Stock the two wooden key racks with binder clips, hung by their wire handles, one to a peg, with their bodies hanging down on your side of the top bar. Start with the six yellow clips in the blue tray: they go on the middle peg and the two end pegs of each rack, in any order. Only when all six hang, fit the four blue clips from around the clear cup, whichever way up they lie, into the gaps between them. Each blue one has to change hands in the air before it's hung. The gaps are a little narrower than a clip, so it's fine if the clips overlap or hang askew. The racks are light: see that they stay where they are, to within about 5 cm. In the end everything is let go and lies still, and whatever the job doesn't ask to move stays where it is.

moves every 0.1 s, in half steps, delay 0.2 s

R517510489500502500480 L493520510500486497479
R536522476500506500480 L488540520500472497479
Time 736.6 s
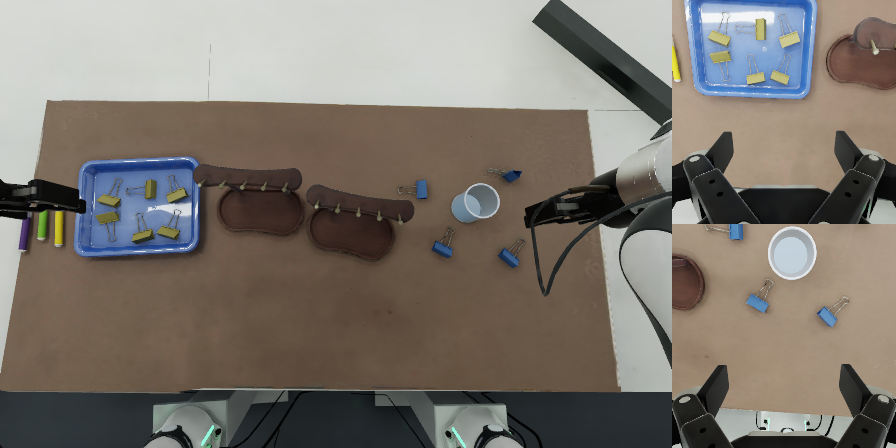C581 R596632273500600494600500507088e605579158 L394625275501600501599498510087e402579158

R571544450501512499480 L476584541499444493481
R604562426504518499500 L465620559497420489500
R628572402507520499500 L457648570496404484500
R638576384509522497500 L455660577495396480500
R640578374509520497500 L454660579493392482500
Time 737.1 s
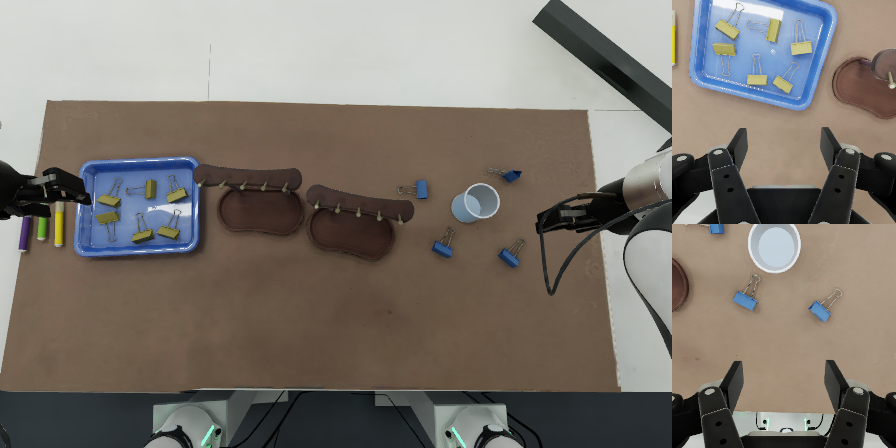C581 R608640268500600492600500498068e606578153 L389639281503600501590497542066e400581163

R637580374509520497500 L455656580492390480500
R636582375509518497500 L458652580490390482500
R634582380510518496500 L460650582489390483500
R634582383510518496500 L461650580486392483500
R631582385510518496500 L462648582486396483500
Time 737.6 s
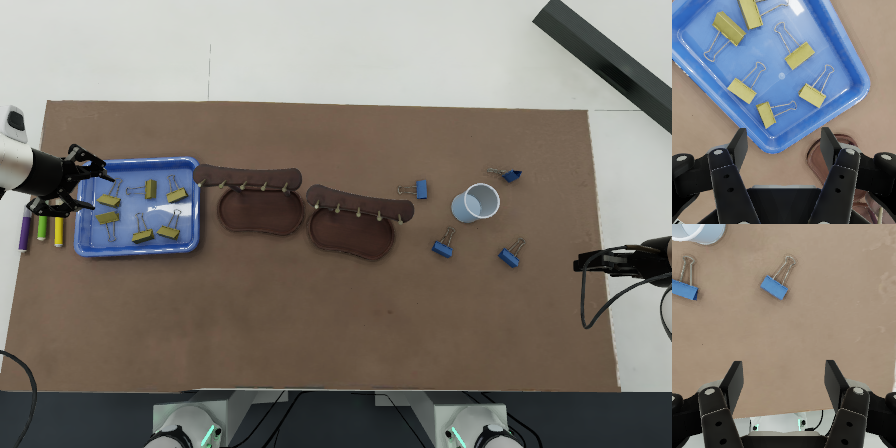C581 R637657247499600495598500481068e607577137 L379674295513599500536495593066e394588179

R630580387509518497500 L478636569489422486500
R630578390509518497500 L491624556493444490500
R616568401509516497500 L504590541499468493500
R603560411507514496500 L511560528500480494500
R573540431507508496500 L513524521501490496500
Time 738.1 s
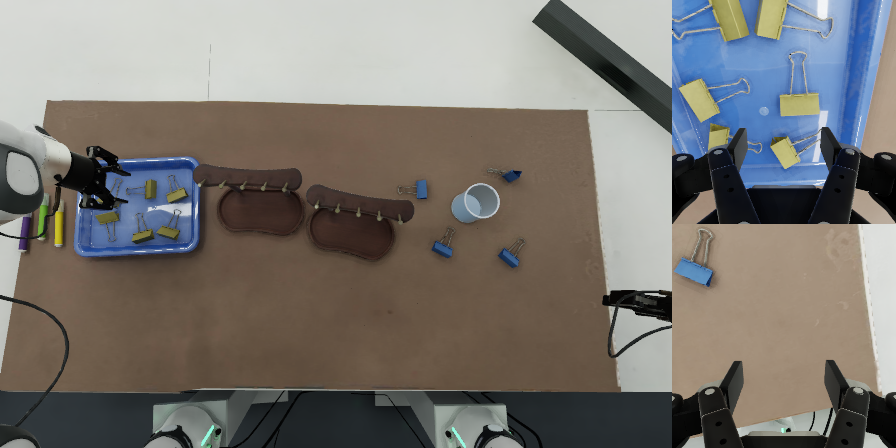C581 R661673229498600497594501467068e608577129 L374700304519598500496501600066e390597191

R551526450507504496500 L513502516503492497500
R527510468506500494500 L511492514504494499500
R514500478504498496500 L510492516504494499500
R507494485504496496500 L510492513
R506492486504496496500 L510492510
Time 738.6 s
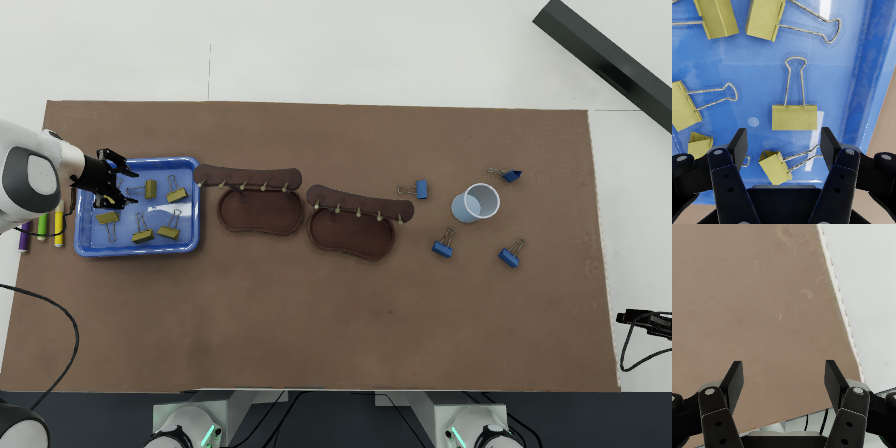C581 R669678223498600498593501463068e608577128 L375702305520598501493501600066e390599194

R506492486504496496500 L507494507
R506492486504496496500 L504494504
R504494484
R502494487
R500496492
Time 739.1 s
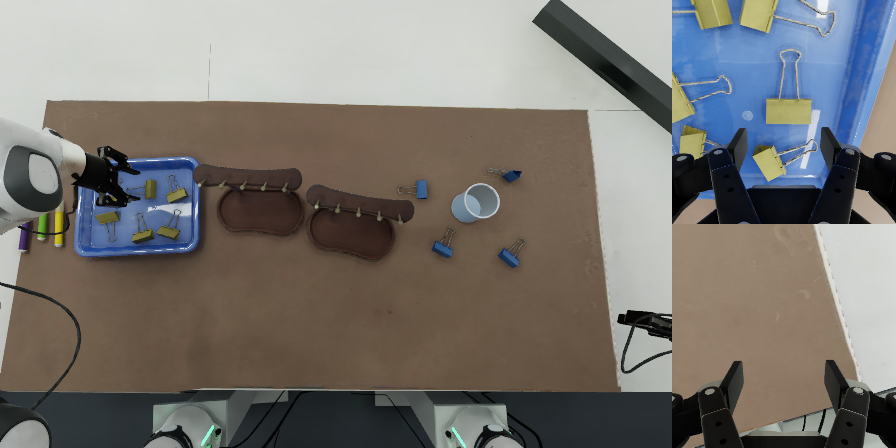C581 R670678222500600499593500464068e608577127 L376702306520598502491500600066e390599194

hold
hold
R500502503
R501504504
R501502504
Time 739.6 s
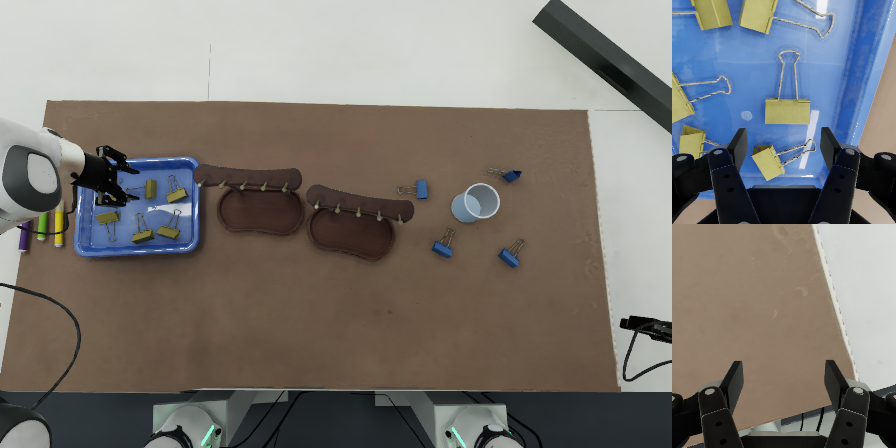C581 R670677221500600501593500464068e606578124 L376701306520598502491499600066e391599194

R501502504
R503502503
R503502503
R503502503
R503502503
R503502503 L503518500
R503502503 L506534503
R503502503 L510548504
R503502503 L511558509
R503500503 L510560510
R503500503 L508558511
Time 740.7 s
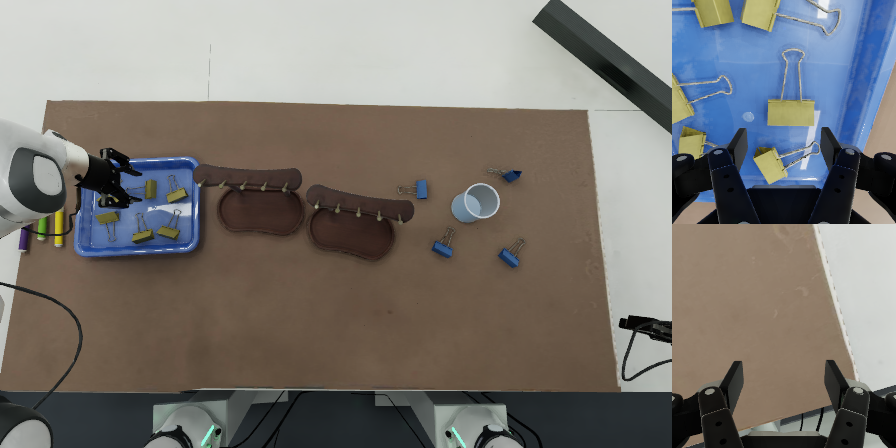C581 R670678221500600500593500464068e606578124 L377706305520598502491500600066e391600195

R503498503 L506548511
R503496503 L504538513
R501496504 L503526511
L503518511
L501512510
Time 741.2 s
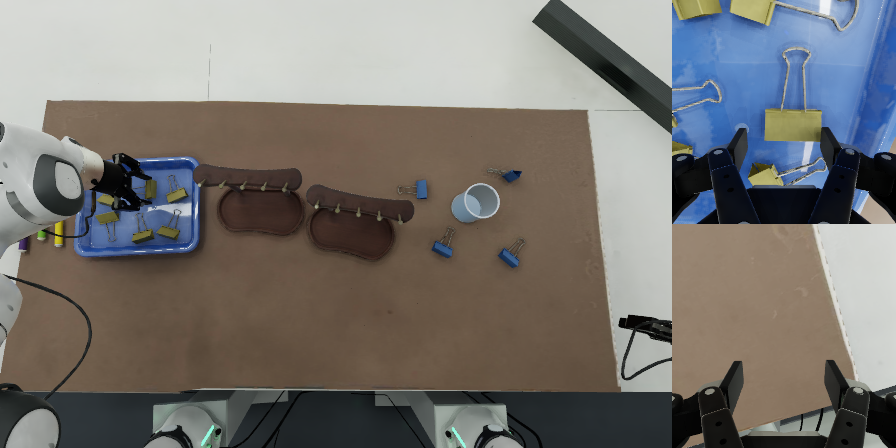C581 R670677221501600500593500464068e607578125 L378712306520598501491501600066e391601197

L501512510
L501512510
L501510510
L501508507
L501504507
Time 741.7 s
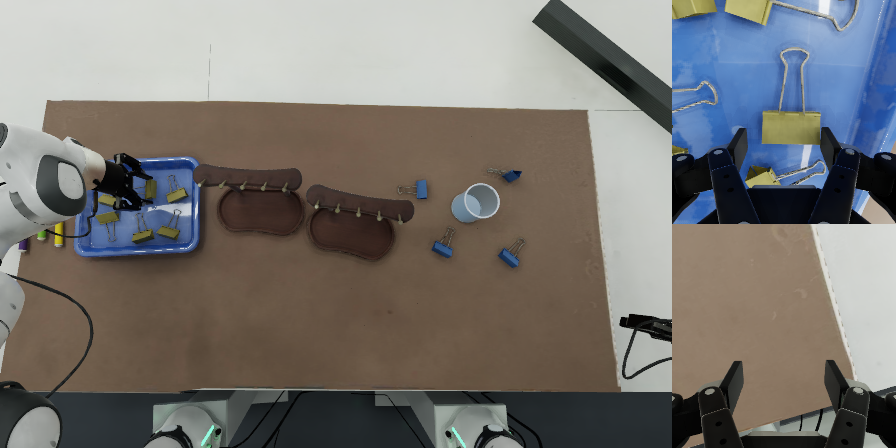C581 R670678222501600500593500464068e607578125 L378713306520598502491500600066e391602197

L500500506
L500498506
L499496504
L499498504
hold
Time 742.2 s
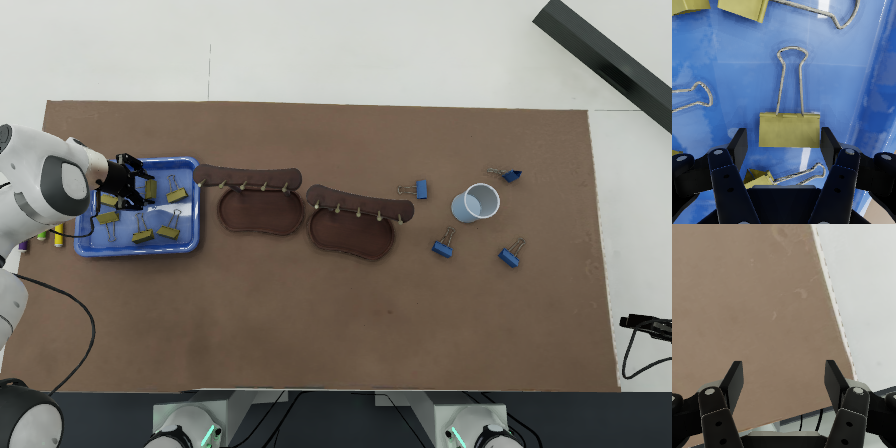C581 R670677222501600500593500464068e607578125 L379714307520598502491500600066e391602198

hold
hold
hold
hold
hold
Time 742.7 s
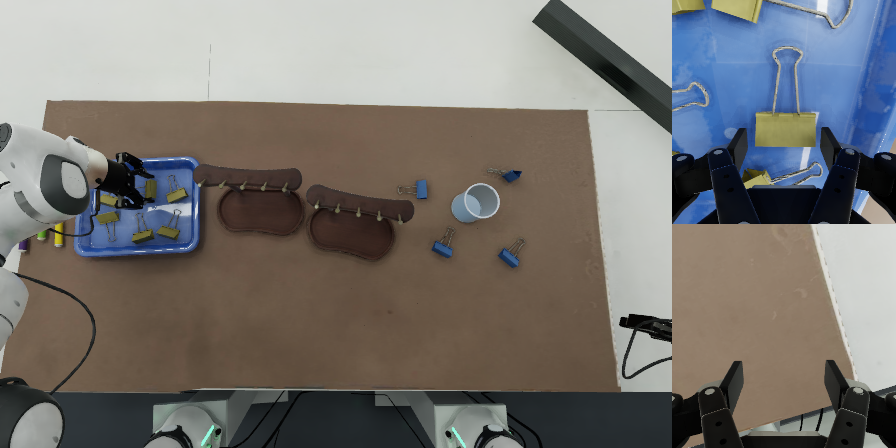C581 R670677221501600500593500464068e607578125 L379714307520598502491499600066e391603198

hold
hold
hold
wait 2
L500498497499500499460
L500498497499500499460
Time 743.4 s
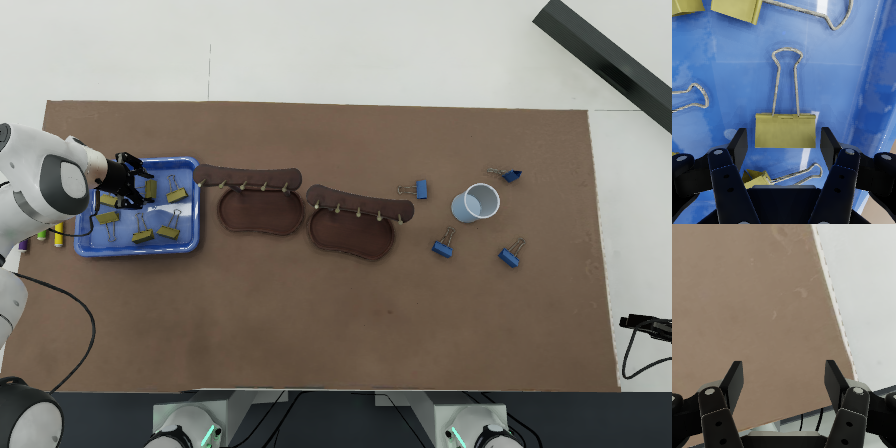C581 R670677221500600500593500464068e607578125 L379714307520598502491499600066e390603198

L499498499500500500460
L500500500500500500460
L500500500500500500460
L500500500500500500460
hold
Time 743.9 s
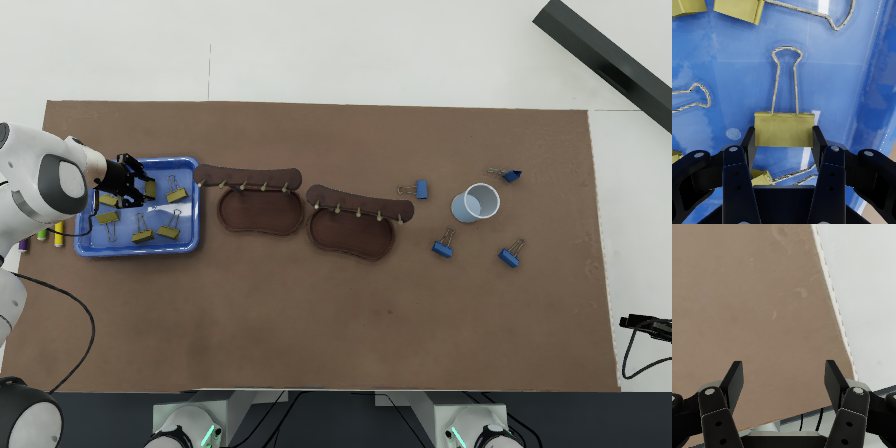C581 R670677222500600500593500464068e607578125 L378714307521598502491500600050e390602198

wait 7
L499478499
L496458496
L513434482504508501490
L530416465506516503490
L569408436511528506490
L601410409515536507490
L623416385517542509490
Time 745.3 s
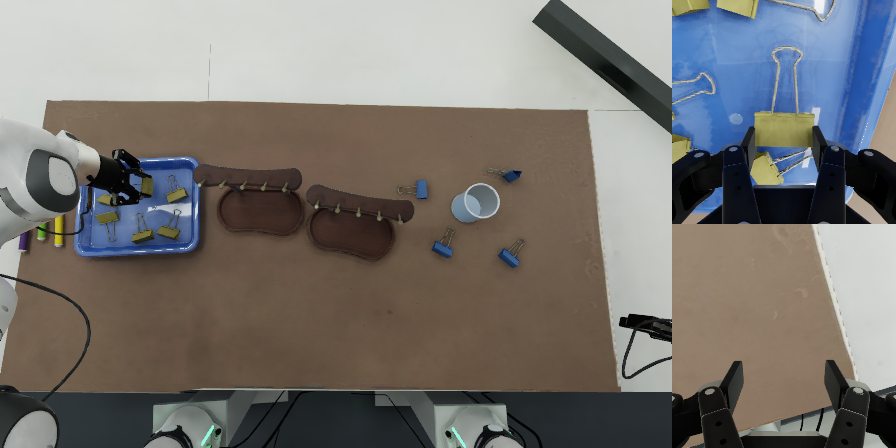C581 R670677222500600500593500464068e607578125 L381704307522598504498497600050e392598193

L630422375520546512490
L630428373522546514490
L626430377524546516490
L627434384525548517490
L627436392525550517490
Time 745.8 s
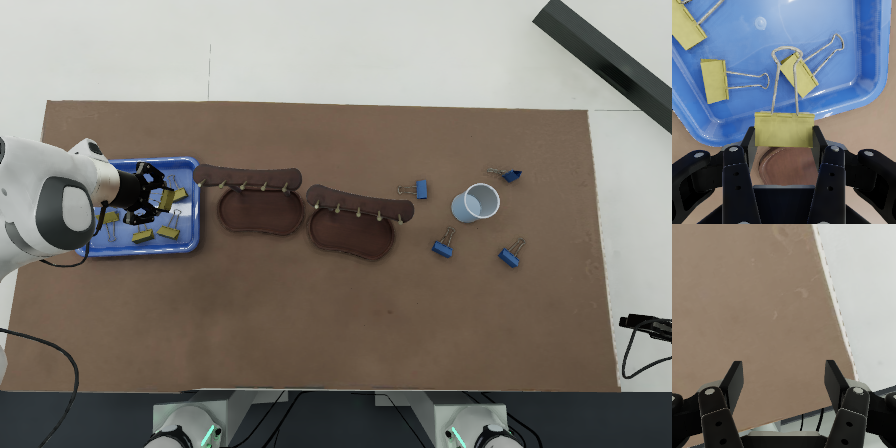C581 R670677222500600500593500464068e607578125 L410688289521597508530486594050e401585172

L630440404525552520490
L632444415525554520490
L635448429528556523490
L635450441528558523490
L638454452529560524490
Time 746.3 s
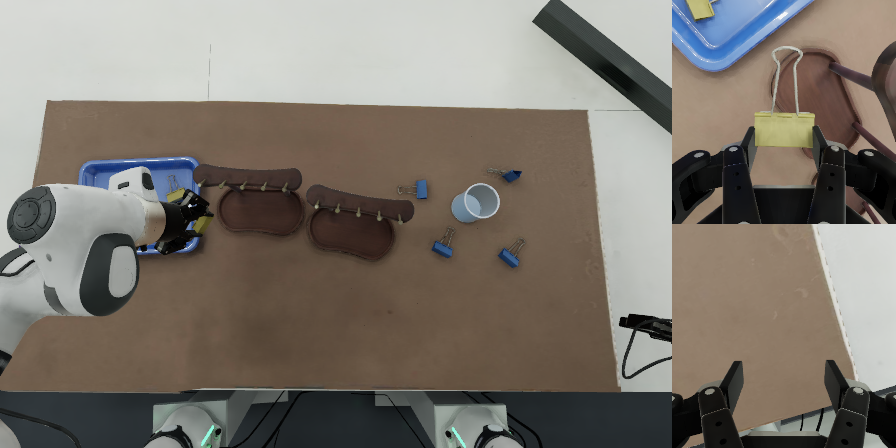C581 R670677222500600500593500464068e607578125 L436677276519597514558478579050e407579155

L639456462529560524490
L640458472529562527490
L644458479529562527490
L649456486529562527490
L653454493528562526490
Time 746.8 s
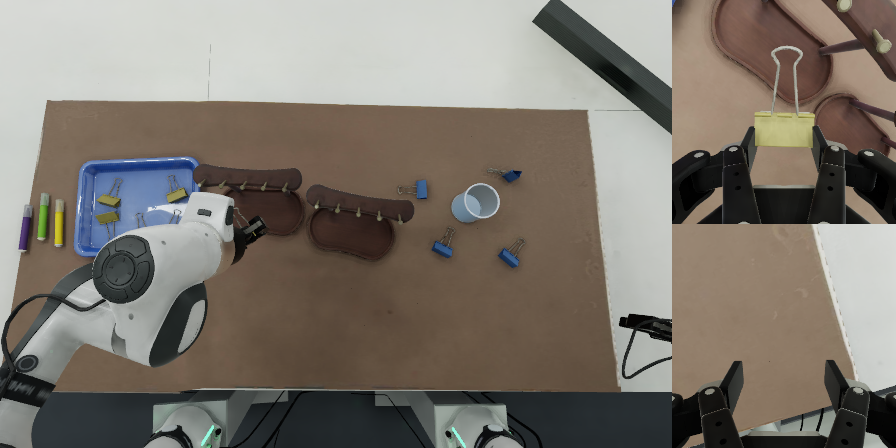C581 R670677222500600500593500464068e607578125 L465669268514597522585477547050e411578148

L658456499527562527490
L664460504524562527490
L660464506521558527490
L654466506518556527490
L627480515517546523490
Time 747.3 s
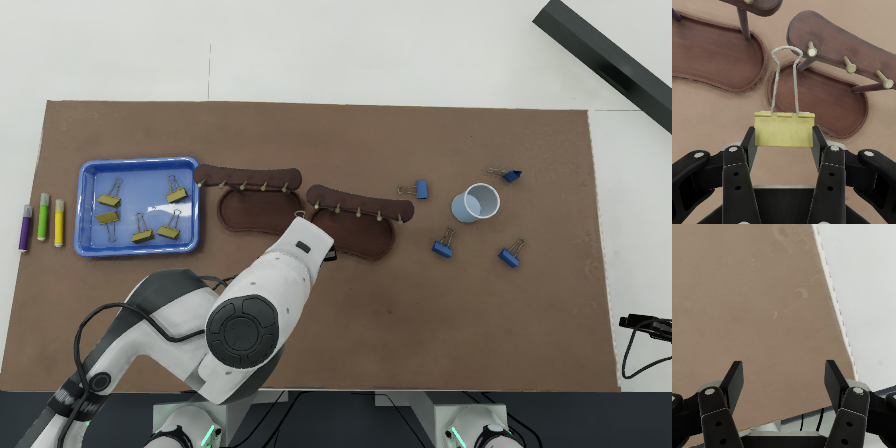C581 R670677222500600500593500464068e607578125 L495660264509594533599488508050e415579151

L604492521514538520490
L570522540510524513490
L545548554507516510490
L528554554504508507490
L521550550504506504490
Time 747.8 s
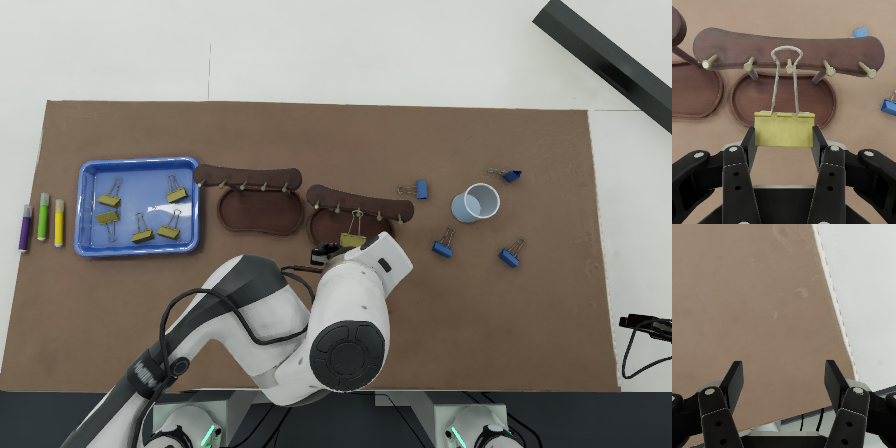C581 R670677222500600500593500464068e607578125 L513659267508593537599498485050e419583163

L518528536507504501490
L515508524508502500490
L511496514510502502490
L510490510510502502490
L508490509510502502490
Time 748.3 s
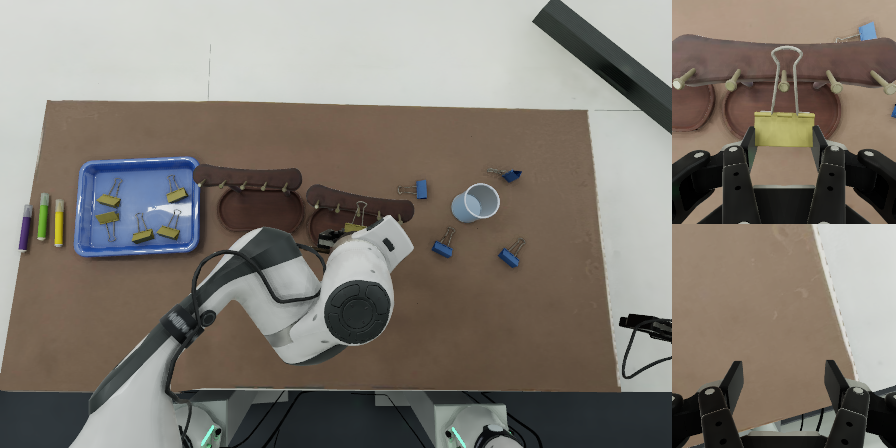C581 R670677222500600500593500464068e607578125 L515667272507594535599498484050e421586171

L507492507510502502490
L506496506508500503490
L503498503
hold
hold
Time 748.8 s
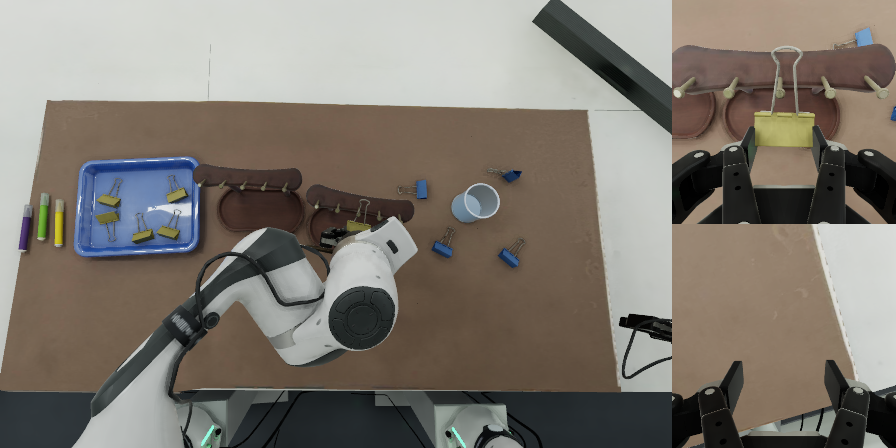C581 R670677222500600500593500464068e607578125 L516666273506592538598501482050e422586171

hold
hold
hold
hold
hold
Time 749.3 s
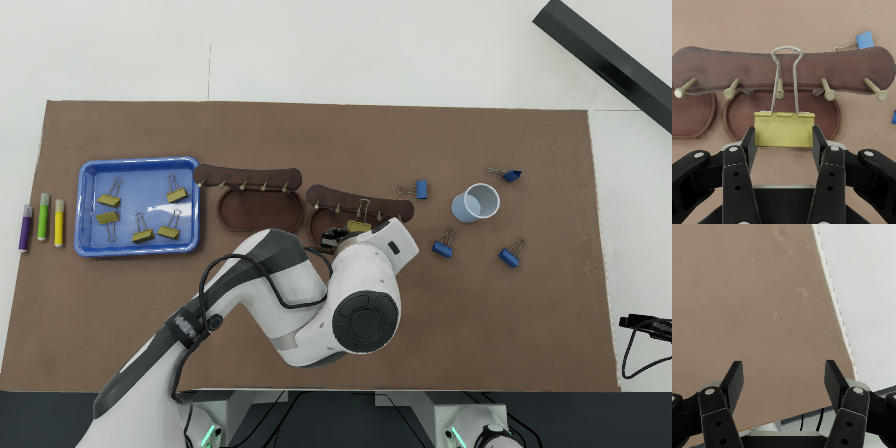C581 R670677222500600500593500464068e607578125 L515666273506592539599500483050e422586171

L496502499
L490504498
L490504498
L492504497
L494512503
L496522510
L497524511
L498526510
L501522507499514504490
L501518504500526508490
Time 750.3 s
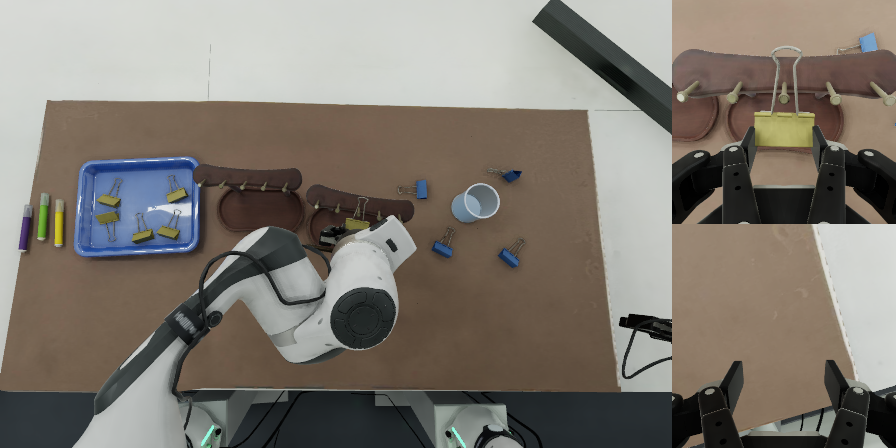C581 R670677222500600500593500464068e607578125 L515667274506592539599501484050e422586171

L500512503500526508490
L500510503500520506490
L500508503499494496490
L500508503496472487490
L499510501496466484490
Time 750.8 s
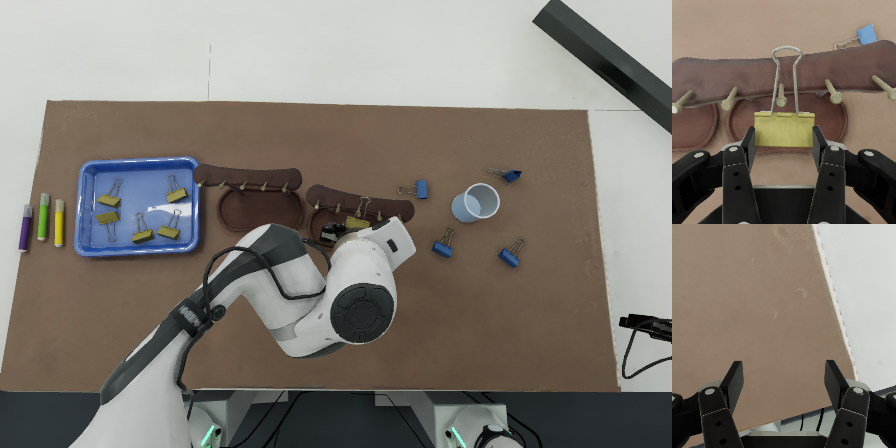C581 R670677222500600500593500464068e607578125 L515668275506592539598503478050e422587172

L500510500496468484490
L503510500496480490490
L503510497497488494490
L503514500499508504490
L501514501498524510490
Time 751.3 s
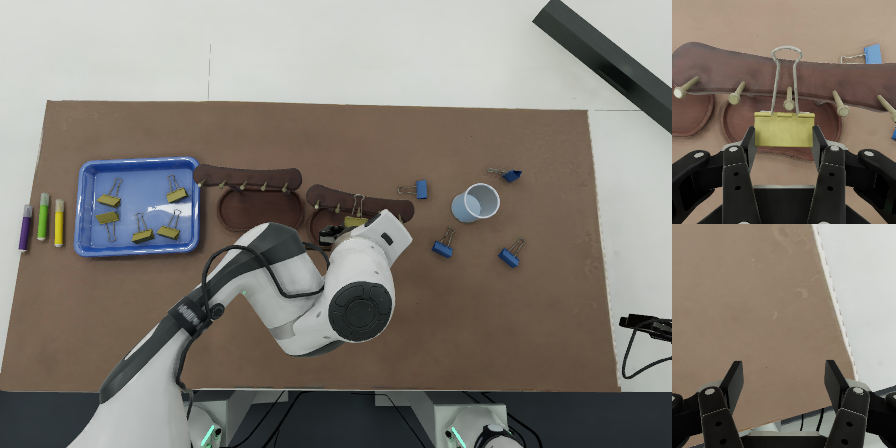C581 R670677222500600500593500464068e607578125 L515668276506592540600496494050e422587173

L501516504498524510490
L503518506499518507490
L503514506499512504490
L503510506499508501490
L503508506499508501490
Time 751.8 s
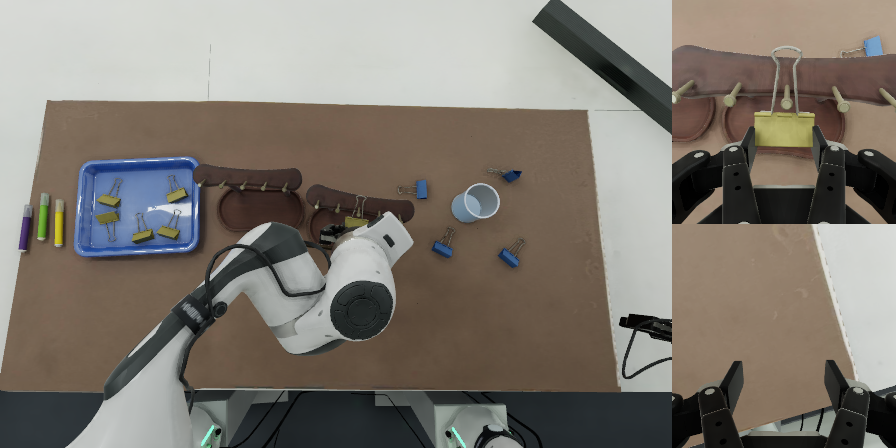C581 R670677222500600500593500464068e607578125 L515670276506592539599500486050e422587173

L501506504499508501490
L501504504499508501490
L501504504499506501490
L501504504
L503504503
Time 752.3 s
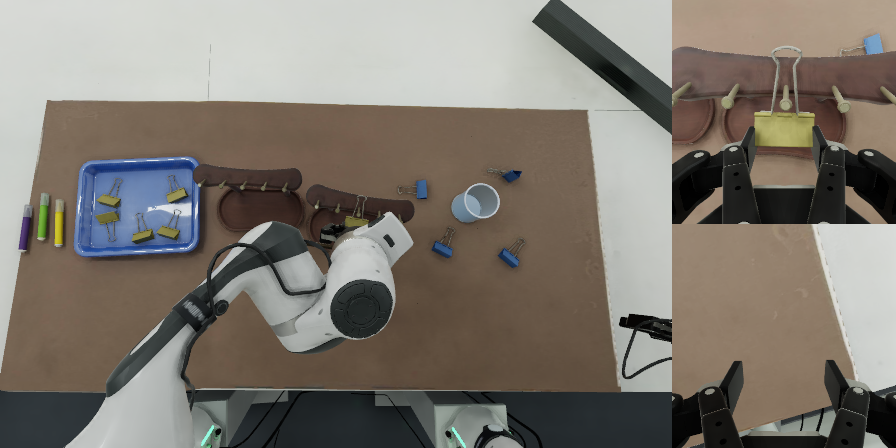C581 R670677222500600500593500464068e607578125 L515670276506592539599500485050e423587174

L503502503
hold
hold
hold
hold
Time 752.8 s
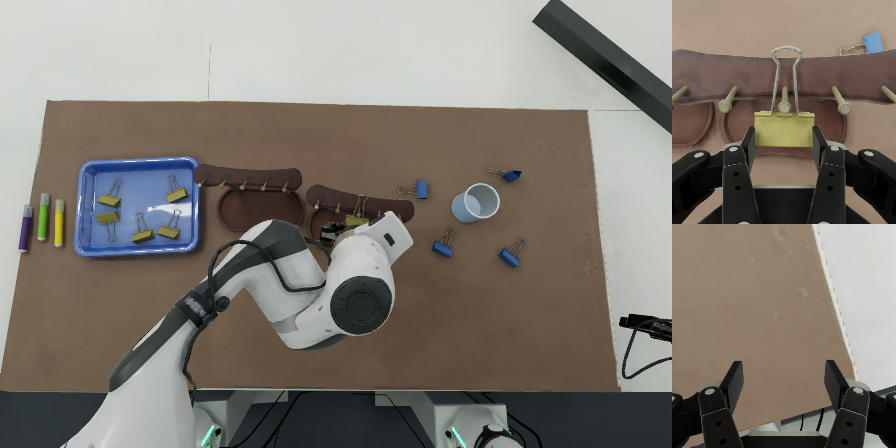C581 R670677222500600500593500464068e607578125 L515671277506592539599500483050e423588174

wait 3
L496508490
L493516482
L489526474
L488532467
L483532466
L481526466
L480514472
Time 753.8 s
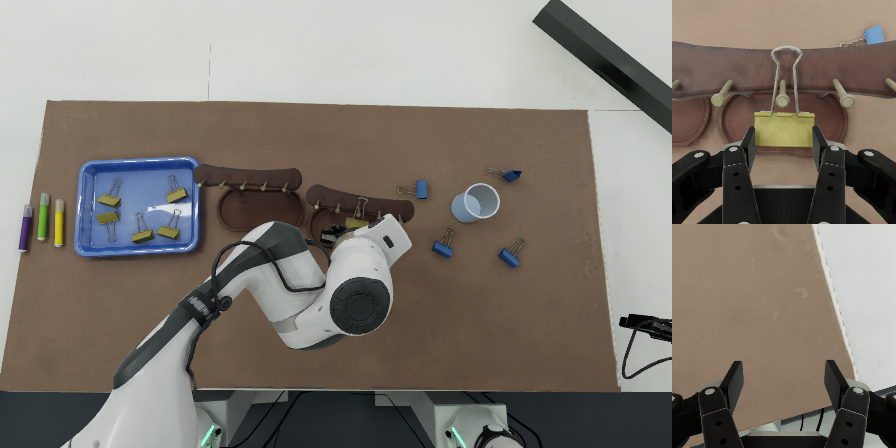C581 R670677222500600500593500464068e607578125 L515676274507592538598500482050e423588174

L482504476
L483498480
L485496481
L486496483503494500490
L486496483503494500490
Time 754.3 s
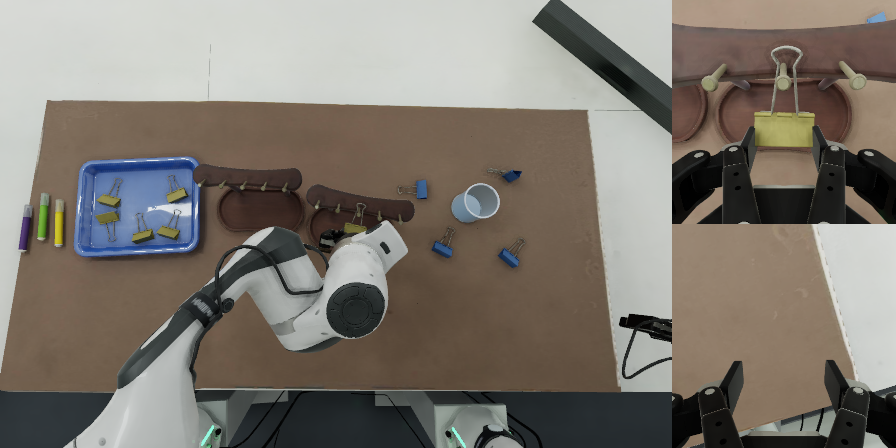C581 R670677222500600500593500464068e607578125 L515677273507592537598500481050e422587173

L486496486
L490496490
L493496496
hold
hold
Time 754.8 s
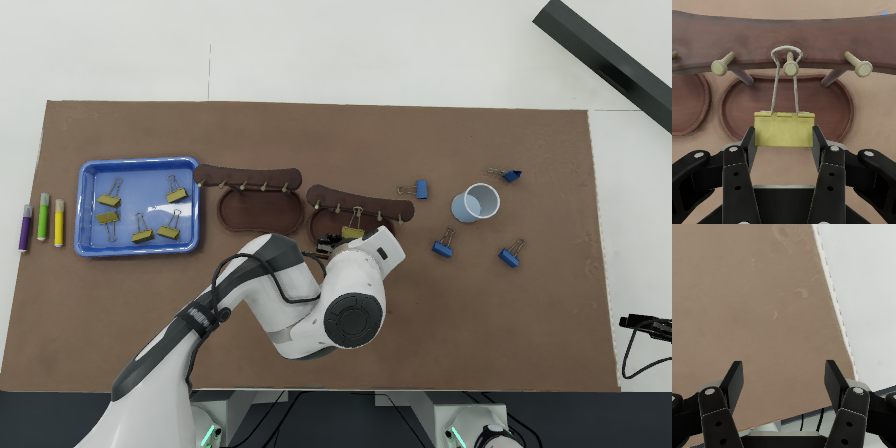C581 R670677222500600500593500464068e607578125 L513677271506592539599500483050e422586171

L500502506
L503502506
L501502504
L504502504
L504502504
L504502504
L504502504
L504502504
L503502503500502500515
L503502503500502500515
L503502503500502500515
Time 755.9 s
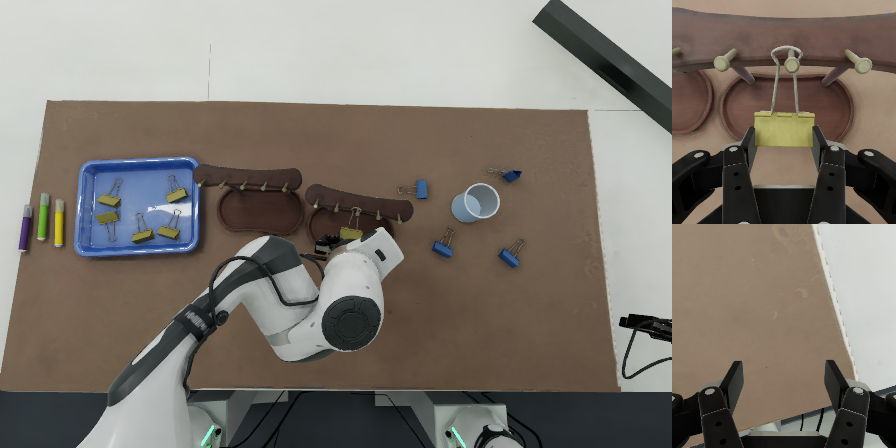C581 R670677222500600500593500464068e607578125 L512677271506592539599501484050e421586171

L506500503500502500509
L501480493
L497458483
L469444477494498497500
L435436471489494497500
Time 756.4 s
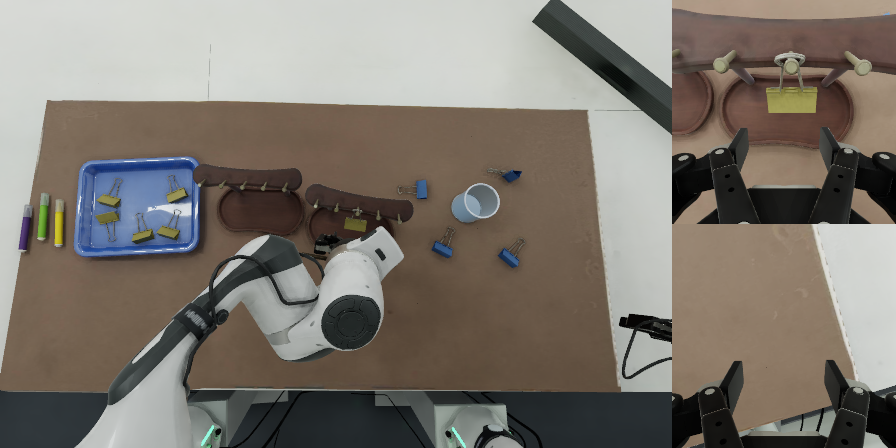C581 R670677222500600500593500464068e607578125 L513675271507592539599499484065e420585169

L380448472479488496500
L339466473473482495500
L309484474469478494500
L298496474468476493500
L301498471468476493500
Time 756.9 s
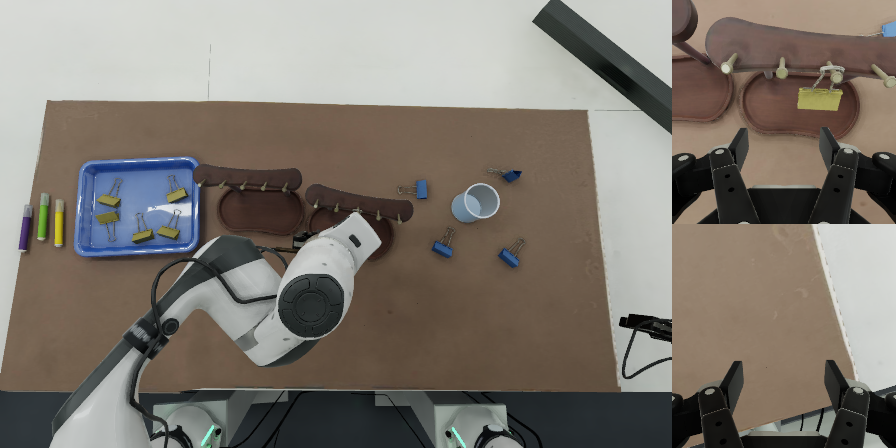C581 R670677222500600500593500464068e607578125 L496668272508595529600494492065e417582163

L308496470466476491500
L316494467466478491500
L324494469466478491500
L328492470465478490500
L332492471465478490500
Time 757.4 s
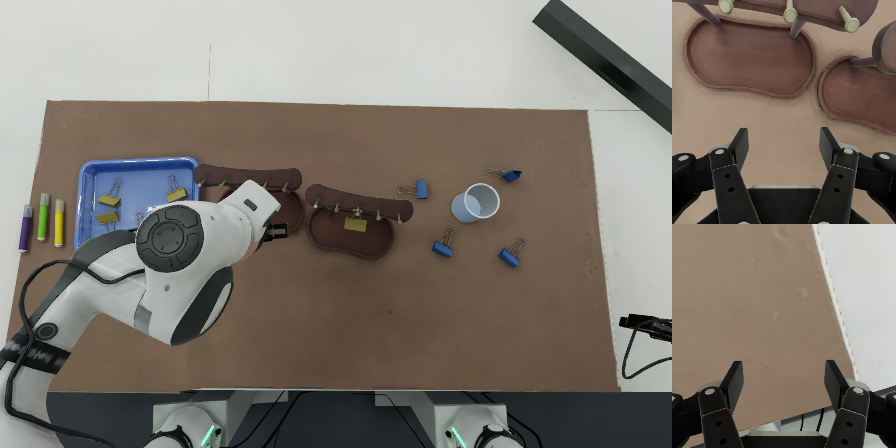C581 R670677222500600500593500464068e607578125 L458669272507599511599492510065e411579156

L338494480465478490500
L345494493466478488500
L358508521466478488500
L369524547468480487500
L387546582469484488500
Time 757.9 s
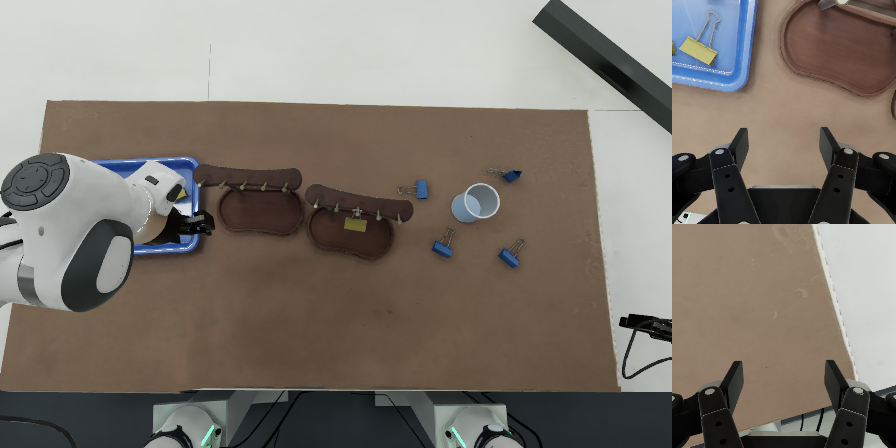C581 R670677222500600500593500464068e607578125 L419670272507599491595496530065e405582163

L400562606473486490500
L418574628476490493500
L428580641479494496500
L441580639482496498500
L446580634484496498500
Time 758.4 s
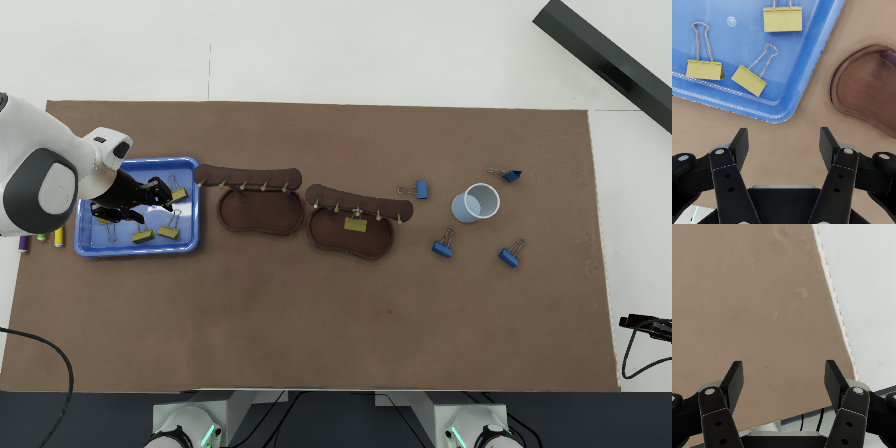C581 R670677222500600500593500464068e607578125 L401681288512597479591497540065e398591183

L466582597487498498500
L482586562490498498500
L500568528493500499500
L508546503
L510514496
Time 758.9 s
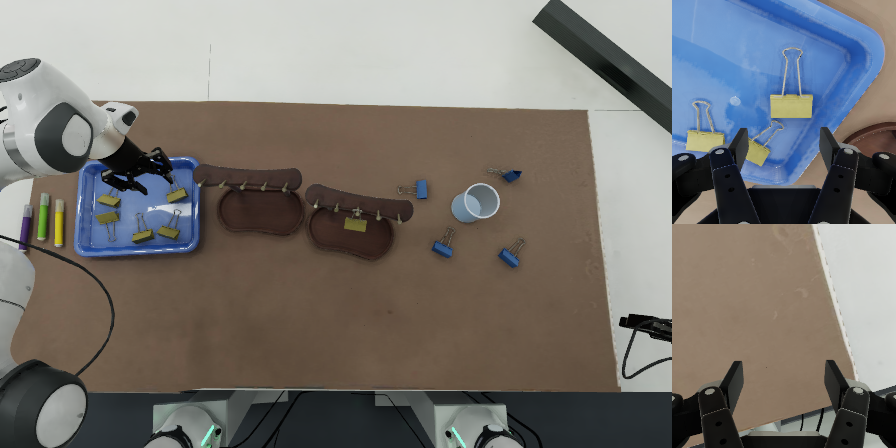C581 R670677222500600500593500464068e607578125 L393700305514595473590499543065e393610205

L511494497
L511486497
L510484496
L510484496
L510484496
L510486496
L507490496
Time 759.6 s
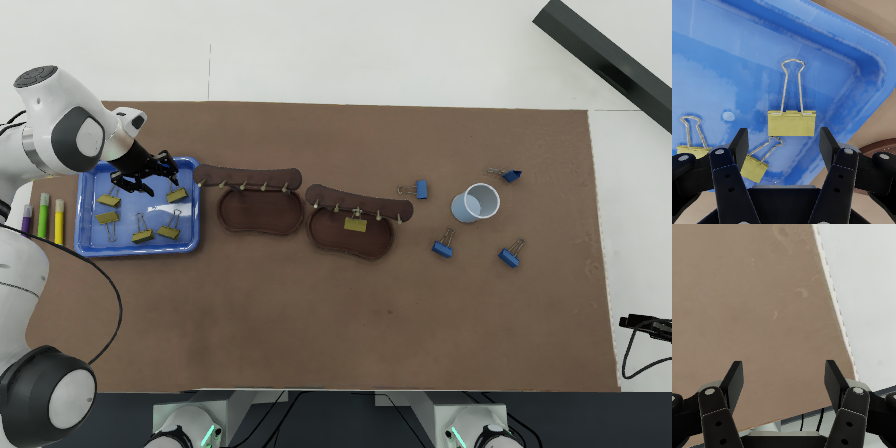C581 R670677222500600500593500464068e607578125 L393703305514595472591499543065e393614208

L503494494
L500500492
L500502492
L500502492
L503502494
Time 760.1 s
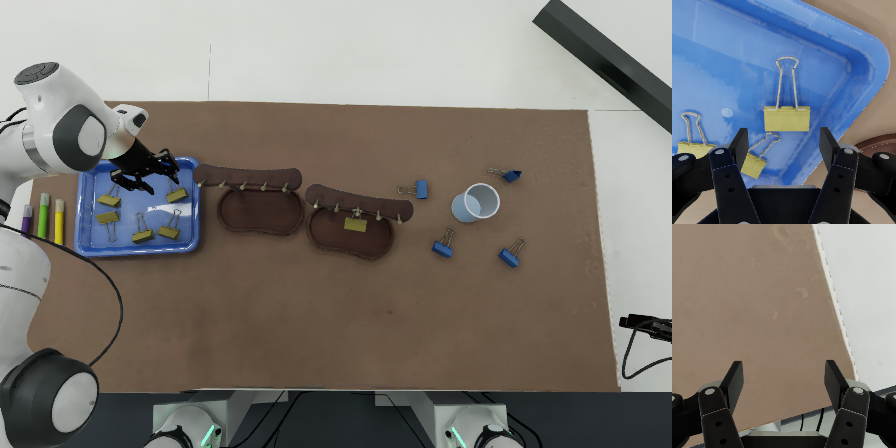C581 R670677222500600500593500464068e607578125 L394702305512595472591500542065e394613207

L503500497
L504498499
L503498500
hold
hold
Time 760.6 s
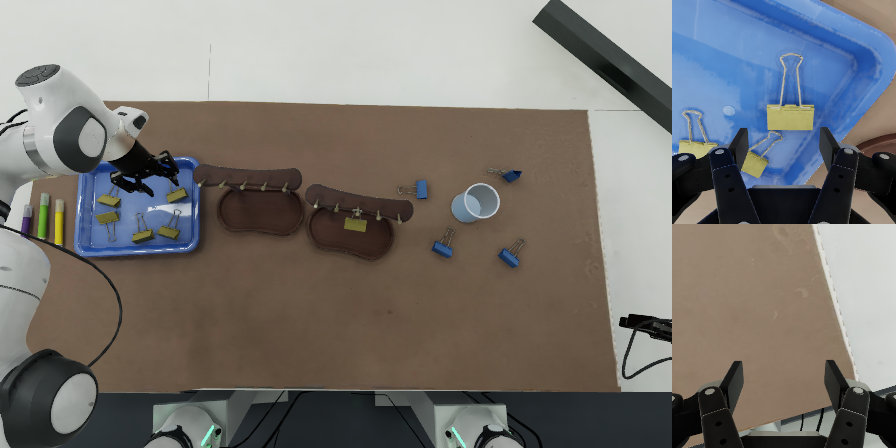C581 R670677222500600500593500464068e607578125 L394702304512595472591501542065e394613207

hold
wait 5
L500516497
L504532493
L507546490
L509554489
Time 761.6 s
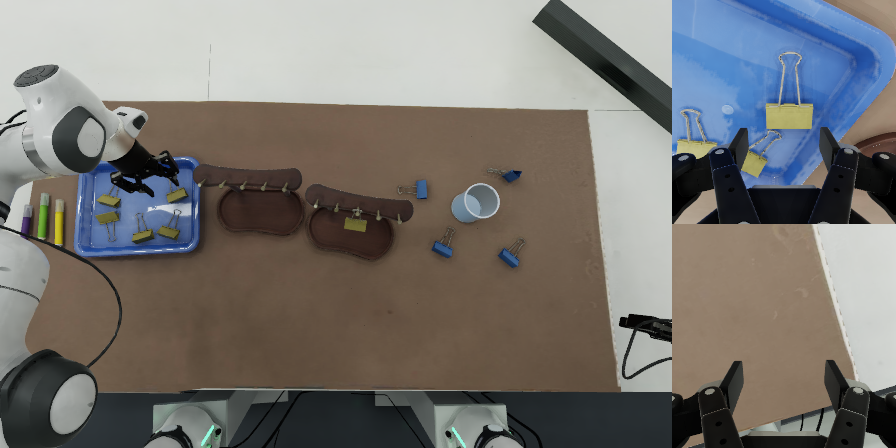C581 R670677222500600500593500464068e607578125 L394703304513595471591500542065e394612207

L507550490
L509544492
L509532494
L507524496
L506514500
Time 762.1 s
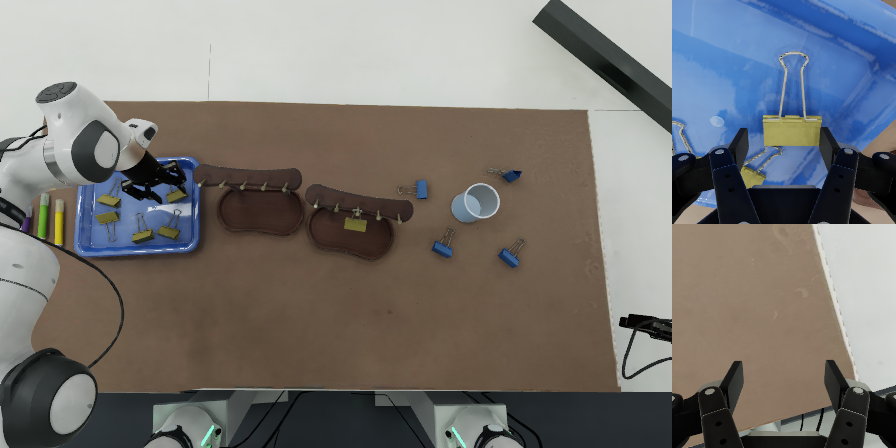C581 R670677222500600500593500464068e607578125 L395712301514595471590500543065e394612207

L506506503
L504500504
L504498504
L503498506
L504500504
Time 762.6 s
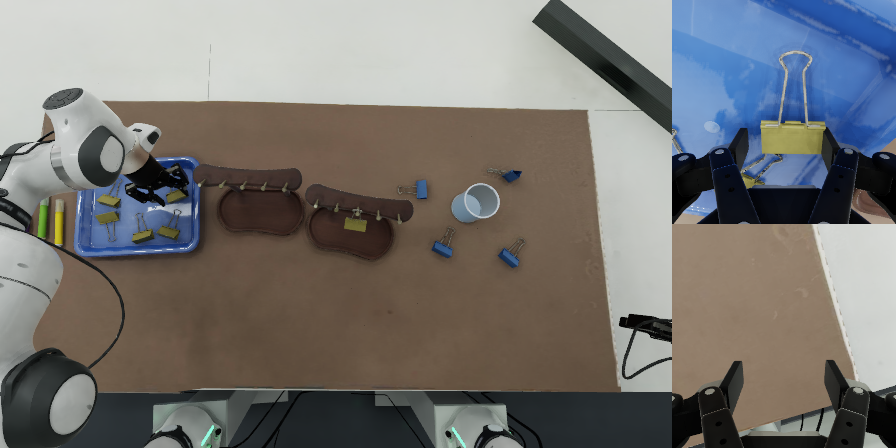C581 R670677222500600500593500464068e607578125 L395714301513595471591500542065e394612207

L506500503
L504502501
hold
hold
hold
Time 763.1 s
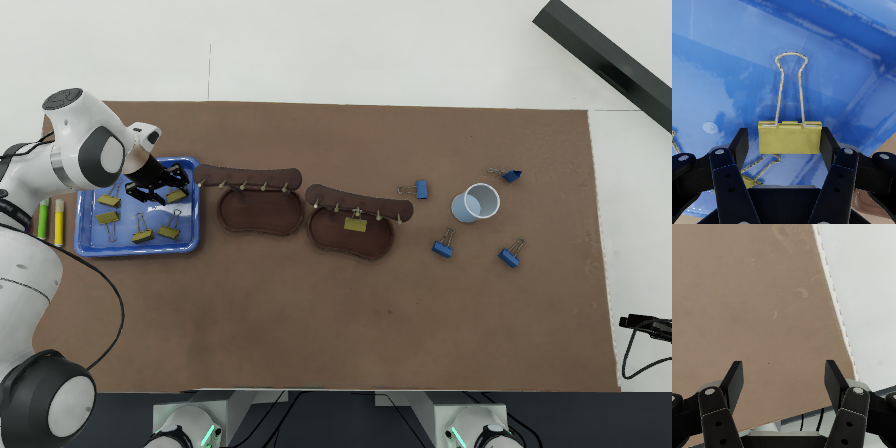C581 R670677222500600500593500464068e607578125 L395714301513595472591500542065e394612206

hold
L499500501501500501460
L499500501501500501460
L500500500499500501460
L500500500499500501460
L499500499499500501460
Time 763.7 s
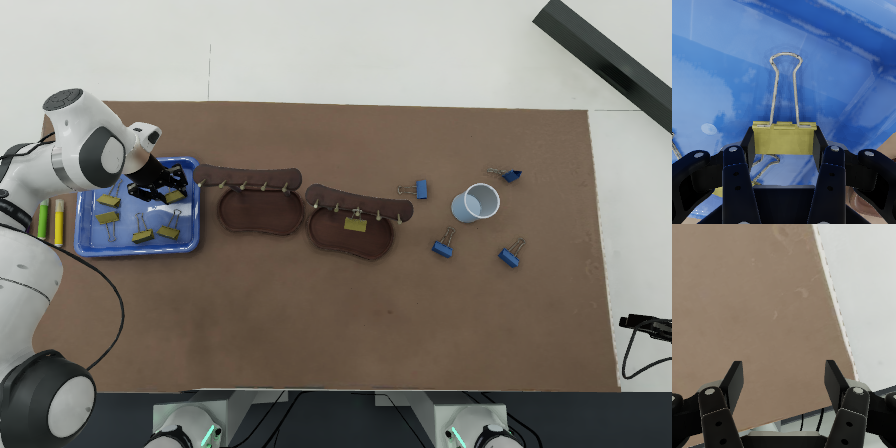C581 R670677222500600500593500464068e607578125 L396714301513595472591499542050e394612206

L499500499499500501460
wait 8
L496480504
L494458508
L504426496501500501490
L513402482506502500490
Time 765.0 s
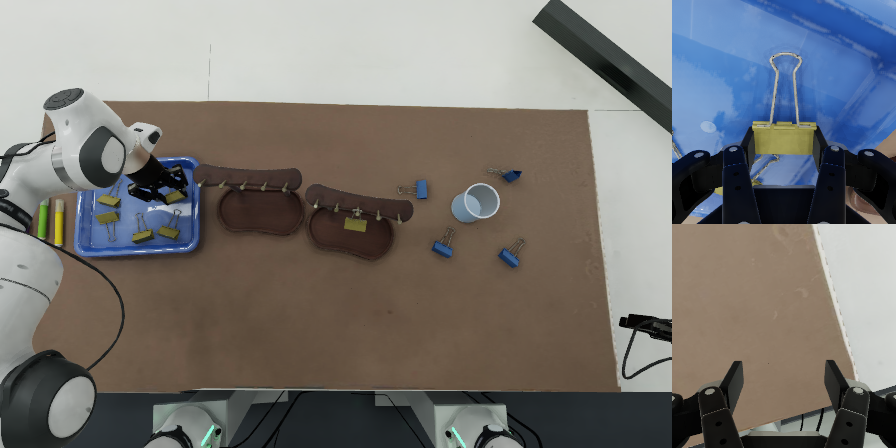C581 R670677222500600500593500464068e607578125 L396713301513595471591500542050e394610205

L534384447508504500490
L552376413510504499490
L568376383511506497490
L576378366513504496490
L586386368516506496490
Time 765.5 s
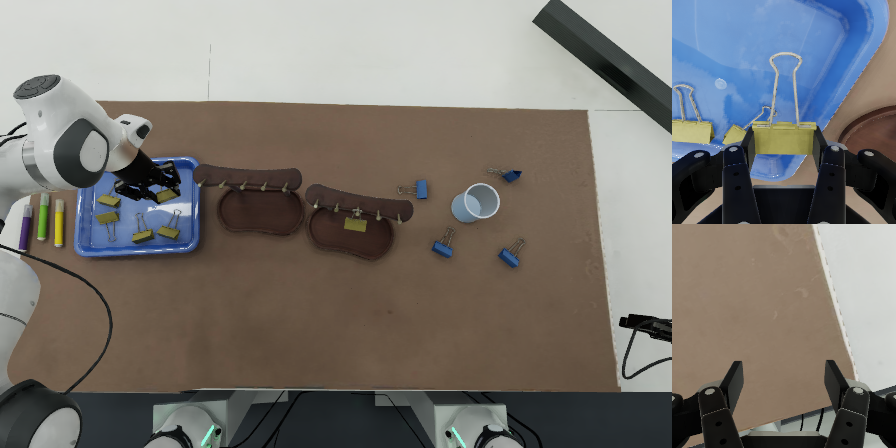C581 R670677222500600500593500464068e607578125 L402691292512596474592499538050e398598192

L593394372518506496490
L611408388523508495490
L627420401526510495490
L644438421530512493490
L655450435531514495490
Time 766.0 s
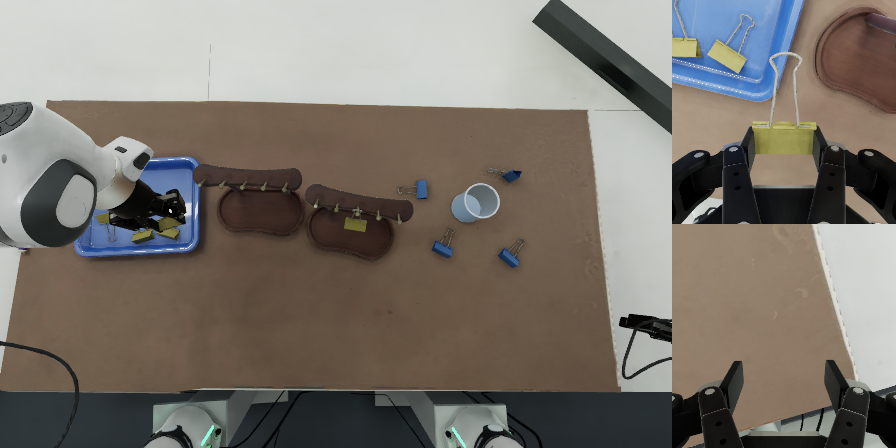C581 R670677222500600500593500464068e607578125 L418672274512598481595495532050e403584170

L664468456531514495490
L670478471533514493490
L673488485534516495490
L674492492534516495490
L675494496533516496490
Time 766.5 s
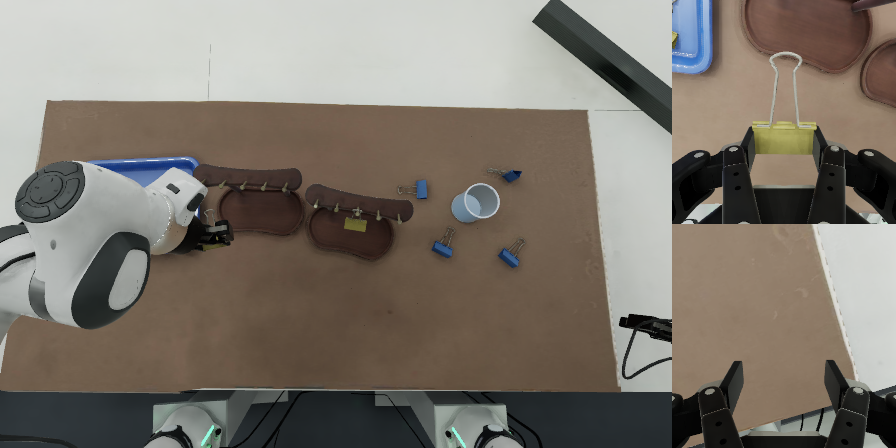C581 R670677222500600500593500464068e607578125 L452664265512599500598488516050e409579152

L673492499534516498490
L670490502534518500490
L668490506534518503490
L671492509534518503490
L677492514533518502490
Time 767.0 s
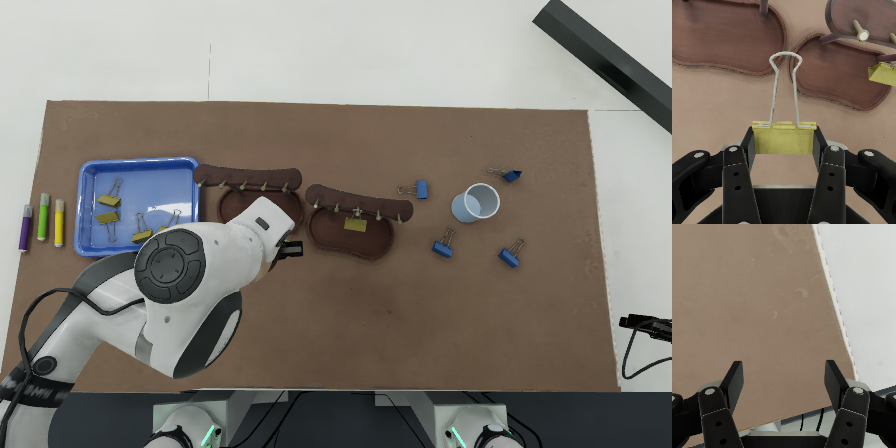C581 R670677222500600500593500464068e607578125 L484662262513597518599486501050e414579151

L684490519531520500490
L689490522531520500490
L688490523528518500490
L686490522527518499490
L662496528523516497490
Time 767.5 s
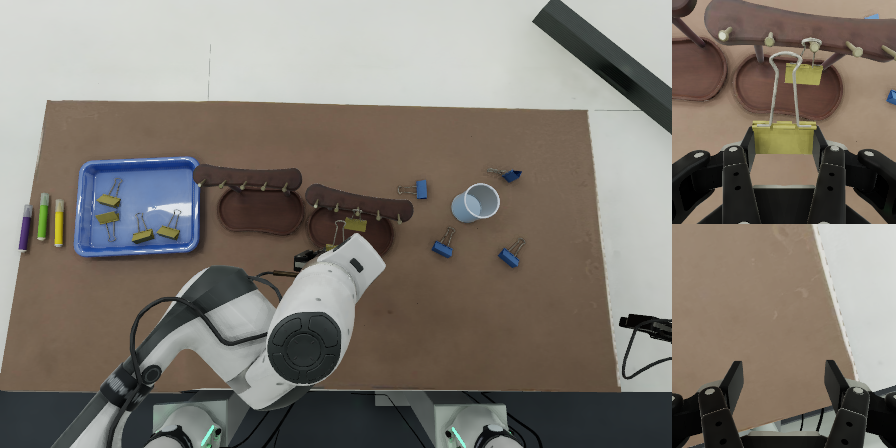C581 R670677222500600500593500464068e607578125 L511661261511593535599493488050e418581158

L638504532517512497490
L599528549510508496490
L567548563506504497490
L542550565
L531544560
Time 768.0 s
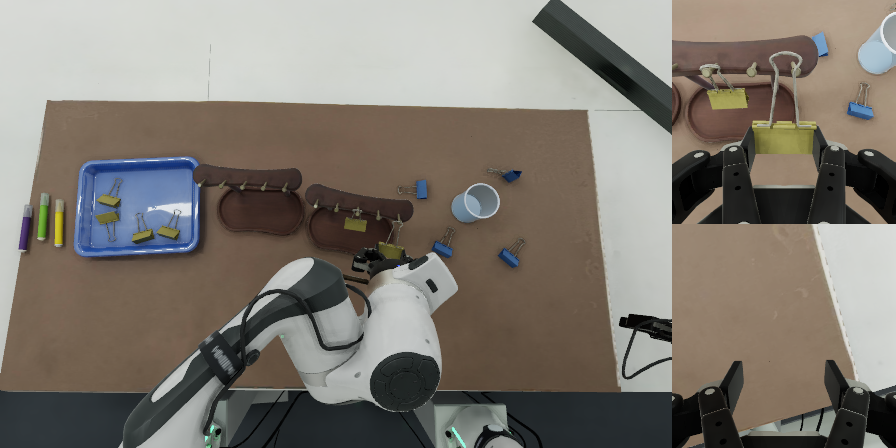C581 R670677222500600500593500464068e607578125 L533665266513589544598496479050e425587172

L529522541503500494490
L527504527504500493490
L524492516504500493490
L521486513504498493490
L520488512504498493490
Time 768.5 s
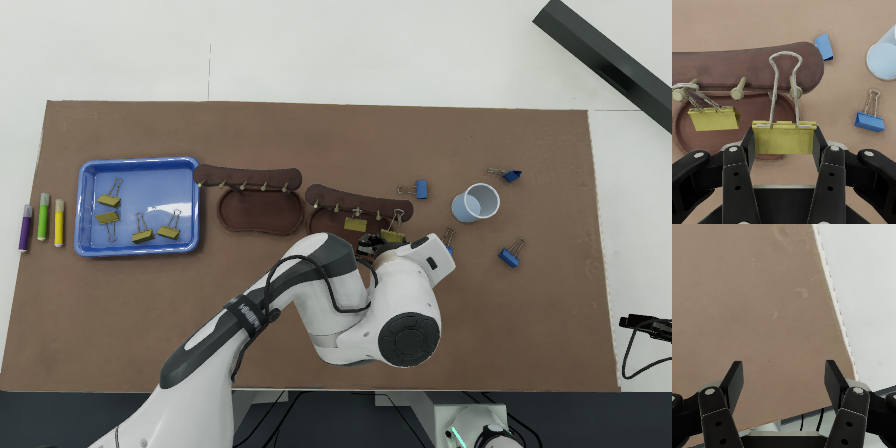C581 R670677222500600500593500464068e607578125 L534671270513589543598496478050e428591178

L517490511504500496490
L515494510
L511498509
L508502506
L504504504
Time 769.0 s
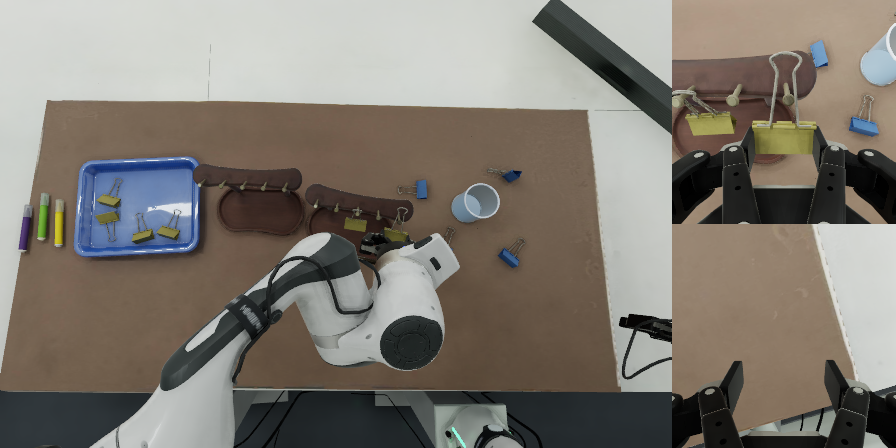C581 R670677222500600500593500464068e607578125 L536669272514588545598495479050e428591178

hold
hold
hold
L499496499
L499496499
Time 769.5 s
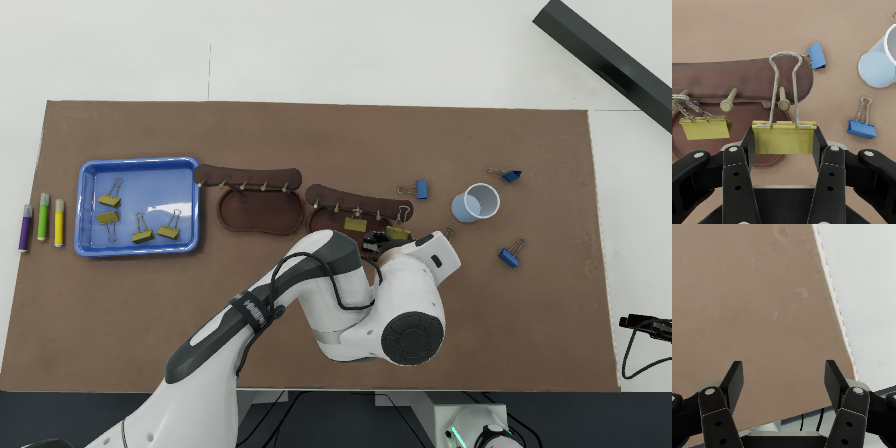C581 R670677222500600500593500464068e607578125 L537669272515588545597495478050e429592179

L497498497
L497498497
L497498497
L497498497
L496498499
L497502500
L497504500
L499506501
L499508504
L500510506
L500512506
L500514506
L503514506
L503514506
L506512506
L506512506
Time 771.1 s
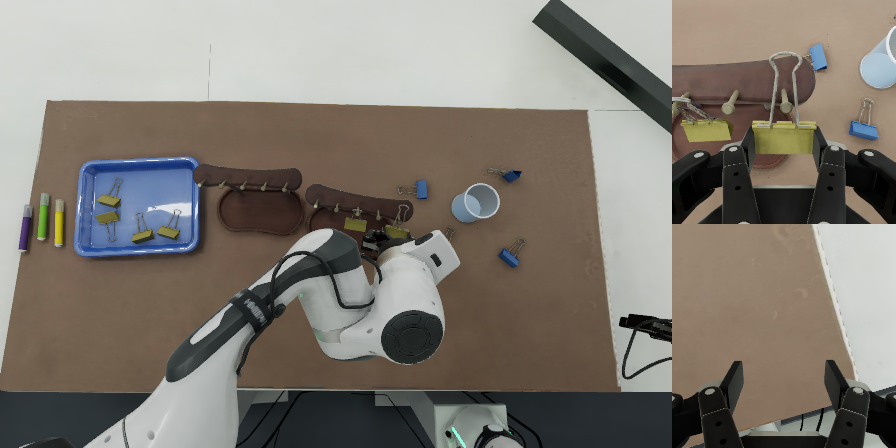C581 R670677222500600500593500464068e607578125 L536670273514588545598495478050e429592179

L507512507
L507512507
L507512510
L510514513
L510516516
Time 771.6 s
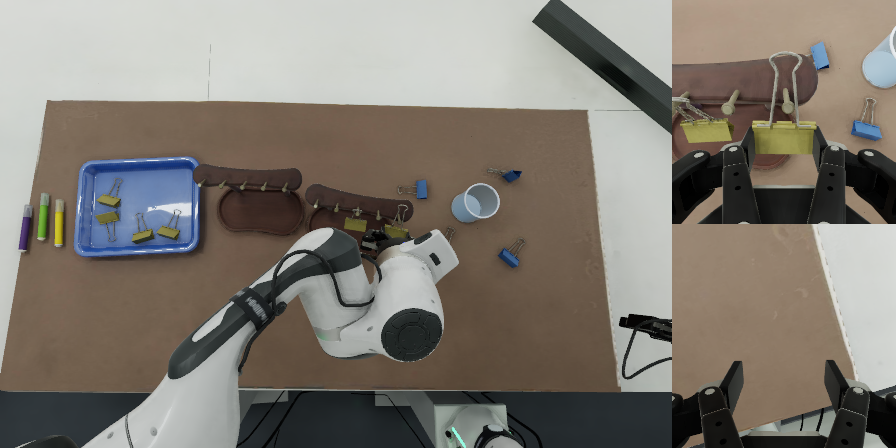C581 R670677222500600500593500464068e607578125 L536671273514588545598496478050e429593180

L510516513
L510512510
L508508509
L510506507
L510504507
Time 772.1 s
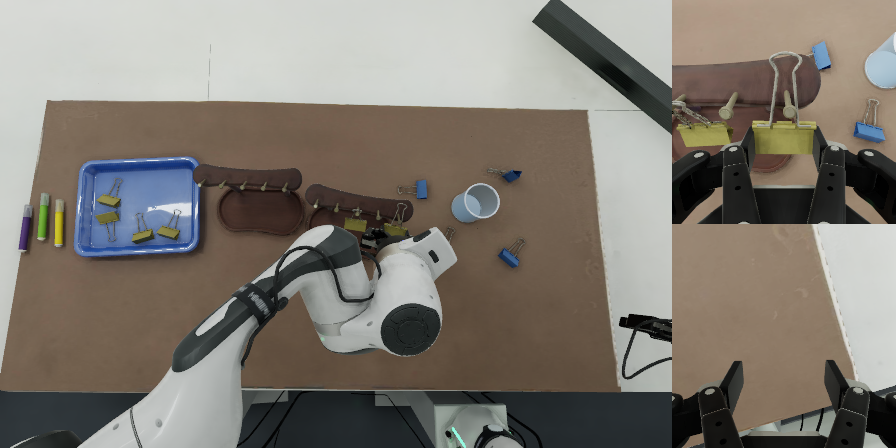C581 R670677222500600500593500464068e607578125 L536673274514588545598496478050e430594181

L508504506
L508504506
L504504504
L503502503
hold
hold
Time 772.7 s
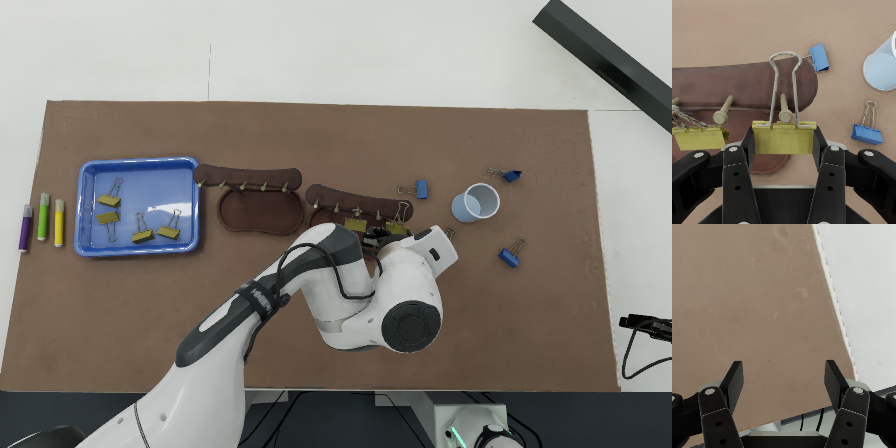C581 R670677222500600500593500464068e607578125 L538673275515588545598495478050e430594182

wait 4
L494508491
L493516484
L490524476
L488532470
L483532469
L481528469
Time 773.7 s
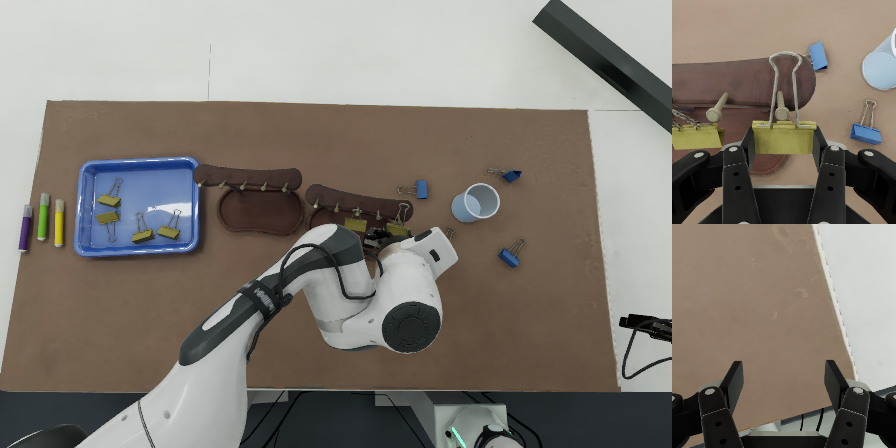C581 R670677222500600500593500464068e607578125 L538676273515588544597494478050e430594182

L480516474
L482506479
L483498483501500501515
L483494486503500500515
L479474479501498501515
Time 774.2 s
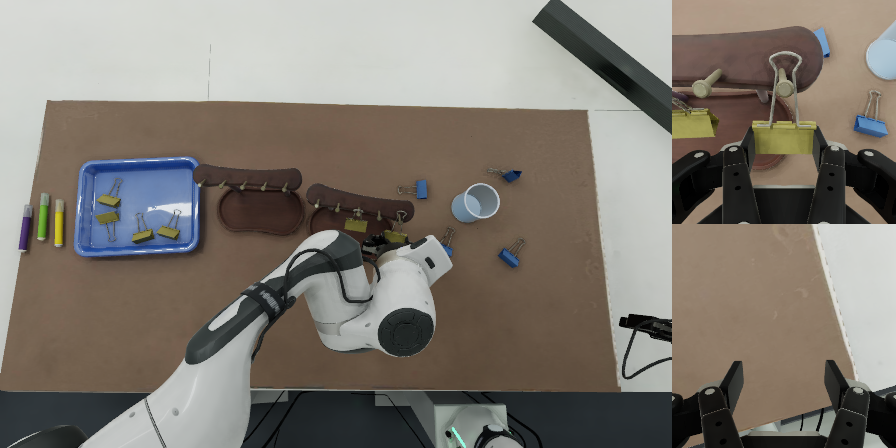C581 R670677222500600500593500464068e607578125 L538680271515589544597494478050e430594181

L475456474500498500509
L451450475496498501500
L425452478491498503500
L380478495486502506500
L346500508480504508500
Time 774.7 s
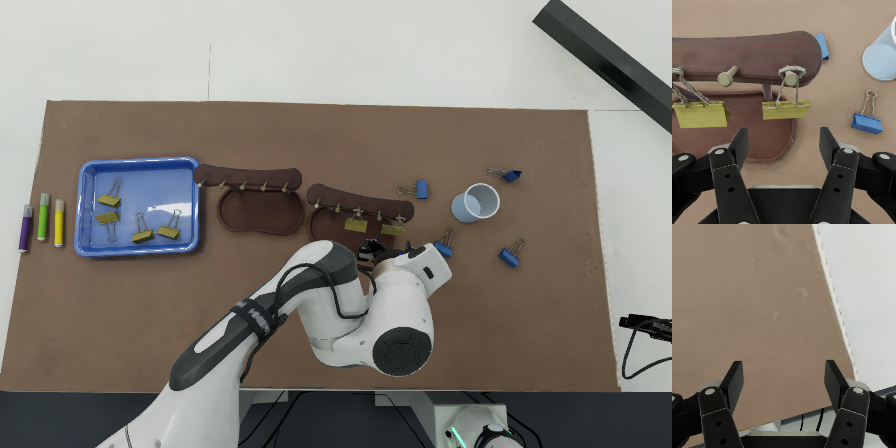C581 R670677222500600500593500464068e607578125 L533673269515587546598494480065e426589175

L324518518477506508500
L320526522476506507500
L323528522477508505500
L329526519479508504500
L332522520479508504500
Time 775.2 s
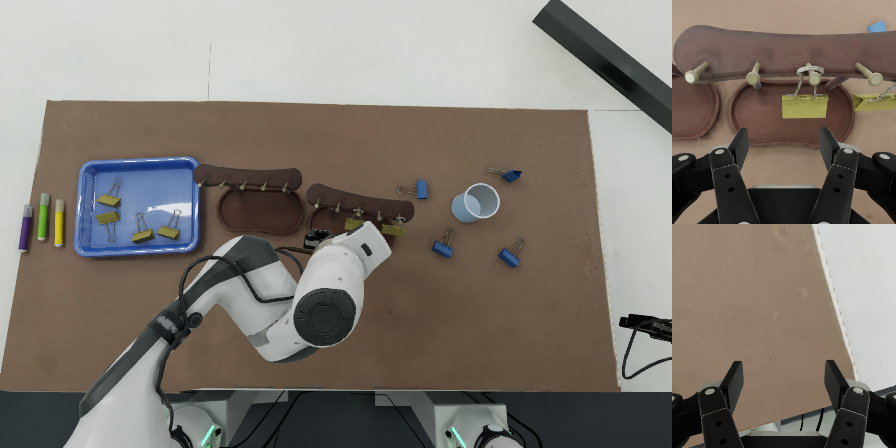C581 R670677222500600500593500464068e607578125 L501674274509593536598497481065e418583166

L334520520477508503500
L334520520477508503500
L336520518476508504500
L340520520476508504500
L343520520475508503500
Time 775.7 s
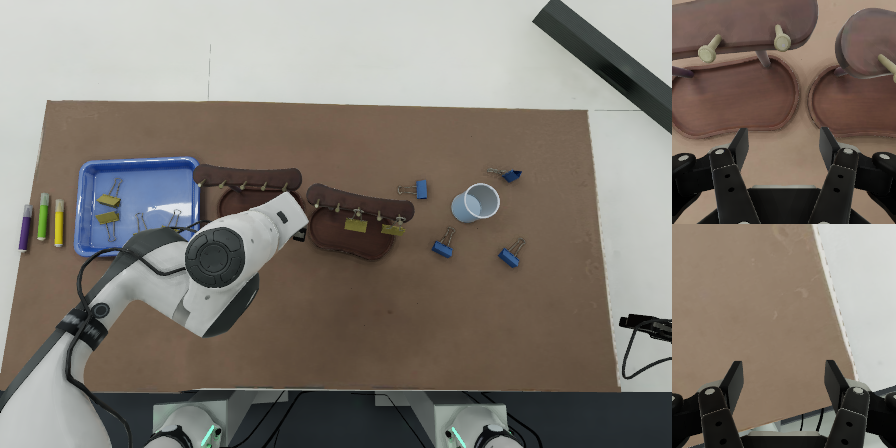C581 R670677222500600500593500464068e607578125 L466678281505597526598500480065e412581162

L347522521475510500500
L348520525475510500500
L351518531475510497500
L355520538475510497500
L358524547473510495500
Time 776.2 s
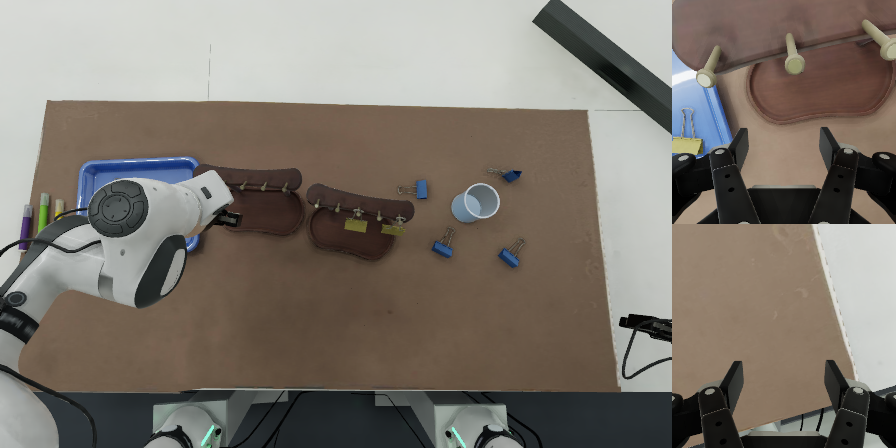C581 R670677222500600500593500464068e607578125 L430681285499599514598504480065e407581164

L358530552475510494500
L357532557473510495500
L351534559473510495500
L347534561473512498500
L342532562476512498500
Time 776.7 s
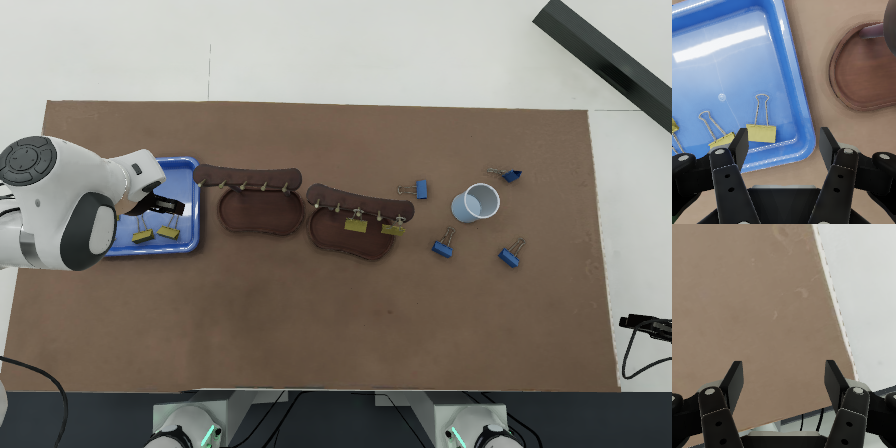C581 R670677222500600500593500464068e607578125 L399684289497600501598503480065e400585173

L341534563476512498500
L340534562476512498500
L347538561476510498500
L354542559477510497500
L389564547482510496500
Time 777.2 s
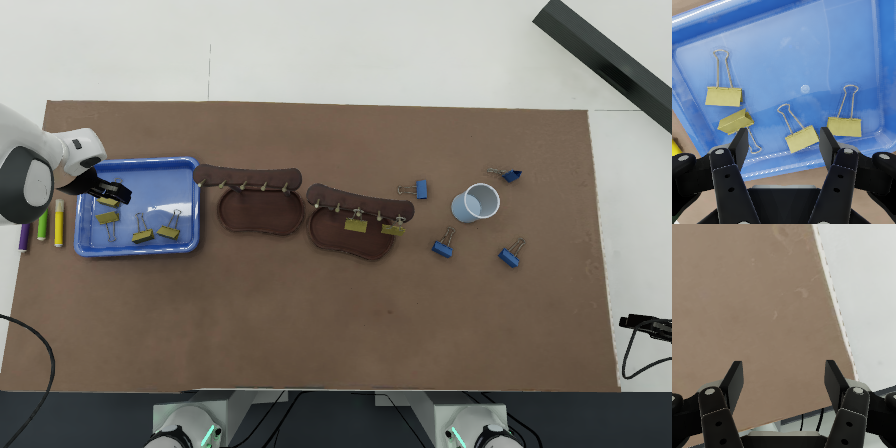C581 R670677222500600500593500464068e607578125 L366687296494599488597504478065e391594187

L420586533486510494500
L459588521489510494500
L484578510492510494500
L500550511496510493500
L504528513499510493500
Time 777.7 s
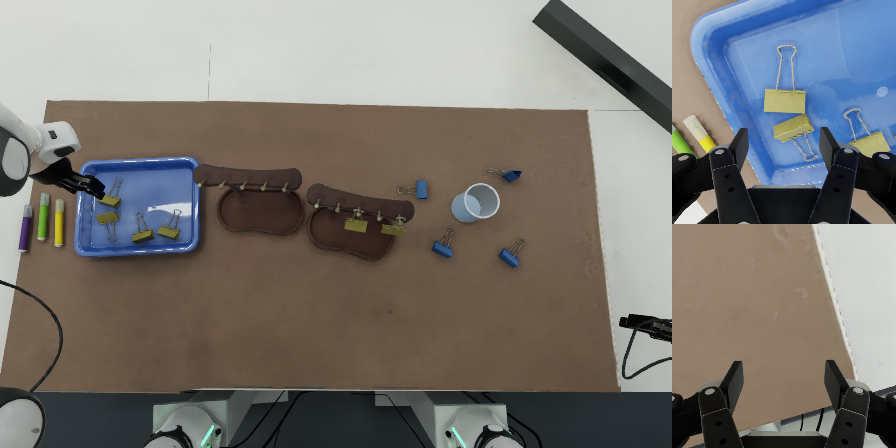C581 R670677222500600500593500464068e607578125 L349699299493598480597503477065e384605198

L504516513500510494500
L504514513500510494500
L504514510499510493500
L504514510497510494500
L504514510497506494500
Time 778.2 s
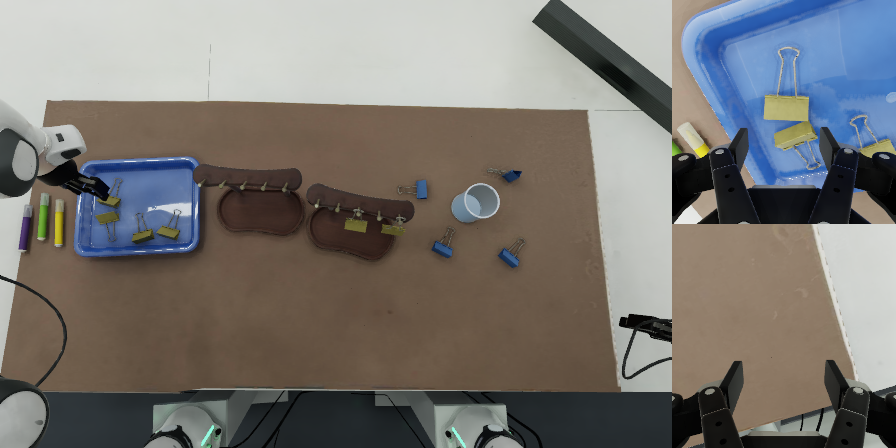C581 R670677222500600500593500464068e607578125 L349700300493598481597502475065e383607200

L504512510499504496500
L504508507
L503504503
hold
L500496497
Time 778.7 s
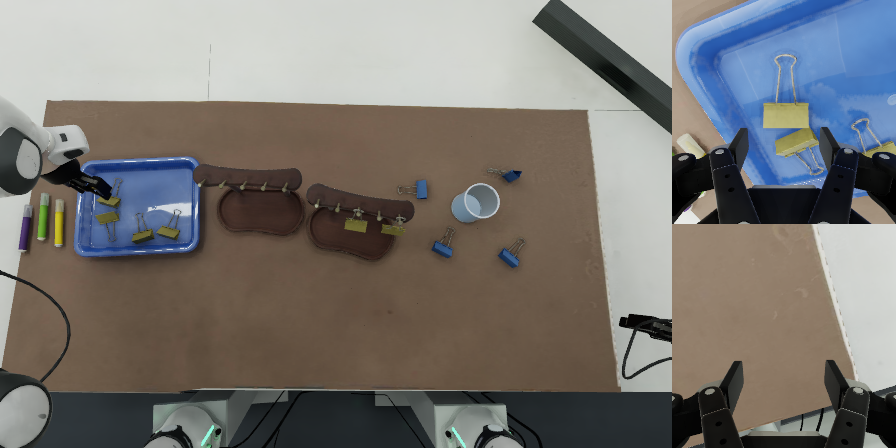C581 R670677222500600500593500464068e607578125 L350703301494598480596501473065e383608201

L501494496
L503496497
L503498497
L503500497
hold
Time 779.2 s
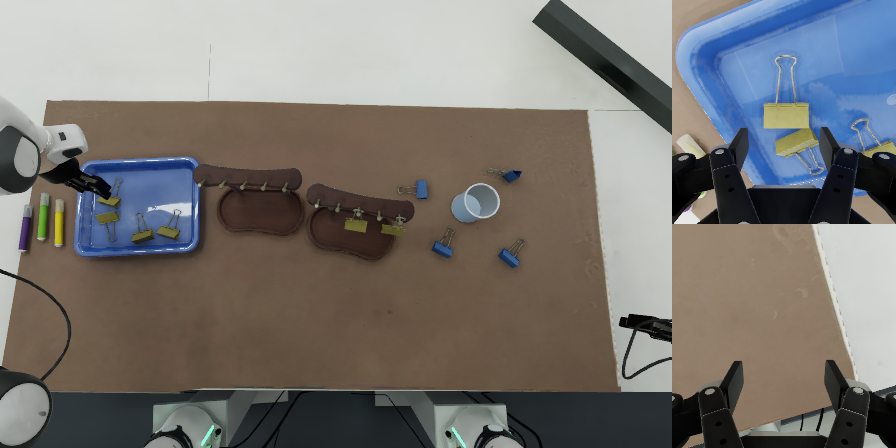C581 R670677222500600500593500464068e607578125 L350703301494598480596500473065e382609201

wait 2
L501518493
L500536489
L499548487
L497554489
L494550491
L493544496
L492534497
L493530499
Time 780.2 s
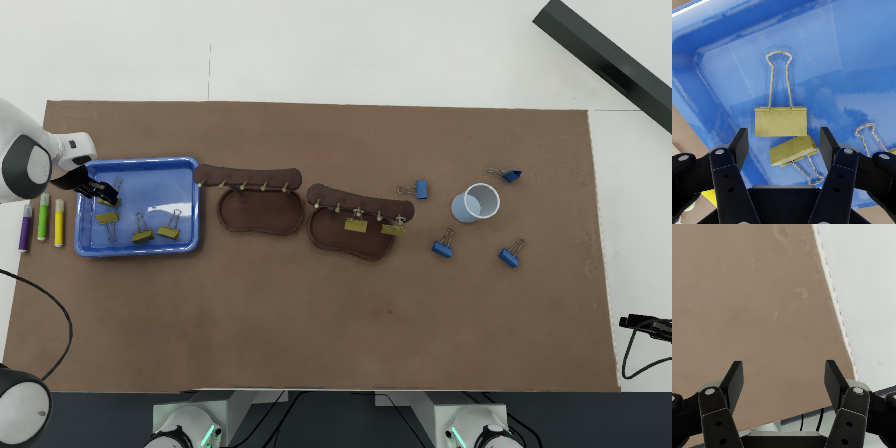C581 R670677222500600500593500464068e607578125 L350710298495598479596499473065e382609201

L492526500
L493524501
L493518501
L491514503
L491510503
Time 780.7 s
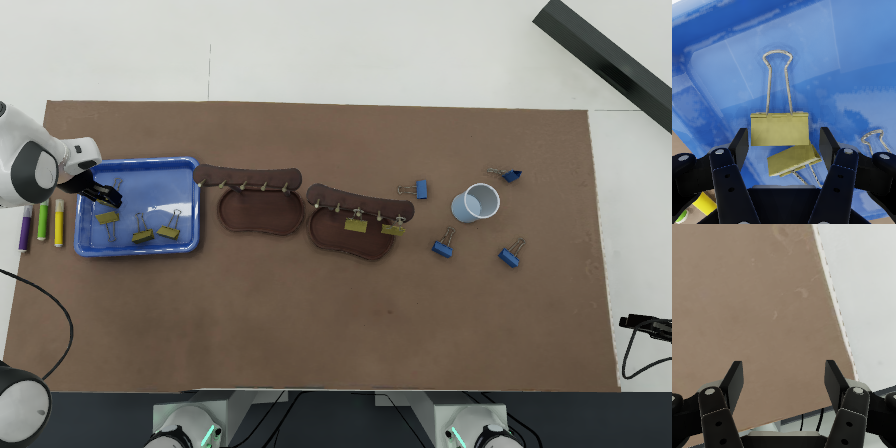C581 R670677222500600500593500464068e607578125 L350713298495598479596498472065e381609201

L491510503
L493510504
L493510504
L493508501
L494504500
L496502499
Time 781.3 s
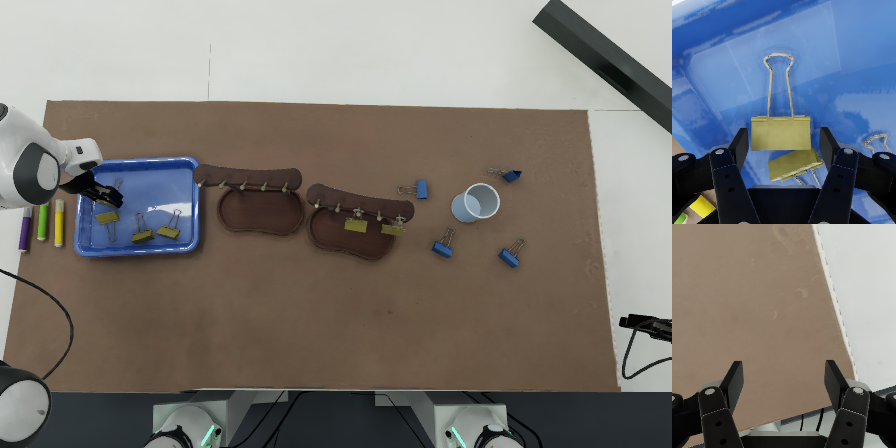C581 R670677222500600500593500464068e607578125 L350714298495598480596499473065e381609201

hold
hold
hold
hold
hold
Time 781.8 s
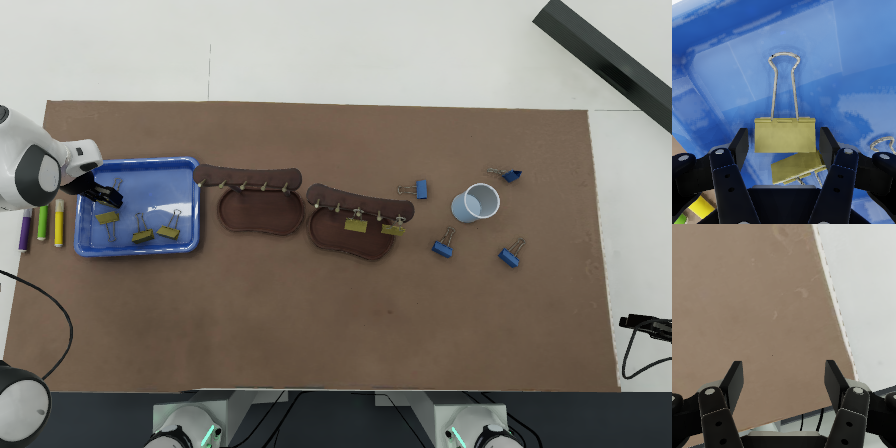C581 R670677222500600500593500464068e607578125 L349715298495598480596500473065e381609201

hold
hold
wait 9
L501500499500500500460
L500500500500500500460
L500500500500500500460
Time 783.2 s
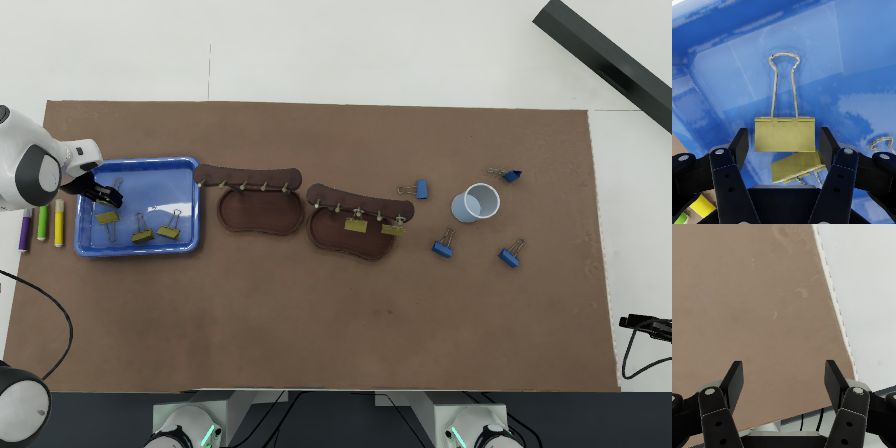C581 R670677222500600500593500464068e607578125 L349714298494598480596500473057e381609201

L500500500500500500460
L500500500500500500460
L501500501500500500460
hold
hold
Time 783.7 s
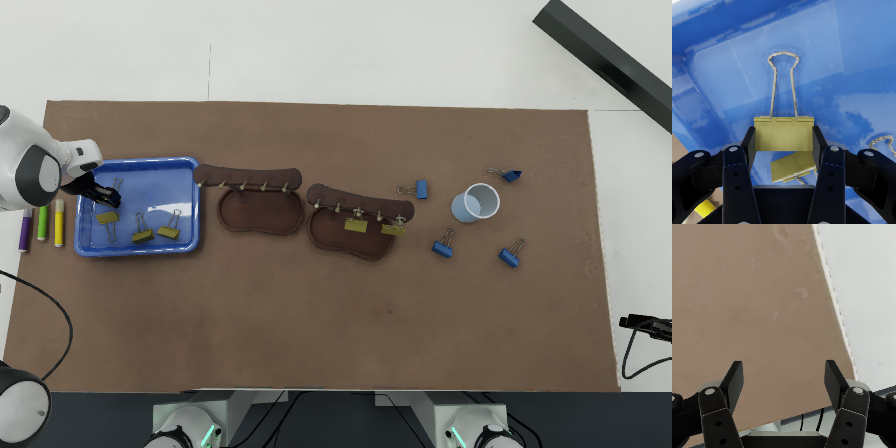C581 R670677222500600500593500464068e607578125 L349714298494598480596500473050e382608200

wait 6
L503476503
L507454507
L534434492504500499490
L561422477506498497490
L604426446509498494490
L639434417513496493490
L662442400516496490490
L669446387518496490490
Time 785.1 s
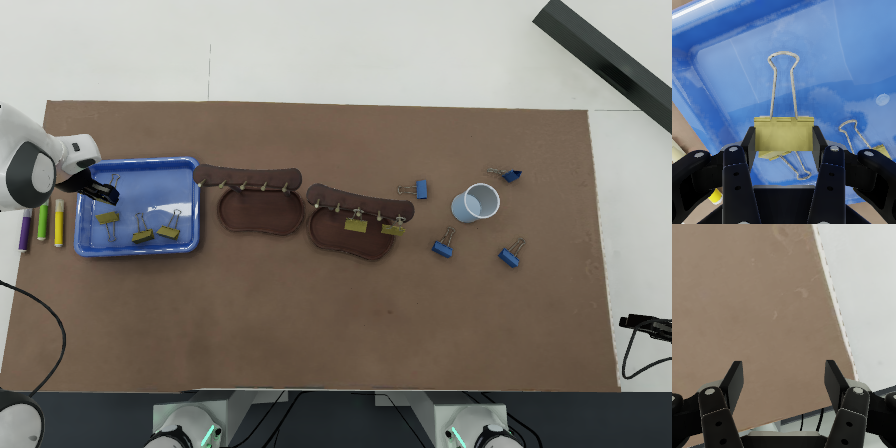C581 R670677222500600500593500464068e607578125 L362701295493599486596503474050e388598191

L671446386521496490490
L669446393521496490490
L671444406521496490490
L672442418523496492490
L676440437523496492490
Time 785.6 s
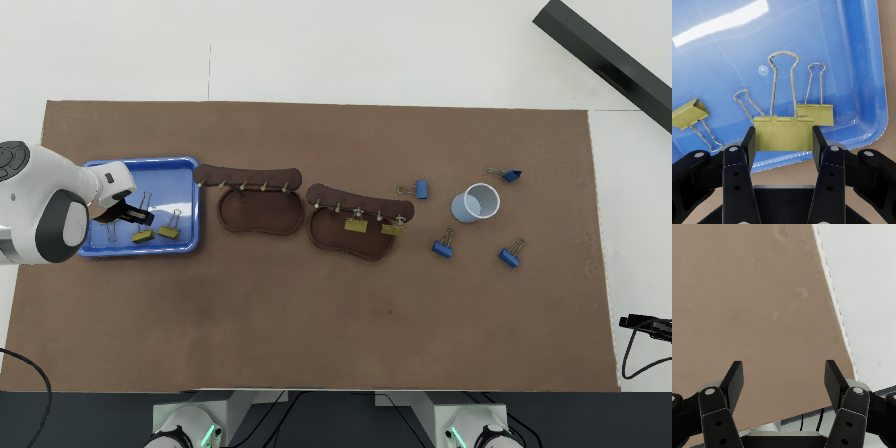C581 R670677222500600500593500464068e607578125 L390692280496600496597502475050e399584171

L679440451523496492490
L680440466524496490490
L678440479524496490490
L678440488523496489490
L678438496523496489490
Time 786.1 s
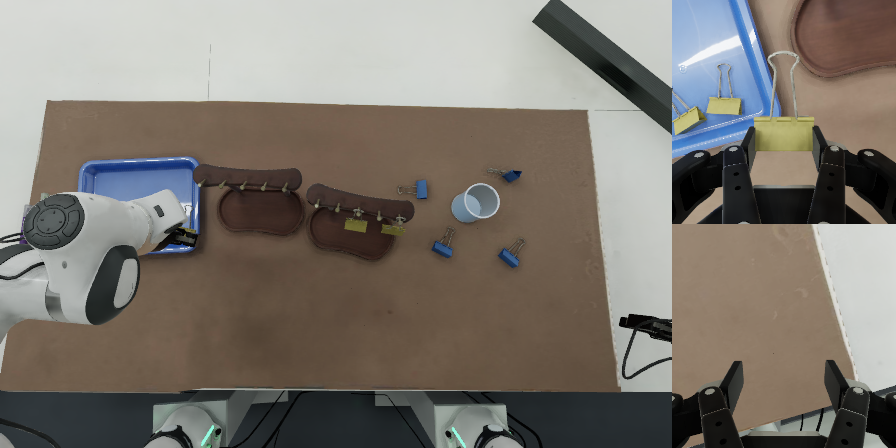C581 R670677222500600500593500464068e607578125 L423681272499599510597504477050e408579153

L680438500521496487490
L681436502521496487490
L681434505520498489490
L682430509521498490490
L674432512521498493490
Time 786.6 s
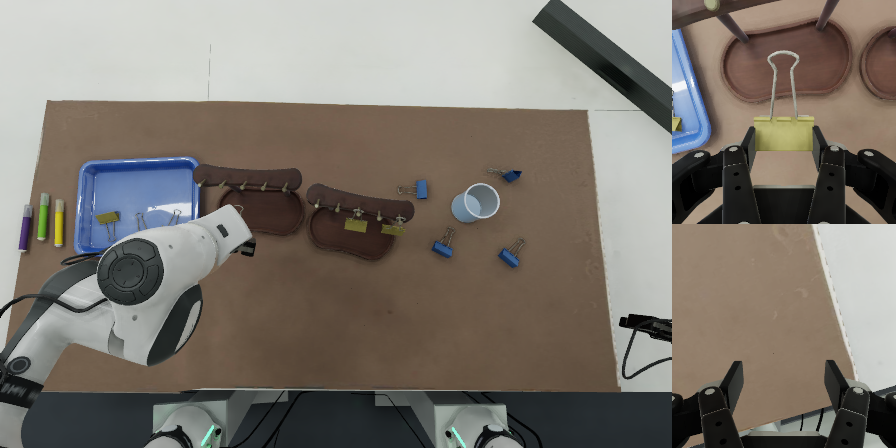C581 R670677222500600500593500464068e607578125 L456670270503597525598502480050e412578146

L671434514520498492490
L648452523516500493490
L628470531511500492490
L591510550504502493490
L567544566501502493490
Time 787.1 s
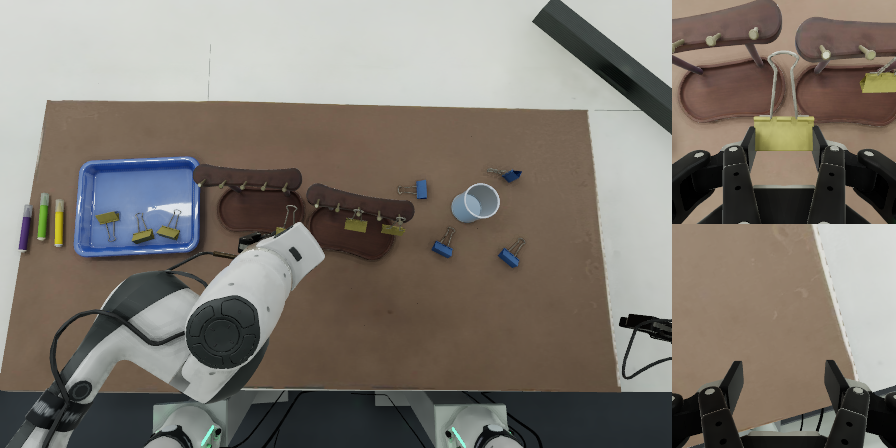C581 R670677222500600500593500464068e607578125 L485659269504592539598503482050e415579149

L546556567499502493490
L535556561496502493490
L529534544497502494490
L525512531
L520496523
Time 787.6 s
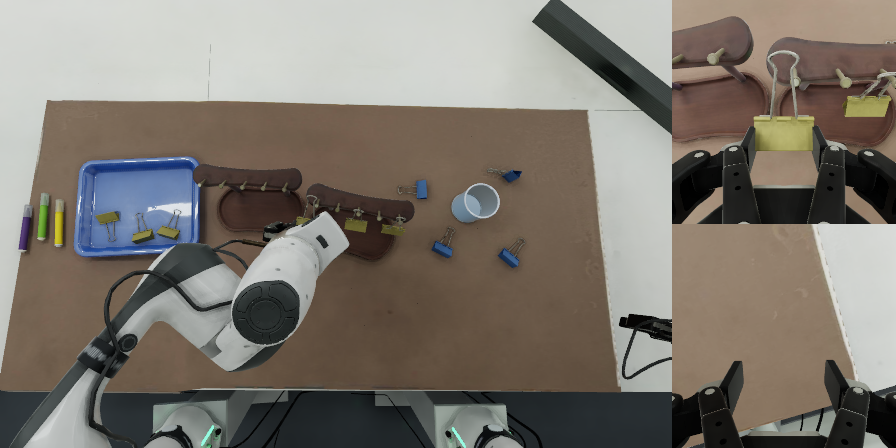C581 R670677222500600500593500464068e607578125 L490668277506592538598501482050e415581159

L517488517
L515488513
L515490513
L514494509
L510500507
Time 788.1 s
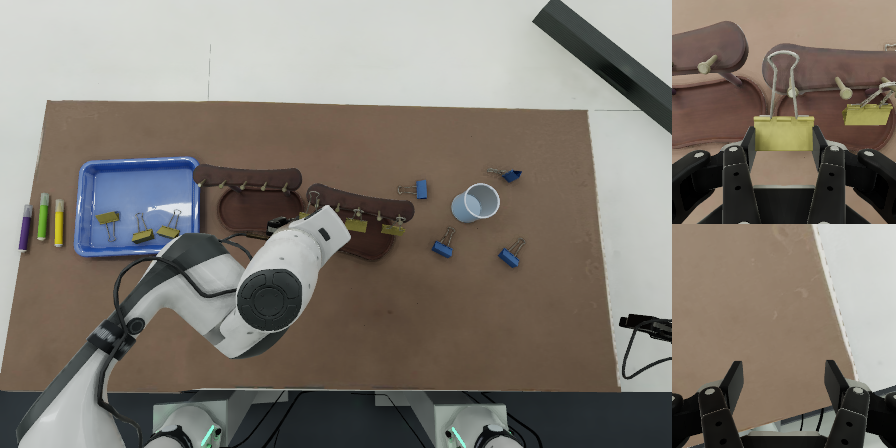C581 R670677222500600500593500464068e607578125 L491667278506592539598501482050e415581162

L506504506
L501504504
hold
hold
L494498497
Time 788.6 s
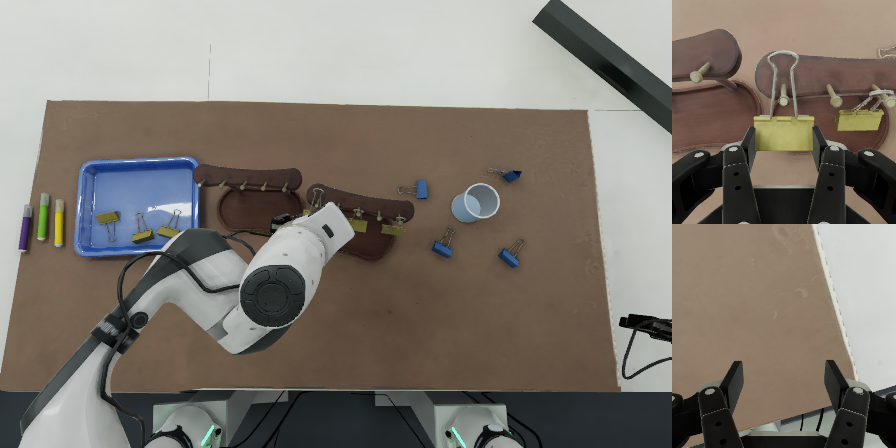C581 R670677222500600500593500464068e607578125 L492668280508592539598500481050e415582163

L494498497
L494498497
L494498497
L494498497
L496498499
L496498499
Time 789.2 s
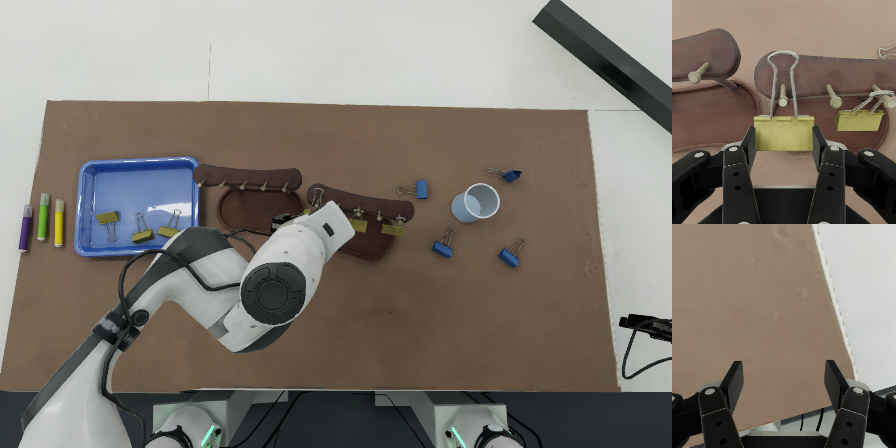C581 R670677222500600500593500464068e607578125 L492668280508592539598500481050e415582164

L497496497
L497496497
L499498499
L499502501
L500504503
L500508503
L501510504
L501512504
L503512506
L503514506
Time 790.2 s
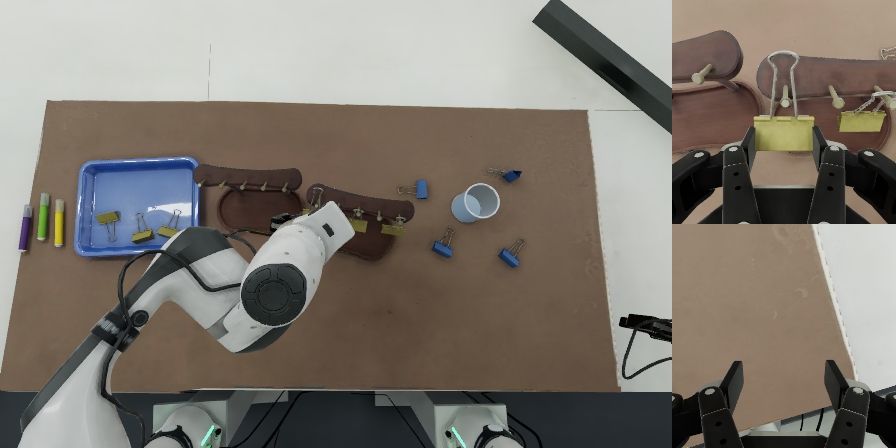C581 R670677222500600500593500464068e607578125 L492667280507592539598501481050e415582164

L504516507
L504518507
L506518509
L506520509
L507520510
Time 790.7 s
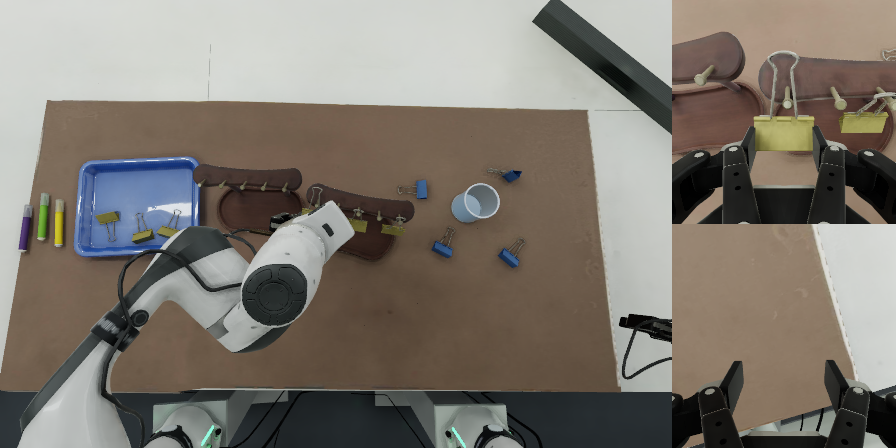C581 R670677222500600500593500464068e607578125 L492668280506592540598501482050e415582164

L508522511
L508524514
L510526516
L510524516
L511524514
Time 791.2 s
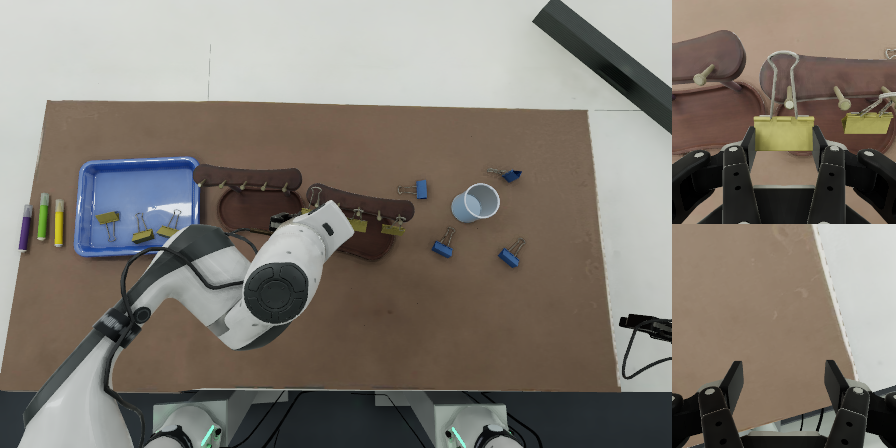C581 R670677222500600500593500464068e607578125 L491669281505592540598502482050e415582165

L511524514
L513524513
L511522511
L511522511
L511522511
L510522507
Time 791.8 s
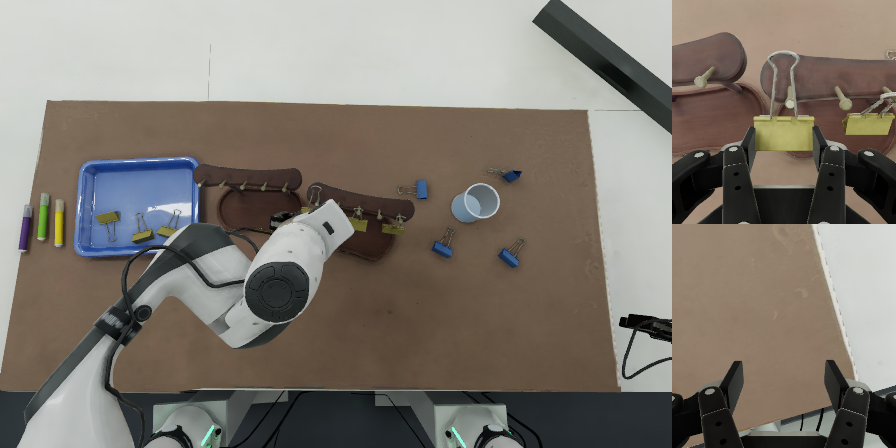C581 R670677222500600500593500464068e607578125 L492669282506591540598502482050e415583166

L507518504
L504508501
L503494500
L501482499
L500480497
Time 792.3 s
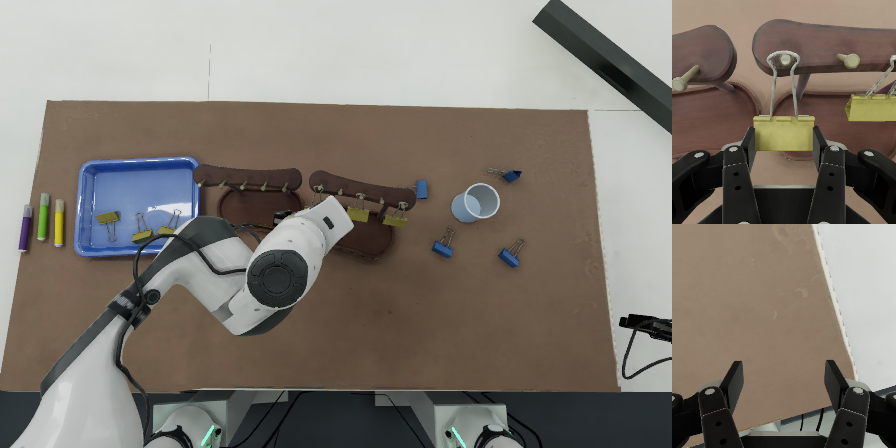C581 R670677222500600500593500464068e607578125 L493674283508592538598499481050e415584169

L499482496
L496484496
L493488496
L492492494
L490498493
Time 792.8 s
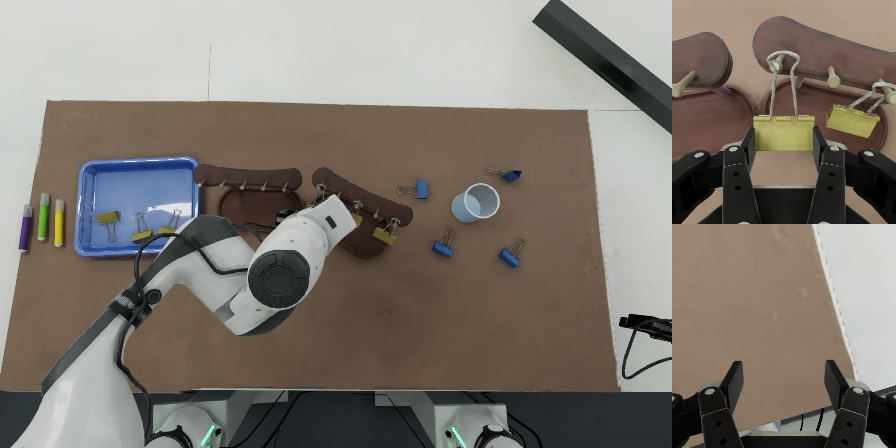C581 R670677222500600500593500464068e607578125 L494671283508592539598499481050e415584169

L492502494
L494506494
L496506496
L496506496
L497504497
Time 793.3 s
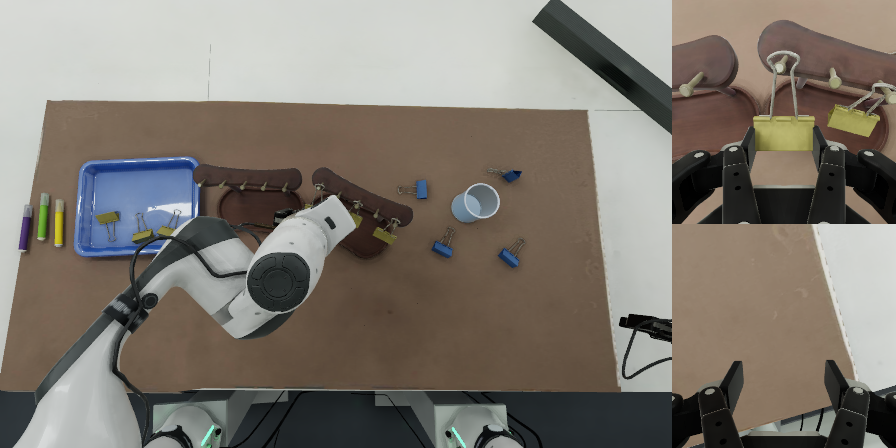C581 R670677222500600500593500464068e607578125 L493671283507592539598500481050e415583168

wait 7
L501502501
L503502503
L503502503
L503502503
L503502503
L503502503
hold
hold
hold
hold
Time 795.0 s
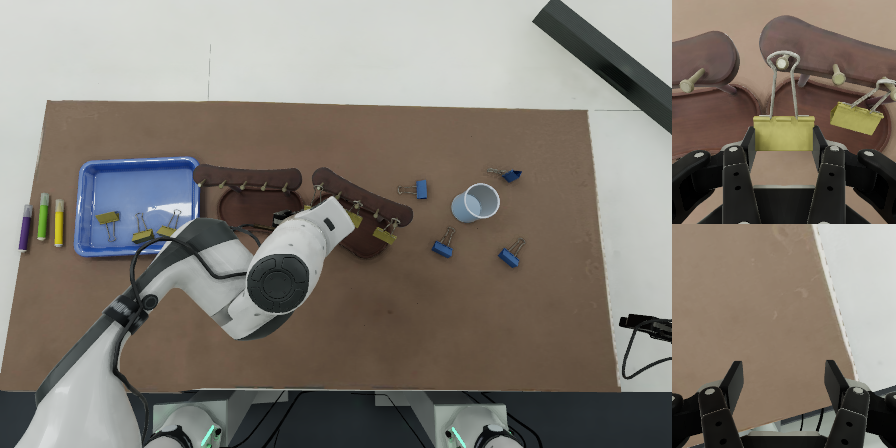C581 R670677222500600500593500464068e607578125 L492672283507592539598500481050e415583168

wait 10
L501492510
L501486518
L503480525
L503478531
L501480533
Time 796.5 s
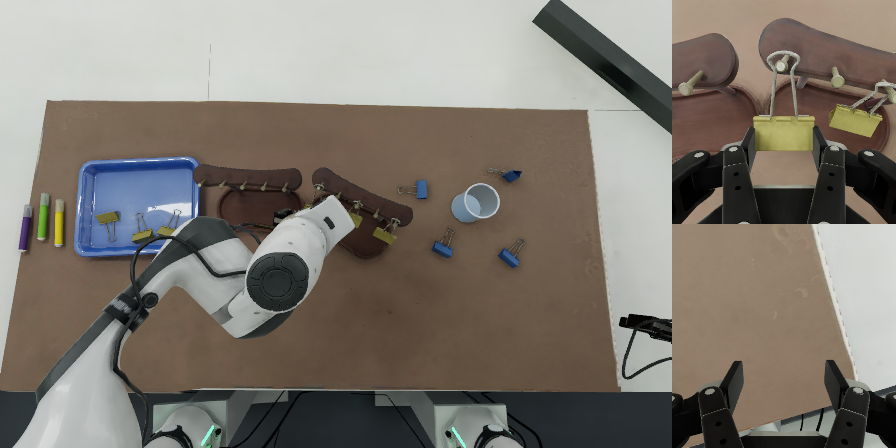C581 R670677222500600500593500464068e607578125 L493670284508591540598499482050e415584169

L500480531
L500486523
L500492514497504506490
L499496507497504506490
L497498503497504506490
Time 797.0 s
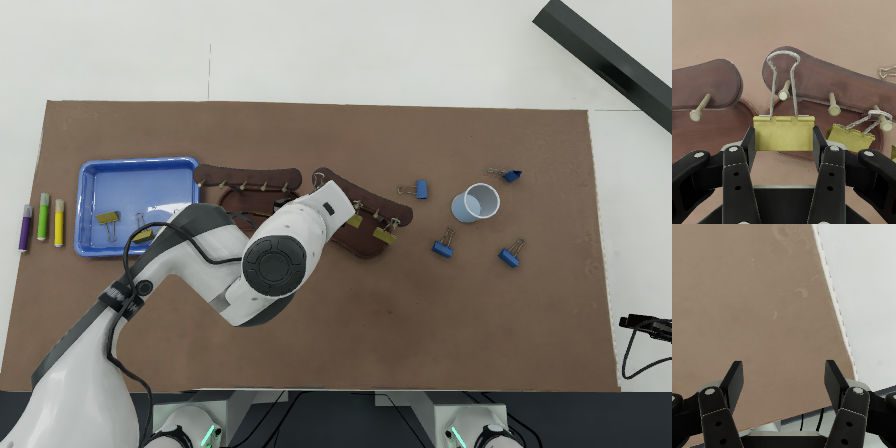C581 R670677222500600500593500464068e607578125 L493668289509591540599498483050e415585172

L497498500497504506490
L497498500497504506490
L500498500499504504490
hold
hold
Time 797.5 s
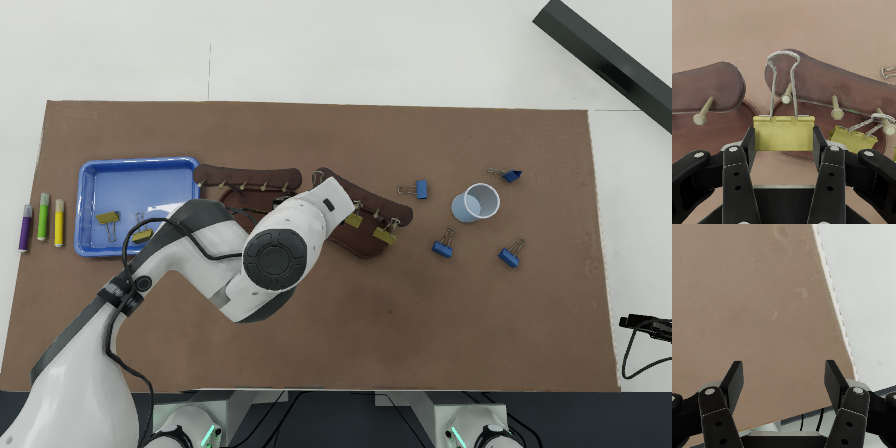C581 R670677222500600500593500464068e607578125 L493667289507592539598499483050e415585173

hold
hold
hold
hold
hold
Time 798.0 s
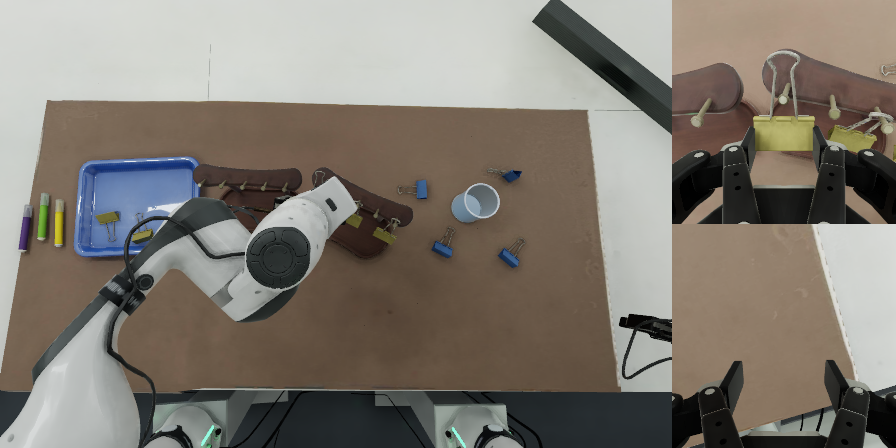C581 R670677222500600500593500464068e607578125 L493668289507592538598500482050e415585173

L499500501
L499502504
L499504504
L500506506
L503508506
L503508506
L504506504
L504506504
L506504506
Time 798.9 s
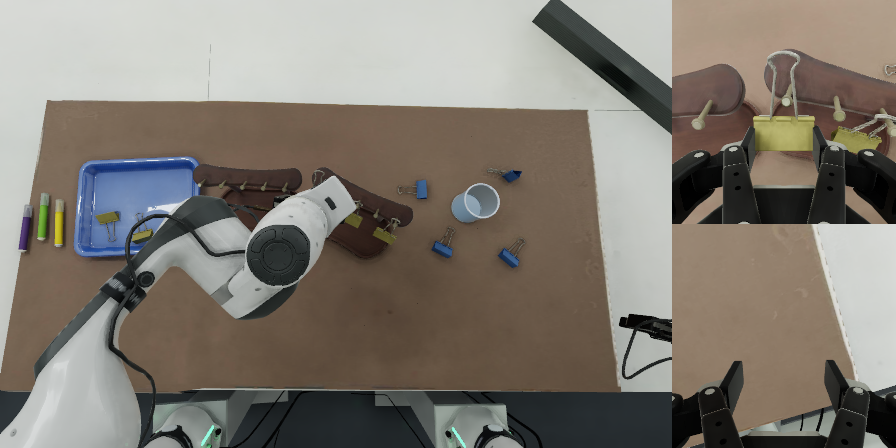C581 R670677222500600500593500464068e607578125 L493669290507592538598500481050e415586174

L506504506
L506504506
L504506507
L503506506
L506506506
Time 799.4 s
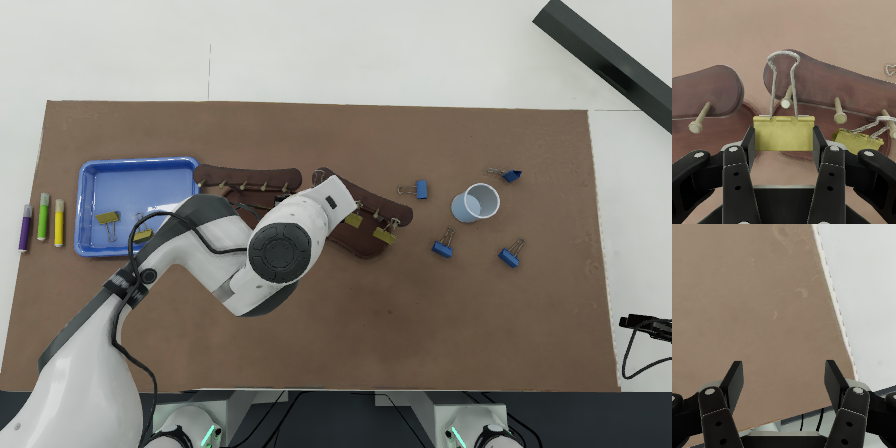C581 R670677222500600500593500464068e607578125 L493669290507592538598501481050e415586175

L504504504
L506502503
L506500503
L506498503
L506498503
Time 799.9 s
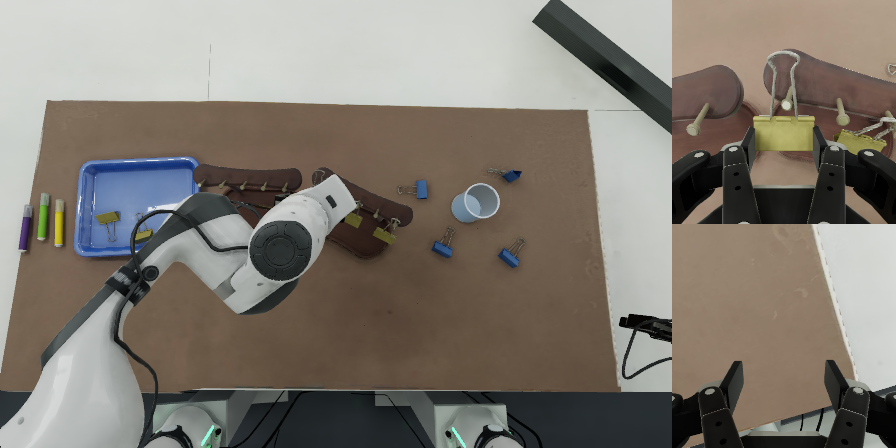C581 R670677222500600500593500464068e607578125 L493670291507592538598501481050e415586175

L503500503
hold
hold
hold
hold
hold
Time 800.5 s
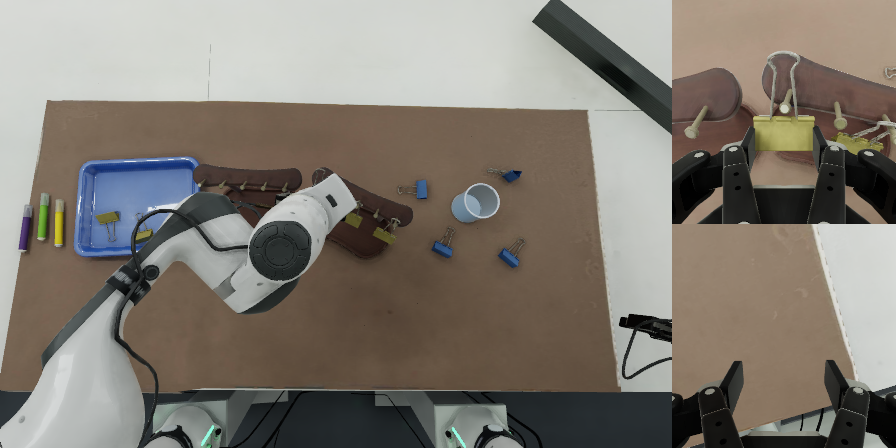C581 R670677222500600500593500464068e607578125 L493670291507592538598500482050e415587176

hold
L500508500
L500516503
L499526493
L497532483
L495536472
L492536463
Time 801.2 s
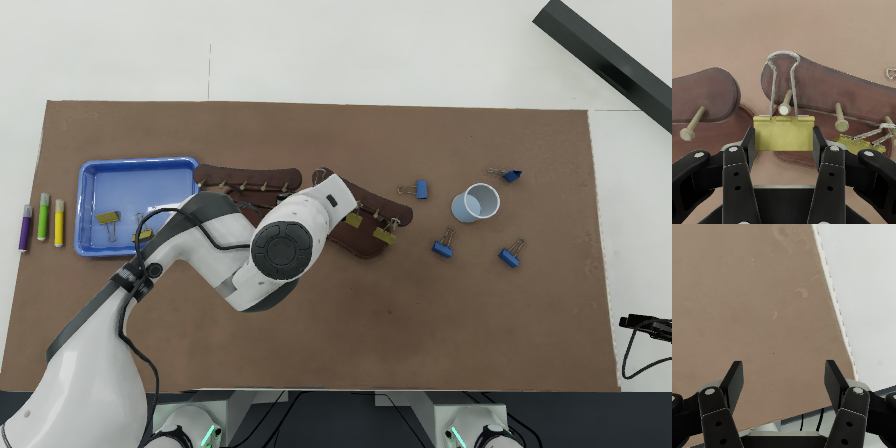C581 R670677222500600500593500464068e607578125 L494673291508592539598499482050e415587176

L488530459
L483522457
L481508455
L479498453
L478492452
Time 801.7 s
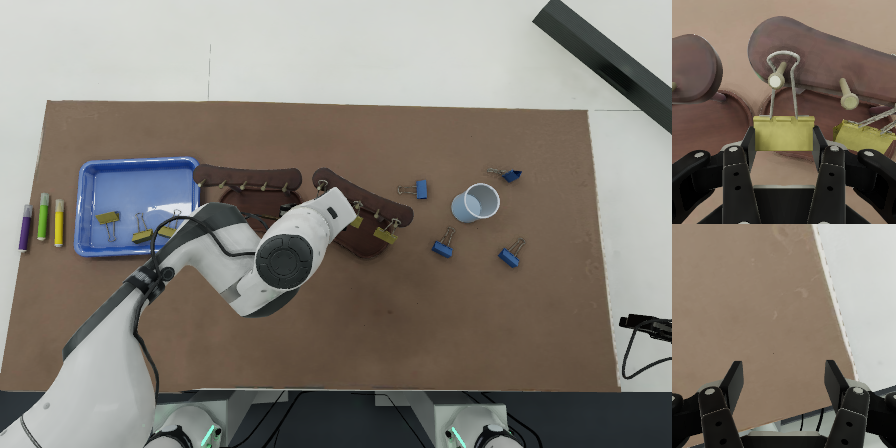C581 R670677222500600500593500464068e607578125 L495680286509592538598498481050e415586175

L478490449
L479492445
L481494443
L482496442
L484498443
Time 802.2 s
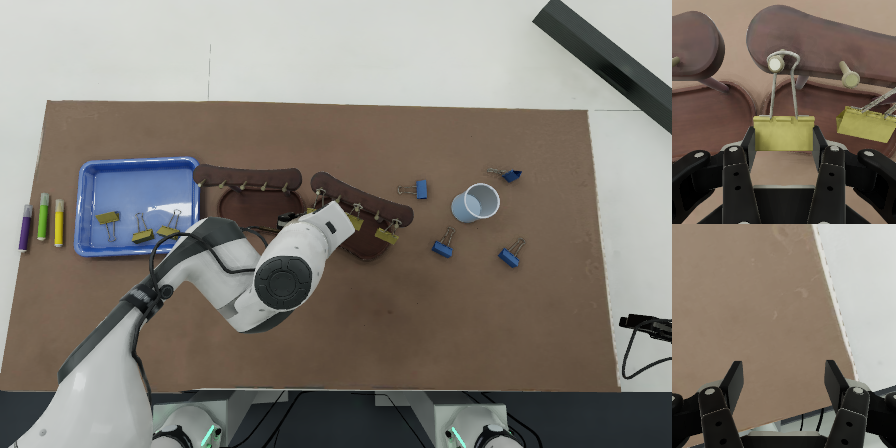C581 R670677222500600500593500464068e607578125 L493679281507591540598500481050e415584170

L486498452
L488500462
L489500469
L490500473
L492500474
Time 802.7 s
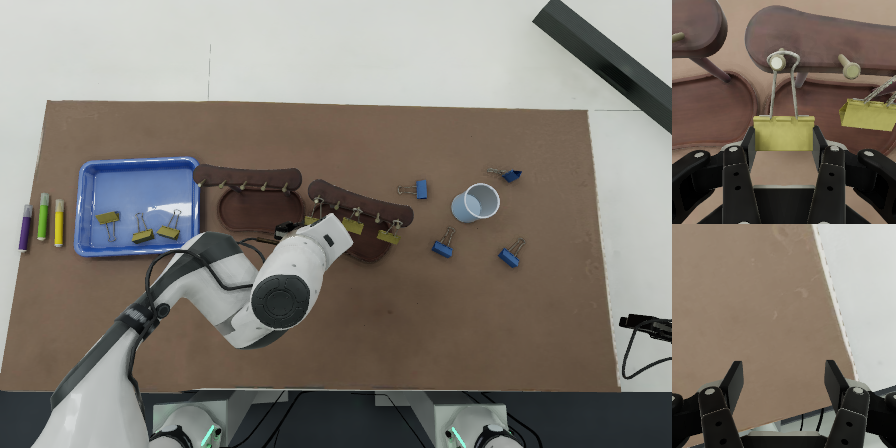C581 R670677222500600500593500464068e607578125 L492679278507591540598501481050e415582165

L492500474
L492500477
L490500484
L492500491
L493500499
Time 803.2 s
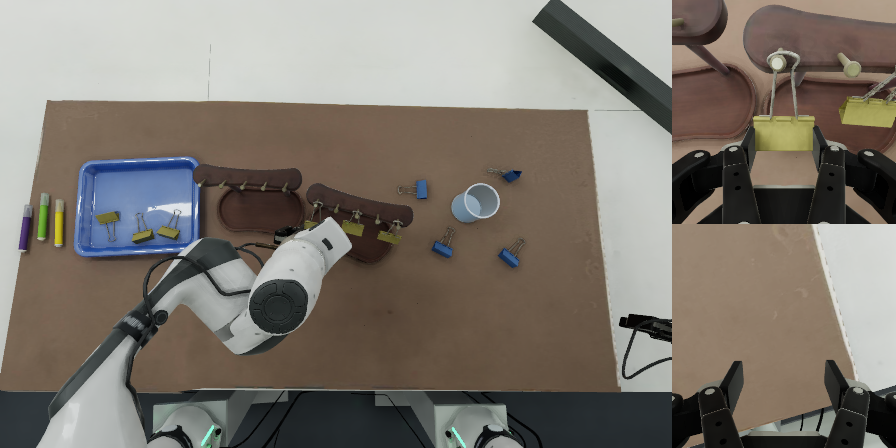C581 R670677222500600500593500464068e607578125 L492679274507592539598499483050e415582163

L496500504
L500502506
L503500506
L504500504
L504500504
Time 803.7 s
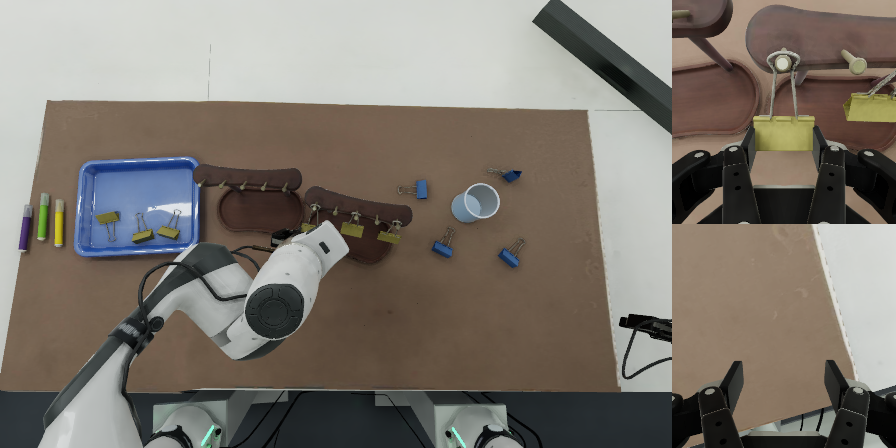C581 R670677222500600500593500464068e607578125 L491679274507592539598500482050e415581162

L504500504
L504500504
L504500504
L504500504
L504500504500500500515
L504500504500500500515
L504500504500500500515
L504500504500500500509
L501480496
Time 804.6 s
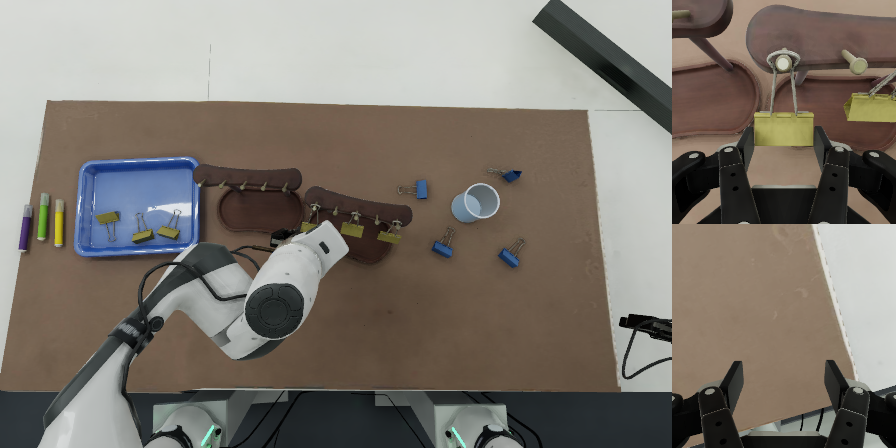C581 R670677222500600500593500464068e607578125 L491678274507592539598500482065e415581162

L497462486
L470452481494502503500
L441448477490502504500
L391468486483500508509
L352490497479500513509
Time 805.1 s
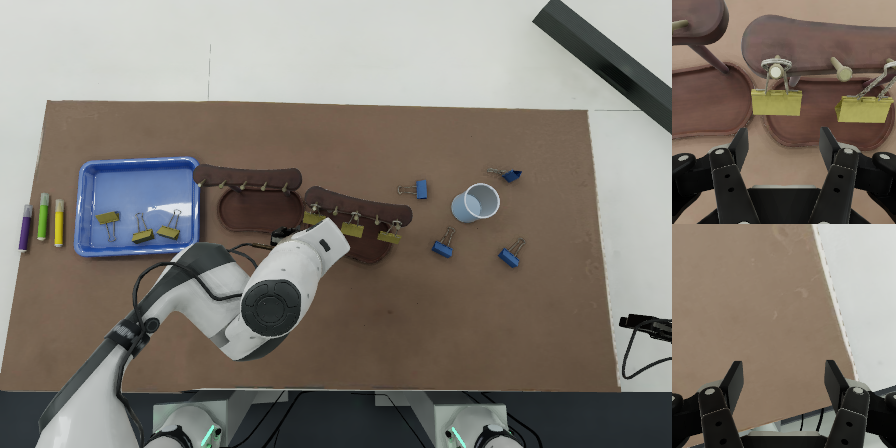C581 R670677222500600500593500464068e607578125 L489674273509593535598498480065e414581160

L325514507472500514508
L315530508469502514500
L316536509466502511500
L323536508466502508500
L332536511465502507500
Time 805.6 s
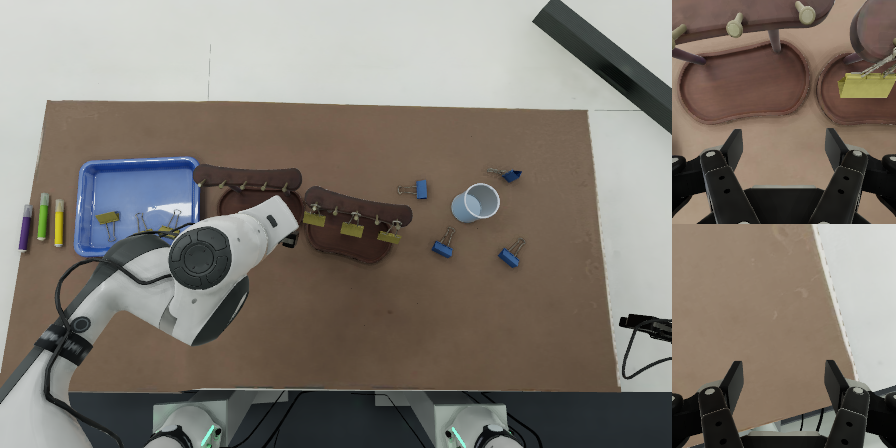C581 R670677222500600500593500464068e607578125 L461676276502598520598502478074e412580159

L337536517465502507500
L339536521462502507500
L339538524462502507500
L334538528462504507500
L329538531465504510500
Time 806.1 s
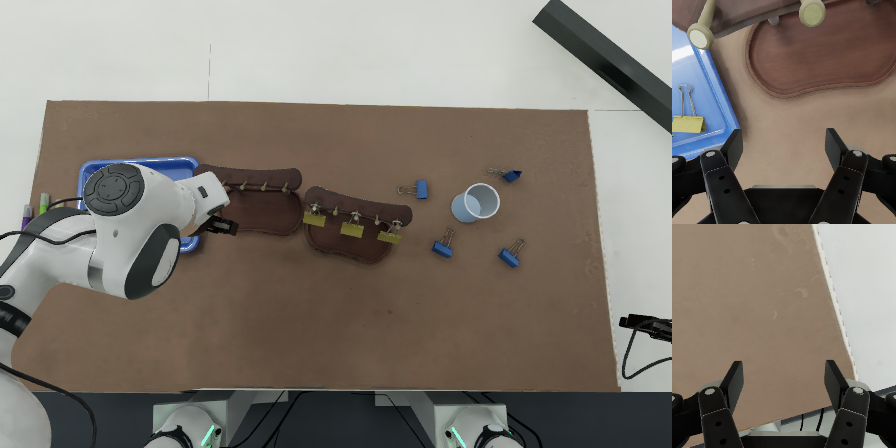C581 R670677222500600500593500464068e607578125 L428683278499600497597501476074e406583168

L333542529466504511500
L341544527466504511500
L378558513473504510500
L409572502480502508500
L445566492489502508500
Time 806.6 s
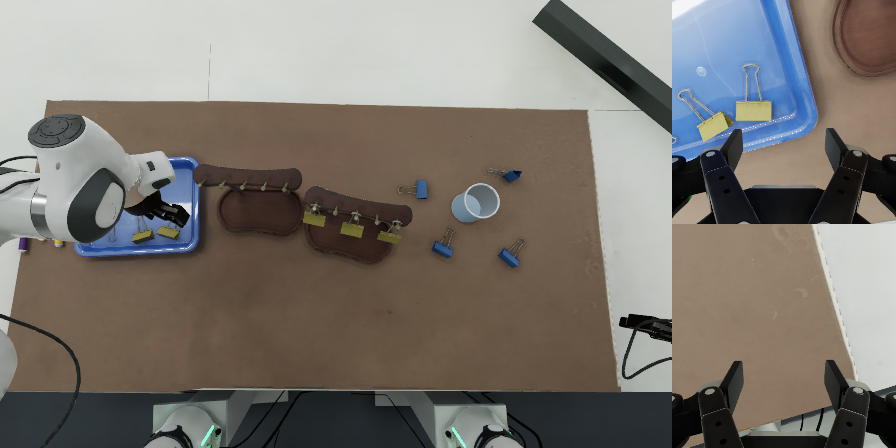C581 R670677222500600500593500464068e607578125 L398694283496597476596497474074e397590183

L466552486493502510500
L479526490498502510500
L482506493501502510500
L482498493503500509500
L482496493503500509500
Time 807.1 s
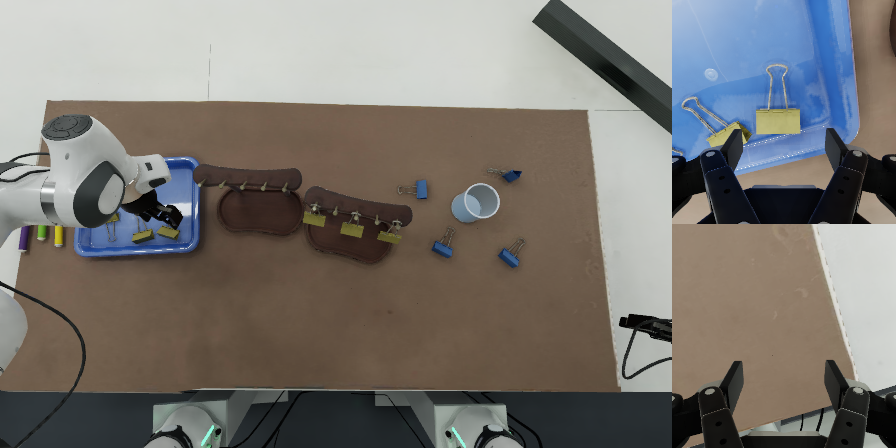C581 R670677222500600500593500464068e607578125 L394702282496596471596496473074e394594189

L482496493501500510500
L483496491501500510500
L486496491501500507500
L492496491501498507500
L494494491
L497494494
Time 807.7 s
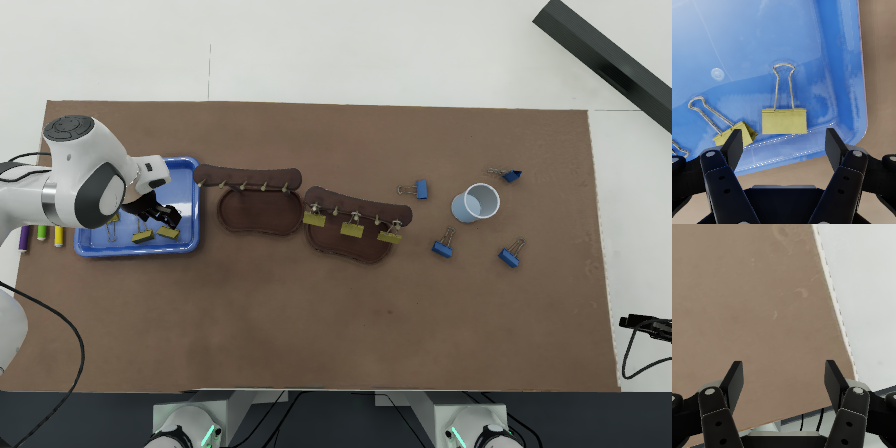C581 R670677222500600500593500464068e607578125 L392702282493596472596498472074e394594189

L503496497
hold
hold
hold
hold
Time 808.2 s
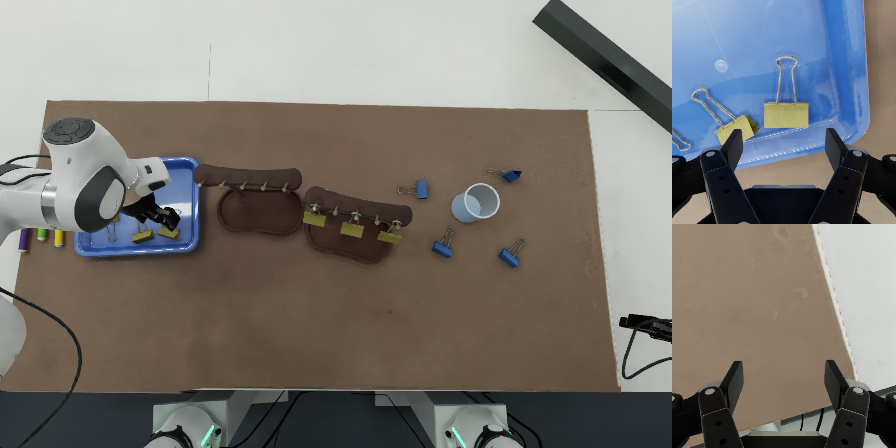C581 R670677222500600500593500464068e607578125 L392701281491596472596501473074e395593188

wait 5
L499516499
L497532494
L496544490
L496550487
L497544489
L496536490
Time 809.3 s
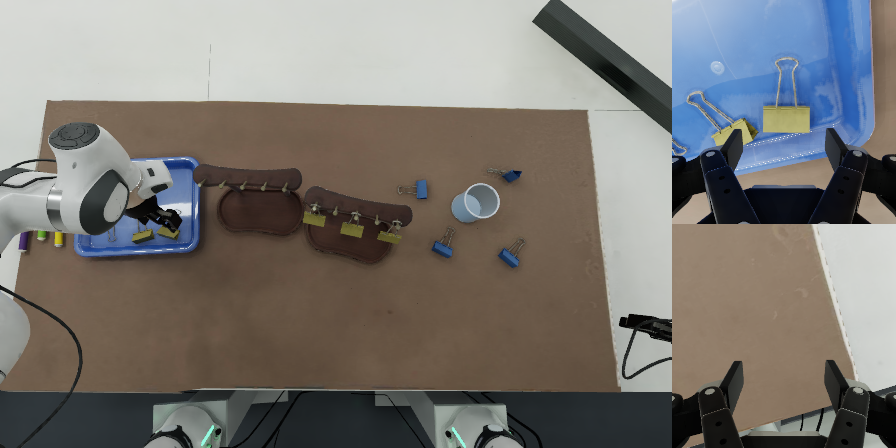C581 R670677222500600500593500464068e607578125 L392707279492596472596501473074e395593188

L496528493
L496524493
L497520494
L499518496
L497516497
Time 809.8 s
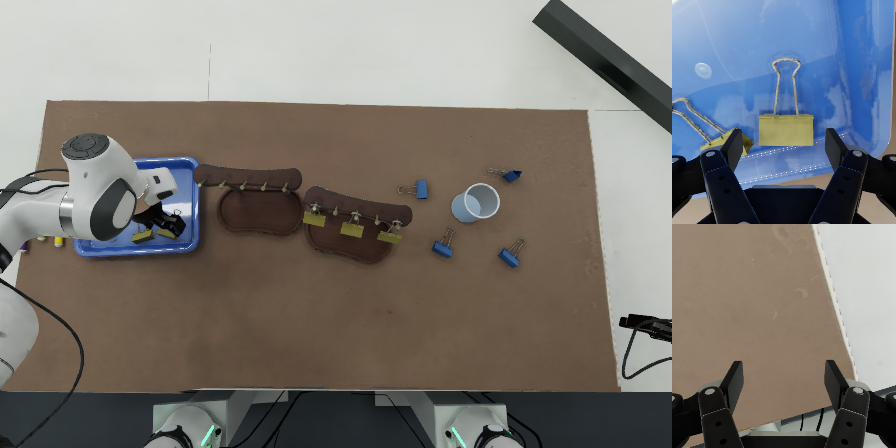C581 R670677222500600500593500464068e607578125 L391712278492596472596501473074e395594189

L497516497
L496512499
L497510500
L499506501
L499506501
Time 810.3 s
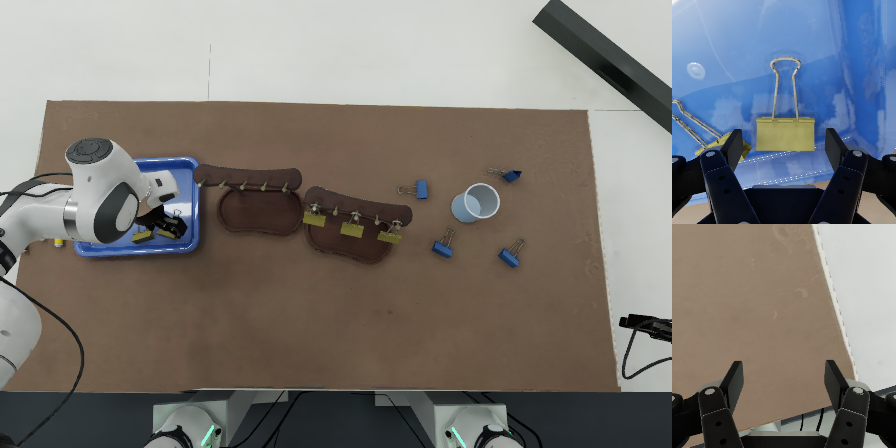C581 R670677222500600500593500464068e607578125 L391713277491596472596501473074e394594189

L499504501
L499504501
L499504501
L499504501
hold
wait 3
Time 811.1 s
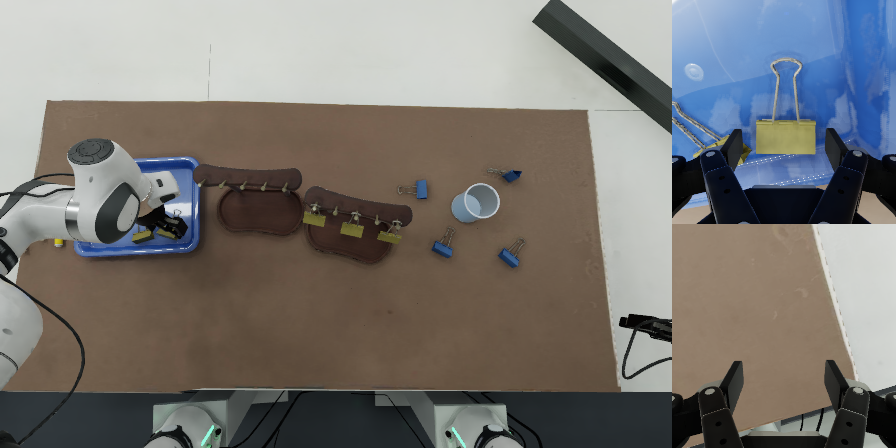C581 R670677222500600500593500464068e607578125 L391714277491596472596501473074e394594189

hold
hold
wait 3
L501498501500502497460
L501498501500502497460
L501498501500502497460
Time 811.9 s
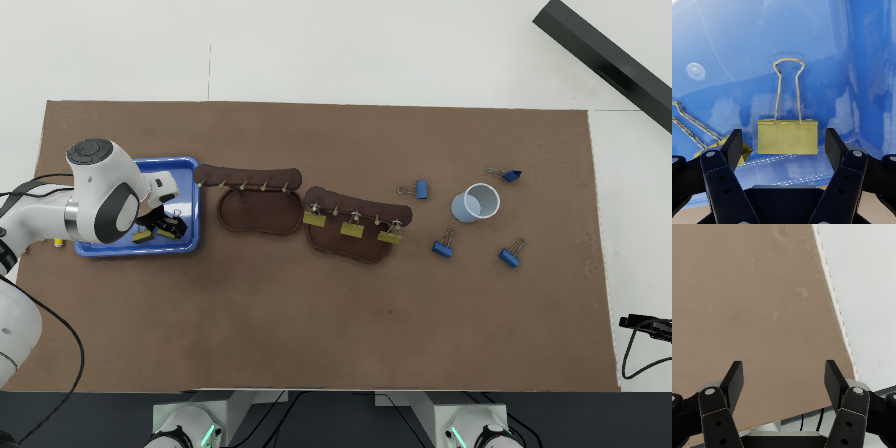C581 R670677222500600500593500464068e607578125 L391714277492596472596501473072e394594189

L501498501499502499460
L501500499499502499460
L501500499499502499460
L501500499499502499460
hold
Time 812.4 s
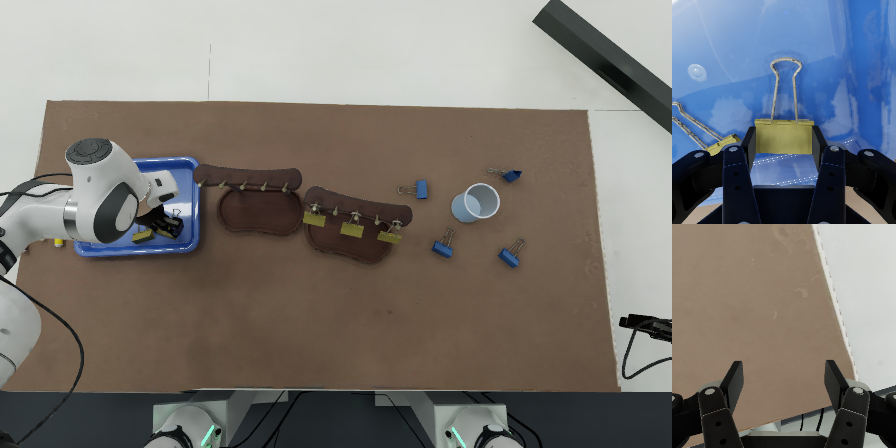C581 R670677222500600500593500464068e607578125 L391714278492596472596501473050e394594189

hold
hold
hold
hold
hold
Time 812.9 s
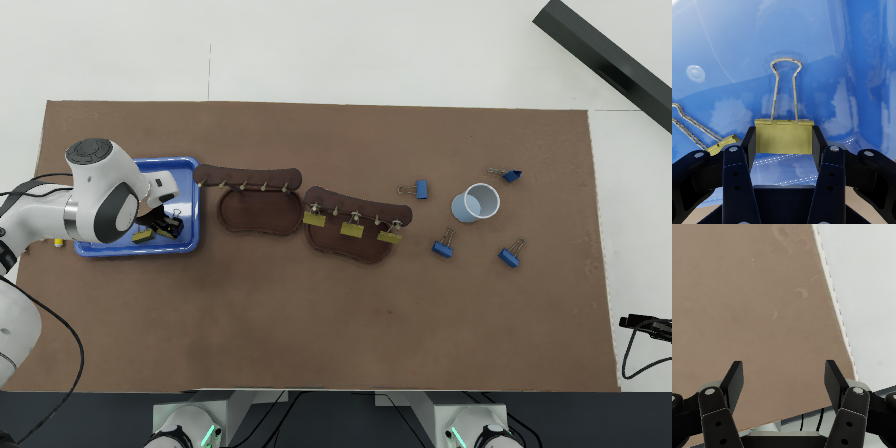C581 R670677222500600500593500464068e607578125 L391714278492596472596500472050e394594189

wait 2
L504478504
L507456510501498499490
L535424510510496499490
L565398506518494499490
L602380487528488497490
L626370469535484499490
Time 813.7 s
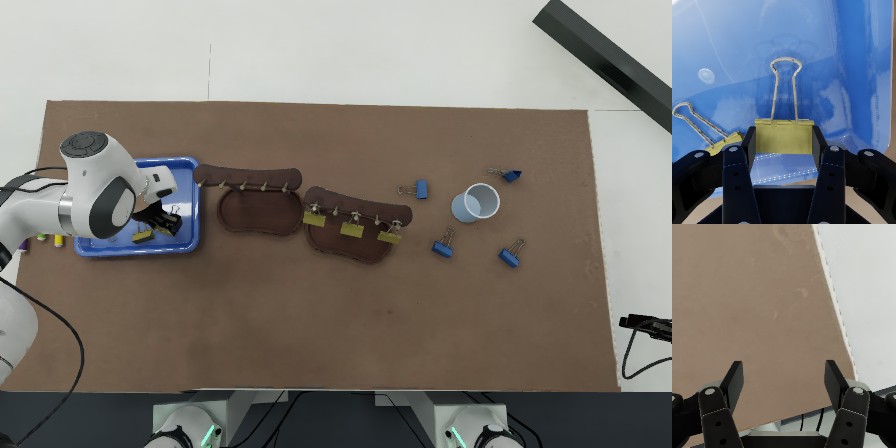C581 R670677222500600500593500464068e607578125 L394708281493596475596500472050e396592186

L636372453538480499490
L638380446542480500490
L635386443544478499490
L631392445544478496490
L626394449544478493490
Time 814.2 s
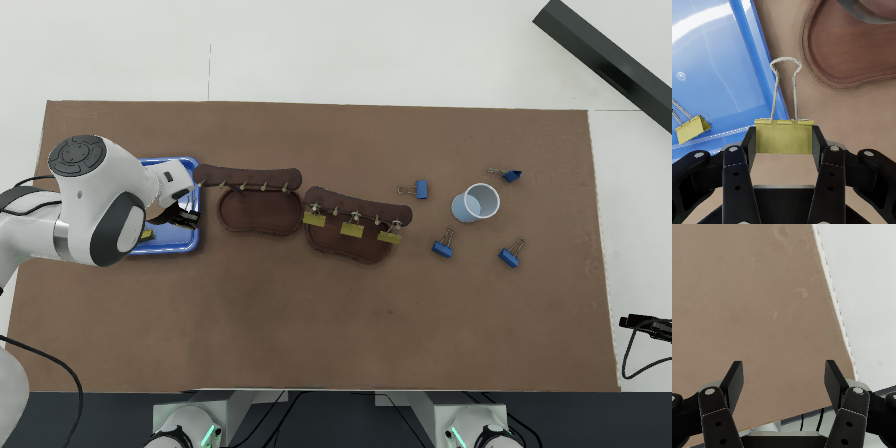C581 R670677222500600500593500464068e607578125 L419684279496600495598503479050e404583169

L624394452545478492490
L613402481543478492490
L603408505540478492490
L582434532533482490490
L563458553526484492490
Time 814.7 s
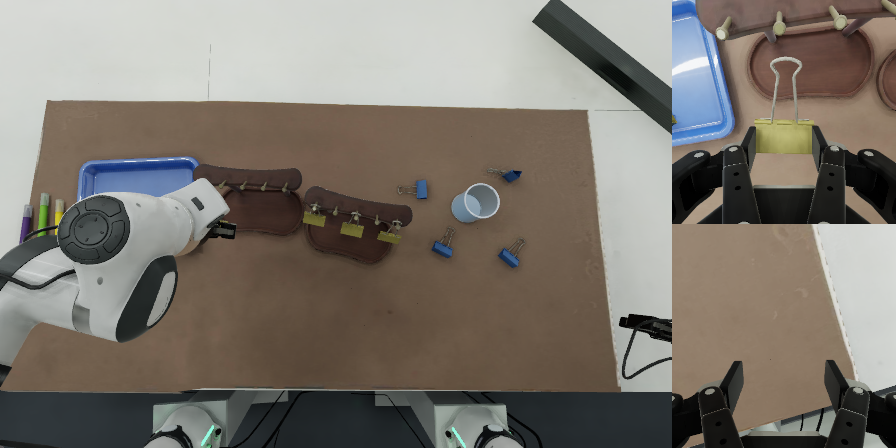C581 R670677222500600500593500464068e607578125 L446662276499598522599503490050e411579151

L538502567516488493490
L520538575510492496490
L512554569506494497490
L508556559504494499490
L507536541504494499490
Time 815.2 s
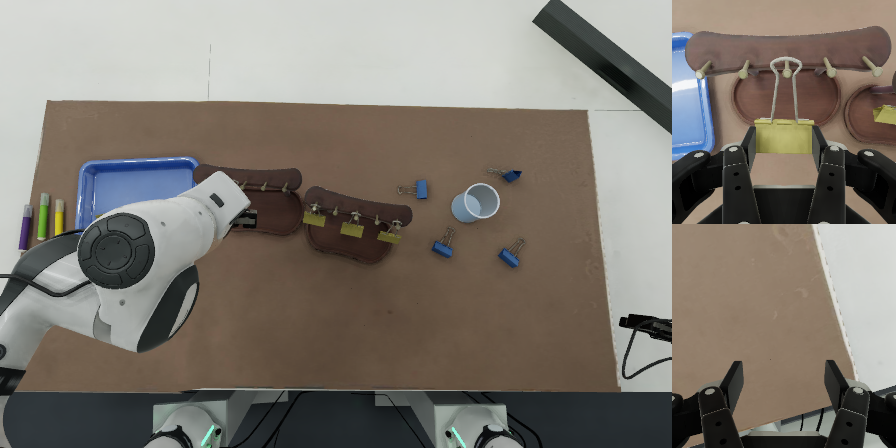C581 R670677222500600500593500464068e607578125 L452663285501596529600500494050e411579153

L505514526506494500490
L504498513506494500490
L501490507507494501490
L501490504507494501490
L500494503507496501490
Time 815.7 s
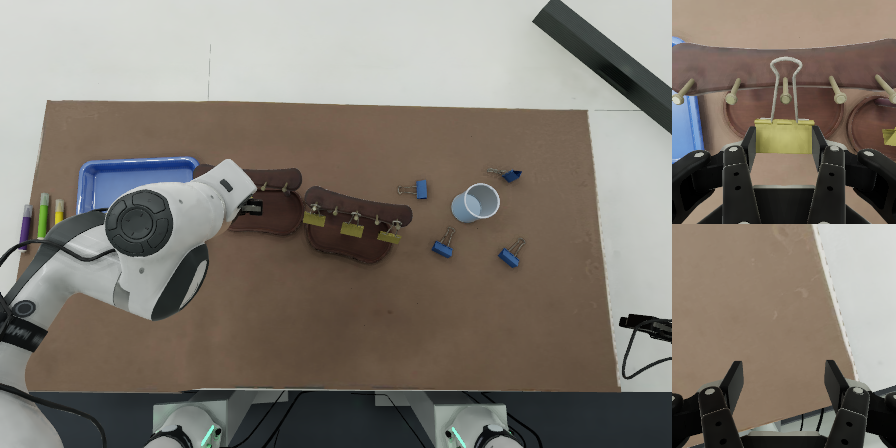C581 R670677222500600500593500464068e607578125 L453667289502596529600499494050e410580160

L499496501506496500490
hold
L496500496
L494502494
L496502493
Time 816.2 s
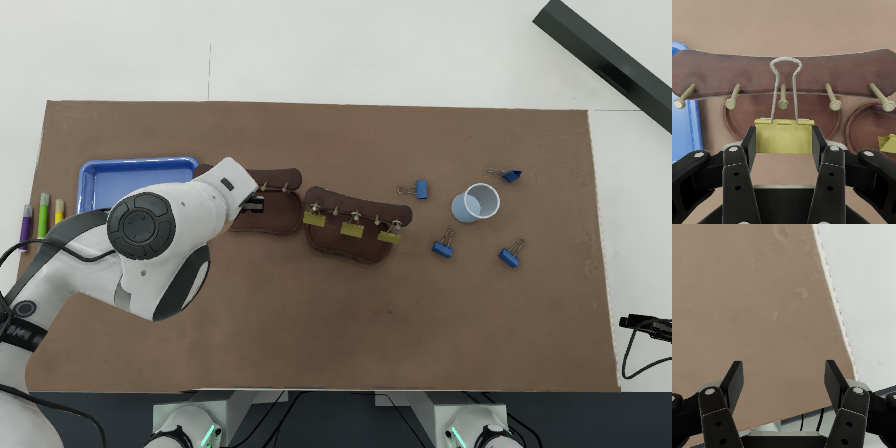C581 R670677222500600500593500464068e607578125 L453666290502595531600499496050e410580160

L496500493
L496498496
L497498497
hold
hold
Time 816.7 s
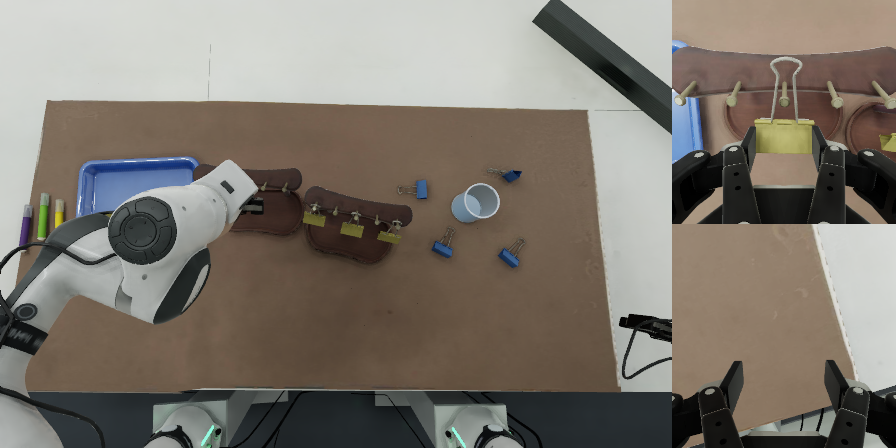C581 R670677222500600500593500464068e607578125 L453666289501595531600500496050e410580159

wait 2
L500504503
L499506504
L500508506
L501510507
L503510509
L504510510
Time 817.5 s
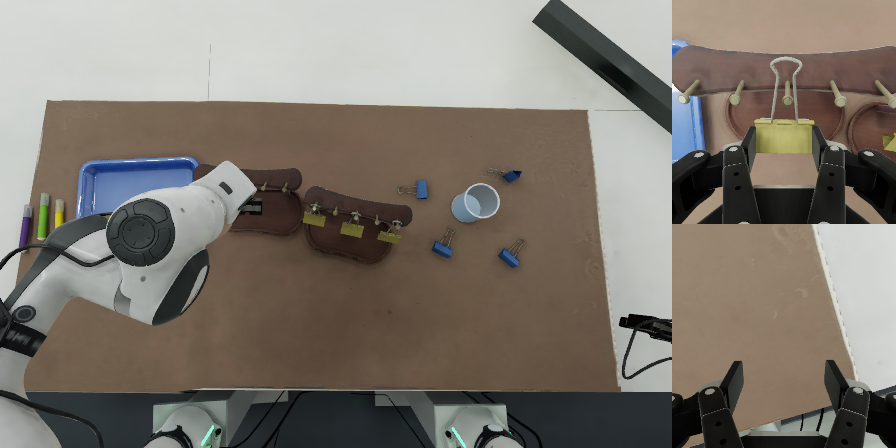C581 R670677222500600500593500464068e607578125 L452667289501595531600500497050e410580159

L504512510
L506512511
L504512513
L506514514
L506514514
L506514514
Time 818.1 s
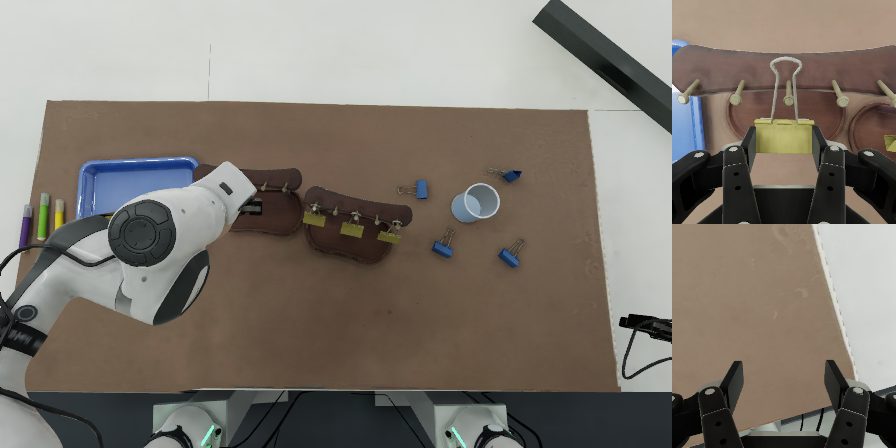C581 R670677222500600500593500464068e607578125 L452667289501595532600500497050e410580159

L507514516
L507514516
L507512516
L507510513
L507510513
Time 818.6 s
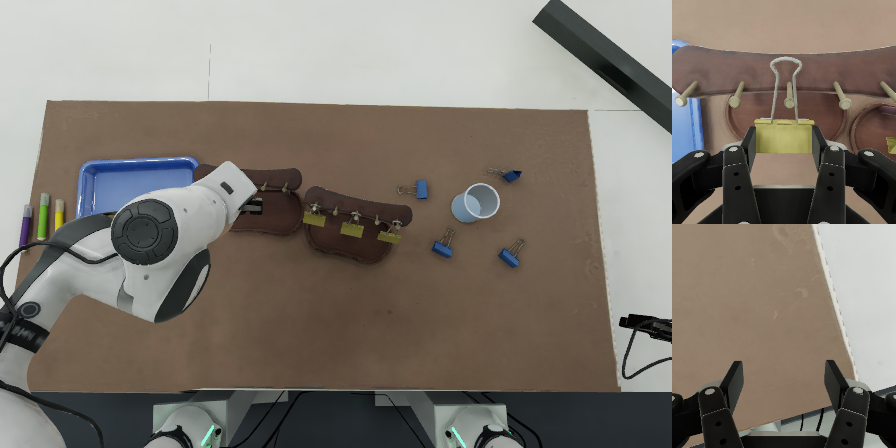C581 R670677222500600500593500464068e607578125 L452668290501595532600500497050e410580160

L507510513
L507510513
L507510513
L507510510
L507508507
L506506503
L504502501
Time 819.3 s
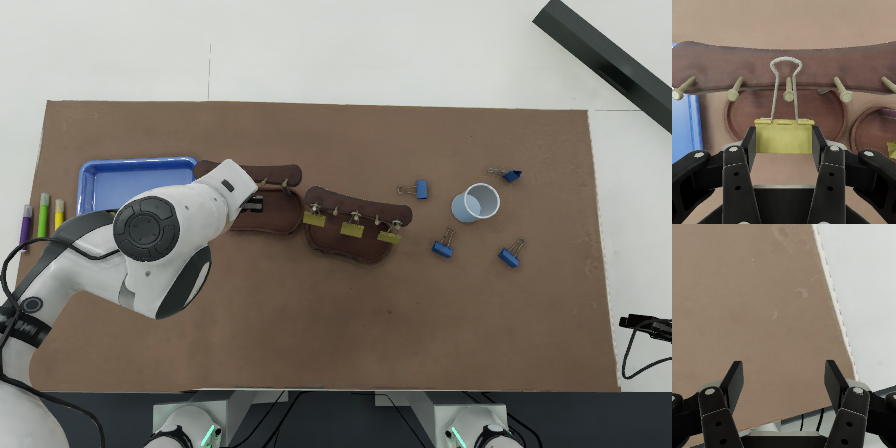C581 R670677222500600500593500464068e607578125 L452669291501595532600500496050e410581162

L503498497
L501494496
L501492496
L500492494
L499492496
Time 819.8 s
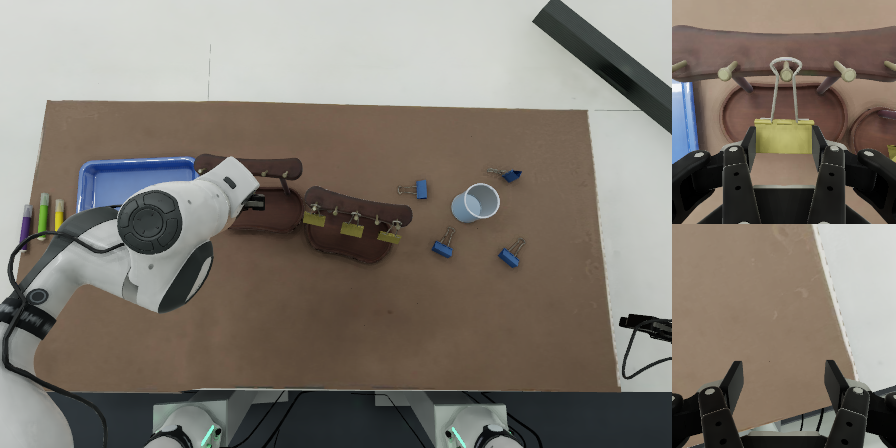C581 R670677222500600500593500464068e607578125 L453670292502595531600499496050e410581163

L499492496
L496494496
L496494496
L494496494
L494496494
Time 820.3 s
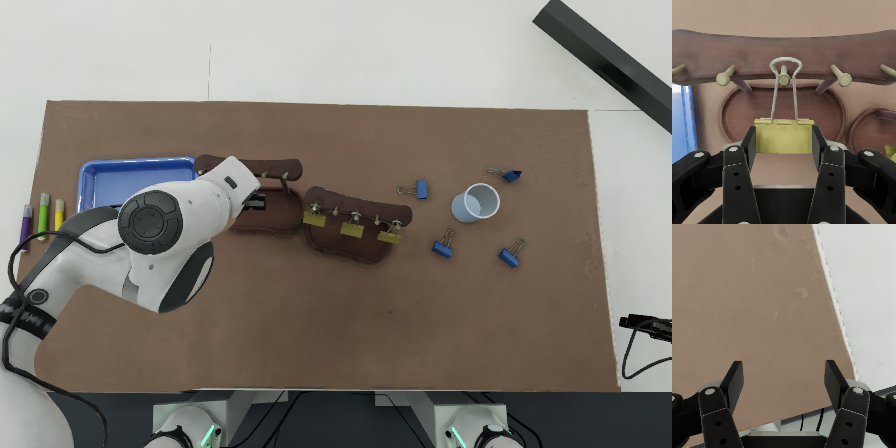C581 R670677222500600500593500464068e607578125 L453670292502595531600499496050e410581163

L496498496
L496500496
L497502497
L497502497
hold
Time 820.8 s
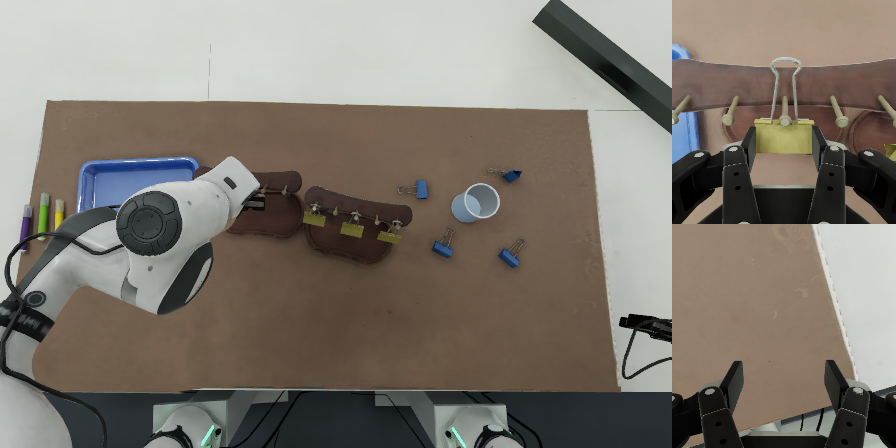C581 R670677222500600500593500464068e607578125 L453669291502595531600500496050e410581162

L496512490
L495520483
L493528476
L493532473
L495530474
L496528476
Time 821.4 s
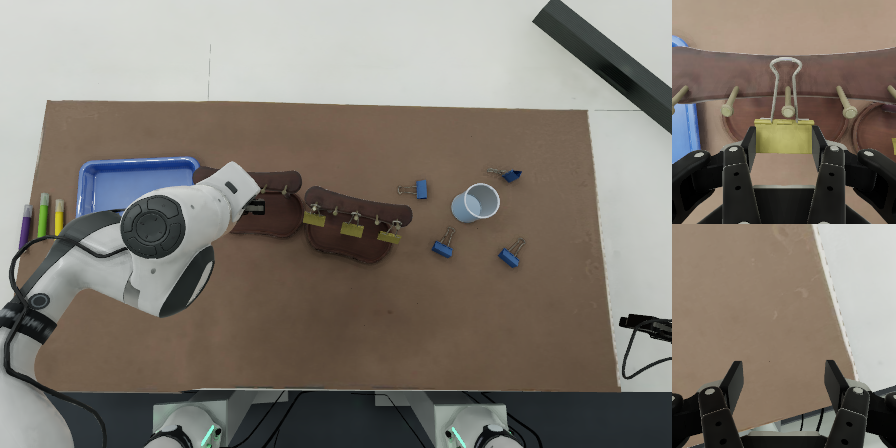C581 R670677222500600500593500464068e607578125 L452673289500596530600501496050e410581161

L497518483
L499508490
L501502496
hold
L504498501
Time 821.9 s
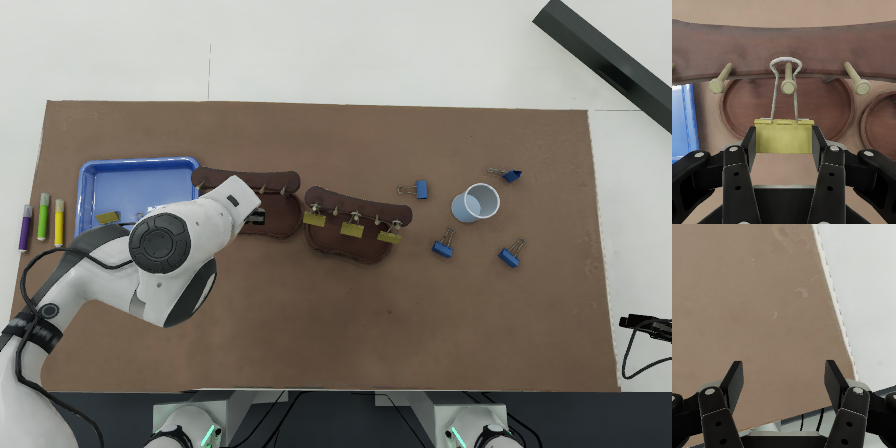C581 R670677222500600500593500464068e607578125 L451676285500595530600502496050e410580159

L504500501
hold
hold
hold
hold
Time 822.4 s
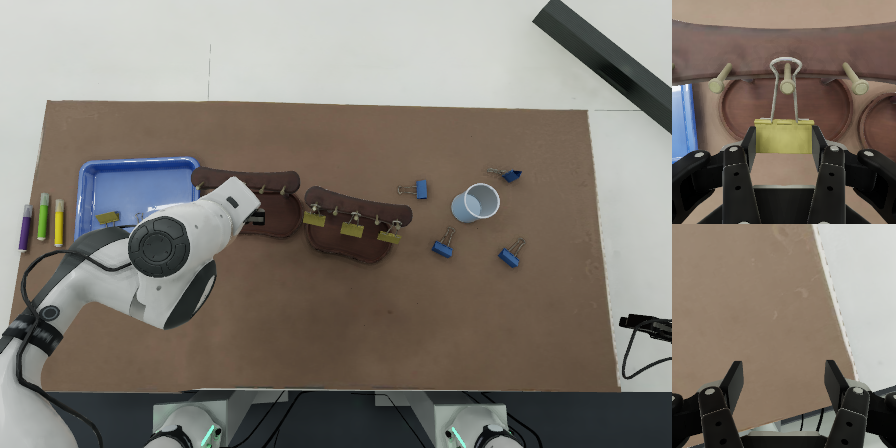C581 R670677222500600500593500464068e607578125 L452676285501595531600500497050e411580159

hold
hold
hold
hold
L500500500499502501515
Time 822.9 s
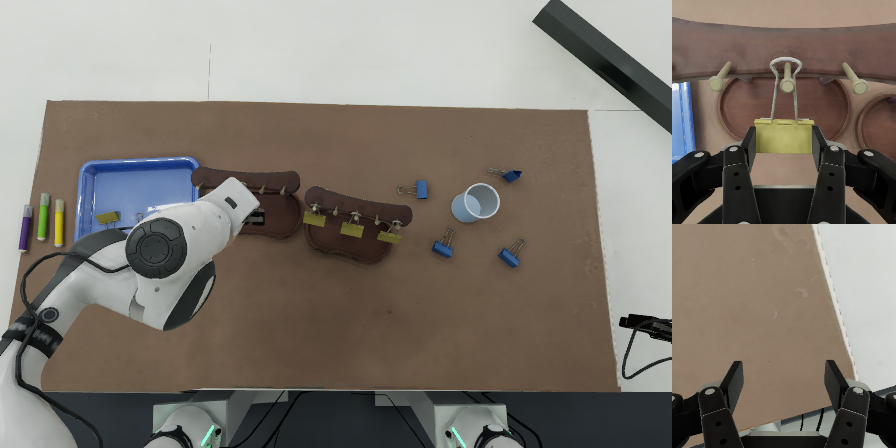C581 R670677222500600500593500464068e607578125 L452676285501595531600500497050e411580158

L500500500499502501515
L500500500499502501515
L500500500499502501509
L497480494
L496462487
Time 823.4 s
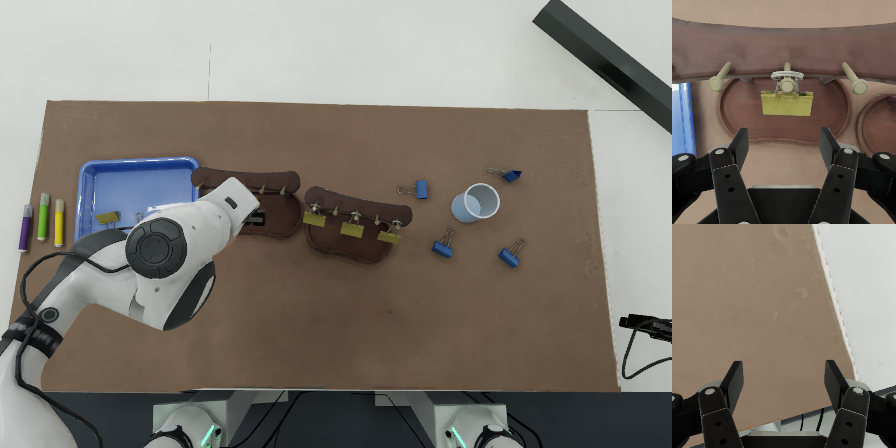C581 R670677222500600500593500464068e607578125 L452676285501595531600500496065e411580157

L476452481494498500500
L456448478490494498500
L415474482480490497500
L383502489473486495500
L356530496468484493500
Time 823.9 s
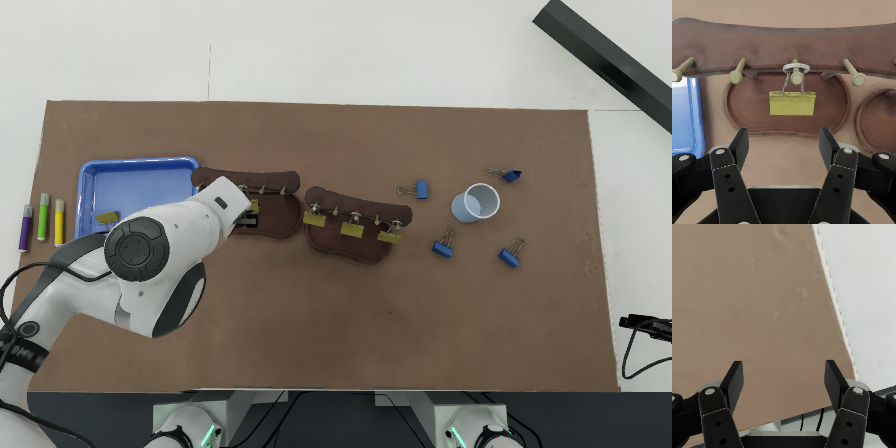C581 R670677222500600500593500464068e607578125 L447670282502596528600499498065e410579155

L346548503465482493500
L344556507462482493500
L349560511460482491500
L353562515460482491500
L353562518459482493500
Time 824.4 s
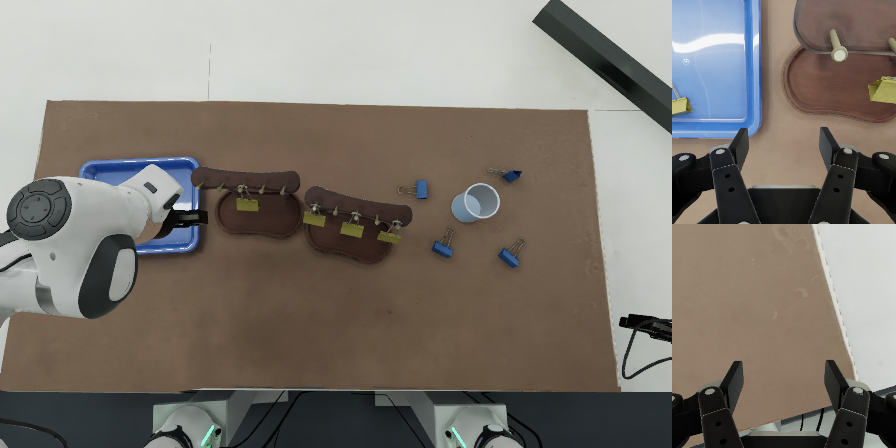C581 R670677222500600500593500464068e607578125 L413677279503600506599497511065e405580160

L351562520459482493500
L347560521459482495500
L351564520462484498500
L356568518463484502500
L390582510470490504500
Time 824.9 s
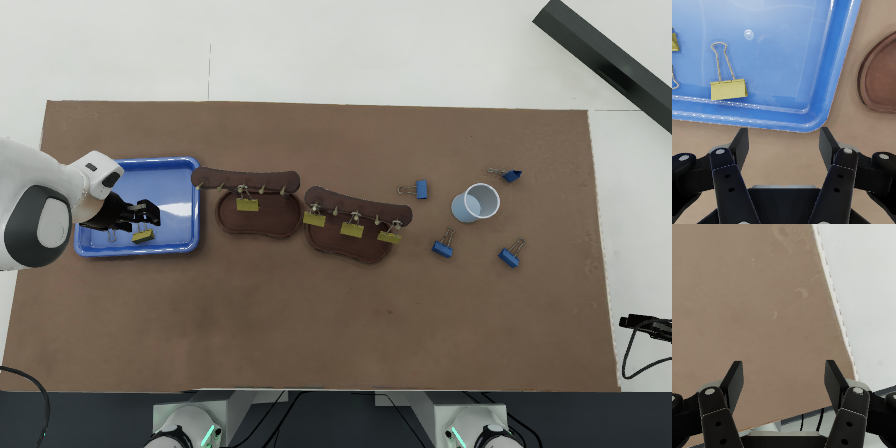C581 R670677222500600500593500464068e607578125 L388685278509599485597495523065e397585172

L424594502477492505500
L456584498484498507500
L476570493490500507500
L482542501494500508500
L482524504497500508500
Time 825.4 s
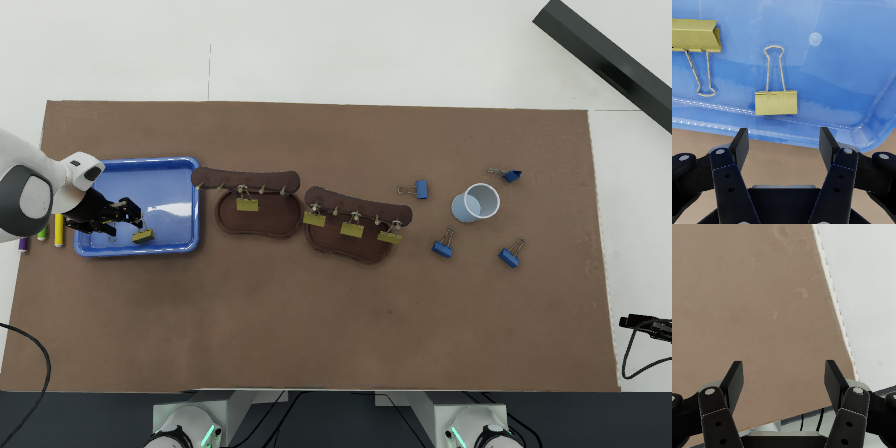C581 R670677222500600500593500464068e607578125 L376700277512596473596496529065e390591184

L482516504498500510500
L482514504498500510500
L482514504498500510500
L483514503498500510500
L487514504497500508500
L493514504497498506500
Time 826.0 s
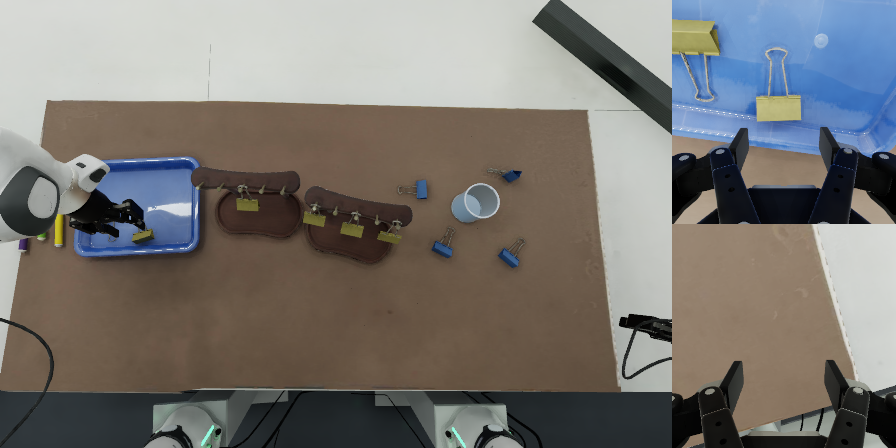C581 R670677222500600500593500464068e607578125 L374701277510596473596498527065e389592185

L499510504
L503506506
L503500506
L503496506
L501494504
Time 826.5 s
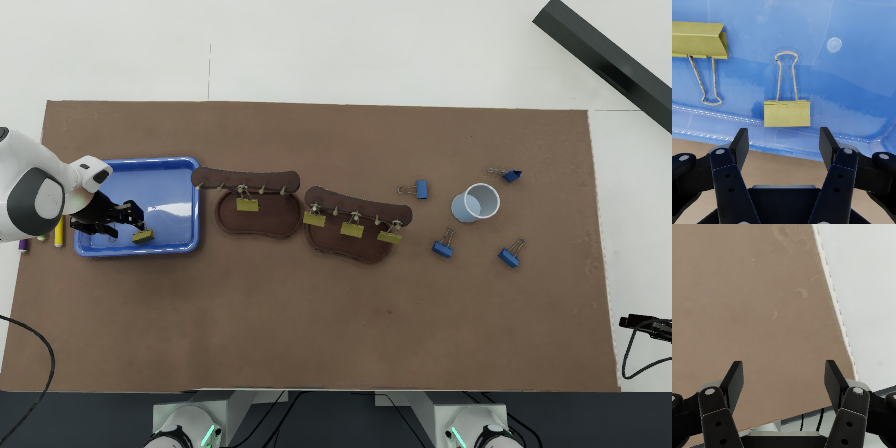C581 R670677222500600500593500464068e607578125 L374703277508596472596500528065e389593186

L500496503
hold
hold
hold
L499500496
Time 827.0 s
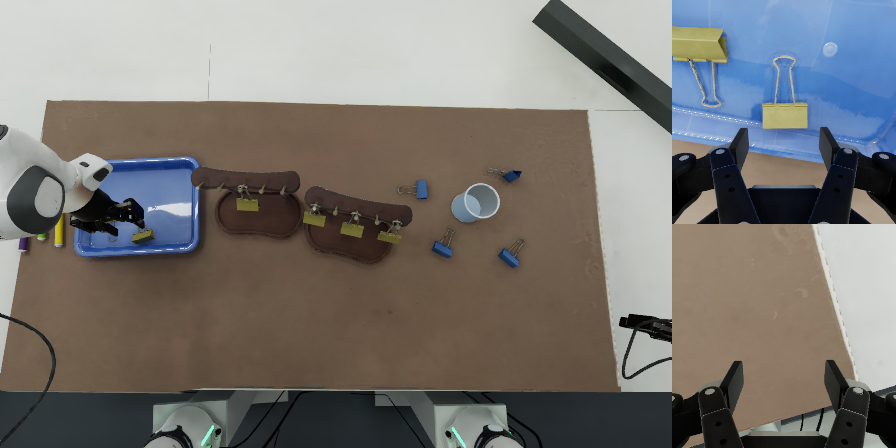C581 R670677222500600500593500464068e607578125 L374702277508596472596500528065e389593186

L499498496
L500498497
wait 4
L500516494
L502530490
L503546486
L504556482
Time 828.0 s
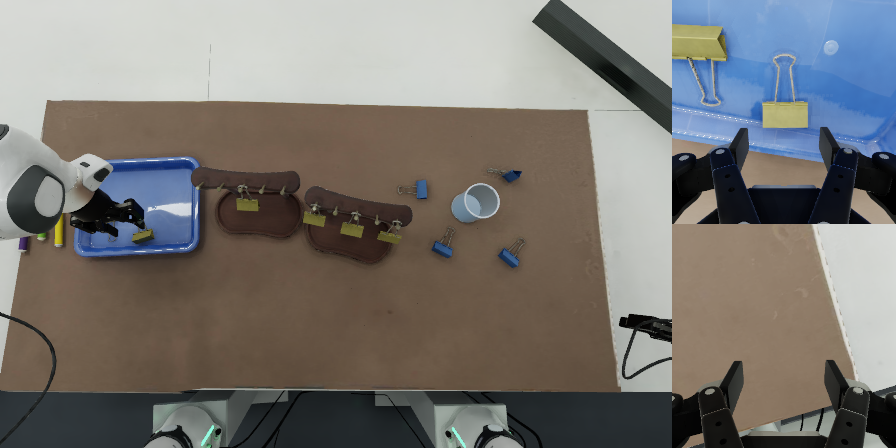C581 R670677222500600500593500464068e607578125 L374704277508595471596500528065e388594187

L504556484
L503550483
L503538486
L502530487
L500520492
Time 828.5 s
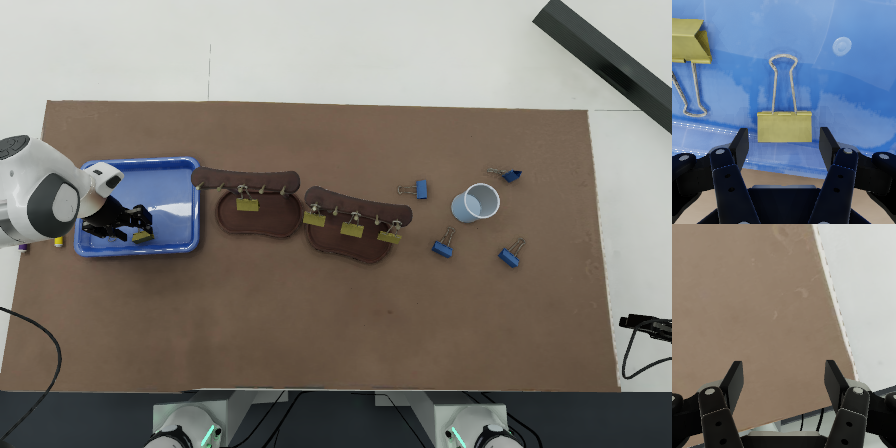C581 R670677222500600500593500464068e607578125 L375712275509595470596500528065e388595188

L499512493
L499508496
L497506497
L497506497
L497506497
L499506496
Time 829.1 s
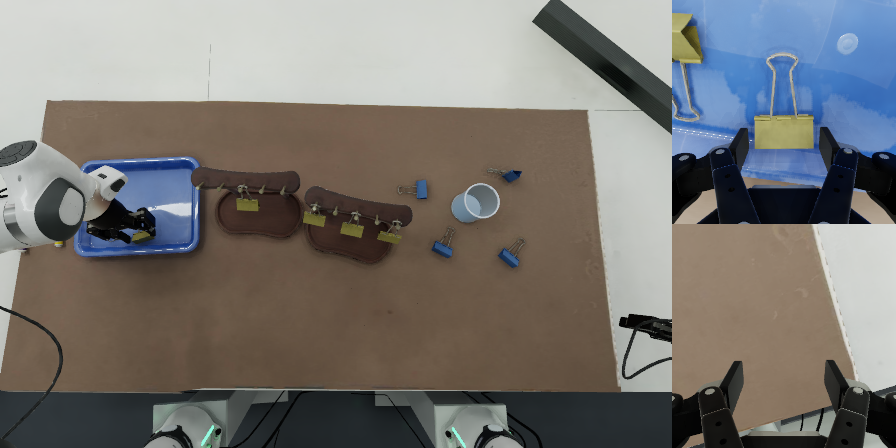C581 R670677222500600500593500464068e607578125 L375713274509595470596500528065e388595189

L499502493
L499498493
L499492496
L499490496
L500492497
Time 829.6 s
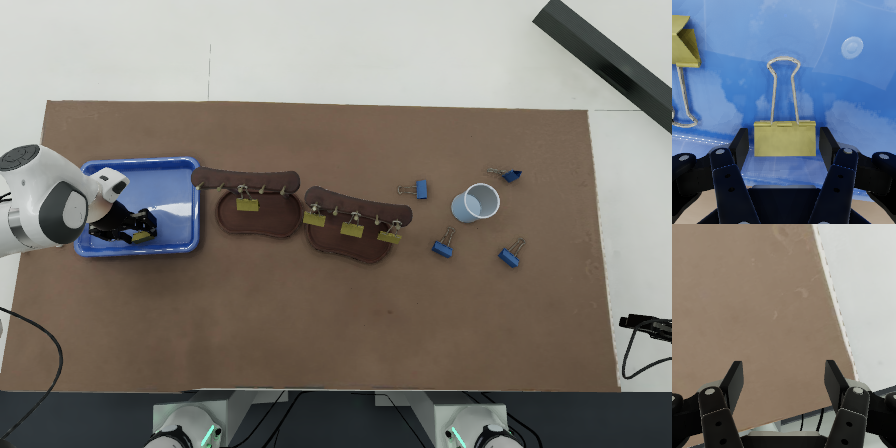C581 R670677222500600500593500464068e607578125 L375715274508596472596500528064e388595188

hold
hold
hold
L501504501
L500502503
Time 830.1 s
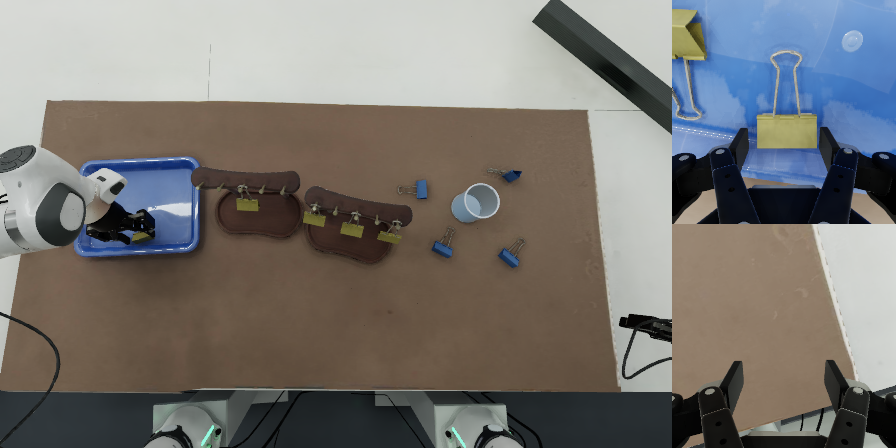C581 R670677222500600500593500464068e607578125 L375714273508596472596500528064e388594187

L501502504
L501502504
L501502504
L500502503
L500502503
L500502503
L500502503500500500460
L500502503500500500460
L500502503500500500460
L500502503500500500460
L500502503500500500460
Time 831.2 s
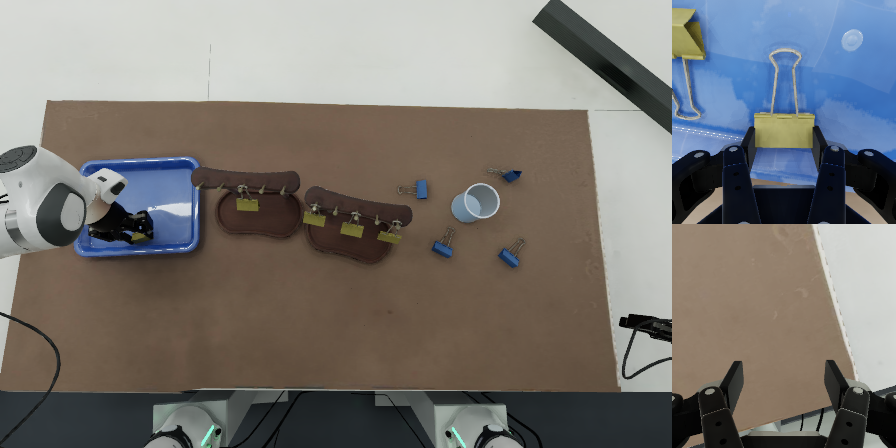C581 R670677222500600500593500464068e607578125 L375714273508596472596500528050e388594187

L500502503500500500460
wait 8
L500480506
L501456510
L528426509506504500490
L558400502510506499490
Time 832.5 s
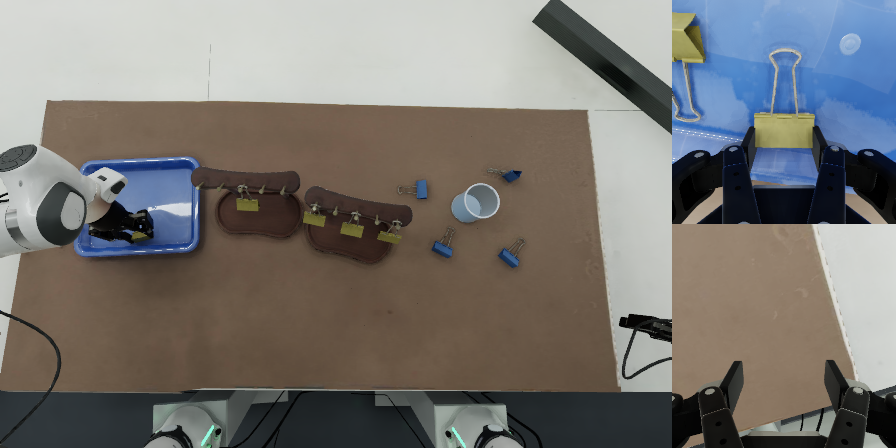C581 R670677222500600500593500464068e607578125 L375712275508596473596500528050e390593186

L603384485516508499490
L639372467520510497490
L660370449524512496490
L665376437528512497490
L660382435530510499490
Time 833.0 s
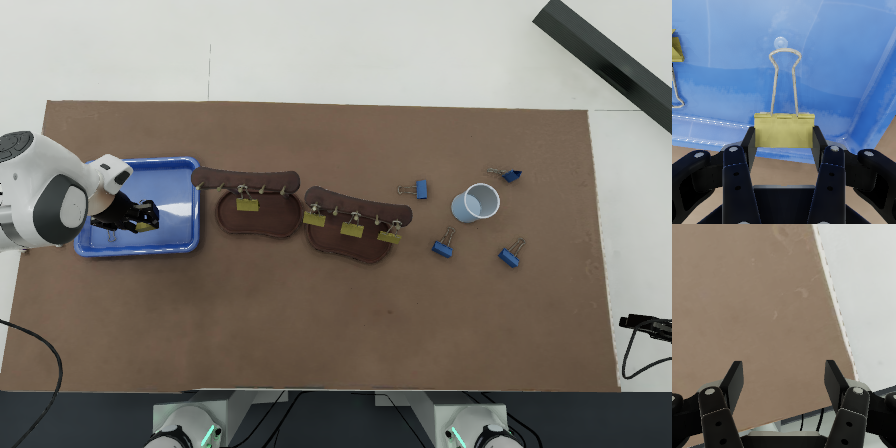C581 R670677222500600500593500464068e607578125 L391697278506598481598499522050e395588179

L656388434530510499490
L653396439530510499490
L653400445530512499490
L656410459530512502490
L660418469530512502490
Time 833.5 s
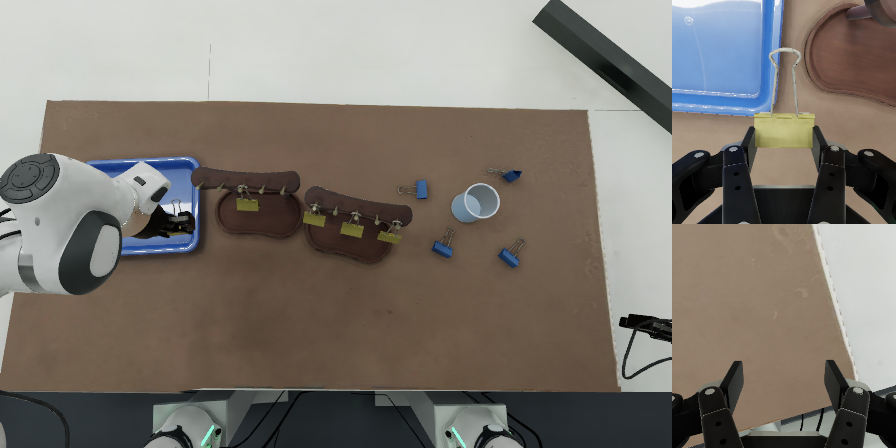C581 R670677222500600500593500464068e607578125 L425674272504600500599496511050e407580158

L664430485531512503490
L665440497531512503490
L658450510531514506490
L651454523530514507490
L628464531527512507490
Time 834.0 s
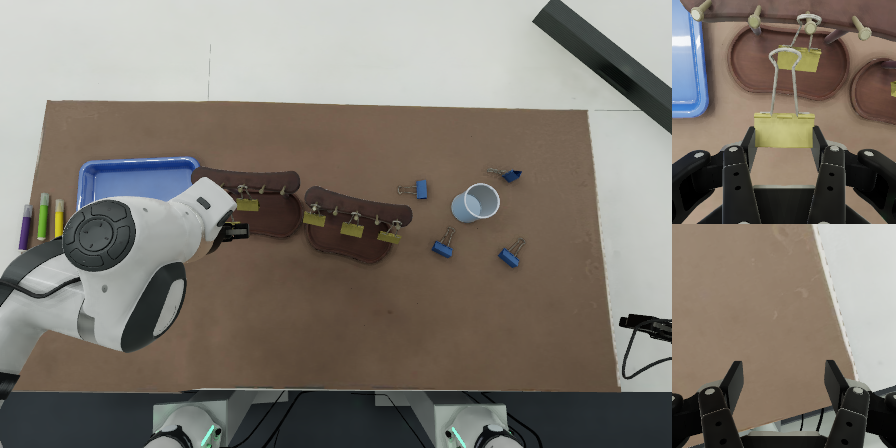C581 R670677222500600500593500464068e607578125 L457662272503598520600497502050e412579150

L610478538521510504490
L572514550513506504490
L543546561507504501490
L521556558
L512554550
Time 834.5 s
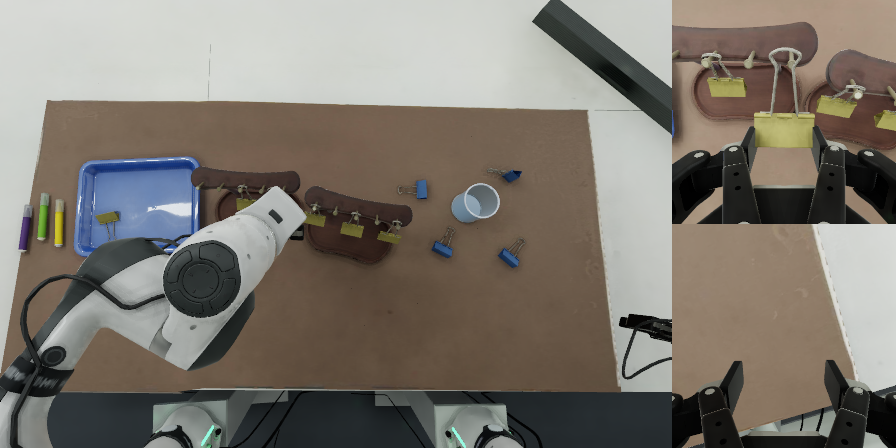C581 R670677222500600500593500464068e607578125 L474660278501595531600500497050e414580155

L507532530
L503508517
L500492506
L497486500
L496488496
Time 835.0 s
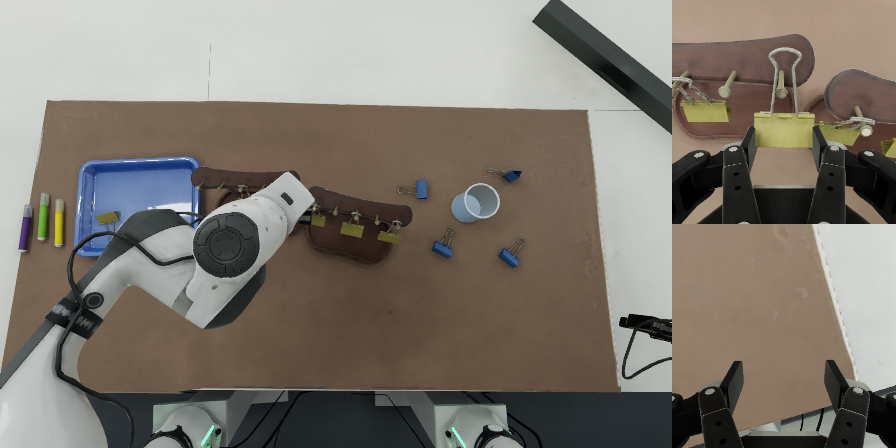C581 R670677222500600500593500464068e607578125 L476668285503595530600499496050e413582165

L496490496
L494492494
L496492493
L494494494
L492494494
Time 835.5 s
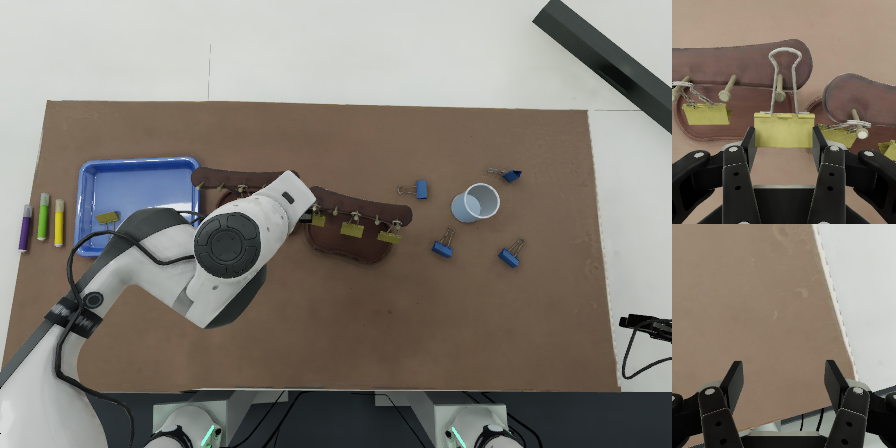C581 R670677222500600500593500464068e607578125 L476667285502595531600499496050e413582165

L492498494
L492500494
L492504494
L494504494
L496504496
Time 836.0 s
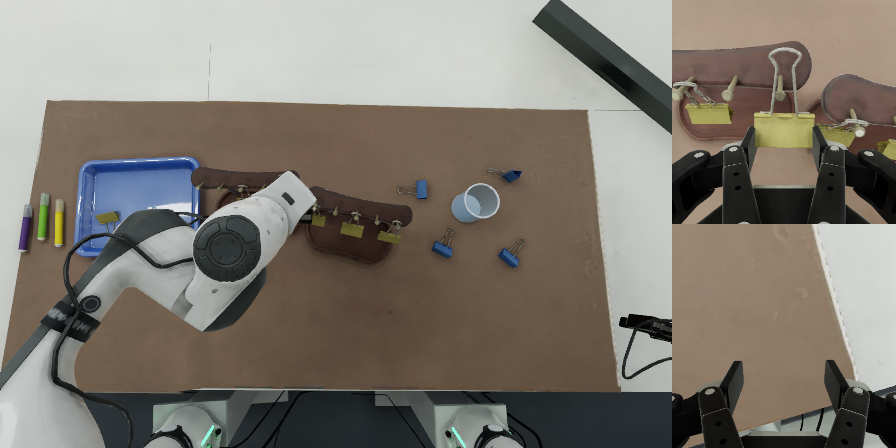C581 R670677222500600500593500464068e607578125 L476666285502595532600500496050e413582164

hold
hold
hold
hold
hold
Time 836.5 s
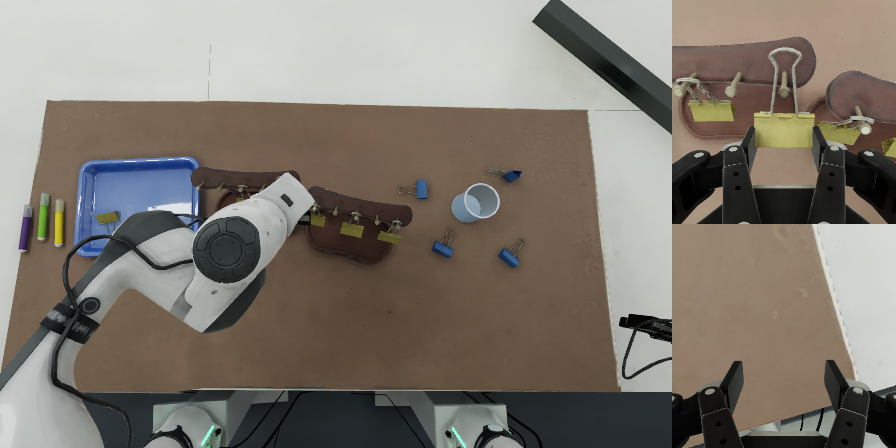C581 R670677222500600500593500464068e607578125 L475667284501595531600501496050e413582164

L503502503
L503502506
L504504507
L503506509
L504508510
L504510510
L504512513
L506512514
L506512514
L507514516
L508516517
L508516517
L510516518
L508516520
L510516521
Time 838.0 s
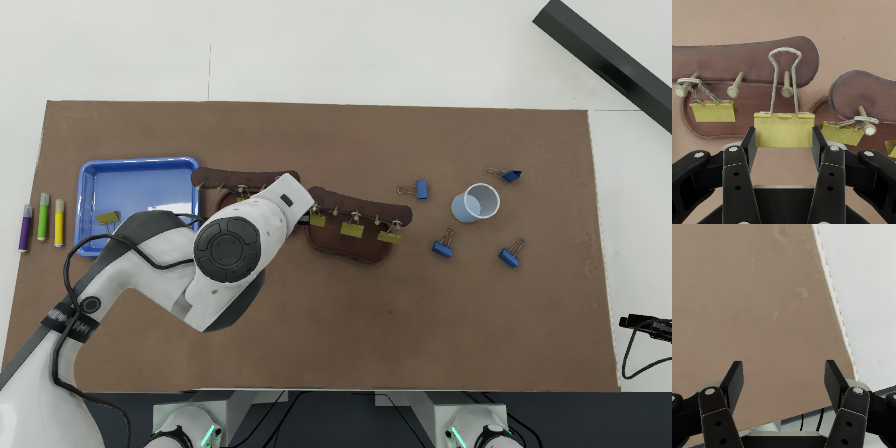C581 R670677222500600500593500464068e607578125 L474668285500595531600501496050e413582164

L511516523
L511514523
L513512521
L513508521
L513508521
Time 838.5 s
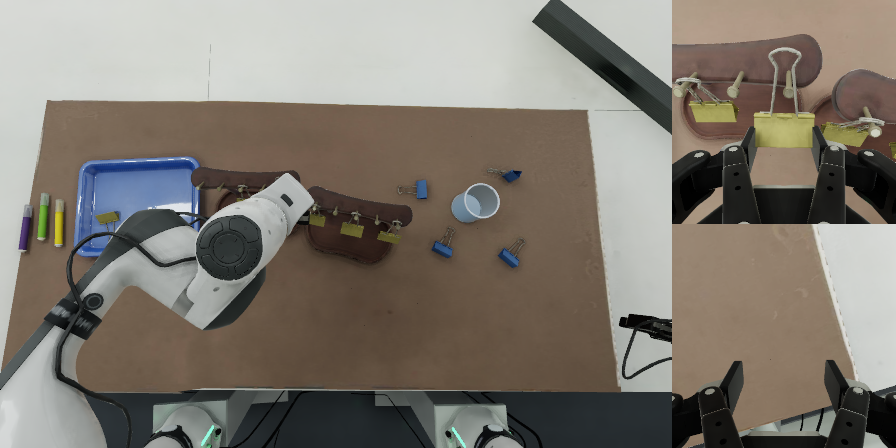C581 R670677222500600500593500464068e607578125 L474668285500595531600502496050e413582165

L513508521
L513508519
L510508516
L507508510
L504506504
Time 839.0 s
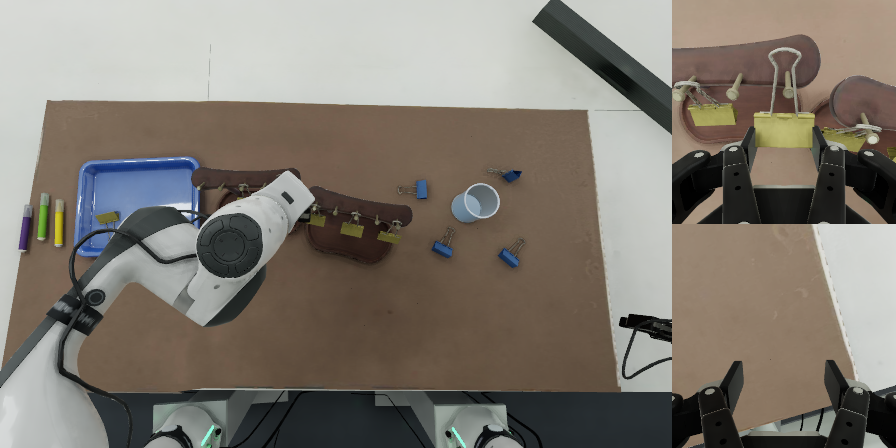C581 R670677222500600500593500464068e607578125 L475669287501595532600500496050e413582166

L503504500
L501500496
L500498494
L500496494
L499496496
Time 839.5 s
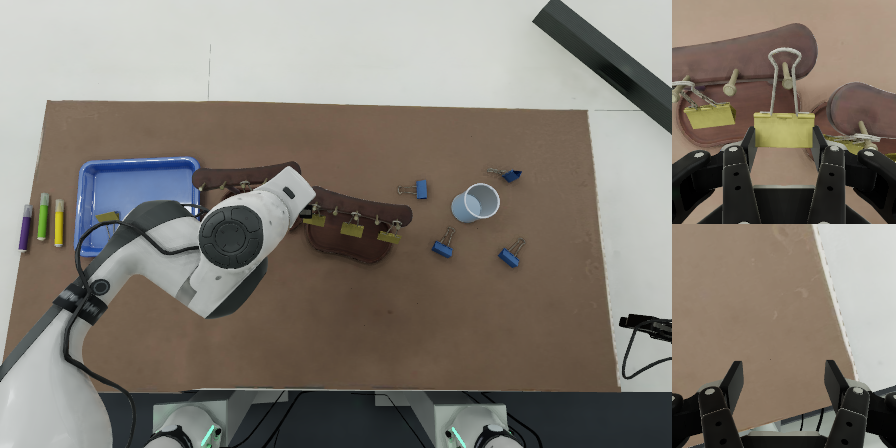C581 R670677222500600500593500464068e607578125 L476670288502595531600499496050e412583168

L496496496
L494496497
L494496497
L496496496
L496496496
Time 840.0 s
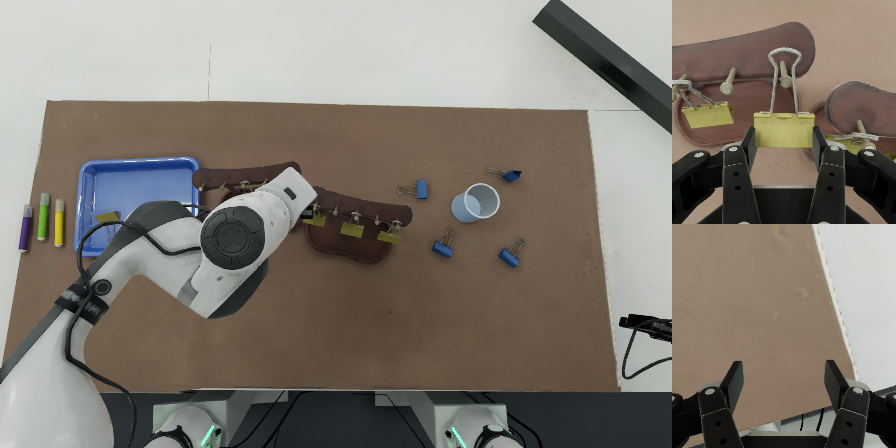C581 R670677222500600500593500464068e607578125 L476670288502595531600499496050e413583168

L496496496
L500488500
L501482504
L504478510
L504476516
L503482514
L503490511
L504500507
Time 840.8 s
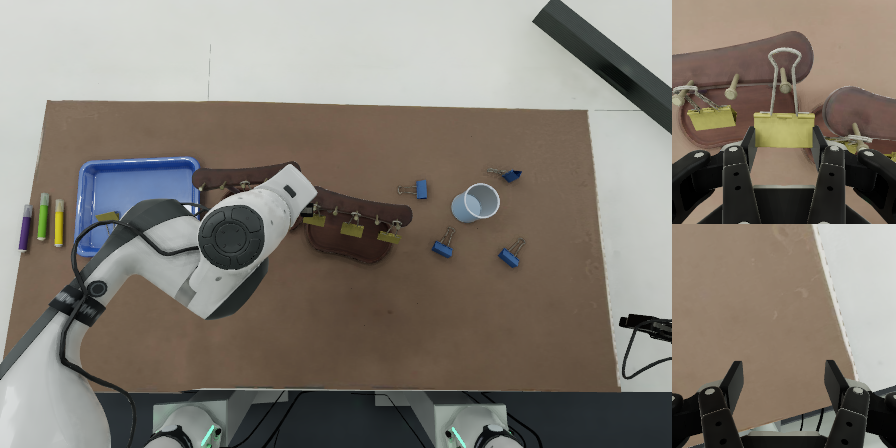C581 R670677222500600500593500464068e607578125 L476667289501595532600500496050e413583168

L506504506
L506504506
L506504506
L506504506
L504504504
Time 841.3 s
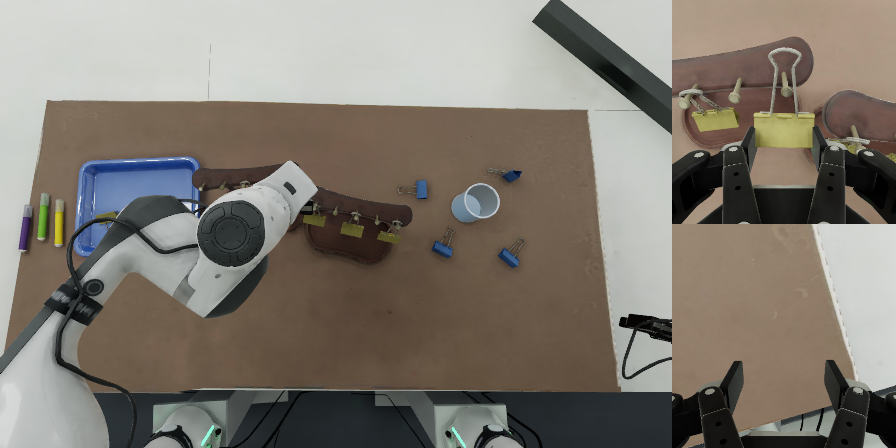C581 R670677222500600500593500464068e607578125 L476666290501595532600500496050e413583169

hold
hold
hold
L497496497
L497498497
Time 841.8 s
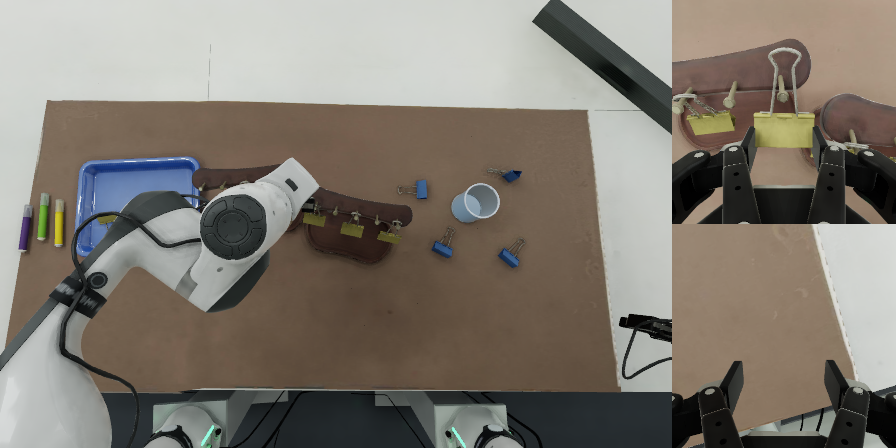C581 R670677222500600500593500464068e607578125 L477667290501595531600500496050e413584170

L497498497
L497498497
L497498497
L497498497
L499500499
L497502500
L499504501
L497506503
L499508504
L499508504
L499510504
L500512506
L500512506
L501514507
L500516508
L500516508
L501516510
L501514510
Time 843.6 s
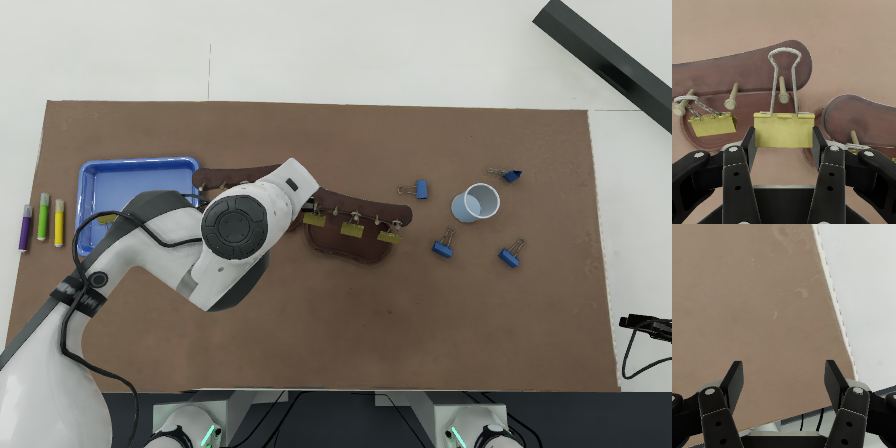C581 R670677222500600500593500464068e607578125 L476667291501595531600501495050e413584171

L503512509
L503510509
L503510509
L506508509
L506506509
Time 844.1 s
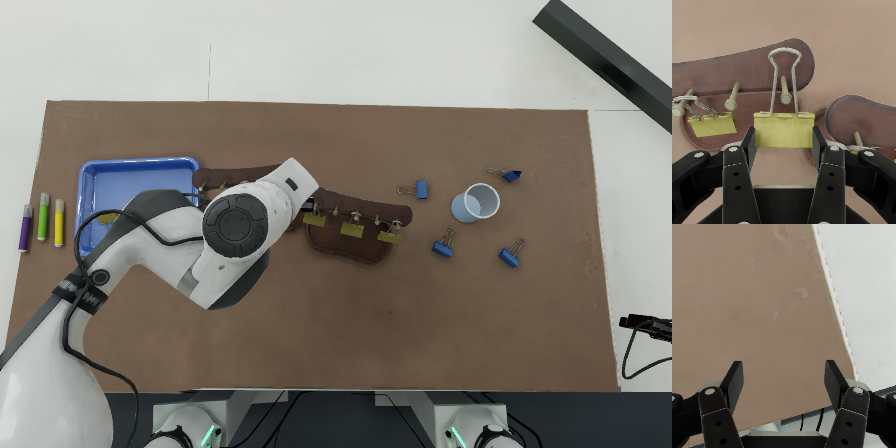C581 R670677222500600500593500464068e607578125 L476669291500595531600501496050e413584171

L506502506
L504500504
L503498503
L501496501
hold
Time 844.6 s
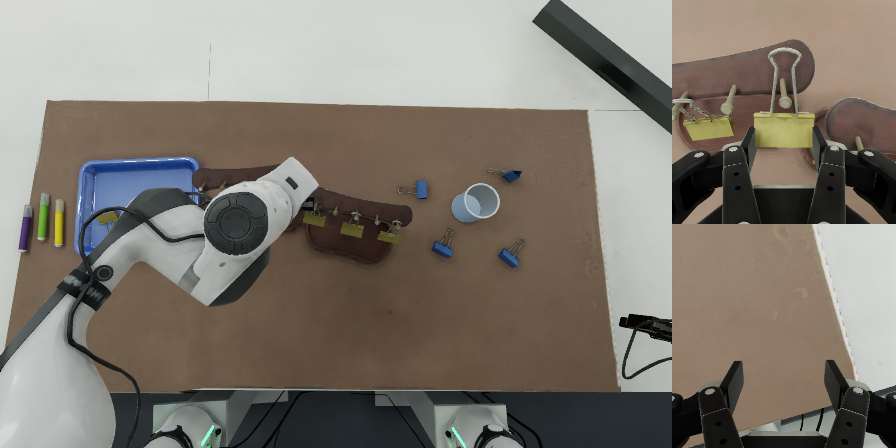C581 R670677222500600500593500464068e607578125 L476669292501595531600500496050e412585172

hold
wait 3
L500508503499498501490
L500514506
L500522497499492501490
L503528489499488499490
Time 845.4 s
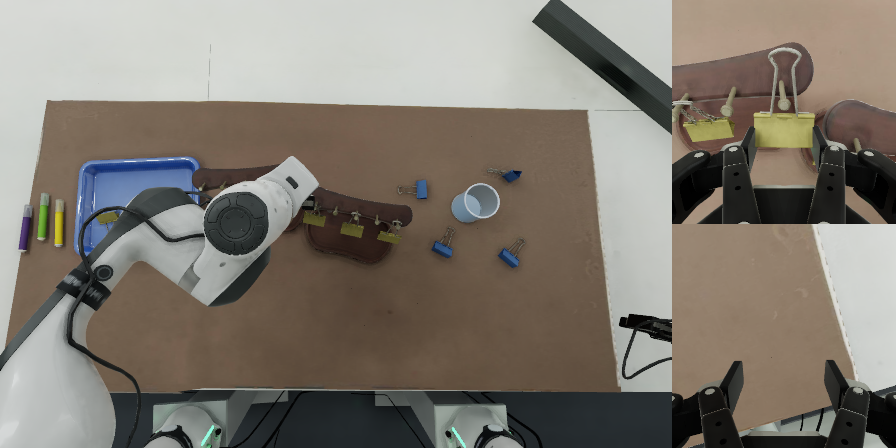C581 R670677222500600500593500464068e607578125 L476670292501595532600500497050e413585173

L503528480500486500490
L503530475500484500490
L500528472500486500490
L499526470500486500490
L495518477501490501490
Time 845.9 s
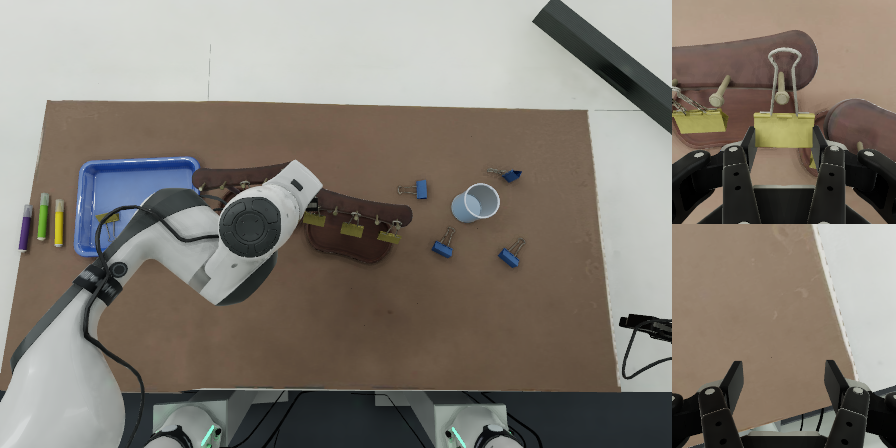C581 R670677222500600500593500464068e607578125 L478675290498595530600500506050e413585174

L493510484
L492510483501498501515
L492512483500500500515
L490490476500500500515
L490470470500500500509
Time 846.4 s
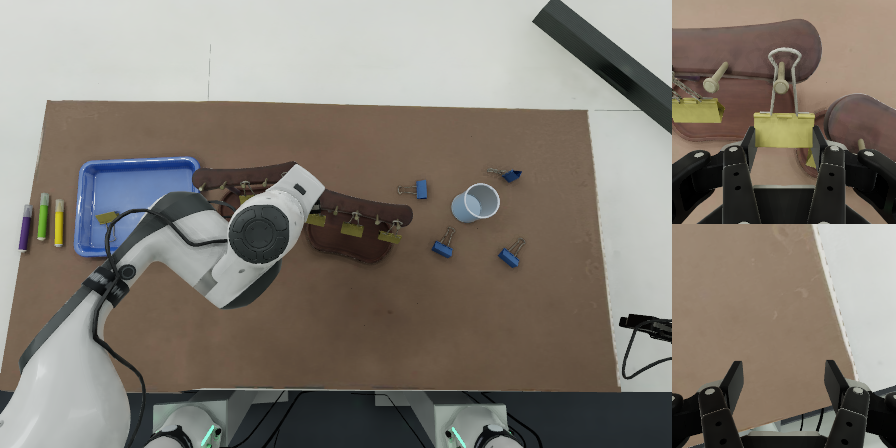C581 R670677222500600500593500464068e607578125 L478675289498595531600500509055e413585173

L469452466
L447444463500498500500
L397468464497496500500
L355492466496496501500
L322516470496496501500
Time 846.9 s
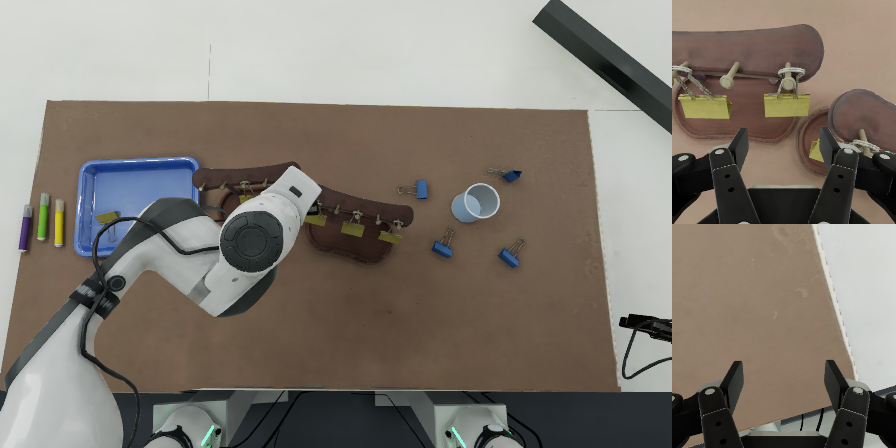C581 R670677222500600500593500464068e607578125 L474670288497594533599499511065e413583168

L314528473497496500500
L314532473496496499500
L319532473497496497500
L323530474
L328528476500498497500
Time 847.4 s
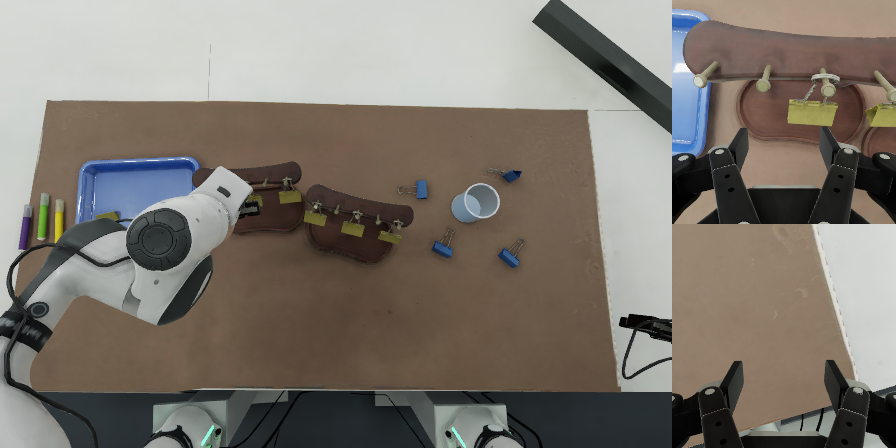C581 R670677222500600500593500464068e607578125 L441675287494595530599501515065e409580159

L328528476500496497500
L331528476
L332526477500496497500
L332526480
L333526481500496497500
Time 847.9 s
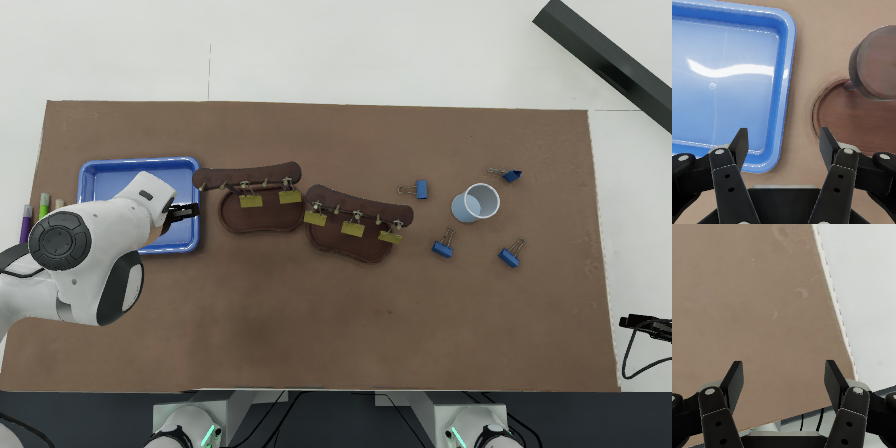C581 R670677222500600500593500464068e607578125 L403682285492595529598502520065e405579156

L335528486
L336532490500496494500
L336536496500496494500
L344544501500496494500
L351546508
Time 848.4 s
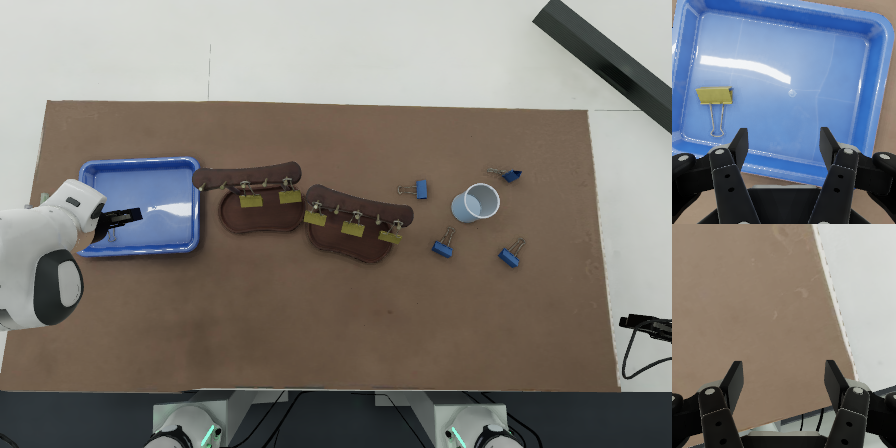C581 R670677222500600500593500464068e607578125 L370687282490595528597502525065e400580158

L387562521
L418576533
L457572536
L481564535
L493538527
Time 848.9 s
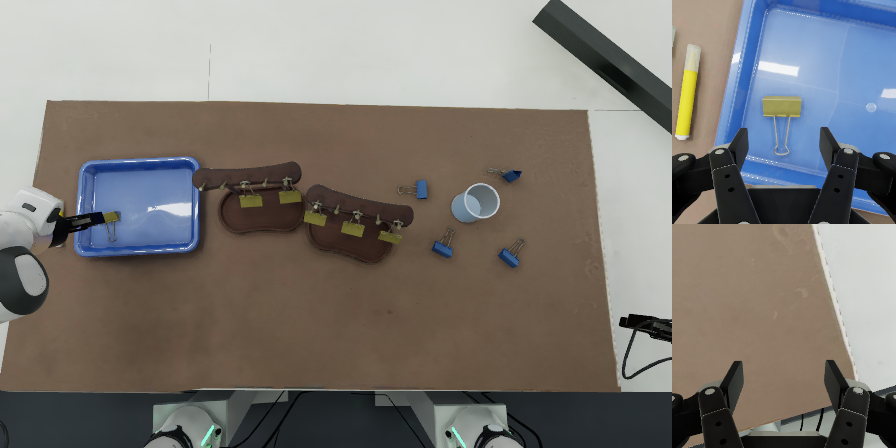C581 R670677222500600500593500464068e607578125 L351699283490596527596502526065e394582166

L497514520
L497498514
L498492510
L500492508
L500494506
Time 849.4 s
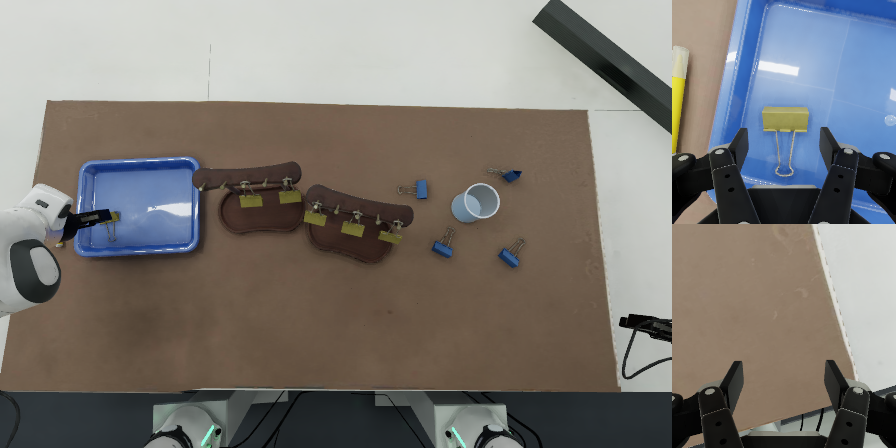C581 R670677222500600500593500464068e607578125 L351703285490596528596502526065e392584171

L500496506
hold
hold
hold
hold
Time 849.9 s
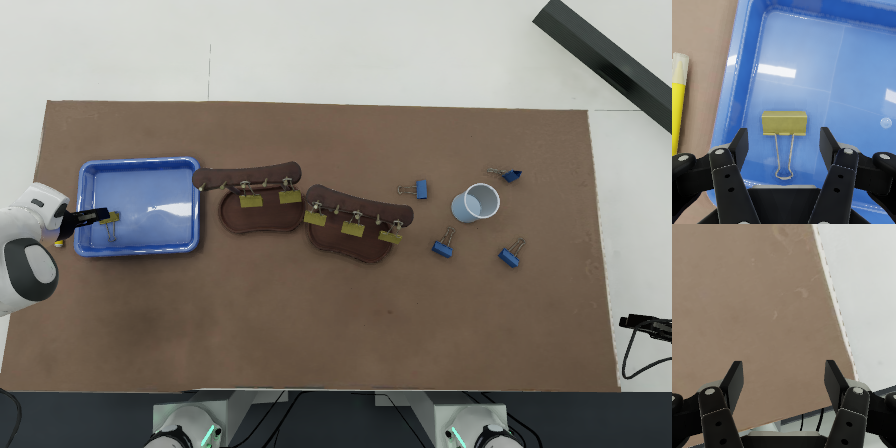C581 R670677222500600500593500464068e607578125 L350702286492595529597500525065e391584171

hold
hold
L500520503
L498538510
L497548514
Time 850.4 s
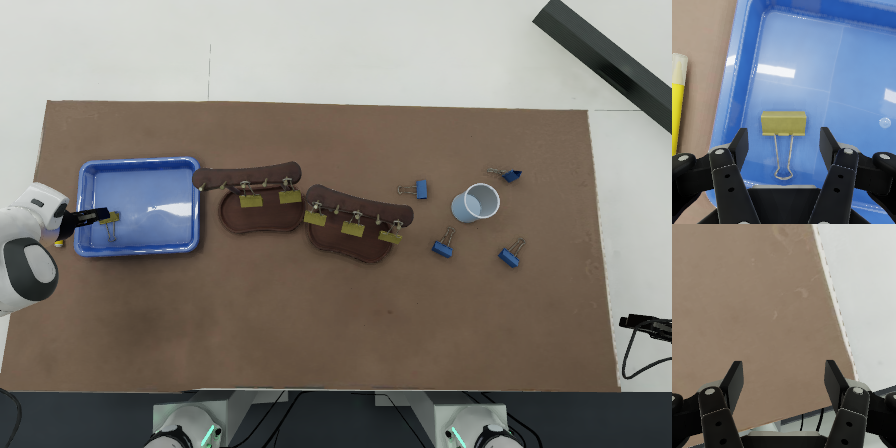C581 R670677222500600500593500464068e607578125 L351702286493595529597500525065e391585172

L496550518
L494544520
L494536520
L494526517
L496520516
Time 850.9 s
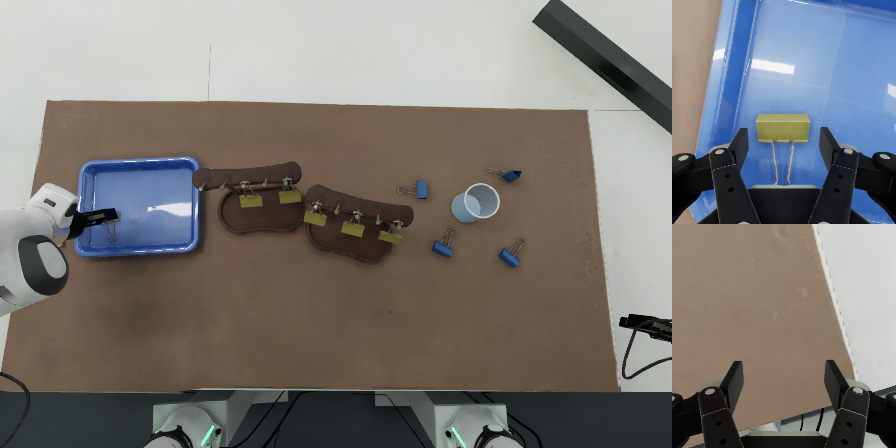C581 R670677222500600500593500464068e607578125 L350711287494596527597499525065e389587177

L497516514
L496512513
L497508511
L498504510
L499500507
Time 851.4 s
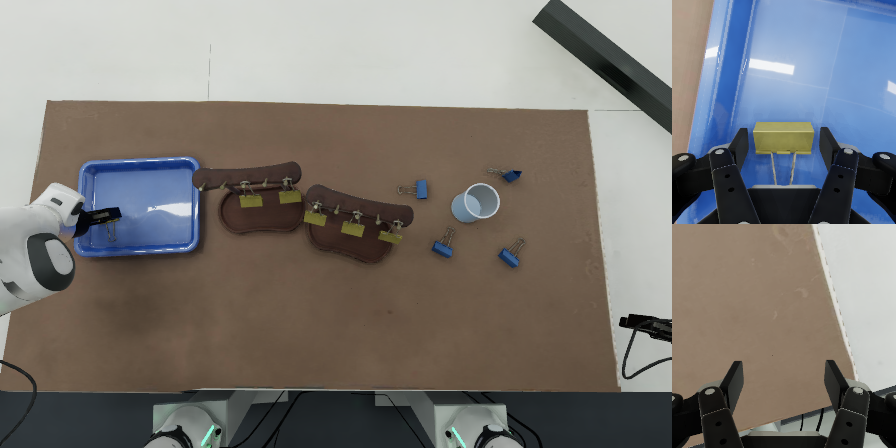C581 R670677222500600500593500464068e607578125 L350714289494596527597499525065e388589179

L499500507
L499498507
L499498507
L499500504
hold
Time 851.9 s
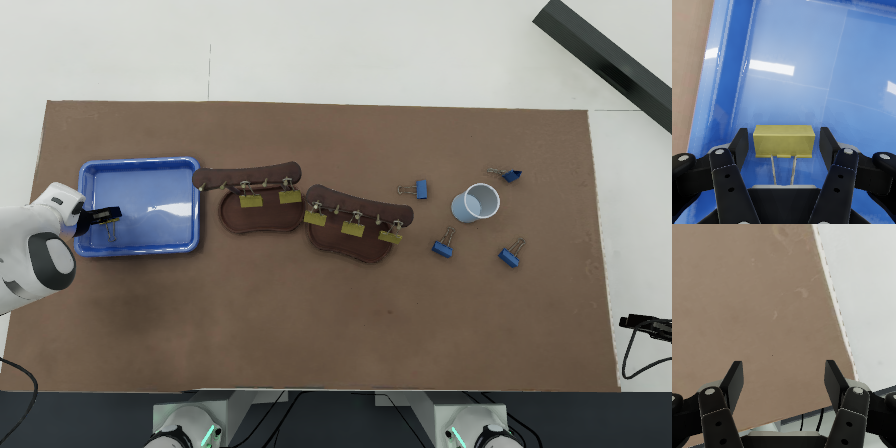C581 R670677222500600500593500464068e607578125 L350714290494596528597499525065e387589180

hold
hold
hold
hold
L499500496
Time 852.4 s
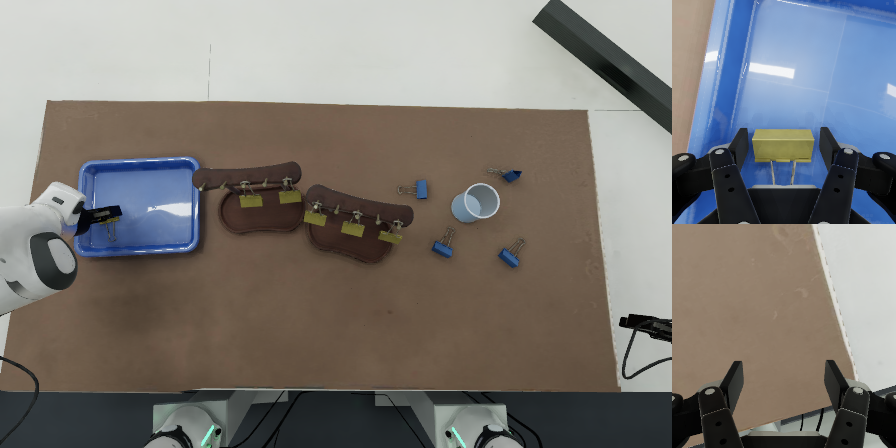C581 R670677222500600500593500464068e607578125 L350714290493596529597499525065e387590180

L499500496
L499500496
R484504515500504500500 L499500496499498501460
R470508529501506499500 L499500496500496500460
R434518564503514497500 L500498497500496500460
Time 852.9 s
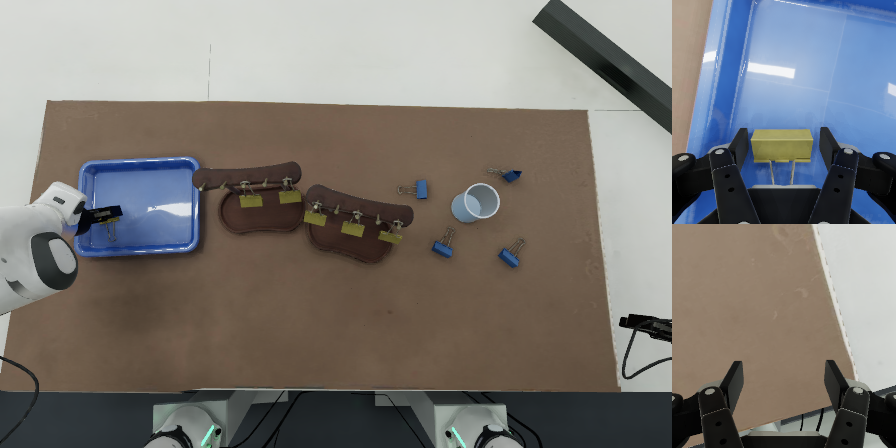C581 R669677222501600500593500464068e607578126 L350714290493596529597500524057e387590180

R406530592504518499500 L501500496500496500460
R380542615504522499500 L501500496500498500460
R369554626504524501500 L501500496500498500460
R369558629504524501500 L504478490500500500490
R371556632506524503500 L509456483499502501490
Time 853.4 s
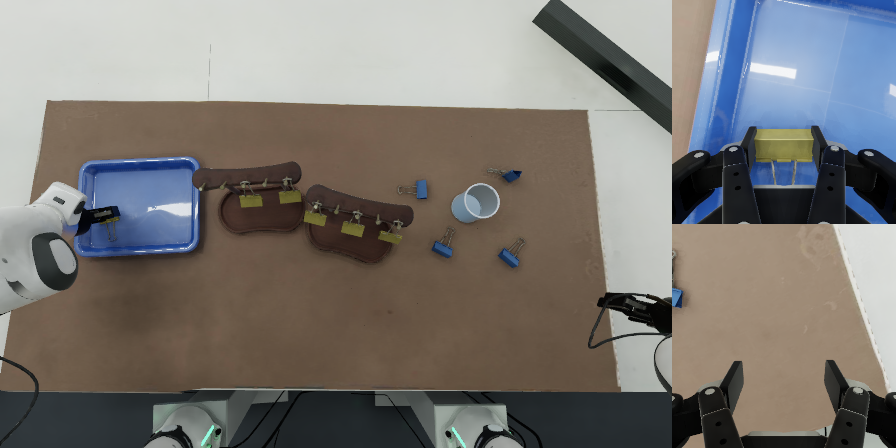C581 R654679236505600502589497454068e606577130 L350714290492595529597500525050e388589180

R376552636506526503500 L529432478497524506490
R377548637506526503500 L550414474496544513490
R381550633504526504500 L579408473493576521490
R387556628504524504500 L599410473491598528490
R414574601501518504500 L612418471490612532490
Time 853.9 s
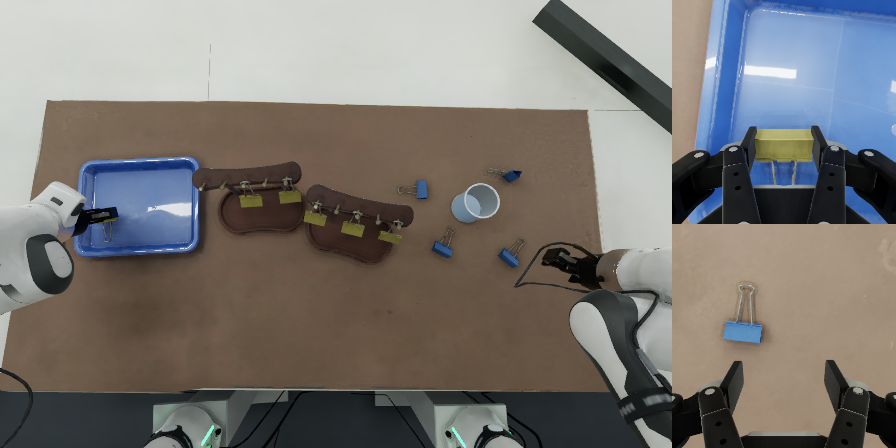C581 R629687259507600506580498440068e607577146 L356704289492595530600508503050e392586173

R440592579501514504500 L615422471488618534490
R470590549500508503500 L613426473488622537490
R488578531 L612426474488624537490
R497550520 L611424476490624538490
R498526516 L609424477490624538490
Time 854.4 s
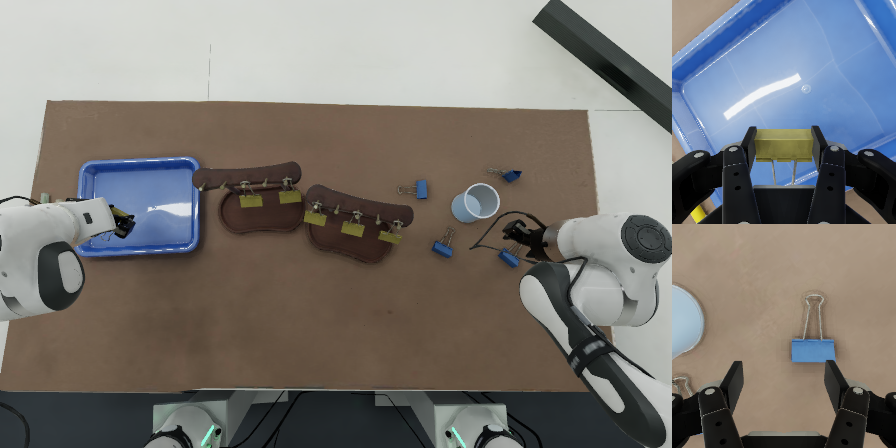C581 R619700269506600506576500435068e608579159 L376693287493595530577524441050e399581163

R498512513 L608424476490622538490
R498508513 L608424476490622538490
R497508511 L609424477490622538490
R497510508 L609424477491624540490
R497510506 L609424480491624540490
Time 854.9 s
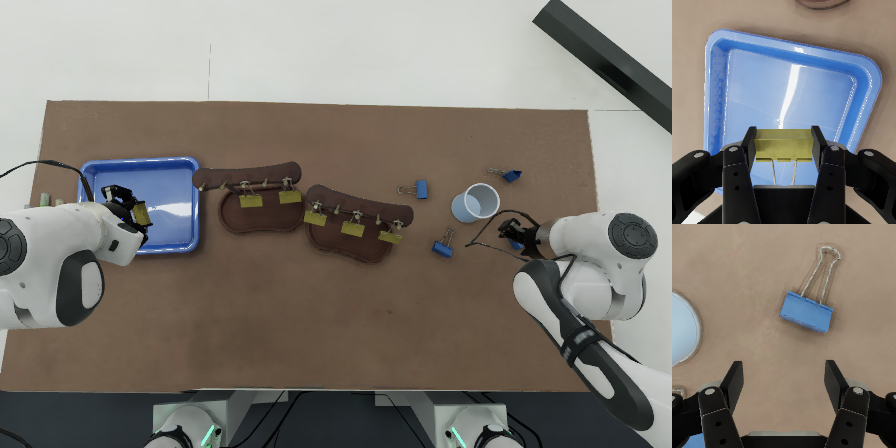C581 R619702270506600507576500435068e608580163 L399679284494595530500530405050e405579153

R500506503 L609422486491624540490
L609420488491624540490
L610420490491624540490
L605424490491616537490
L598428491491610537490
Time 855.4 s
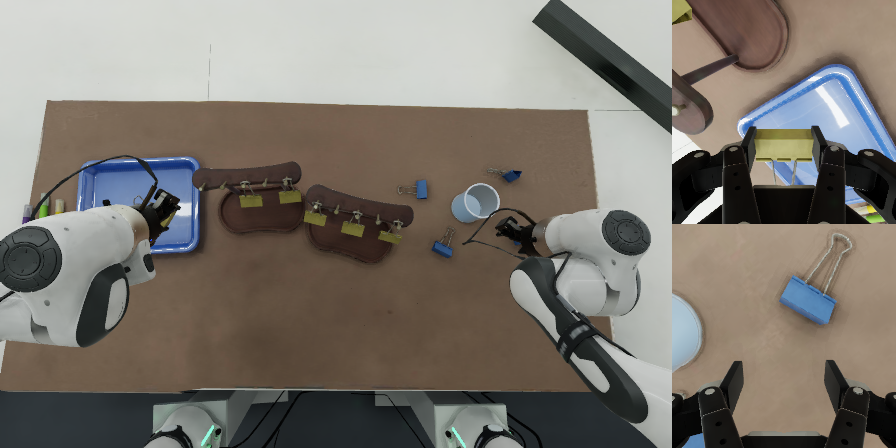C581 R619703271506600506576500435068e609580164 L418669281494595531433519428050e407578146

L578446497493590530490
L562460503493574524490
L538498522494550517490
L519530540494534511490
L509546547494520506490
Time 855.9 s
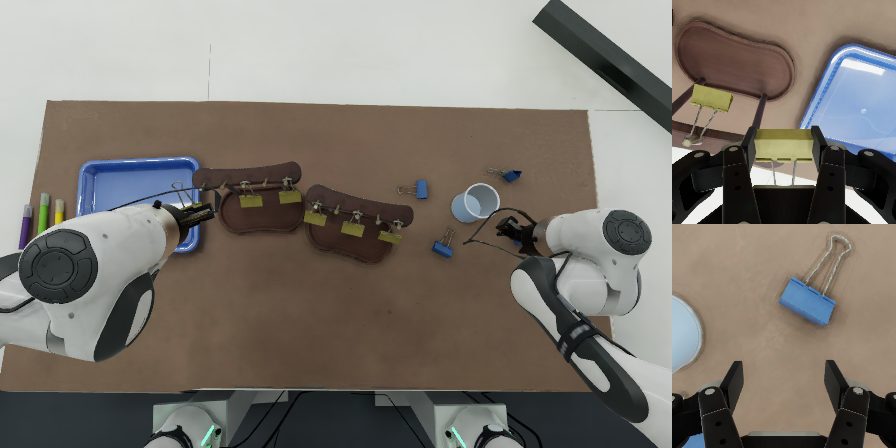C581 R619703271506600506576500435068e609580164 L432660280494595532404503473050e408578146

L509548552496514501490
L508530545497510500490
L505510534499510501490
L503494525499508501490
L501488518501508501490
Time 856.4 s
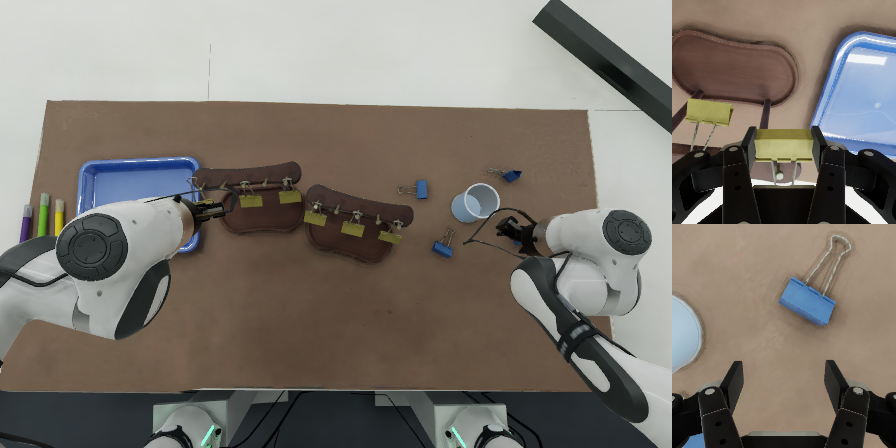C581 R619703271506600506576500435068e609580164 L433669285494595530402501478050e408578152

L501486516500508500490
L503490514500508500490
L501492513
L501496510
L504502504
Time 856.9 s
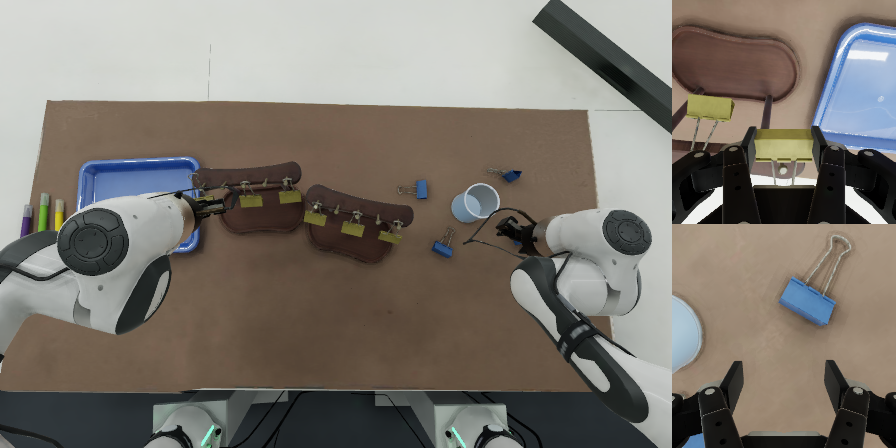C581 R619703271506600506576500435068e609580164 L433667287494595531402500481050e408579153

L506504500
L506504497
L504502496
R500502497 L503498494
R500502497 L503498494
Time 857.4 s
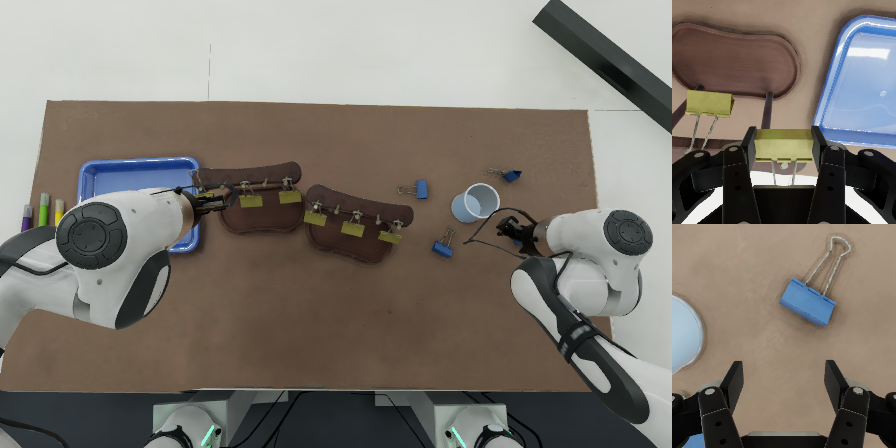C581 R619703271506600507576500435068e609580164 L433668288494595531402500482050e408579155

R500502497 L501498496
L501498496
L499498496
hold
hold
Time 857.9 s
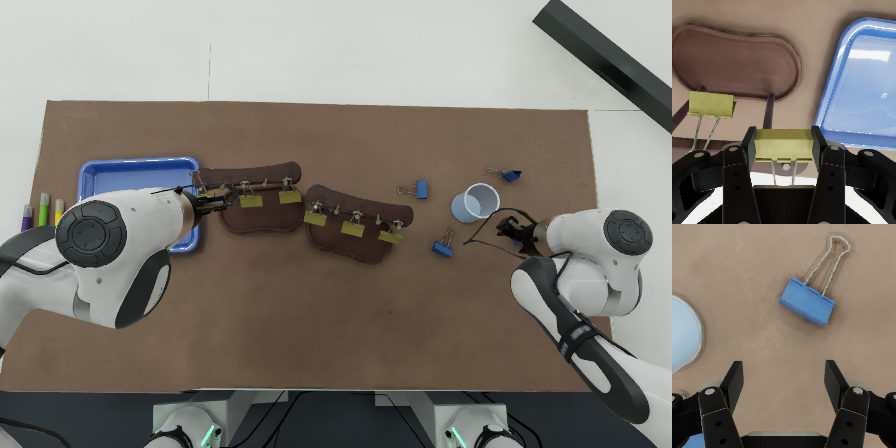C581 R619703271506600506576500435068e609580164 L434668288495595530402500482050e408579155

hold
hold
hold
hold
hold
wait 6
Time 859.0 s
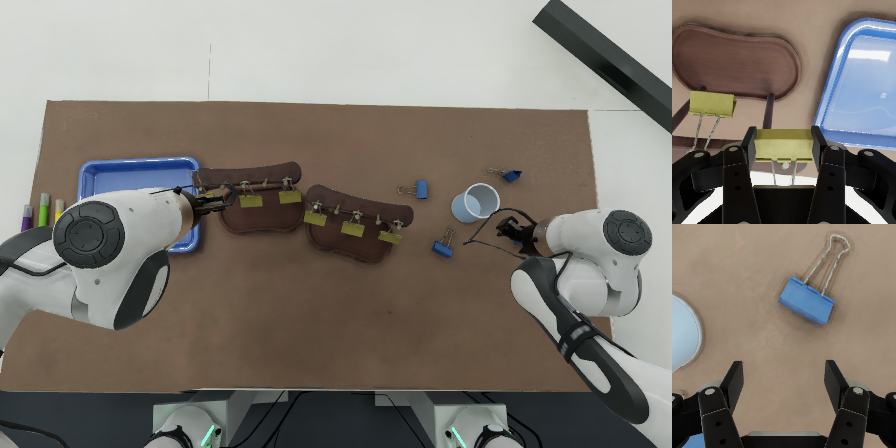C581 R619703271506600506576500435068e609580164 L434667287495595530402500482050e408579154

L499508499
L499510499
L500512500
L500510503
L501508507
L501508510
L501508510
L501508513
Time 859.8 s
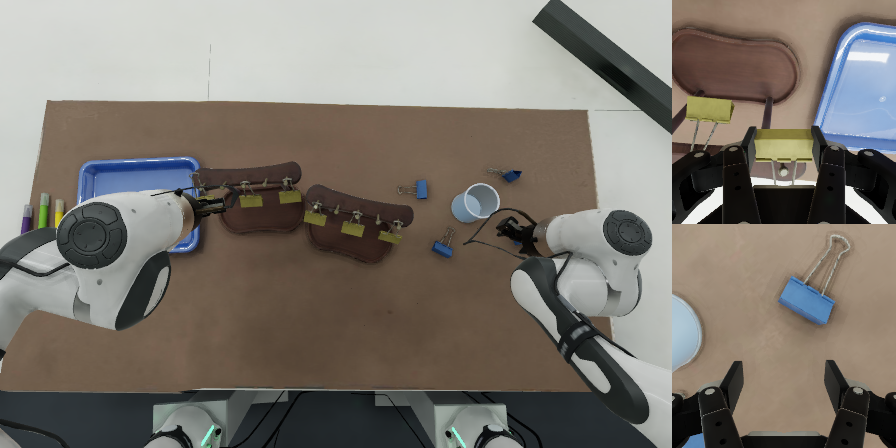C581 R619703271506600506576500435068e609580164 L433669286494596529402500481050e408579154

L501510513
L501510516
L501510516
L503512517
L504512518
L504514518
L503512520
L504512521
L504512521
L505512520
L504510518
L501508513
L500502508
L499496507
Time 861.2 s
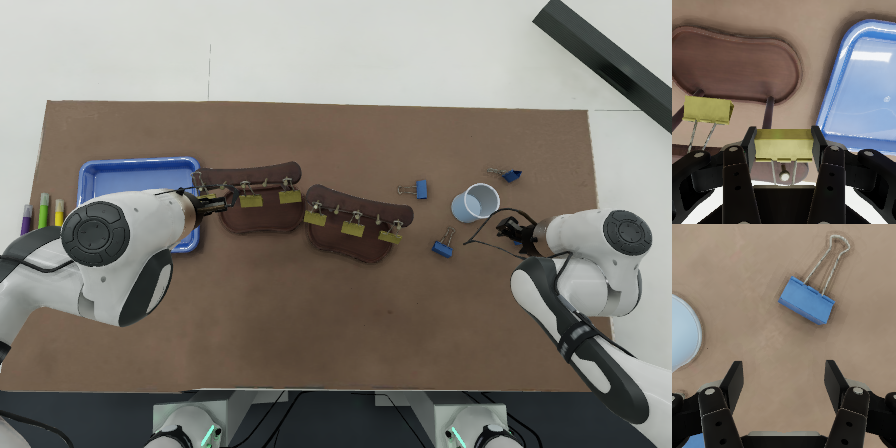C581 R619703271506600506576500435068e609580164 L434671288496595530402501482050e408579156

L497492506
L497492503
L496496501
hold
hold
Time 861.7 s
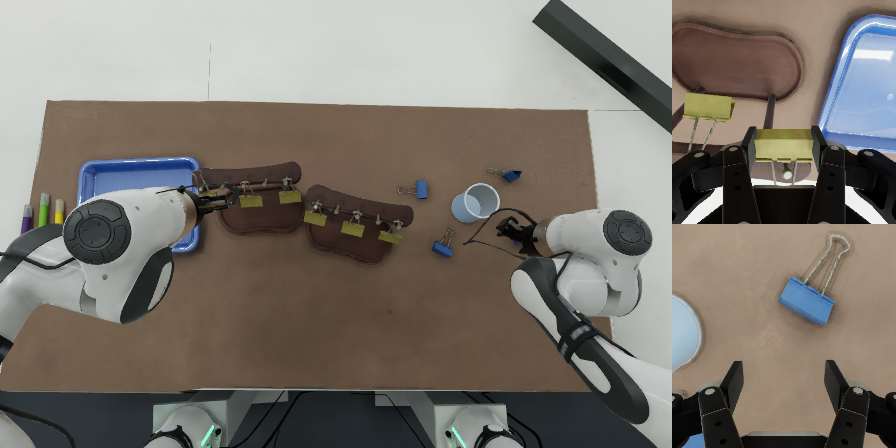C581 R619703271506600506576500435068e609580164 L434670289495595531402501482050e408579157

hold
hold
hold
hold
hold
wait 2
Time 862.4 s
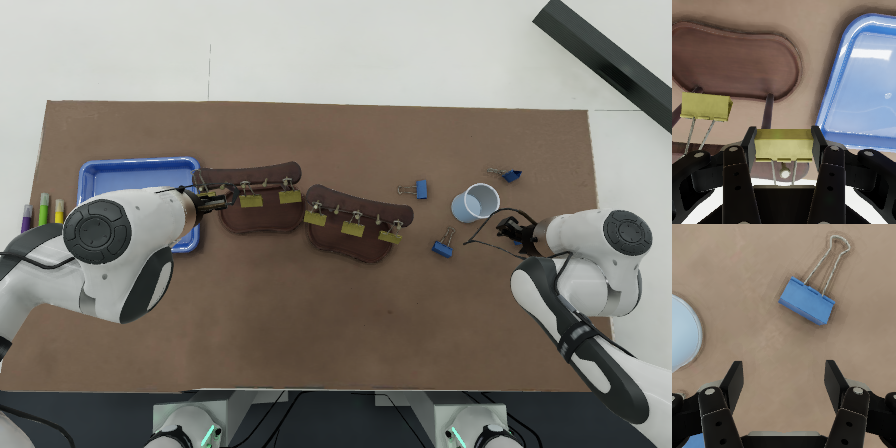C581 R619703271506600506576500435068e609580164 L433671289495595530402500482050e408579157

hold
L503506503
L503512506
L503520497
L504526490
L506530483
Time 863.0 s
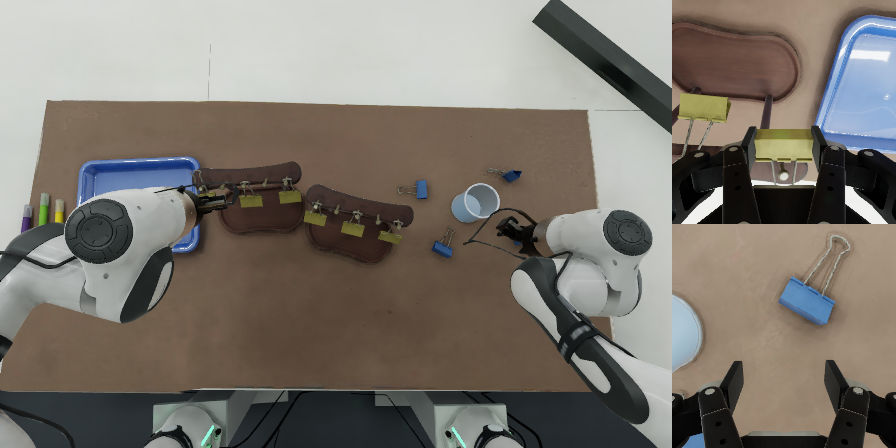C581 R619703271506600506576500435068e609580164 L433672289494595530402500481050e408579157

L507532476
L509530475
L510526473
L509516477
L507508482
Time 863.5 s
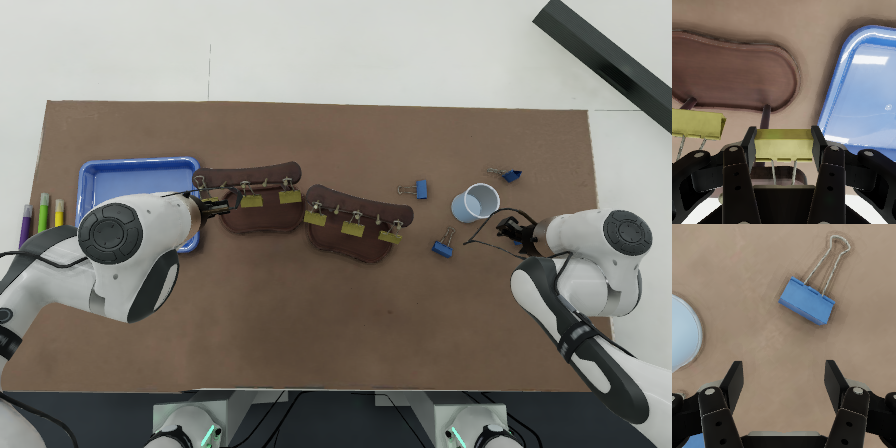C581 R619703271506600506576500435068e609580164 L433677286494596528402500481050e408579158

L504500484506500500515
L504496487506500500515
L506474480504500499515
L509452472503498497509
L524424462499484479500
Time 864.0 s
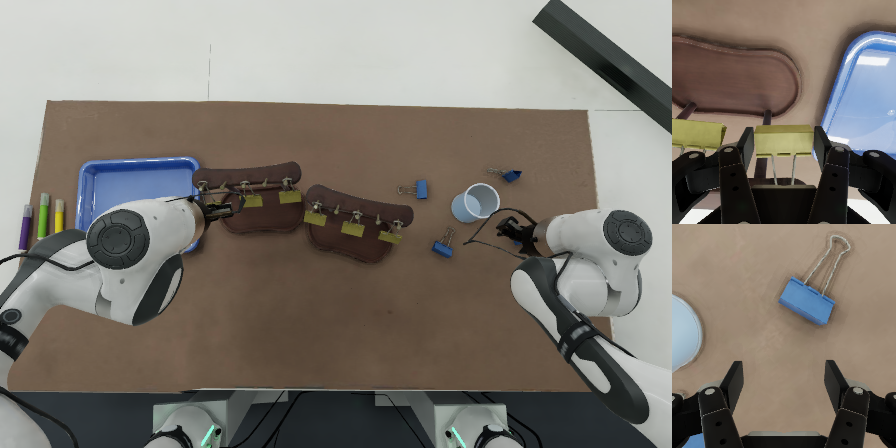C581 R619703271506600506576500435068e609580164 L434678286494596529402500481065e408579156

L543406450493468462500
L567402443482448436519
L584404443474432419519
L595408449463422411518
L601412454454420408500
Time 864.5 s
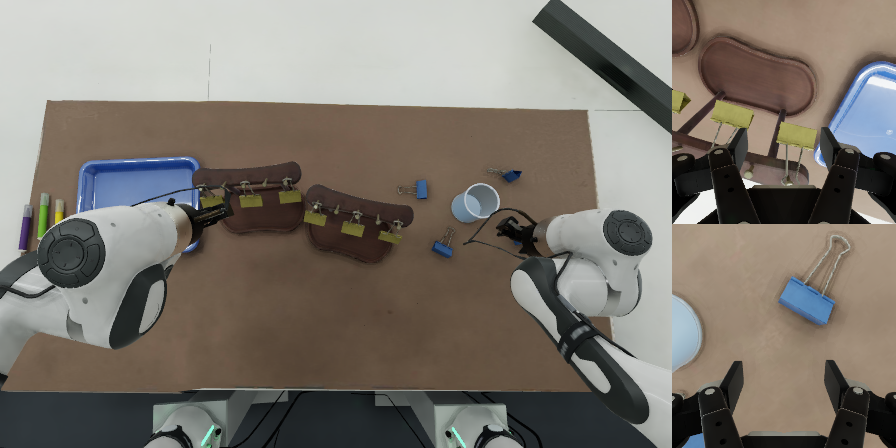C581 R619703271506600506576500435068e609580164 L442663278512596526412522459079e408578147

R515502507500516500500 L606414457443422407500
R531502514500532500500 L609412460437424407500
R553504526500556500500 L611408462427428409500
R570506540500574500500 L611404462423432410500
R573518549497574500500 L609400460416438414500
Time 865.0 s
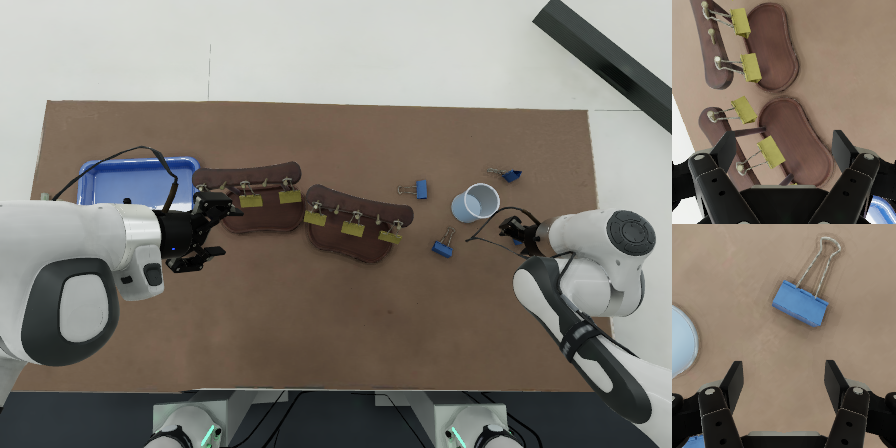C581 R623703271507600507564501423068e610580165 L461647269558580511472532410084e407578143

R570532552496570499500 L608398461410444417500
R550556546493550499500 L606396460403452418500
R534574540493532499500 L604398463399458420500
R519578531493516499500 L595408466402468425500
R512572530496510499500 L588416470405476431500
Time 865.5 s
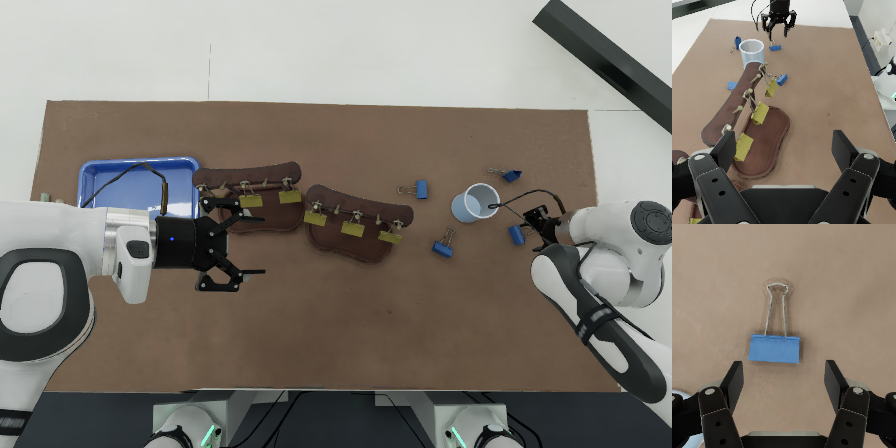C581 R633707275508600504536501407068e612583170 L481630260589545499511476404084e406578143

R511558528499506499500 L596436478423484444500
R510546527499506499500 L606450486440490456500
R508532526 L612472494464494469500
R508524523497506497500 L613486501482498479500
R505518523 L592494511493496487500
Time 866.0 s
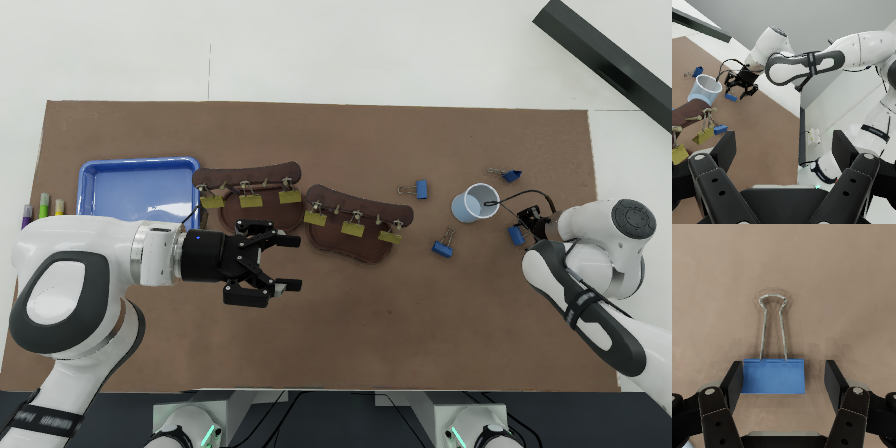C581 R634715275507600503535500406068e613585175 L499622253598518493506435424084e406578145

R507514524 L571492518499496490500
R505514523 L544484524500494492500
R505514523 L524480527502494490500
R504516518 L515478527502494490500
R503514514 L512480527502496490500
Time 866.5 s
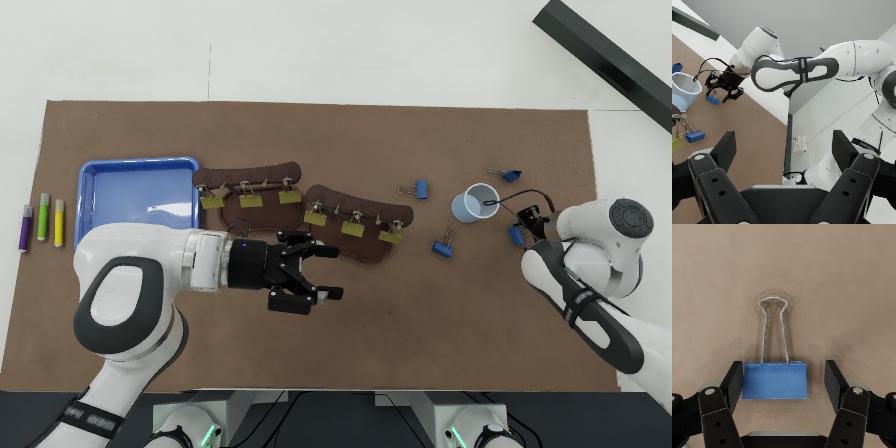C581 R634715277508600503533500406068e613586177 L508624251598517492506433426084e408578147

R500508508 L512480527502496490500
L512480527502496490500
R500500500 L500500500500500500500
R500500500 L500500500500500500500
L499502496
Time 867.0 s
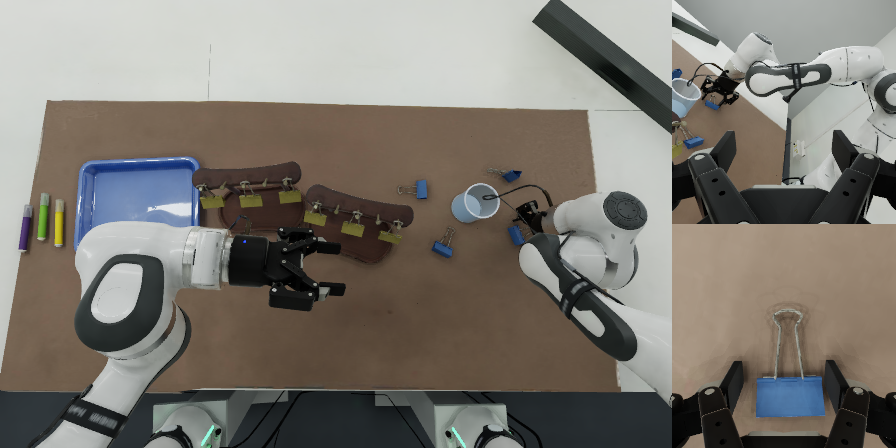C581 R635717279509600503532500405068e614587180 L509622253599514493505432426084e408578148

L497500494
R499500496 L497500494
R499500493 L497500494
R499500493 L497500494
R499500493 L499500496
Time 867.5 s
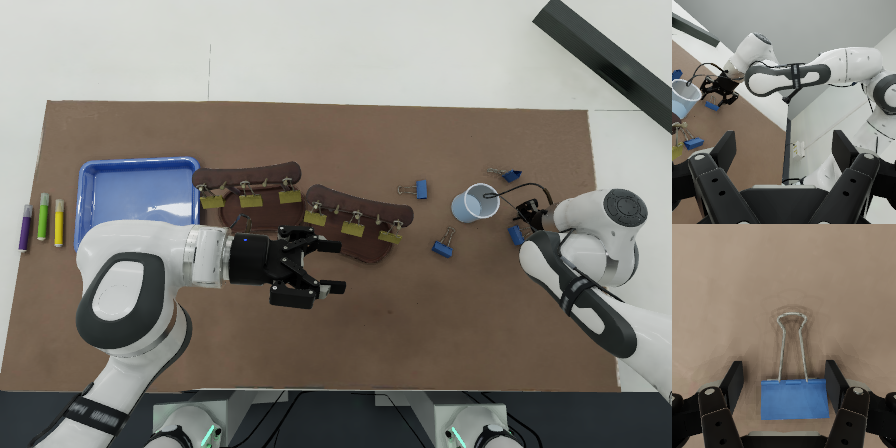C581 R635717280509600502532499405068e614588180 L509622253599514493505432427084e408578148

R496498490 L499500496
R493496487 L497500494
R493496484 L499500496
R490494482 L499500496
R490494482 L499500496
R490494482 L499500496
R490494482 L499500496
R490494482 L499500496
R490494482 L499500496
R492496483 L499500496
R493496487 L499502496
R496496493 L499502496
R500496500 L497504497
R503496506 L497504497
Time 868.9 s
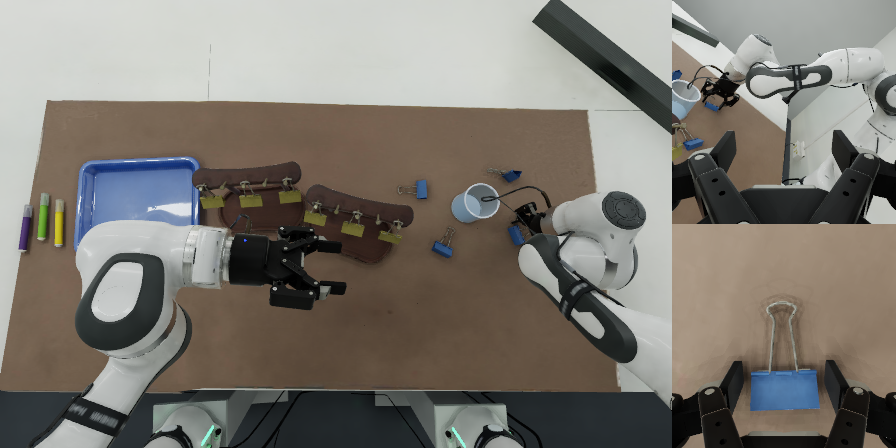C581 R634717277509600501532498405068e614587179 L509621253599514493505433426084e408578148

R503496509 L497504497
R503496509 L499502499
R503496509
R503496509
R503496509
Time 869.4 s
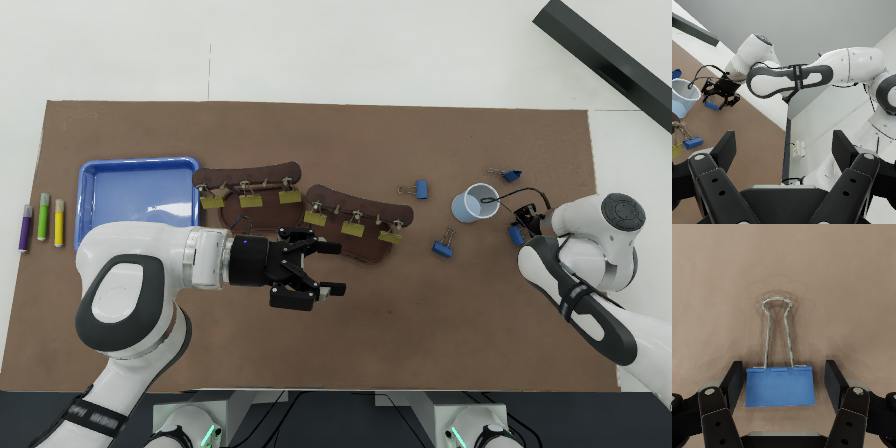C581 R634717277509600501532498405068e613587179 L509622253599515493505432426084e408578148

R503496506
R503498506
R503498503
hold
hold
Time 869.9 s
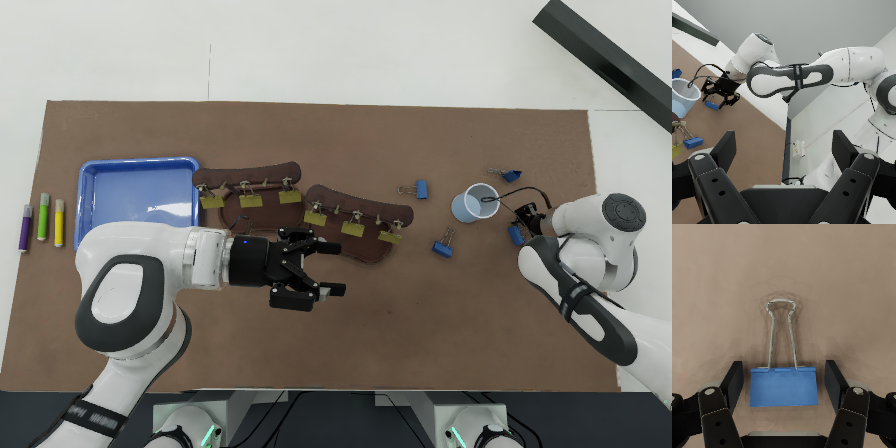C581 R634716278509600502533499405068e613587179 L509622253599515493505433426084e408578148

R503500503501500501460 L501498504
R501500501501500501460 L504496507501498499500
R501500501501498501460 L504494510503498497500
R500502497499498501460 L507494513
R500504497499498501460 L507494510
R500504497499498501460 L507492510
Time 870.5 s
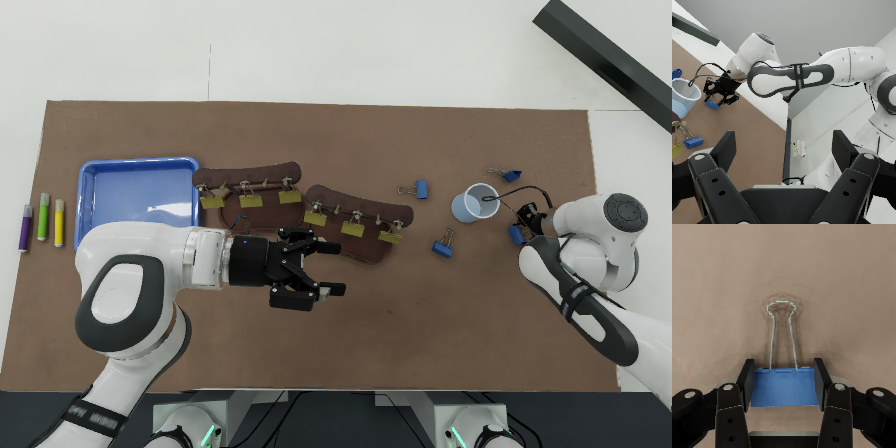C581 R634716278509600503532500405050e613586178 L509622253599515493505433426084e408578148

R496480496 L507492510
R493458496 L507492510
R463416491497482514490 L507492510
R434378487496466524490 L507494510
R400354483497448537490 L507496507
R381344482498438544490 L507498507
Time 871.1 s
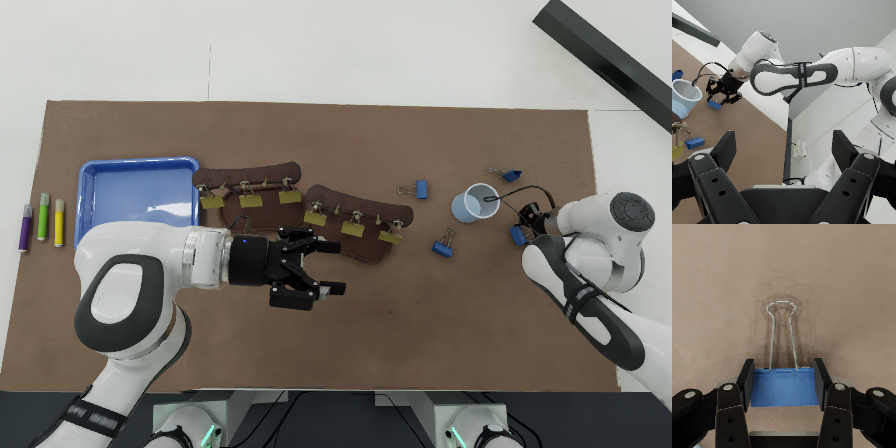C581 R631709277504600502538500408050e612584174 L509621253599515494506433426084e408578148

R371350480502432548490 L506498506
R370358482507430550490 L504500507
R367366485512428552490 L503500506
R364370484515428555490 L503502506
R362374484522428557490 L503502503
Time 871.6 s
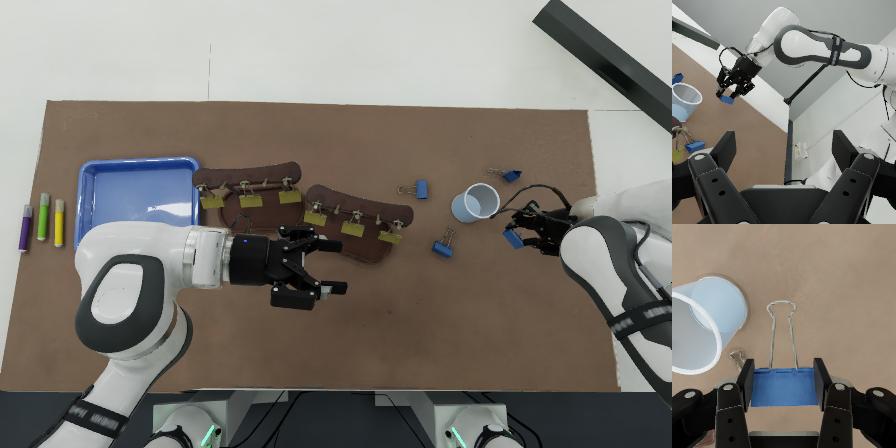C581 R608682273475597499570517431050e609580162 L509621254599514494505434425084e408578148

R359374484526430558490
R354378483533430560490
R353380482539432563490
R347382482545434566490
R345386479549436567490
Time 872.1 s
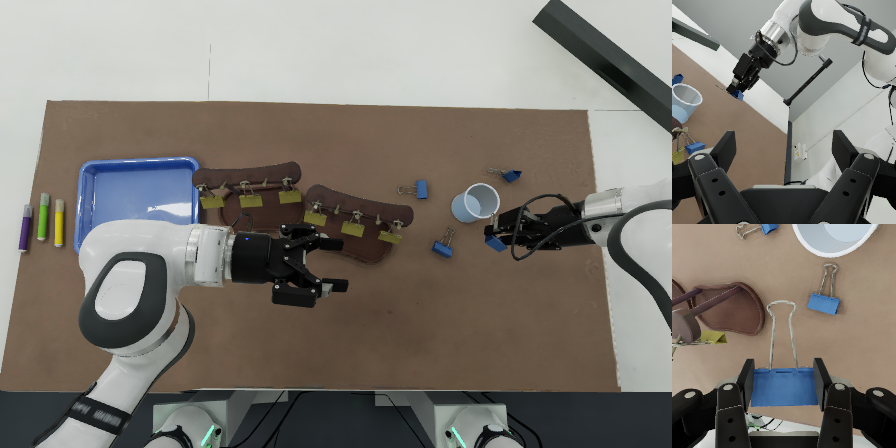C581 R582660269442581495579555472050e608578157 L510621254599514494505433426084e408578149

R343388477556442566490
R343388477560446567490
R342388476563452567490
R343390472567458569490
R346394469570464569490
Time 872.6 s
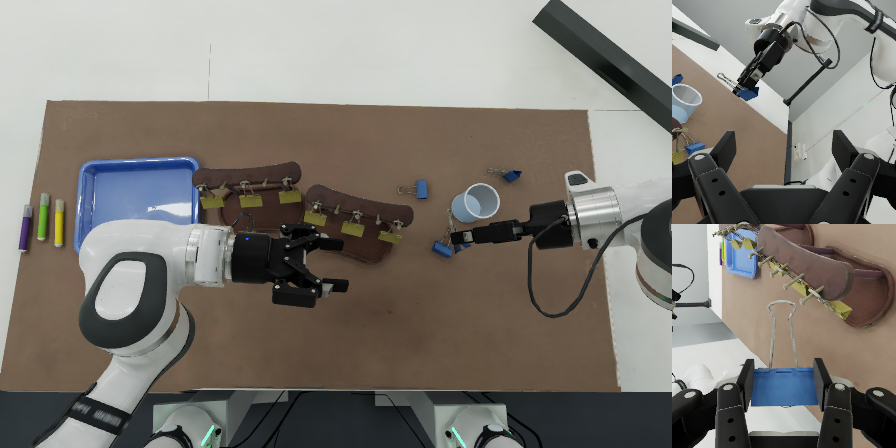C581 R551637266413548491544585529050e606578155 L510621254599514494505434425084e408578149

R348396465571470570490
R349404463569480564490
R349412463563486559490
R359444467542492540490
R367472473525498523490
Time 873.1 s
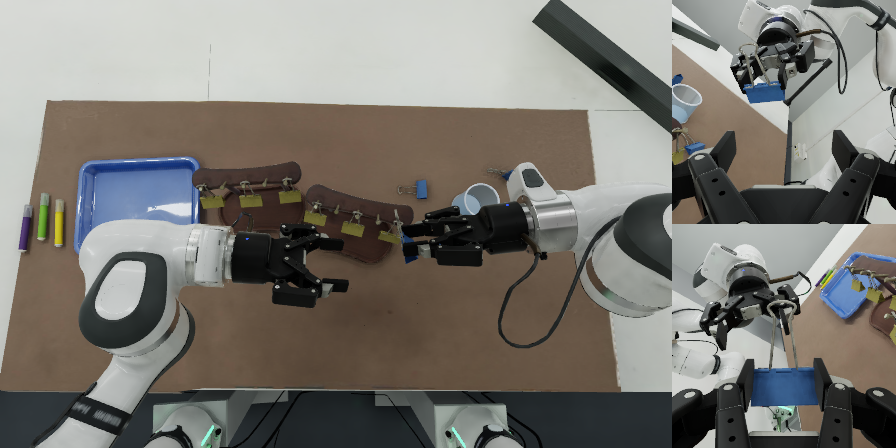C581 R522619262401513488501572569050e604578155 L510621254599514494505434425084e408578149

R398490482510502510490
R424496488503502506490
R458498497
R479496501
R490496504
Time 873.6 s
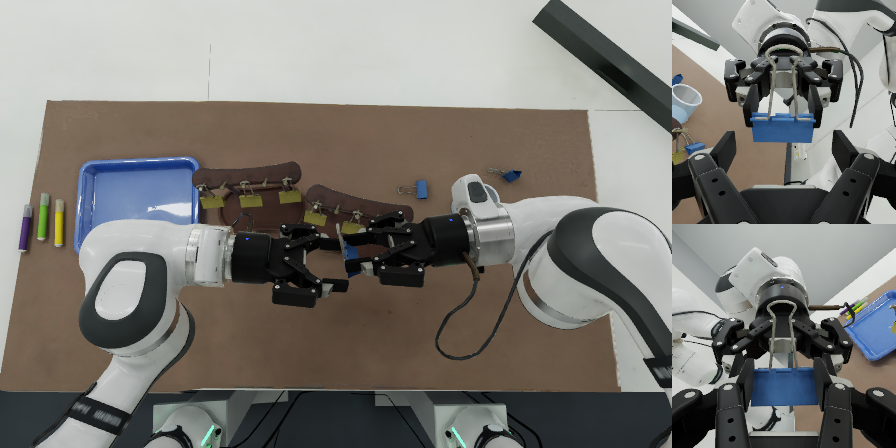C581 R506617258401508488496567574050e601578155 L510621254599514494505434425084e408578149

R491496506
R491496506
R491496506
R491498503
R493502501
R494504500
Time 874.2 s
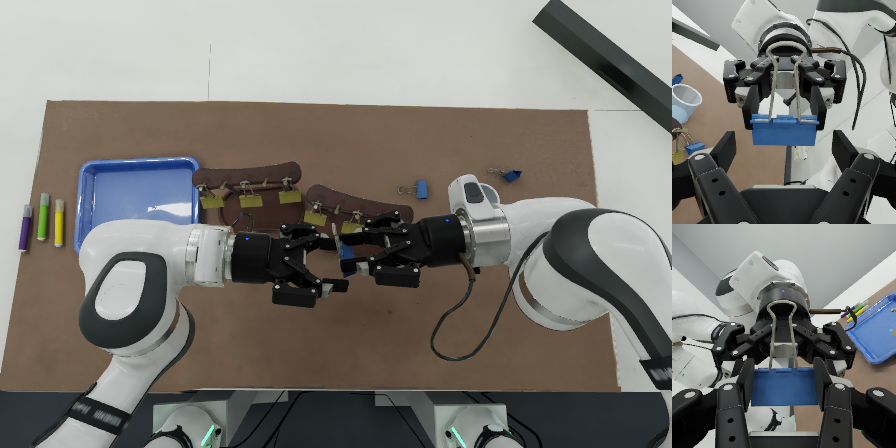C581 R505616258401507489496567574050e601578155 L510621254599514494505434425084e408578149

R496504501
hold
hold
hold
hold
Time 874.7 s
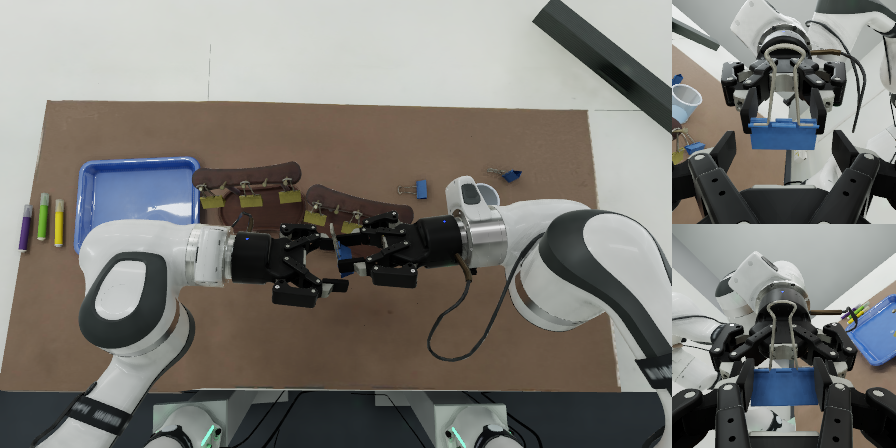C581 R505617258401506489496567574050e601578155 L510621254599514494505434425084e408578148

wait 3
L500502494
L500506489
L500508489
L499506490
L499504493
L499502496
L499502499500500497476
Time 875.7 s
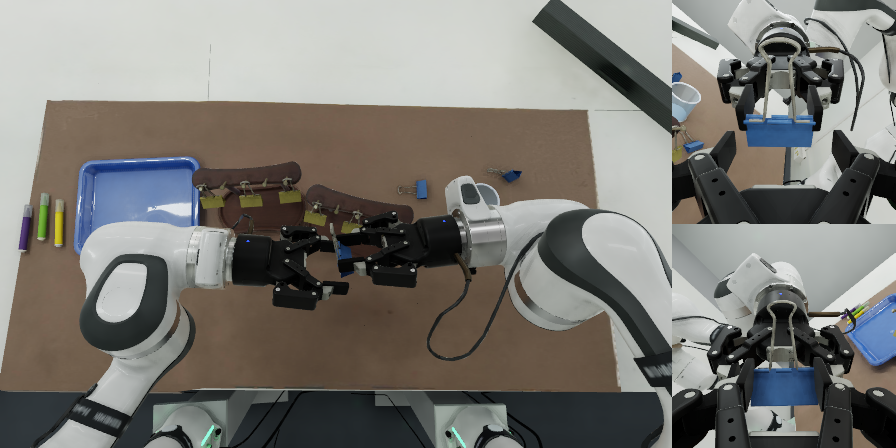C581 R505617258401506489496567574050e601578155 L510622253599514494505433426084e408578148

L499504499500500497476
L499502499501500499460
L499502499501500499460
L499500499501500499460
L501496496500502500460
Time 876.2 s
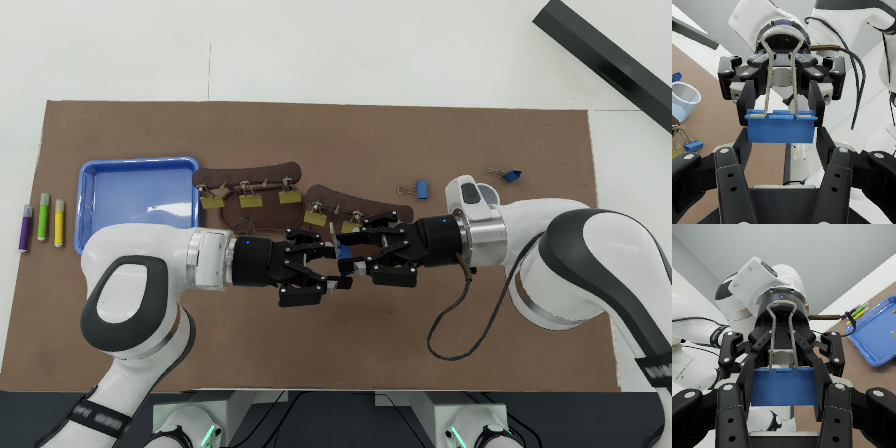C581 R505617258401506489496567574050e601578155 L510622253599514495505433426050e408578148

L501496496500502500460
L501496496500502500460
L501496496
L501496496
L501496496
L501496496
L501496496
L501496496
L501496496
L501496496
L501496496
R501500501500500500518 L501496496
R501500501500500500518 L501496496
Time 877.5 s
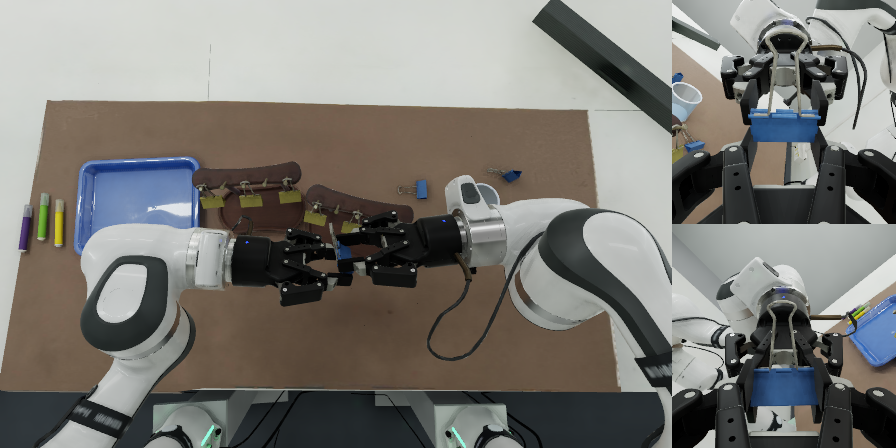C581 R505617258401506488496567574050e601578155 L510622253599513495505433426050e408578148

R501500501500500500518 L501498496
R501502501500500500513
R525500503 L474508514499496504490
R549500508501500499500 L455510517497494508490
R595524508512500480500 L418534530486488534490
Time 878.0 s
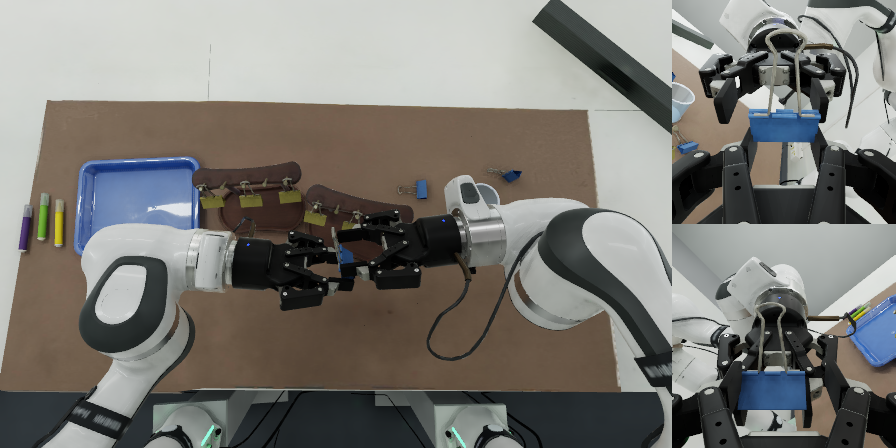C581 R504617258401506488495567574068e601578155 L510621251599512492502433425050e408578147

R633548504522498462500 L386558544475482558490
R644582490539488434500 L364578558465468579490
R636600473550482414500 L355586575462456590490
R625612462558474402500 L356592582467446594490
R618616460559470395500 L358596586469440594490
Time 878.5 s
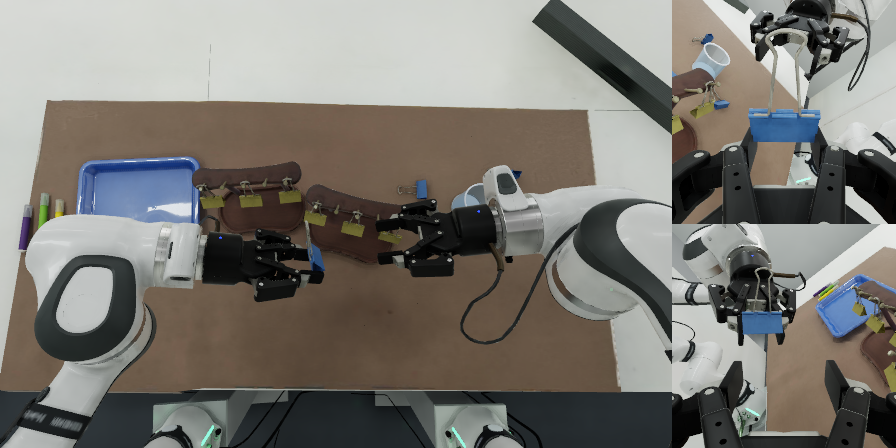C581 R528632263409541489513551585068e603578154 L489632256586550497539431439050e407578144

R616620459555464393500 L359596588478434592490
R618622460551458392500 L359596588484430589490
R619630462542454394500 L361594589492424586490
R622638462536452397500 L361592589501422583490
R599634461525462420500 L376590591509428572490
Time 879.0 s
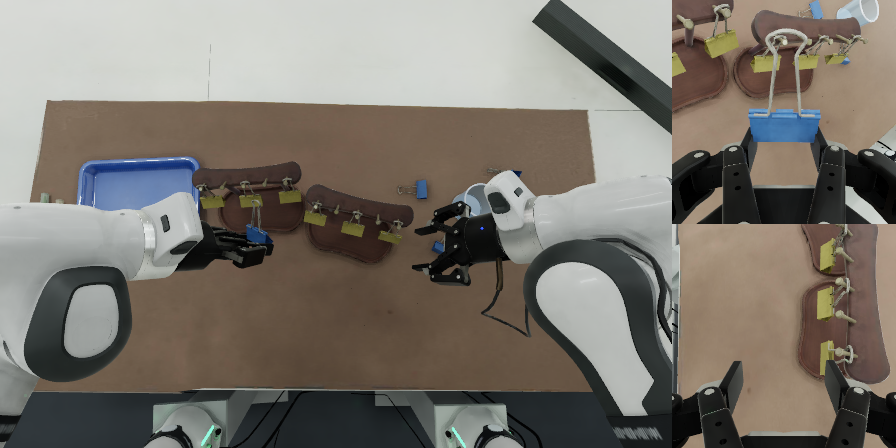C581 R548656262460591494511511599068e601577149 L462650267537592513591466476050e409578143

R578628463516472442500 L390590588514436562490
R554600467509486466500 L424594588511456540490
R541576474503494480500 L454598590510474521490
R531544478502498487500 L479584582507488507490
R526522483502500490500 L492570572506494500490
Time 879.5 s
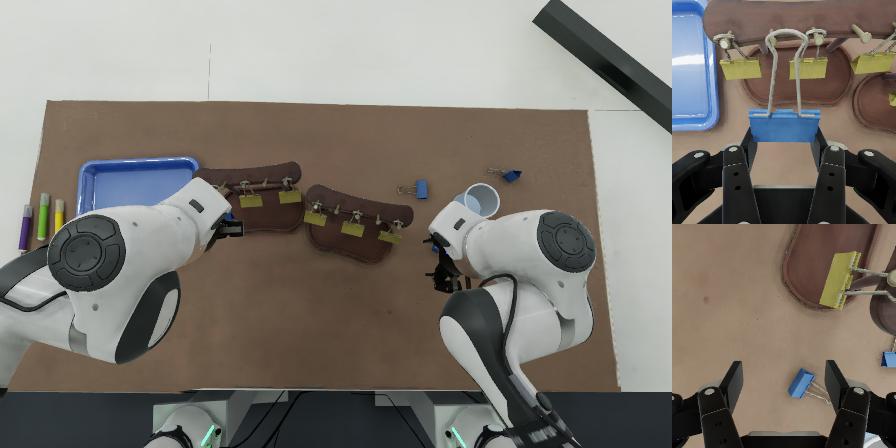C581 R556676259487599499498501600068e599577149 L445663277499597523600500505050e411578148

R523510483501500493500 L499544554
R521504485501500493500 L502522542
R521504482501500493500 L504506535506498500490
R521504482501500493500 L504502533506498500490
R520504483501500493500 L504502530506498500490
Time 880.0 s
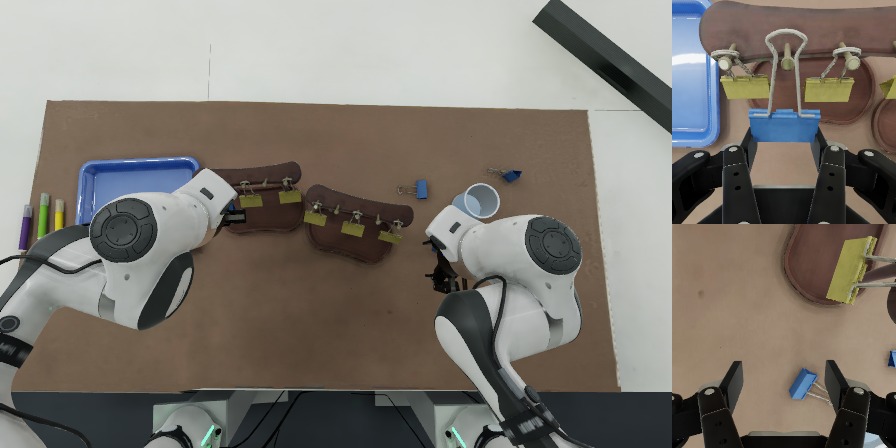C581 R557678259488599499497501600068e599577149 L443671282498597522600501507050e410579156

R517500486503502494500 L503506528
R511494489 L504508527
R507492490 L504508521
R504492493 L503506514
R503494497 L501502507
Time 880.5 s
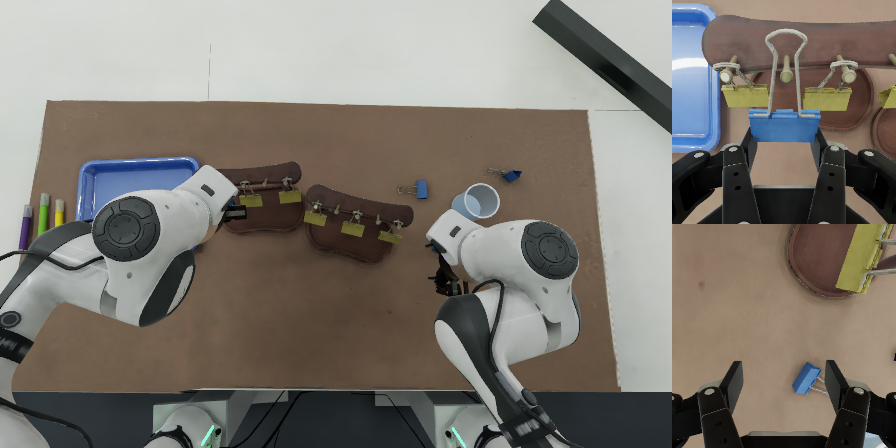C581 R559679257491600500498500600068e599577148 L443672285497597525600501508050e410580158

hold
L500496497
R497504503 L499496496
R497504503 L497498494
R496504504 L497498494
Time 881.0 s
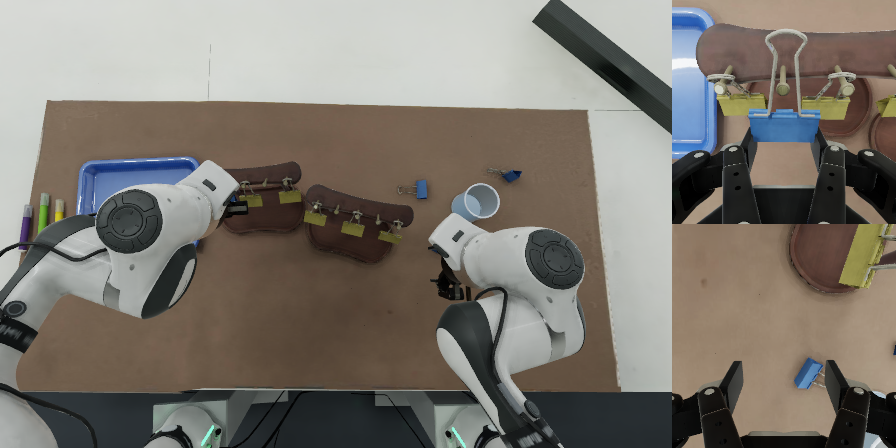C581 R560678256491600501498499600068e599577148 L444672286498597525600500508050e409580160

R496502504 L497498494
R496502504 L497498494
R496502504 L497498494
R496502504 L497498494
R498510527 L497500497
R501516550 L497504497
R505526588 L497506500
R507534622 L497508500
R506540646 L499510501
R505546657494500503500 L499512501
R505548663494500503500 L497512503
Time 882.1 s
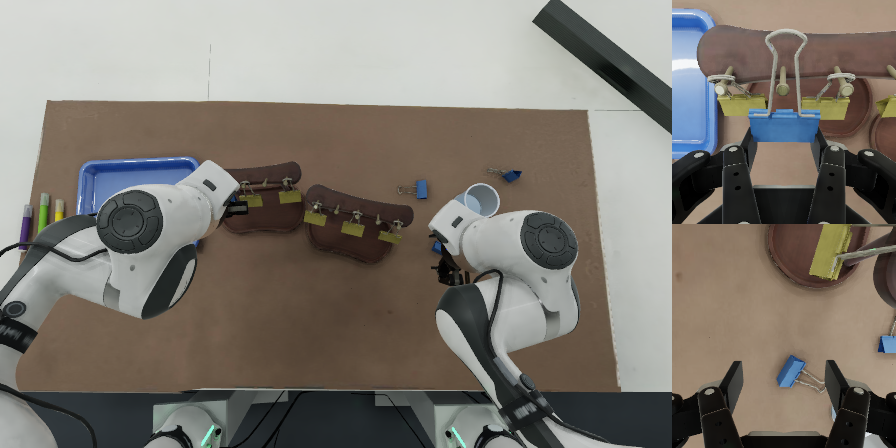C581 R562682270493600502498498600068e600580160 L444672287497597525600501508050e409580160

R507548661494500503500 L499514504
R507546658494500503500 L500514506
R507544653493500501500 L500514506
R504550633494500500500 L501516507
R500556615 L501516507
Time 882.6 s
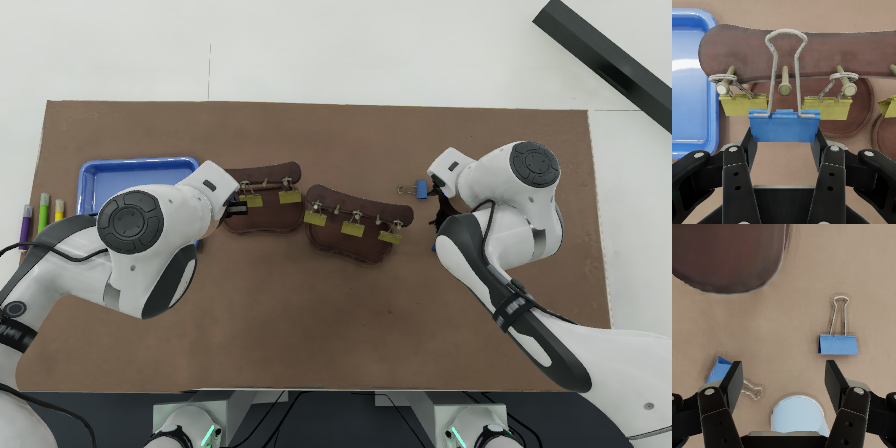C581 R565690297491600502498498600068e603590184 L443672286497597525600501508050e409580160

R494564576 L501518510
R487566544494498497500 L501518510
R484562521494498497500 L503518511
R486556511 L503516511
R489548508 L503514509
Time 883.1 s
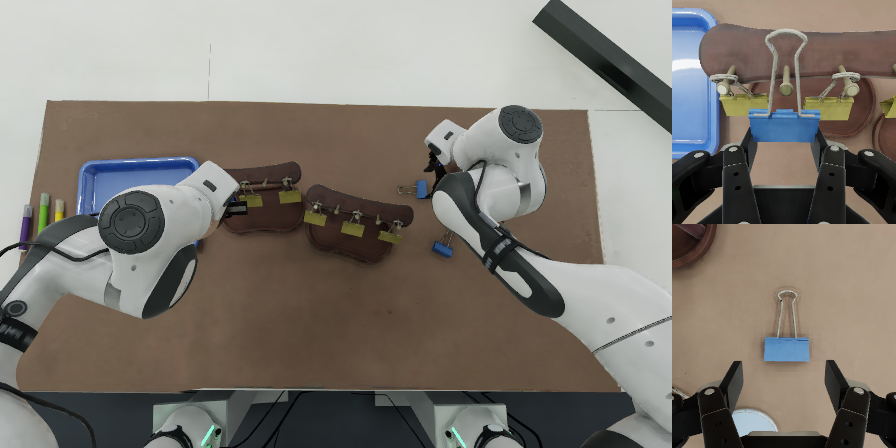C581 R565701308490599500498500600068e604600197 L443673287497597525600501508050e409580160

R491544508 L503514509
R493544507 L503512509
R493546507 L503512509
R494546506 L501510507
R494546503 L501504504
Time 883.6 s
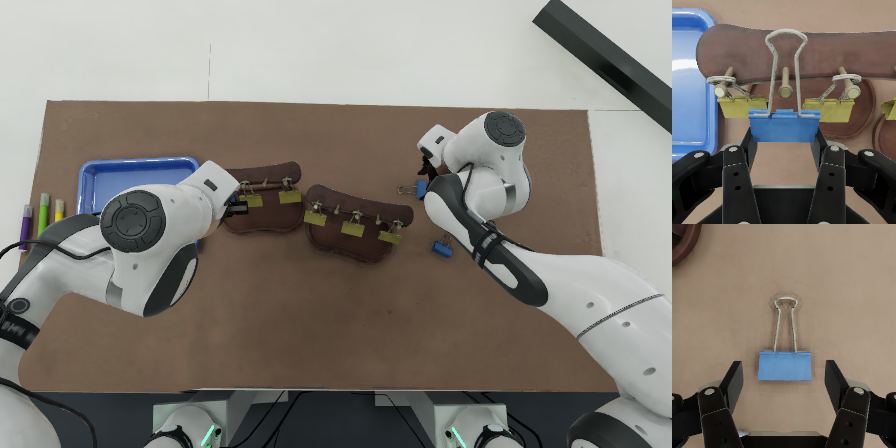C581 R564708309489599499498500600068e603603200 L443674287497597525600501508050e409580161

R494540503
R496536501 L499496501
R496532501 L499494501
R497528500 L499494501
R497522500 L500494500
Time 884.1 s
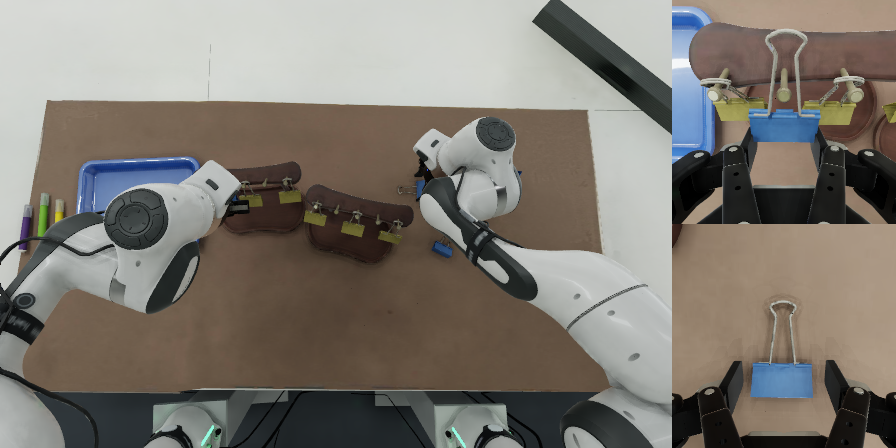C581 R563714309489599499498501600068e603606202 L443675288498597525600500508050e409581162

R497518500
R497514500
R499512499
R499512499
R499512499
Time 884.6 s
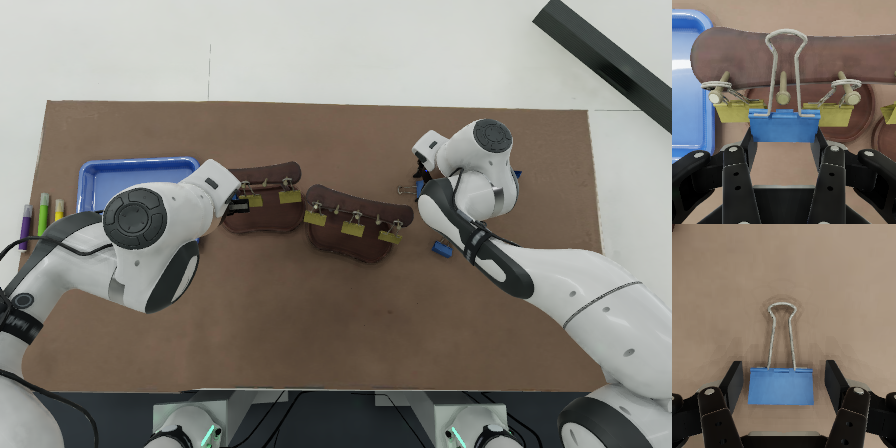C581 R563715309489599499498501600068e603606203 L443675288498597525600500508050e409581162

R497510500
R497508500
R499504501
hold
hold
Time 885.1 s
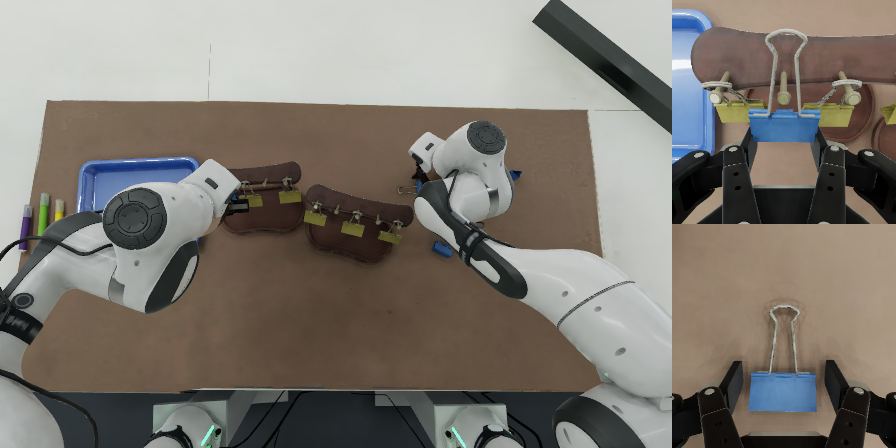C581 R563717309491600499498501600068e602607203 L443675288498597525600500508050e409581162

hold
hold
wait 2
R500498503500500500460 L500506503
R500498500500500500460 L500512506
R500500500500500500460 L500522497
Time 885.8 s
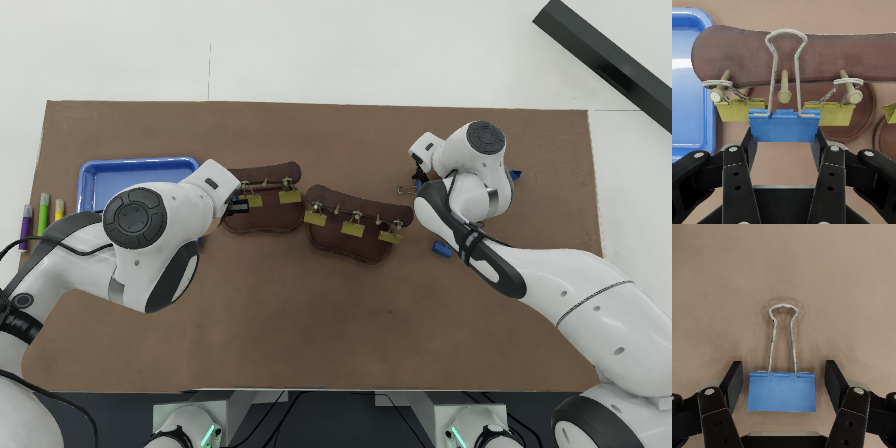C581 R563716309491600499498500600067e602607203 L443675288498597525600501508050e409581162

R500504494499500501460 L500530489
R500504494499500501460 L502538482
R500504494499500501460 L500540477
R501480493 L503538477
R501458493 L502532479
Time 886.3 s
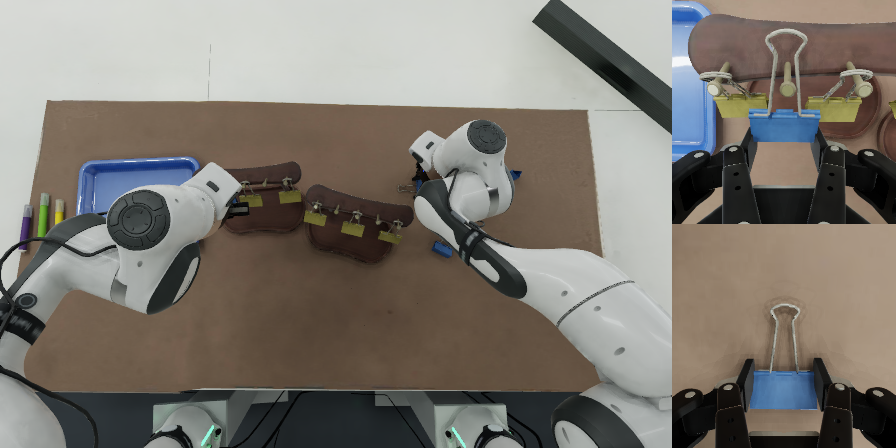C581 R563716310491600500498500600050e602606203 L443679285497597523600501508050e409581162

R495408483497504508490 L502522484
R486358474496508518490 L500512489
R474318459494512528490 L501504493504500499515
R465298447493514535490 L501502496506500497515
R462296439493514538490 L504482490506500497515
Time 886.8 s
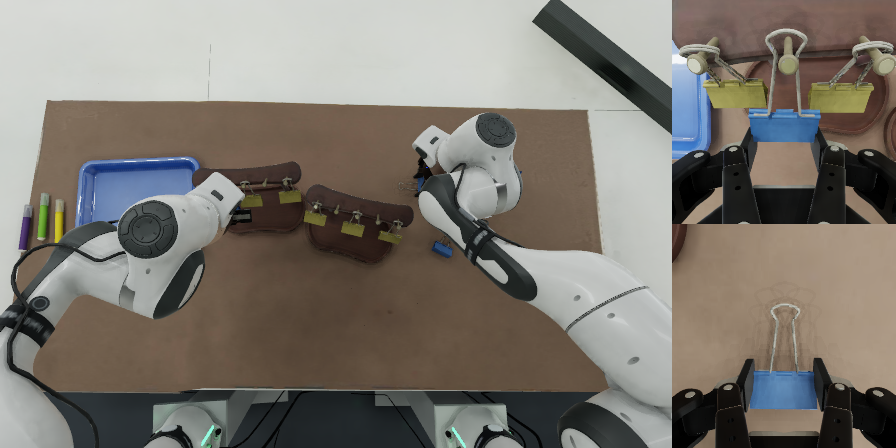C581 R560700309484599499503502600050e603602198 L443681284497597523600501508053e409580160

R458304435491512540490 L504464484504500496509
R457314433490512541490 L526426466499514482500
R455318432490512544490 L547394451493528467500
R448324427487516549490 L574376439492550446519
R441326423484518555490 L593368434495564432519
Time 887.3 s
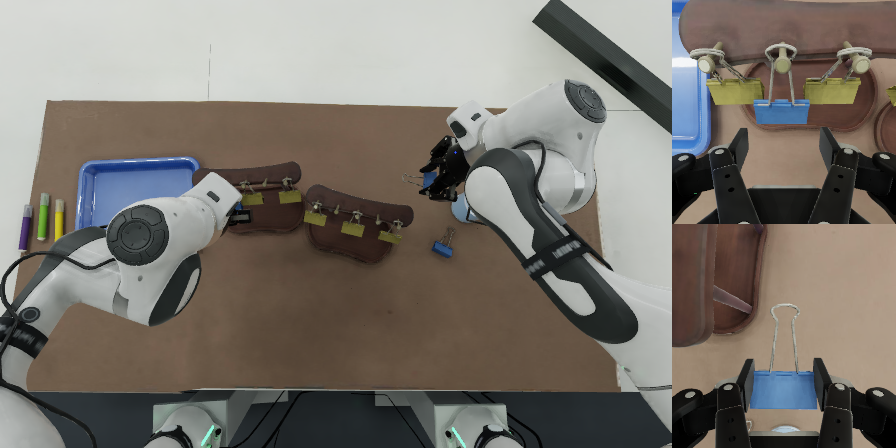C581 R554669301462593496512509599050e606592187 L446674281504597523600495504065e410579156

R430334412478520563490 L607370437502570419518
R425344400474524568490 L614376442508572414500
R416360386467526575490 L616380447516568411500
R411374375461528580490 L618380452524566410500
R408388366454526584490 L619378453532558407500
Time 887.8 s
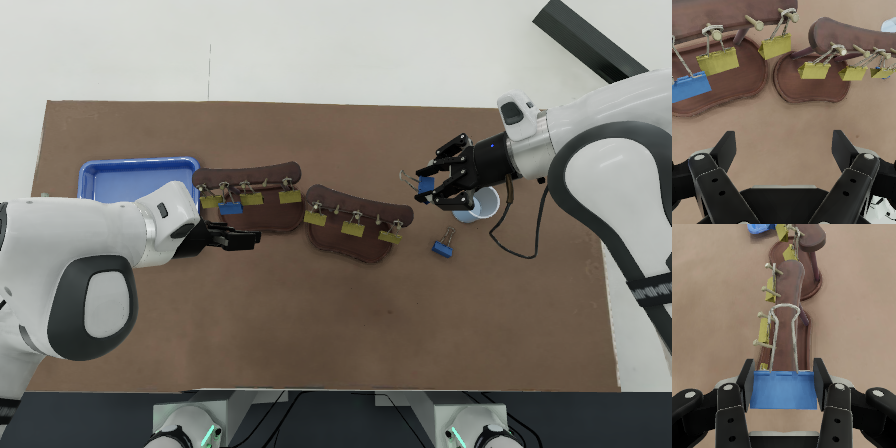C581 R540638288427568490515530594050e607585176 L464649268556582510580450466084e408578145

R408396363450524586490 L618374455536552403500
R409414373454520576490 L612380454541542404500
R412428387460516565490 L605390456543532407500
R407454417476514541490 L609424469535520427500
R400474441486512522490 L615454480526510447500
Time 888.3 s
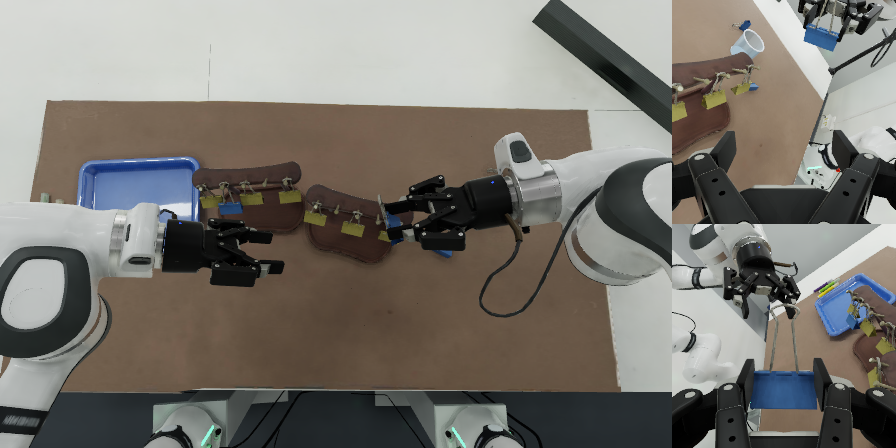C581 R519619266402514485497564577050e604580163 L488624256595531495519429432084e406578144

R414484464494510508490 L610482493516504468500
R432488480499510504490 L605500504510500482500
R465486490500510503490 L582508518507496490500
R489484497500510503490 L563508525506494492500
R501484501500510503490 L539504529504494493500
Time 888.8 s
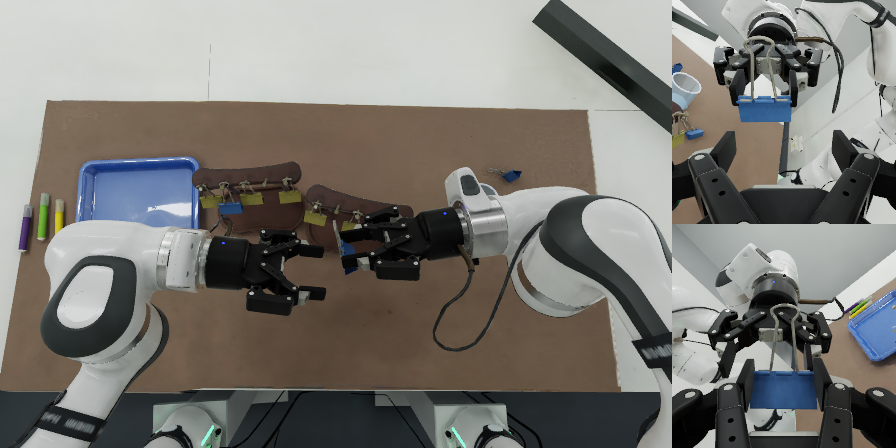C581 R504618259401508485494567574050e601579158 L505621251598516491505432427084e407578145

R504484501500510503490 L524500533504494493500
R501484499500508503490 L518498530504496493500
R501484499500508503490 L518498530504496493500
R501486496500506503490 L518498530504496493500
R501490493 L518500527504496493500
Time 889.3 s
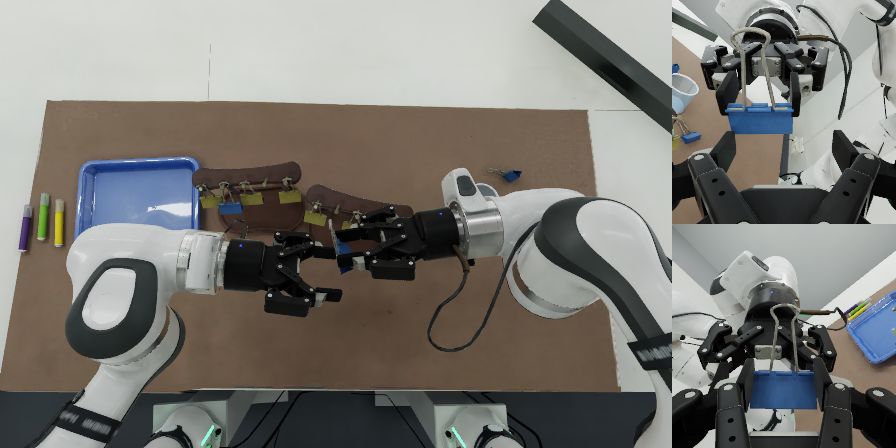C581 R504617260401506487495567574050e600579157 L508621251598516492505432427084e408578147

R502492490 L517502526504496493500
R501498493 L511504520
L503502511
L497498506
R503502506 L494494500
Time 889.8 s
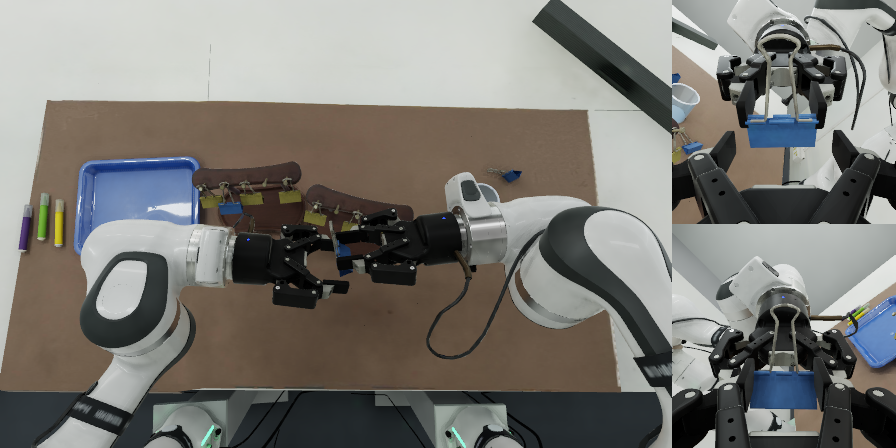C581 R504616259401507489496567574050e599578155 L510622254599513494504433426084e408578149

R503500506 L493494496
R503500506 L493496496
R501500504 L494498494
L494498494
L494498494
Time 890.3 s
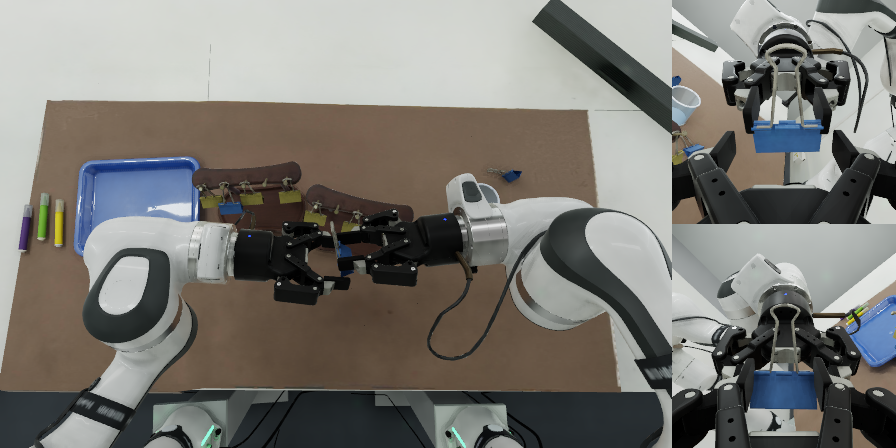C581 R505616259401507489496567574050e599578155 L511621255599513494504433425084e409578150

L494498494
L494500494
L494502494
L497504494
L497504494
L499502496
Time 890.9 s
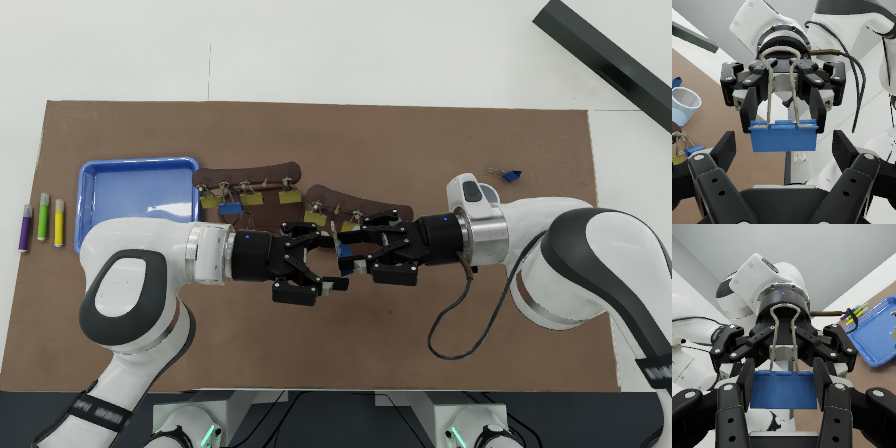C581 R505616259401506489496567574050e599578155 L510621255599513494504434425084e408578149

hold
R497496503
R497496503
R497496503
hold
hold
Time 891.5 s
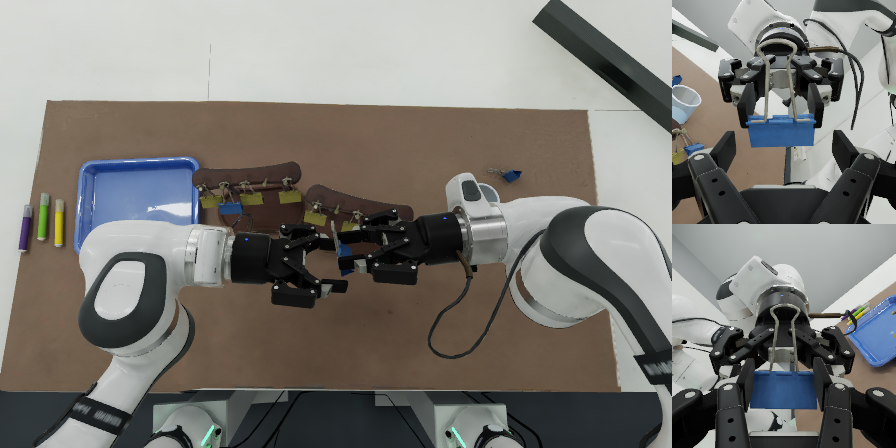C581 R505616259401506489496567574050e600578155 L510621254599513494504434425084e408578148

hold
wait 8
L501500499
L501500499500500500476
L501500499500500500476
L501500499500500500460
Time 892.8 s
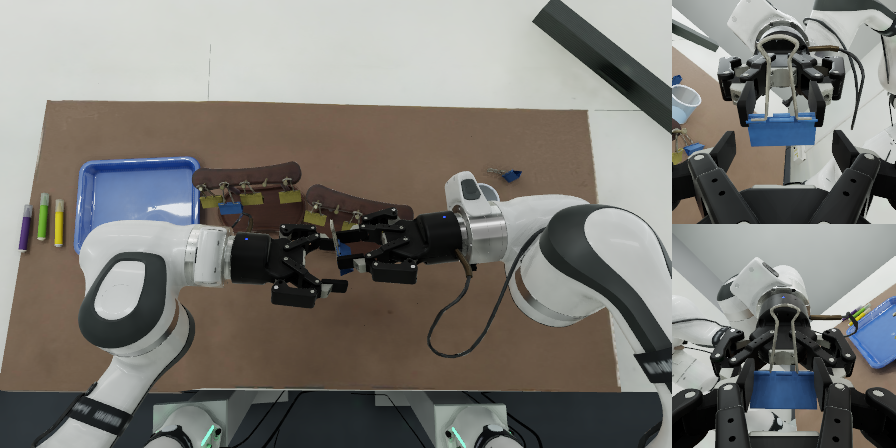C581 R504616259401506488495567574050e600578156 L510621254599513494504433426074e408578148

L501500499500500500460
L501500499500500500460
L501500499500500500460
L501500499500500500460
L501500499500500500460
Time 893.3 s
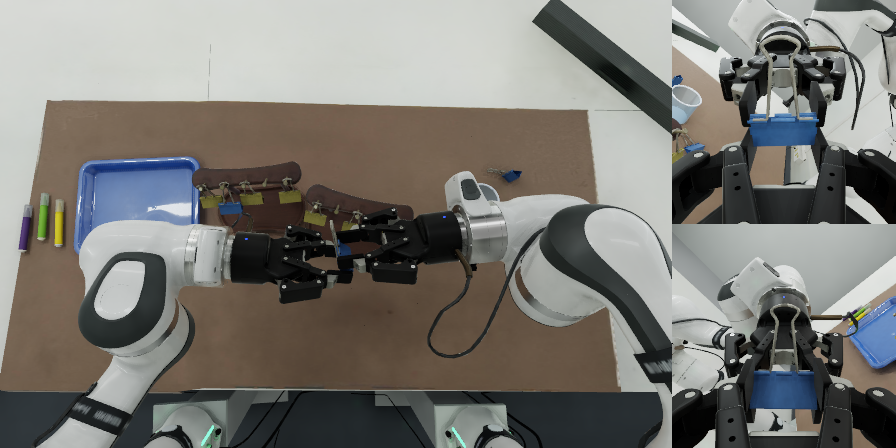C581 R504616259401506488495567574050e600578156 L510621254599513495505433426051e408578148

hold
R500502500501502499518
R500502500501502499518
R500502500501502499518
R500502500501502499513
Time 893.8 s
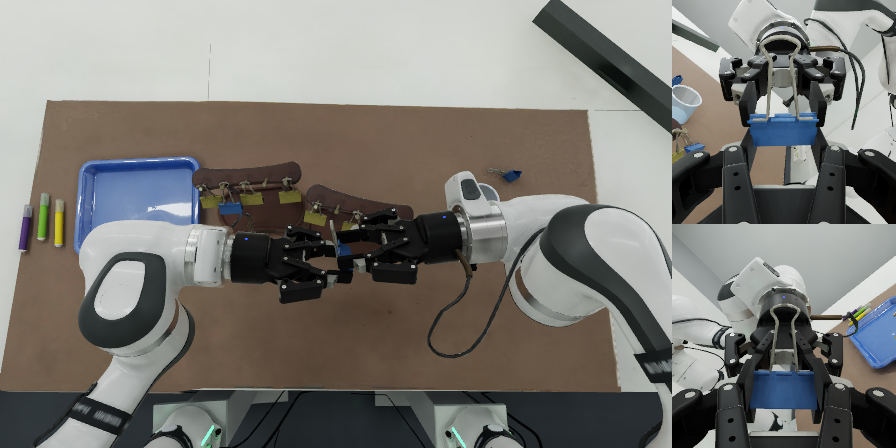C581 R504616259401506488495567574061e600578156 L510621254599513495505433426051e408578148

R523500500 L482502501499500504490
R547498502 L459502504497500508490
R589516505487502484500 L439524518487494530490
R627532504476504470500 L423548528480490551490
R639562499458512446500 L412572544471478576490
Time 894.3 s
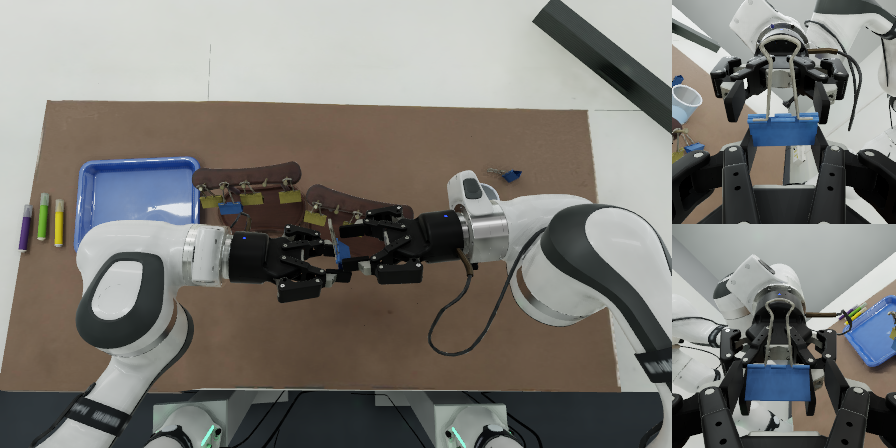C581 R508618261401509489498567574068e600578155 L507621255599515495507432427051e408578148

R633582493446520427500 L410582560467468592490
R619594484440532416500 L409588570466456597490
R609602483440542410500 L412590575471450599490
R608606484444554409500 L410594580478442595490
R608610484449562410500 L407596583483436595490
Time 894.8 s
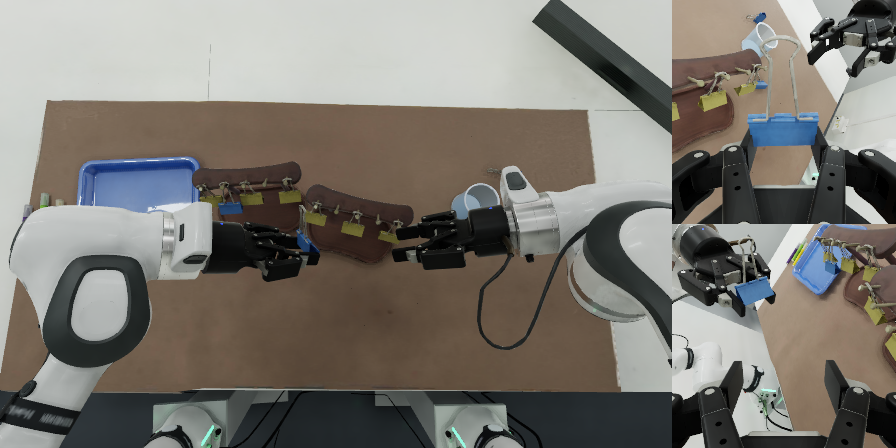C581 R532636263413549490539578549068e601578153 L491637262576565504558435451051e409578146

R610616484456572412500 L407596588492432589490
R615624480461576412500 L410596591498430586490
R618628477471582413500 L421588591505438574490
R620628474480586416500 L433580588508446562490
R618628474491586419500 L451582593509464541490
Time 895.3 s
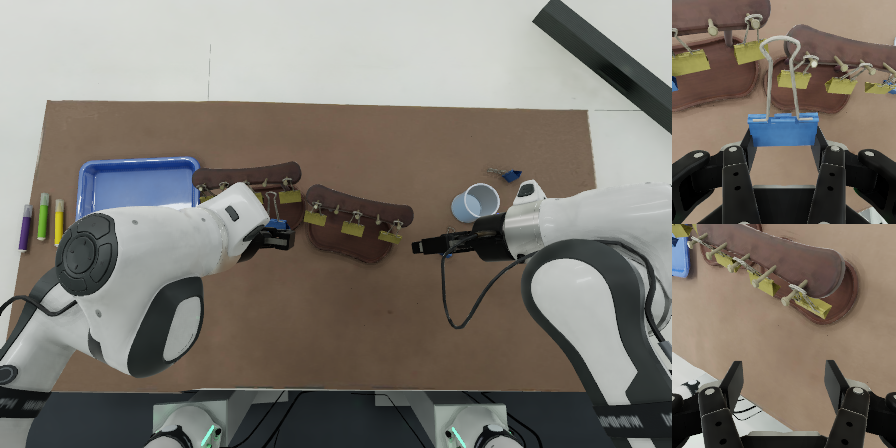C581 R552658264454589499589546503068e597577148 L473655272520596520598481492051e411579150

R619630473498586424500 L465586599508478526490
R596626473502568442500 L475574592504490513490
R577622472505550459500 L482562579501498507490
R554598478503530477500 L487536561
R540578483500518489500 L490516547503502506490
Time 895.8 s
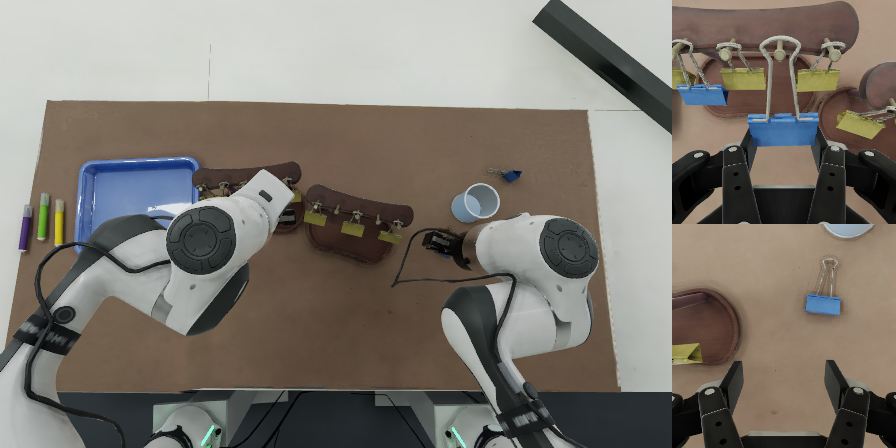C581 R568683262500600508591503459068e593578147 L467670283500597524600498509051e412581162

R526548489499512496500 L490504535506502506490
R520530492499510499500 L490498530506502506490
R516518493499508499500 L490500527504502507490
R516514493499508499500 L490502524504502507490
R514514492497508497500 L493504521
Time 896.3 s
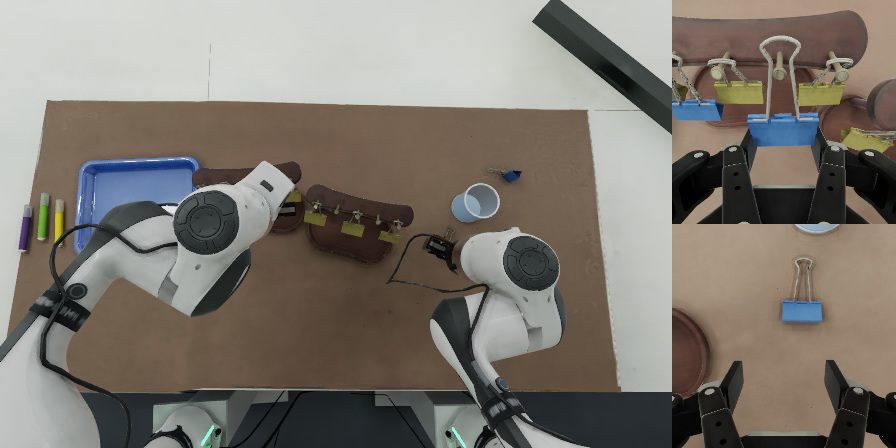C581 R570689262503600509590501456068e593578148 L467670286499597525600499508051e412582167

R516514490497508497500 L497506517
R513512490497506500500 L498506510
R510510493 L500504506
R504504496
hold
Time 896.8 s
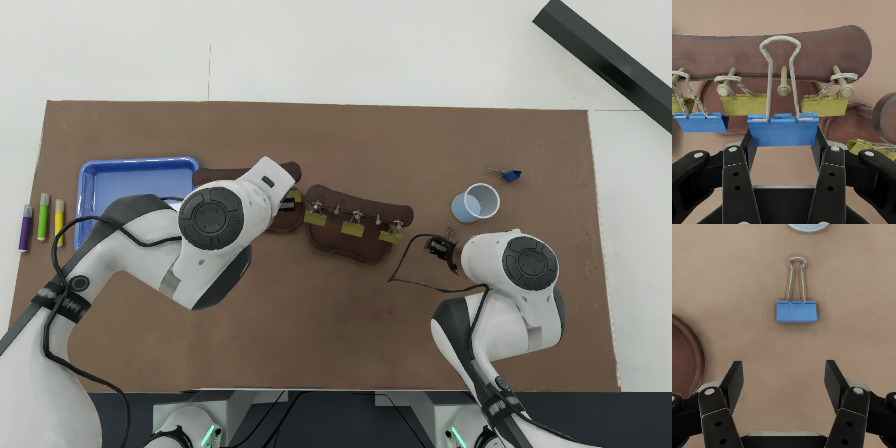C581 R572691260504600508589500454068e593578149 L466671289498597526600500508051e412583168

L499496496
L499496496
L497498494
L496498496
L496498496
L496498496
L496498496
L497498494
L499498496
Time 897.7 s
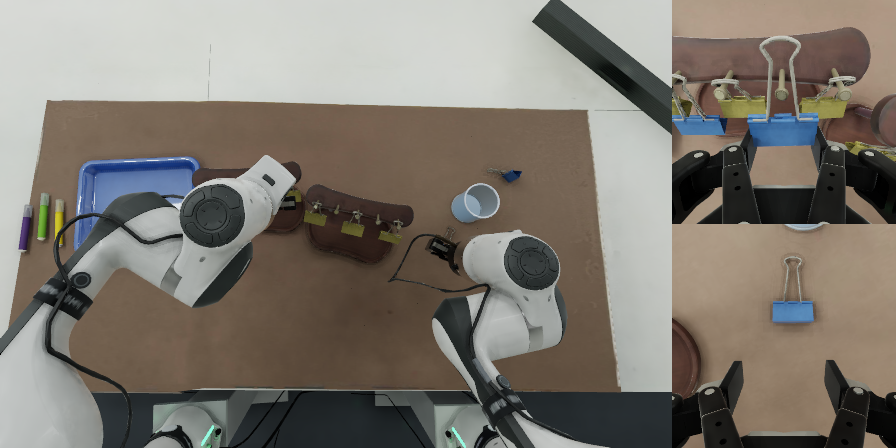C581 R572691260504600508588500453068e593578149 L466671289498597525600500508051e412583169

L499498496
L499498496
hold
hold
hold
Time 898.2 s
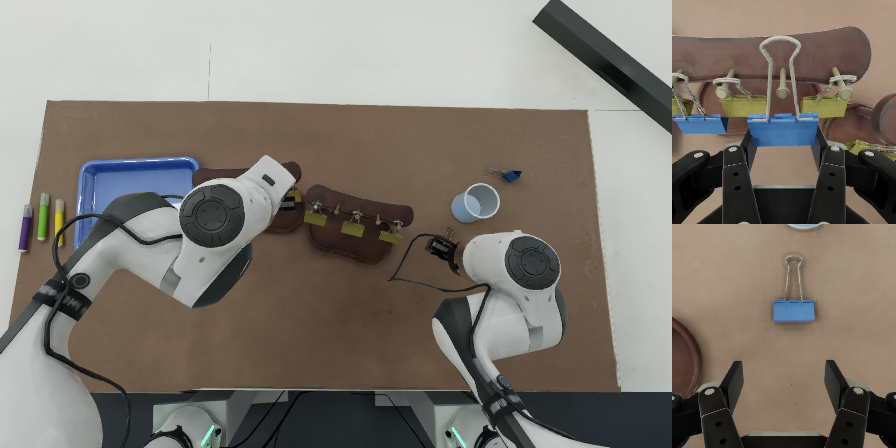C581 R572691260504600508588500453068e593578149 L466671289497597526600501508051e412583169

hold
hold
hold
hold
hold
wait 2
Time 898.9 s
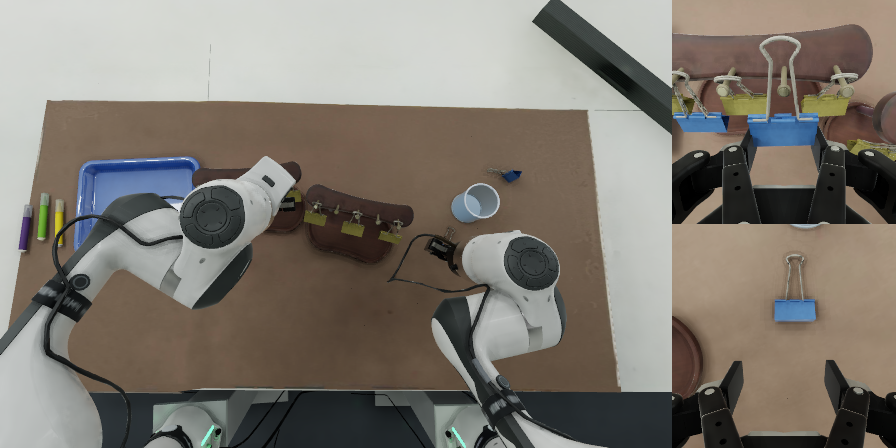C581 R572691260504600508589500454068e594578149 L466671288497597525600501508051e412583168

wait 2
R510512510 L503504503
R518524519 L503506503
R527540527 L503510506
R536556534 L503512509
R539568537 L503510511
R536576540 L503510514
R528574537 L503510514
R521570533 L503512517
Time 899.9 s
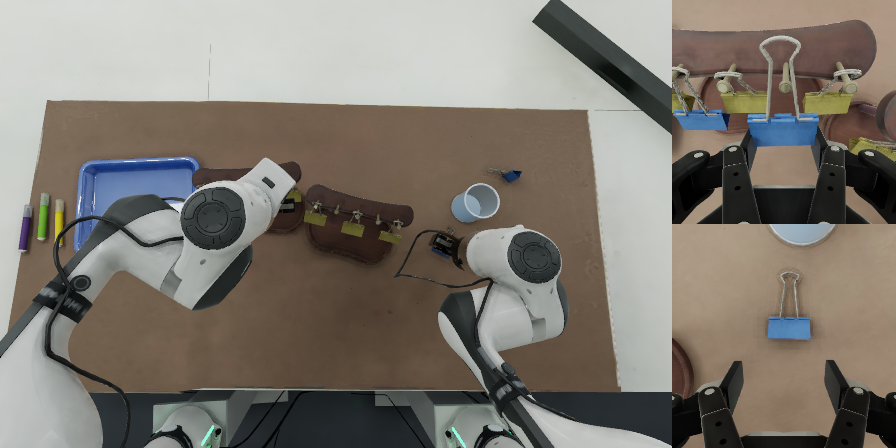C581 R578698265505600509589500455068e598579156 L466672288497597525600501508051e412583168

R510562527 L503512517
R505556523 L503514517
R500550520 L503514520
R498548518 L503514520
R496546516 L503514523
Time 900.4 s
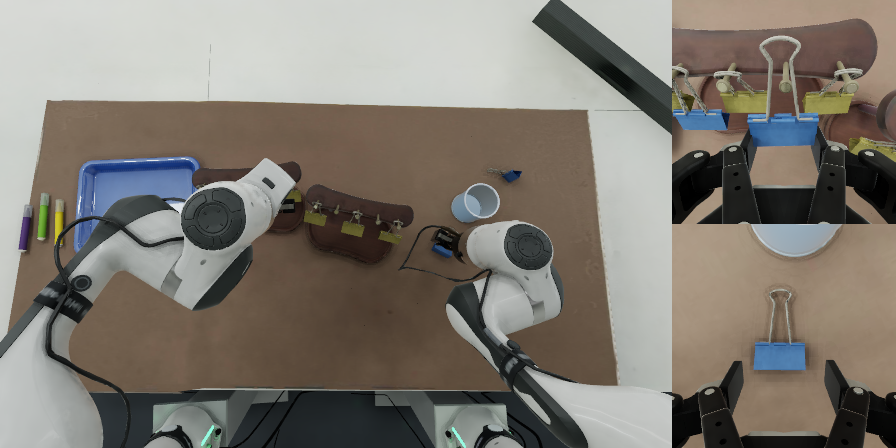C581 R581706267504600508589500455068e605580164 L466672288497597525600501508051e412583168

R494546514 L503516523
R493542513 L503514523
R493538513 L504512521
R493534513 L503512520
R493532513 L503510520
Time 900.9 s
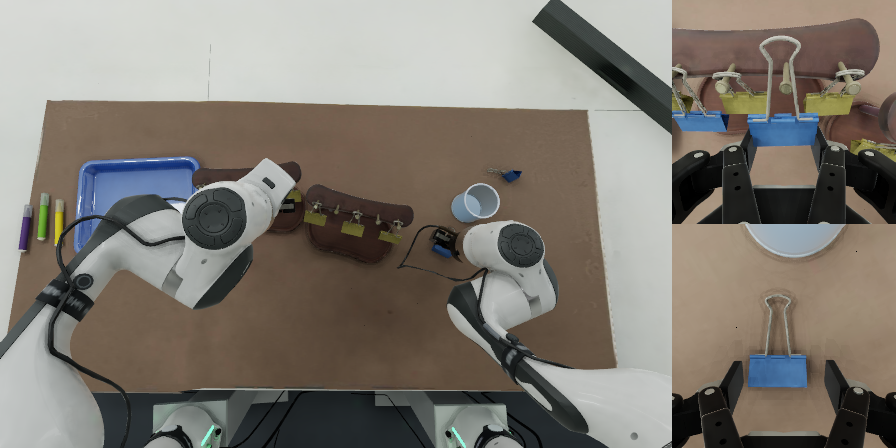C581 R581712268504600508589500454068e608582169 L466673288497597525600501508051e412583169

R493526513 L503510520
R493522513 L504510518
R494518511 L503506514
R494516511 L504502510
R494516511 L503502506
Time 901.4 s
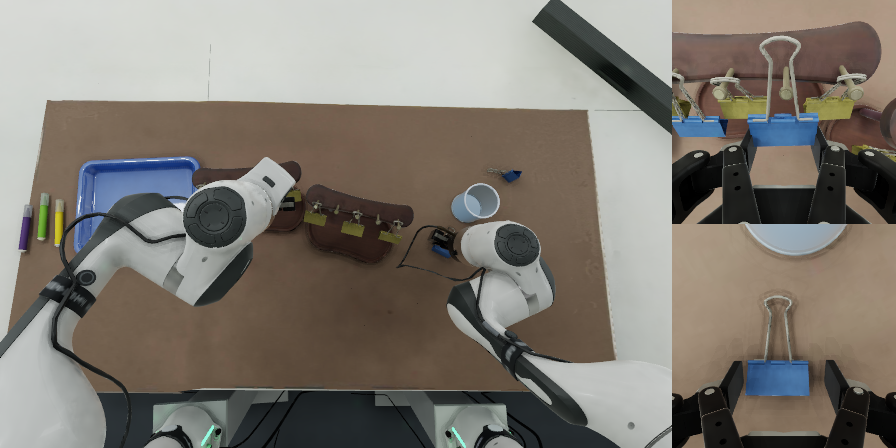C581 R581714268504600508589500454068e610583171 L466674290497597526600501508051e412584170

R493516510 L503502503
R493514510
R493512507
R497506506
L500502497
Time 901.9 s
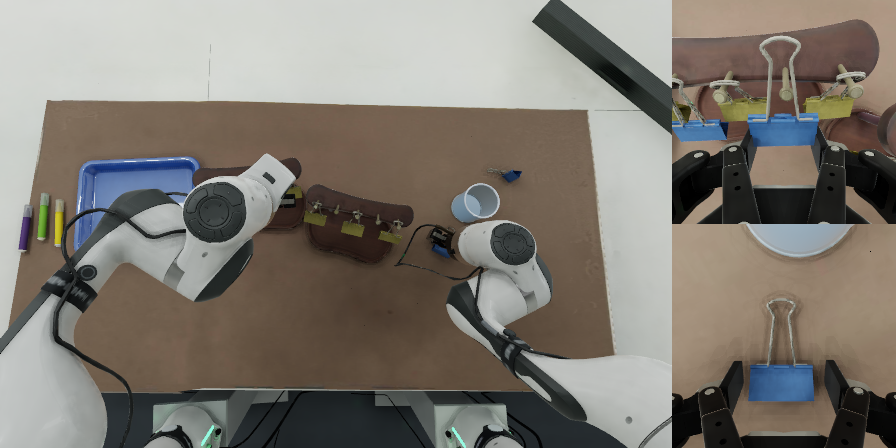C581 R580716270504600507588500453068e611584173 L466674291498597526600500508051e412584171

L500502497
R503496497
R503496497 L500496497
R501496496 L500492497
R503496497 L500490497
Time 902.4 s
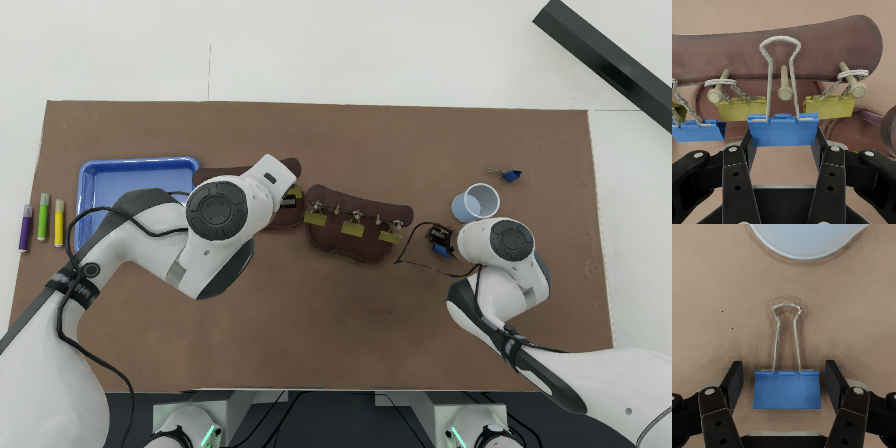C581 R580716270503600507588501453068e612584175 L466675291498597525600500508051e412584172

R503496497 L499490499
R504496496 L497492497
R504496496 L496494496
R504496496 L496496496
R504496496 L497496494
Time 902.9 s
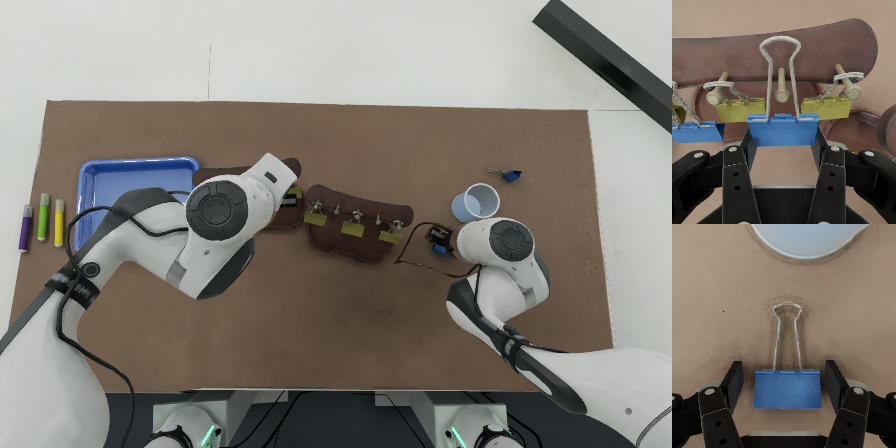C581 R580716270503600507588501453068e612584175 L467675291498597526600500508051e412584172

R504496496 L497498494
R504496496 L499498496
R504498496 L497500497
R503498494 L497502497
R503500494 L497502497
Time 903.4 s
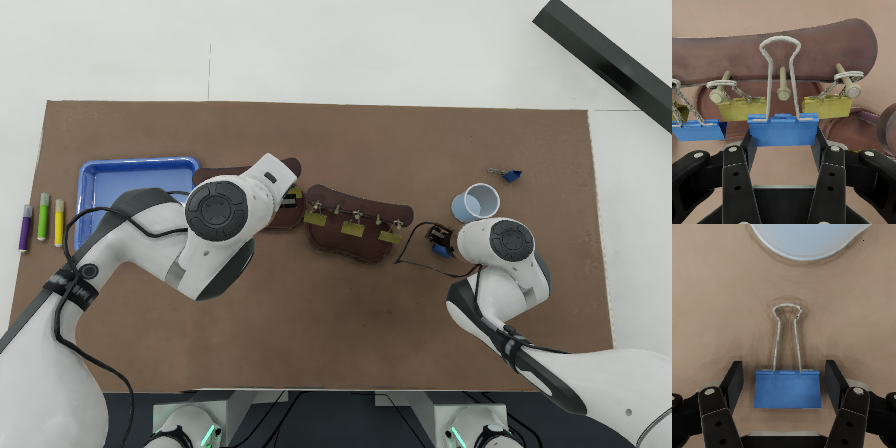C581 R580716270503600508588501453068e611584174 L466674291497597526600501508051e412584171

R501502493 L500504497
R500502494 L500504497
L500502497
hold
hold
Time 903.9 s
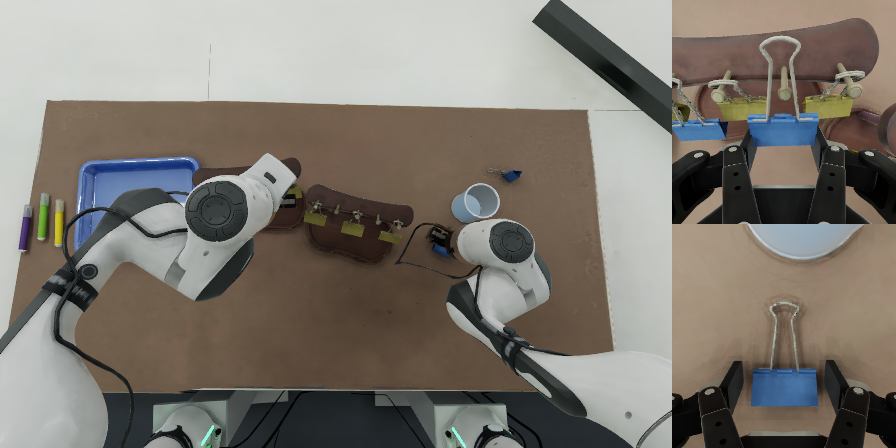C581 R580716270504600508589500453068e611584174 L466674291497597525600501508051e412584171

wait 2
L500500503
L501500504
L501502507
L501502510
L501502510
L501502513
L501504513
L500506514
L500506514
L500506514
L503506514
L503506514
L503506514
L504504513
L506504511
L506502509
L506500506
L506498503
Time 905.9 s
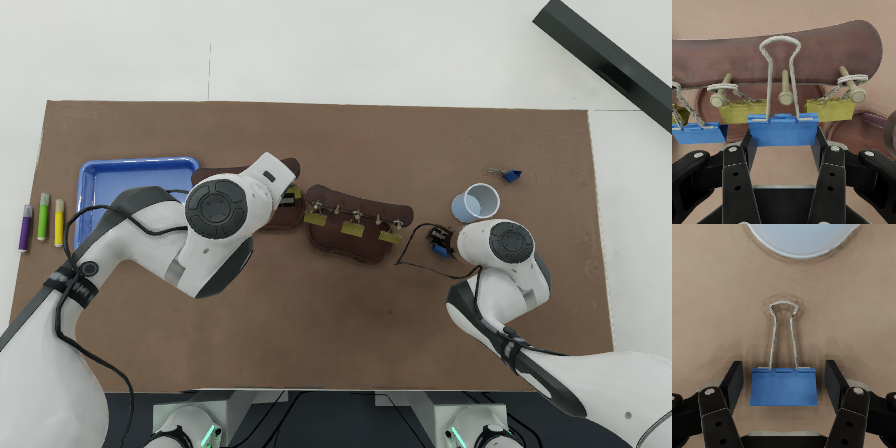C581 R580716270504600508589500453068e611584174 L466675292497597525600501508051e412585172

L506496500
L504496499
L503498497
hold
hold
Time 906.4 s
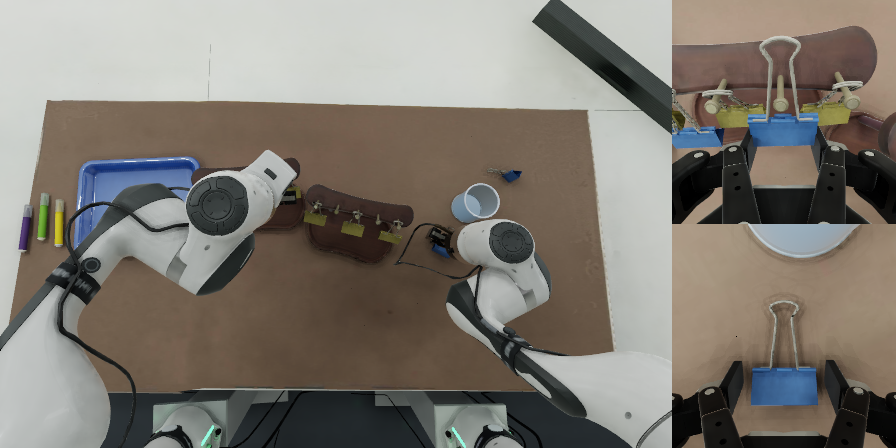C581 R580716270504600508588500453068e611584174 L466675293498597526600500508051e412585173

hold
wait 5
R501500501500500500460 L497510497500498500490
R501500501500500500460 L497518494
R501500501500500500460 L499528484500494500490
R501500501500500500460 L500536477500492500490
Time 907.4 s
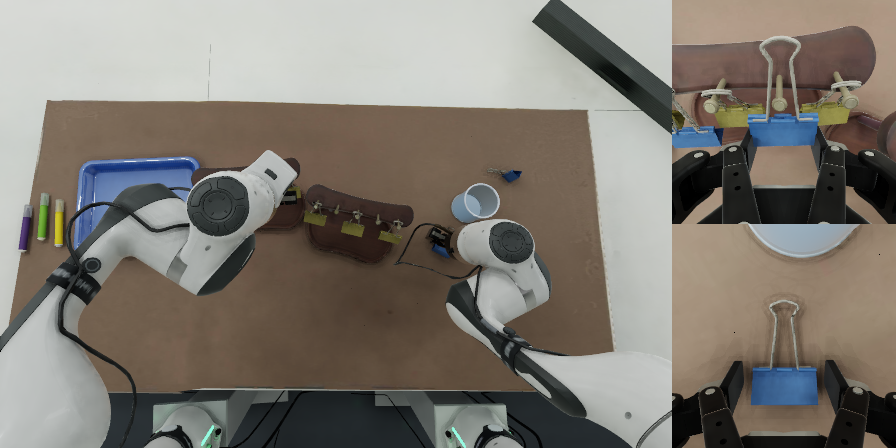C581 R580716270504600508588500453051e611584174 L466675292497597526600501508051e412585173

R501500501500500500460 L505538473500492500490
R501500501500500500460 L505534470501494499490
R499480499 L503522477
R497458497 L499510484
R483412494498486510490 L496502490503498500514
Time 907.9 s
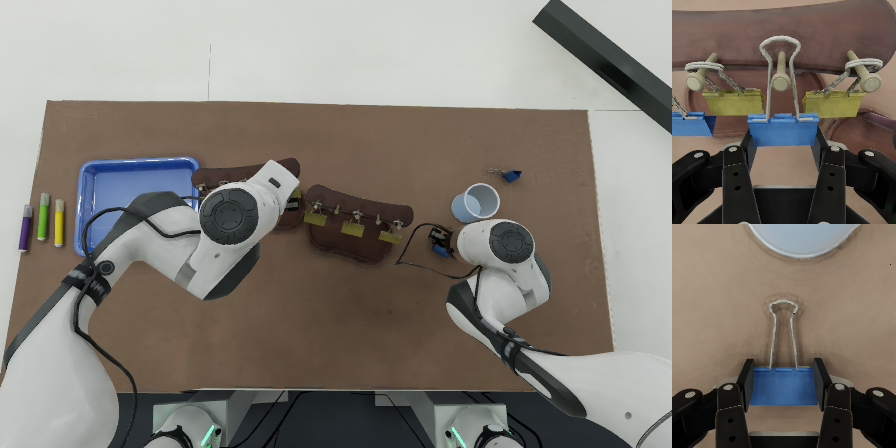C581 R580716270503600508588501453050e610583172 L467681289496597525599501513051e413585173

R472374491496474518490 L496496493503500500514
R461346488498458530490 L496474487501500499514
R452334485501450538490 L497452480500502500508
R442334484507444544490 L509416466496516484500
R438338485508442548490 L520392446490530470500
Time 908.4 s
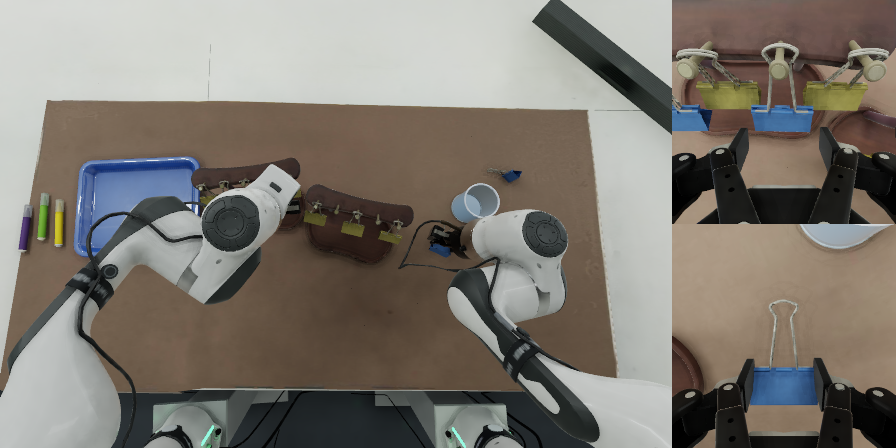C581 R571696269484599504592516466050e603580162 L467680288496596526599500513064e412584170

R434342487514440554490 L530384434488548453520
R455392494511456540490 L518412444492542460520
R451394495512454544490 L523418441493550450518
R466434497508468531490 L522450454495540463505
R449414494515462544490 L536434448501552446500
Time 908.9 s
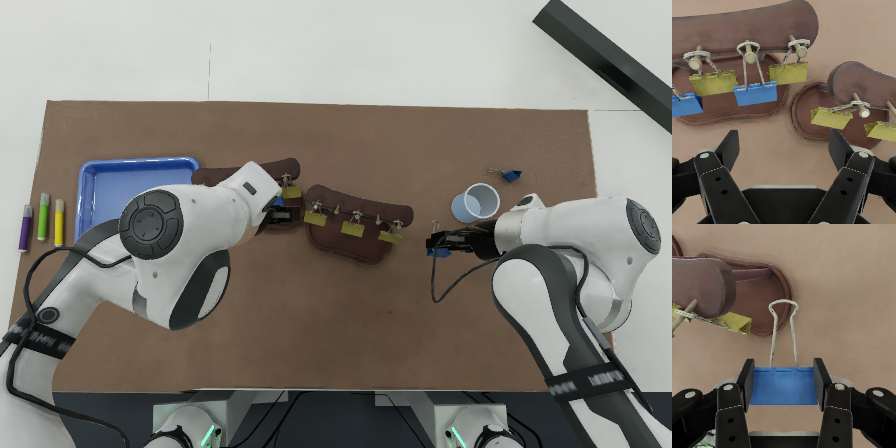C581 R558668266453588500588547500050e596578150 L473660280527594520596475490084e411580158

R434392492521454555490 L546414441506560432500
R417370489532448570490 L556390431515568415500
R412358488539446577490 L554372427525568408500
R410356488546450581490 L557366424535562404500
R407360488551454584490 L563364424542556400500
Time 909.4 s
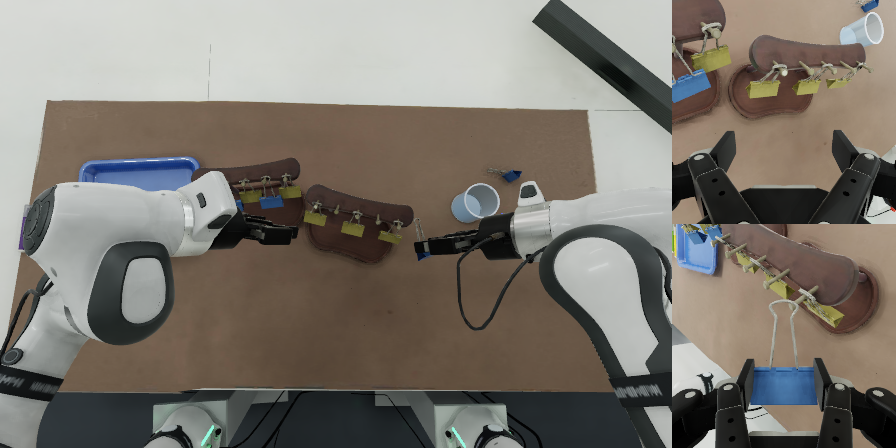C581 R544649264426567496563572529050e597578150 L480646270566575507571442461084e410578150

R407364491557462584490 L563374430543546404500
R408368492557468584490 L559382437545536409500
R410394493549478573490 L574410453539524428500
R411422495540484561490 L591430464532514444500
R410464496525490540490 L603456477520508463500
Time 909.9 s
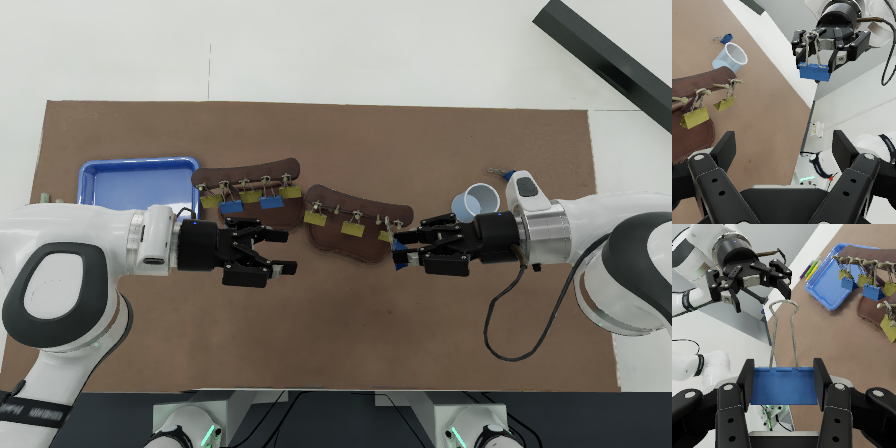C581 R524620260403523491511574566050e598577150 L490626258596528496518429432084e408578146

R407494496512494524490 L609472486513504476500
R422512501503498511490 L589482499510500485500
R439518506 L572486511510500487500
R469516511 L545486517509500489500
R490512518 L528484523507498487500
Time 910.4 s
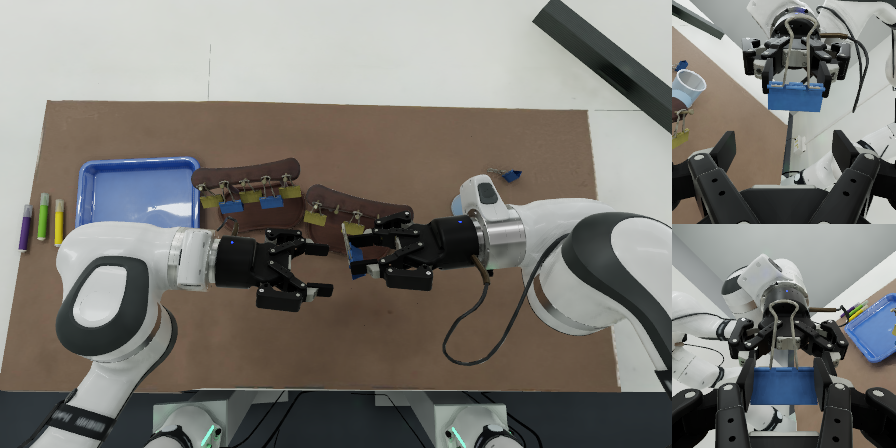C581 R506615257401508488497567574050e598578152 L506623252598518493508431428084e408578145

R501512521 L520480526507498487500
R504510521 L520480526507498487500
R504510521 L518480524507498487500
R504510521 L518480524507498487500
R504510518 L517484520506500492500
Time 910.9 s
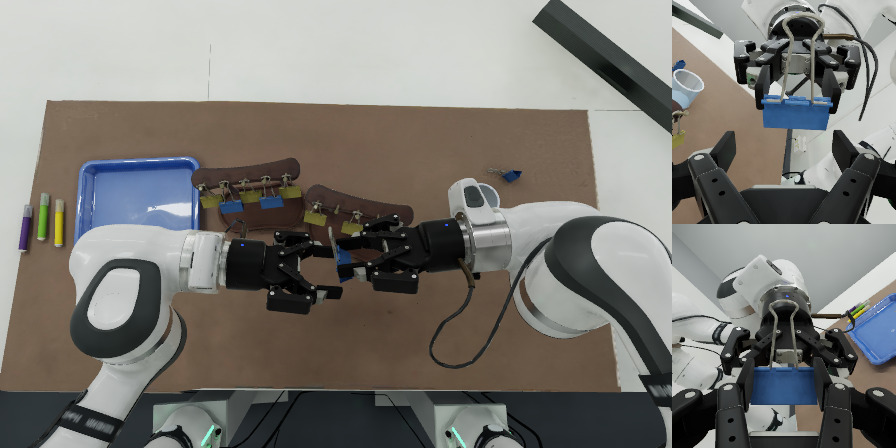C581 R505615257401508489497567574050e598578152 L508623252598517494507432427084e409578146

R503506514 L514490514503500494500
R500500508 L510494510
R499496504 L504496504
R499494499
R499496496 L497498497
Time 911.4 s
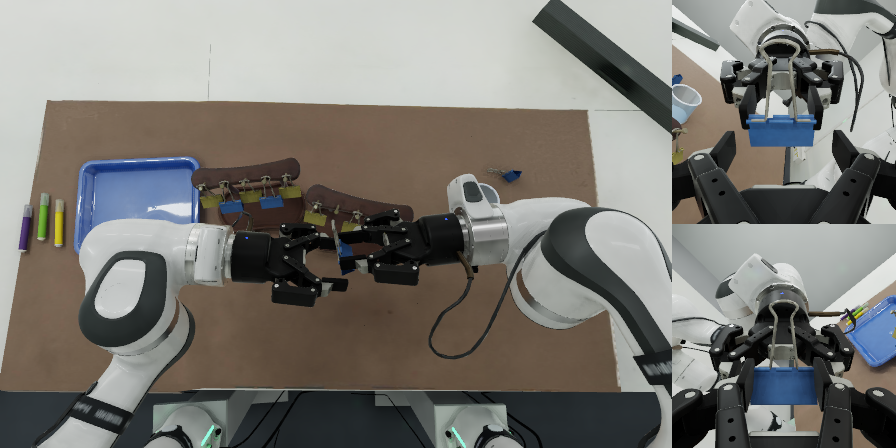C581 R505616260401506489496567574050e599578155 L510621255599513494504433426084e409578149

R497500494 L497498494
R499502493 L497500494
R500502494 L497500494
R501502496 L497500494
R501502496 L497500494
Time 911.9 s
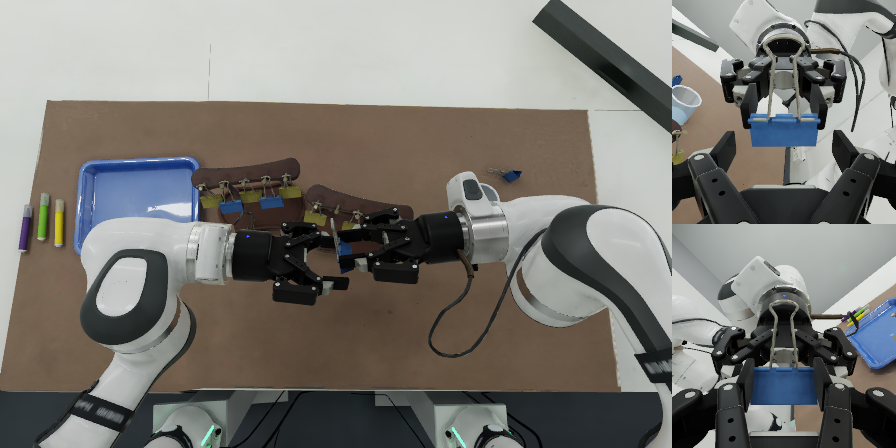C581 R505616259401505489495567574050e599578155 L510621255599513494504433426084e409578149

R501502496 L497500494
R501502496 L497500494
R501502496 L496500493
R501502496 L494500491
R501502496 L494500491
R501502496 L494500494
R501502496 L496502496500500500475
R503504497 L496502499500500500475
R503504497 L496502499500500500460
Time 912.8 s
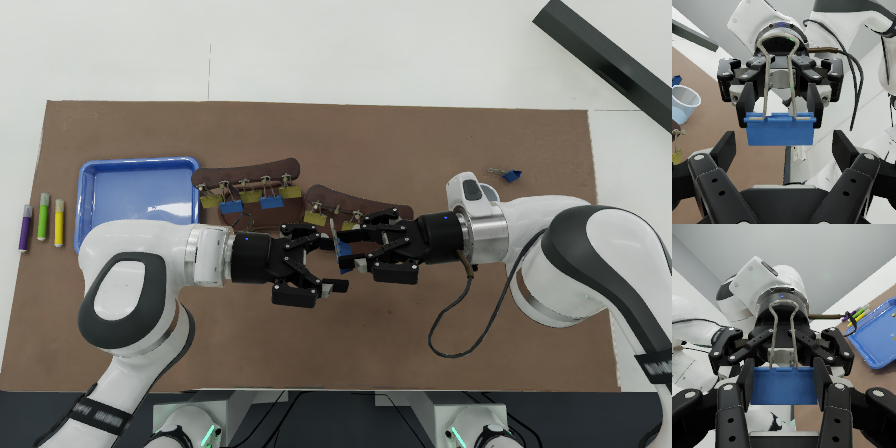C581 R505616259401506489495567574050e599578155 L510621254599513494504433425074e409578148

R503504497 L497502500500500500460
R501504499 L497500500500500500460
R503504500 L499498499500502500460
R503504500 L499498499500502500460
R503504500 L499498499500502500460
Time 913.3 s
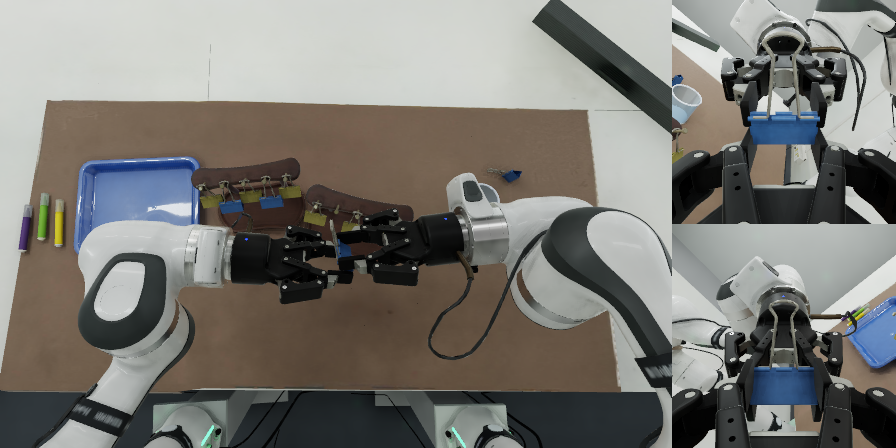C581 R505616259401506489496567574050e599578154 L510621254599513495505433426051e409578148

R503504500
R503504500
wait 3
R501504501
R501504501
R501504501
R501504501
R501504501500500500518
R501504501500500500518
R501504501500500500518
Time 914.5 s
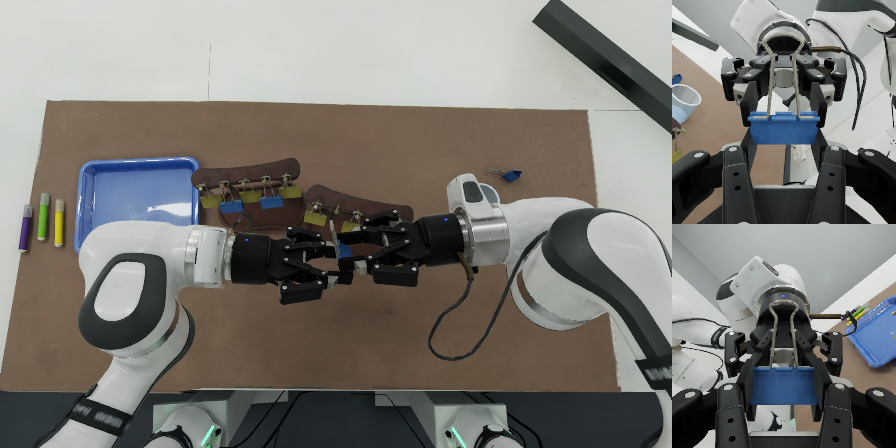C581 R505616259401506489496567574050e599578154 L510621254599513494505433426051e409578148

R501502501501500501513
R518490502 L483506505499498504490
R538486505 L469508505499498507490
R578500522509496492500 L466526508493494524490
R609514536514496480500 L472542511487490541490
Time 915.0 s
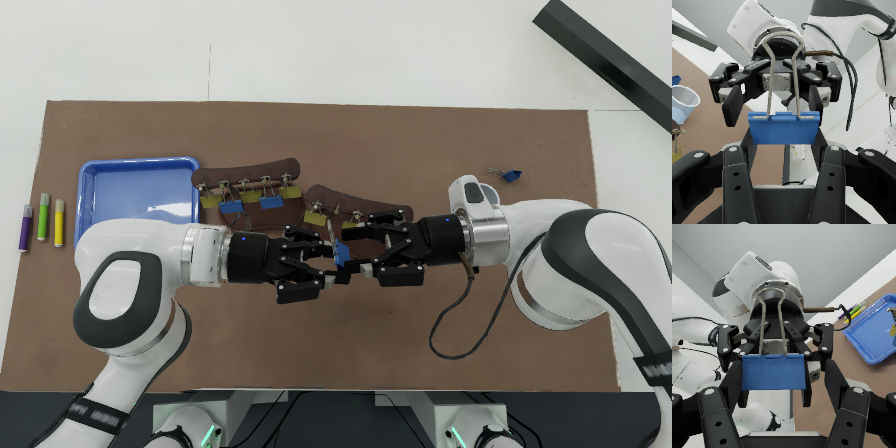C581 R507618260401507491498568573068e599578154 L508620254599513494504434425051e409578147

R615538563522494462517 L483566517480480565490
R608552587529490449517 L494584525478470583490
R592564606533486442516 L501594530479460593490
R579572624533484440500 L507596533482454596490
R575578634530482439500 L504598535488446593490
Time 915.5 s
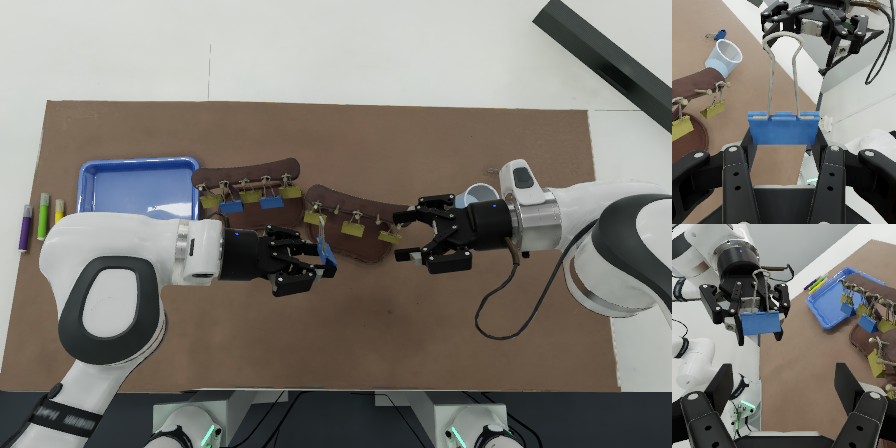C581 R532631270410542493518553583085e603579159 L501636257581559501546437437051e410578145

R572582639527480442500 L502598540493444590490
R568584641525478442500 L505596542501442583490
R568588641523476441500 L511592545503446575490
R539560608516482462500 L521566541505460548490
R539562608513482462500 L528562543505468534490
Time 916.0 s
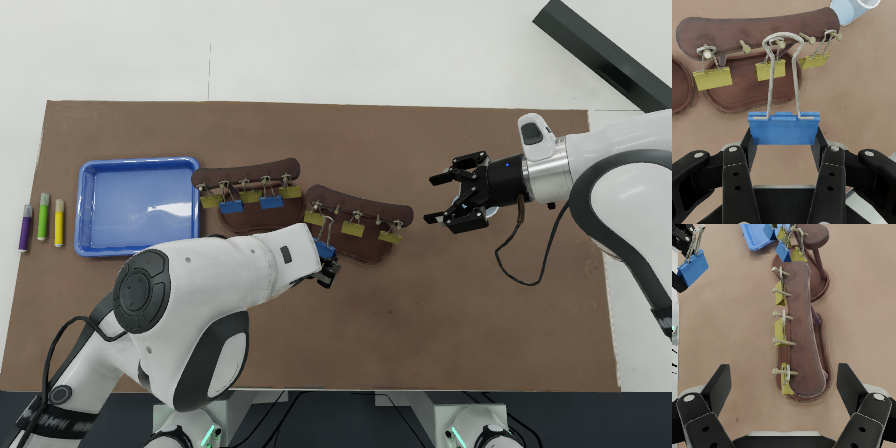C581 R551648290439579495527526593085e608584174 L497653261527594519591481464051e414579149

R550572611515480455500 L524564541505472531490
R567586625516478442500 L524574550503478523490
R567596634516476439500 L536582554500486511490
R565608632512478446500 L543574547499494501490
R564620625506480455500 L543564539
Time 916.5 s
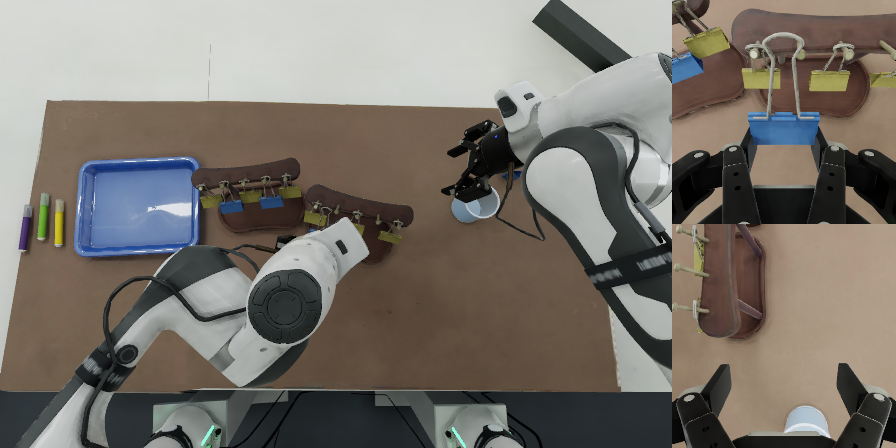C581 R565660306469595500523507597085e608592187 L496664268504596526598502478051e416581160

R557618604500486469500 L542540523497500494490
R549614587499490482500 L542520512499502493490
R532590564496492493500 L540506503501502493490
R519568548499492499500 L535500499
R502542534499492501500 L534502498
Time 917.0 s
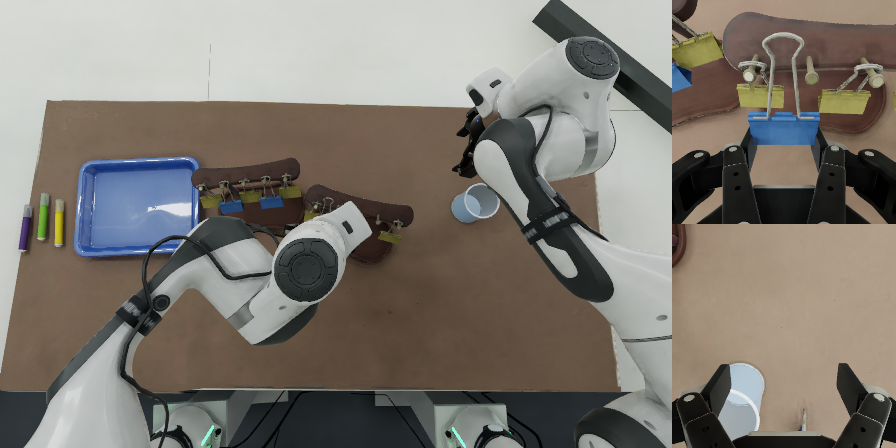C581 R579680322492600502518500598085e606605202 L497671273503597524598502480051e417584170

R491526523499492501500 L534504498
R486518517499490501500 L528504497
R484518515499490501500 L520506500
R484520513499492501500 L510506504
R484522513499492501500 L503504506
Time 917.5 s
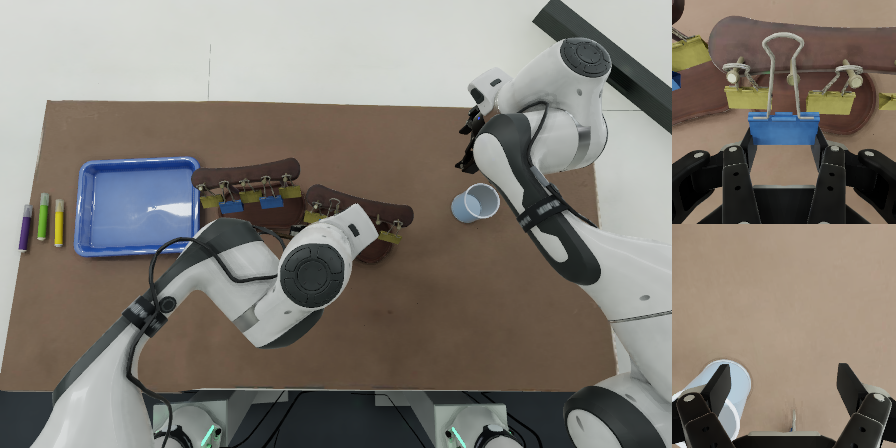C581 R580681324492600502517499598085e606609205 L501671272505597525598500479051e417585170

R486520511499494501500 L499502504
R491512511
R496502510
R500494506
R501490501
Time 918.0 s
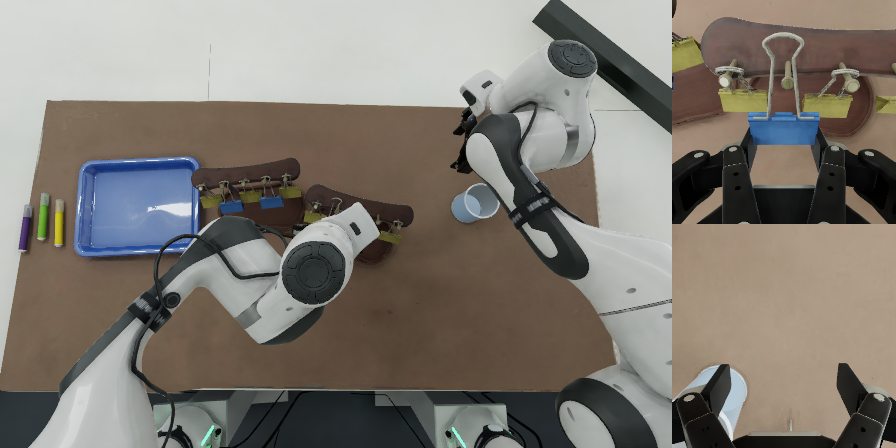C581 R578685326491600501514501599085e606611206 L501672273506597525598500479051e417585171

R500492497
R499496496
R499498496
R500500494
R500500494
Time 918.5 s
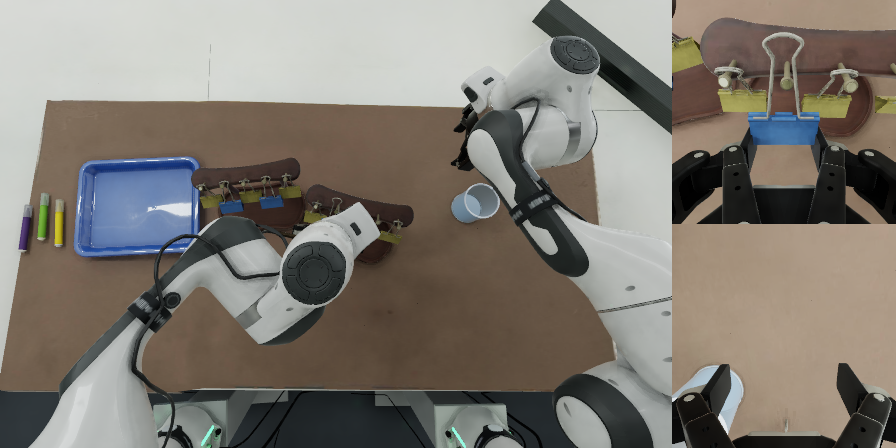C581 R578684326491600501514500599085e606612207 L502672273506597525598500479051e417585171

R500500494
R501500496
R501500496
R503500494
R503500494
R503500494
R526508495 L500498503499504501490
R547514496 L501498507499506501490
R595528497 L503500509499506501490
R632538500 L503504511
R660546500 L503508511
R670550499 L503512511
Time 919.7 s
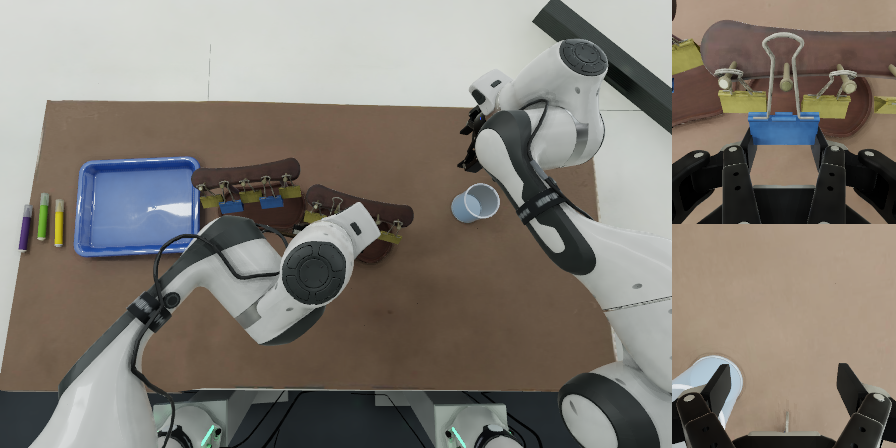C581 R588687326491600500515501599085e610612207 L502671273506597525598500479051e417585171

R657558497 L504514513
R639564496 L504514513
R596574495 L506514514
R562582495 L507514513
R535582505 L507514513
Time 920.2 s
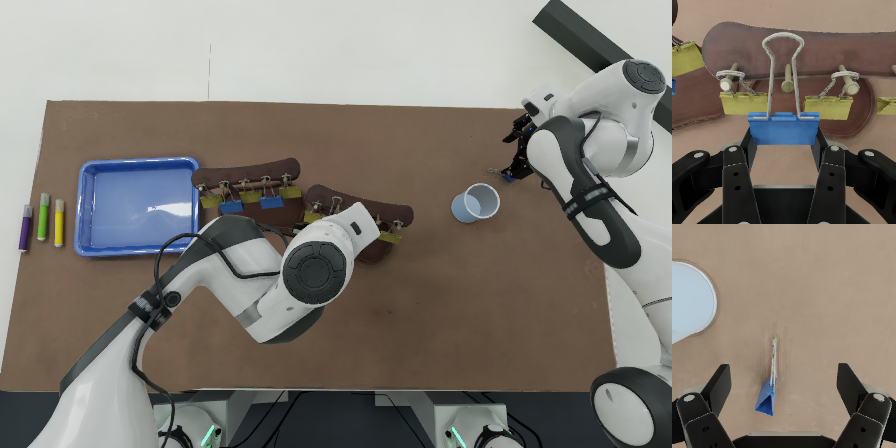C581 R619698324492600500515502599085e620612206 L501672274505597525598501478051e417585172

R524578510 L508514514
R515556527 L508512514
R514536540 L508512514
R511518551 L508512514
R509508561 L508514514
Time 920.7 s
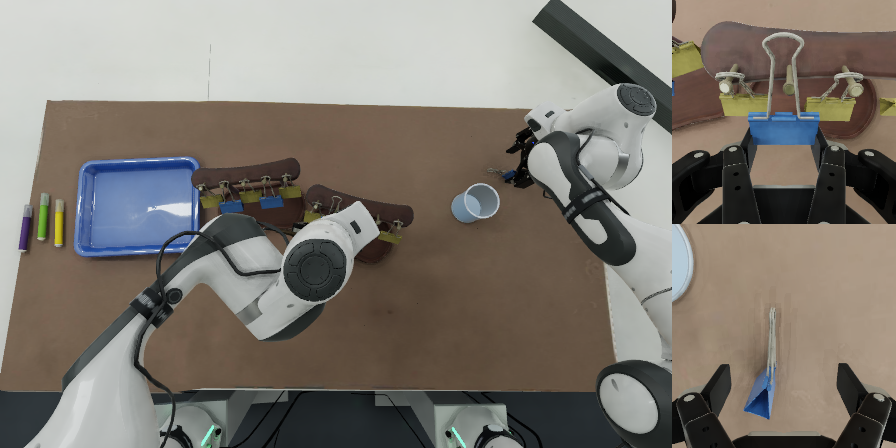C581 R625710324492600499515502599085e623616207 L501673274505597525598501478051e417585173

R509506564 L510512513
R506508564 L510510513
R504506564 L510510513
R504506564 L510508513
R494480554 L510508513
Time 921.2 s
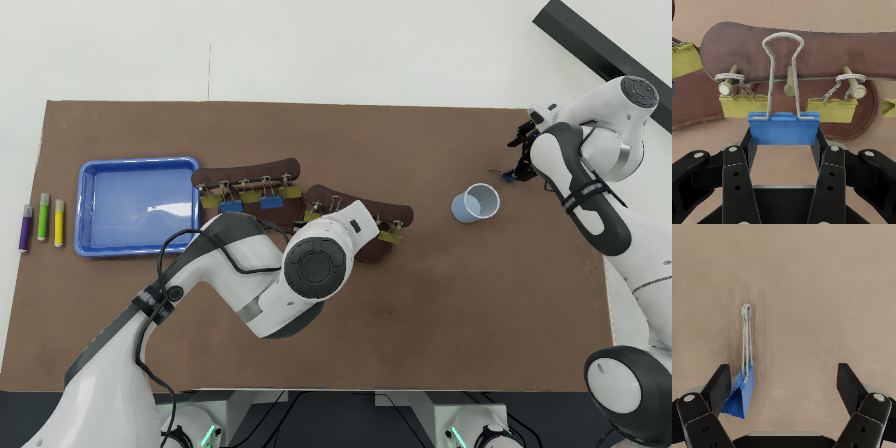C581 R626709330490600500515501599085e623622211 L501673275505597525598501478051e417586174

R484454541 L510508510
R450440526 L507506507
R419432512 L504504504
R378434499501500496483
R346432486500502497483
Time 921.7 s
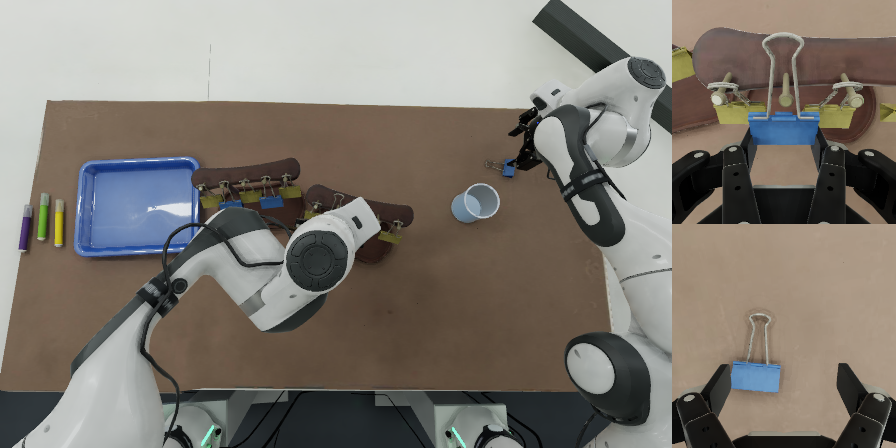C581 R620701334490600501513500599084e619625213 L502675276506597524597500477051e417587175

R332434474499502499484 L497496497
R331436467 L497496497
R352446466 L496498496
R372452469 L496498496
R410468476 L494498497
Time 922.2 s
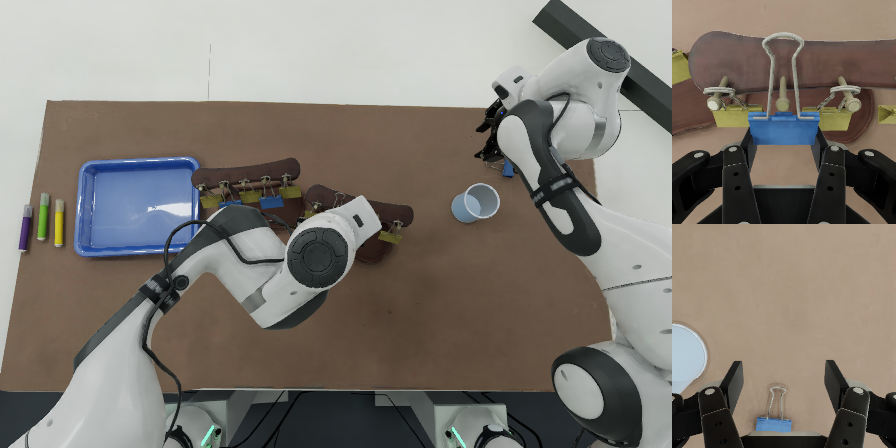C581 R589689332490600501512500599068e610619211 L503675276506597524597500476051e418587176

R438478482 L494498497
R469490488 L494498497
R487496493 L494498497
R496500496 L494498497
R499500496 L494498497
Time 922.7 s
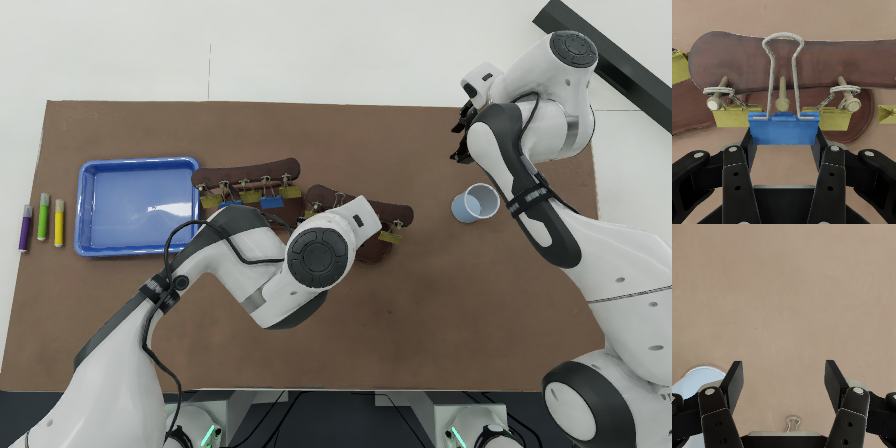C581 R579685329490600501512500599068e605617210 L503675276506597524597500476051e418587176

R499500496 L494498497
R499500496 L496500496
R499500496 L497502497
R497498497 L497502497
L499504499
hold
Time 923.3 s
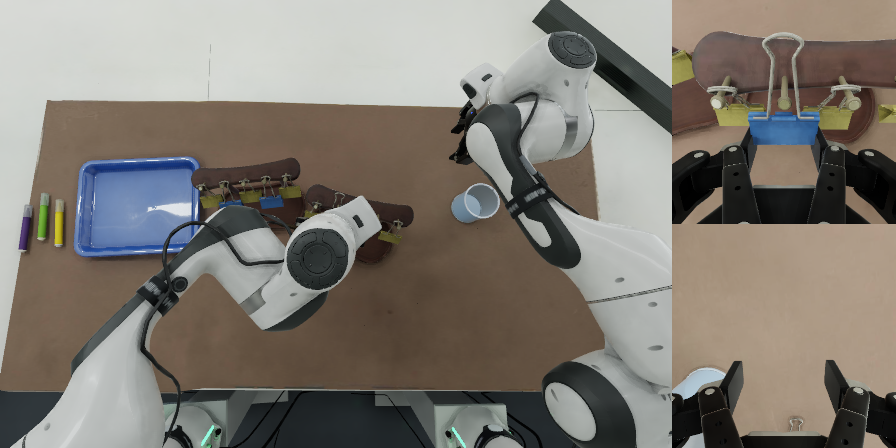C581 R578685329490600501514501599068e605616210 L502674276506597524597500477051e418587175

hold
hold
hold
hold
hold
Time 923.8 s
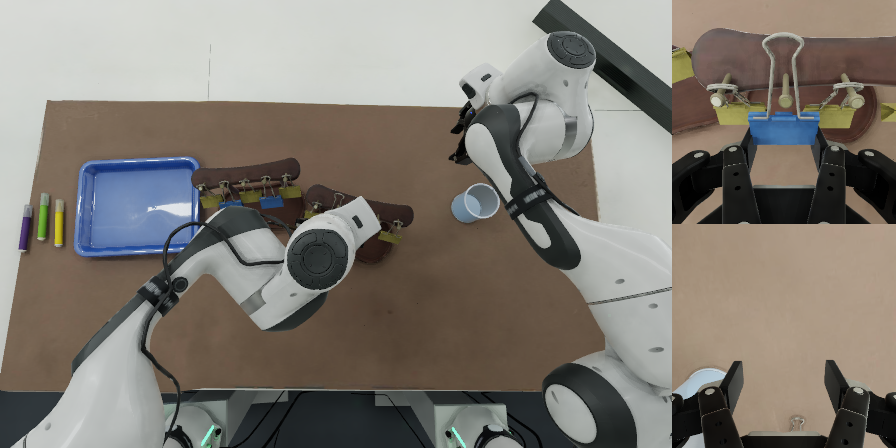C581 R578685329491600501514501599068e605616210 L502675276505597524597500477051e417587175

hold
hold
R521504499500500500507 L501506504
R542508498500502500507 L503512506
R582514495500504500506 L500520500
R612520494501504501500 L500528492
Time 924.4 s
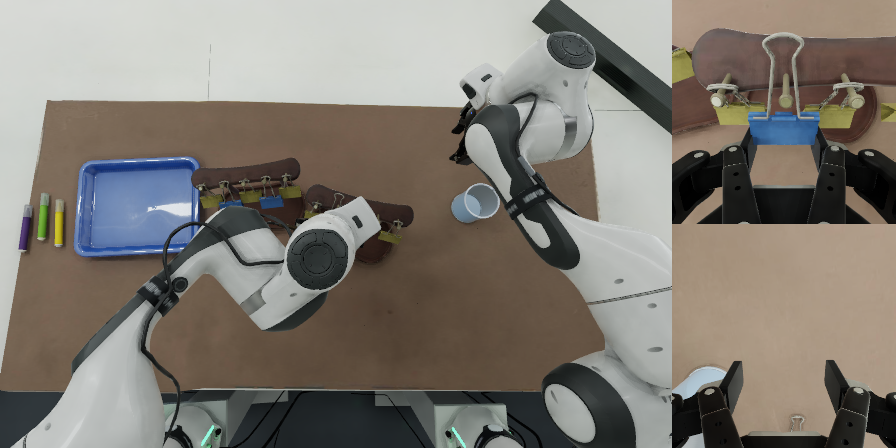C581 R580685329492600500515501599075e606615209 L502675276505597524597501477051e417587175

R630522493501504504500 L499532484
R637524491501502504500 L496534482
R633524490503502506500 L495528480
R625522490503502506500 L493522482
R619522490501502507500 L496512487
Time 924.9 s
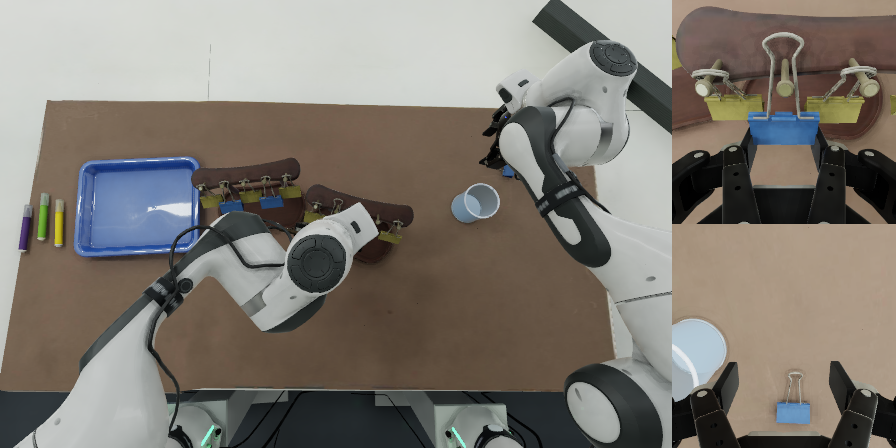C581 R605690328494600500521501598074e613613208 L501680273505597523597501475051e417587175

R615522491501502507500 L499504493
R589532497504500507500 L500500497503496497514
R564544502504498507500 L500498500503496497514
R527556505504498507500 L500480497503496497514
R501562507504496507500 L499460490501496496508
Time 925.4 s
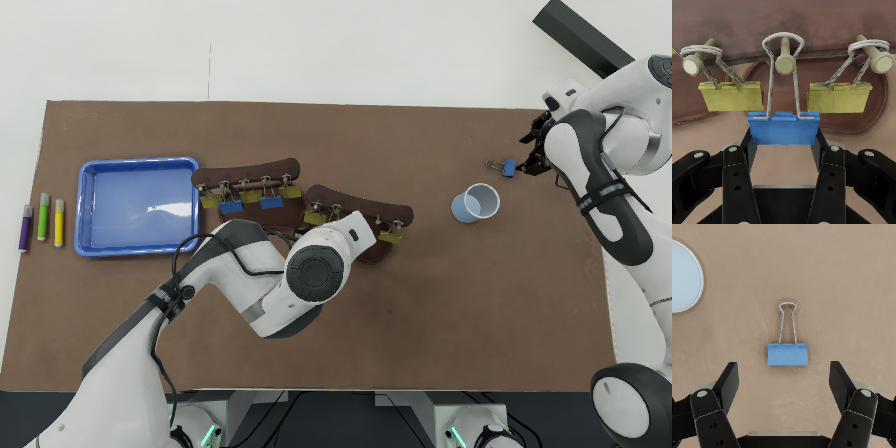C581 R628695325494600500525501597074e621613206 L501682272505597524597501475060e417585172

R487562513504496507500 L495422480497506483500
R486560514504494507500 L492392466493516467500
R489556517504496507500 L483382460491530453520
R491540517504496507500 L478404469498528458520
R493538518504496507500 L476414470499532450518
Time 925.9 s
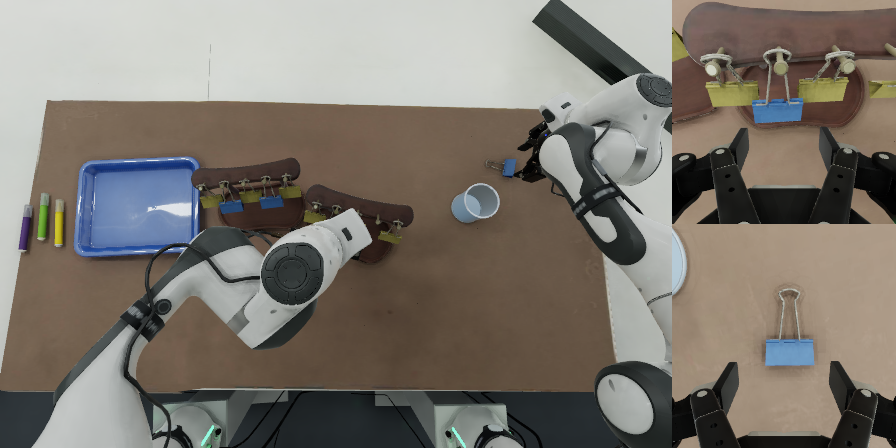C581 R628705324494600500525501597074e622613206 L500666269523595519593484467072e416582163

R493526518503496506500 L489442474499526459505
R493530518503496506500 L490432473501532446500
R493526518506496506500 L496446479502526456500
R491532520506496506500 L493420470503536441500
R491538520506496506500 L493396462506540427500
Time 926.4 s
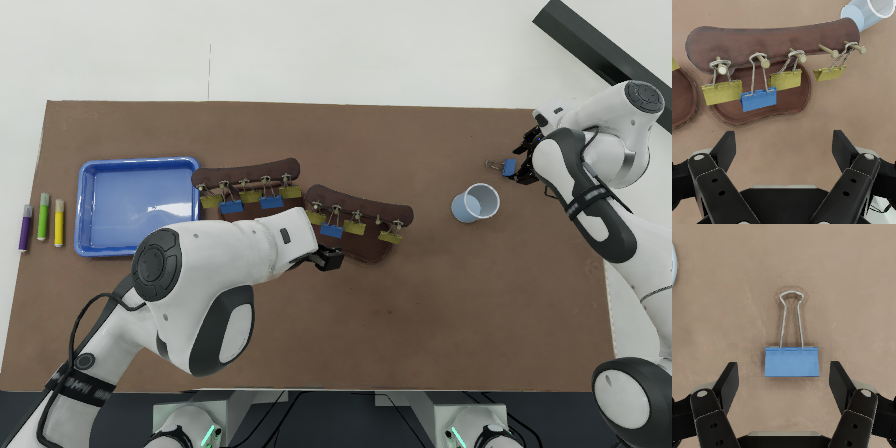C581 R628708324494600500525502597074e623615207 L497653266553584513577458452084e413579149

R491540517503496506500 L492372455512546410500
R493540518503496506500 L488362456519542405500
R493536521504496504500 L491364459524538404500
R493532521504496504500 L503382463523528415500
R493530521504496504500 L512400469522522425500
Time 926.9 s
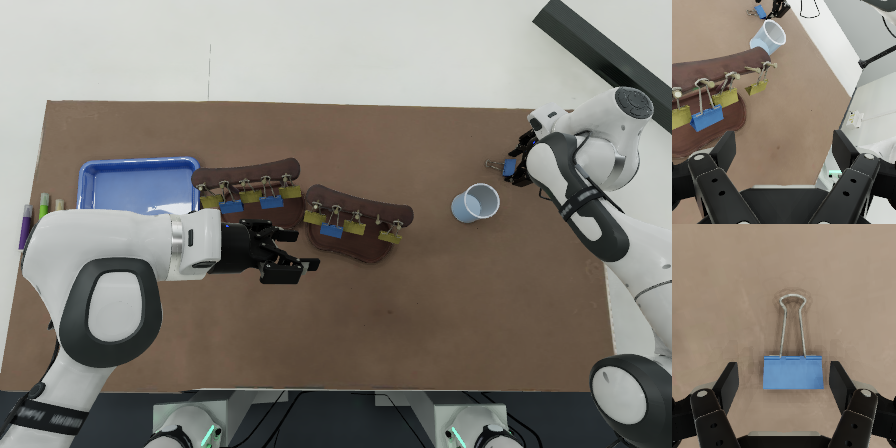C581 R627713324493600500525502597074e623616208 L492631259590543500532433433084e410578144

R493524518504496504500 L546432475516514445500
R494518520504496504500 L575456480512510461500
R494514520504496504500 L596476484506508475500
R494512520504496504500 L605490490503506483500
R494512520504496504500 L590498504503502489500
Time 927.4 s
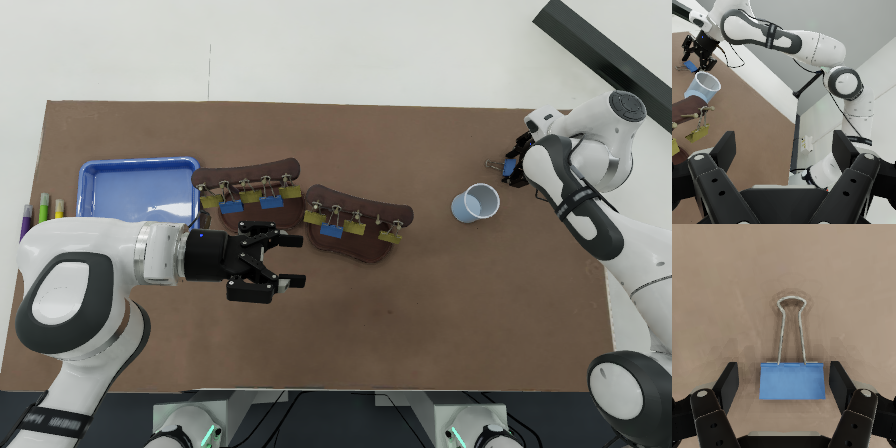C581 R627715324493600500525502597074e623617208 L499621254598517495508433426084e409578144

R494512520504496504500 L575500511502500490500
R494510517504496504500 L552496516502500490500
R494508514 L535492519502502490500
R496502513 L527488519503502492500
R496498510 L525488520503500492500
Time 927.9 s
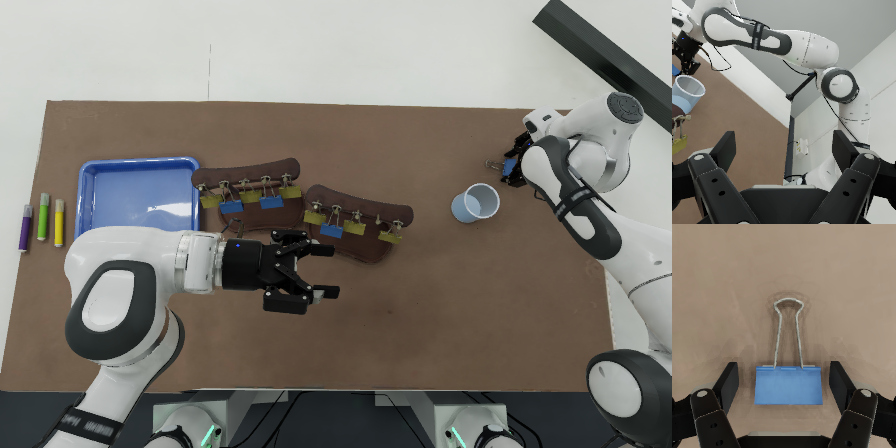C581 R627717325492600501524501597074e623618209 L507623252598517494507433426084e410578145

R497496508 L524486519503500492500
R497496503 L524488519503500492500
L522490517501502493500
R499500496 L518496513
R499500496 L511498509
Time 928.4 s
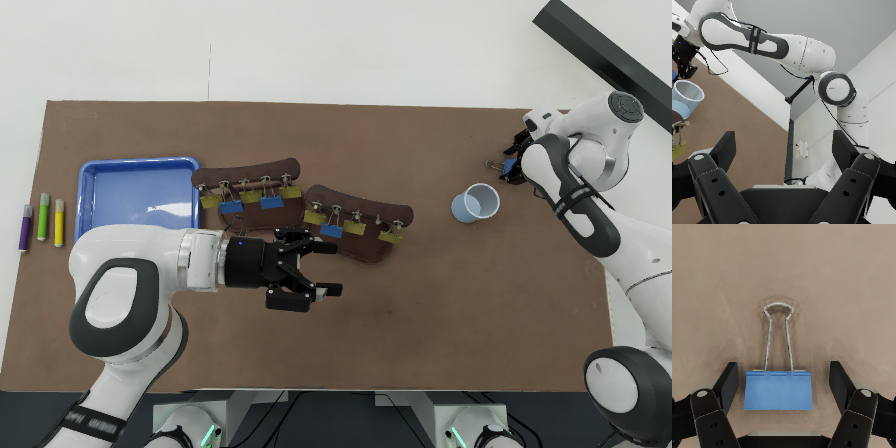C581 R627716327491600503523500597074e623619209 L509621254599514494505433426084e410578147

R500500494 L504498504
R501500496
L496498496
L496498493
L496498493
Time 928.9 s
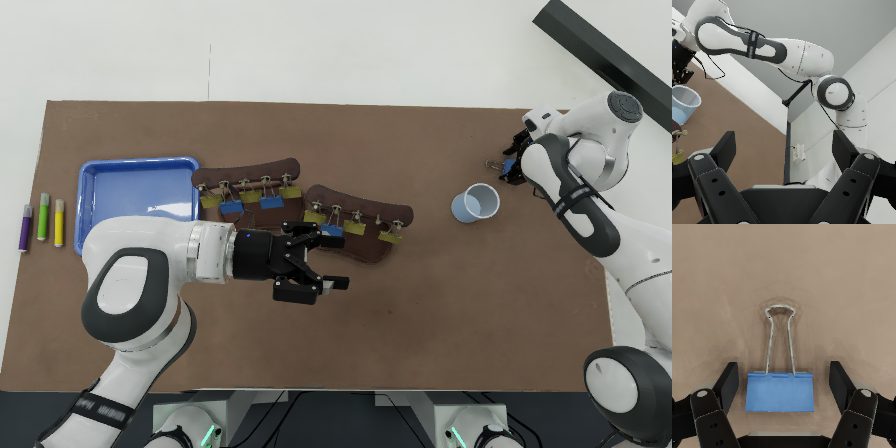C581 R626717327491600502523500597074e623619209 L510621255599513494504433426084e410578149

L496498493
L496498493
L496498493
L496500493
L496502496
L496504496
L496504496
L496504499
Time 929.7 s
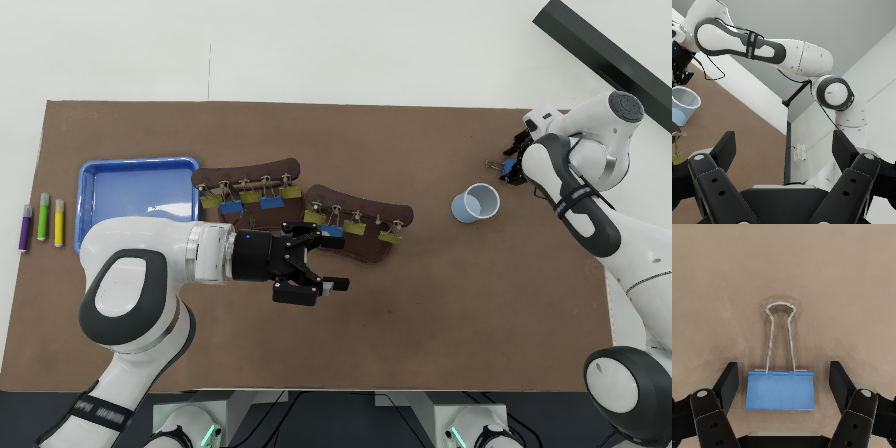C581 R627716327491600502523500597074e624619209 L510621255599513494504434425084e410578149

hold
hold
hold
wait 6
R499500499499500499460
R499500499499500499460
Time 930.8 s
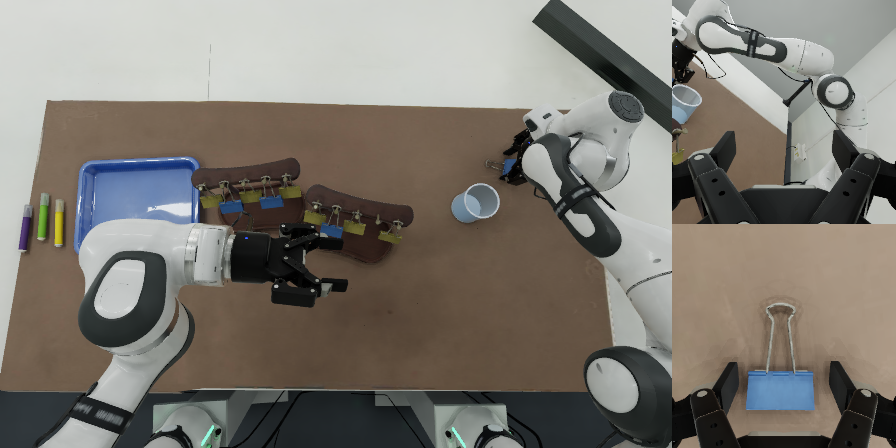C581 R627716327491600502523500597074e624619209 L510621254599513494504434425084e410578148

R500500500500500500460
R500502500500500500460
R500504497499500499460
R499504499499500499460
R499504499499500499460
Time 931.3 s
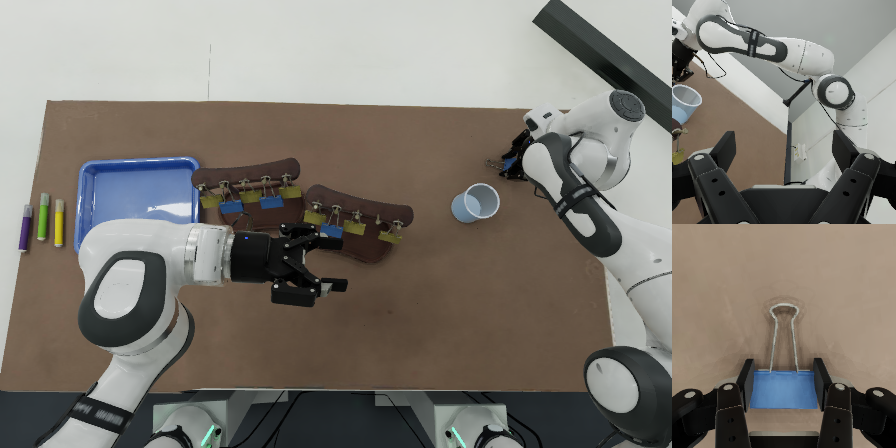C581 R627716327491600502523500597050e624619209 L510621254599513494504434425084e410578148

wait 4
R499504499
R500502500
R500504500
hold
R503482500
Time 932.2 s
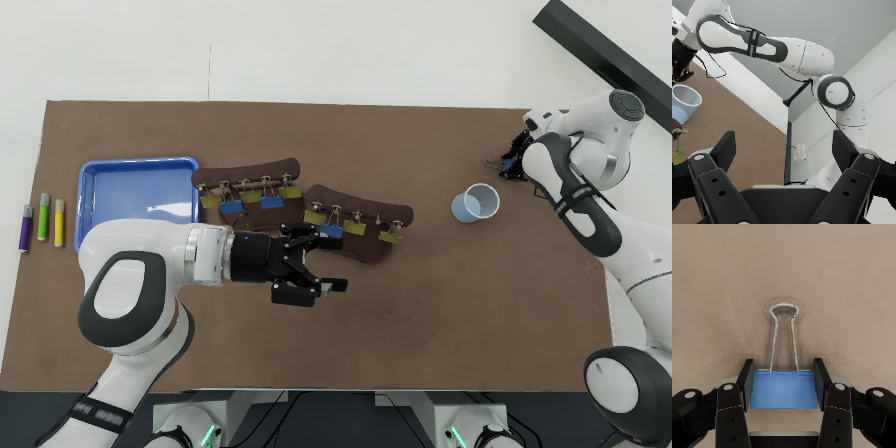C581 R626716326491600501523501597050e623619209 L510621254599513494505433426084e410578148

R504458499
R485414487501502507490
R466372477501506516490
R438340460500508525490
R419322443497510534490
R403328427497512540490
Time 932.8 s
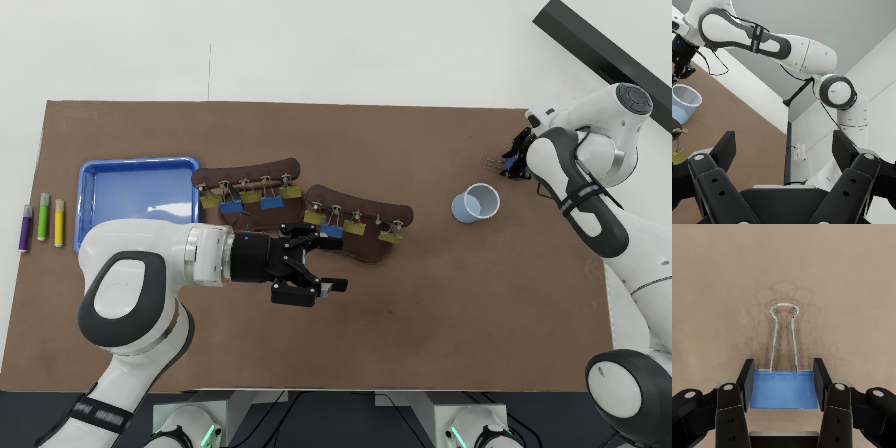C581 R622707325486599499523504597050e623615207 L510621254599513494505433426084e410578148

R395342416494514542490
R388362406492514547490
R381376398490516547490
R378384396488516548490
R378390393488516548490
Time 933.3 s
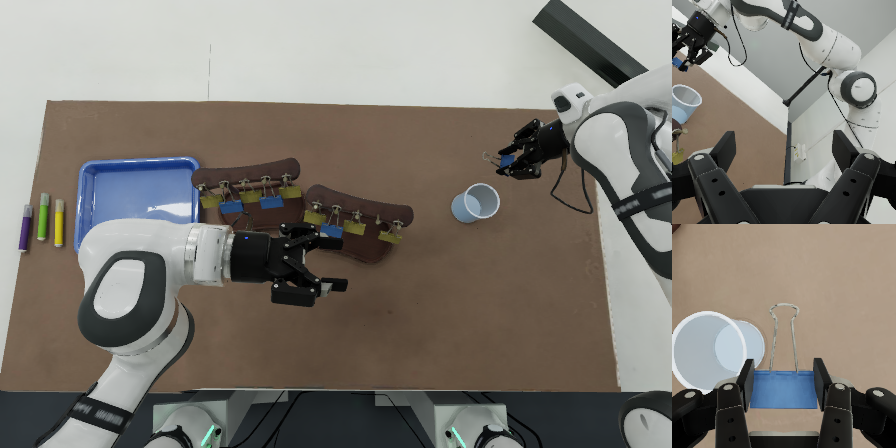C581 R601679315459591496526516595050e622603198 L510621255599513494504433425084e410578148

R378390393487516547490
R379392391487516547490
R381392393485516545490
R382396391485516545490
R384398393484516544490
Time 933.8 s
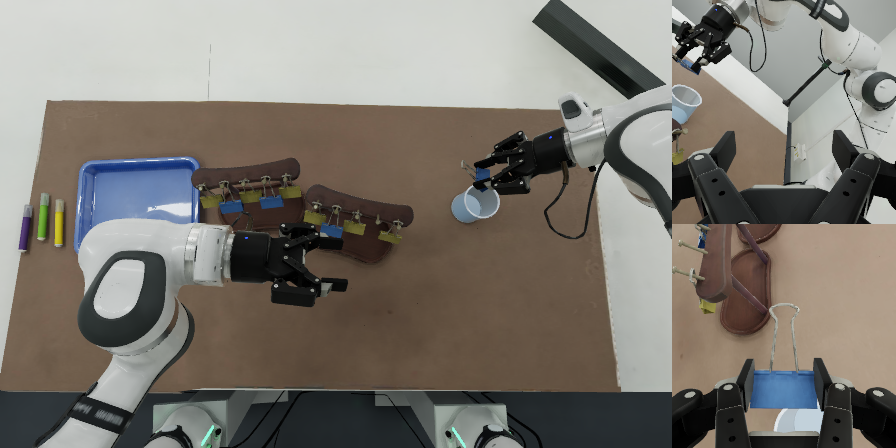C581 R573658298429570490523535591050e620592186 L510621254599513494504433426084e410578148

R385400394483516542490
R386402396483516542490
R386402398481516541490
R388404400481516541490
R391406403481516541490
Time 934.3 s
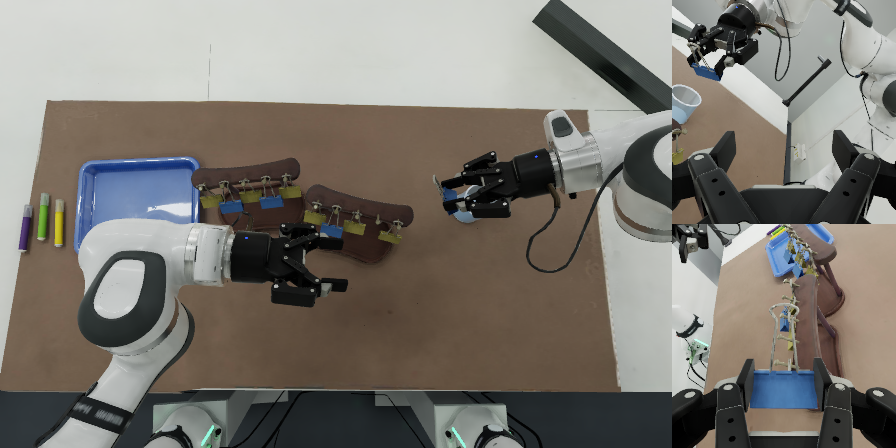C581 R547638282411543486511552585050e614585174 L510621254599513494504433426084e410578148

R392408404480516542490
R392412407478516541490
R391424414481516535490
R388436423483516531490
R392464441489514517490
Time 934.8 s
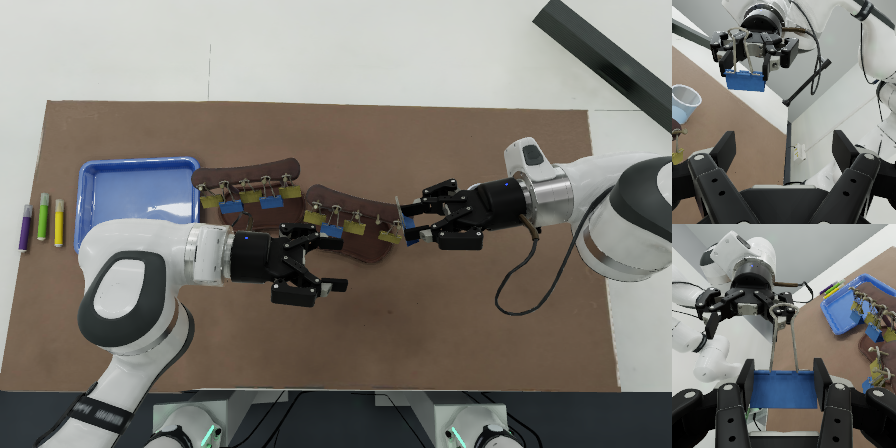C581 R526620268402514483496563577050e607580165 L510621254599513494504433426084e410578148

R396488459493514507490
R422504481496514499490
R443508494497516497490
R477506503497516497490
R497506508497516497490
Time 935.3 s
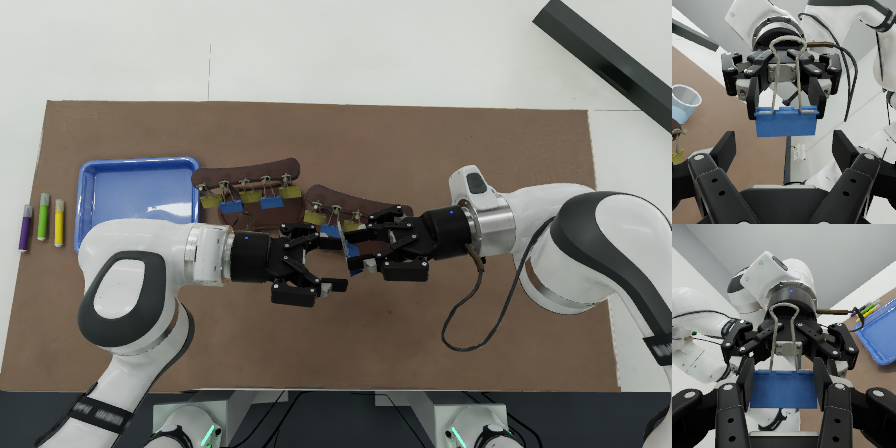C581 R504615258402505483490566574050e601579159 L510621254599513494504433426084e410578148

R510506510497514497490
R510506510500514497490
R511506509500514497490
R511506509500514497490
R510504504500512497490
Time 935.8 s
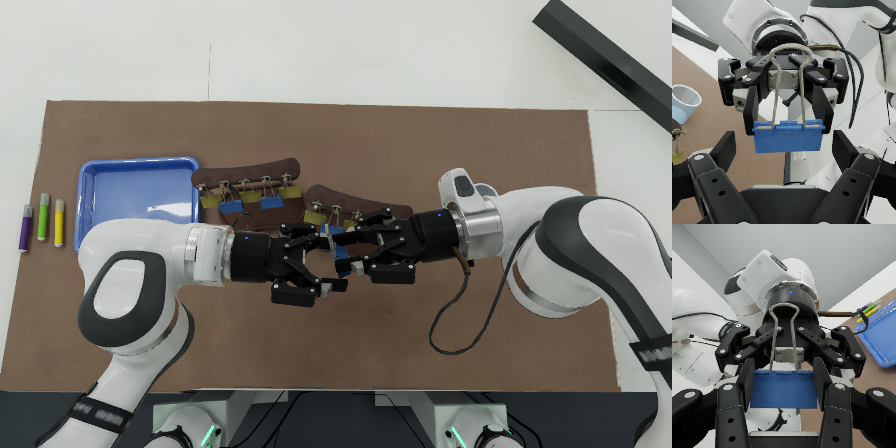C581 R503616259401505484492567574050e600579158 L510621254599513494504433426084e410578148

R510502499501508496490
R509500497501506496490
R506498497
hold
hold
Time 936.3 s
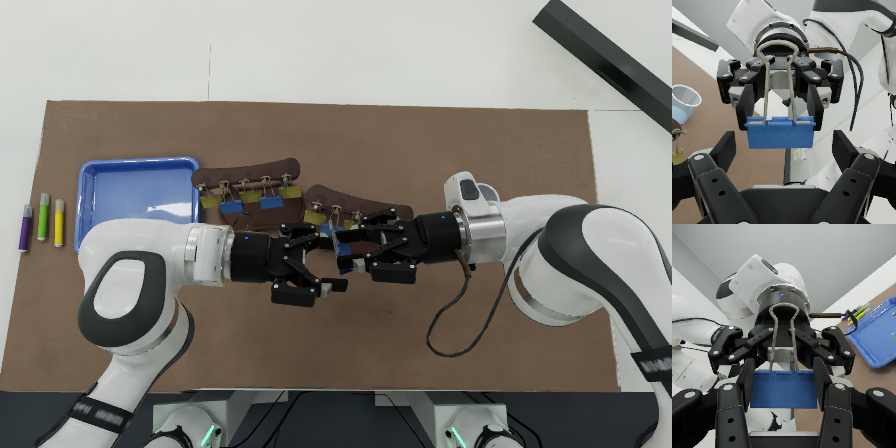C581 R505616259401507489496567574050e599578155 L510621254599513494504433426084e410578148

hold
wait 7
L501500496
L500502492
L500502492
L500502494
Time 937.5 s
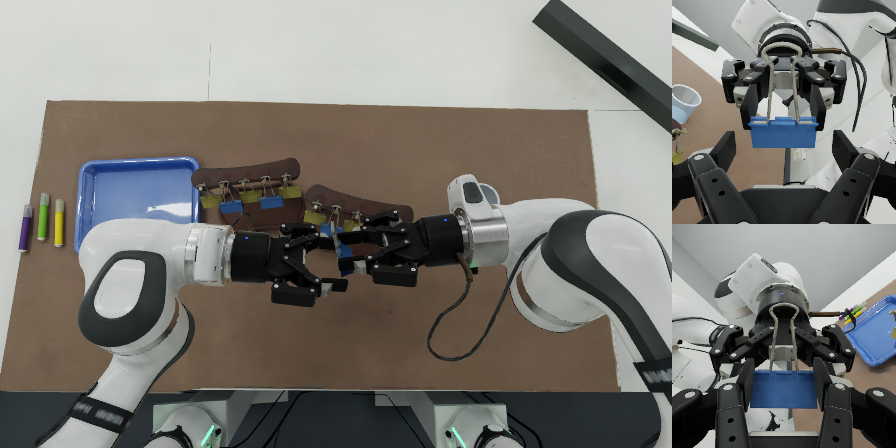C581 R505616259401507490497567574050e598578154 L510621254599513494504433426084e410578148

R499496501 L500502494500498500475
R497496500 L497502494500498500475
R497496500 L499502496500498500460
R497498497 L499502496500498500460
L499502496500498500460
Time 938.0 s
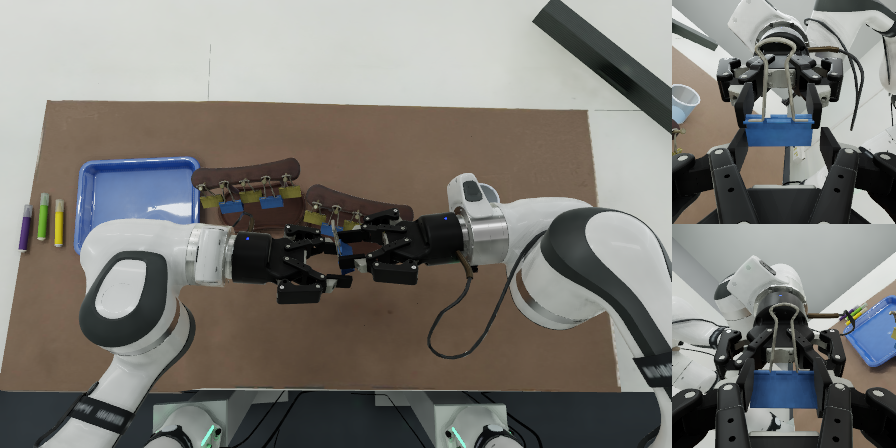C581 R505616260401506490497567574050e598578154 L510621254599513494504433426059e410578148

L500500492500500500460
L500500492500500500460
L500500492500500500460
L500500492
L500500492
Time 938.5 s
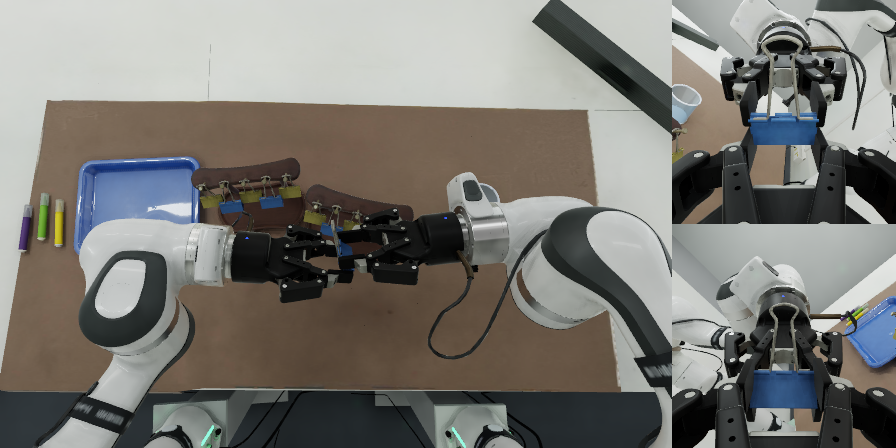C581 R505616259401506489496567574050e598578155 L510621254599513494505433426051e410578148

L500500492
L501500493
L501500493
L503500494
L504500496
R503502503 L504500496
R503502503 L504500496
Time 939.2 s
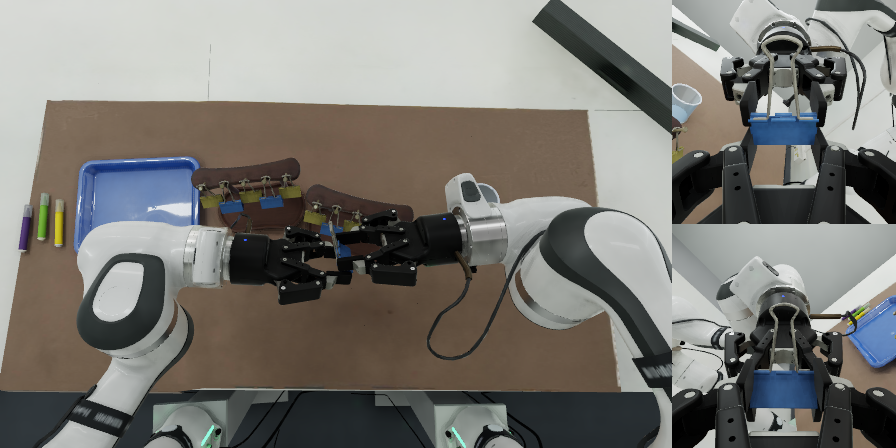C581 R504616259401506489496567574050e598578155 L509621254599513495505433426051e410578147

R503502503 L504500496
R503502503 L504500496
R503502503 L504500496
R503502503 L504500496
R503502503500500500518 L504500496
R503502503500500500518 L503500497
R503502503500500500518 L503500497
R503502503500500500513
R523498503 L476496515501496501490
R541496505 L457494522501494504490
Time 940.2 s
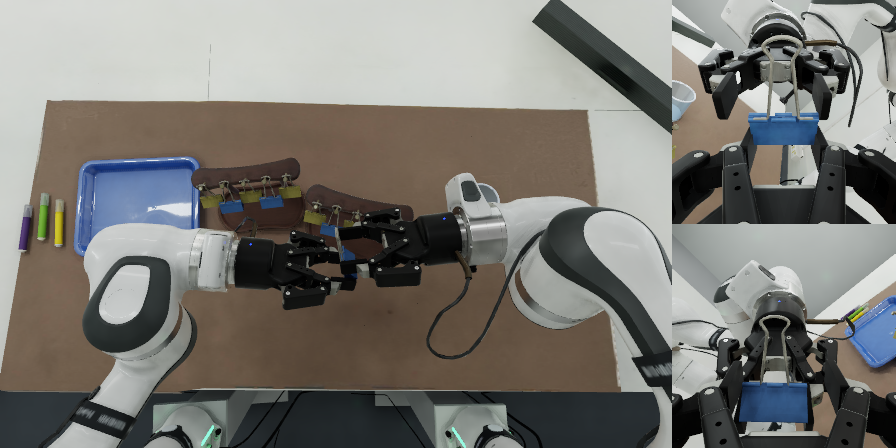C581 R505616259401506489496567574068e599578155 L512622251599513492503433426051e410578147

R588498507 L460510525496492521490
R627502507 L470528524490490538490
R656510502 L493560527484482566490
R667518496 L515578533479476587490
R666526492 L532586539479468599490
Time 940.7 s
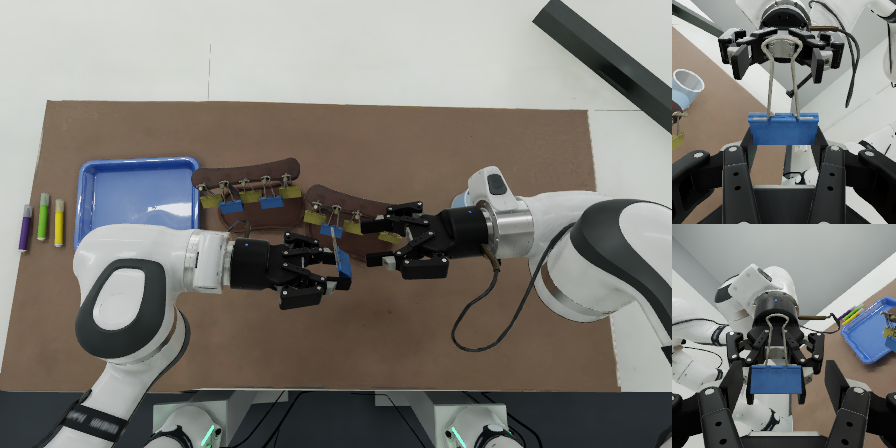C581 R523616263401506490497567574068e602578156 L509629252594533495521430431051e411578145

R661530487 L541584544481462600490
R659532487 L538580550486458592490
R608522484 L531558557494466565490
R608520487 L530558563495466558490
R565512487 L521546564498474541490
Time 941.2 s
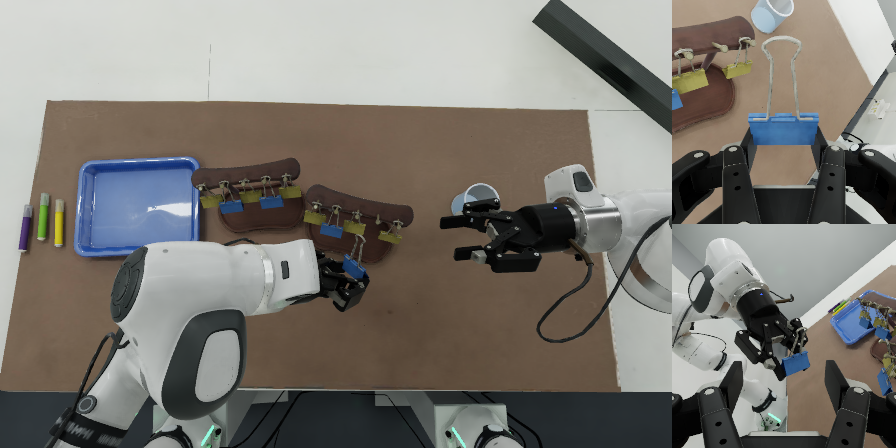C581 R553621264401506491497567574068e608579158 L515645250557582505572453448051e415579146

R586512488 L525552565500468548490
R562504489 L523536561501474535490
R591506492 L533544557502468545490
R568502492 L525534551500476534490
R578504494 L528542557502472537490
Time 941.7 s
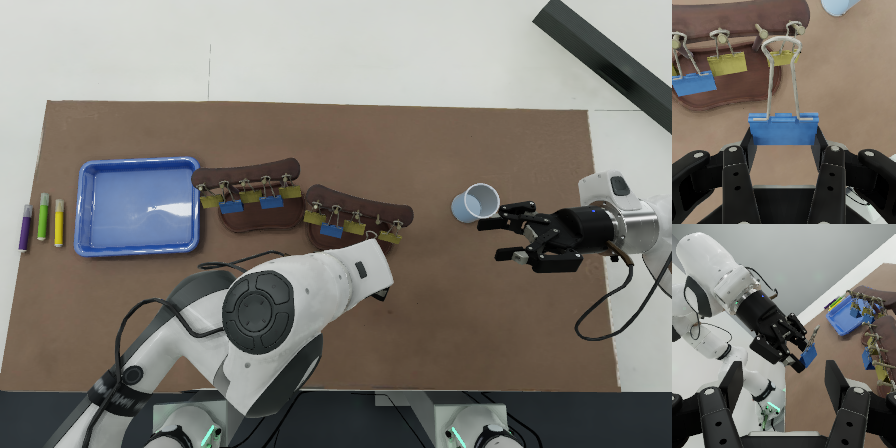C581 R567624264401506491498567574068e613580161 L518655253527595514590480463051e418581158

R584506494 L526550564504472538490
R574506492 L523566581503476531490
R562504492 L526578595501482518490
R537500492 L519574599500488508490
R517496489500494500500 L506562595499490504490
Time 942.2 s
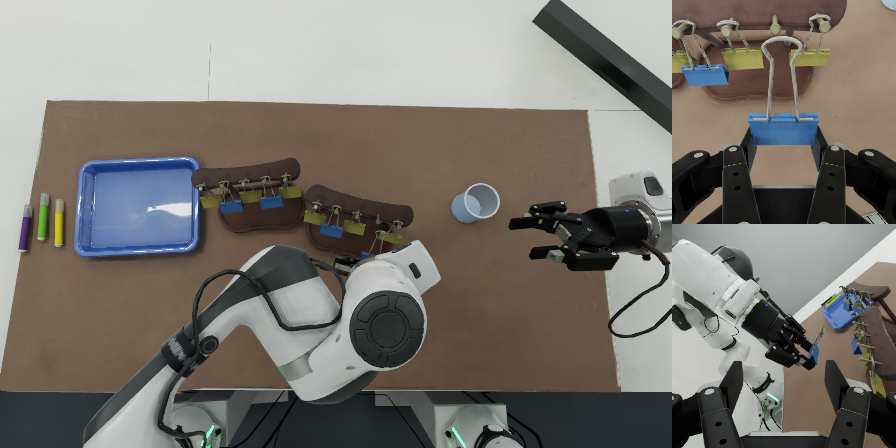C581 R581626265401506491498567574068e617581164 L524665257506598518596499473051e423587172

R504494487501494499500 L499536576500492503490
R499492484501494499500 L497514562503494503490
R499492484 L494500551506494503490
R499494484 L491498545506494503490
R500496486 L490498544506494503490
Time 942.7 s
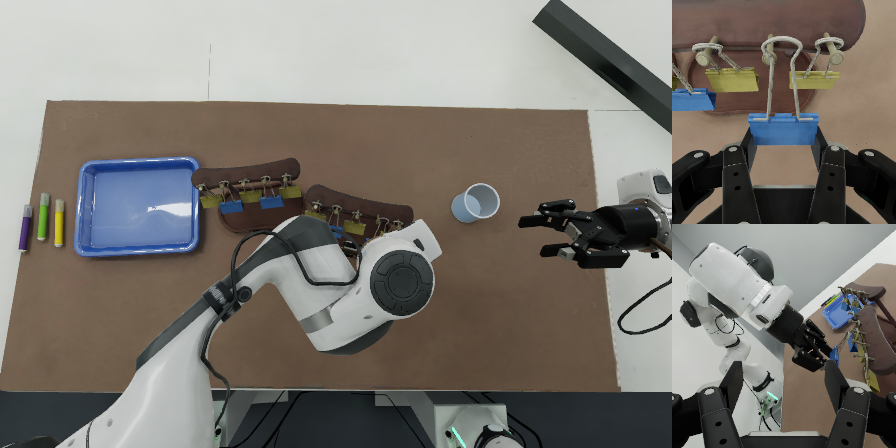C581 R582626265401506491497567574068e619582166 L525671262506599515597498475051e426592180

R500496492 L487502544504494504490
R500498494 L490504538503496503490
R500498497 L497506528
L503506514
L504504504
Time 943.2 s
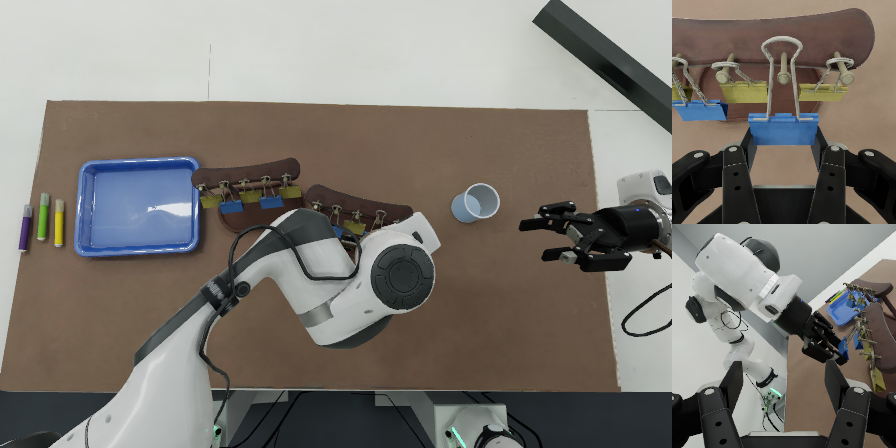C581 R582626264401506488495567574068e619582166 L523671268504598518597500477051e426593182

hold
L501496496
L497494497
L496496499
L494498497
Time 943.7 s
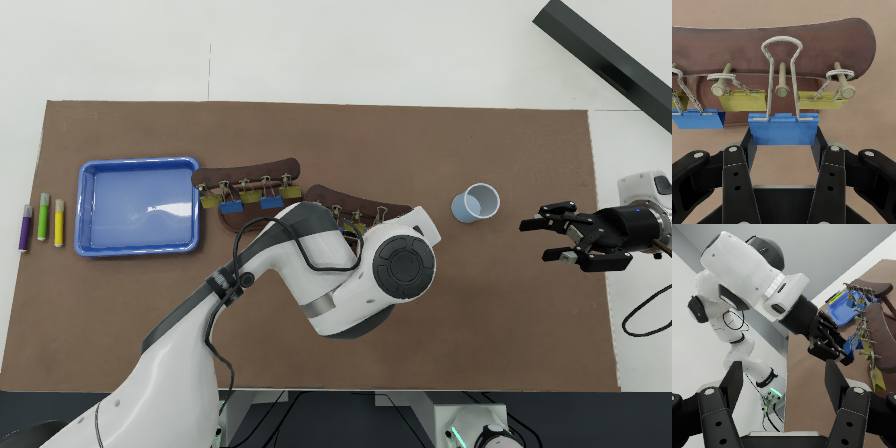C581 R583626264401506489496567574068e619582165 L525671268504598517597500477051e427594183

L494498497
L494498497
L494498497
L494498497
L494498497
L494498497
L494500497
L496502499
L496504499
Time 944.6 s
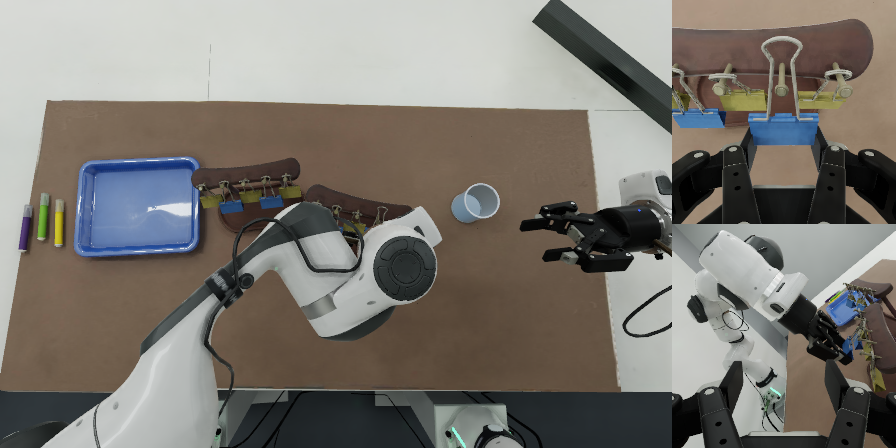C581 R583625264401506489496567575068e619581165 L524671268504598518597500477051e427594183

L497502500
hold
hold
hold
hold
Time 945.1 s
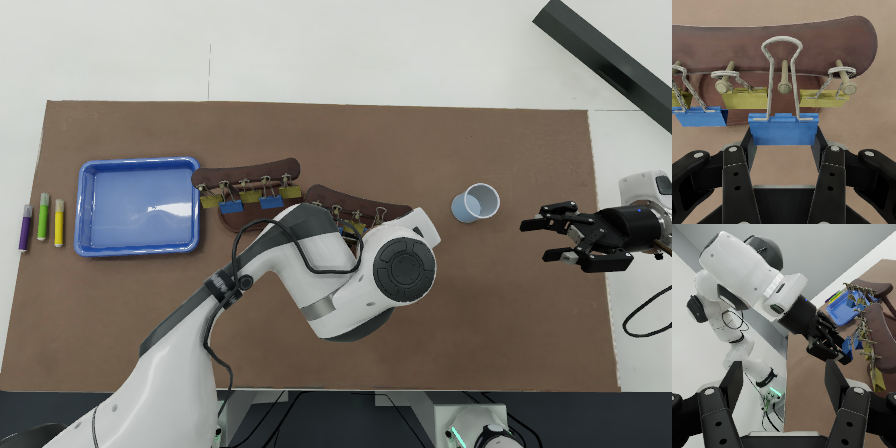C581 R582625264401506489496567575068e619581165 L524671268503598518597501477051e427594183

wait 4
L504502501
L506504503
L504506504
L506508506
L507510507
L507512510
L507514510
L507514513
L508514511
L508514511
L510514513
L510516513
L511516514
L511516514
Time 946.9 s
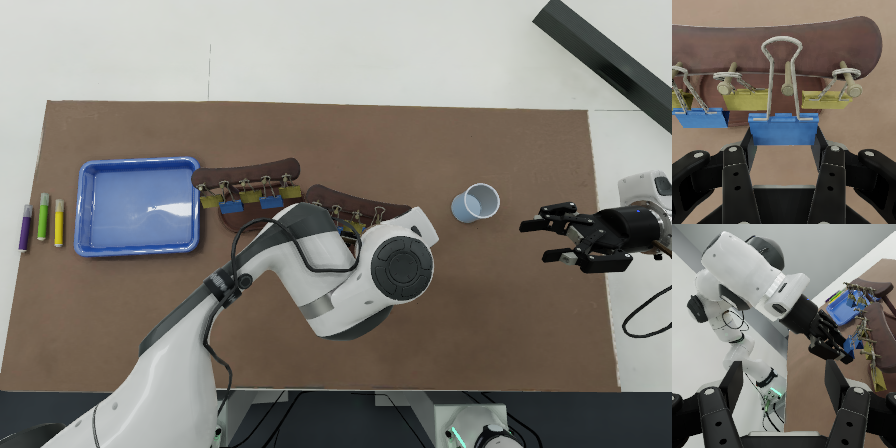C581 R582626264401506489496567574068e619581165 L523672268503598518597501477051e427594183

L511516514
L511514514
L511512514
L511512514
L511512514
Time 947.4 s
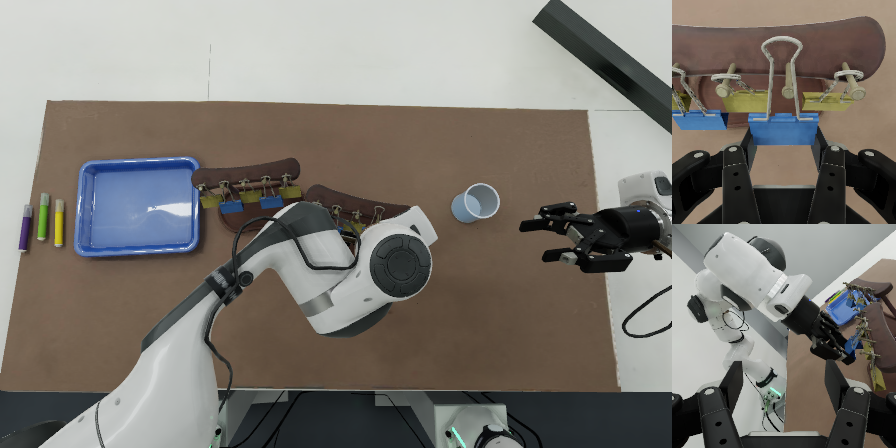C581 R582626264401506489496567574068e619581165 L523673269504598518597501477051e427594183

L511512514
L511512511
L510510510
L508510506
L507512501
L506512497
L503508497
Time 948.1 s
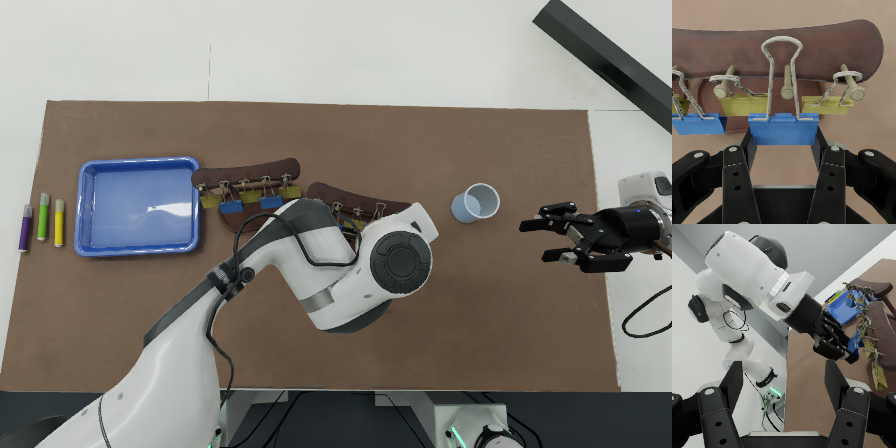C581 R582626264401506489496567574068e619581165 L524674270504598518597500477051e428595185

L503490500
L499478501
L496474501
L492482497
L489488494
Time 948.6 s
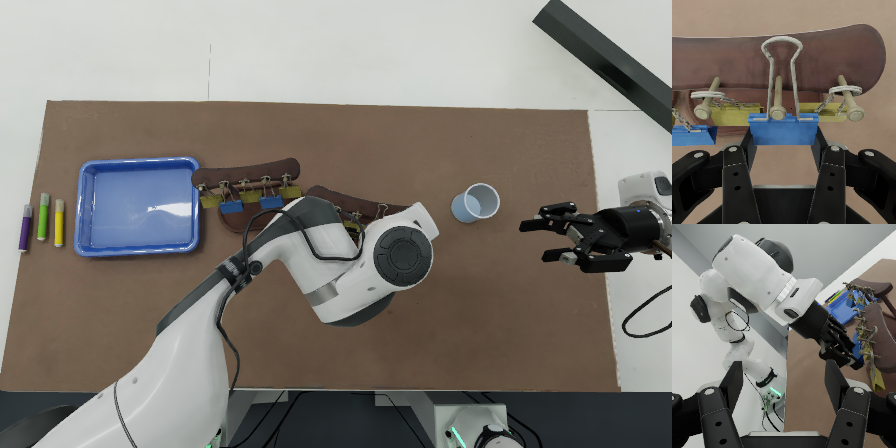C581 R582626264401506489496567574068e619581165 L526675271505598517597499477051e428596186

L489496491
L489500491
L490504493
L492506494
L493504496
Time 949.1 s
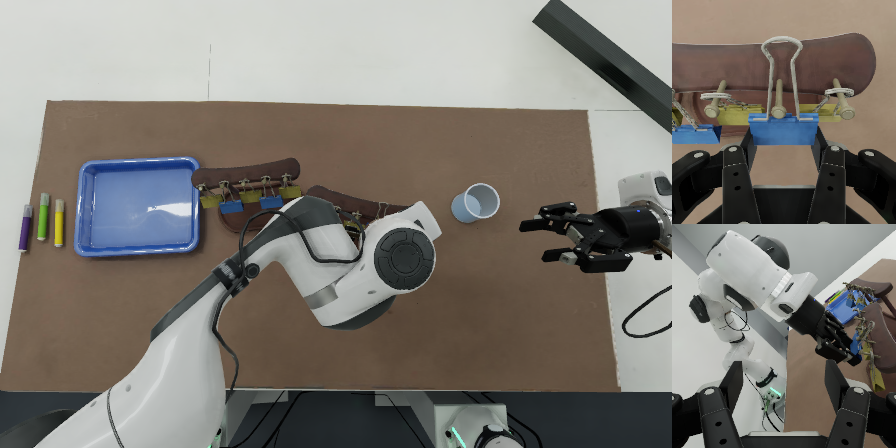C581 R582626264401506489496567574068e619581165 L525674271504598518597500477051e428596185

L497502497
hold
hold
hold
hold
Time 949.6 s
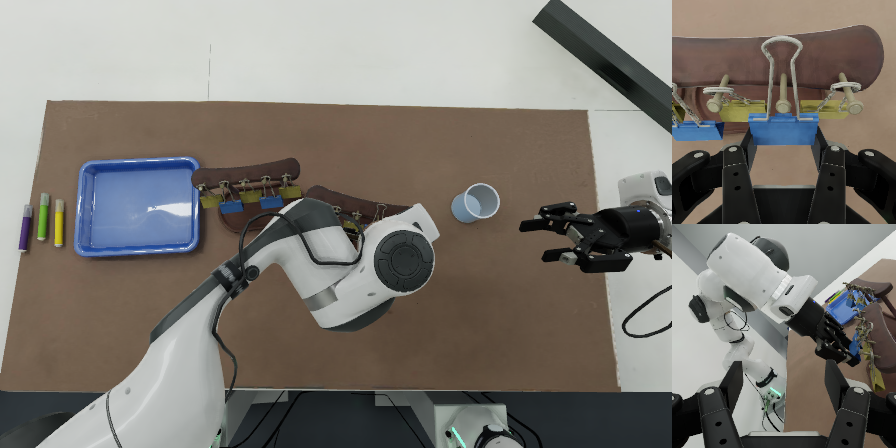C581 R582626264401506489496567574068e619581165 L524674270503598518597501477051e428595185

hold
L500506503
L499510504
L497518497
L497524491
L497528483
L496528479
L495526477
L495522477
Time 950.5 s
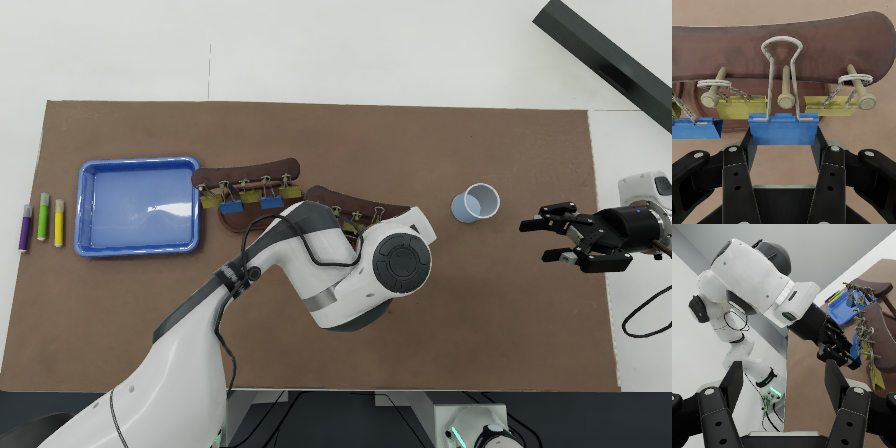C581 R582626264401506489496567574068e619581165 L524678268503599517597502476051e428595184

L497512483
L497506489
L500500494501498496514
L504498499501498496514
L503478494500498494514
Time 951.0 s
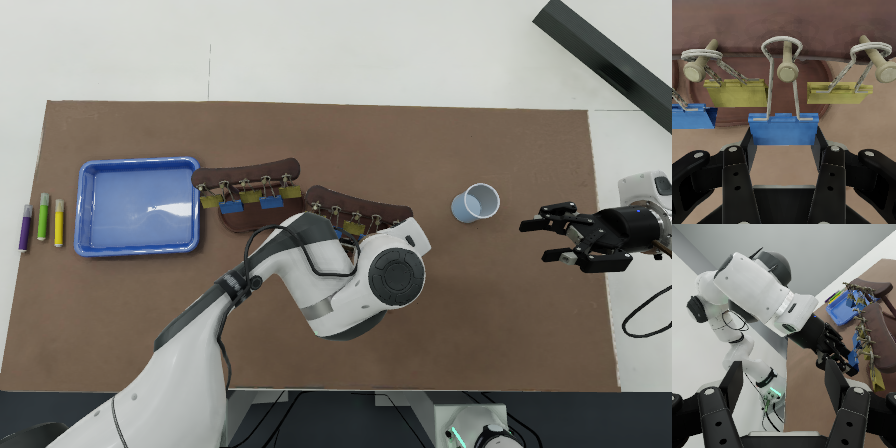C581 R582626264401506489496567574068e619581165 L522681265502598518597502476053e427593182

L503456489500500494509
L493440459
L487430429
L469444382497502500522
L453460347497502503522
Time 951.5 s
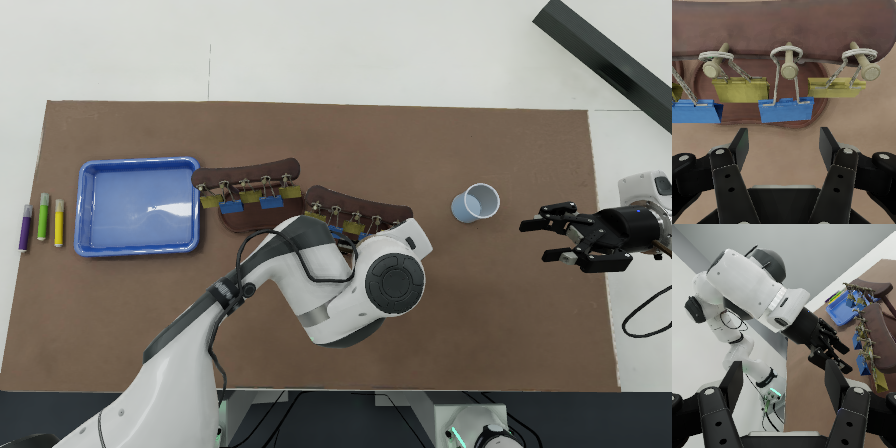C581 R582626264401506489496567574068e619581165 L523674263505598519598500478065e425590176

L442476327497504503521
L434484321500504503507
L437488344
L441490365
L457492402504504499500
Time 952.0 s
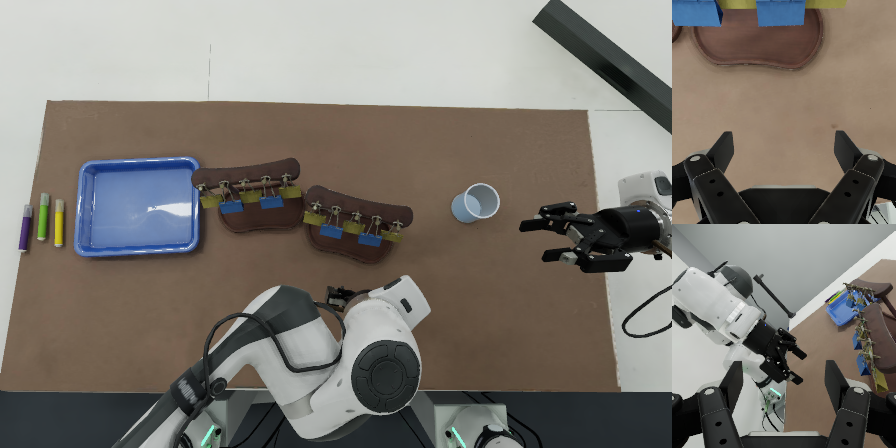C581 R582626264401506489496567574068e619581165 L515668232503599516598500479087e419581152

L472492429503504497500
L491496459501506496500
L504498476500508497500
L513500487499508496500
L518500490496508496500
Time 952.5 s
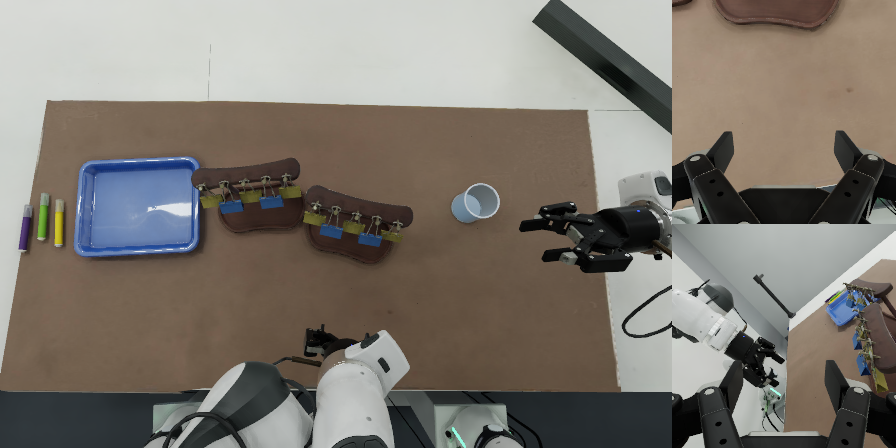C581 R582626264401506489496567574068e619581165 L508667221501598520598503481087e416579135

L518498490496508496500
L518498490496508496500
L517498492496508496500
L514498494497506497500
L511498497
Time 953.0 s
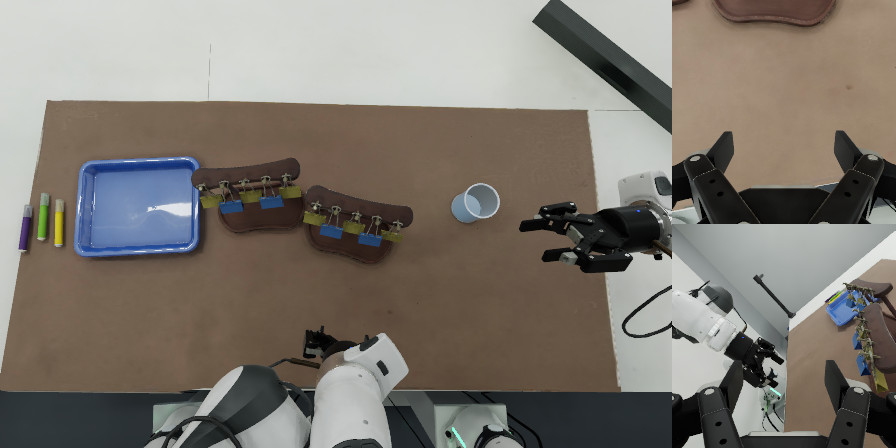C581 R582626264401506489496567574068e619581165 L509667220503598518597501478087e415579134

L507498499
L504498501
L504500501
L503500503
hold
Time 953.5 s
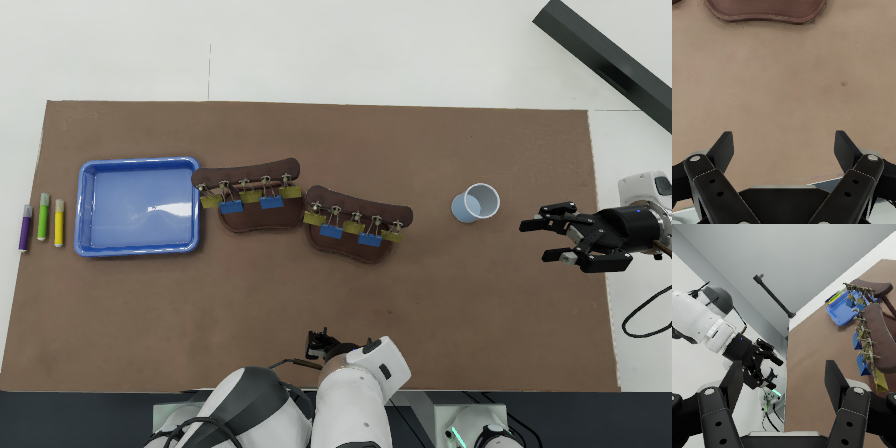C581 R582626264401506489496567574068e619581165 L510667220504598518597500477087e415579135

hold
hold
hold
hold
hold
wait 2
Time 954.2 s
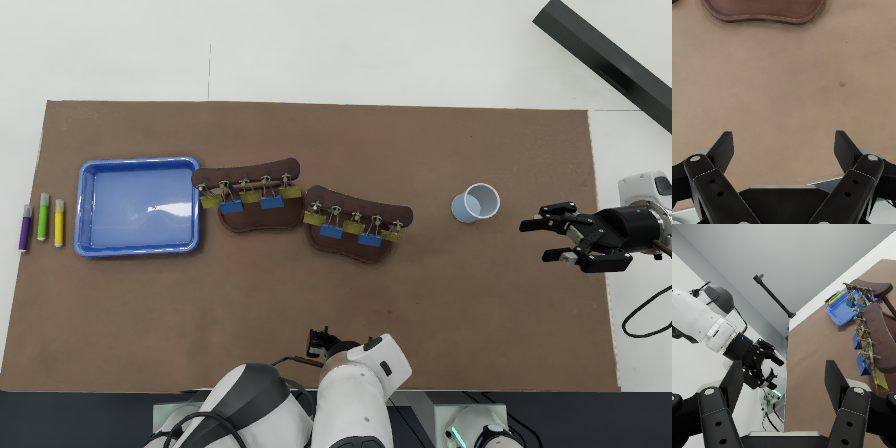C581 R582626264401506489496567574068e619581165 L510667220504598518597500477087e415579135

hold
hold
hold
hold
hold
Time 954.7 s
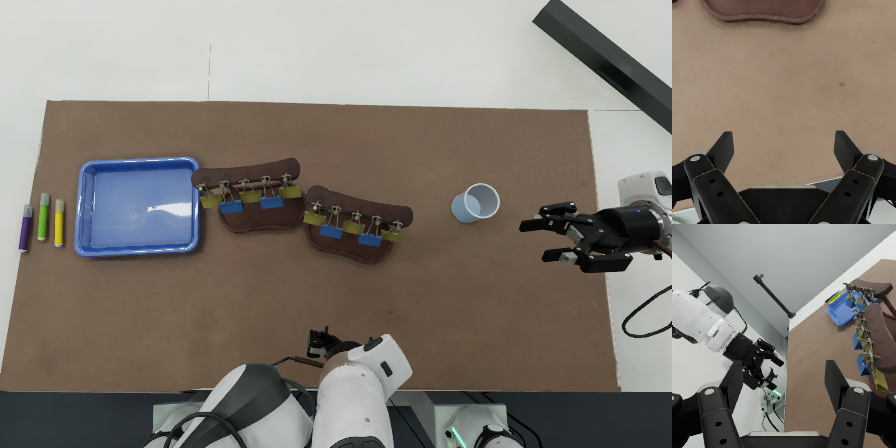C581 R582626264401506489496567574068e619581165 L510667220504598518597500477087e415579135

hold
hold
hold
hold
hold
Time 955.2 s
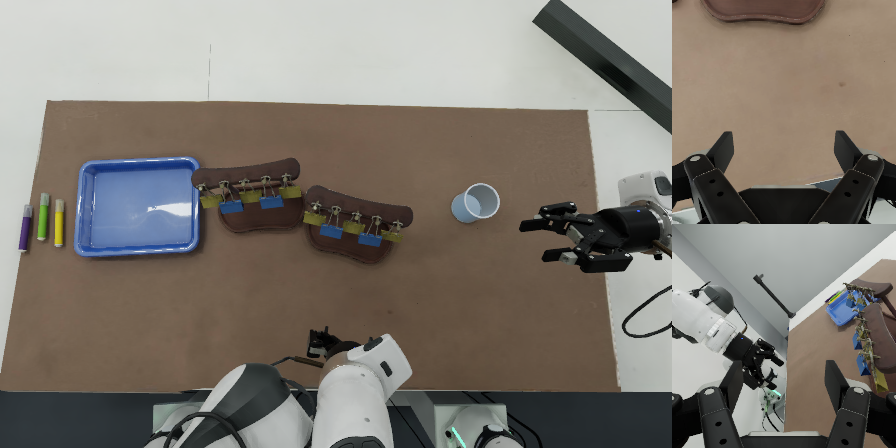C581 R582626264401506489496567574068e619581165 L510667220504598517597500477087e415579135

done
